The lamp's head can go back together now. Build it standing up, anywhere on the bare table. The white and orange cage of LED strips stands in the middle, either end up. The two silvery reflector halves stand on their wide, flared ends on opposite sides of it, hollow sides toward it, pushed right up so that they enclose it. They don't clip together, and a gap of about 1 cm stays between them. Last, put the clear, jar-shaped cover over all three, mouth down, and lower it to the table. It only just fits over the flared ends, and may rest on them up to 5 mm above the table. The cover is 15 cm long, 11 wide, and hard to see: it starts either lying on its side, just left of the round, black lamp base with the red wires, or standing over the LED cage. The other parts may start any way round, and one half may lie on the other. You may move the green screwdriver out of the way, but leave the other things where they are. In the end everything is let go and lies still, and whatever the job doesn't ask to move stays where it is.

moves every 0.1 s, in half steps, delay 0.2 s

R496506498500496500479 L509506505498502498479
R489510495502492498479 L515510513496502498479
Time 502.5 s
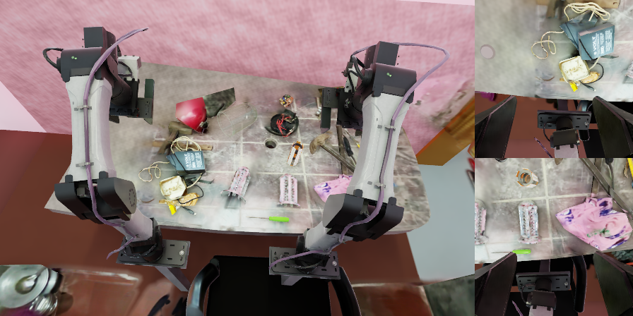C556 R573641366505588547600499491087 L435641376501589545600501496087

R482528498504484498487 L536524525489506495487
R472536501510476497500 L556536537485508493500
R471542509516472497500 L568542540483508494500
R472542521522470498500 L570540540485506493500
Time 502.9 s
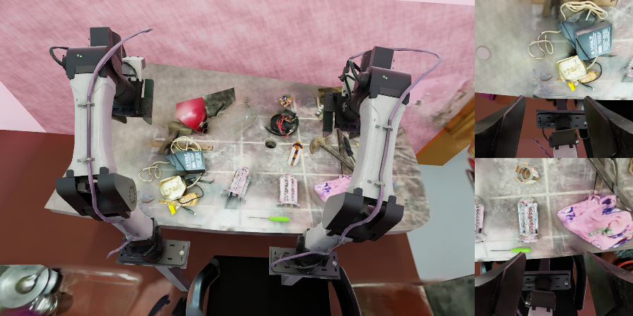C556 R573646366504590544600499493066 L438644377504591541600499493067

R475544530524472500500 L570534536487504495500
R479550538526472502500 L569534532488504497500
R480552542528472503500 L571534530488504497500
R482554544531474505500 L573534525488504499500
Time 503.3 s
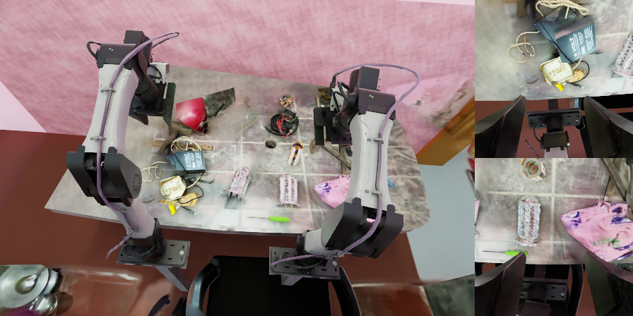C556 R570657366499588547600499504066 L449652383509595530599495486067

R484552542533474505500 L572536521488502499500
R484552540535476505500 L574538517488502501500
R485552536536476503500 L574538513488502503500
R485550532536476503500 L573540509488502503500
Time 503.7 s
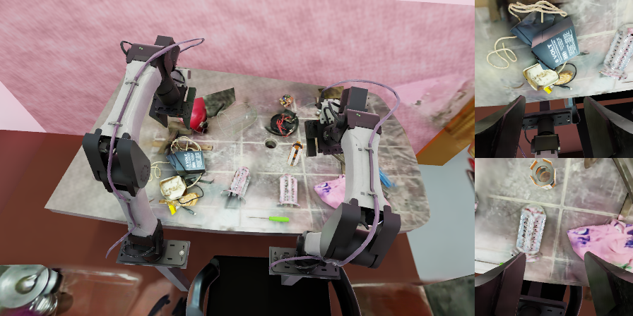C556 R567671368490585551599503514066 L462660386512597521598492481067

R485546530536476503500 L573540505488502505500
R485542530536476503500 L572540501486502505500
R486528539536476503500 L572542497486504505500
R484516548534476503500 L572544491487504507500
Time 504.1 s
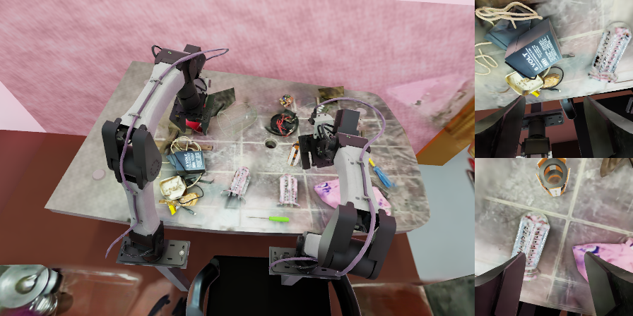C556 R564685369483581557597504523066 L474668387511599513597492477067

R485506556534476503500 L569544486487502507500
R486502562530478503500 L569544484489502509500
R486502562522478504500 L569544482489502509500
R488496563520480504500 L568546478489502511500
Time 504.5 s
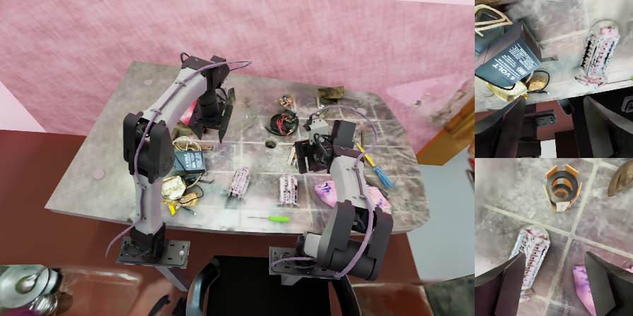C556 R563690373477573564595502532066 L486676385509599504596493473067

R487488555518482502500 L566548474489502511500
R491478553518484502500 L562548470489502513500
R492470549518488502500 L554544471491502511500
R494468543516488501500 L538530478493500511500
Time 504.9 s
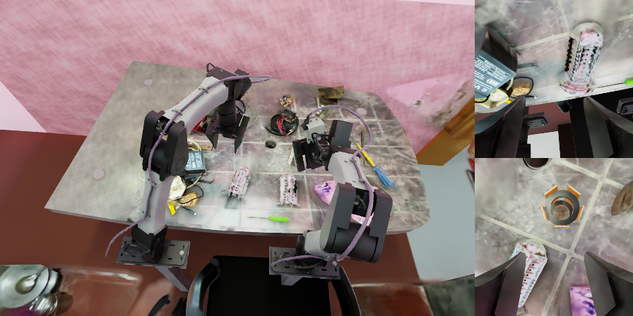C556 R562695379471571564593503538066 L498684381505600498595494469067

R493470533514490501500 L528524481495500509500
R492472525512492501500 L523520484495500509500
R492474521512492501500 L520520482495500511500
R492476521510492501500 L520520482495500511500
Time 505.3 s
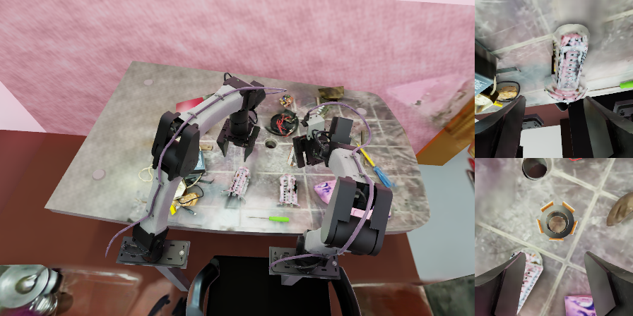C556 R562694382470569566592503539066 L505690378502600494594496467067

R492476521510492501500 L516516482495500511500
R494480517510494501500 L509512487497500508500
R495488511506496499500 L507510487497500508500
R496496504 L505510487497500508500
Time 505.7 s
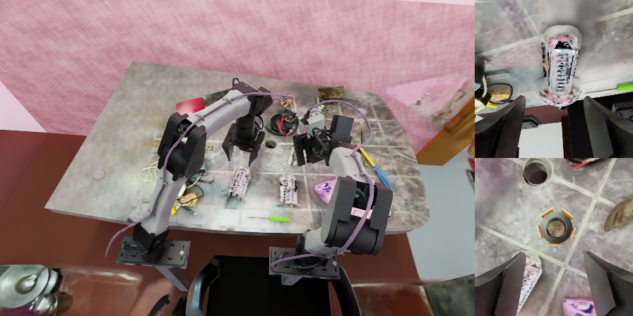C556 R562692384469567567591502541066 L509693375500600493594497466067

L507512485495500509500
L507514485495500509500
L503510490497500508500
L501504492497498506500
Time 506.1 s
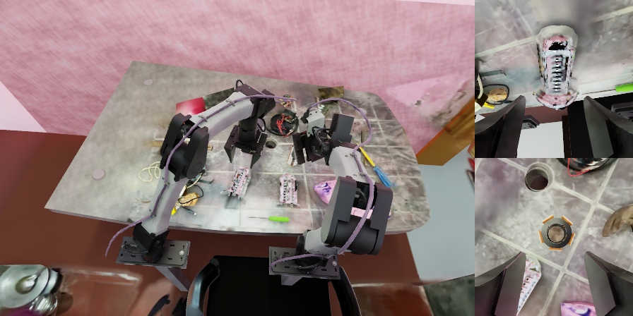C556 R561691385468566568591501542066 L510695374499600492594498465067

L497502494499498506500
L497502494499498506500
L497500494499500506500
L495500492497500506500
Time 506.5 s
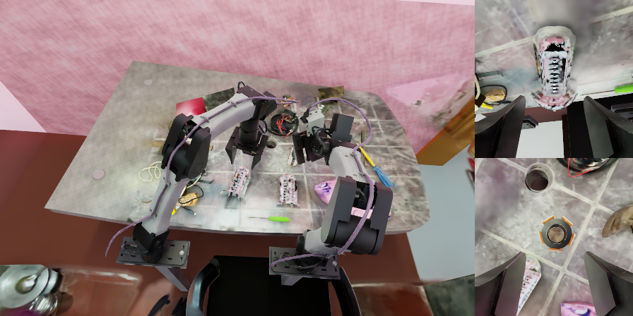C556 R561691385467566568590501543066 L511695374499600492594498466067

L495500492497500506500
L493500493497500506500
L491500491497500506500
L491498493496500504500
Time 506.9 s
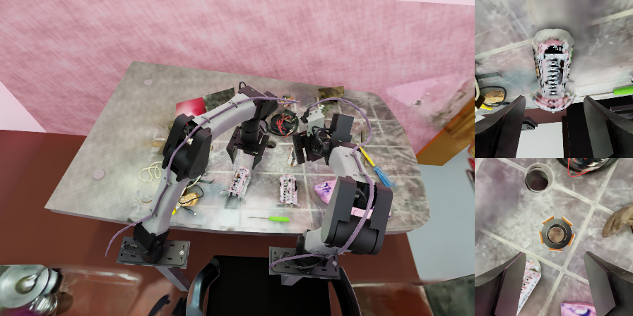C556 R561691385467565568590501543066 L512696374498600492594499466067

L493498495
L496498496
hold
hold
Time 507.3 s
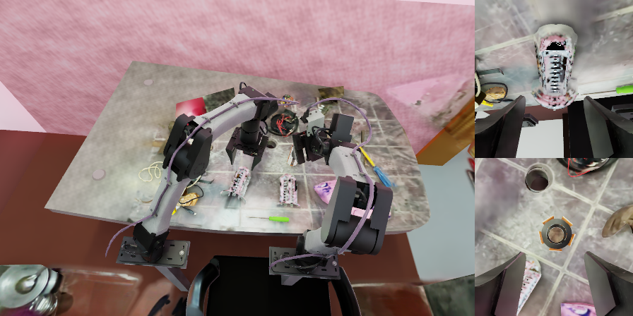C556 R561691385467566568590501543066 L511696373496600491594501466067

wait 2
R498506502 L500508502
R497512506 L502516502
R495526516502500500500 L502534502502498500500
R494536525 L502552502
R498532520 L504548502
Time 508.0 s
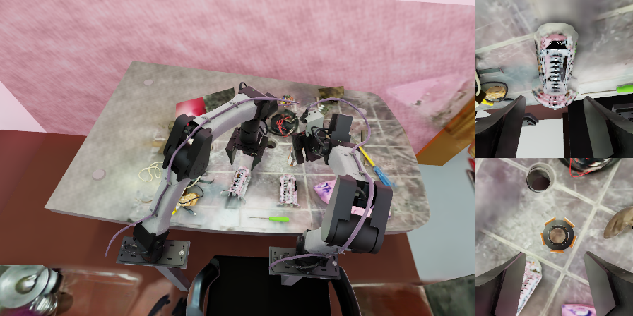C556 R560691386467566568590501543066 L511696373496599491594501466067

R497536514502502498500 L509544507506498495500
R499536510 L511542509508498495500
R497542508 L509544507508498495500
R496542504 L509538507508498495500
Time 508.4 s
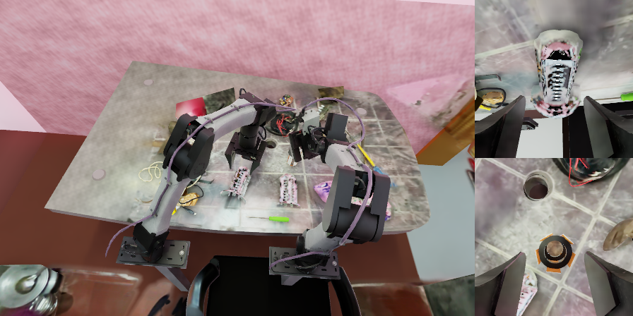C556 R559694390466564569589499545066 L510702372494599489594502467067

R498538500 L511532509508498495500
R500534498 L511526507508500495500
R500534496 L511526507506500495500
R499534494 L508526503
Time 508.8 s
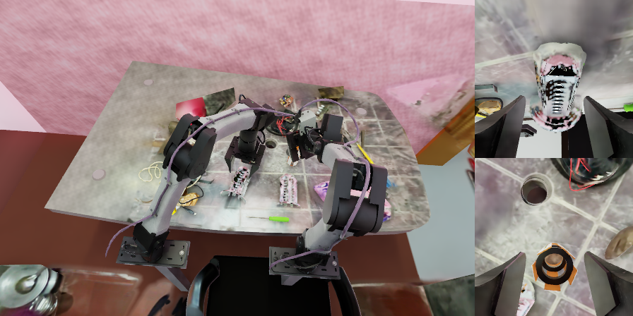C556 R558698393466564569589498546066 L510707372495599490595502467067

R499532494 L506524503
R499532492 L506526501
R499528490 L504522502
R501526488 L506518501
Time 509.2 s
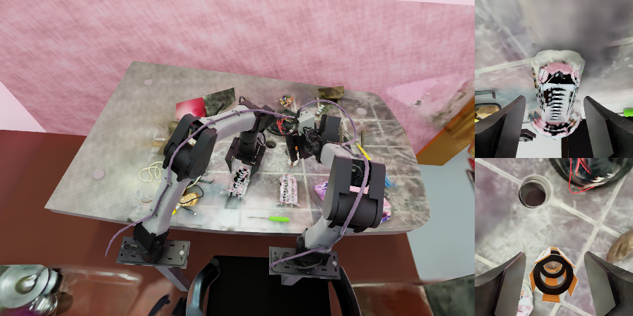C556 R558700394466564569589498546066 L510708372495599491595502467067

R501524486 L504516502
R503524484496504500500 L504514502
R503524484494504503500 L504514502
R502524482494504503500 L504514500
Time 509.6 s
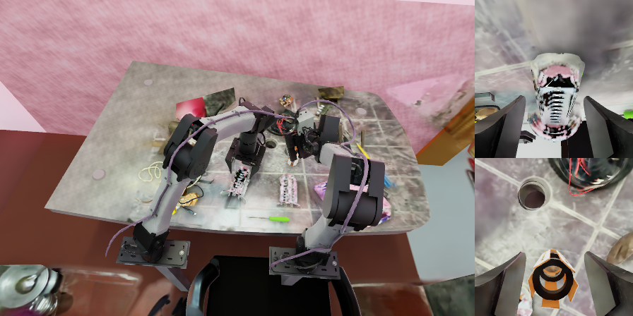C556 R558700395466563570589497545066 L510709372496600492595501467067

R503518488494504501500 L504512500
R503510494 L504508500
R504504498 L502504502
hold
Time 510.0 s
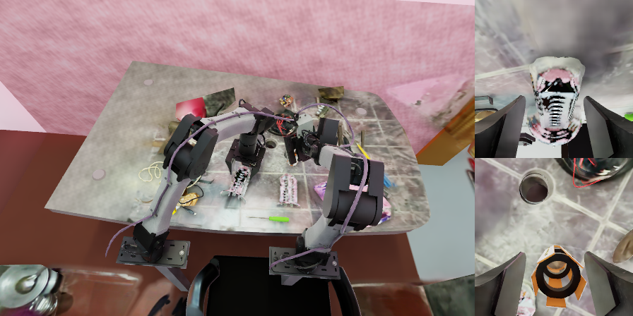C556 R557703393466565569589499545066 L511711372496600492595501467067

hold
hold
hold
R500500500500500500461 L498498500500500500461
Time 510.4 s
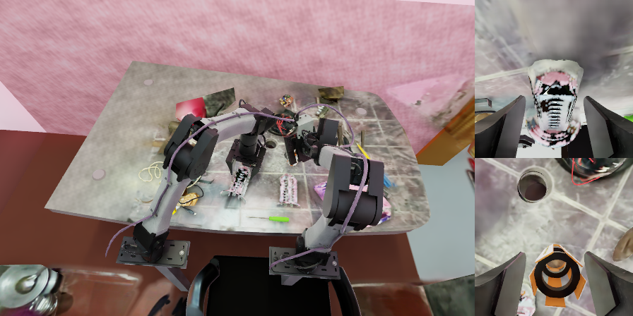C556 R558703393467565569590499544066 L511711372496600493595501467067

R500500500500500500461 L498498500500500500461
R500500500500500500477 L500498500500500500475
R500500500500500500489 L500498500500500500482
R500500500500500500489 L498498500500500500482
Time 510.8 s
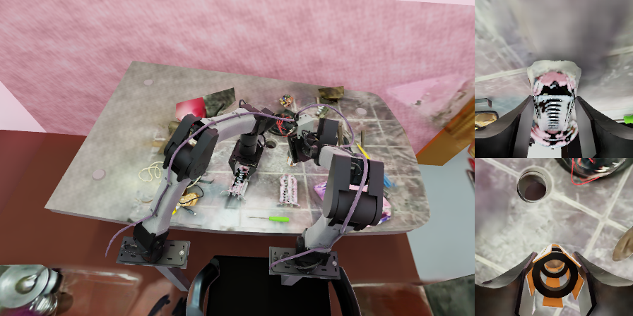C556 R558703393467565569590499544039 L511711372496600492595501467047

R500500500500500500489 L498498500500500500482
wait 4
L500488500
L500476500
L496452504500500496490
L495426509501500492490
L490402517504498480490
L482384522505498469490
L484390518505500469490
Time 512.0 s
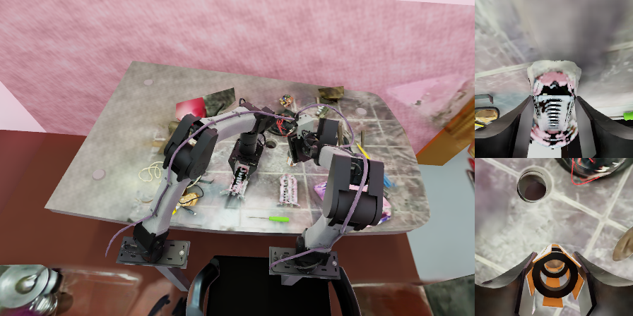C556 R558703393467565569590499544039 L510709373496600492595501468047

L482392518508504459490
L481400516508508451490
L482408518511512443490
L485412530518512436490
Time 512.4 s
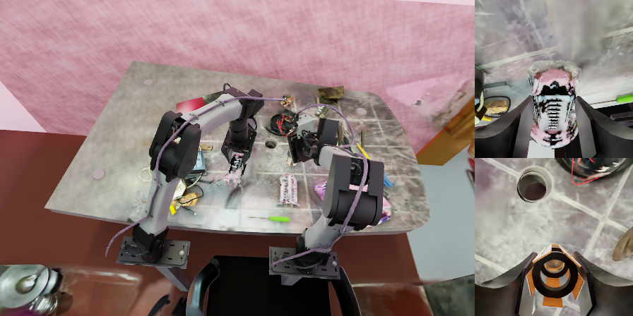C556 R558703393467565569590499544039 L506697377508600496595491472047

R500494500 L495420535526514433490
R500488500 L505426536530518433490
R500474500 L512430539536520432490
R500460500 L514430543542522432490
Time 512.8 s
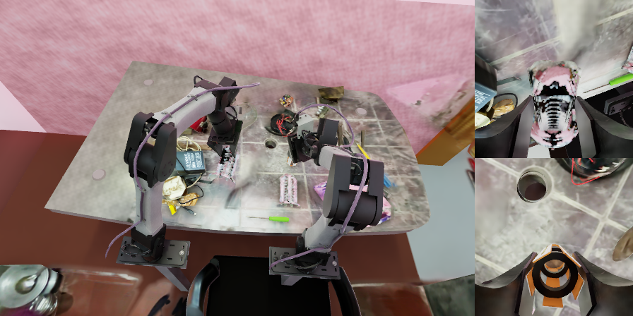C556 R558703393467565569590499544039 L498689380530595499592471472047

R490446503500496500490 L518434543546524433490
R482434506502492502490 L522432544550524435490
R461434512504486502490 L526434542554526437490
R441442511504478502490 L524432540559526438490
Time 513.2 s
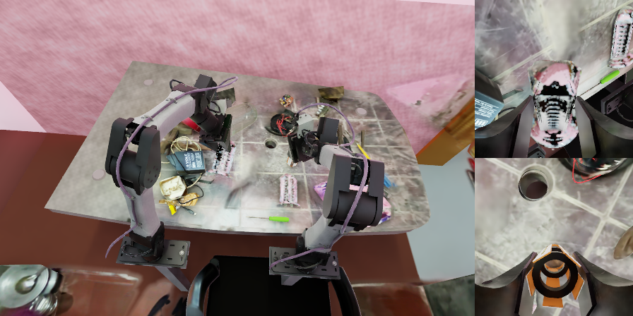C556 R558702392467566567590500544039 L495686383552585508581453466047

R416460508502472502490 L522430538563528440490
R406470507502468502490 L522426538567528444490
R432476506502476502490 L523428534558524454490
R432484506500474502490 L523428534560524456490
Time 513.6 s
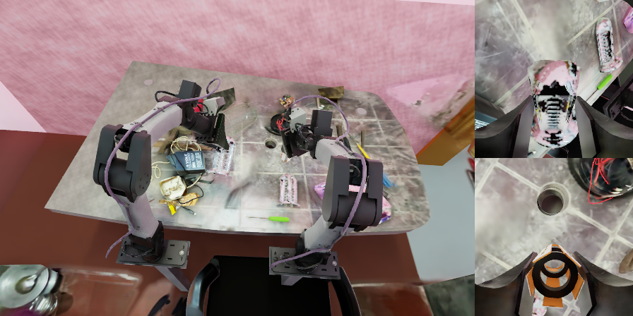C556 R549697394461566565585500552039 L494686386570570517568443454047

R426490505500472502490 L521430534562526458490
R436492504500474502490 L517434529555522465490
R428490499500472504490 L517432527559524464490
R432488502500472504490 L516430525561524466490
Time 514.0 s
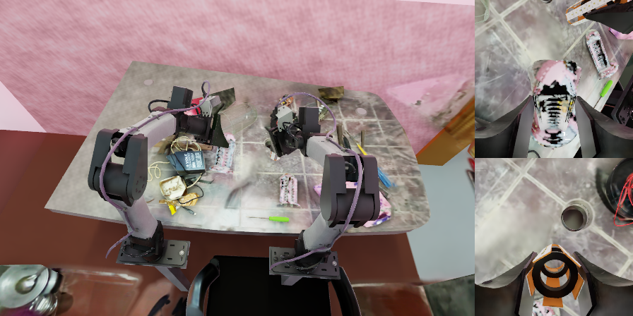C556 R539697395454566560579500561039 L495686389580556523557442441047

R432484502502474504490 L514434519559522468490
R436486500502474504490 L512432519562524470490
R445486497502478504490 L512430517562524472490
R450486501502478504490 L509430515562524472490
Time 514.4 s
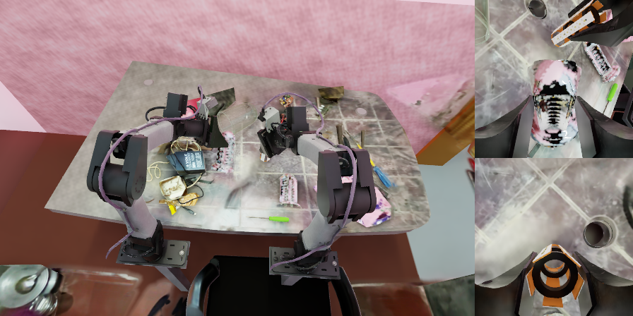C556 R530699394448566554573501569039 L495686390586544526548446431046

R458484502502482504490 L507432511554520477490
R462482503502484504490 L507436511558522477490
R466482503502484504490 L507440511562524478490
R470482503502486504490 L507446509560524480490
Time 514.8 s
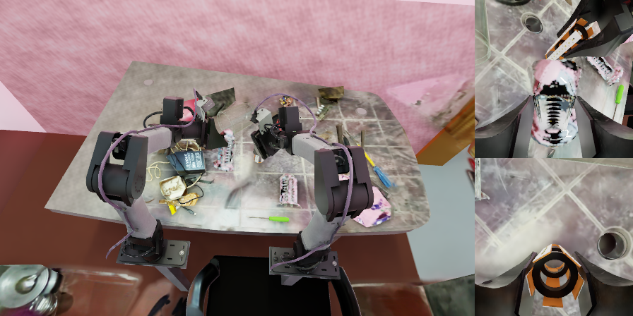C556 R524700393445567550568501573039 L495685392591533527540453421046

R476482502502488504490 L505452510564526480490
R480482502502488504490 L505462510571528481490
R482482502502490504490 L502472504569528484490
R484482503502490504490 L502470500569526486490
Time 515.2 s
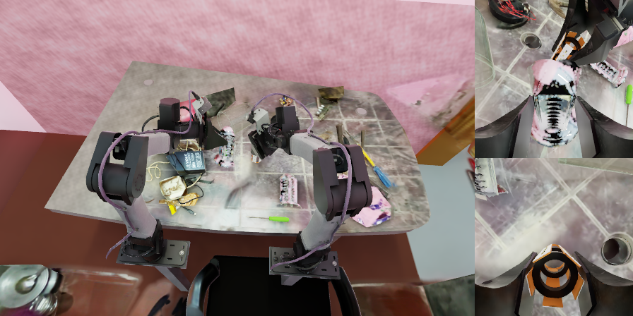C556 R522700393444567549567501575039 L496682393594521526532466412046

R484482503502490504490 L502462498563524488490
R486484501502492502490 L502460498557520489490
R490492497500494500490 L502462498545516492490
R495500494 L500466496534514495490
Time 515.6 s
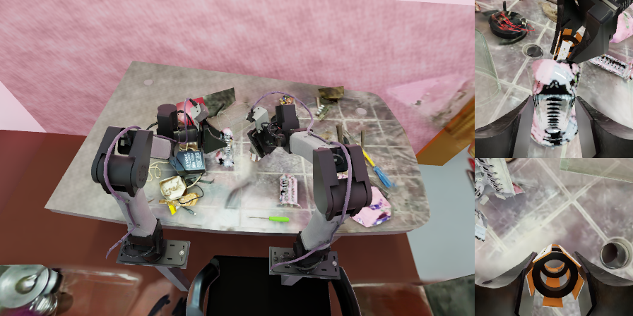C556 R521698394442565549565501576039 L496684393597511523524483405046

R500500496 L500470498526512496490
L500472498522510496490
L500474500522508498490
L500478500518506498490
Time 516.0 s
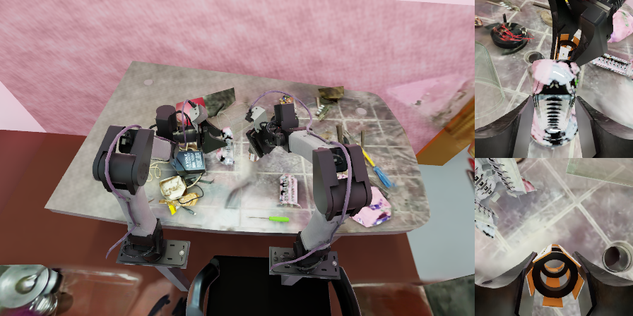C556 R520697393441565547563501578039 L496682392598507520521490403046

L500484500514504499490
L500486502510502499490
L498490502506502499490
L498494502
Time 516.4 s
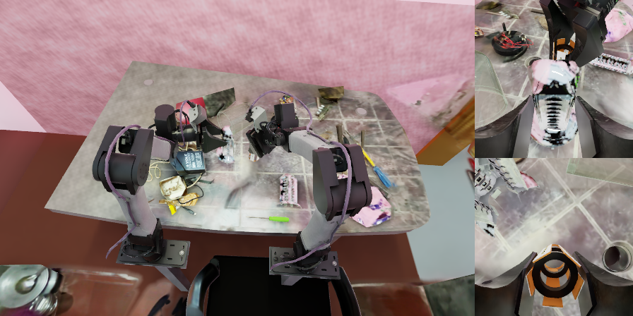C556 R520697393441566547563501578040 L496680392598505518518497402046

L498494504
L500496504
L500496504
L500496504
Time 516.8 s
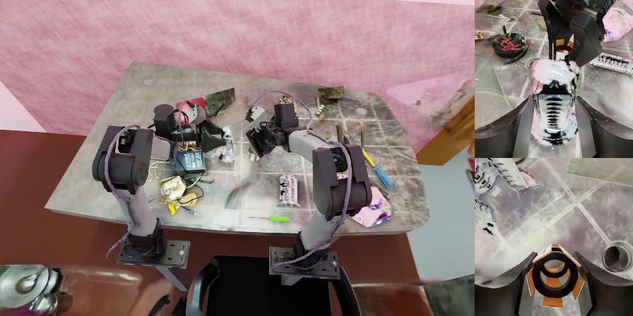C556 R520697393441566547563501578040 L496680392598505517517498401046

L500496504
hold
hold
hold
hold
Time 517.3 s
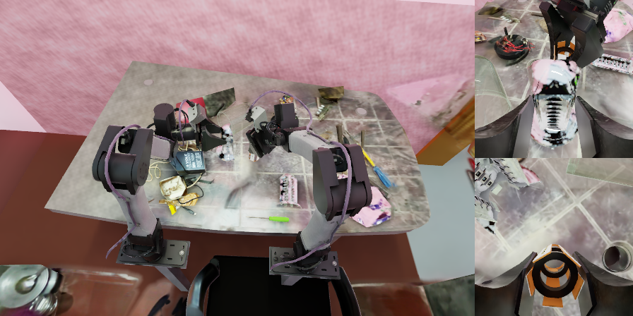C556 R520697393441565547563501578040 L496679392598504517517499401046

R502504502
R500510504502500502490
R500518504
R501524506
R500528504
R502526500
R502528498502498502490
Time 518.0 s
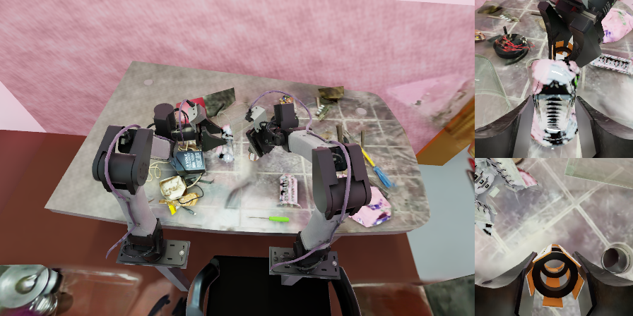C556 R520698394441565547563501578040 L496679392598505517517498401046

R501532494
R501534492
R501532492
R501526494
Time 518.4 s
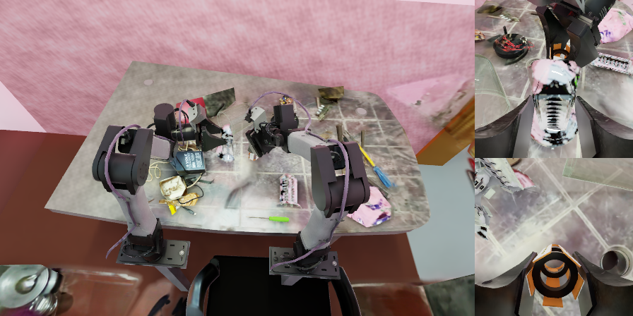C556 R519699395440564548563500578040 L496679392598505517517498401046

R501522494
R501522490
R501522490
R501522488
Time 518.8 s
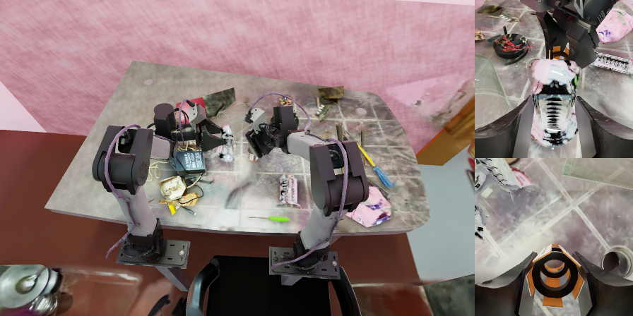C556 R519700395440564548563500578040 L496679392598505517517498401046

R501522490
R501518490
R500510496
hold
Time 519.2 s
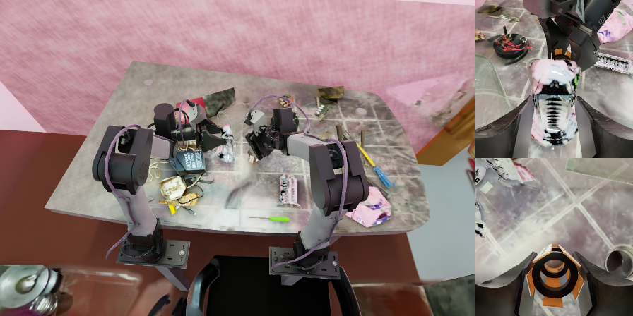C556 R519703394440564547562500578040 L496679392598505517517498401046

hold
hold
hold
hold
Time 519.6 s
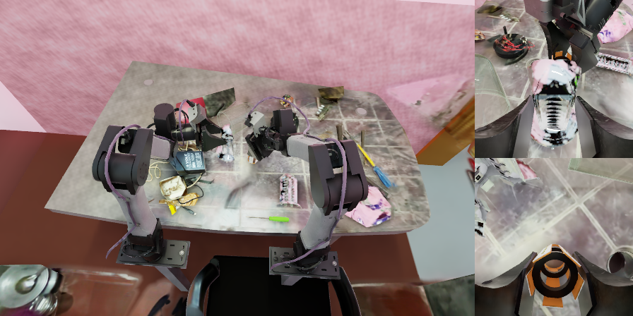C556 R519703394439564547561500579040 L496679392598505517517498401046

R502500500498500500540
R502500500498500500540
R502500500498500500534
R500500500498500500507
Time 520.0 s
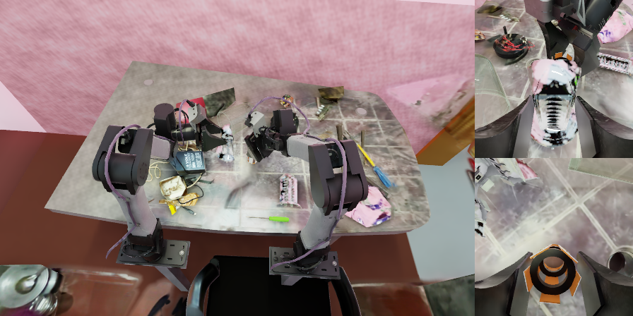C556 R519703394439564547561500579063 L496679392598505517517498401046

hold
hold
hold
hold
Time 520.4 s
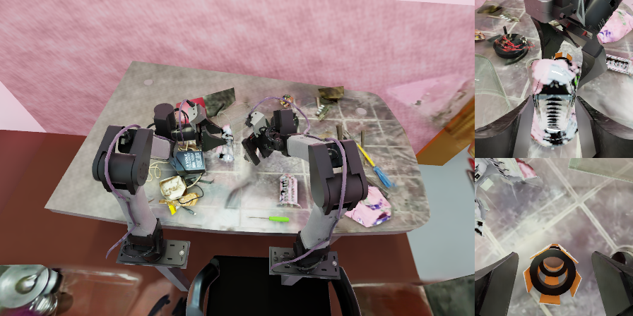C556 R519703394439564547561501579083 L496679392598505517517498401046

R506492495
R509488493
R523476484
R532460477
R541444466502500500500
R544430458504500500500
R546440454496502498500 L504502500
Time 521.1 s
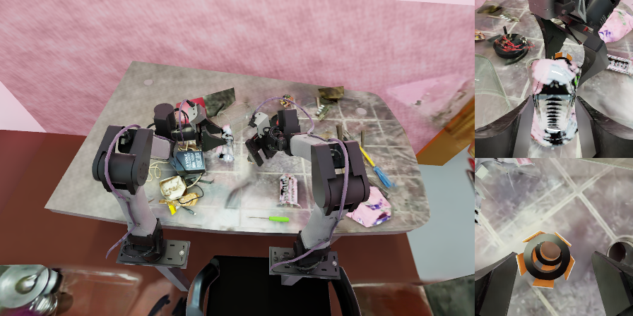C556 R523703392440565546562503578083 L496679392598505517517498401046

R546458450486506497500 L506504499
R544480450472512497500 L512508499500506500490
R544484458465516495500 L518512500500508500490
R544482460461520494500 L526520500500514500490
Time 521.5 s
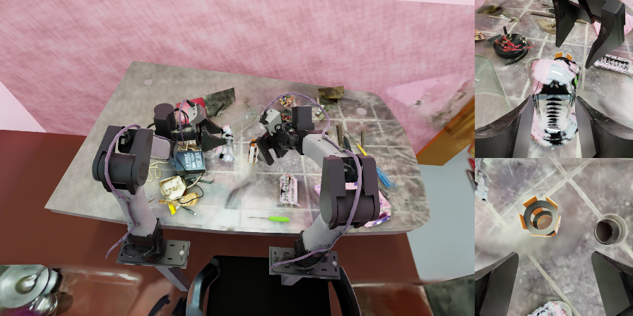C556 R531696388442567547565504576083 L496679392598505517517498401046

R546490460457526492500 L534534497498516500490
R548502451451530488500 L537544493496520500490
R547514445445532487500 L539542490498522498490
R545518444442534485500 L539536490500524498490
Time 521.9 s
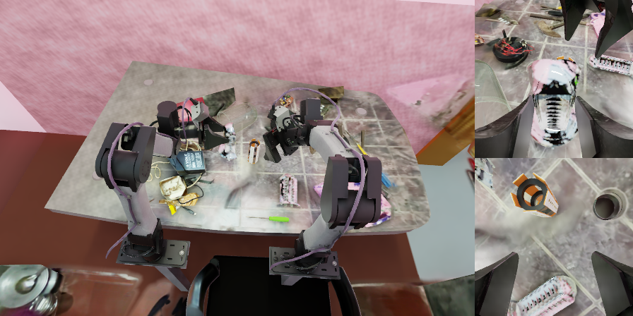C556 R537692385446574541571514569083 L498680394599505514514499401046

R541518444442534485500 L539534488500524498490
R537518444442534483500 L535532487498524498490
R535518445442534481500 L531532483498522498490
R533518445444534479500 L523532484498518498490
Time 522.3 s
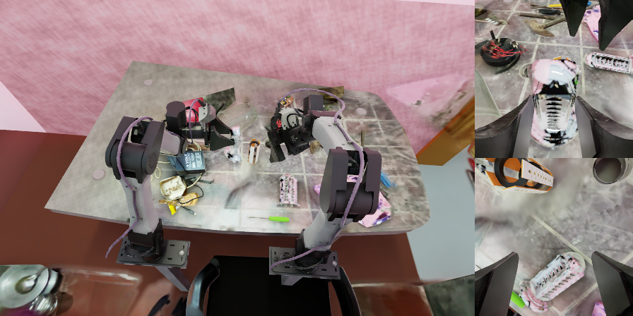C556 R543694381454584530580524555083 L504683395600504506506499400046

R533516443444536477500 L518528482496516500490
R531512441443536475500 L513524485496512500490
R531510441445534473500 L511522485494512501490
R526510437445532471500 L508526483494510501490
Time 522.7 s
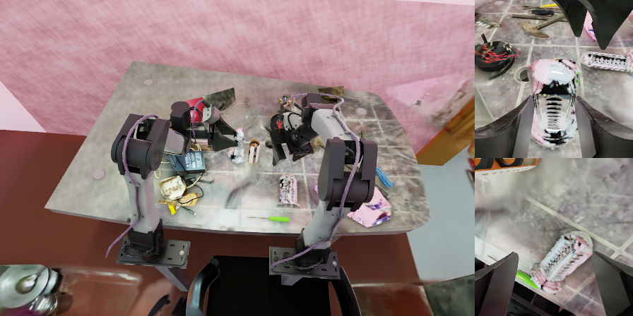C556 R546696377463592515588529536083 L506685395600503501501500400046

R524512432443532471500 L508526483494510501490
R520512430443532469500 L508528483492508501490
R515510428445528469500 L508528483492508501490
R510504439455520474500 L507522485494508501490
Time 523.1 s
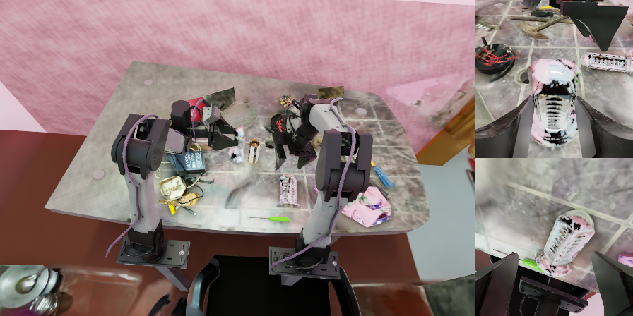C556 R550699372473596500595526516083 L507685394600503500500501400046

R509500441459518474500 L503512490
R509496445461516473500 L499504494
R509496447463514471500
R508494451468510475500
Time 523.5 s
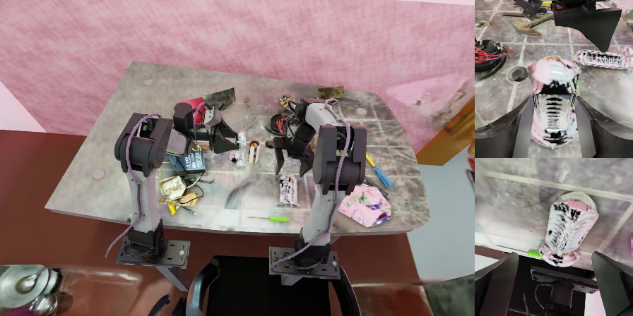C556 R550702367480597486598520502083 L508688393600503497497498400046

R510492451468510475500
R512490451468510475500
R512492451468510475500
R510490451468508477500
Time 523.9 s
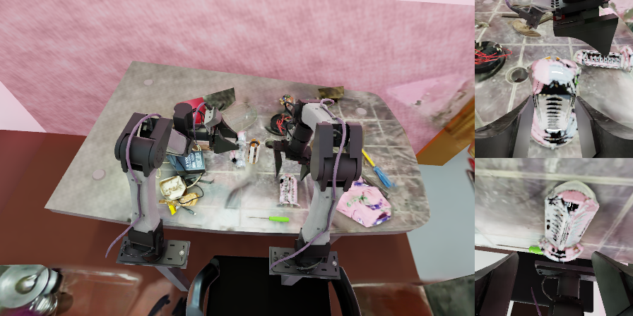C556 R550703364486596477599513494083 L508688393600503496496499400046

R510488455470506479500
R510486459476502480500
R509484463478500484500
R509482463481498486500
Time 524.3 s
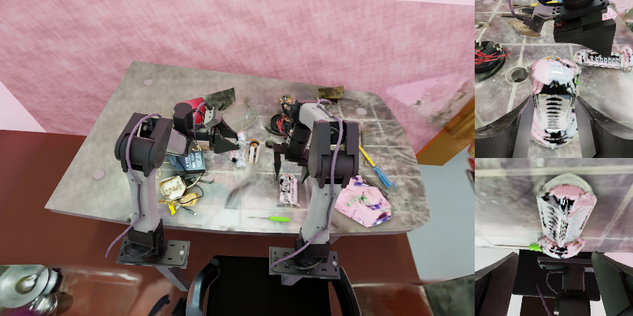C556 R551704362490595471599507489083 L508688393600503496496499400046

R507482465483498488500
R507484465483498488500
R507486469485498489500
R506488475487500493500
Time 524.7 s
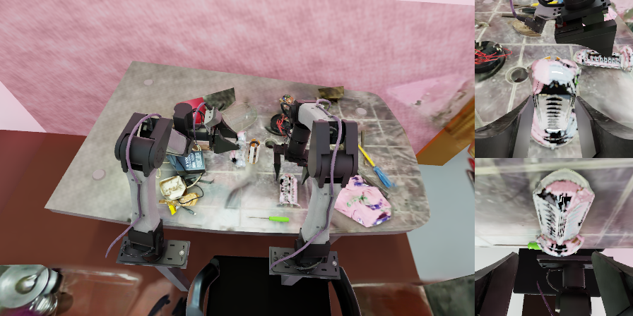C556 R551703361492595468599504488083 L508688393600503496496499400046

R505490484492500497500
R503494490
R502498496
hold
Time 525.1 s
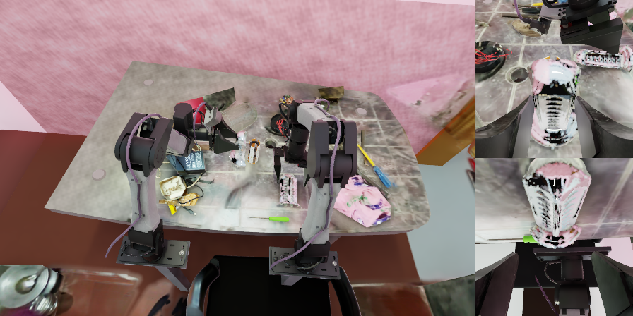C556 R552702358496593463599500489083 L508688393600503496496499400046

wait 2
R498506500 L506504501
R498512498 L512508503500498498490
R500526496 L526514504
R499540492 L539514504504498496490
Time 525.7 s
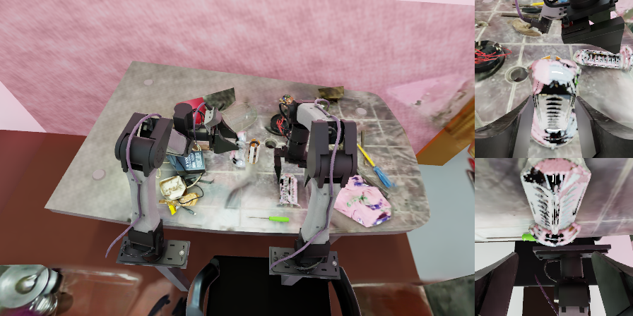C556 R552702358496593462599499489083 L508688392600503496496498400046

R499558488 L541506506508496495490
R497564490 L537498511510494495490
R498558498 L528488516510492497490
R496552502506500501500 L520490518508492497490
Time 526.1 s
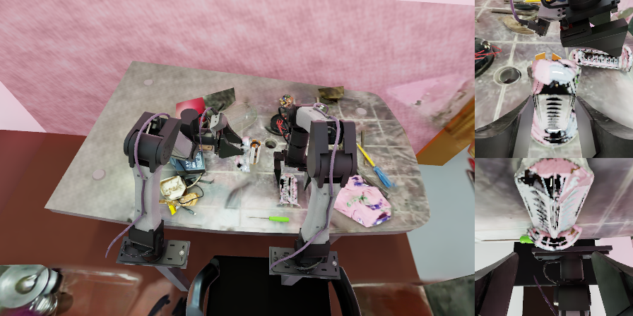C556 R552705355496592460599499489083 L513693390600503493493495400046

R496548504508502501500 L516490519508494499490
R496544500506502501500 L516492519508494499490
R496540500 L516494519506494499490
R496538502506500501500 L514498519506494499490
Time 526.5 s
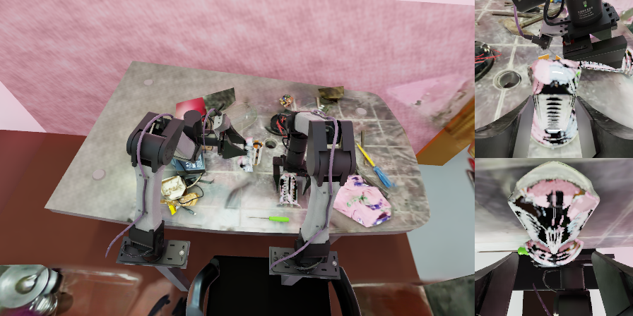C556 R552711354496592460599499489083 L515693390600502494494496400046

R496538500 L512500519506494499490
R496534498 L510504519506494499490
R496532500 L510504517506494499490
R496528502 L508506517506494499490
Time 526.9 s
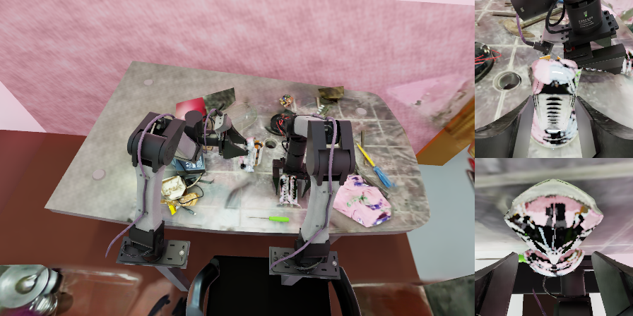C556 R552714353496592461599499489083 L516693390600502494494497400046

R496524500 L508506517504494500490
R496522500 L506506518504494500490
R496518500 L506506518
R496518500 L506506518
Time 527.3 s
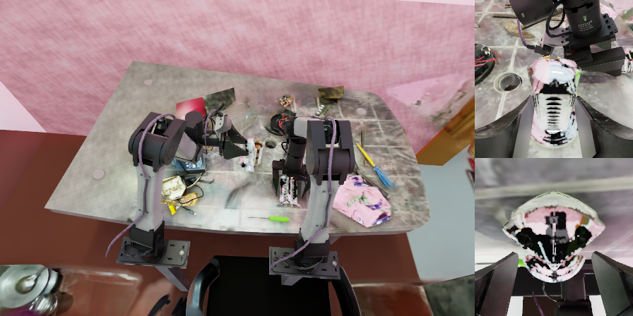C556 R552715353496592461599499488083 L516693390600502494494498400046

R496518500 L506504518
R496514500 L506504518
R496510500 L503504516
R496504502 L501504512
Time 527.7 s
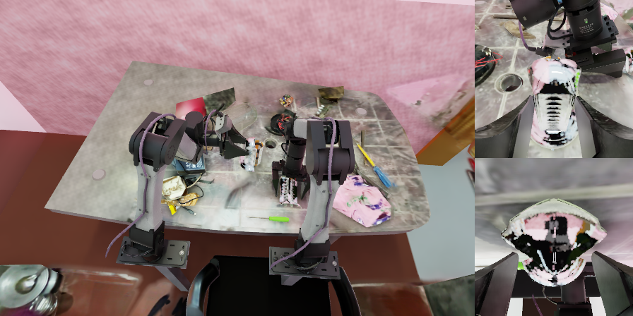C556 R552717353496592462599499489083 L517693391600501494494499400046

L501504508
L501504506
L500504504
L500504502
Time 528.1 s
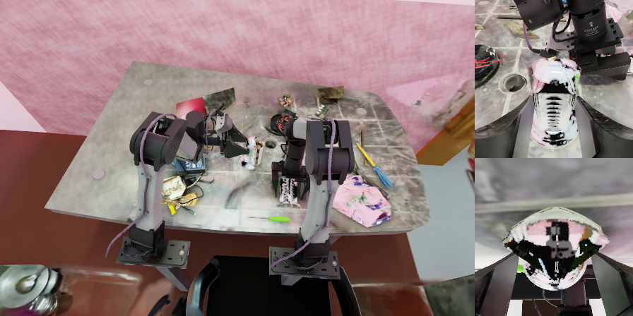C556 R552718353497593462599499489083 L517693392600501496496500400046

hold
hold
R500500500500502500462
R500500500500502500462
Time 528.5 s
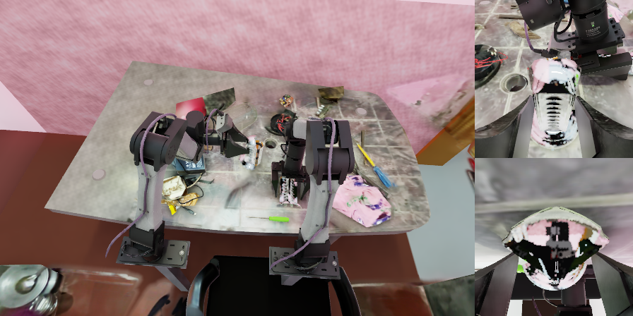C556 R552718353497593462599499489083 L517693392600502496496500400046

R500500500500500502477
R500500502500500502488
R500500502500500502488
R500500502500500502488
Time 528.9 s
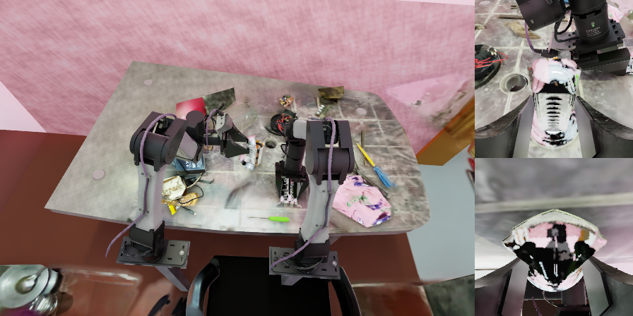C556 R552718353497592462599499489059 L517693392600502496496500400046

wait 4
R498490502 L500500500
R498480502 L500498500
R498460502500498504490 L500496500
R498440504501496508490 L500492498
R499424506501490514490 L500490498500502502490
R498410504502484522490 L500488496500504502490
R500410502505478530490 L499488494498506500490
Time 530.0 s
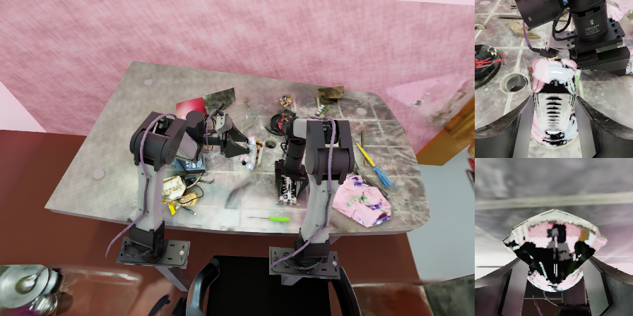C556 R551716354495593463599501489059 L517693392600502496496500400046

R502414502507472535490 L501490492498508500490
R500422502508468541490 L503488492498508500490
R498428504510466543490 L505488489498508500490
R495432509514466545490 L505490489498506500490
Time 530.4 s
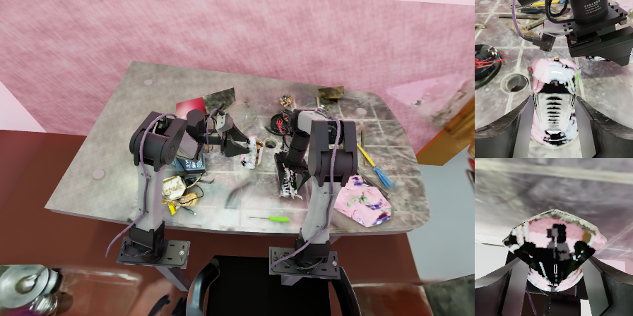C556 R551709358485593465599516499059 L517693393600502496496500400046

R495436509516466545490 L507490487498506500490
R493442511518466545490 L509488487498506498490
R491444515520466544490 L511490487498506498490
R490448517522466544490 L511490487498506498490
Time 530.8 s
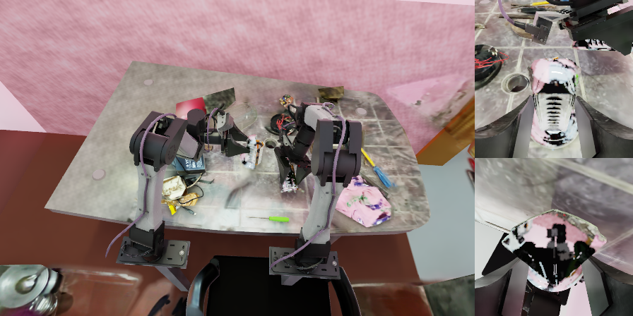C556 R550704361471590468592535515059 L518693393600502496496500400046

R488452519522468544490 L511490485498508500490
R488458517524468542490 L511492485498508500490
R488462517524468542490 L511492485498508498490
R486468519524470542490 L509494485498508498490
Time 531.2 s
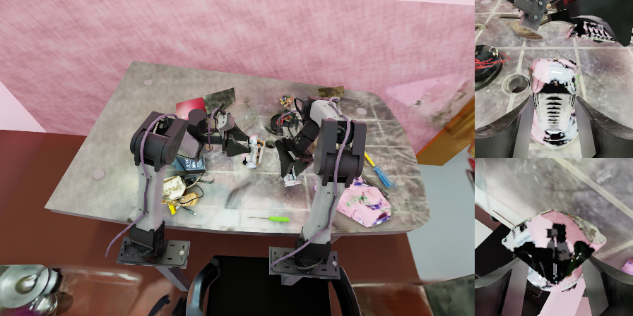C556 R549700366458587475580549535059 L518693393600503497497500400046

R484472522526470542490 L508498483498508498490
R482476524528472542490 L506500483498508498490
R480476524530472539490 L506504483498508498490
R480476528532474539490 L506504483498508498490
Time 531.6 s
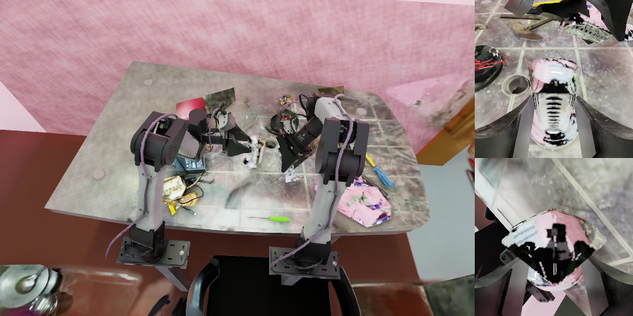C556 R548698371445581480564556553059 L519693394600503497497500400046

R481476532534476539490 L506506483498508500490
R481476532536476539490 L506506483498508500490
R479476532538478539490 L506506483498508500490
R477480532540480537490 L506504483498508500490
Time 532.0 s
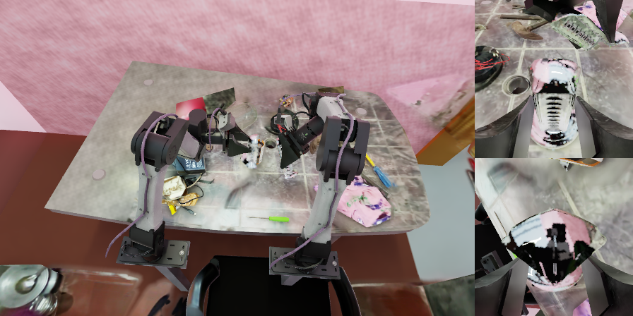C556 R546698376434574485546555570059 L519693394600502497497500400046

R475482534544480536490 L506504483498508500490
R475486536545482534490 L506504483498508500490
R475492538549484534490 L505504484498508500490
R475498536549486534490 L503504486496508500490
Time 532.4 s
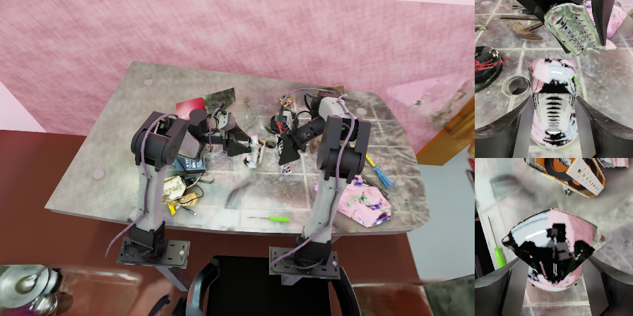C556 R543697380425565491530547583059 L519693394600502497497501400046

R475502532549486532490 L503504486496508500490
R482498526538490525490 L503504486496508500490
R484498524536492523490 L501504486496506500490
R486498521534494521490 L501504486496506500490
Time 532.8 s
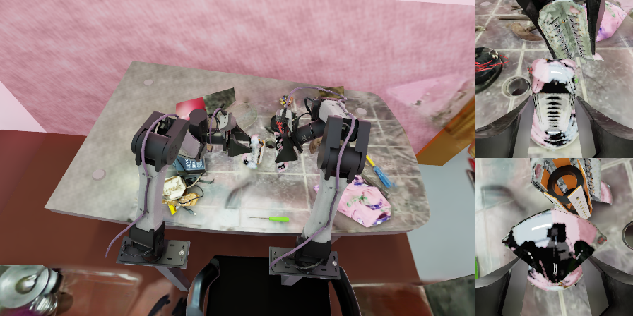C556 R540698384417556497518531593058 L520693393600502496496501400046

R484500520534496521490 L501504486496506500490
R488498517526496516490 L501504486496506500490
R488496517528498516490 L501504488496506500490
R488494517532496517490 L501506488496506500490
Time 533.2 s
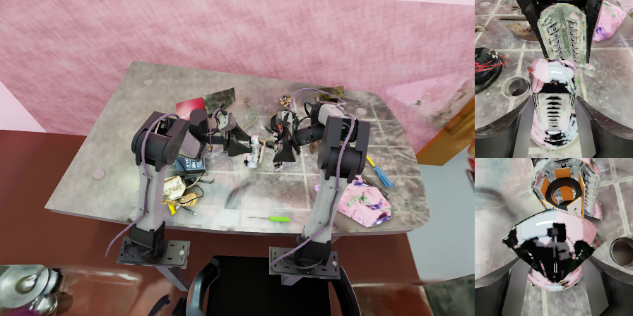C556 R538699386413549501512519598058 L520693393600502496496501400046

R489494513526498516490 L501506488496506500490
R491490513523498514490 L501506488496506500490
R493488515521500512490 L501506488494504501490
R495488509515500511490 L501504490494504501490
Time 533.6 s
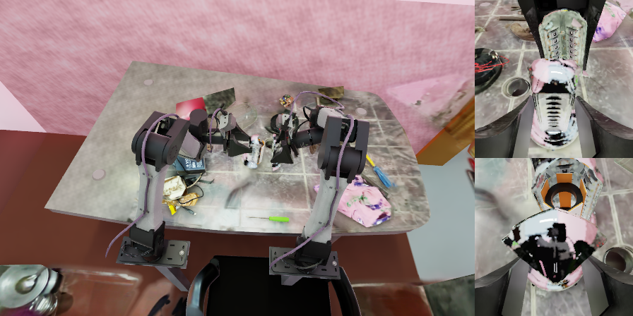C556 R536701388410544504509509599058 L520693393600502496496502400046

R497488506511502507490 L501504490494504501490
R499486506509502507490 L501506490494504501490
R500488504507502505490 L501506490494504501490
R500484504505502506490 L501506490494504501490
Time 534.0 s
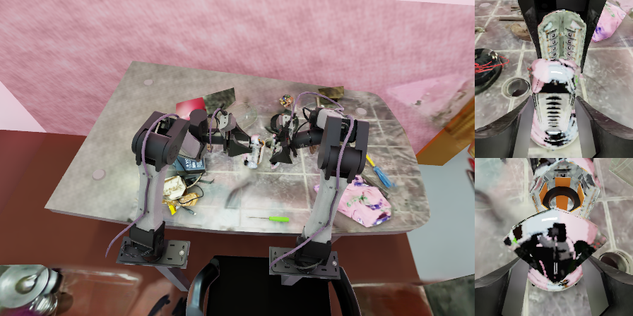C556 R536701389409542505507503600058 L520693393600502496495502400046

R500486502504502504490 L499504490494504501490
R498488502 L499504490496504500490
R498490500 L501504490496504500490
R500492500 L499504490496504500490
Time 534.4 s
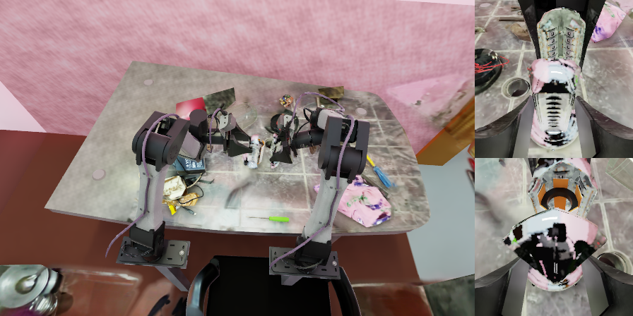C556 R536701389408540507508502600058 L520693393600502496495502400046

R500492500 L499504490496504500490
R500492500 L499504490496504500490
R500492502 L499504490494504501490
R500492502 L499504490494504501490
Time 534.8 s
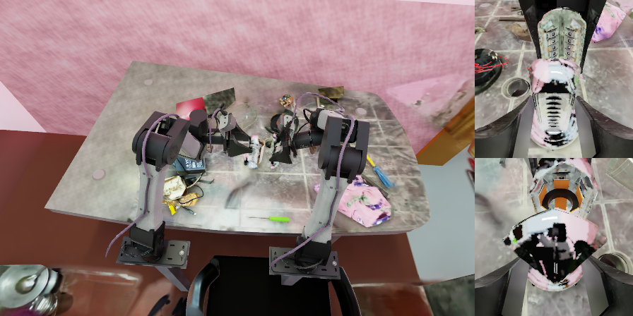C556 R535700389408539507508502600058 L520693393600502496495502400046

R500496500 L499504490494504501490
R500498500 L499504490496504500490
L499504490496504500490
L499504490496504500490
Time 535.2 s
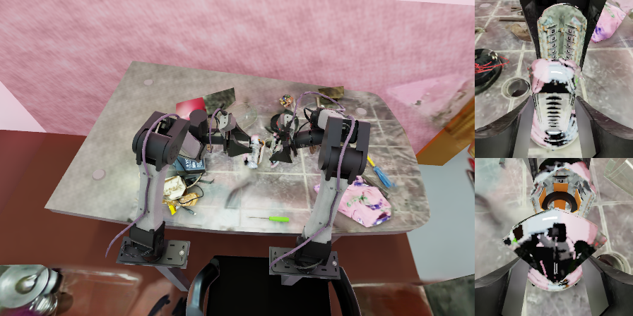C556 R535699389408539507508501600058 L520693393600502496495502400046

L499504490496504502490
R498504502 L499504490496504502490
R494506505 L499504490
R487514507502498502490 L499504492
R479520510 L499504492
R473524511500496502490 L499504494498502500490
R467524509 L500504496
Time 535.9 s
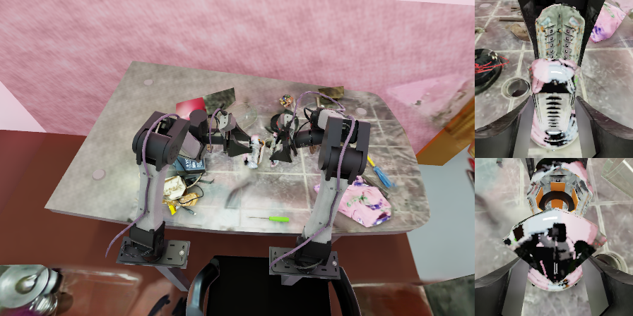C556 R536700390408539508509499600058 L520693393600502495495502400046

R467522507 L500504496
R470524503 L500504498500500500490
R474522500494500503490
R476520500
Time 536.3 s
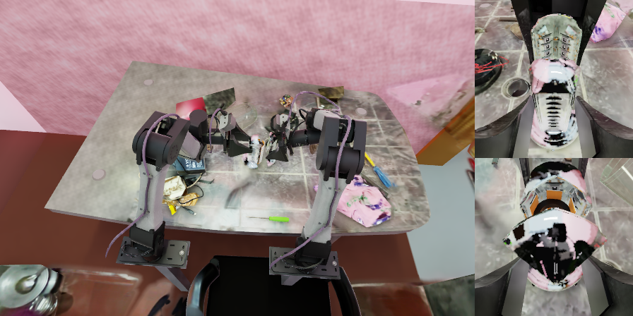C556 R532701392408539508507497600058 L520693393600501495495502400046

R476514502
R478510504 L500504498
R478508502 L500504498
R480506502500498500490 L500504498
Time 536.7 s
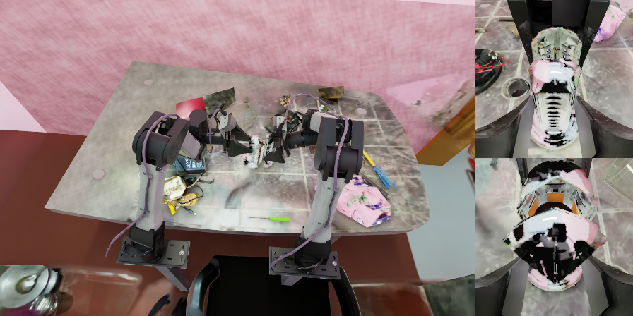C556 R530703392408539508508499600058 L520693393600501495495502400046

R480504502 L500504498
R480502502 L500504498
R484504501 L500504498
R486508501
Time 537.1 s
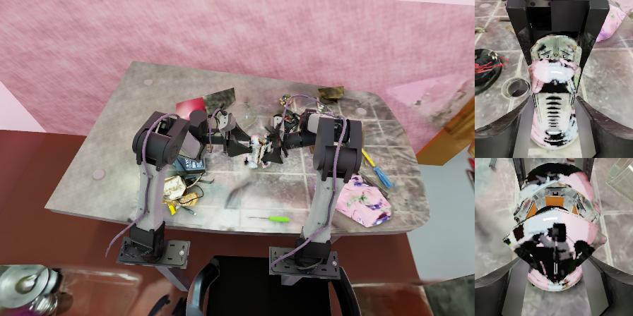C556 R528704392408539507508499600058 L520693393600501495495502400046

R488510501
R488512501 L500504498
R488512501
R490510501
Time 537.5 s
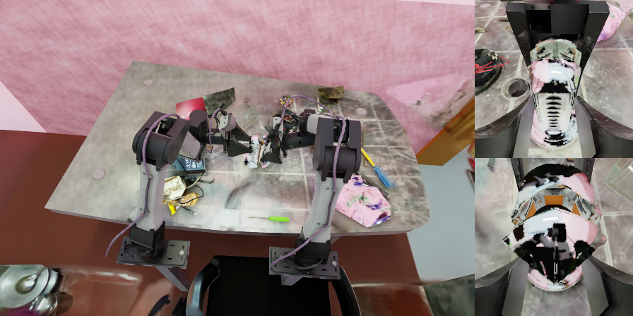C556 R528705392408539508508499600058 L520693393600501495495502400046

R490510499
R490510497
R490510497
R490510499
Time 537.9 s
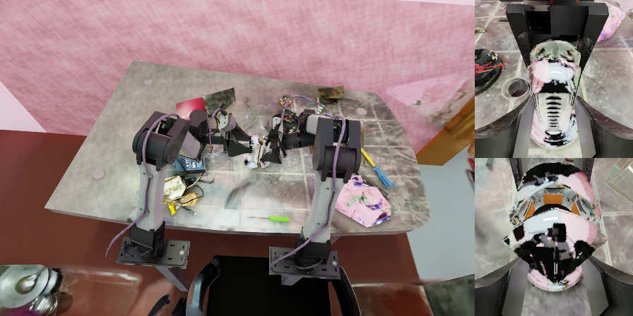C556 R528705392408539508508498600058 L520693393600501495495502400046

R492508499
R494508499 L500504498
R498508498
R498508498
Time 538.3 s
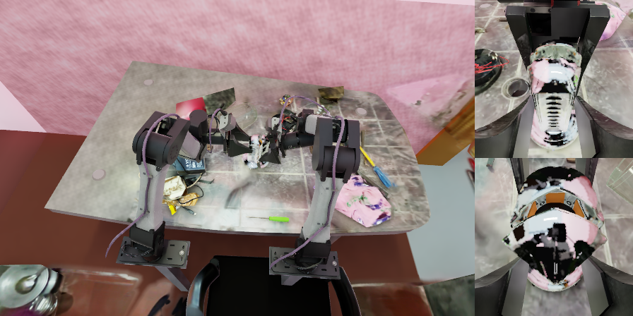C556 R527705392408539507507498600058 L520693393600501495495502400046

R500508498
R500508498
R500508498
R500508498
R500506498
R500504498
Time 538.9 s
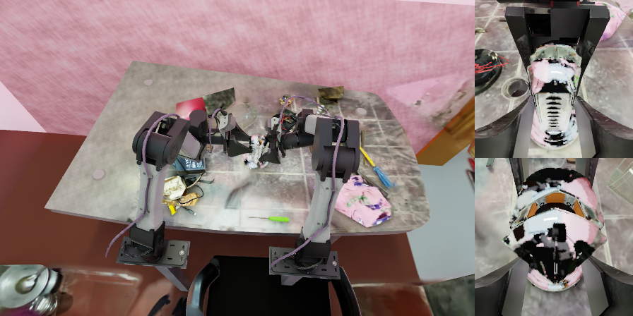C556 R526705392408539507507498600058 L520693393600501495495502400046

hold
hold
hold
R500500500498500500528 L500504498498500500536
R500500500498500500528 L500504498498500500536
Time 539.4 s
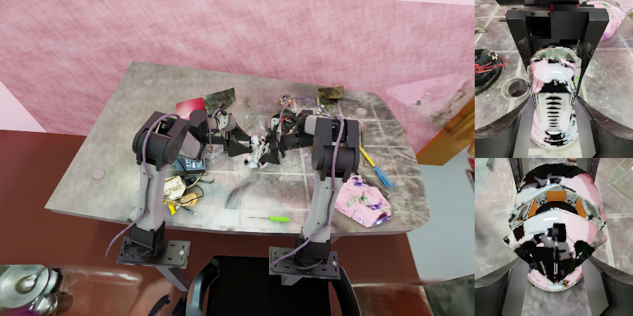C556 R526706392408539507507498600058 L520693393600501495495502400046

R500500500500500500521 L498498500500500500528
L493476509508498497500
L493468513512496495500
L495468511512498495500
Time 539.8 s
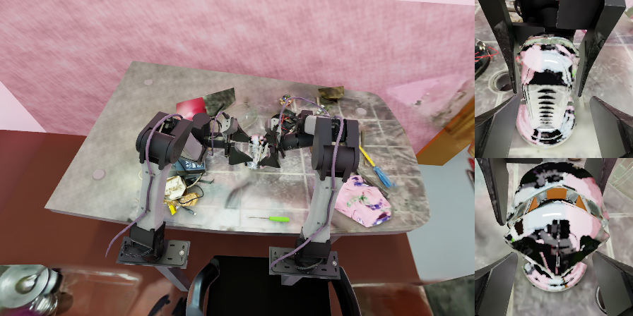C556 R526706392408539507507499600085 L521698391600503494494496400081

L495468509512498495500
R506494501 L489466509510498497500
R512490501 L483468508508498497500
R528478499 L468468505506498497500
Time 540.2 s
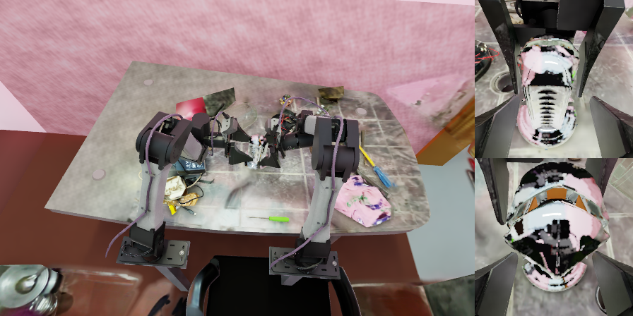C556 R526706392408539507507499600085 L521697392600503494494497400081

R544468500 L458476500
R558458503496504498500 L443470489500496502500
R568456500492508499500 L434460482498490504500
R562462494482514500500 L431454468497480506500
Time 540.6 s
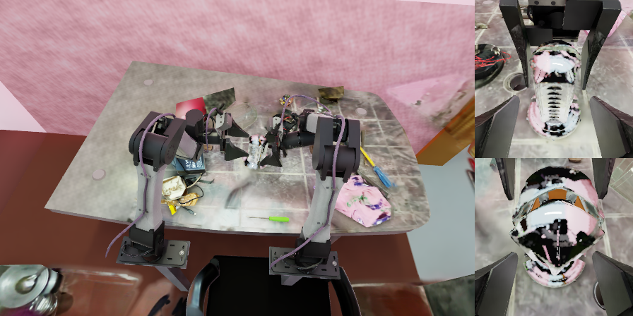C556 R529704392408539507507498600085 L515692394600502498498500400081

R554468493476518502500 L432458460495474511500
R537480493478516502500 L453482468493478509500
R534480499474522502500 L453490472489470511500
R533478505468528503500 L447498473485462513500
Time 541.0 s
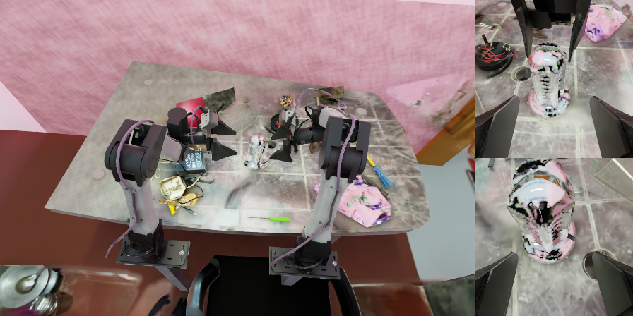C556 R537699393408539511514503599085 L504682388600504507507503400081

R531478509472526503500 L449502475485464513500
R532476519474530502500 L450492481491464513500
R535472527474534500500 L450502481487464513500
R533472535472540501500 L454514480483466512500
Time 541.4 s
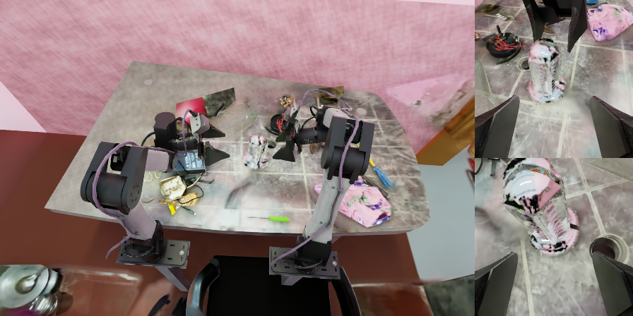C556 R540698393409539515524519595085 L497677382597508522522503402081

R532470541472542501500 L462514485485472511500
R530468543472544501500 L478522496487482507500
R530466547472544501500 L486528501486488505500
R531468549470546499500 L492526503488494505500
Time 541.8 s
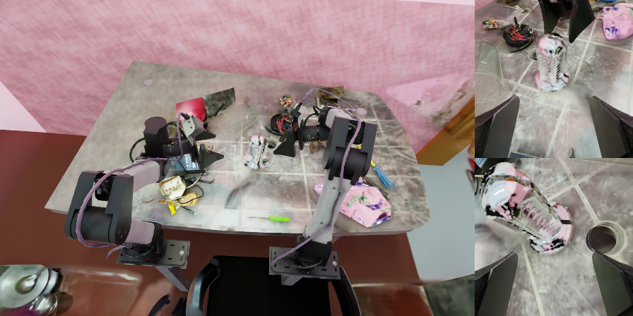C556 R542698396411539523538537585085 L491674379593512535535503406081

R529470552470546497500 L494518503492496503500
R525472554469548495500 L494514505494496503500
R521474556469548493500 L494512505496496502500
R518474561469548493500 L496512504
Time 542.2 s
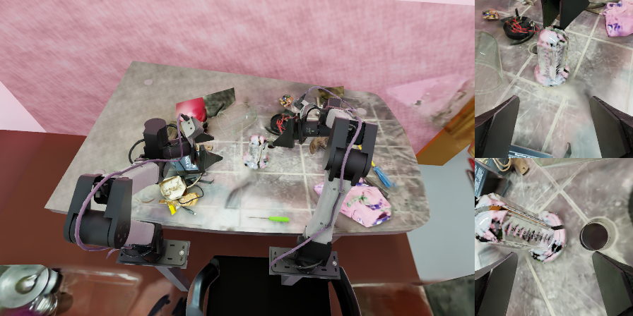C556 R543697401415542531551554567085 L490676378592514537538500407081

R510472565469548493500 L498510502
R505468572473548494500 L500508502
R506464582477550494500 L500506500
R508468586478552496500 L500504500
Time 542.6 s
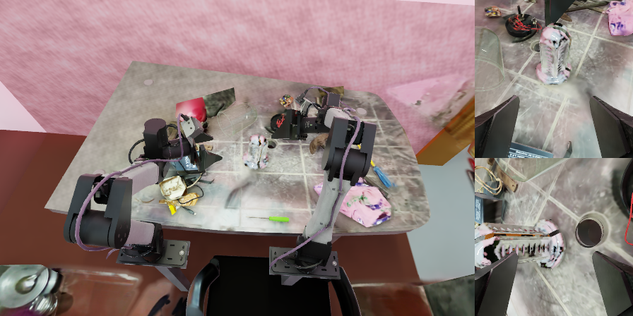C556 R543697406421549537561567542085 L489677379591515539539499408081

R508474588476552496500
R504482588474552496500
R502492588470552497500
R500500584468552497500
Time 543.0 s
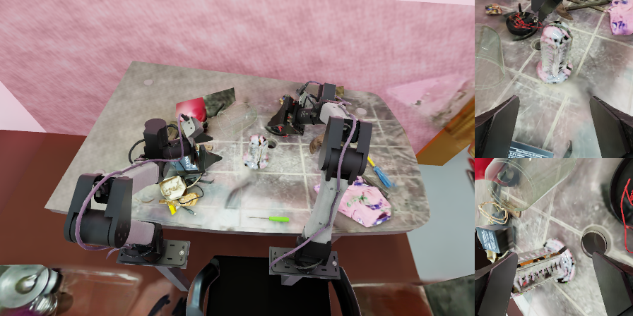C556 R541693415428555543566573517085 L489678379591516539540499408081

R500502582466552497500
R497502575466552497500
R496506569464554497500
R494510565462554498500
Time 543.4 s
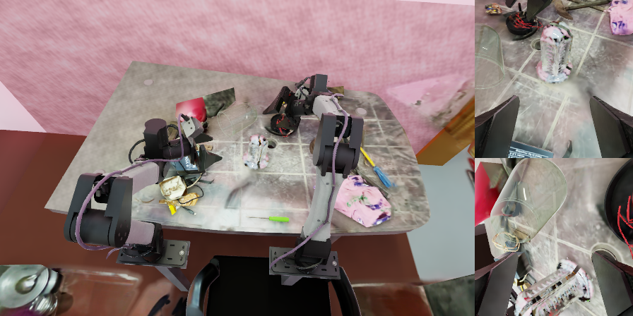C556 R538693425436561547566575491085 L489678379591516539540499408081

R494514565462556498500
R494518561463552495500
R497522551467548495500
R500520542473542494500
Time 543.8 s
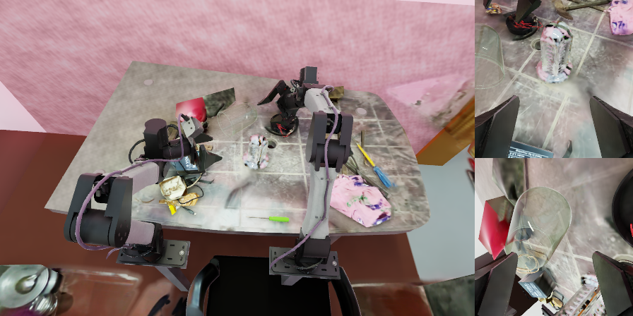C556 R533694434445569547559572464085 L489678379591516539540499408081

R509516529481532494500
R513512529487528493500
R513510529489526491500
R509510531491524491500
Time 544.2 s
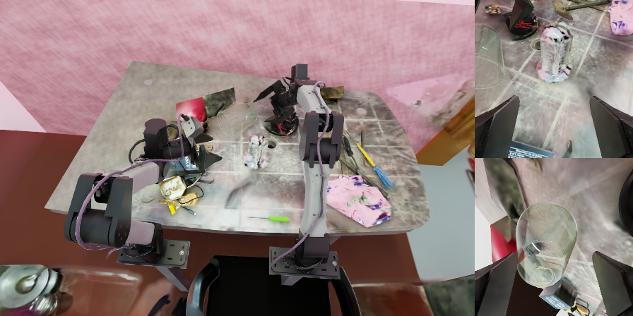C556 R530697438450575544552566446085 L489678379591516539540499408081

R507510530493522491500
R506510526493520491500
R508510525495518490500
R511510527495520490500
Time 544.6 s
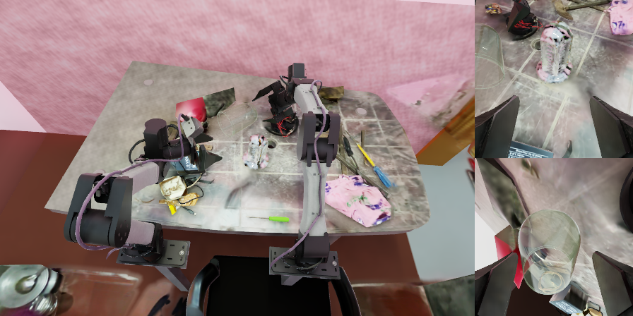C556 R528699440453577543547563438085 L489678379591516539540499408081

R514508523497516490500
R516504521499514490500
R518502518503510490500
R518500518505508489500
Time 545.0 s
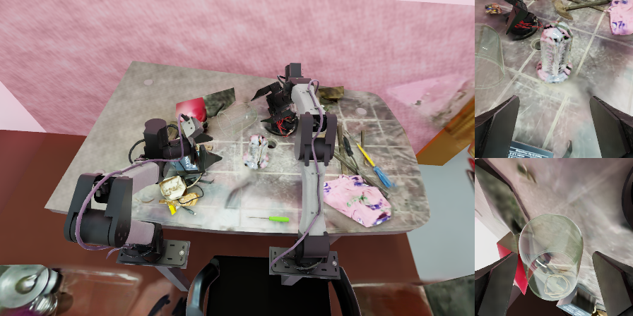C556 R527700441455579541544560433085 L489678379591516539540499408081

R518500518505508489500
R518500518505508489500
R514498517505506491500
R509498515505504493500
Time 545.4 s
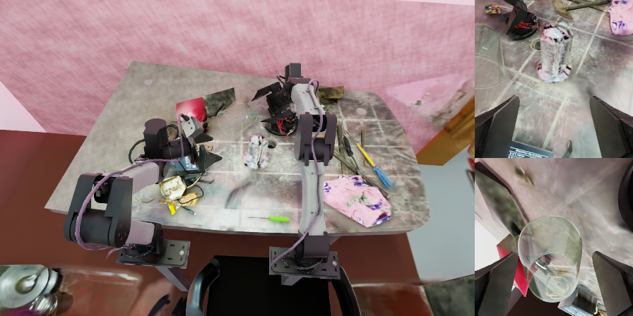C556 R528701441457580541543559431085 L489678379591516539540499408081

R507500509
R503502506
R500500504
hold
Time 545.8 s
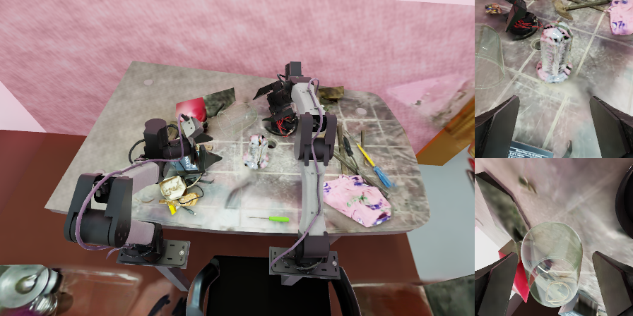C556 R529700443460581543544558431085 L489678379591516539540499408081

hold
hold
hold
hold
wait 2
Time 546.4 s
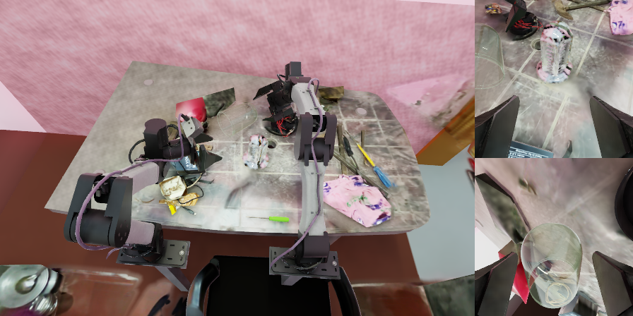C556 R530701443461581544544558431085 L489678379591516539540499408081

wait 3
R496504500
R492508503
R483518510
R473526517
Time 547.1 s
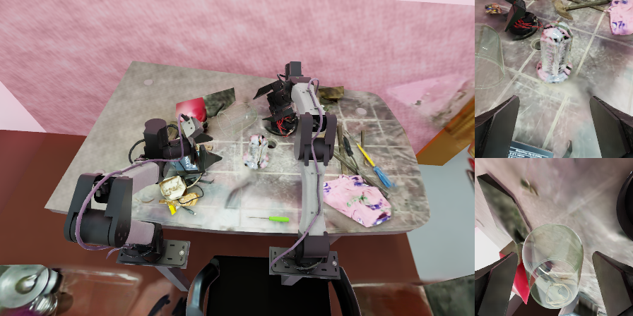C556 R530701443461581544544559432085 L489678379591516539540499408081

R470526521
R472520519
R479512516
R485504513504504498500
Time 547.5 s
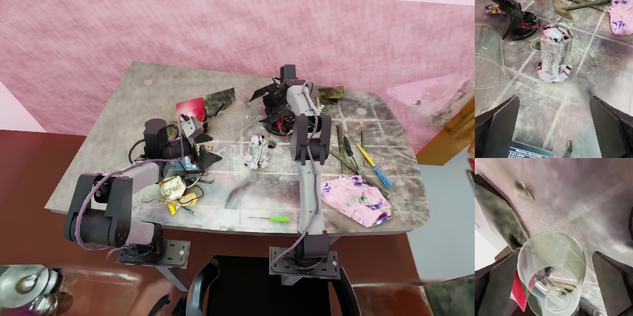C556 R525706445460581543544558432085 L489678379591516539540499408081

R489500511506504497500
R493498509504504498500
R492500501
R491502495
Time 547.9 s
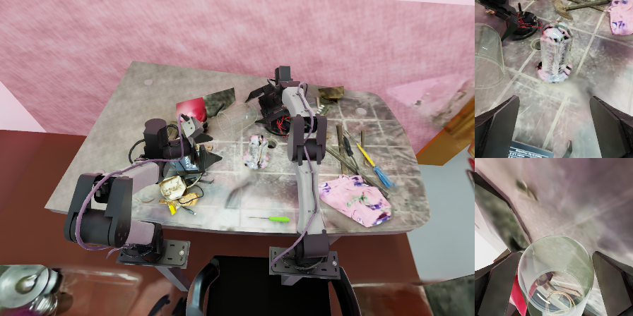C556 R522707446460580544544559433085 L489678379591516539540499408081

R493504491
R493500489
R495498484
R498494480
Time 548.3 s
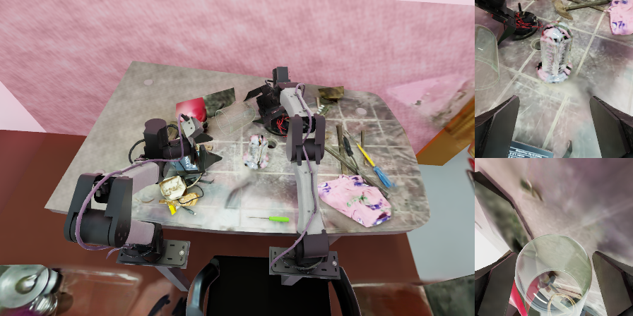C556 R520708447459579546543561433085 L489678379591516539540499408081

R500490480
R504486482
R504486480495500494500
R504486480495500494500
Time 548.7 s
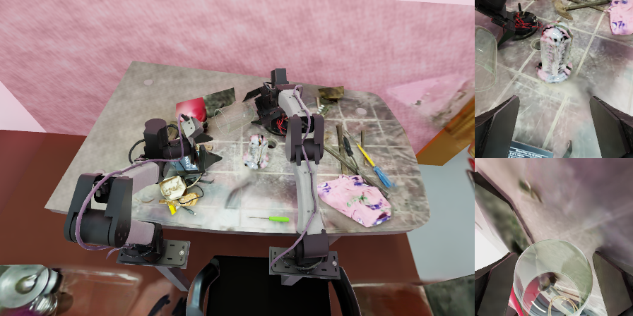C556 R519709448459579546542561433086 L489678379591516539540499408081

R504486480496500496500
R505486484
R505484487
R503486494
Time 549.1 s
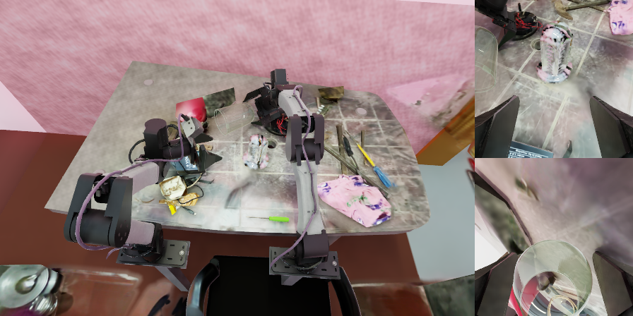C556 R519710446460580545542560432086 L489678379591516539540499408081

R502488496
R500490500
R498490502
R498492504
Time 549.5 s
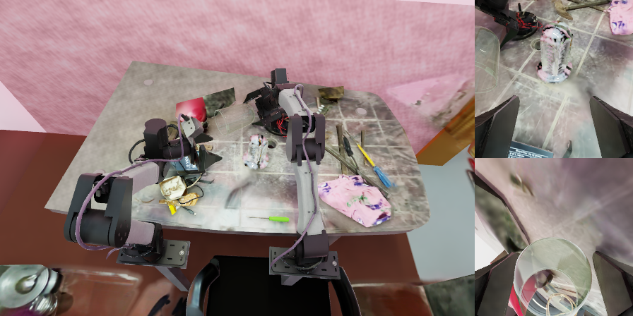C556 R519709445461581544543558431086 L489678379591516539540499408081

R498492504
R501492506
R501492506
R501494506
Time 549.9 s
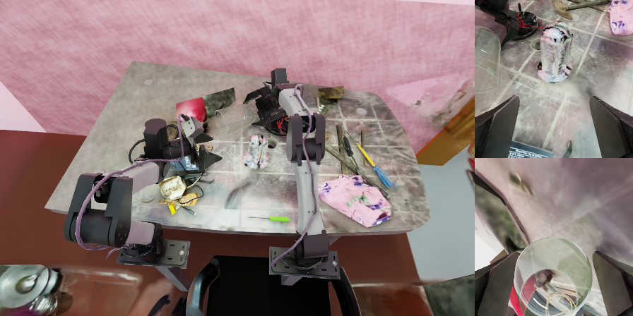C556 R519709444461581543544558431086 L489678379591516539540499408081

R501494506
R501494506
R501494506
R501494506
R500494504
R498494504
R498494504
R498496502500504502500
R496496502498506504500
R496498500498508504500
R496502498496510504500
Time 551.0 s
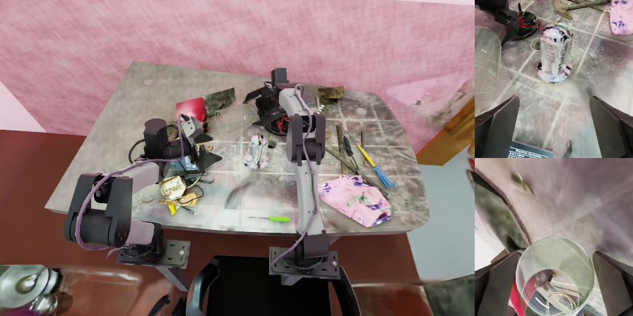C556 R519708445461581544543558431086 L489678379591516539540499408081

R494504497496510504500
R494508499496508504500
R494512499496506504500
R496514498496504502500
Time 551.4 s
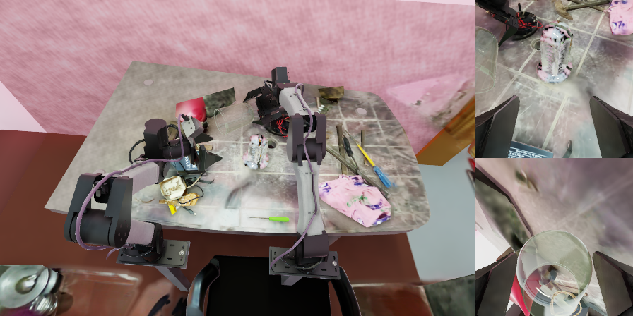C556 R519706445461580545540559430086 L489678379591516539540499408081

R496514498
R496512498
R496512498
R500510498
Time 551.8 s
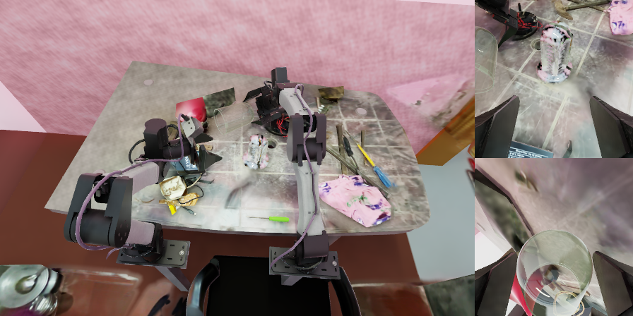C556 R519707445461580545539559429086 L489678379591516539540499408081

R500508498
R502506500
R502506498
R502506498
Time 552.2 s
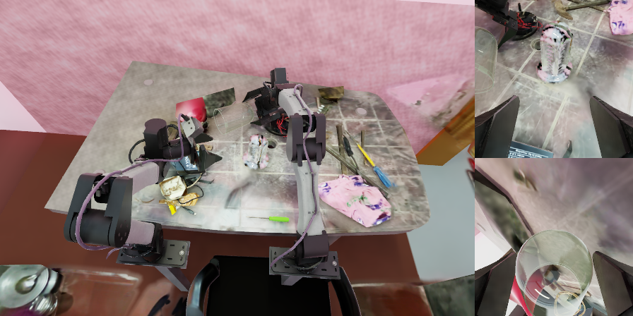C556 R518707445460580545538559429086 L489678379591516539540499408081

R502506498
R502506498
R502506498
R502506498
R502506498
R502506498
R502504498
R502504498
R502504498500500500486
R502504498500500500486
R502504498498500500487
R502504498498500500488
R502504498498500500488
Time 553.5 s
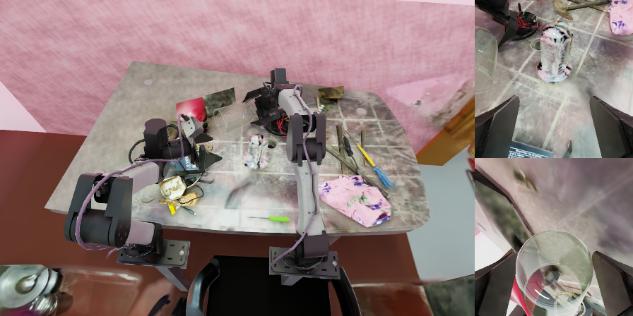C556 R518707445460580545538559429085 L489678379591516539540499408081

R502504498
R502504498
R502504498
R502504500
R502504498
R502504500
hold
R500504498
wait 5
R500494500500500500490
R502484502
R504462500504500500490
R504440500506500499490
R502408498514498497490
R501378494518496494490
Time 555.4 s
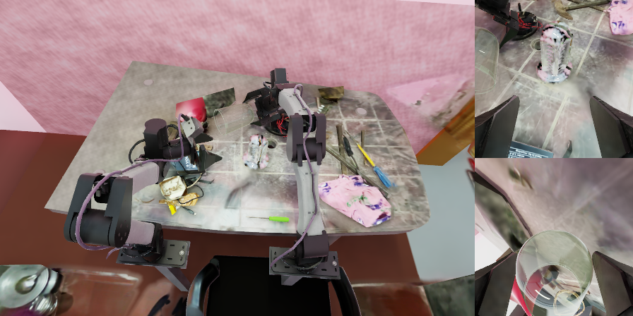C556 R519707443461581543538557427085 L489678379591516539540499408081

R503346490529492487490
R502352500531492491490
R500340498539490486490
R497348492542486480490
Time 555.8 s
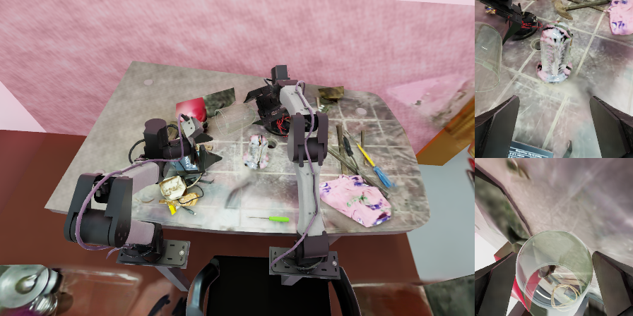C556 R520701441463583542541555428085 L489678379591516539540499408081

R499352484546482474490
R496354478549478469490
R496354478553478467490
R498358482555478467490
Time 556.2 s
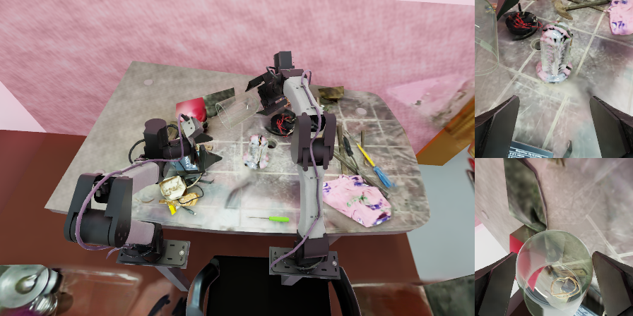C556 R521685439468579552551561439085 L489678379591516539540499408081

R499360488559478466490
R501362492563478466490
R501364490563480466490
R501370488565478466490
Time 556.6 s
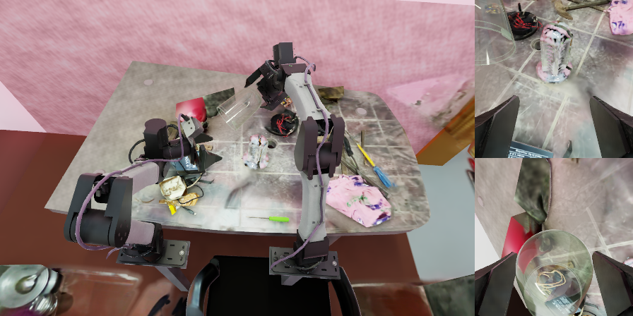C556 R521672433473575560566560455085 L489678379591516539540499408081

R499372486567478468490
R499376486569478467490
R499374486571478467490
R499374484573478467490
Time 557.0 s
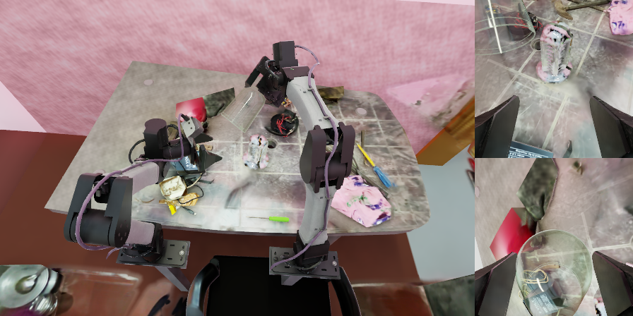C556 R522663426477568570580554474085 L489678379591516539540499408081

R500374480573480469490
R501380472573480469490
R503386466573480469490
R502398456573480469490
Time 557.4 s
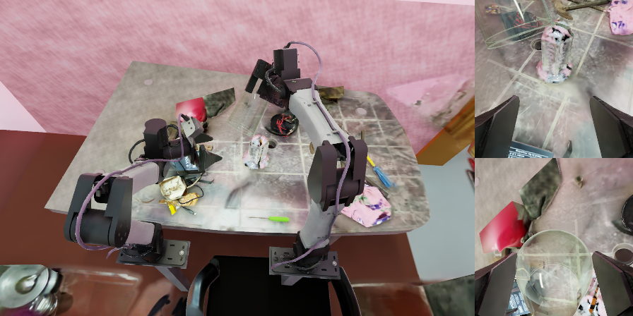C556 R523657420477557579590543495085 L489678379591516539540499408081

R501408450571480469490
R501420444569480469490
R501428446566482472490
R499434464554488479490
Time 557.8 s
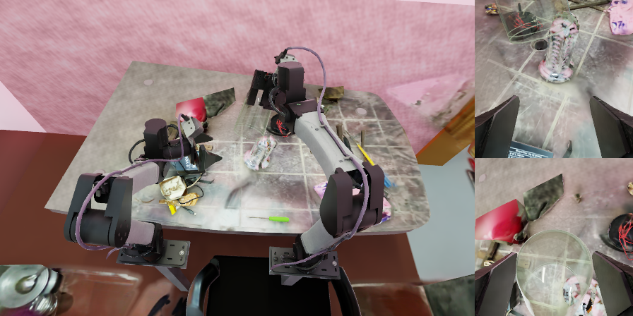C556 R524652410475540588595528514085 L489678379591516539540499408081

R495438470547490486490
R494440474543492490490
R495440470543492492490
R495440470540494494490
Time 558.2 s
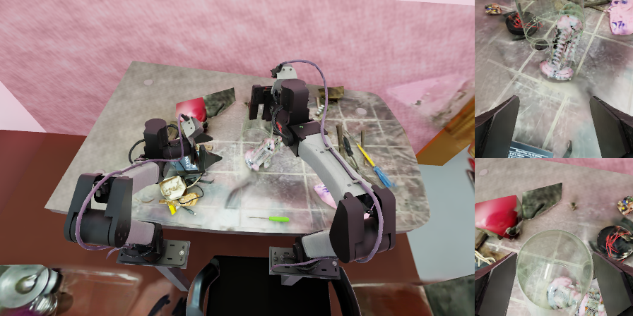C556 R525651402472530591596513525085 L489678379591516539540499408081

R494438482536496499490
R495436486534496501490
R495434488534498503490
R495434484534498503490
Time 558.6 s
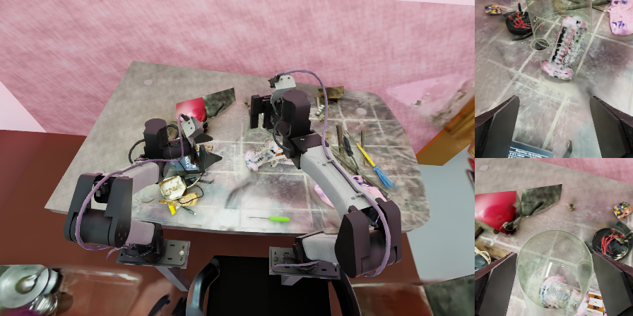C556 R525653398470526592595506529085 L489678379591516539540499408081

R494432482536496503490
R497430486536498503490
R497424490536498503490
R495418492539498504490
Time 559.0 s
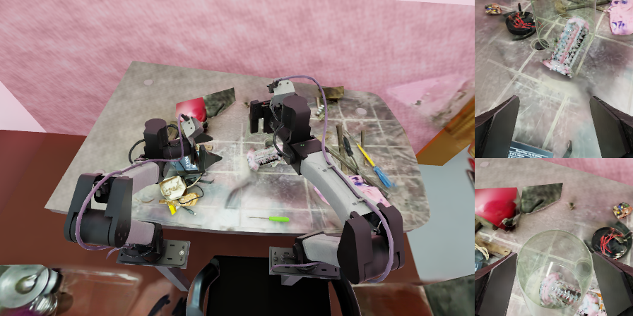C556 R525654395469525592595503531085 L489678379591516539540499408081

R496418496537498505490
R498422498535500507490
R496422500533500507490
R496424500533500507490
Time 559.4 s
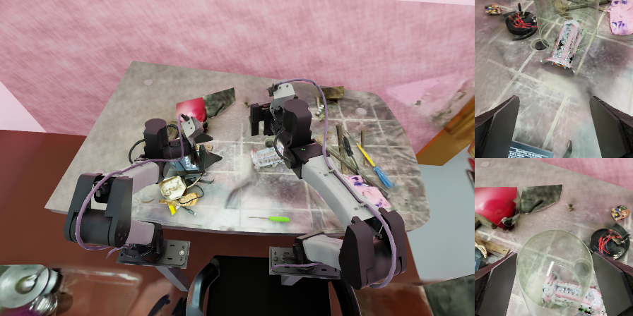C556 R525654394469523592595501532085 L489678379591516539540499408081

R496424500531500507490
R496430500529500507490
R498442504525502506490
R499462506516502505490
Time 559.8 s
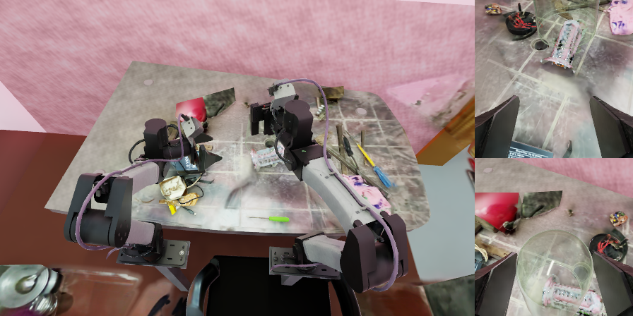C556 R525650393468518593595500532085 L489678379591516539540499408081

R499478506510500503490
R500488504506500501490
R500494502
hold
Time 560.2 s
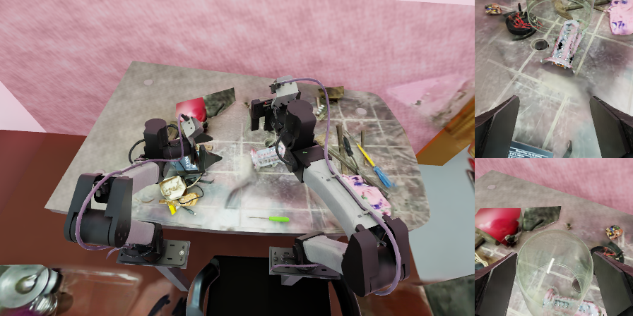C556 R524645394468510594595499532085 L489678379591516539540499408081

hold
hold
hold
R500504500
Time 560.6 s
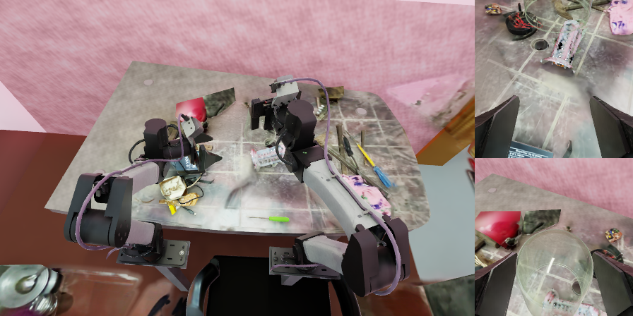C556 R524644394468508595595499532085 L489678379591516539540499408081

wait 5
R495506507498498500490
R489508513498496500490
R475512528500490500490
R460516544500484500490
R443516557502476500490
R434502564506472501490
R444476551513476505490
R441470552514476505490
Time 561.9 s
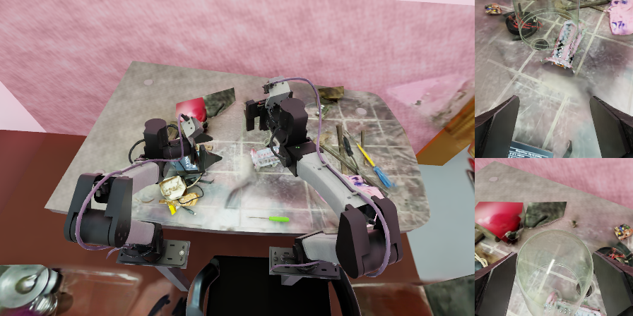C556 R520652400464515592593499537085 L489678379591516539540499408081

R437472556514474505490
R444476549513476505490
R444498547510476503490
R442510546510474503490
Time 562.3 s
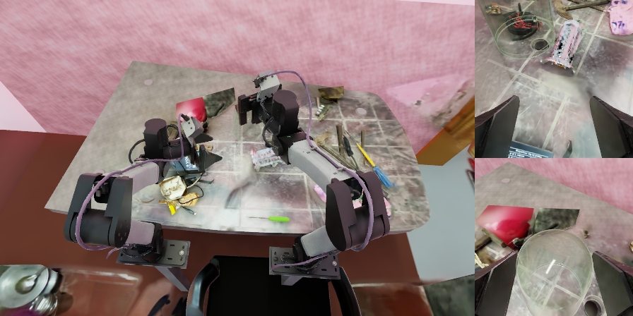C556 R513654408455513588589499546085 L489678379591516539540499408081

R452500541510480503490
R455514536508480503490
R457522532511482505490
R463510530513484505490
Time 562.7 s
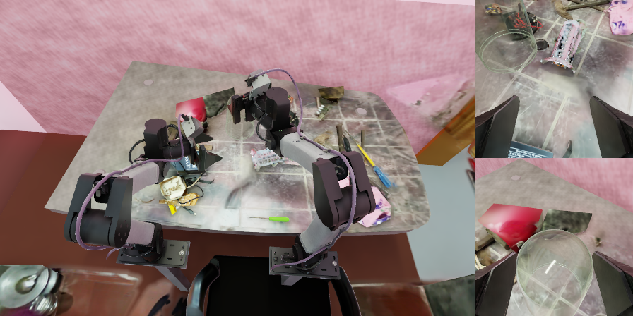C556 R507660413447513584585499553085 L489678379591516539540499408081

R466528527510486503490
R468534521510486503490
R474546519510488503490
R477558512506490503490
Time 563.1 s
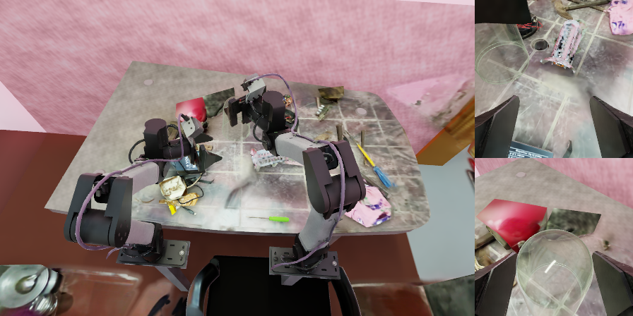C556 R503666417443512581582499557085 L489678379591516539540499408081

R482550504504492502490
R486542501502494502490
R488534499504494502490
R488534499502494502490
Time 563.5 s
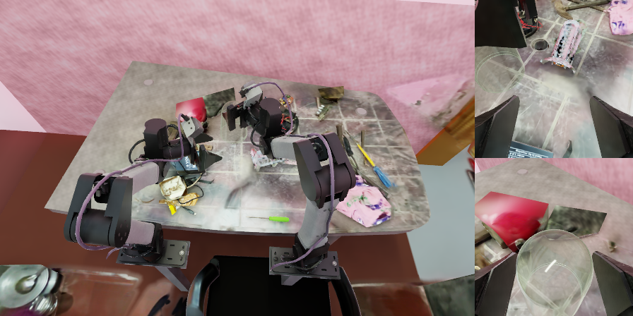C556 R502674419441510580581498559085 L489678379591516539540499408081

R488534497
R488534499
R488530497
R488534497
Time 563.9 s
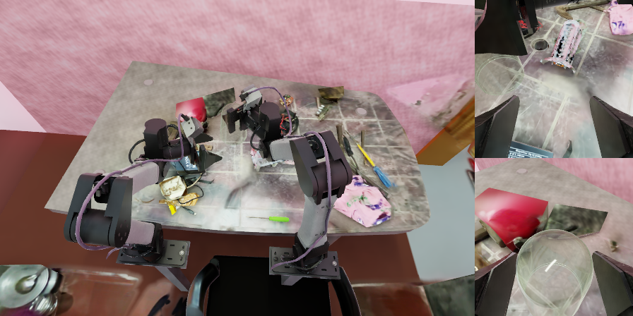C556 R502677419441508581581498559085 L489678379591516539540499408081

R490534497
R490534497
R490534497
R489532495
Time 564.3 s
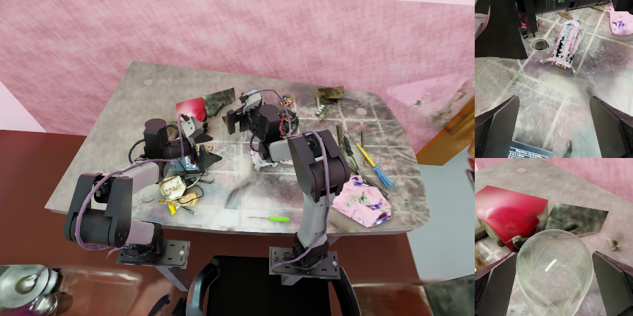C556 R502679419441508581581497559085 L489678379591516539540499408081

R489532495
R490526497
R490522497
R490522497
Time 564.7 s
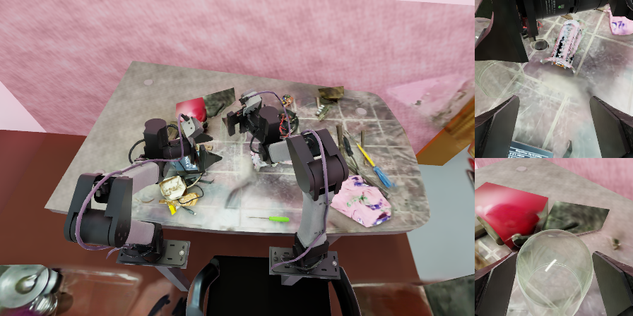C556 R502681419441507581581497559085 L489678379591516539540499408081

R490522497
R492520497
R492512497
R494502497
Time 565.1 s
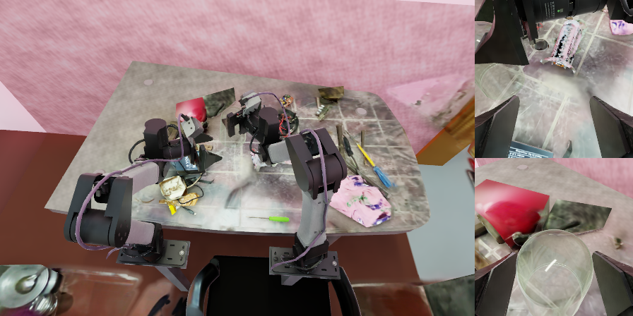C556 R501683419440508580580498560085 L489678379591516539540499408081

R496502498
R496502498
hold
hold
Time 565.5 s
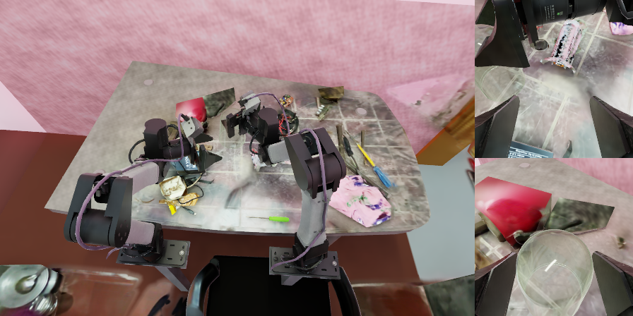C556 R501683419439508579579498561085 L489678379591516539540499408081

hold
hold
hold
R502500502500500500514
R502498502
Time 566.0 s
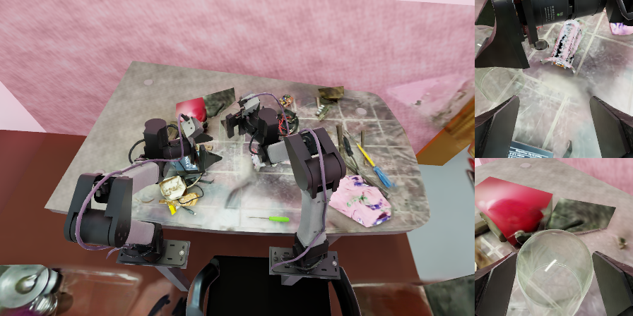C556 R500683419439508579579498561085 L489678379591516539540499408081

R502494504
R500490504502500500500
R503480506504500502500
R503470506506500501500
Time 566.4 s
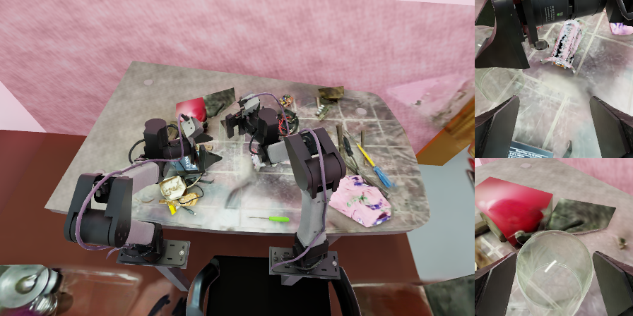C556 R500683419439508579579498561086 L489678379591516539540499408081

R504452502508500503500
R508434497510502503500
R517416488507504505500
R526402478505508508500
R541412466491514511500
R553442461477520512500
R562480458461528514500
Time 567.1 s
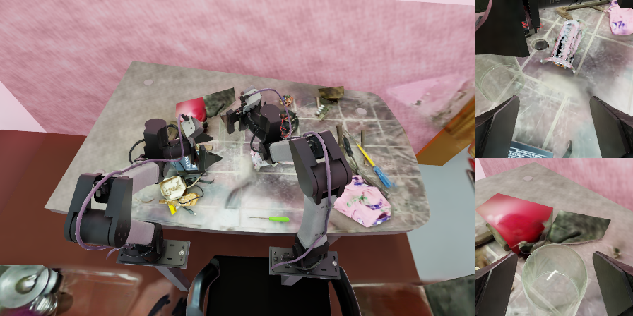C556 R501673417439502579579497561086 L489678379591516539540499408081

R571504459451536517500
R575520463445542517500
R577526467443544517500
R578532471443544517500
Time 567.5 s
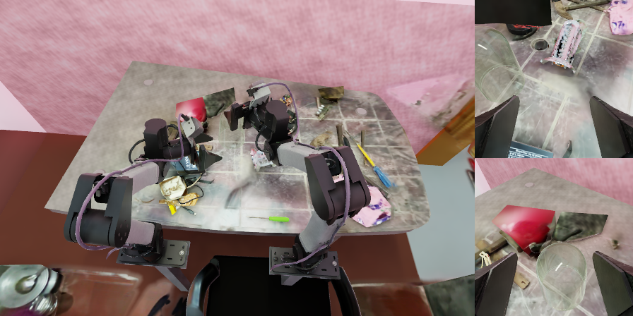C556 R505665410444507583583510555086 L489678379591516539540499408081

R576534471444544519500
R574532471446544519500
R571522469448546519500
R571510469452546519500
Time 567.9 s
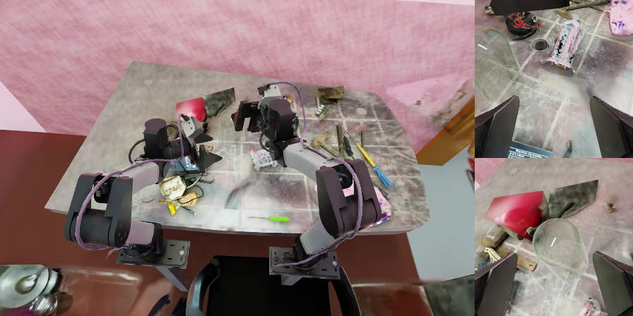C556 R512669406457523587589528537086 L489678379591516539540499408081

R571498467455548518500
R569494467457548518500
R567498468455548518500
R562504472453546518500
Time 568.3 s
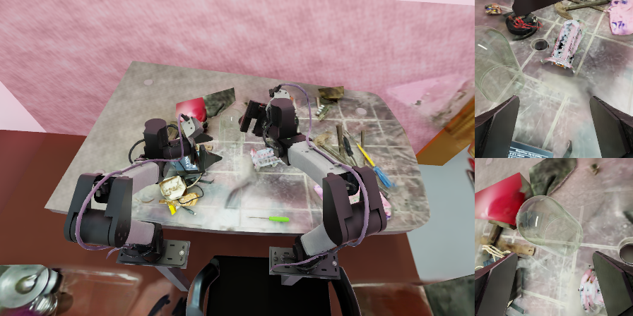C556 R518673402469541586590542513086 L489678379591516539540499408081

R560510472453544518500
R554514475452544519500
R550524475450542519500
R548532475447544517500
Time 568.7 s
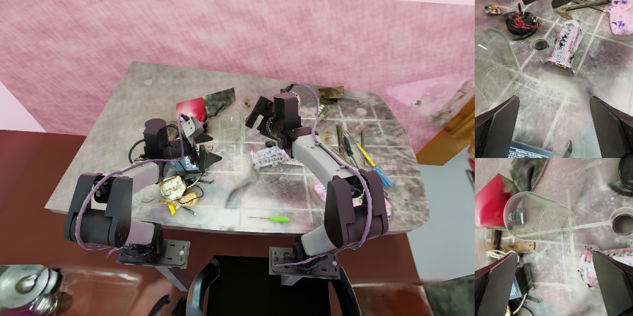C556 R524673400478555581585551488086 L489678379591516539540499408081

R548538471445544515500
R547536466445544515500
R549528463447544515500
R548526459447546513500
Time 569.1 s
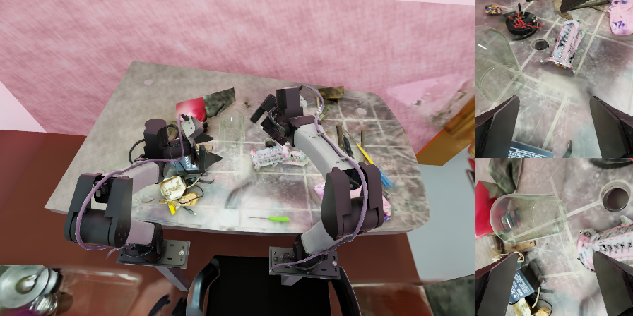C556 R527676399484569571576554464086 L489678379591516539540499408081

R544524458447546513500
R538526456445544513500
R536526454445544515500
R528528455443542517500
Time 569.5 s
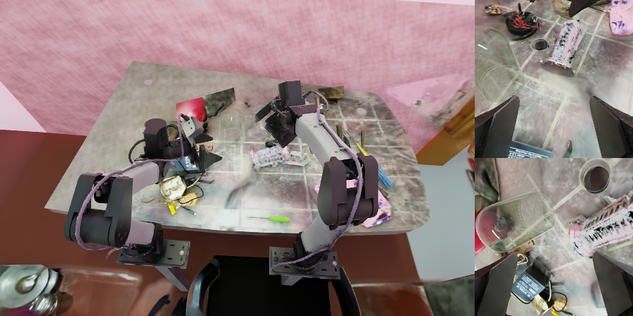C556 R531679397490581558563550441086 L489678379591516539540499408081

R520530454444540519500
R512528455442538521500
R508528453442538521500
R508524453442540521500
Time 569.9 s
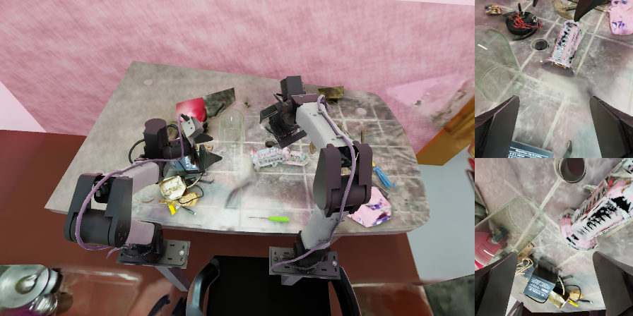C556 R533683397491590542546541421086 L489678379591516539540499408081

R508520453444538519500
R508512453453530514500
R508510451453530512500
R508510451449532515500
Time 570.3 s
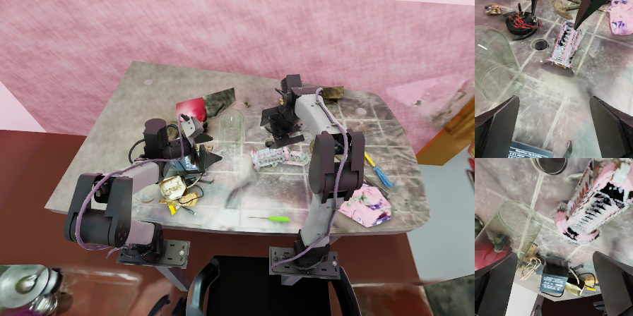C556 R533687397487596526529528409086 L489678379591516539540499408081

R510506455455528512500
R512508455455528510500
R509504449453528510500
R508500453457526508500
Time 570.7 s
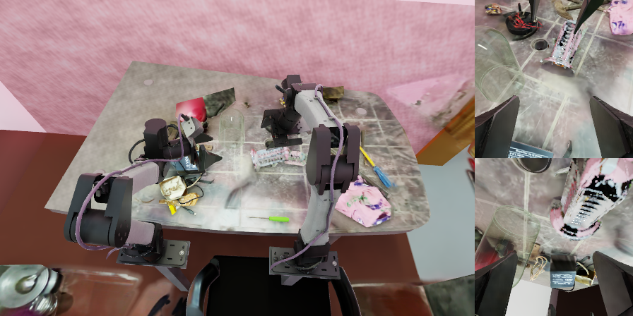C556 R532690396483598514517517403086 L489678379591516539540499408081

R510500453461522508500
R512496453466516505500
R512494455470512503500
R512492459474510500500
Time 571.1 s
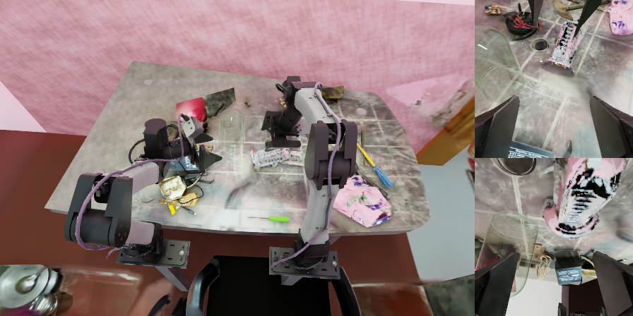C556 R532691396480598506508508401086 L489678379591516539540499408081

R512492459476508500500
R512494459476506500500
R510496459478504500500
R508498461480504500500
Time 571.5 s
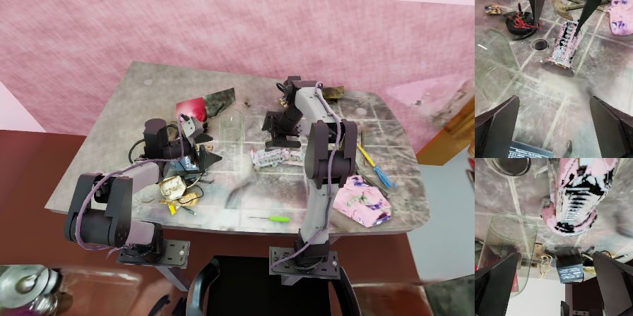C556 R532691395479598504505505400086 L489678379591516539540499408081

R505500465484502499500
R502500474488500499500
R500500482492500499500
R501500488
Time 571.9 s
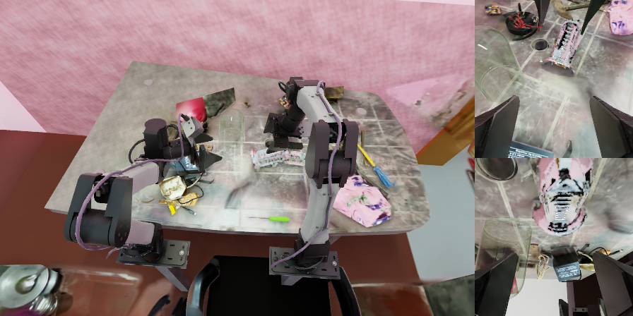C556 R533690392479598498503499400086 L489678379591516539540499408081

R499500494
hold
hold
hold
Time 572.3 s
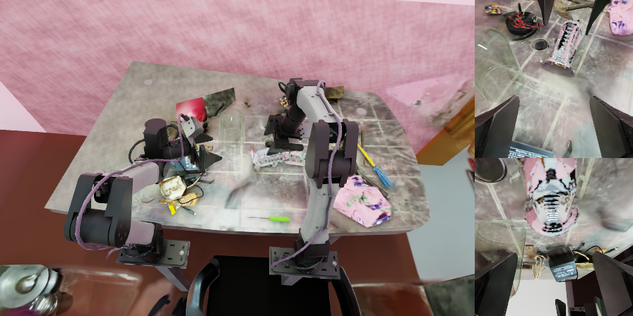C556 R533690390479598495503496400086 L489678379591516539540499408081

R500506502502500500484
R500514502504500500484
R500534500506500499489
R500550502508502499500
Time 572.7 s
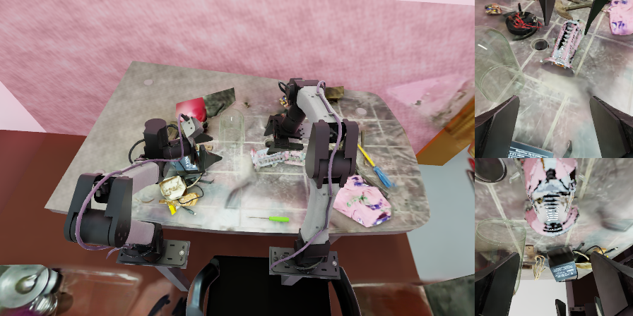C556 R533691390479598495503495400076 L489678379591516539540499408081

R499538508510502499500
R498528518516502499500
R498524522518500498500
R501528516516500499500
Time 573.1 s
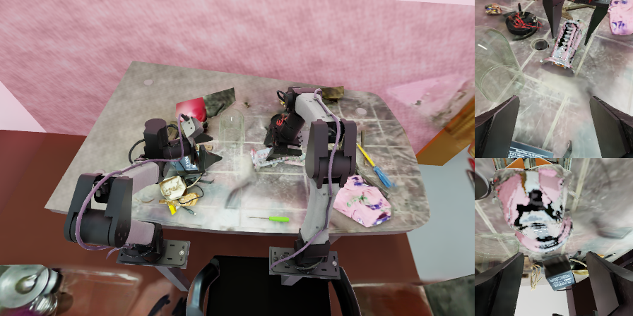C556 R533698388479598492502492400070 L489678379591516539540499408081

R501522516516500499500
R502516518516500499500
R502512518514500499500
R502512518514500499500
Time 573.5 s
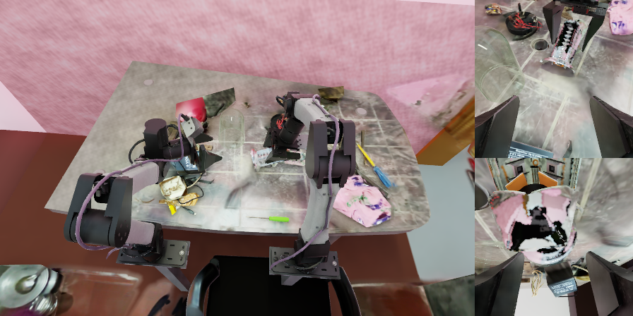C556 R533703388479598494501494400070 L489678379591516539540499408081

R501512516512500499500
R501514512510500499500
R501512512510500499500
R501510510510500499500
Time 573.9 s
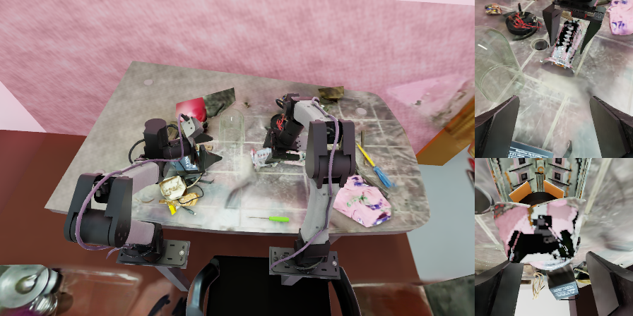C556 R533704388479598496501496400070 L489678379591516539540499408081

R501508510508500497500
R501504510508500497500
R501502510508500497500
R503502510508500497500
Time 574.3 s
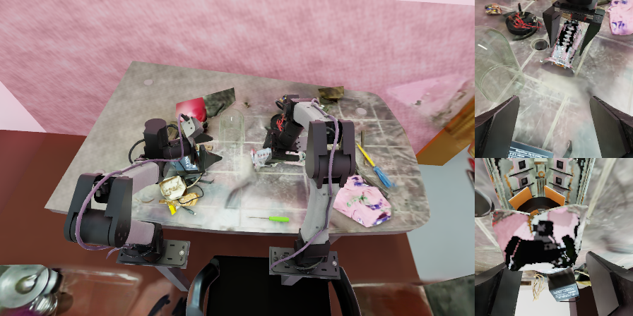C556 R533706388479598496501496400070 L489678379591516539540499408081

R503502512508500497500
R503502508508500499500
R503500506506500499500
R500498504
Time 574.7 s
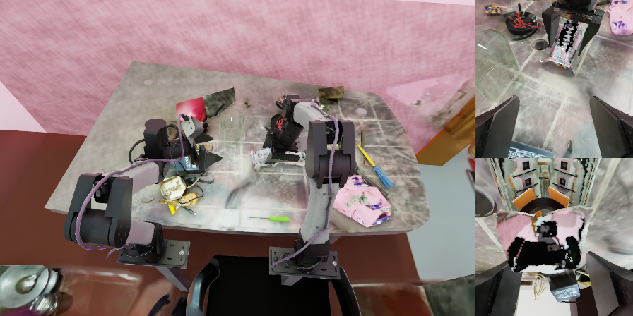C556 R533706389479598498501498400070 L489678379591516539540499408081

R501492506
R500490504
R502492502
R500492502
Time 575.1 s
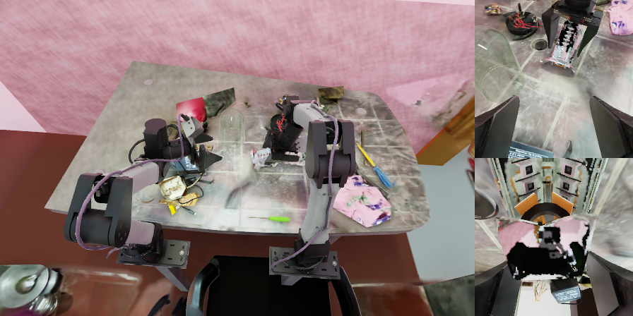C556 R533707390479598499501499400070 L489678379591516539540499408081

R500492500
R500496500
hold
hold
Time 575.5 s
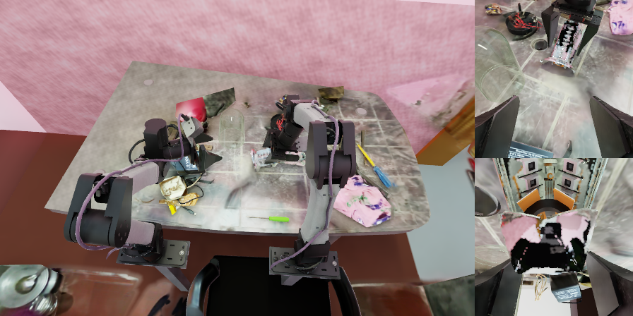C556 R533706390479598500501500400070 L489678379591516539540499408081

hold
R500500498500500498494
R500500500500500500494
R500500500500500500487
R500500498500500500487
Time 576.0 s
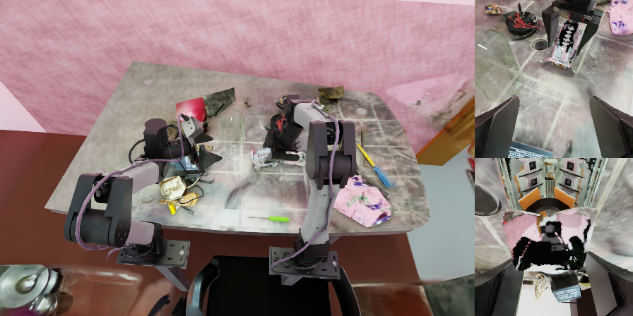C556 R533706390479598500501500400067 L489678379591516539540499408081

R500500500500500500487
R500500500500500500487
R500500498500500500487
R500500498500500500487
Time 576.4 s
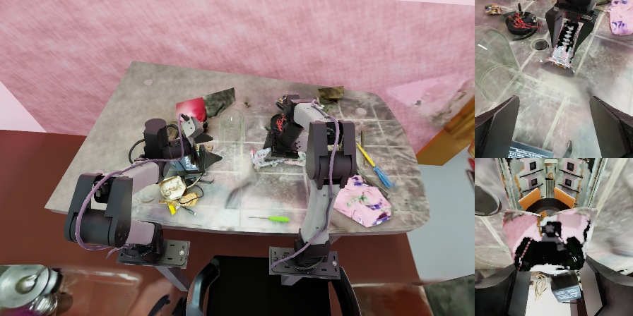C556 R533706390479598500501500400049 L489678379591516539540499408081

R500500498500500500487
R500500500500500500494
R500500500500500500494
R500500500500500500494
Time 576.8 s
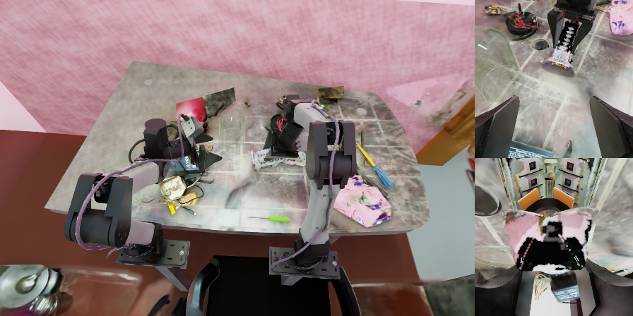C556 R534706390479598500501500400043 L489678379591516539540499408081

R500500500500500500504
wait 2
R498498500
R498494500
R496484500
R494474501
R492462499
R488450499
R486446499
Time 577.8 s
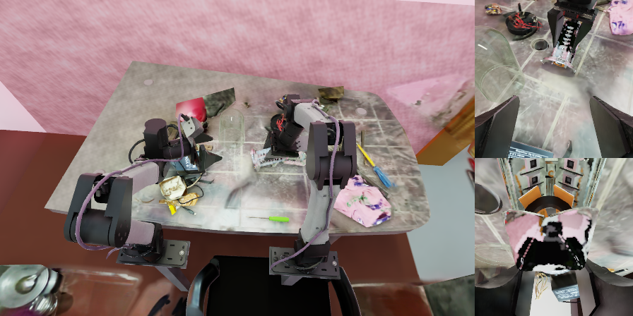C556 R534705390479598501501501400043 L489678379591516539540499408081

R486450497
R489462493
R491472491494498501500
R491478493
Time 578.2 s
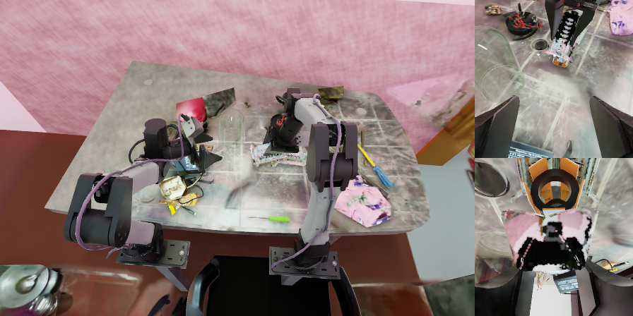C556 R532699391479598502500503400043 L489678379591516539540499408081

R491482495
R492486497
R492488497
R492488497
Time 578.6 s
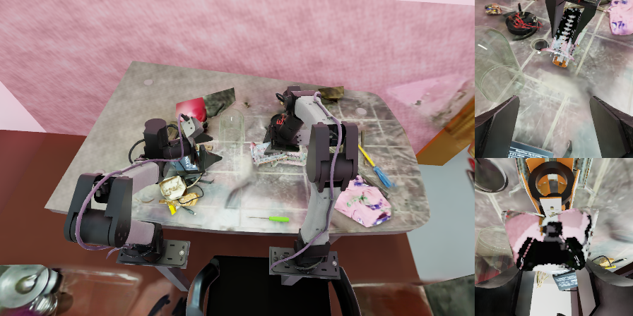C556 R532697390479598501500501400043 L489678379591516539540499408081

R492488499
R494492499
R496496496
R500502496
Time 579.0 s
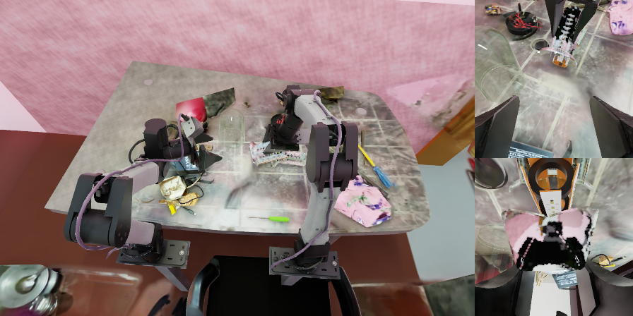C556 R532696390479598501501501400043 L489678379591516539540499408081

hold
hold
hold
hold
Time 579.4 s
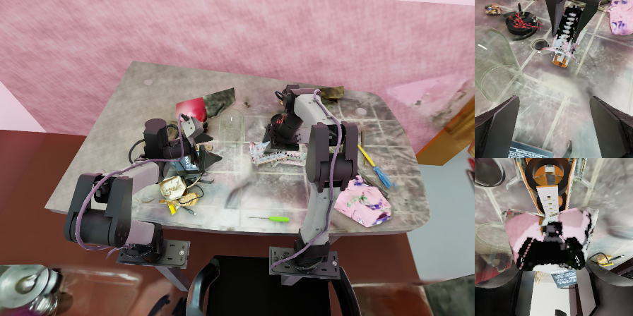C556 R532695390479598500501500400043 L489678379591516539540499408081

R504494502502496498490 L500502500500500500480
R508486501504494498490 L500502500500500500480
R520468500506484495490 L500502500500500500487
R530452497509474493490
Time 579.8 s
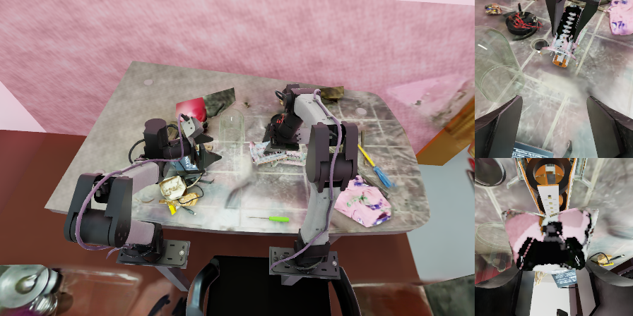C556 R532695390479598500501501400043 L489678379591516539540499408068

R547438492513464489490
R561434484517456486490
R576440479517452484490
R582444476521448484490
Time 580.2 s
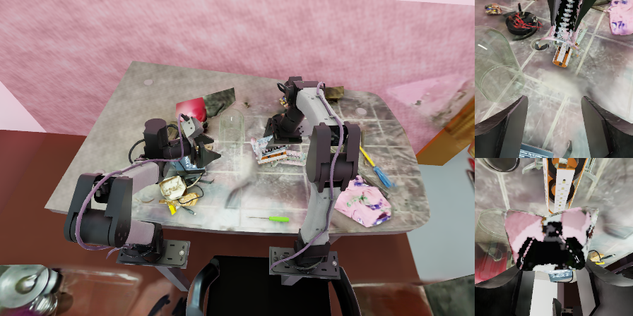C556 R534688391481598503513506401043 L489678379591516539540499408061

R584456476520446482490 L506502503498500502500
R584464476520444482490 L511502509497500506500
R585468480520444482490 L526504518495498514500
R585468482522444480490 L537504529494496523500
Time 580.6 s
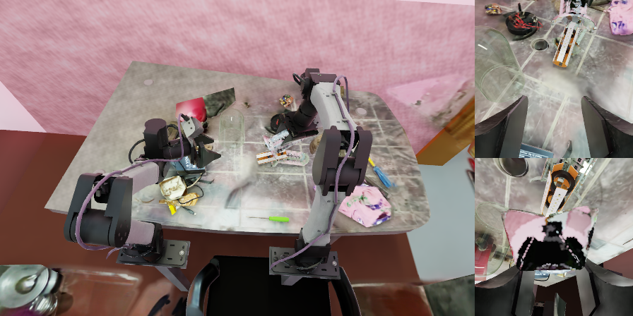C556 R544680389486599508535513407043 L489678379591516539540499408061

R585470480522442480490 L549510528491496533500
R585472480522442480490 L549522528488494543500
R582478478522442480490 L546532516487496551500
R580486479522442482490 L537538507487496557500
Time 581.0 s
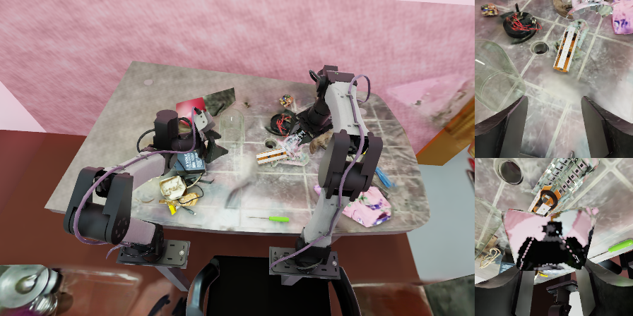C556 R556677386489598514557518420043 L497675383590524537538502407061

R576494477524442482490 L530544499488498561500
R574504477524442482490 L526546498488498563500
R573508483526442481490 L526548502486498566500
R570508494529442483490 L524548504486498566500
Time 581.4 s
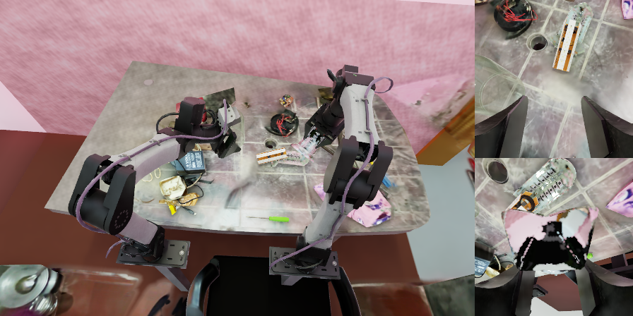C556 R567674381492598519576518438043 L507676385583544534534507406061

R568506496531442483490 L526548504486498566500
R564506498531442483490 L524550500488498565500
R560506496533440483490 L520550496490498565500
R556506499533440483490 L515548493492500567500
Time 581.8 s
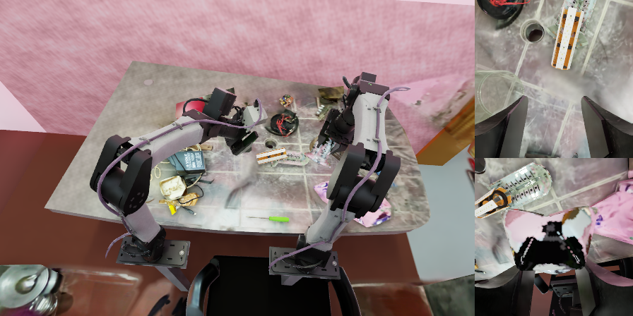C556 R577675376493597524590516460043 L517680387569566530530511405061

R552508499533440483490 L511550491492502567500
R548508502533440483490 L507552491494502567500
R542508502533442483490 L497558490492502565500
R537506507531448485490 L487556489494502561500
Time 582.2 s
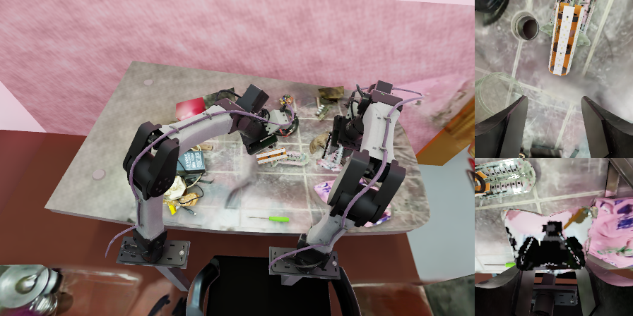C556 R585676372492595531598514485043 L526685388550582526524516404061

R531504509529456487490 L479550490493502553500
R522502516525468490490 L473534488494502541500
R519502514523472490490 L473526488495502537500
R517502514521476492490 L477522488497502532500
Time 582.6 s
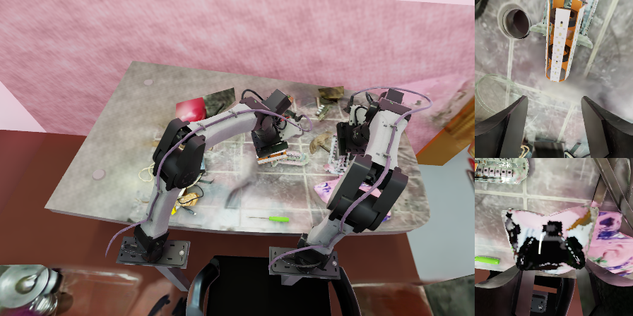C556 R590677369489592537599509507043 L530692388532592524519518404061

R519502512521478492490 L483526488497504532500
R519502512521480492490 L485530485497504530500
R515500513519482492490 L483526486497504528500
R515500513519484492490 L483522488497504528500
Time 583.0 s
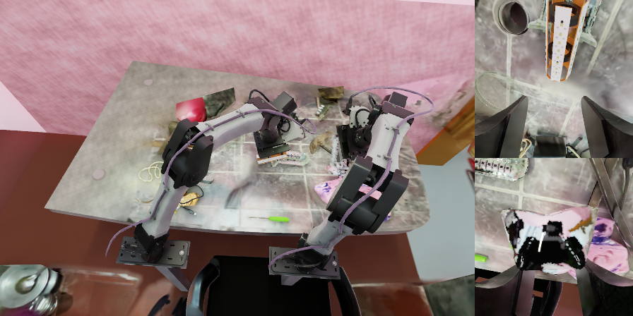C556 R591678369487591539598507517043 L530695389523594523518520404061

R515500513519484492490 L483520488497504528500
R515500513518488494490 L483518488496504524500
R513500515516492497490 L476516484496504522500
R510500517516494497490 L475512486496504518500
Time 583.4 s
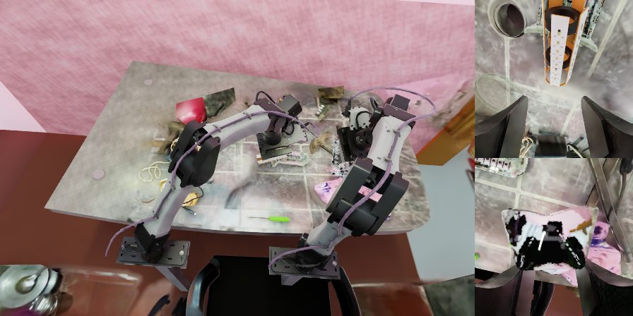C556 R592678368486590541597504524043 L531697389518596523516520403061

R510500517516496497490 L479508488497504516500
R509500515514496497490 L481508488497504516500
R509500515514496497490 L479508488497502516500
R507498513512496497490 L483508490497502514500
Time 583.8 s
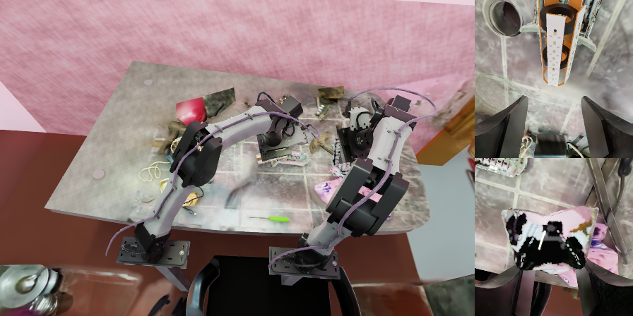C556 R593678368486590542597503525043 L530698388516596522515520403061

R507496511510498497490 L487506491499502510500
R505498510506498499490 L491504495499502506500
R503498506 L496500498
hold
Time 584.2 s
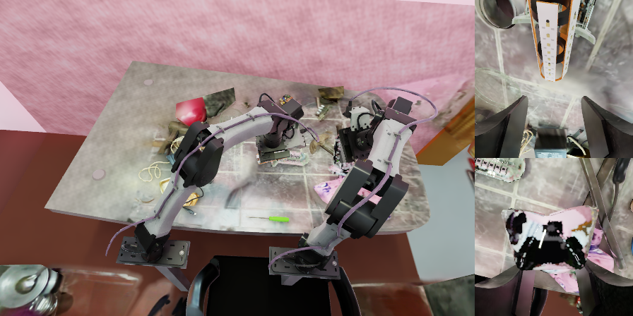C556 R593678370486588546596501527043 L528699387510597522513520403061

hold
hold
hold
L504506504
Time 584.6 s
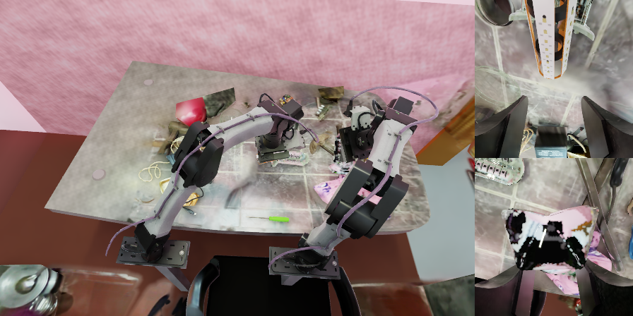C556 R594678370486587547596501527043 L528699387509597521512520403061

L507512505
L511526509502498500500
L515536513504498502500
L520542516506498501500
L524540520508498499500
L524530520510496495500
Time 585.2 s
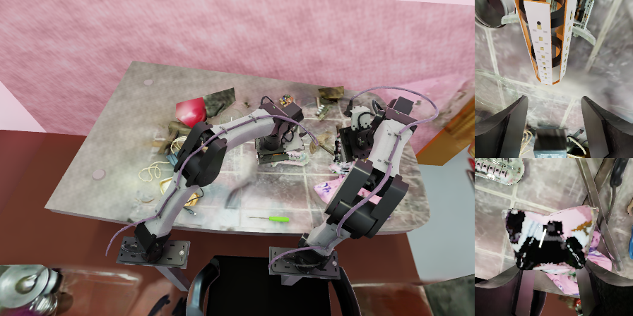C556 R594678370486587547596501527043 L528703387506598520511519402061

L522522520509496493500
L520518518507496493500
L517520514505496493500
L515522511504496496500
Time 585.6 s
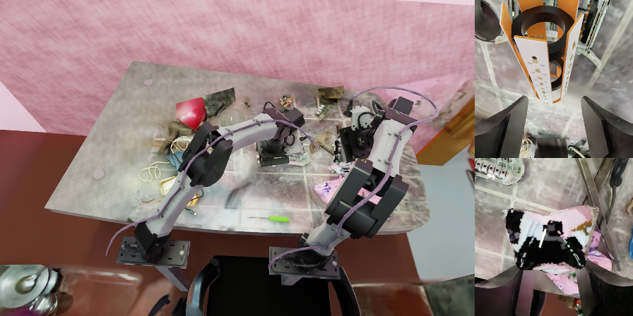C556 R594678370486587547596501527043 L529708389505598522511521403061

L515520511504496496500
L515518513506496495500
L513512511505496493500
L513508511505496493500
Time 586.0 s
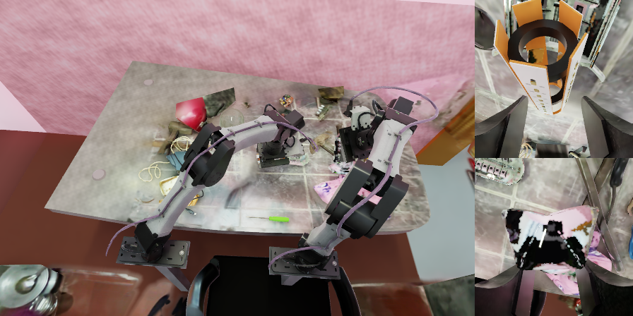C556 R594678370486587547596501527043 L530711389504598522511521403061

L513506509505496493500
L509508507504496496500
L509508505504496496500
L506508503
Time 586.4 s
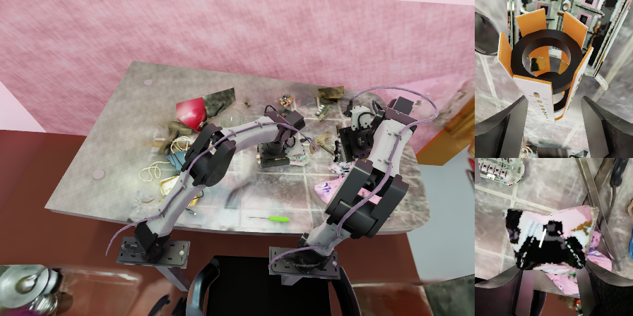C556 R594678370486587547596501527043 L531712390505597523511522403061

L506506503
L506508503
L506508503
L504508502
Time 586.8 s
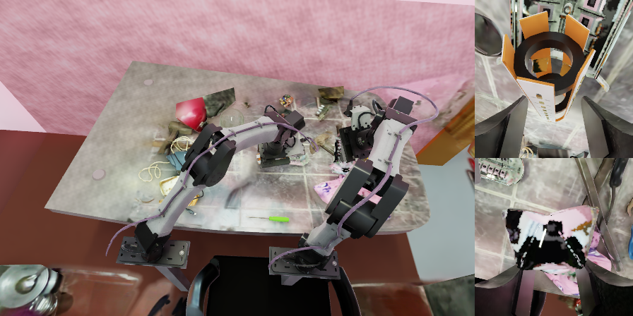C556 R594678370486587547596500527043 L531712390506597523511523403061

L502508498
L498508496
L498504496
hold
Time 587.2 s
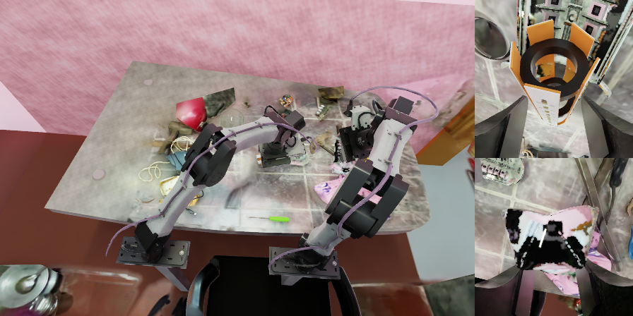C556 R594678370486587547596501527043 L532713391507597525512524404061

hold
hold
L500498500500500500468
L500500500500500500468
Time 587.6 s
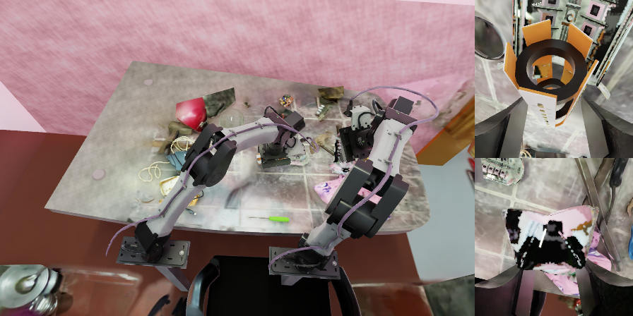C556 R594678370486587547596501527043 L532713391506597524513523404061

L500500500500500500480
L500498500500502500491
L500500500500502500491
L500500500498500500491
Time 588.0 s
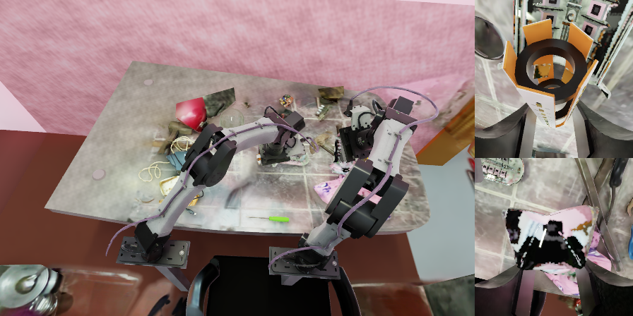C556 R594678370486587547596501527043 L532713391506597524513523404039

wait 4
L500492500
L500484500
L496466498
L491448495502500498490
R496502500 L487428491503496492490
R492502501502496500490 L483410488506492483490
R484504501504490504490 L480394484513486471490
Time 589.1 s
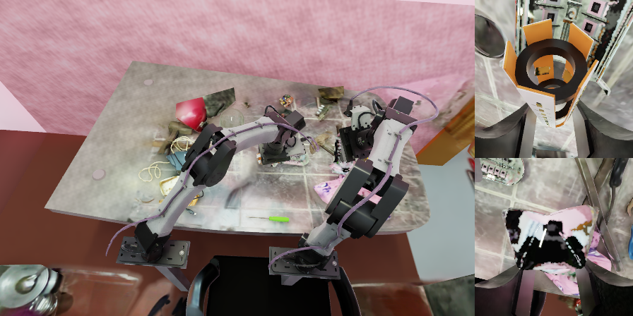C556 R594678370486587547596501527043 L531713391506597524513523404039

R476506500505484506490 L483384486518480460490
R462510502507476509490 L495392490525478449490
R450512501509470513490 L502406500527474443490
R442516501511466515490 L504424502529472441490
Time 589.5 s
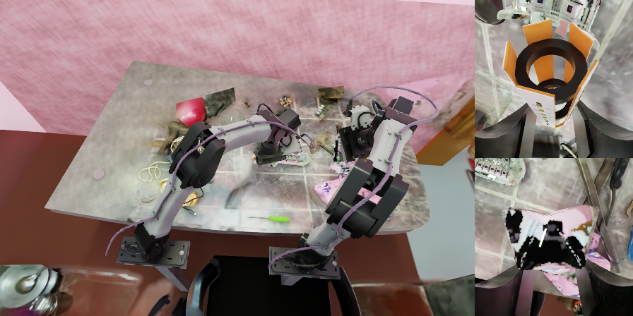C556 R593678371485586548595500530043 L526704386510596527519525405039

R436518500511464515490 L509430507529472439490
R434516502511462515490 L511432509530472435490
R432512502513462515490 L513428513532472433490
R434510502514462517490 L515428515534472431490
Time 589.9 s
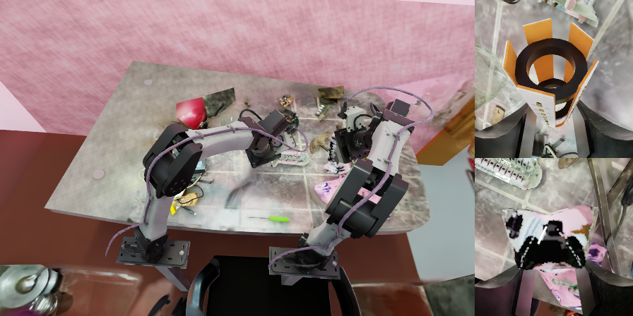C556 R589679372475584549591503542043 L522699382523590538535528411039

R432512498514462517490 L520426518534472431490
R432512498512462517490 L520428520536470430490
R429516496512462519490 L520428520536470432490
R429518496510462519490 L518428520538468432490
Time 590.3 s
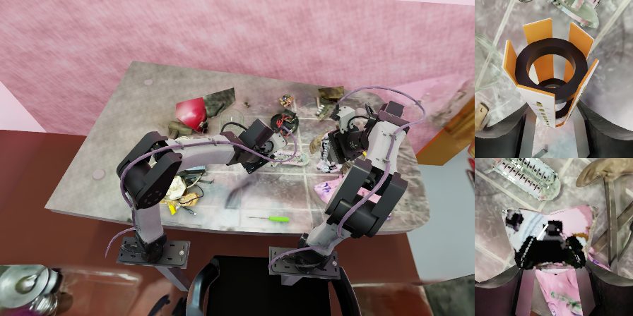C556 R583680373464579549583503556043 L520698379537579549552526419039

R429520494508462521490 L518426520538470432490
R429522493508462521490 L520426518540470430490
R429520491508462521490 L522428520540472430490
R429518491508464521490 L522430520538472432490
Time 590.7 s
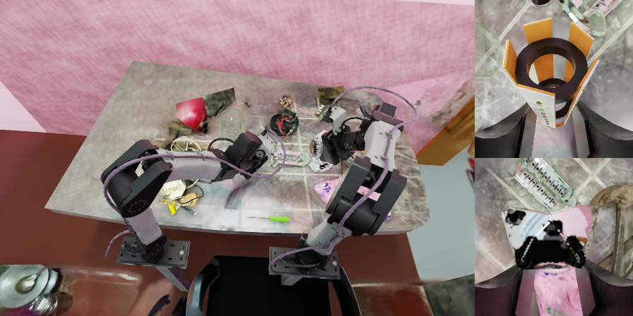C556 R576681375453574547573503569043 L518700378544565562568522429039

R427516491508464521490 L520432520538472432490
R427518489508464523490 L518444520534476439490
R426516487508464523490 L514462519529480447490
R430516484506466522490 L512480519522486458490
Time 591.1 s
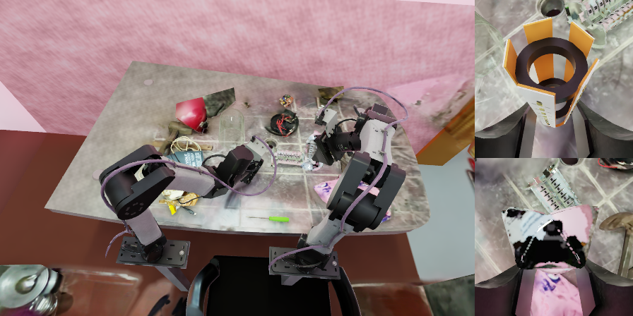C556 R570682376442570543561502580043 L518701377548548574579514440039

R436514484504468522490 L512482517519490466490
R442512483504472520490 L513476515517492470490
R454508482500480518490 L513466513518494472490
R456502484501484516490 L511466511516496476490
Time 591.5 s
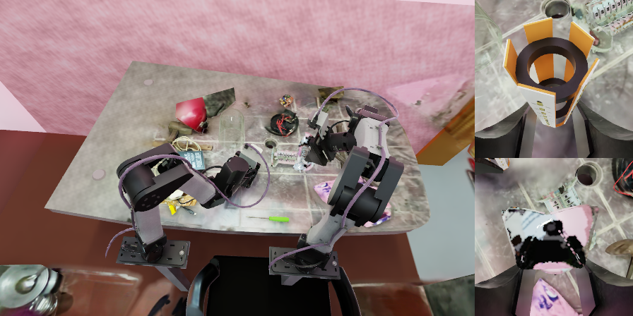C556 R563684377433565536548501588043 L518706378548539578583509445039

R458500484499486516490 L509470509514496479490
R459500486499486516490 L507476507512496481490
R461502486497488516490 L505480506510496483490
R462502485497488516490 L505478506510498483490
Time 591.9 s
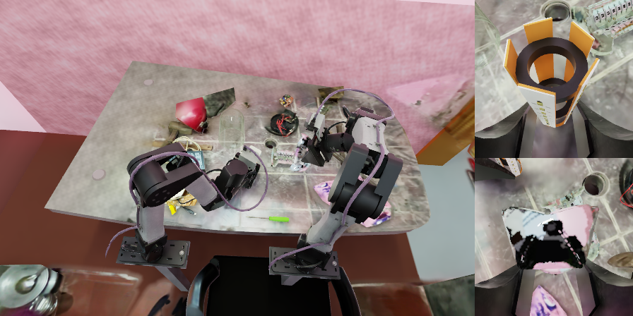C556 R561685377429562533542500591043 L519708378549535580584507446039

R464500485499488514490 L505476506510498483490
R462498485499488514490 L505478506510498483490
R467496487499490514490 L505474506511498485490
R469496487497494514490 L505470506509498485490
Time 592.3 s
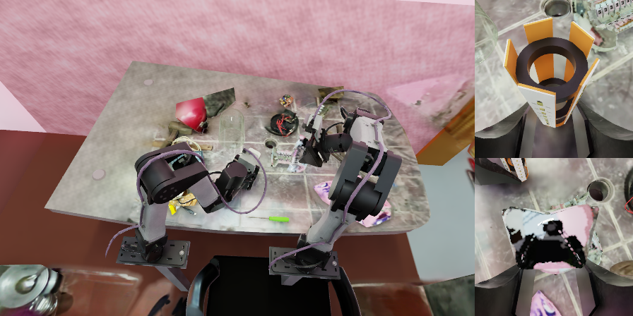C556 R559686377427561530538499593043 L519711378549535580584507446039

R473498486495496514490 L507464505511498485490
R475496486495496513490 L505464506509498485490
R475498486495496513490 L505464506509498485490
R475496486495496513490 L505466506509498485490
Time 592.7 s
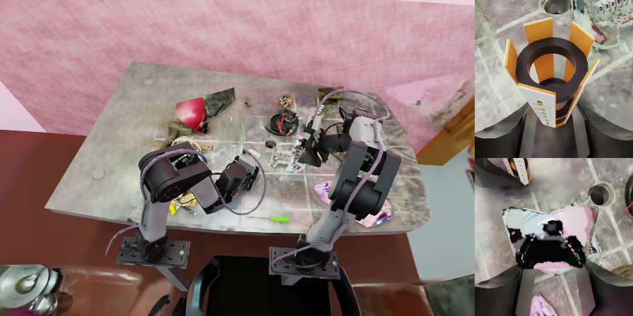C556 R558686377426560530536499593043 L519712378549535580584506446039

R479498486495496511490 L505466506509498487490
R485500489495498509490 L505470506507498489490
R491502491 L504476504505498491490
R495504494 L502482502503498494490
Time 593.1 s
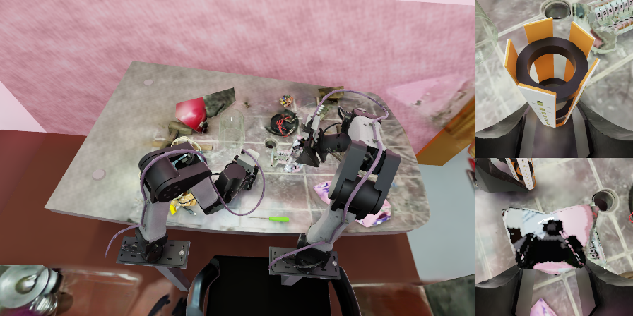C556 R556685376423558528535501594043 L519710379549532581584505447039

R497504494 L502486502
R500504496 L502488500
R500504496 L502490500
L502496500
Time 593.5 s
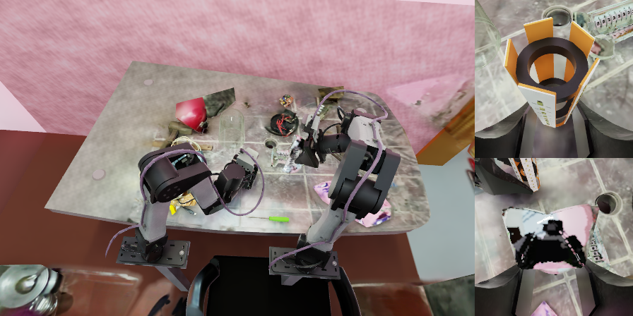C556 R555685375422556527534502594043 L519708379549529582585503448039

hold
L500506500
L500504500
L500504500
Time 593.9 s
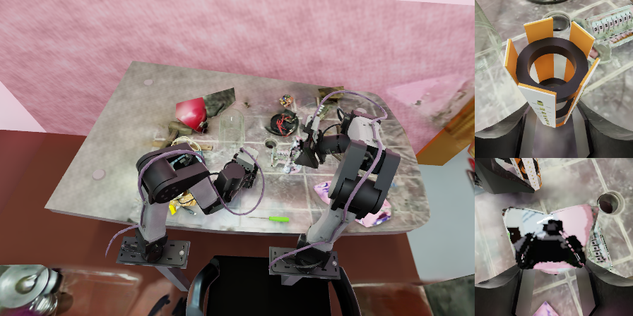C556 R555686375422556527534503594043 L519707379550528582585503448039

L500504500
L500504500
L500504500
L500504500
L500504500
L500508500
L500514500502500500490
L502520502
L502524502504500498490
L500526502
L500520502504498496490
L500518500504498496490
L500514500
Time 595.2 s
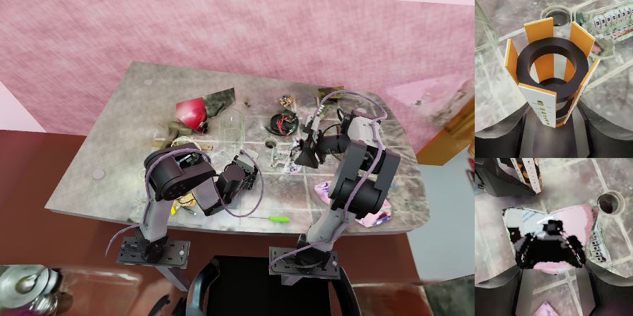C556 R555686375422556527534503594043 L519710379550527582585503448039

L500514500
L498512500
L498512500
L498512500
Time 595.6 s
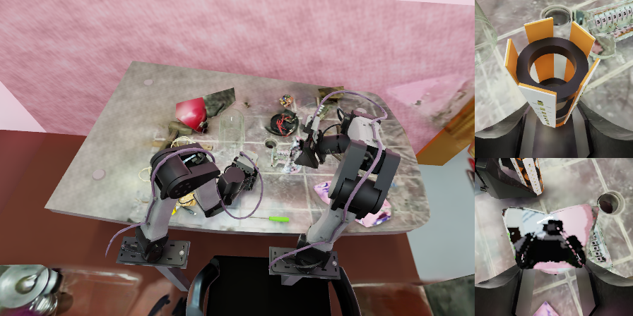C556 R555686375422556527534503594043 L520711379550526583585502448039

L498510498
L498510498
L496512498
L496510498
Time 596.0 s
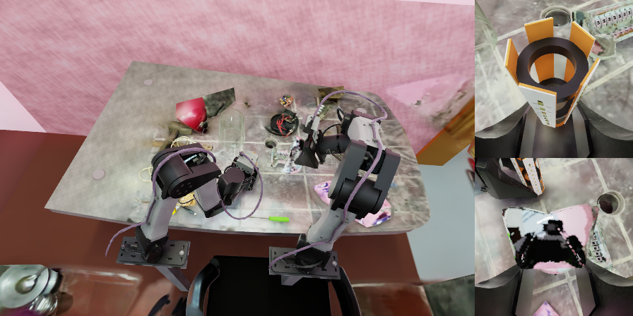C556 R555686375422556527534503594043 L520711379550525583586502448039

L498506498
hold
hold
hold
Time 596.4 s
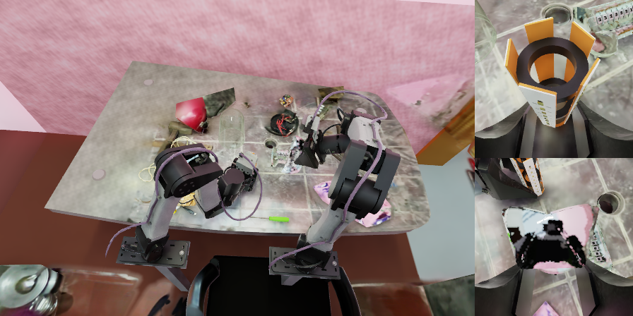C556 R555686375422556527534503594043 L520712379550525583586502448039

L498504498
hold
hold
hold
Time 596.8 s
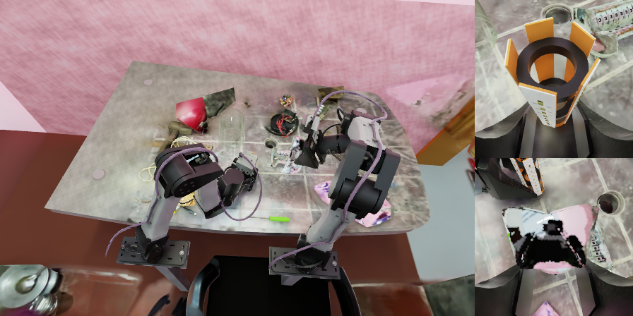C556 R555686375422556527534503594043 L520712379549525583586502449039

hold
L500500500500502500540
L500500500500502500540
L500500500500500500532
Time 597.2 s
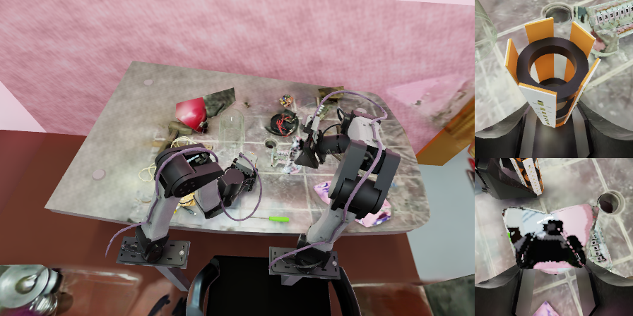C556 R555686375422556527534503594043 L519712379549525583586502449043

hold
hold
hold
hold
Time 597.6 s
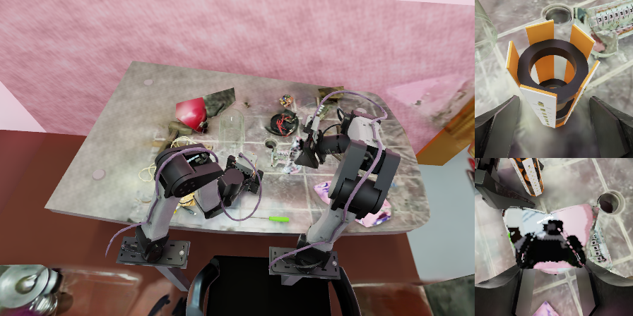C556 R555686375422556527534503594043 L519712379549525583586502449080

hold
L498498496
L495494492
L490484481
L485472473
L481454464
L474442460
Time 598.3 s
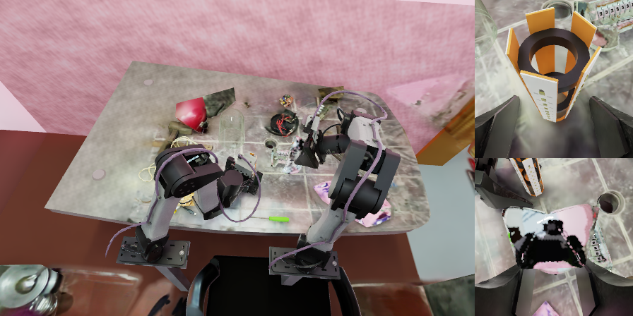C556 R555686375422556527534503594043 L518713377550526583585502448080

L473440464502502500500
L469444471498506502500
L468448485497514506500
L471450489495522509500
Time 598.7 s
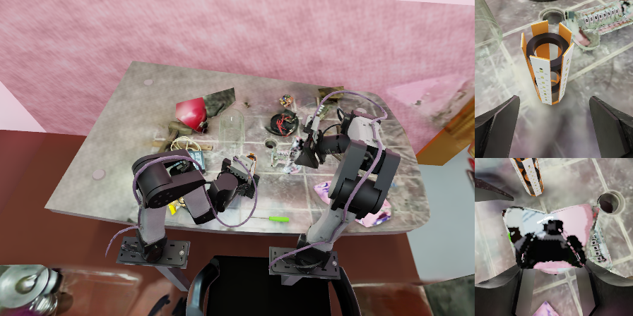C556 R555686375422556527534503594043 L515704371552523582584501446080

L469452491493534511500
L468456485493544515500
R492500501502496500490 L468466477492552521500
R484500501502492500490 L471478471492558523500
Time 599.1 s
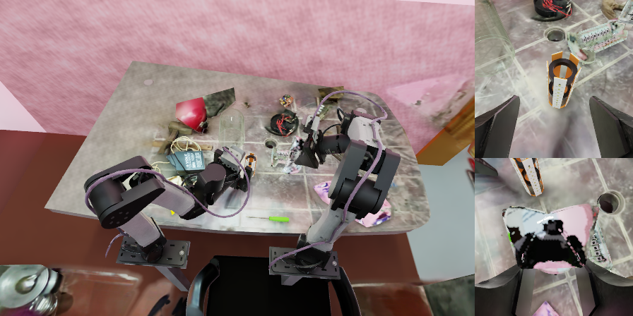C556 R555686375422556527534503594043 L510691372557520579581498442080

R466502501500484500490 L477488470490560525500
R450504503500476500490 L484484477492562525500
R436508504500470502490 L488476483494564519500
R430510504500470502490 L485470485495564514500
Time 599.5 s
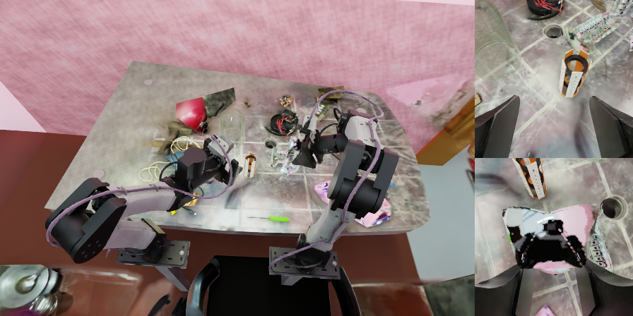C556 R551686375421556523530503595043 L502686373569527567570501428080

R454502506502478502490 L494476478497552510500
R461502510502486502490 L493470472496550504500
R467504513504492502490 L489470471496548500500
R465506513502492502490 L482466482498542498500
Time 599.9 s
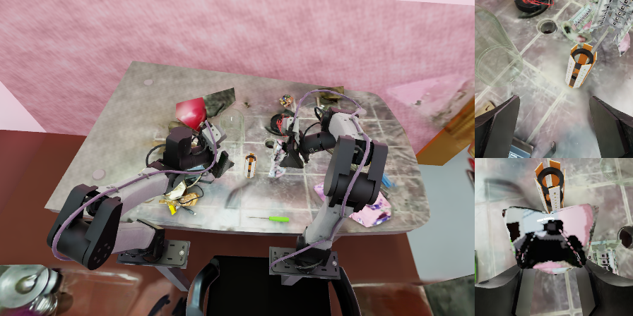C556 R541688374418556510515504599043 L498683375579533552554503416080

R469510513 L484464481499536494500
R477512512 L494468474499534494500
R483512510 L494470474499530492500
R485512507 L496468480499526492500
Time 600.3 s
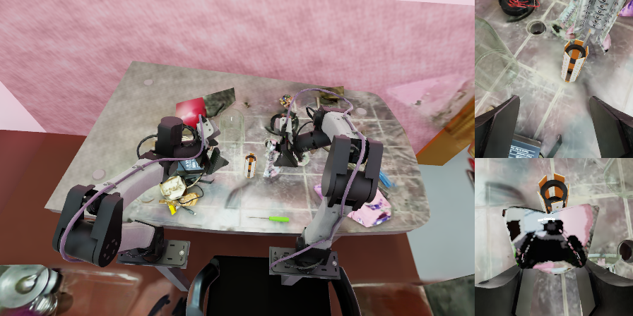C556 R536689375418556507510502599043 L494679375585533540543501410080

R485510507 L494470482499522494500
R485508507 L494468482501520494500
R485506507 L494468482501520494500
R487504507 L495470484501518492500
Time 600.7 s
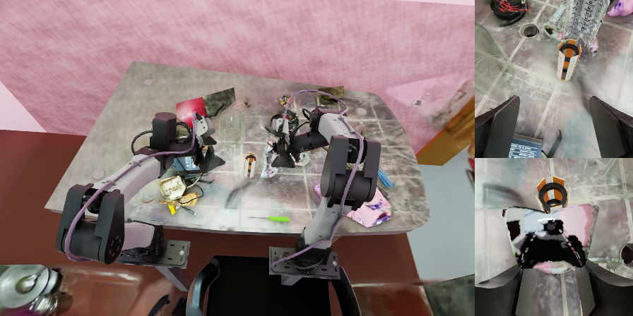C556 R534691375418557507511503599043 L492677375589532534536499407080

R491502507 L499474484501516494500
R493500507 L501478484499514494500
R494500505 L505480486500512496500
R494500505 L503480490502510496500
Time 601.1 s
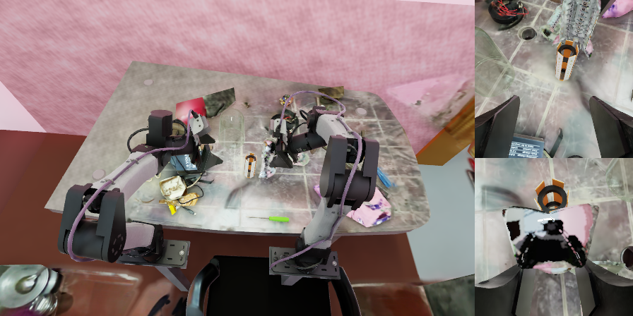C556 R533692375418557507511503599043 L491675374590530531533499405080

R494500503 L503480490502510496500
R494498503 L503480490502510496500
R494498501 L501484492502508498500
R496498500 L501490494
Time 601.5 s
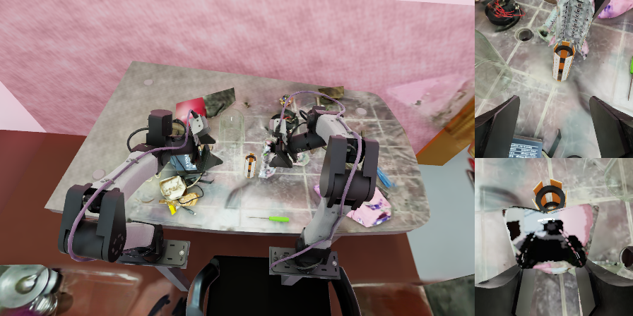C556 R533692376418557508511503599043 L491675374591529529531498405080

L499498494
hold
hold
hold
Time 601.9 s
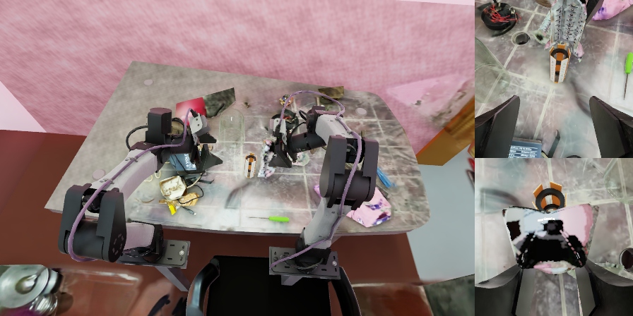C556 R533692376417556508511503599043 L492673373592528526527498404080

hold
R500504500
R498506500
R496512500
R494518499500500502490
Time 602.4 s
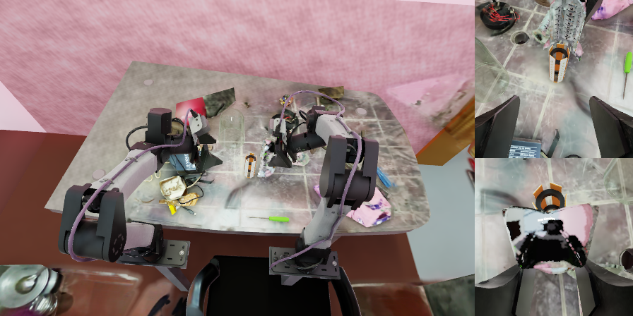C556 R532692376417555508511503599043 L491673373592528526527498404080

R492522499
R490524501502500504490
R490522505
R491520507
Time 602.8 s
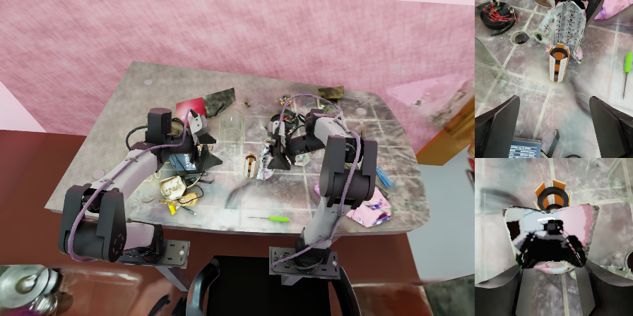C556 R532694375417555507511504599043 L491673373592528526527498404080

R493520507
R495520507
R497520506
R497518506
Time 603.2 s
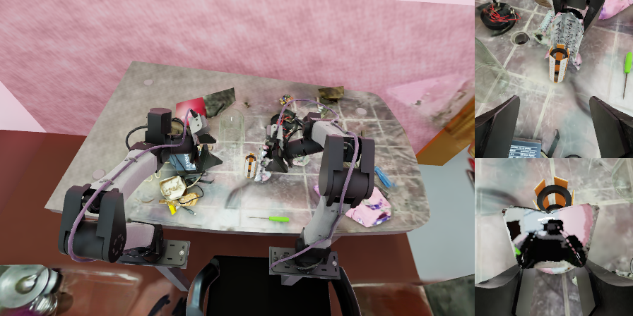C556 R530698375416554507511504599043 L491673373592528526527498404080

R497512506
R496512504
R496514504
R498514504
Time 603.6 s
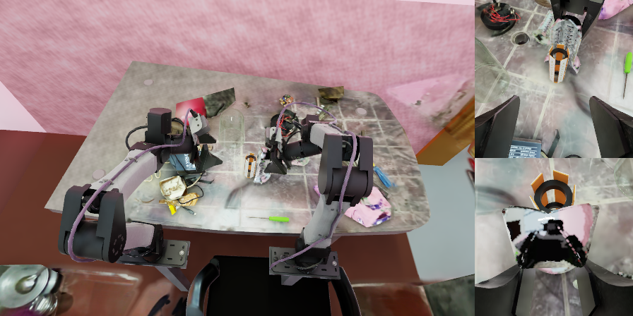C556 R530701375416554508511503599043 L491673373592528526527499404080

R498510504
R498506504
hold
hold
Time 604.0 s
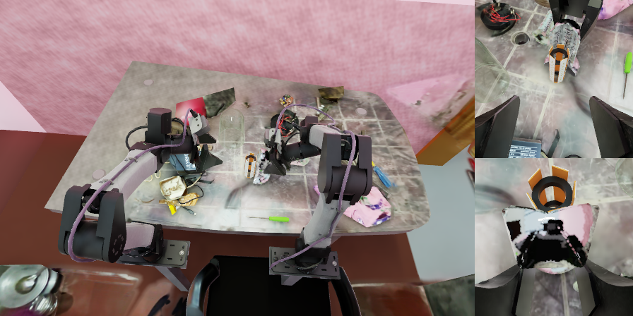C556 R530702375416554508511503599043 L491673373592528526527499404080

hold
hold
hold
hold
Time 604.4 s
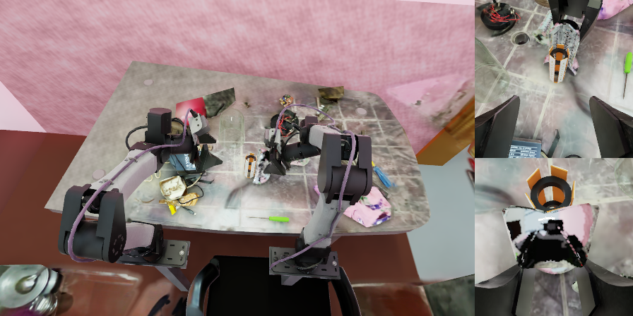C556 R529703375416554508511503599043 L491673373592528526527499404080

R498500500
R496500500
R492500501
R490502501
R488502501500498500490
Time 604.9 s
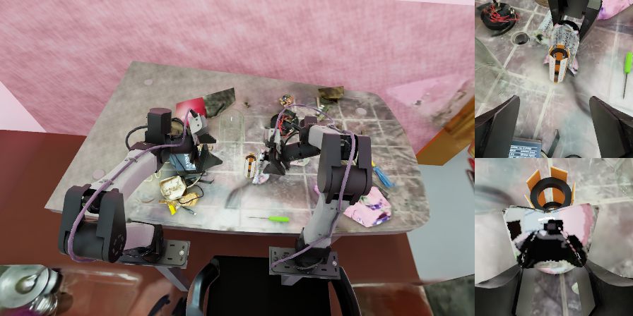C556 R529703375416554508511503599043 L491673373592528526527499404080

R486500503
R486500505
R486500505
R488500505500502498490
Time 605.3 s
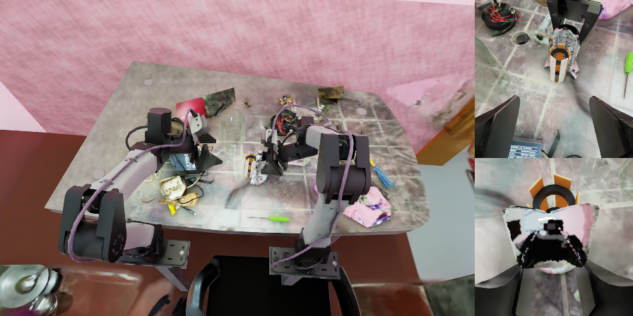C556 R527703375416554507510503599043 L491673373592528526528499404080

R490500505
R493498507
R493498507
R495500507
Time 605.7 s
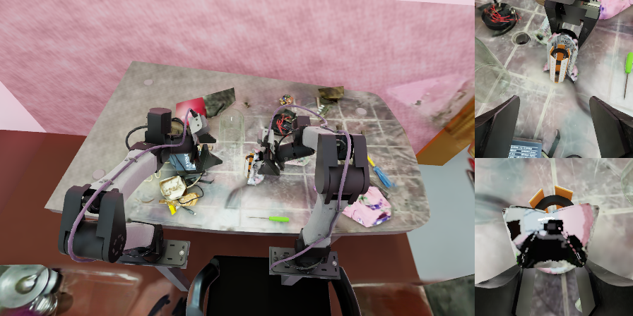C556 R524704375416554506510504599043 L491673373592528526528499404080

R494500505502500496490
R499502506
R501504506
R503508506504502496490
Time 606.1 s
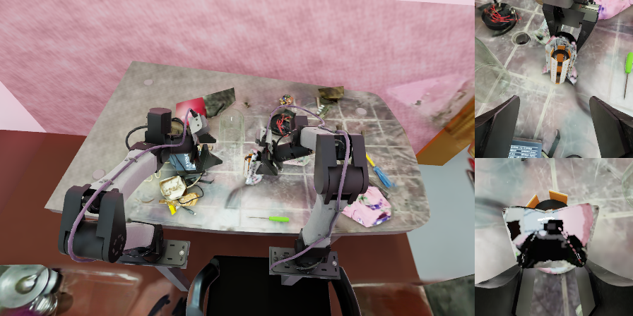C556 R523704375416553506510505599043 L491673373592528526528499404080

R505512506504502496490
R505512506
R505508508
R505506508
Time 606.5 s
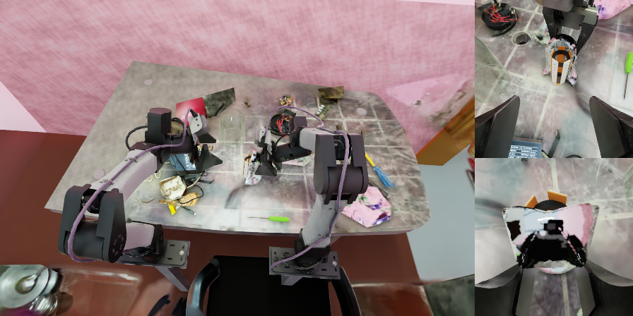C556 R522705375416553506510505599043 L491673373592528526528499404080

R507506505
R506506503
R506506503
R506506503
R506506503
R506506501
R506506501
R504506502
R504506502
R504506502
R504506502
R504506502
R504504502
R504504502
R504504502
R504504502
R504504502
R504504500
R504504500
R502504500
R502504500
R502504500
R502502500
R502502500500500498540
R502502502500500498540
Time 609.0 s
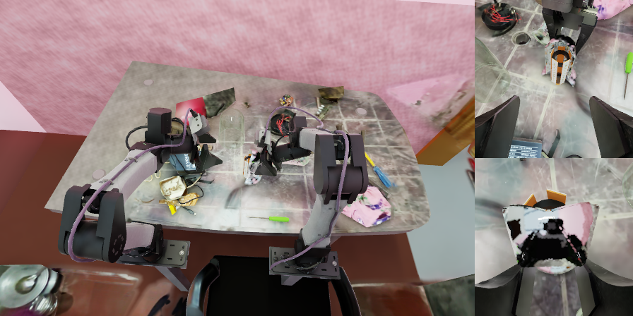C556 R522705375416553506510504599043 L491673373592528526528499404080

R496494498498500504530
R488482499499498510500
R486478497499498512500
R486478499499498512500
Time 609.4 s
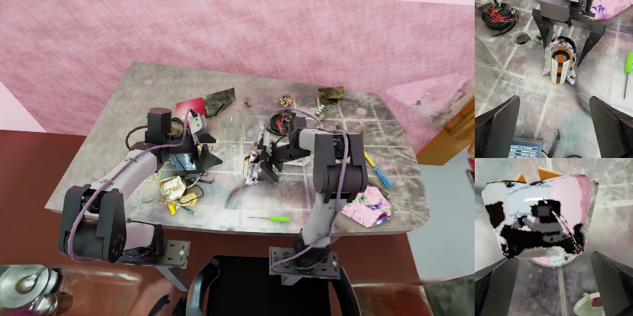C556 R524708376420559507511503599083 L491673373592528526528499404080

R486480497499498512500
R488482499499498510500
R496480498499498508500
R504480500
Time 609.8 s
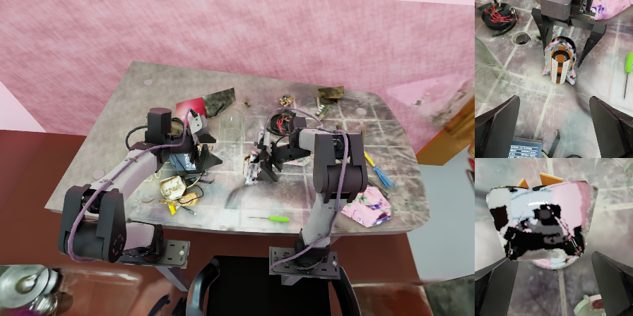C556 R524708376418557507511503599083 L491673373592528526528499404080

R520472500
R532466499
R548458502502500496500
R554452499501500494500
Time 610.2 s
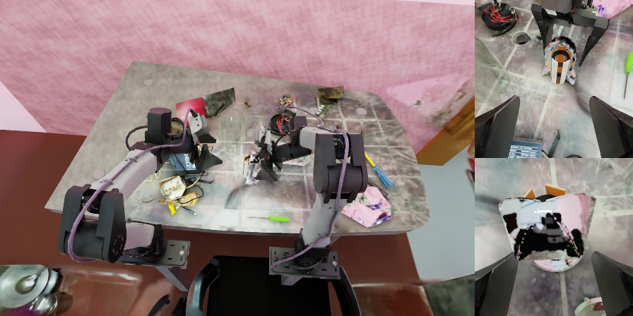C556 R524705376417555506510504599083 L491673373592528526528499404080

R560456502503496484500
R565462504504494476500
R573474511504492461500
R582486517504490453500
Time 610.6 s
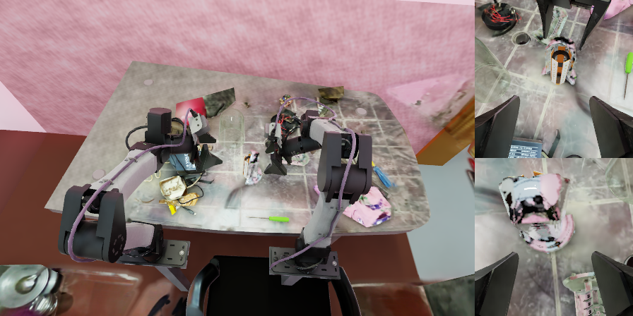C556 R531698379418556508511502599083 L491673373592528526528499404080

R565498506500492460500
R565510506497494464500
R562520502493496467500
R565518510495496468500
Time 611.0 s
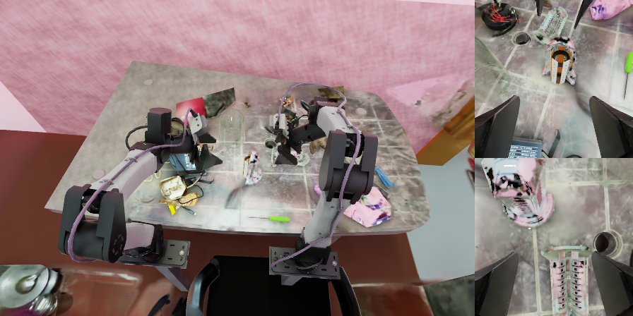C556 R539693384427567510507494600083 L491673373592528526528499404080

R553514507496496474500
R547514504496496478500
R542516502494498482500
R543516504495498484500
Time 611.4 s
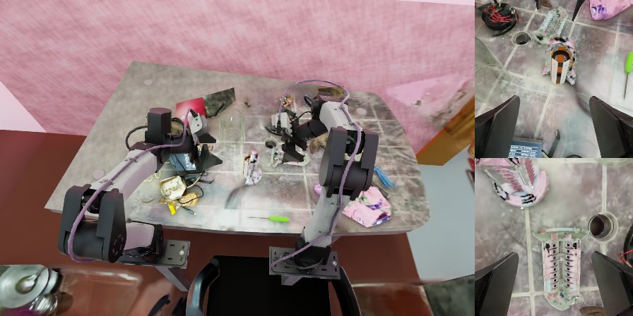C556 R545693386433574509505493600083 L491673373592528526528499404080

R541514504495498486500
R536512503495498486500
R530512497495498488500
R530512497495498488500
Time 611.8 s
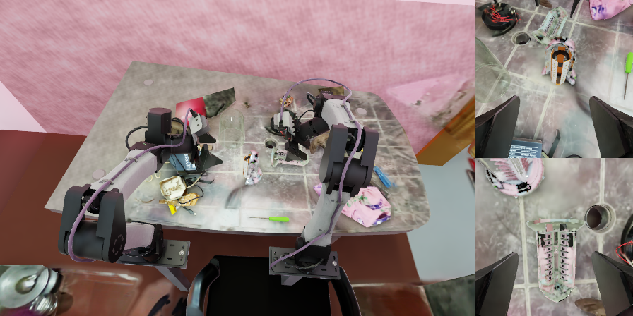C556 R549694388436576509505493600083 L491673373592528526528499404080

R530514499495500488500
R530514501495500490500
R528514499495500490500
R524512496495500490500
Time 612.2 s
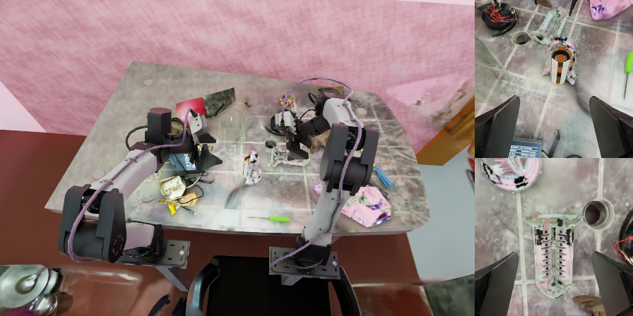C556 R550695389436577509504492600083 L491673373592528526528499404080

R522510494493500491500
R520510494493498491500
R520510494495498490500
R519510492495500490500
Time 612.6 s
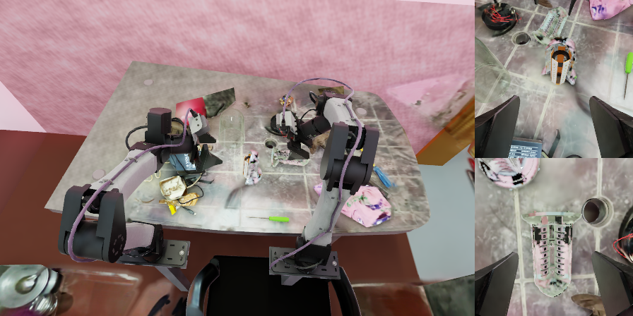C556 R551695390436577509504492600083 L491673373592528526528499404080

R517508492495500492500
R511506493495500494500
R506504495
hold
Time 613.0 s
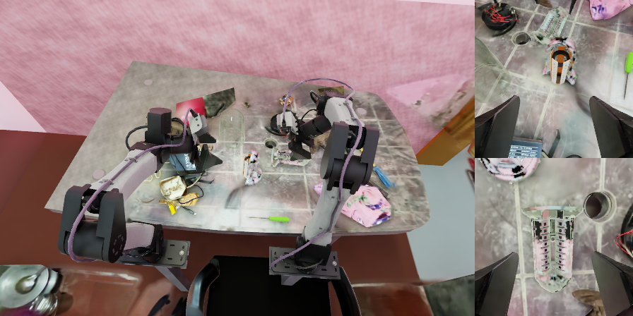C556 R553696389439579507504494600083 L491673373592528526528499404080

hold
hold
hold
hold
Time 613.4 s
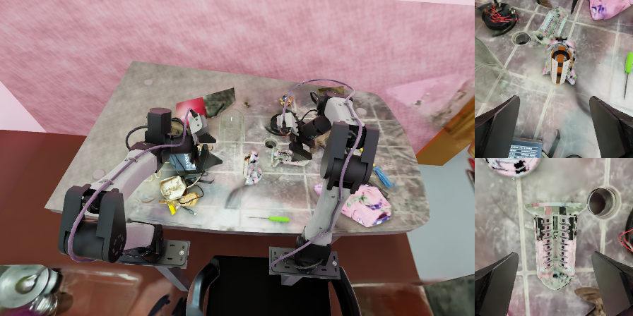C556 R554697389440580506504495600083 L491673373592528526528499404080

hold
R496504502
R494508503
R490518503
R488526503
R482540506
R476552506
R478544506
R479540508
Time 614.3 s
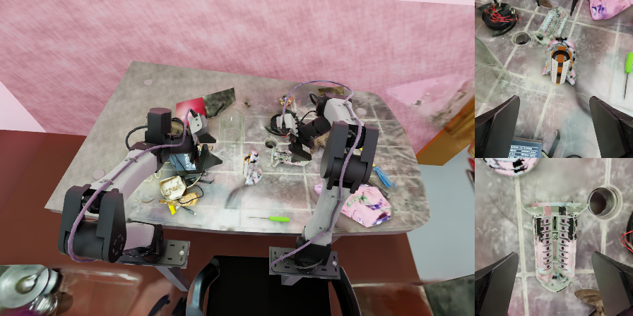C556 R553699389440580506504495600083 L491673373592528526528499404080

R481536510
R480534506
R478534506
R480530506
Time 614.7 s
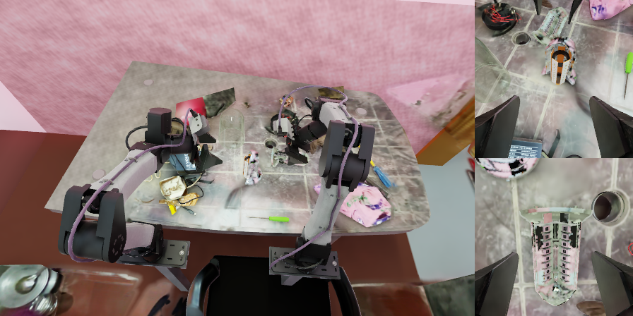C556 R551704389440580506503495600083 L491673373592528526528499404080

R482530506
R484526503
R484526501
R482526502
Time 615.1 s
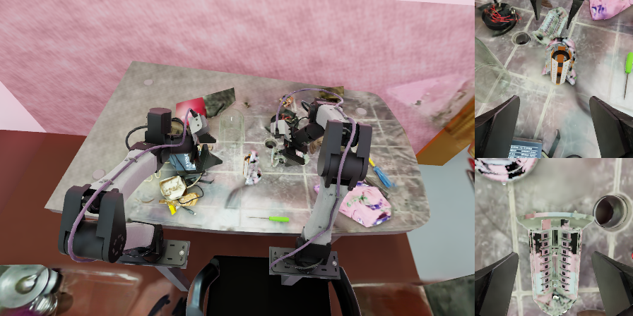C556 R550706390440580506503495600083 L491673373592528526528499404080

R482526502
R484524501
R486520501
R488516501
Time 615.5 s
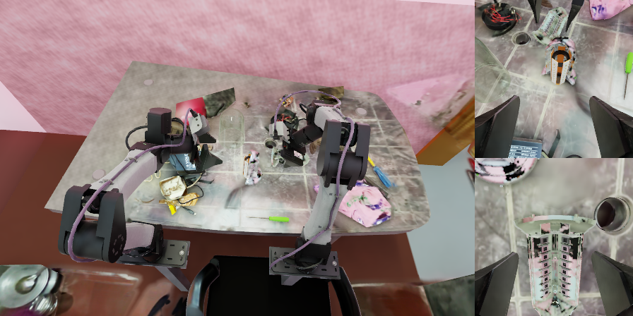C556 R549708390440580506503495600083 L491673373592528526528499404080

R488514499
R488514499
R488514497
R490510499
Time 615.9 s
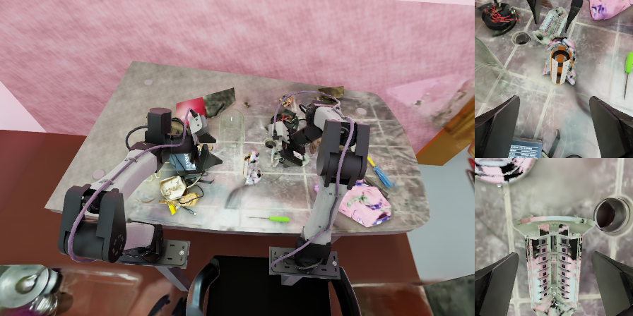C556 R549709390440580506504495600083 L491673373592528526528499404080

R494506503
R498500504
hold
hold
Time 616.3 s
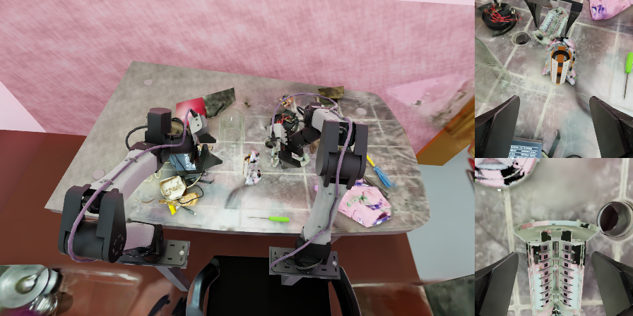C556 R548710390440580507504495600083 L491673373592528526528499404080

hold
hold
R498500498500500502463
R498500498500500502463
R498500498500500502476
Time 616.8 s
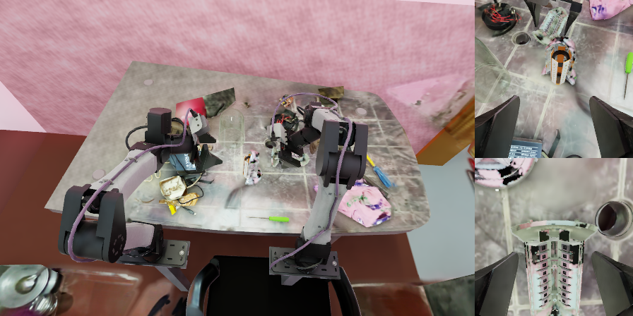C556 R548710390440580507504494600077 L491673373592528526528499404080

R500494498500500502488
R500494498500500502488
R500496498500500502488
R500496498
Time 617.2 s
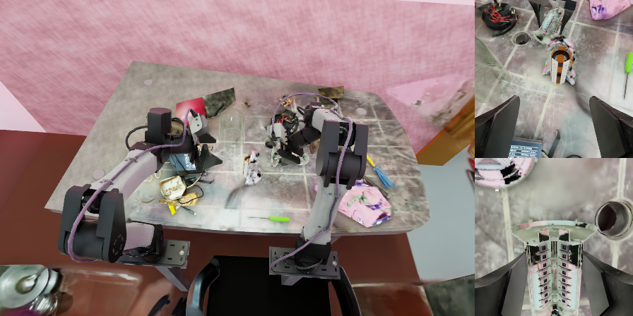C556 R548710390440580507504494600059 L491673373592528526528499404080

R500496498
R500496498
R500496498
R500496498
R500496498
R500496498
R500496498
R500496496
R500498496
R500498496
R502498496
R502498496
R502490498
R502480500
R506462501498502500490
R510442503
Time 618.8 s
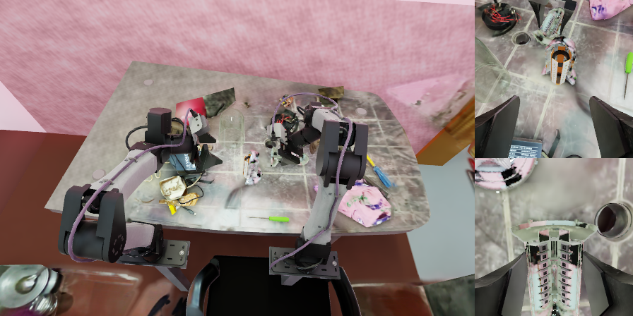C556 R547710390439579507504494600059 L491673373592528526528499404080

R515424513498512502490
R518414518499520506490
R515418513495530511490
R509422509489538515490
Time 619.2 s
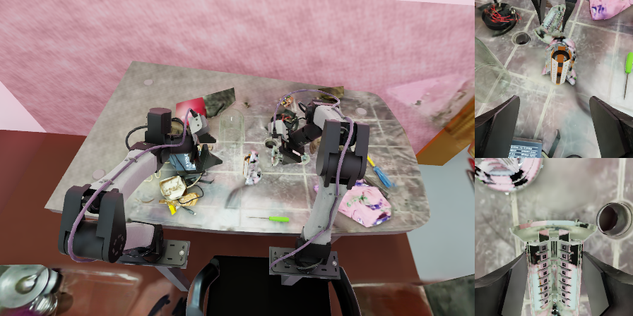C556 R548706389438579505506499600059 L491673373592528526528499404080

R505428508486544517490
R503430512484546520490
R501434514482548520490
R499438516480548520490
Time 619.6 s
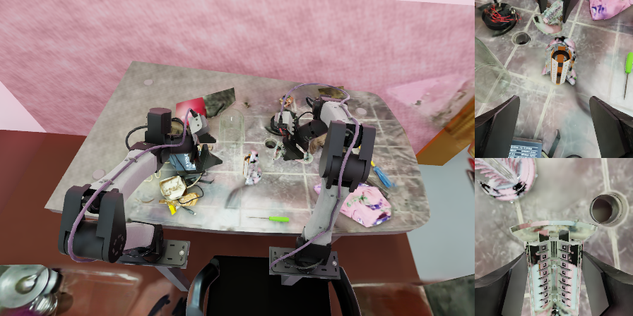C556 R549699389434574509522508597059 L491673373592528526528499404080

R495442516478546518490
R492448517475546516490
R490450521475546514490
R490454521473546513490
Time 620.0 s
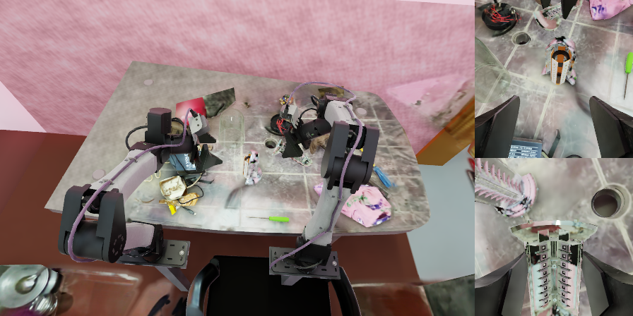C556 R548696388430570513541524588059 L491673373592528526528499404080

R490454527475546512490
R491454531477544512490
R489456535477544514490
R490456539477544514490
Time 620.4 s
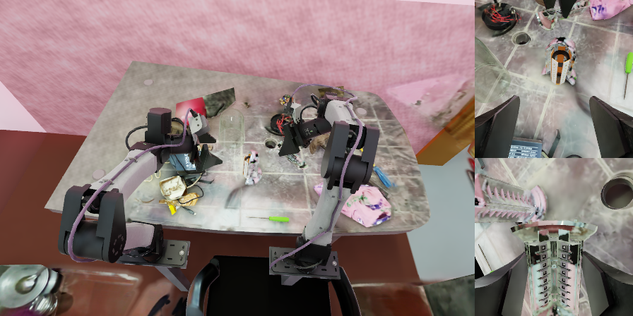C556 R546694387428568514555544571059 L491673373592528526528499404080

R488458539477542514490
R488460541477542514490
R488462541475542514490
R488464541475542514490
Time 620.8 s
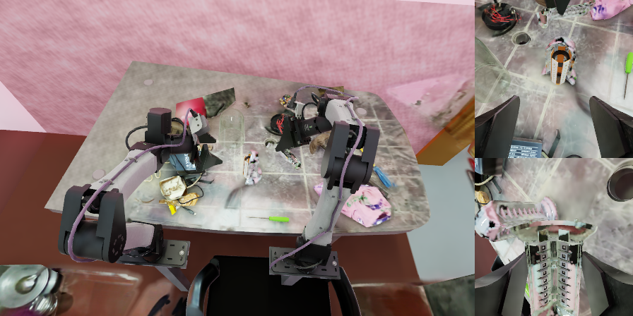C556 R543691388426566517564559549059 L491673373592528526528499404080

R488464543473542515490
R486464545473540515490
R486464545473540517490
R484466546473540517490
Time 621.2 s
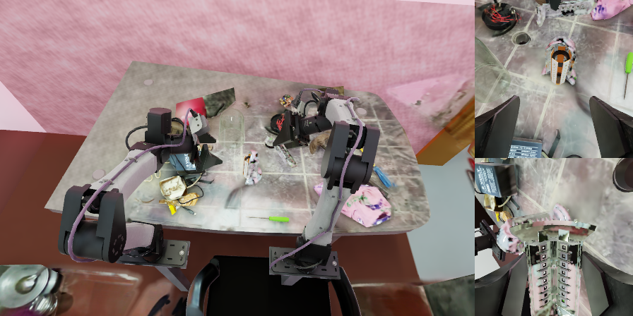C556 R541688389425564519567571524059 L491673373592528526528499404080

R484470546471538517490
R484470546470538519490
R482470548470536519490
R482472548470536519490
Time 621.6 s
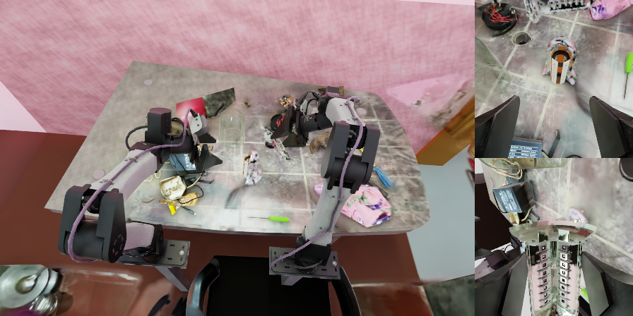C556 R539684391424562522563578498059 L491673373592528526528499404080

R483474550468536519490 L505494506504500502507
R483472550468536519490 L509490511506502503508
R483472550468534519490 L519478526517504506505
R483472552468534519490 L528464544525508512500
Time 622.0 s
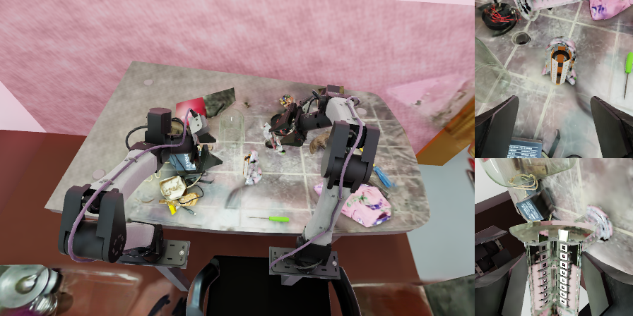C556 R537681393423559523553580471059 L491673373592528526528499404085

R485472552470532519490 L542452558536512517500
R485472552470532519490 L548450564540512520500
R488478547479524516490 L536468547532510517500
R488478547479524516490 L538472547532510519500
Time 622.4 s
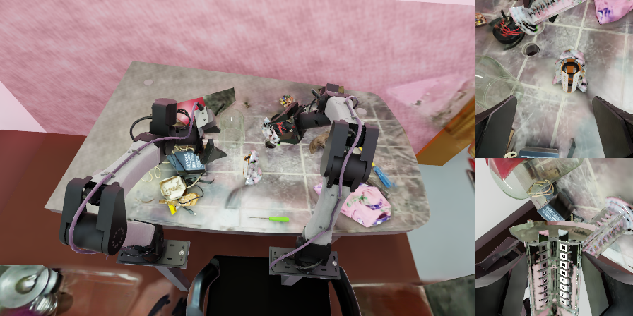C556 R535678396421557524539576447059 L496667379592529526523512403087

R488476549477524516490 L543472548534510519500
R490478545483520512490 L540474542530508517500
R490478547481520514490 L544470542534510517500
R490478545481522514490 L546472544534510519500
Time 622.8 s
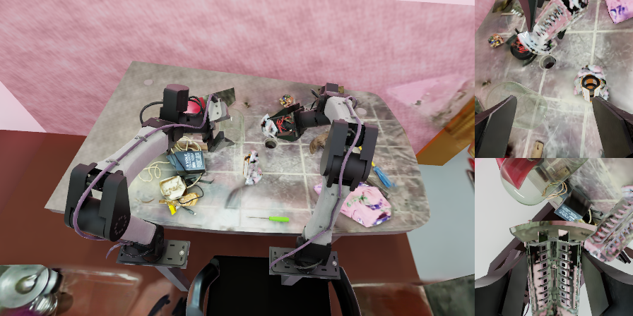C556 R534676399420555525525568431059 L503661385592531525516529406087

R490480543485518513490 L542476540530508517500
R490482541487516511490 L543484534526506516500
R492482539489514511490 L539494529519504514500
R494484539491514509490 L541496528517504512500
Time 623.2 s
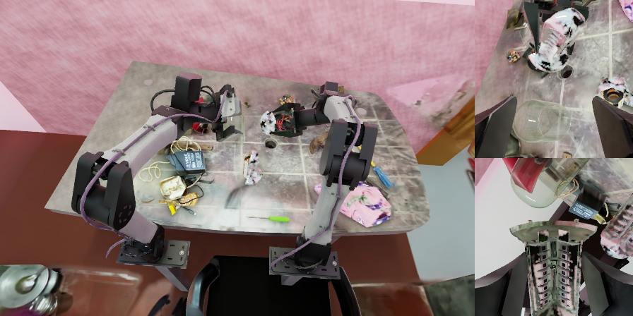C556 R533674402419553526514560421059 L509655390591532525508544411087

R493486537497510506490 L532496525515504509500
R495486535500508504490 L528500522511502507500
R495488533502506504490 L526500520509502505500
R495488533504504502490 L528502518509500505500
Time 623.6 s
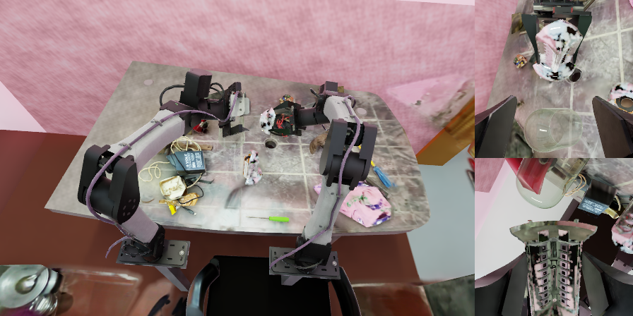C556 R533673403419552526506553415059 L514655393591534525504551414087

R495488531506504501490 L528500518509500505500
R495490531506502501490 L526498518508500503500
R495490529508502501490 L526496520508500503500
R495490529510500501490 L528496520508500501500
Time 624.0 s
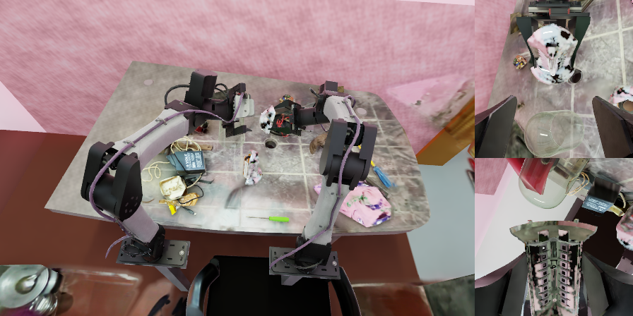C556 R533673404419552527503550413059 L517656393590536524503551414087

R494490527510500499490 L524494520508500501500
R496492522510500499490 L520492518508500499500
R497494516506500499490 L516488519508500499500
R501498508 L516488517508500499500
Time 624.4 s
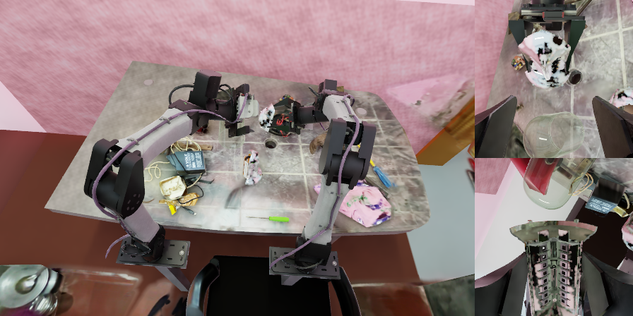C556 R532672406419551528503551414059 L519657394590537524502551414087

R500500504 L516488517508500499500
L514488517508500499500
L511490513508500499500
L507492507506500499500
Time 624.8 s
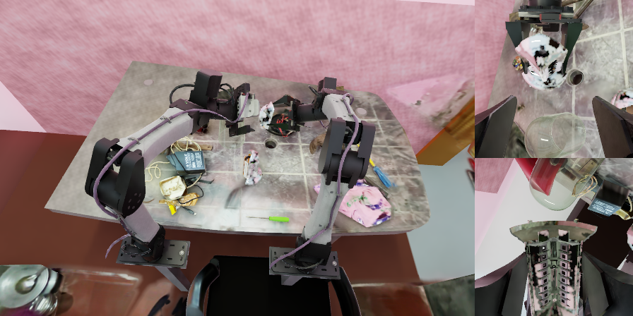C556 R532672407419550529503553415059 L520657395590537525502552414087

L504496504
L502498504
hold
hold
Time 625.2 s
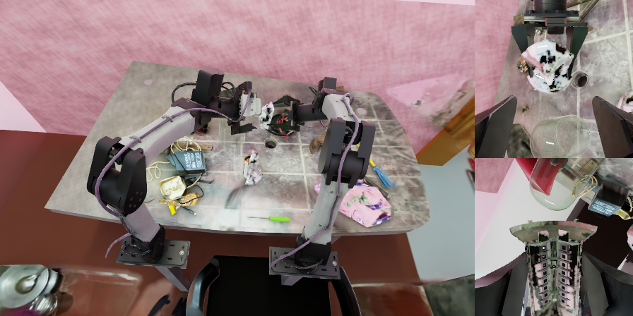C556 R532672407419550529503553415059 L521656396590536526502554416087

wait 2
L504500500
L506498501
L514498505500502498500
L523498508
L531502511500502496500
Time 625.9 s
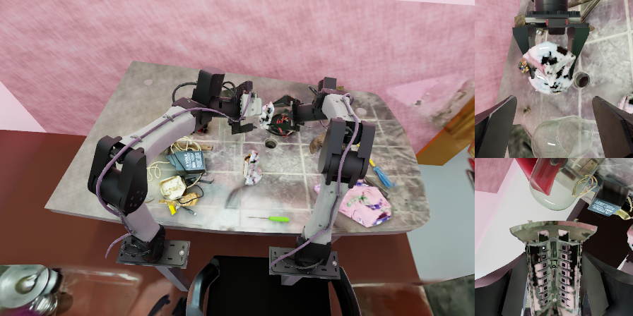C556 R532672407419550529503553415059 L521655396590536526502555416087

L535502511
L535504511497500494500
L533504511
L523502508496498496500
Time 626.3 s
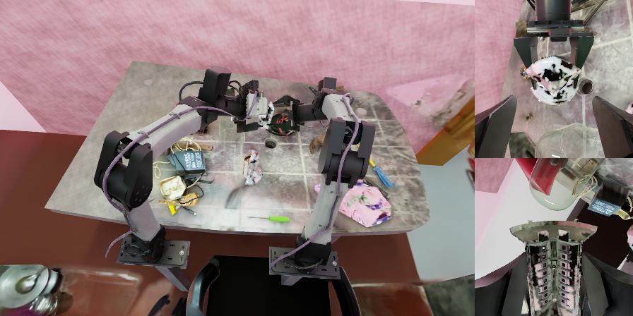C556 R532672407419550529503553415058 L526656398591535524500556417087

L519502506
L516502505
L518504504496498496500
L514508503494498499500
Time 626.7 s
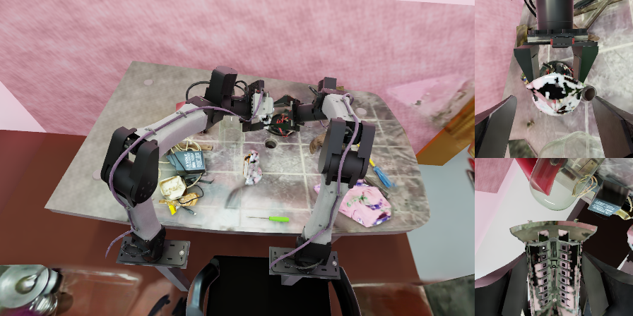C556 R532672407419550529503553415058 L530656399591534524500557418087

L512508503494498499500
L514506503494496499500
L514504503494496499500
L512506501494498499500
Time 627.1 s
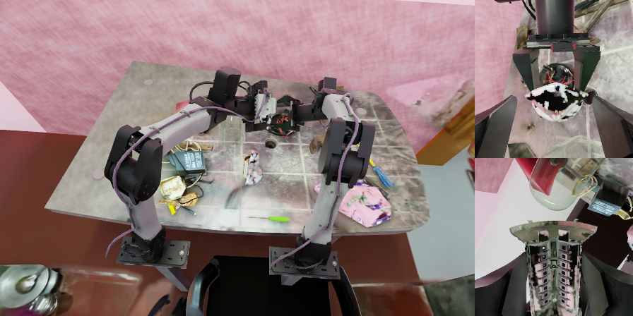C556 R532672407419550529503553415058 L533657400591534524500557418087

L508506503494498499500
L504504502494496499500
L502504502494496499500
L502502500494498499500
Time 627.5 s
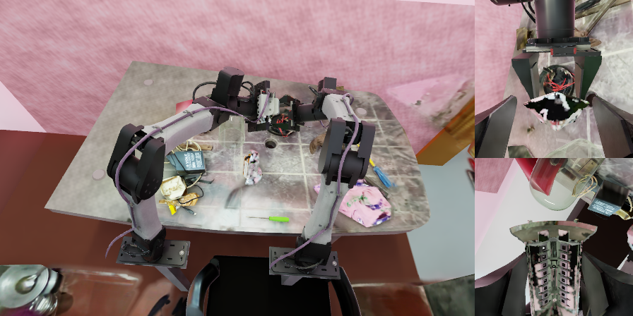C556 R532672407419550529503553415058 L534658400591534524500557418087

L502502498494498499500
L502502498494498499500
L502504498494498499500
hold
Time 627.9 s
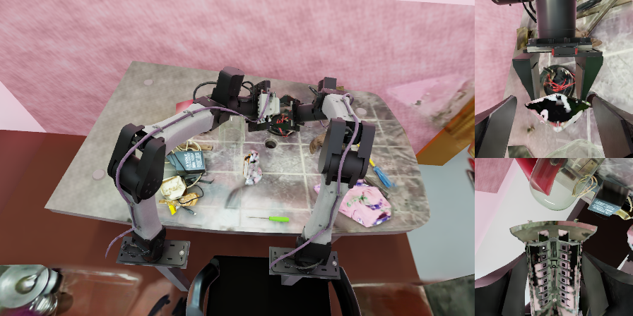C556 R532672407419550529503553415058 L535658401591533524501557418087

hold
hold
hold
hold
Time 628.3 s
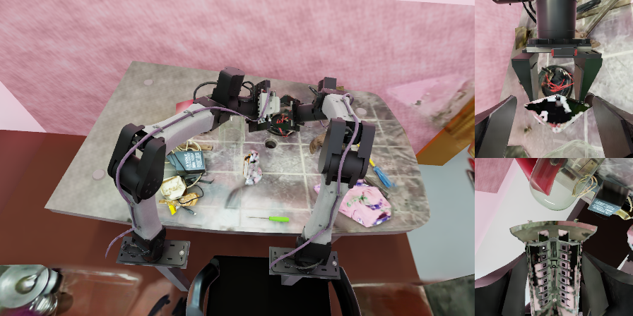C556 R532672407419550529503553415058 L535658400591533524502555416087

L498502500500500500460
L500502500500500500460
L500502500500500500475
L498500502502500500489
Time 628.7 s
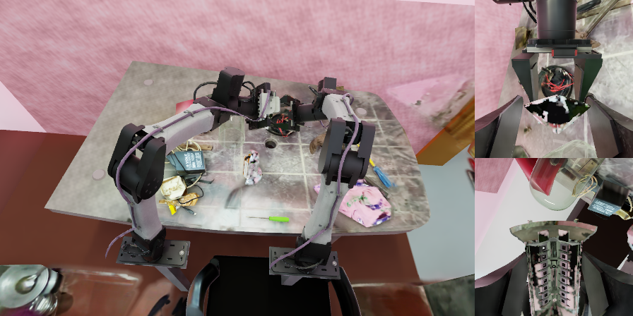C556 R532672408419550529502553415058 L535658400591533524502554416066

L498500502502500500489
L498500502502500500489
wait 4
R502500500502500500528
R502500500502500500528
R500502500500500500522
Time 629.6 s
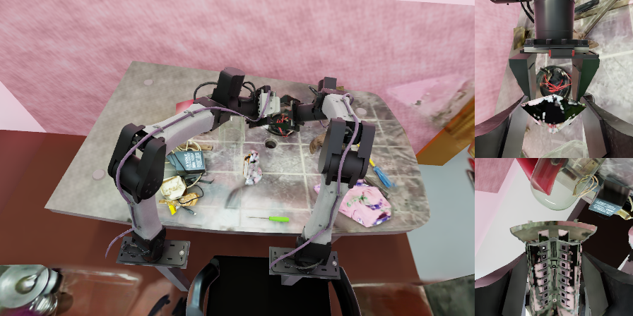C556 R532671408419550529502553415061 L535658400591533524502554416059

L498506498
L498508496
L498508496
L498508496
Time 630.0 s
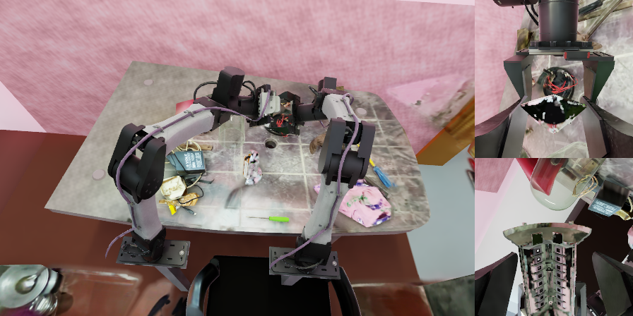C556 R532672408419550529503554416085 L535657401592532524503556417059

R506498497 L498508496
R510494497 L500508496
R522488494 L500508496
R531480489 L498508496
R547472486500500498500 L498508496
R563462484 L500506496
R575466481505498493500 L493496495496500502490
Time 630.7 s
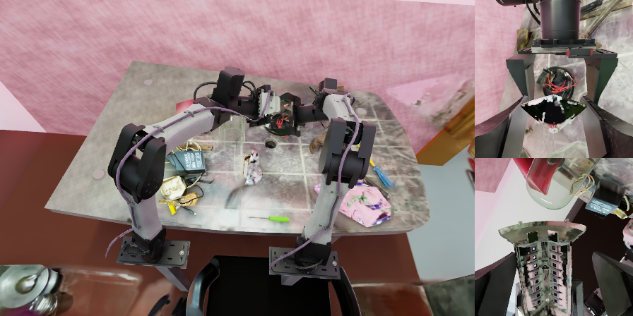C556 R533672406419551528504553415085 L535657401591533524502555417059

R578476475503494492500 L487488493494500503490
R572490471501492488500 L470470483488502503490
R565498466501490486500 L455446474484504503490
R549502467499490486500 L440422463480504502490
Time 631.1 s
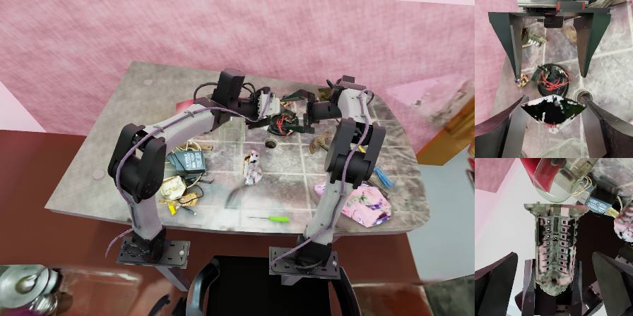C556 R544667405420552531505557418085 L534660399590536523501552415059

R538502472497492488500 L433400452482506500490
R526504479495494490500 L439400443484510497490
R518504482495496492500 L434418436482510500490
R515502489495498494500 L427440432478512502490
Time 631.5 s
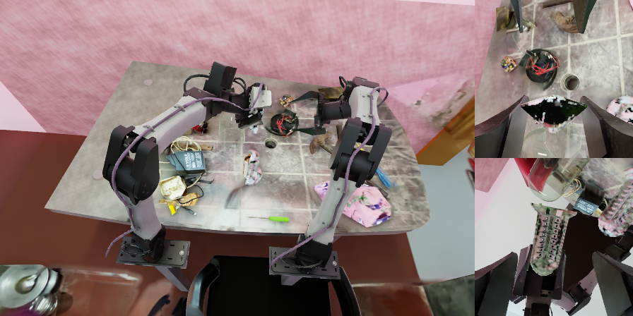C556 R551667402422555529511559420085 L525657398588544520500541409059

R515500493496500496500 L428454434478510502490
R516500495494502497500 L425460433478512500490
R516500497494502497500 L425462429478512498490
R512500497496502496500 L431462430480512496490
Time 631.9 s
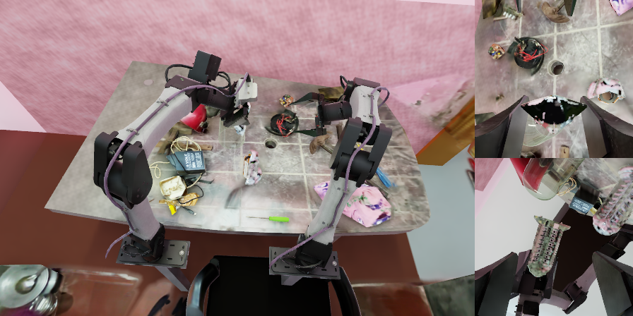C556 R551667401422556527514558420085 L514653393586549514498530405059

R506500495 L441474431479512494490
L451486430477512492490
L470512438475512492490
L483536447475510494490
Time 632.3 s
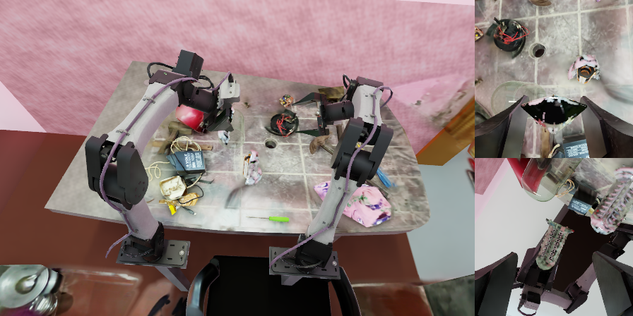C556 R553667400423557527514557419085 L502655387585553506496518402059

L496532456479510494490
L505542465481508494490
L510550473481506494490
L508544477483504494490
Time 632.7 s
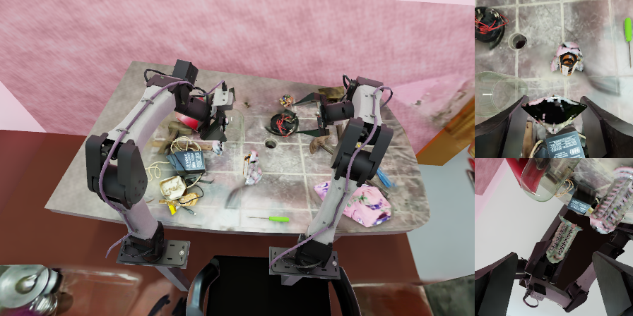C556 R553667400423558526514556418085 L498662382584554499494508401059

L515542487489504493490
L521540490493504491490
L525546490495504490490
L533546489495504490490
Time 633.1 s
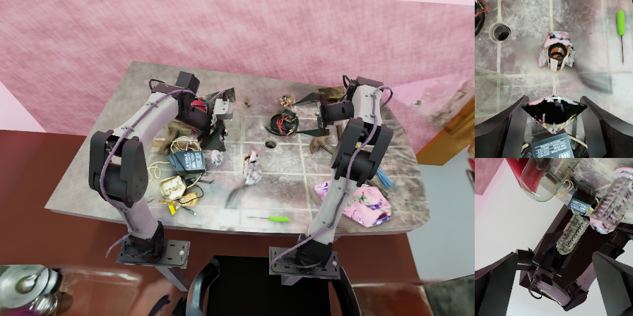C556 R553667400423558526514556418085 L498671379583556494493500400059

L530524493497502490490
L528516497499500490490
L526514498497500490490
L526520494495500490490
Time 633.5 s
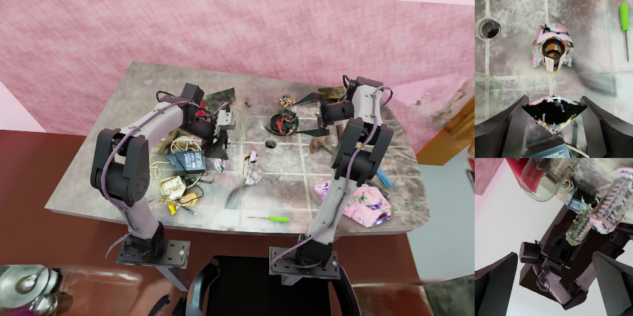C556 R553667400423558526514556418085 L500680378583556493491500400059

L522510494495500492490
L520508494495500492490
L520506494495500492490
L519508492493500493490
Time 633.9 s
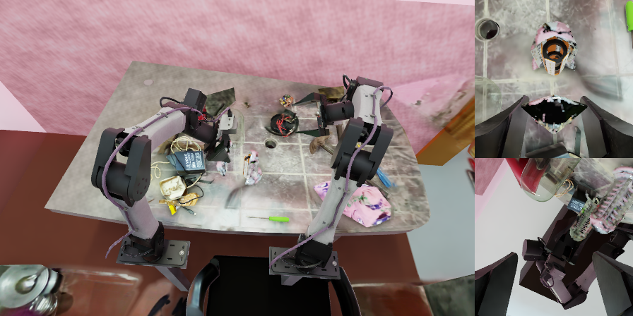C556 R553667400423558526514556418085 L502684378583555493492501400059

L517510490493500495490
L515506493493500495490
L515506491493500495490
L515508493493500495490
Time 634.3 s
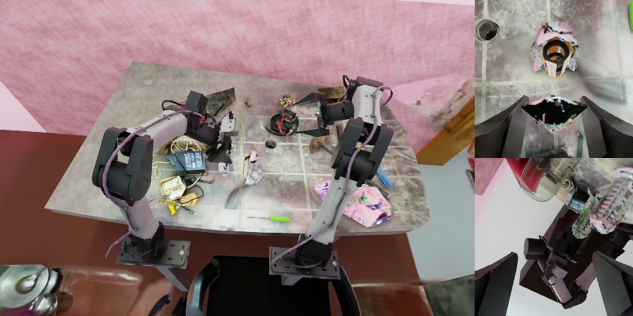C556 R553667400423558526514556418085 L503687378584554494492501400059

L515504491493500495490
L513500491493500495490
L511496493493500495490
L509494491494500497490
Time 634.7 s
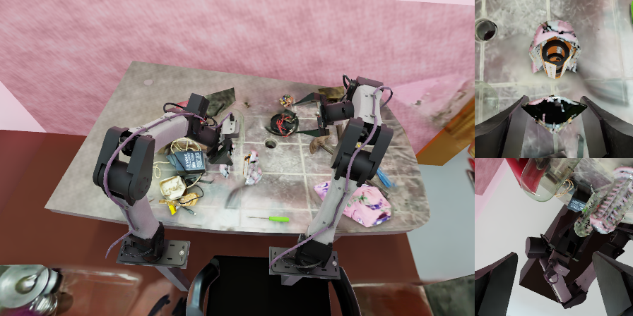C556 R553667400423558526514556418085 L504688378584554494492501400059

L509494491494500497490
L509494491494500497490
L507494491494500497490
L505494493496500496490
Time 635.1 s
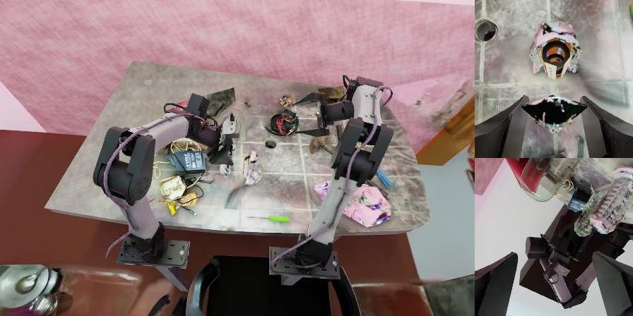C556 R553667400423558526514556418085 L504688378584554494492501400059

L504494496
L504496496
L504496496
L502496498
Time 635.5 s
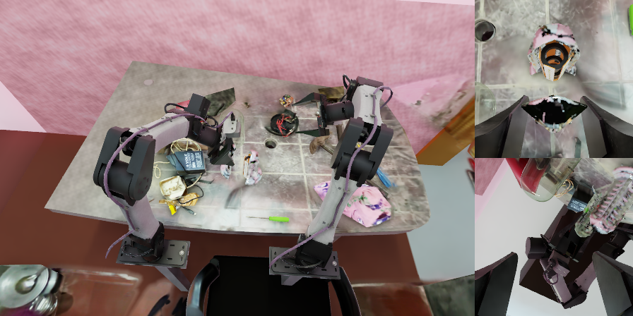C556 R553667400423558526514556418085 L505688377584553493493499400059

hold
hold
hold
hold
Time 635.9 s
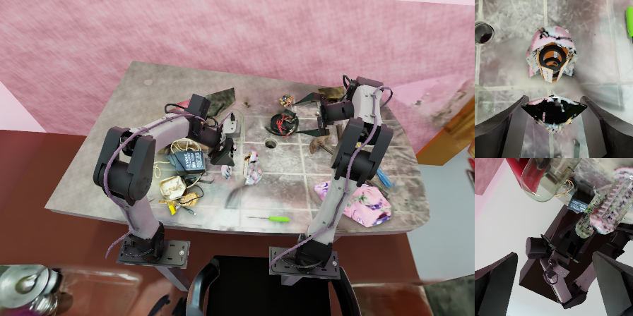C556 R553667400423558527514556419085 L505688377585552492492498400059

L502500502
L506504501
L514510503502500498490
L520518502504498496490
L522522502
L525522506504496496490
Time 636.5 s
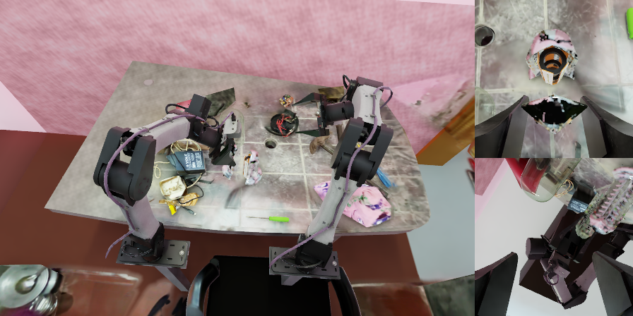C556 R553667400423558526514556419085 L506688377585552493492499400059

L525512512504496498490
L525512512504494498490
L523512512
L519514510
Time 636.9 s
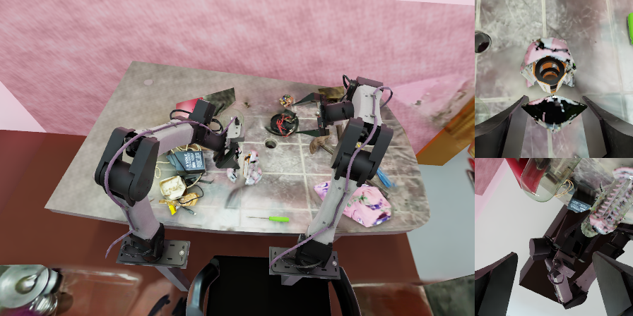C556 R553667400423558526514556419085 L510691376587549493492500400059

L515512513500494504490
L513514513501494506490
L511516513501494508490
L509514515503494508490
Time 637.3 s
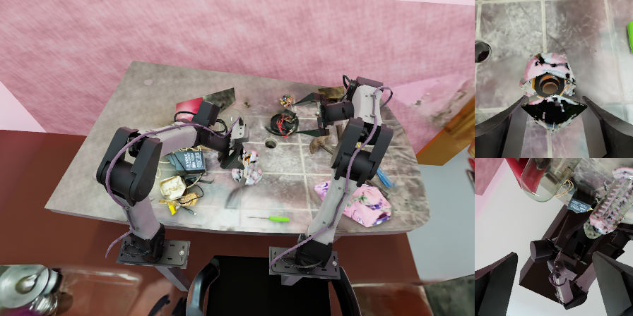C556 R553667400423558526514556419085 L514691375588547492491500400059

L508512519505494508490
L508510521505494508490
L508508521507494507490
L510506521507494505490
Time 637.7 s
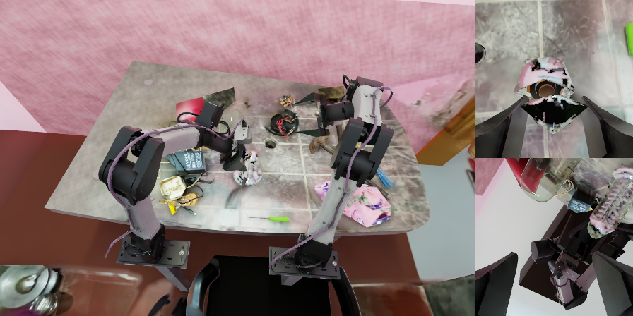C556 R553667400423558526514556419085 L515692374587548491491498400059

L508506523507492505490
L506510526507492505490
L504514524507494505490
L502516522507494505490
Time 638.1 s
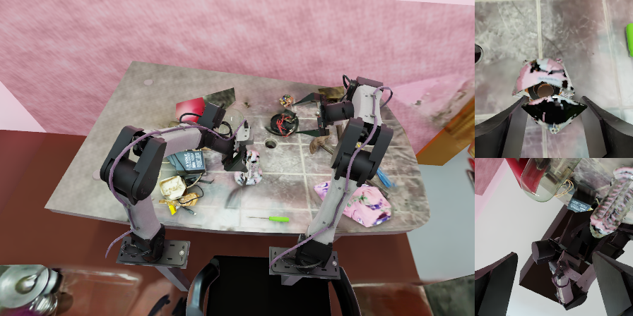C556 R553667400423558526514556419085 L516693374587549491491498400059

L500514522507494505490
L500512520507494505490
L500512518507494505490
L500512518507494505490
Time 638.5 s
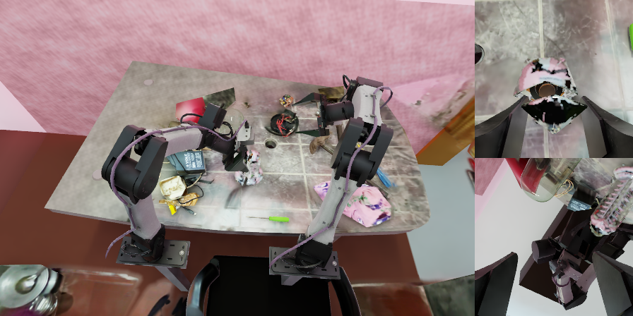C556 R553667400423558526514556419085 L517693374587549492491499400059

L498514518505494506490
L497514516505494506490
L497512514503494506490
L497506510
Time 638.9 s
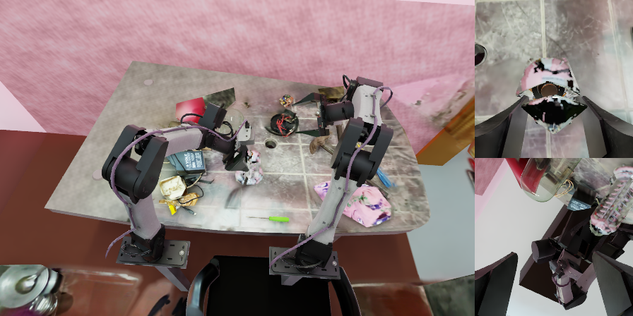C556 R553667400423558526514556419085 L517694375587550493492500400059

L499502506
hold
hold
hold
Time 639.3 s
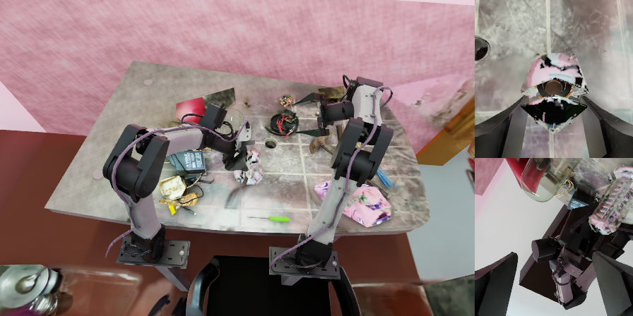C556 R553667400423558526514556419085 L516695377586552495494501400059

hold
L502498500500502498529
L502498500500502498529
L502498500500502498521
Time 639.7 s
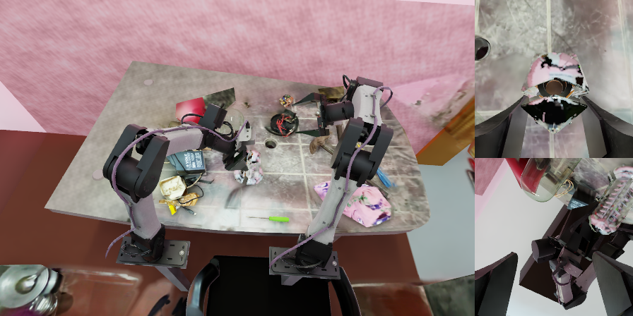C556 R553667400423558526514556419085 L516695377585552495494501400062

hold
L502496500
L502496500
L502496500
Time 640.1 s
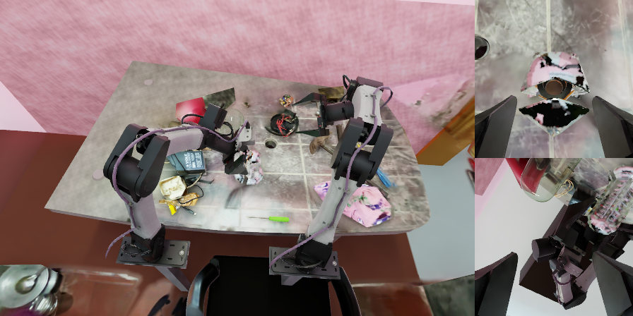C556 R553667400423558526514556419085 L516696377585552495494500400087

L498492500
L494490501
L484482501
L474474500
L462464502
L454454498
L450440499502498500500
L448430499502494500500
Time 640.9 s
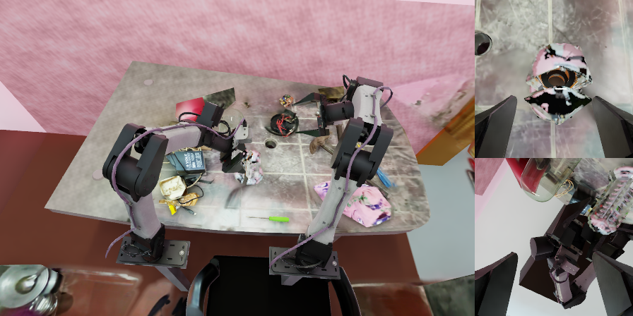C556 R553667400423558526514556419085 L513695378585552495495499400087

L446418505502486502500
L445412509498478504500
L447414517497466508500
L448420525493456513500
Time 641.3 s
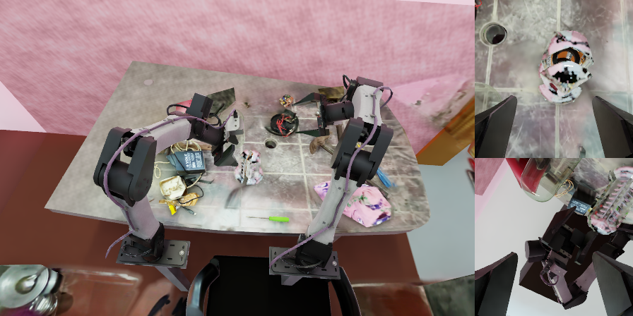C556 R553667400423558526514556419085 L506686381585552500500501400087

L455438536490448517500
L458454548486442517500
L465468555486438519500
L469476561488436519500
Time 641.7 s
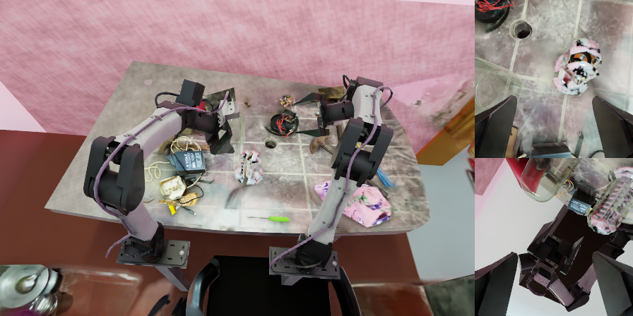C556 R553667400423558526514556419085 L502675386583554515517501401087

L476478566490434517500
L480484568491434513500
L485492572491434511500
L485492578495434509500
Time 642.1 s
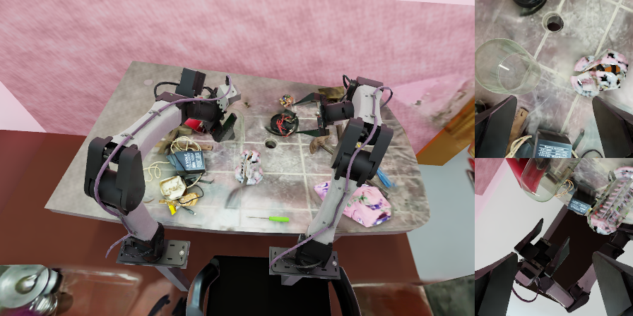C556 R553667400423558526514556419085 L499670395572561533542499409087

L491494581499436506500
L493498579503442506500
L494500567505450506500
L493502559504458504500
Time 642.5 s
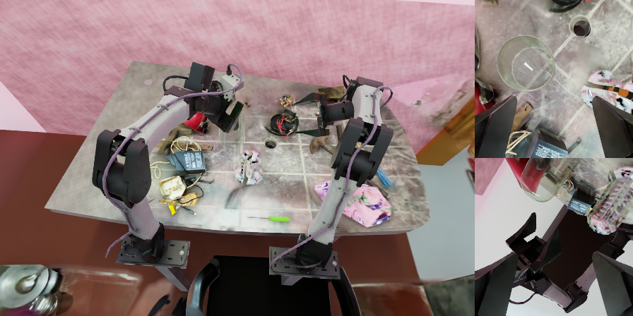C556 R553667400423558526514556419085 L500670404559566547565496424087

L495498551506466503500
L496496547508470503500
L496494541508474503500
L495494537508478503500
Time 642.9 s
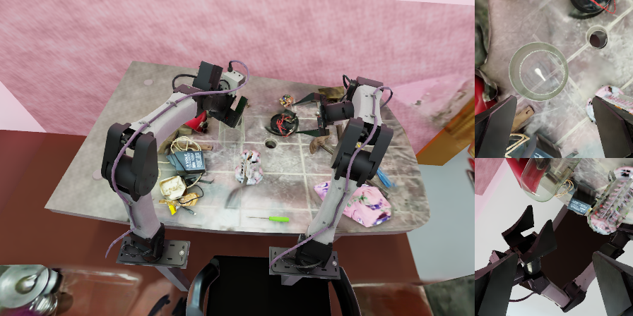C556 R553667400423558526514556419085 L501673410550568554575496434087

L495490533508482503500
L495492533508482503500
L497492530508482501500
L497494530508482501500
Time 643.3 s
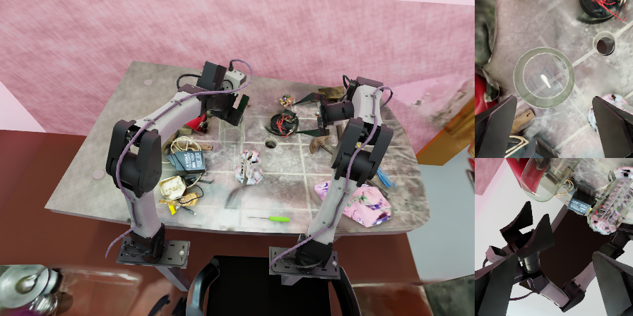C556 R553667400423558526514556419085 L501675413546569557579497439087

L496490526508484501500
L496486524510486501500
L494484521510488501500
L494484521510490501500
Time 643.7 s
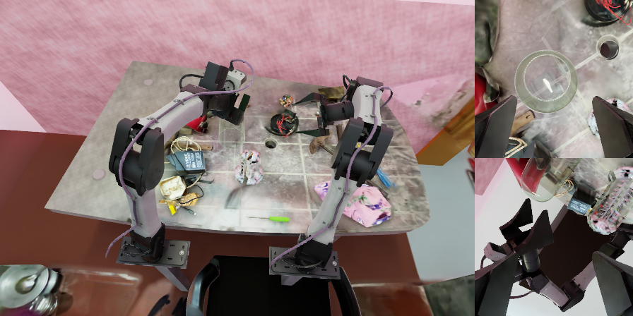C556 R553667400423558526514556419085 L502676414543569558582497442087

L494484519508490501500
L494484517508492503500
L495486514508492501500
L497490510506494501500
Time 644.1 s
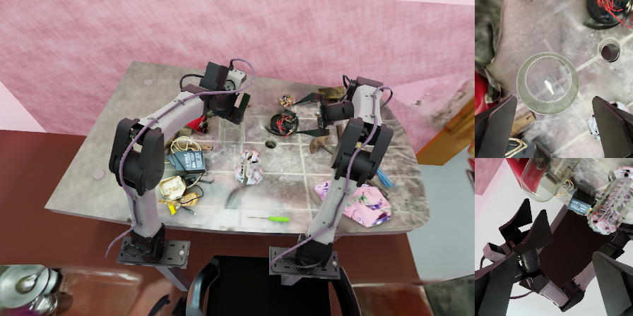C556 R553667400423558526514556419085 L501676415542568560583498444087

L497496506
hold
hold
hold
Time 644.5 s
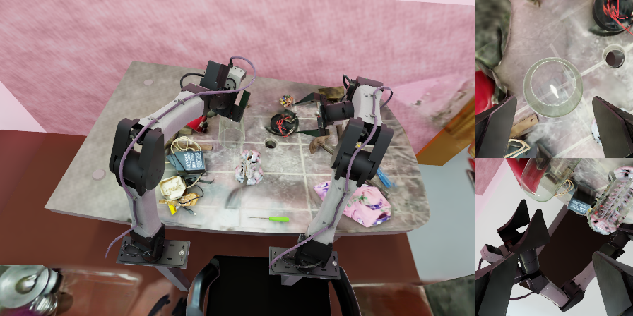C556 R553667400423558526514556419085 L501674417540567563584501446087

hold
L502504500
L504510502
L507520507502502498500
L507532511
L507546511502500500500
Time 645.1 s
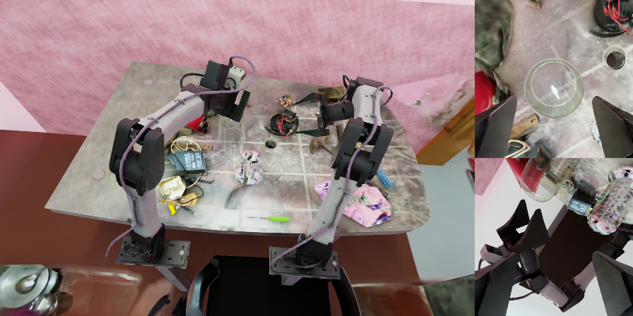C556 R553667400423558527514556419085 L501674418540566564585501447087

L505558506
L502558502
L502548500498500500500
L502540500
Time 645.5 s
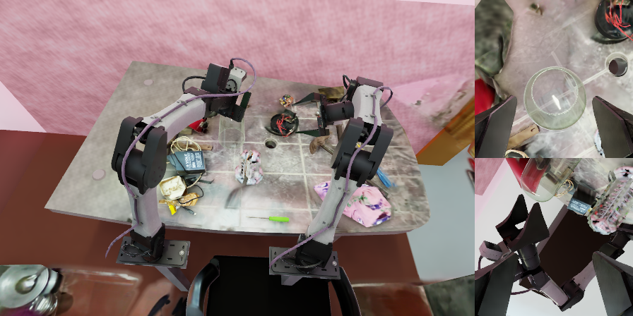C556 R553667400423558527514556419085 L502677420540564566585501447087

L500540498
L500536496
L497538492
L497540490
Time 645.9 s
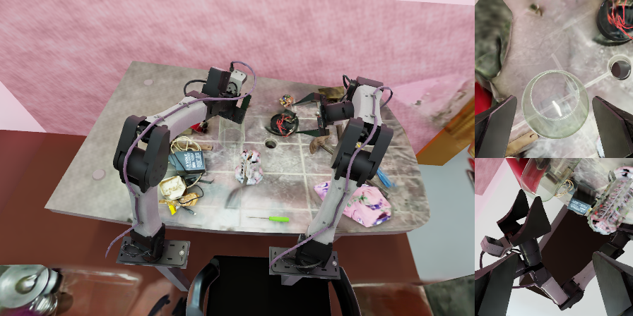C556 R553667400423558527514556419085 L503680421541563567585501447087

L497540490
L497538490494502503500
L497534490494502503500
L497532490494502505500
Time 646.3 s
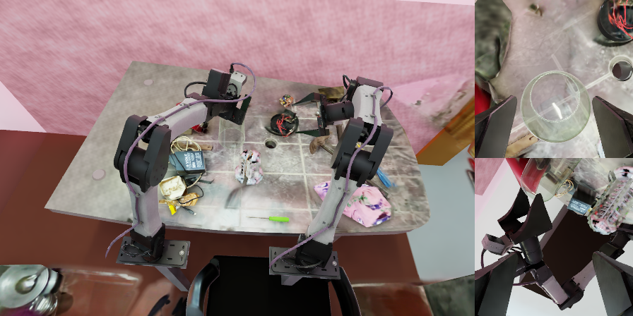C556 R553667400423558527514556419085 L503681421541562567585501447087

L497532488494502505500
L495532488494502505500
L495528490494502505500
L497516494
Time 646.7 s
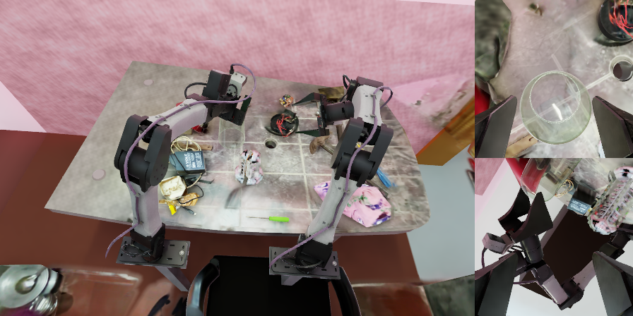C556 R553667400423558527514556419085 L503682421541562567585501447087

L498510496
L498508496
L498508496
L498510496
L498508496
L498508496
L498508496
L498508496
L498508496
L498508496
L498508496498500500486
L498508496498500500486
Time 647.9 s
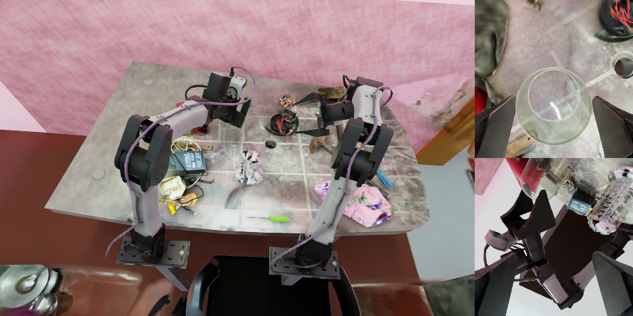C556 R553667400423558527514556419085 L503684421541563566585501447087

L498508496498500500487
L498508496
L498508496
L498508496
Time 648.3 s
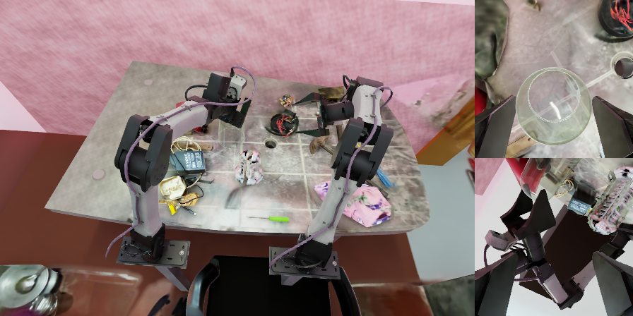C556 R553667400423558527514556419085 L503684421541563566584502446087

L498508496
L498508496
L498508496
L498508496
L498508496
L498508496
L498506496
L498508496
L498508496
L498508496
L498506496
L498506496
L498498498
L500488500500500500490
L502466504502500498490
L505444508504500498490
L507412509506500497490
L509382513510500495490
L513352515515500493490
L517332512517502490490
L516326503517504490490
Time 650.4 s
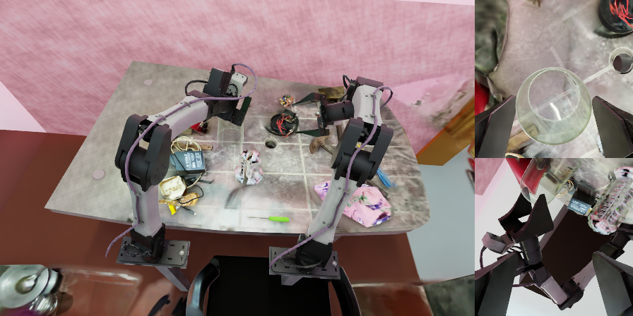C556 R553667400423558527514556419085 L503680420540566564584501446087

L514358499515504491490
L513364493513504493490
L512364481511504493490
L516344478513506491490
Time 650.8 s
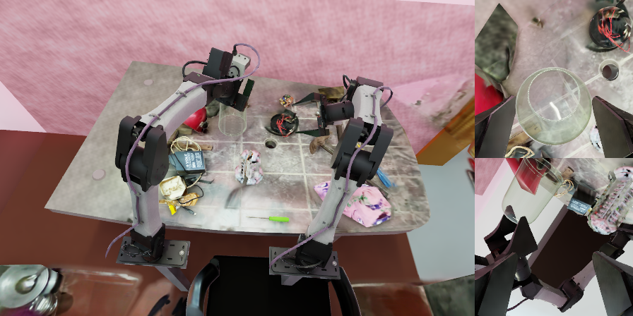C556 R553667400423558527514556419085 L504665422541564565584502445087

L521346464513510491490
L521362450509512493490
L526390429504516496490
L528404417502520496490
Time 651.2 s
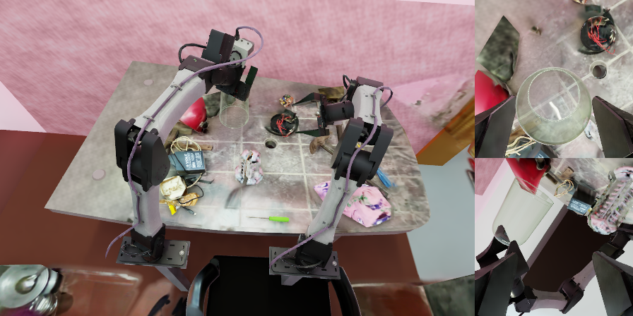C556 R553667400423558527514556419085 L506649419543563565582503443087

L522422434503516494490
L521424428505518491490
L523416420509520489490
L520410432513518487490
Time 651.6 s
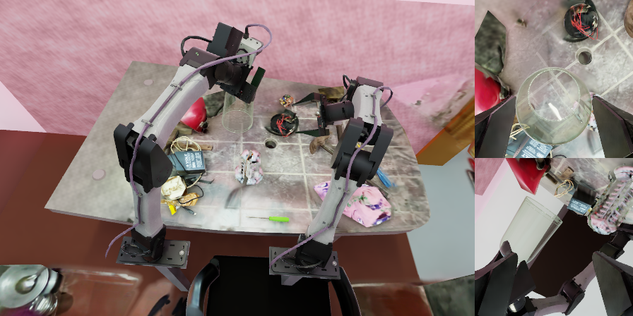C556 R553667400423558527514556419085 L510646409545568558577503437087

L523408420515522485490
L520416412515522485490
L515422426515518485490
L521426426514520483490
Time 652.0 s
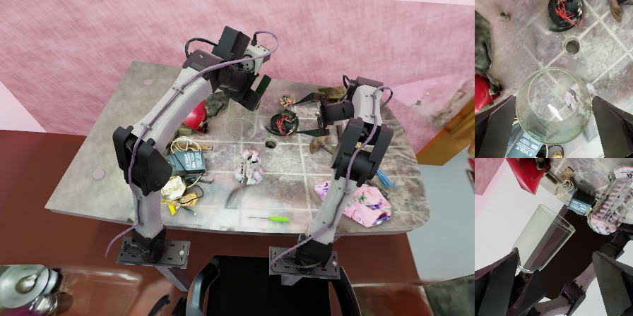C556 R553667400423558527514556419085 L513646401548571552572502430087

L522428432516520480490
L517428444516516480490
L522424452518516478490
L522422460520514476490
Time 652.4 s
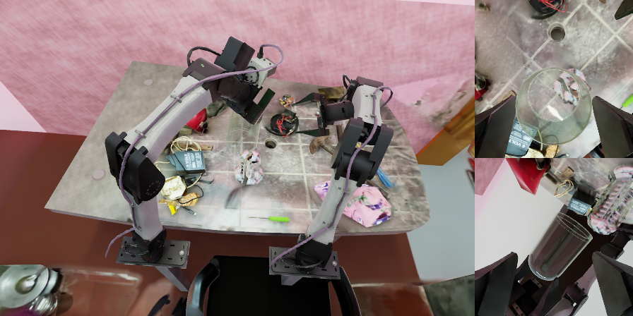C556 R553667400423558527514556419085 L515648390551574545565501424087

L521426464520512476490
L521426468522512476490
L520424476522510474490
L518422480522508474490
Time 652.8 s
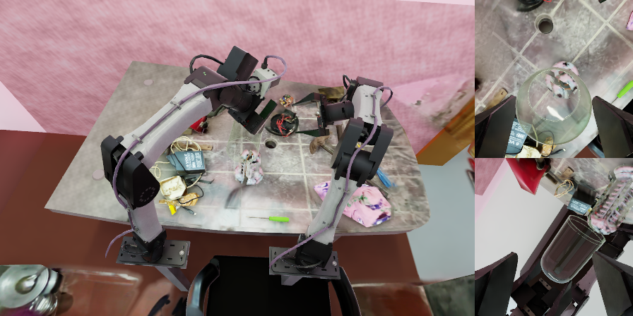C556 R553667400423558527514556419085 L517651384552575540561500421087

L518424482522508474490
L517422486520506476490
L517422486520506474490
L517422486520506474490
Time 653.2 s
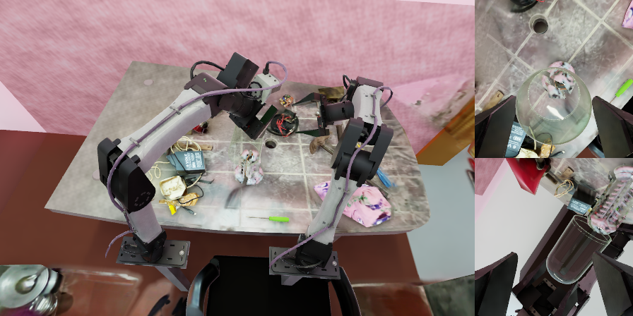C556 R553667400423558527514556419085 L518652381554574540559500419087

L517422486520506474490
L517418488520506474490
L517416492520506474490
L515416493520504474490
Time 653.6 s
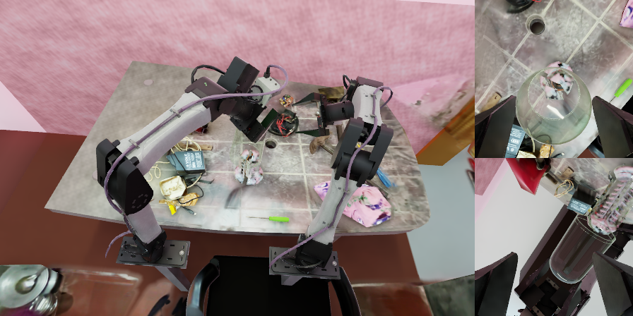C556 R553667400423558527514556419085 L519654380555573539558500418087

L513414493520504476490
L513412493520504476490
L511410493520504476490
L512412495520504476490
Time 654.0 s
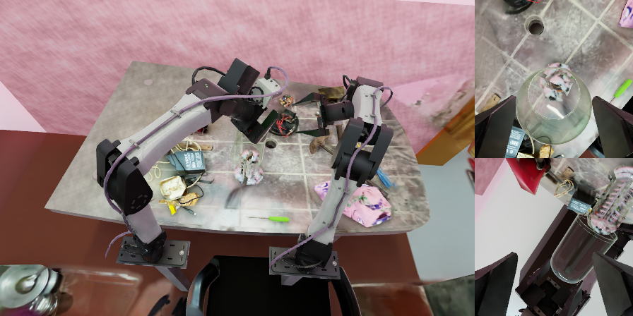C556 R553667400423558527514556419085 L519654380556573539557500418086

L510416495518504476490
L510434499514502483490
L508458501509502489490
L508482503503500494490
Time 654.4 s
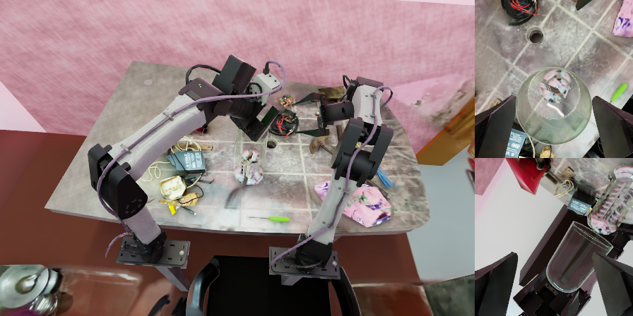C556 R553667400423558527514556419085 L520647379561567542556501417086

L504498502
L500502502
hold
hold
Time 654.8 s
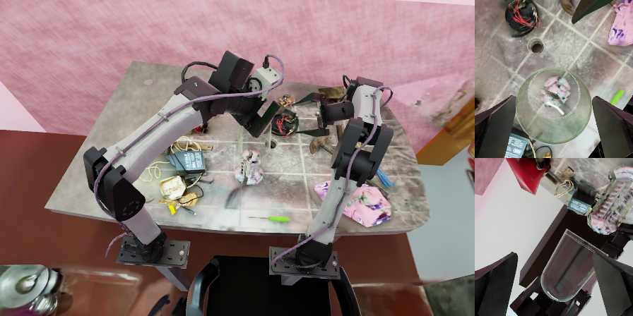C556 R553667400423558527514556419085 L521643379564563544555502417086

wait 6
L500504500
L500506500
L500512500498500502490
L498516500496500504490
L498526498494500505490
L498532498494500505490
L500544496493500507490
L500552496493500507490
L500554498494500505490
L498556500
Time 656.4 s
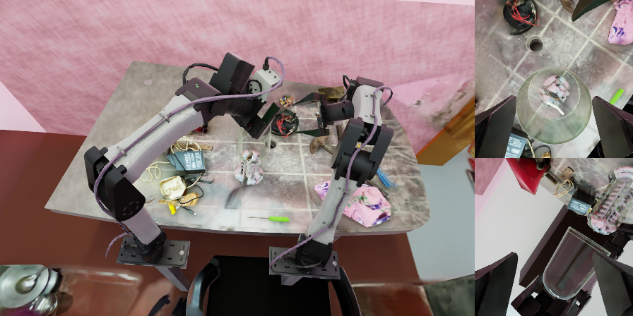C556 R553667400423558527514556419085 L521645379563564543556501417086

L498554498
L500546498
L500538498
L500532498
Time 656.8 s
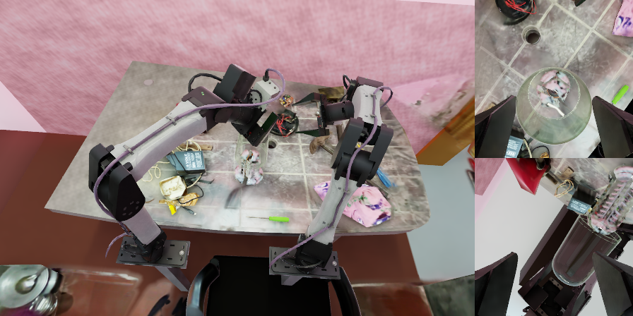C556 R553667400423558527514556419085 L521655379561568541556500417086

L500532498
L500534498
L500536500
L498538500
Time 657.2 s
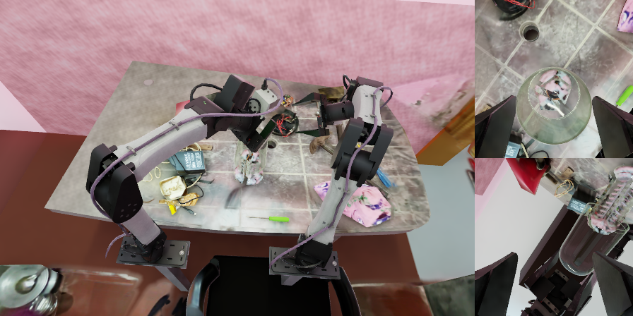C556 R553667400423558527514556419085 L520662379561567541556500417086

L498538498
L498538498
L500522498
L500518498
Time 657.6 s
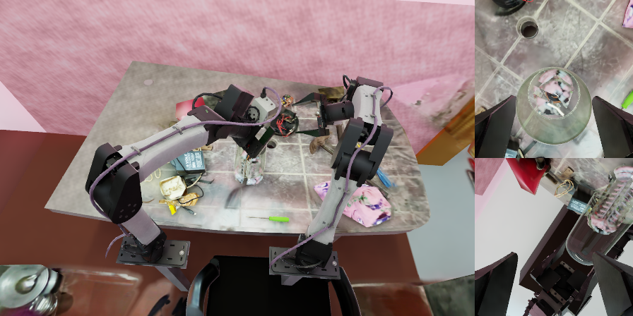C556 R553667400423558527514556419085 L520669379561567541556500417086

L500518498
L498524496
L495520494
L496516496
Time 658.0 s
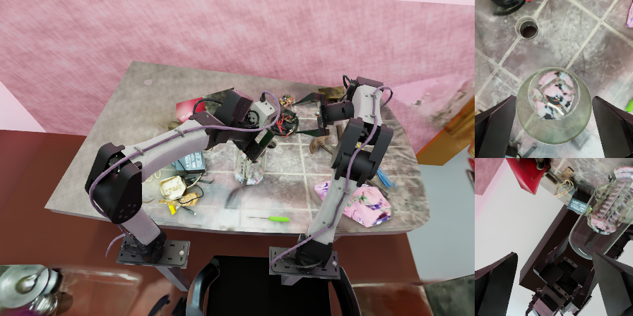C556 R553667400423558527514556419085 L521672379562566542556500417086

L496518496
L495522494
L495520492
L495516494
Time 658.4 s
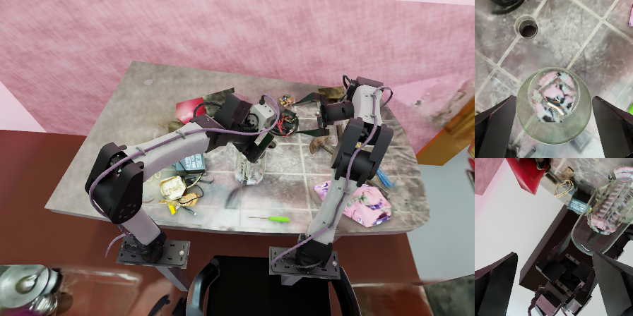C556 R553667400423558527514556419085 L521674379562566542556500417086

L495516494
L495514494
L495514494
L493510495
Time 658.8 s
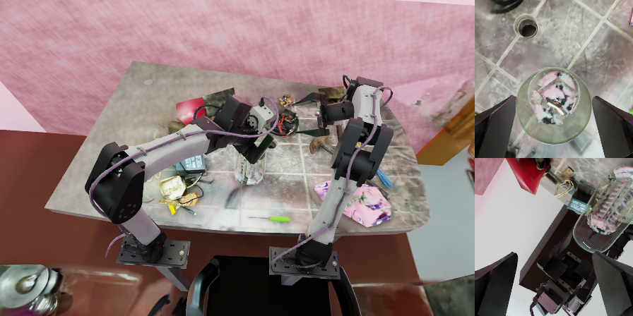C556 R553667400423558527514556419085 L521676379563566542556500417086

L493510495
L493512493
L495512492
L495510492
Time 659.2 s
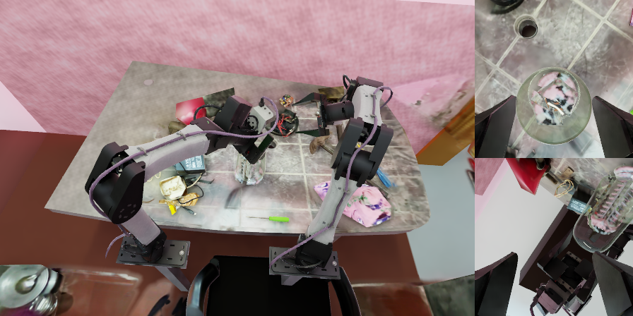C556 R553667400423558527514556419085 L521676379563565542556500417086

L496502496
hold
L500496500
hold
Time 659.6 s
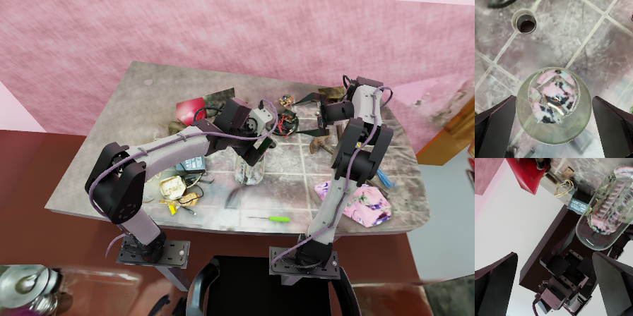C556 R553667400423558527514556419085 L520678378562566542556500417086

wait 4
L500504500
L500508500
L498512500
L500516500
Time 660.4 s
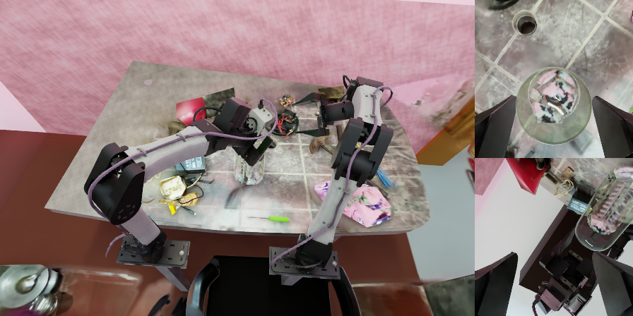C556 R553667400423558527514556419085 L520678378562566542556500417086

L500516502
L502516502
L502518504
L502514502
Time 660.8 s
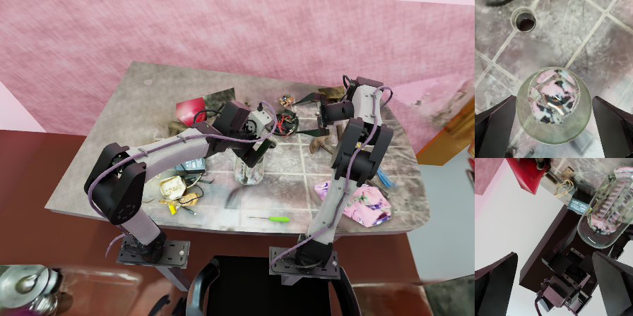C556 R553667400423558527514556419085 L520680378562566542556500417086

L502516502
L502518502
L502518504
L502518504
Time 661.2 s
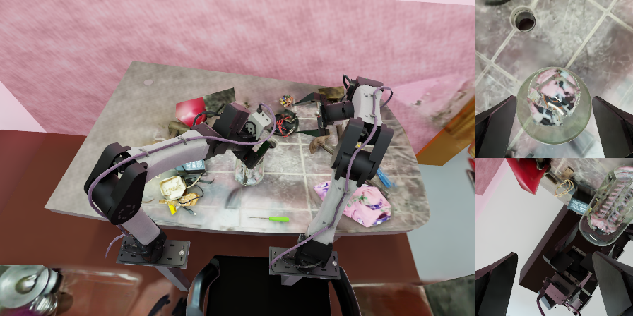C556 R553667400423558527514556419085 L520681378563566542556500417086

L504518504
L502520502
L502522500
L500522500
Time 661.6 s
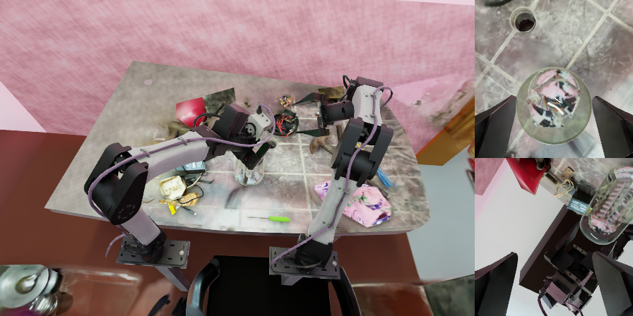C556 R553667400423558527514556419085 L520682378563565543556500417086

L500522500
L498520498496502504490
L500520498496502504490
L500520498496502504490
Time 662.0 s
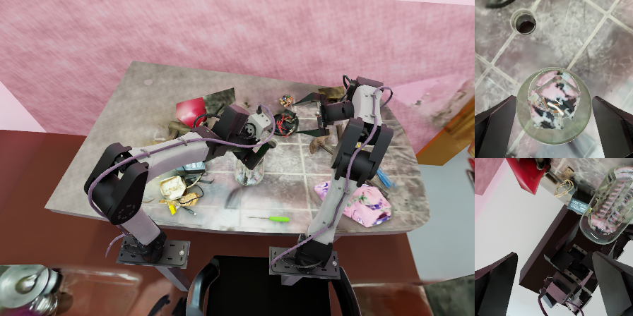C556 R553667400423558527514556419085 L520682378564564543556501417086

L498520498496502504490
L500520498496500504490
L500520498496500504490
L498518496494500505490
L494518497494500505490
L491516495494500505490
L493510493496500504490
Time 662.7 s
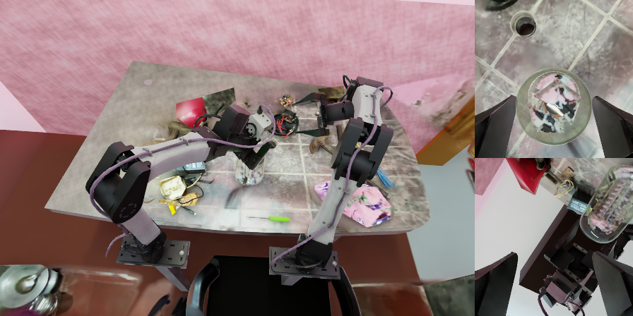C556 R553667400423558527514556419085 L521683379564564543555501417086

L493508495
L493508495
L493506495
L493506495
L493506495
L493506495
L493506495
L494506497
L496504496
L496504496
L496504496
L496504496
L496504496
L496504498
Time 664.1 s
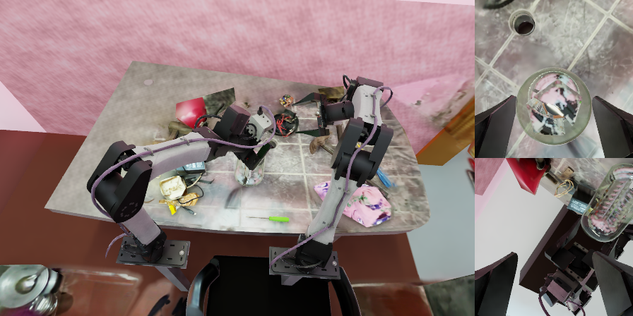C556 R553667400423558527514556419085 L521684379564564543555500417086

L498504498
L498502498
L498502498
L498502498
L498502498
hold
L498502498
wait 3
L498502500498500500514
L500500500
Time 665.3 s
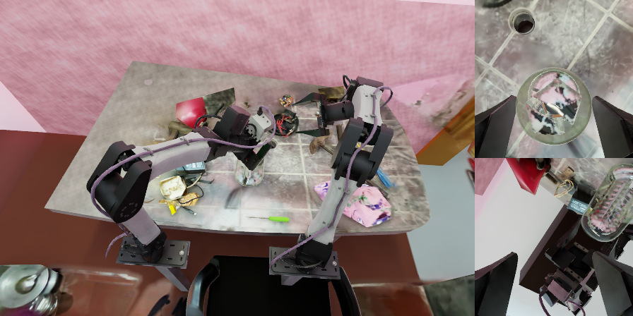C556 R553667400423558527514556419085 L521684379564564542555501416086

L502496500500500500500
L507486505
L509478507506500495500
L509470507507500493500
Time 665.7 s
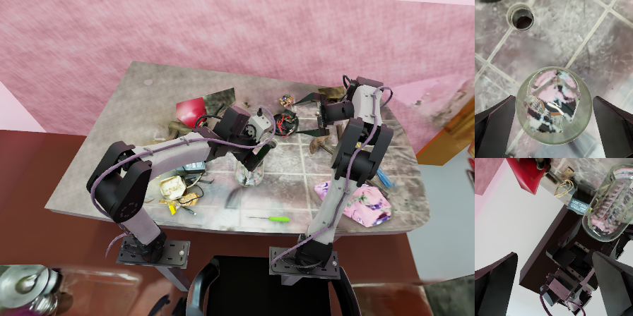C556 R553667400423558527514556419085 L520685378563566541555500416088

L507458507509500491500
L507444507513500489500
L503424506515500487500
L501404506517500484500
L490386503519500484500
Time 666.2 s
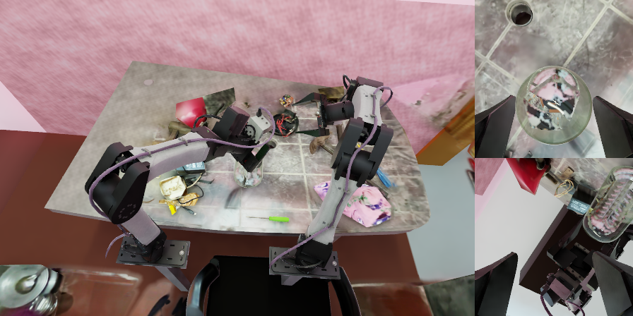C556 R553667400423558527514556419085 L519684376562568540555500416088

L486370503520500482500
L478362504520500480500
L478366506522500480500
L482382504520504482500
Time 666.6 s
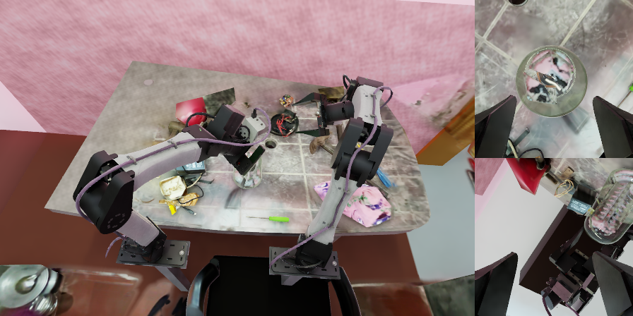C556 R553667400423558527514556419085 L512680371559572538556498417088

L501402510520506482500
L507410511520506482500
L509414515522506480500
L509408515524506478500
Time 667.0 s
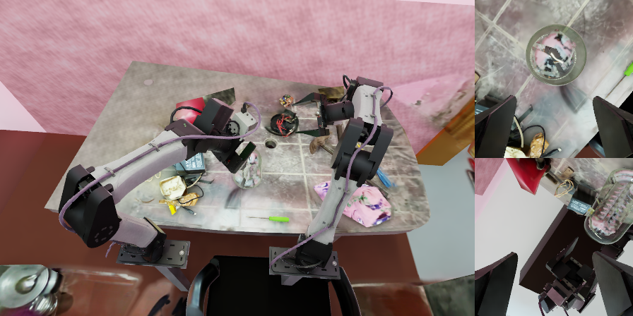C556 R553667400423558527514556419085 L505673367556574538558498418088

L514404521526506478500
L518408520526508478500
L522412526526508478500
L522412526526506476500
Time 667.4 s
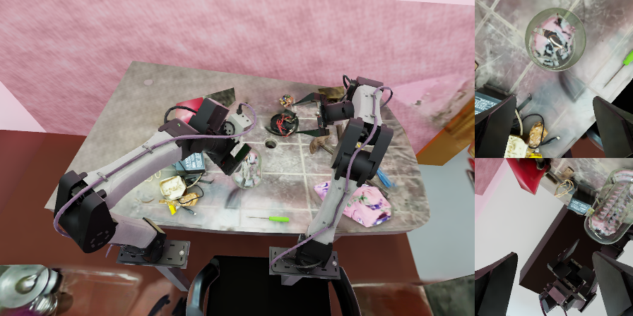C556 R553667400423558527514556419085 L501672364555576536558497419088

L522410526528506475500
L522408526528506475500
L527410530530506475500
L529412533530506475500
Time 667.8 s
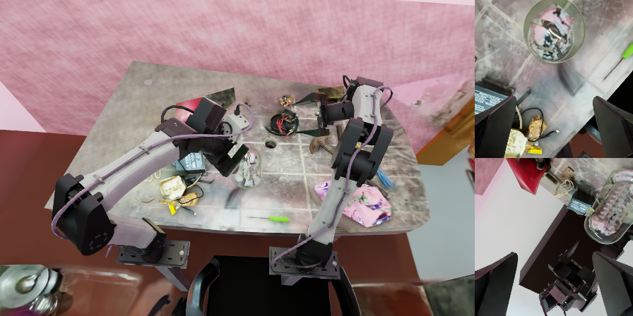C556 R553667400423558527514556419085 L499672363554577534558496419088

L533416535530506475500
L536416537530506473500
L536416537530506473500
L536414539530506473500
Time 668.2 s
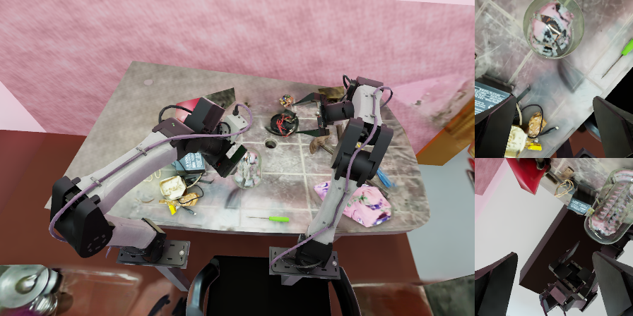C556 R553667400423558527514556419085 L498671362553578534558496418088

L534422537528506475500
L531440533524504480500
L525464528519502486500
L520478522513500491500
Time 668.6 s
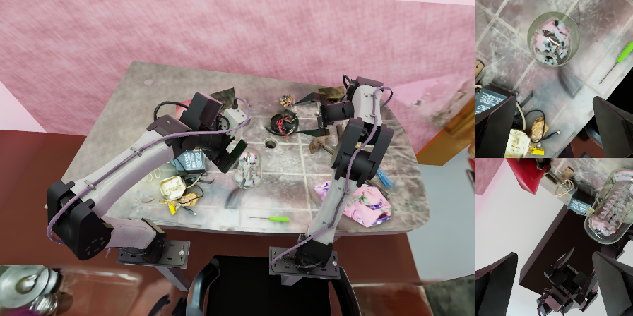C556 R553667400423558527514556419085 L500664364559572537556497417088

L516484517509500493500
L511490513508500495500
L507494509
L502498504
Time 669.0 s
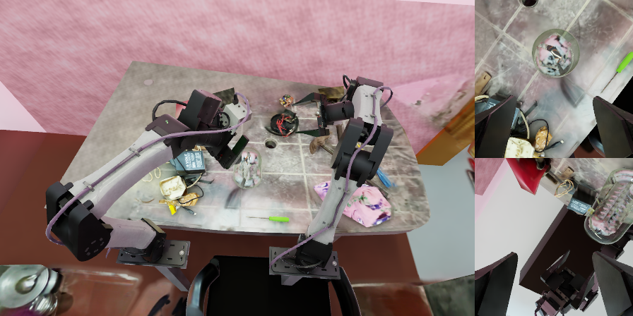C556 R553667400423558527514556419085 L502661366562567541555499417088

hold
L498504500
L498504500
L498504500
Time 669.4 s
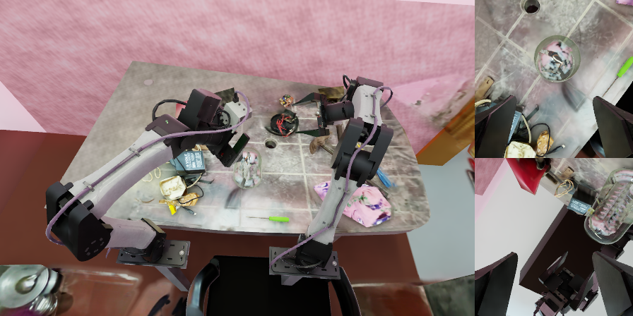C556 R553667400423558527514556419085 L503660367563565542555500417088

L498504500
L498504500
L498504500
L498504500
L498504500
L502508504498498500460
L509512507498498500460
L524522516500498500460
L536532525500496500466
L553544531500494500472
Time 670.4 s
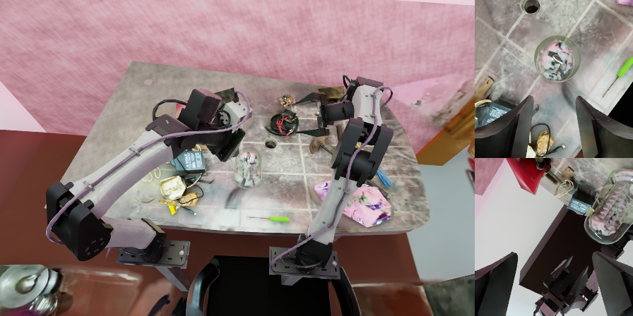C556 R553667400423558527514556419085 L503660367563565542555500417046

L557552535502492500488
L543544526500490498500
L536542523500490498500
L532540519500488496500
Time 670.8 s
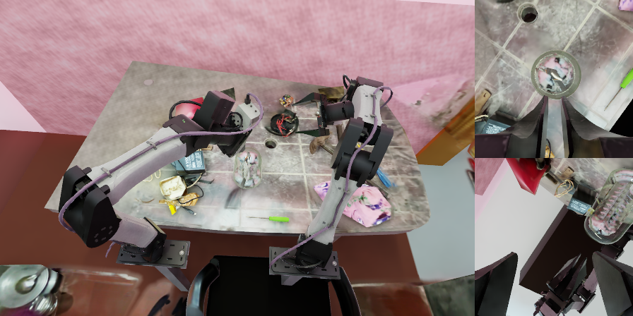C556 R553667400423558527514556419085 L511665371563565542554502416015

L527538514500490498500
L519544508498490498500
L515540509496492498500
L509540507496492498500
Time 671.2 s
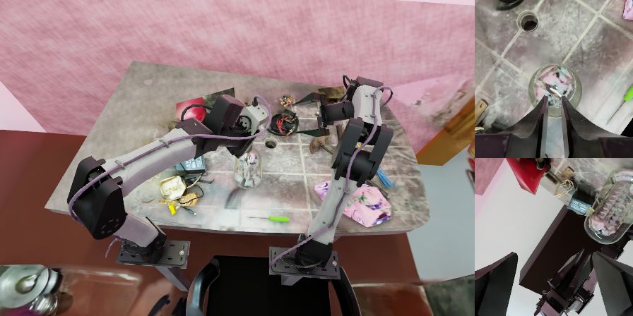C556 R553667400423558527514556419085 L516669374563564544556503417015

L506540503496494500500
L502540498496494500500
L502538498496494500500
L502536498494494501500
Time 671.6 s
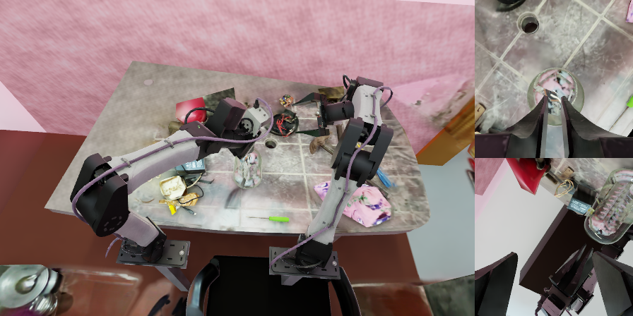C556 R553667400423558527514556419085 L517672375563563545557503418015

L502534500494494501500
L502534500494494503500
L502534500494494503500
L502534500494494503500
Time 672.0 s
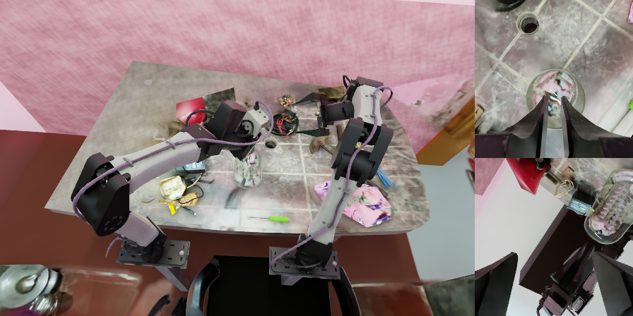C556 R553667400423558527514556419085 L518673375563563546557503418015

L502532500494496503500
L502532498494496501500
L502532498494496501500
L500530496494496501500
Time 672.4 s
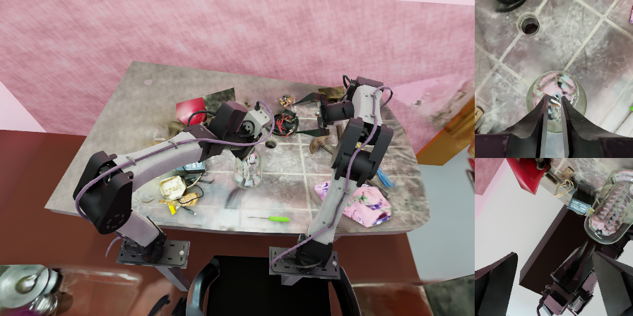C556 R553667400423558527514556419085 L518674376563563546557503418015

L500530496492496503500
L500528496492496503500
L500528496492496503500
L500524496494496501500
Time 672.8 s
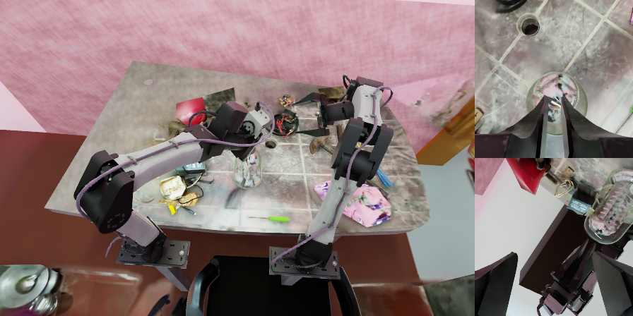C556 R553667400423558527514556419085 L518675376563562546557504418015

L499522494494496501500
L497520494494496501500
L498516496496496502500
L496516496
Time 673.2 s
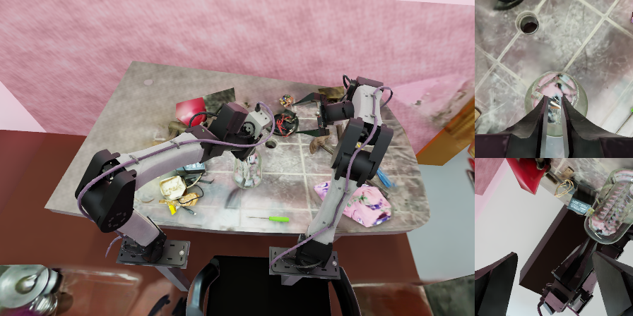C556 R553667400423558527514556419085 L519676376563563546558502418015

L496516496
L494516497
L493516495494500505500
L491514495494500505500
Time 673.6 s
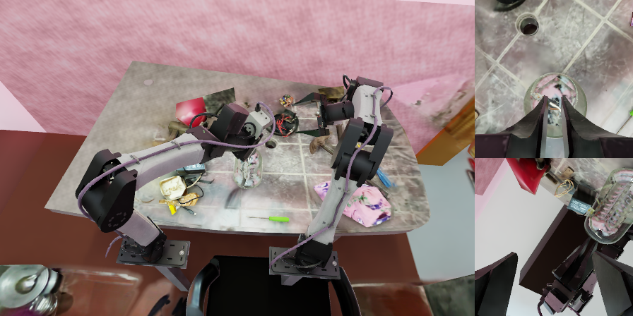C556 R553667400423558527514556419085 L519676376563562547559502419015

L491514495494500505500
L491514495496500504500
L493514495496500504500
L493514495496500504500
L491514495496500504500
L491516493496500504500
L489518491496500504500
L489518491496500504500
L487518489497500506500
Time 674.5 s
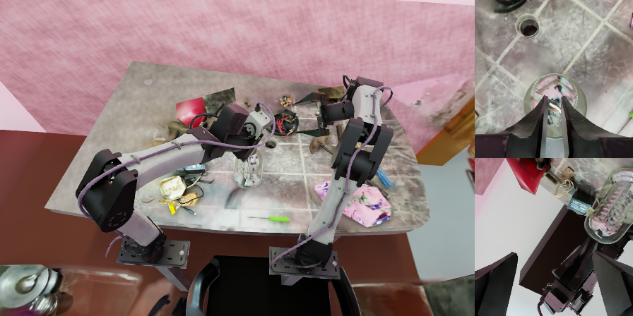C556 R553667400423558527514556419085 L520677377563561547559502419015

L485520487495500507500
L485520487495500507500
L485520487495500507500
L485520487495500509500
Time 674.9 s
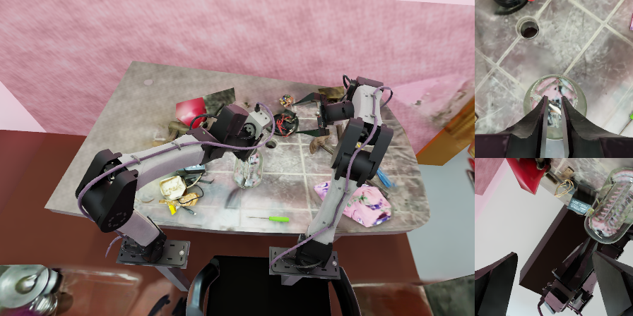C556 R553667400423558527514556419085 L520677377564560548559502419015

L485520487493500509500
L485520487493500509500
L485520487493500509500
L485520487493500509500
L485520487493500509500
L485520487493500509500
L485520487493500509500
L485520487493500509500
L485520487493500509500
L485520487493500509500
L487518487493500509500
L487518489493500509500
L489514491493500509500
L491510493493500509500
L493500495493500509500
L496492496493500509500
L496478498495500509500
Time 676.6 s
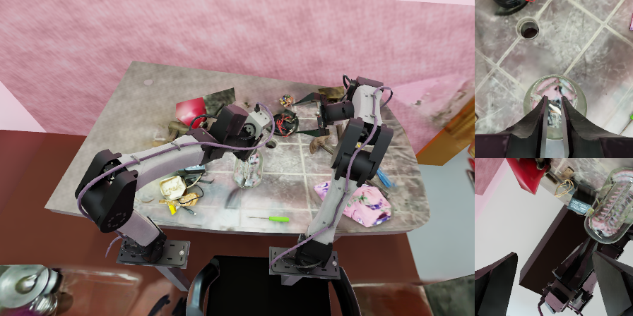C556 R553667400423558527514556419085 L520677377564560548559502419015

L496464498497500506500
L482446502498500504540
L474428504502502500540
L455406510506502495540
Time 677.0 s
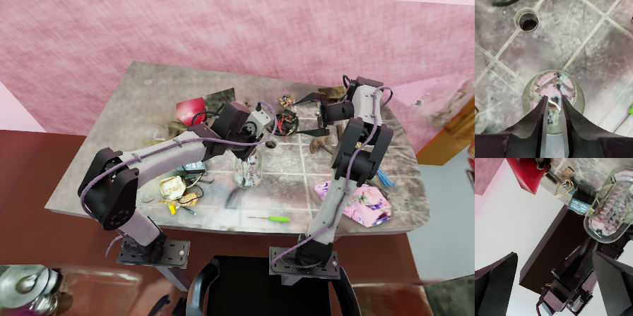C556 R553667400423558527514556419085 L519677376560566545559501419022

L442382519513504489534
L439366514518508482528
L446360505522512480512
L472376499522514480500
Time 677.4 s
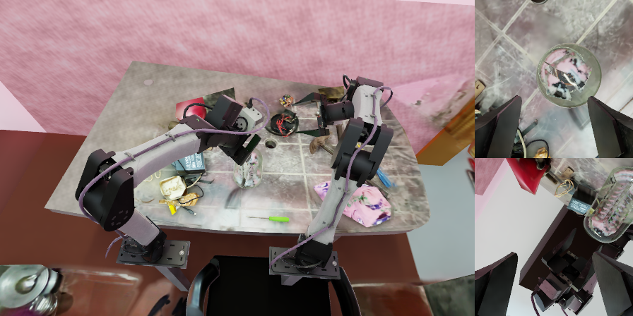C556 R553667400423558527514556419085 L508676376553574542563499422081

L490396497520514482500
L502410498520514482500
L506412503520514482500
L511410507524512482500
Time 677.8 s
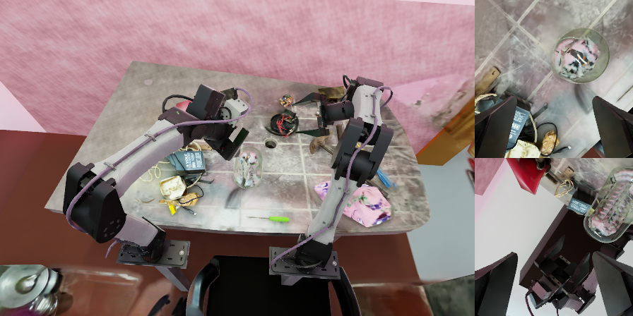C556 R553667400423558527514556419085 L500669376553573542563498422087

L517408510526512479500
L519408512526510479500
L521410512526510479500
L519410514526510479500
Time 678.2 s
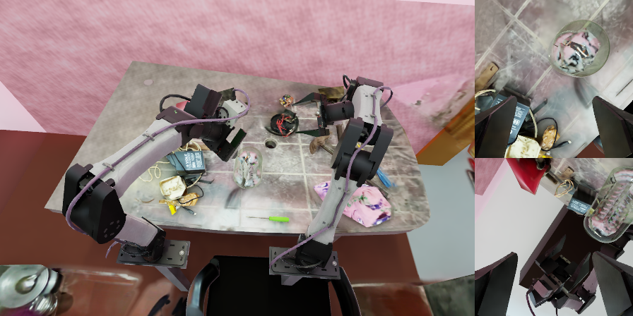C556 R553667400423558527514556419085 L498669375553575540562497422087

L517420512524508482500
L513446511519506486500
L511476511509502493500
L507494509
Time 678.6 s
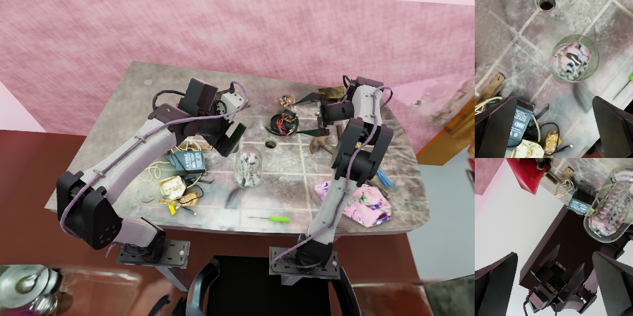C556 R553667400423558527514556419085 L500660375560567544559500420087

L505500508
L503502508
L503504506
L502504504
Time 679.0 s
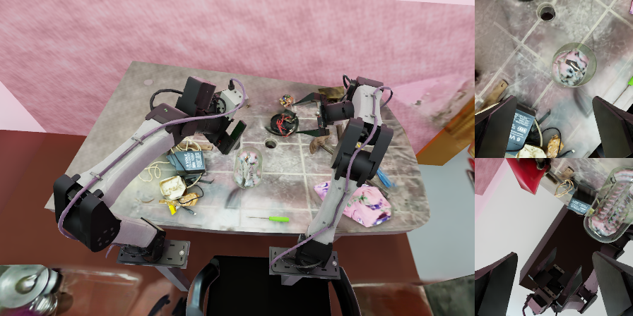C556 R553667400423558527514556419085 L500657376562564545559501419087

L500506502
L500506502
L500506500
L500504500
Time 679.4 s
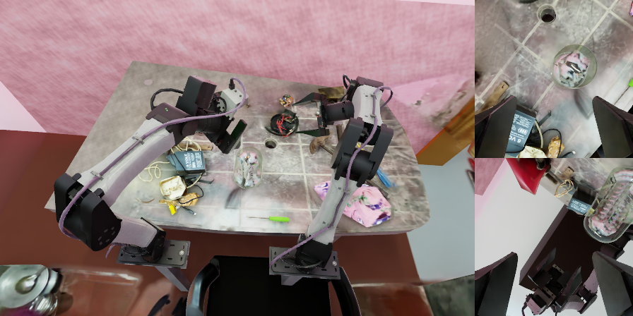C556 R553667400423558527514556419085 L501657376562564546559501419087

hold
hold
hold
hold
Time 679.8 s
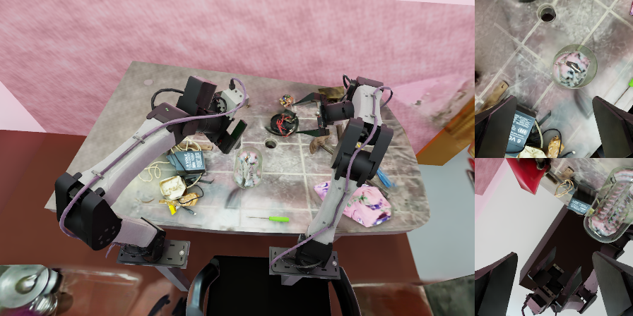C556 R553667400423558527514556419085 L501658376562564545559501419087

hold
hold
hold
hold
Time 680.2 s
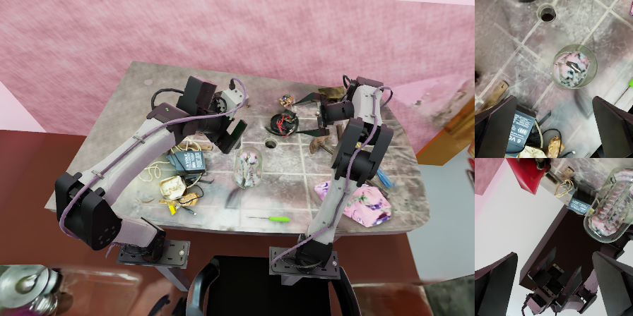C556 R553667400423558527514556419085 L501658376562564545559501419087

hold
hold
hold
hold
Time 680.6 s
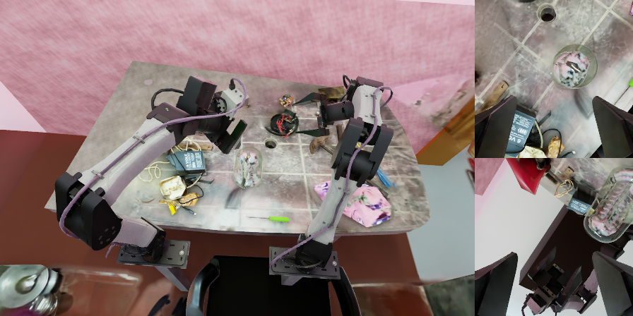C556 R553667400423558527514556419085 L501658376562564545559501419087

done
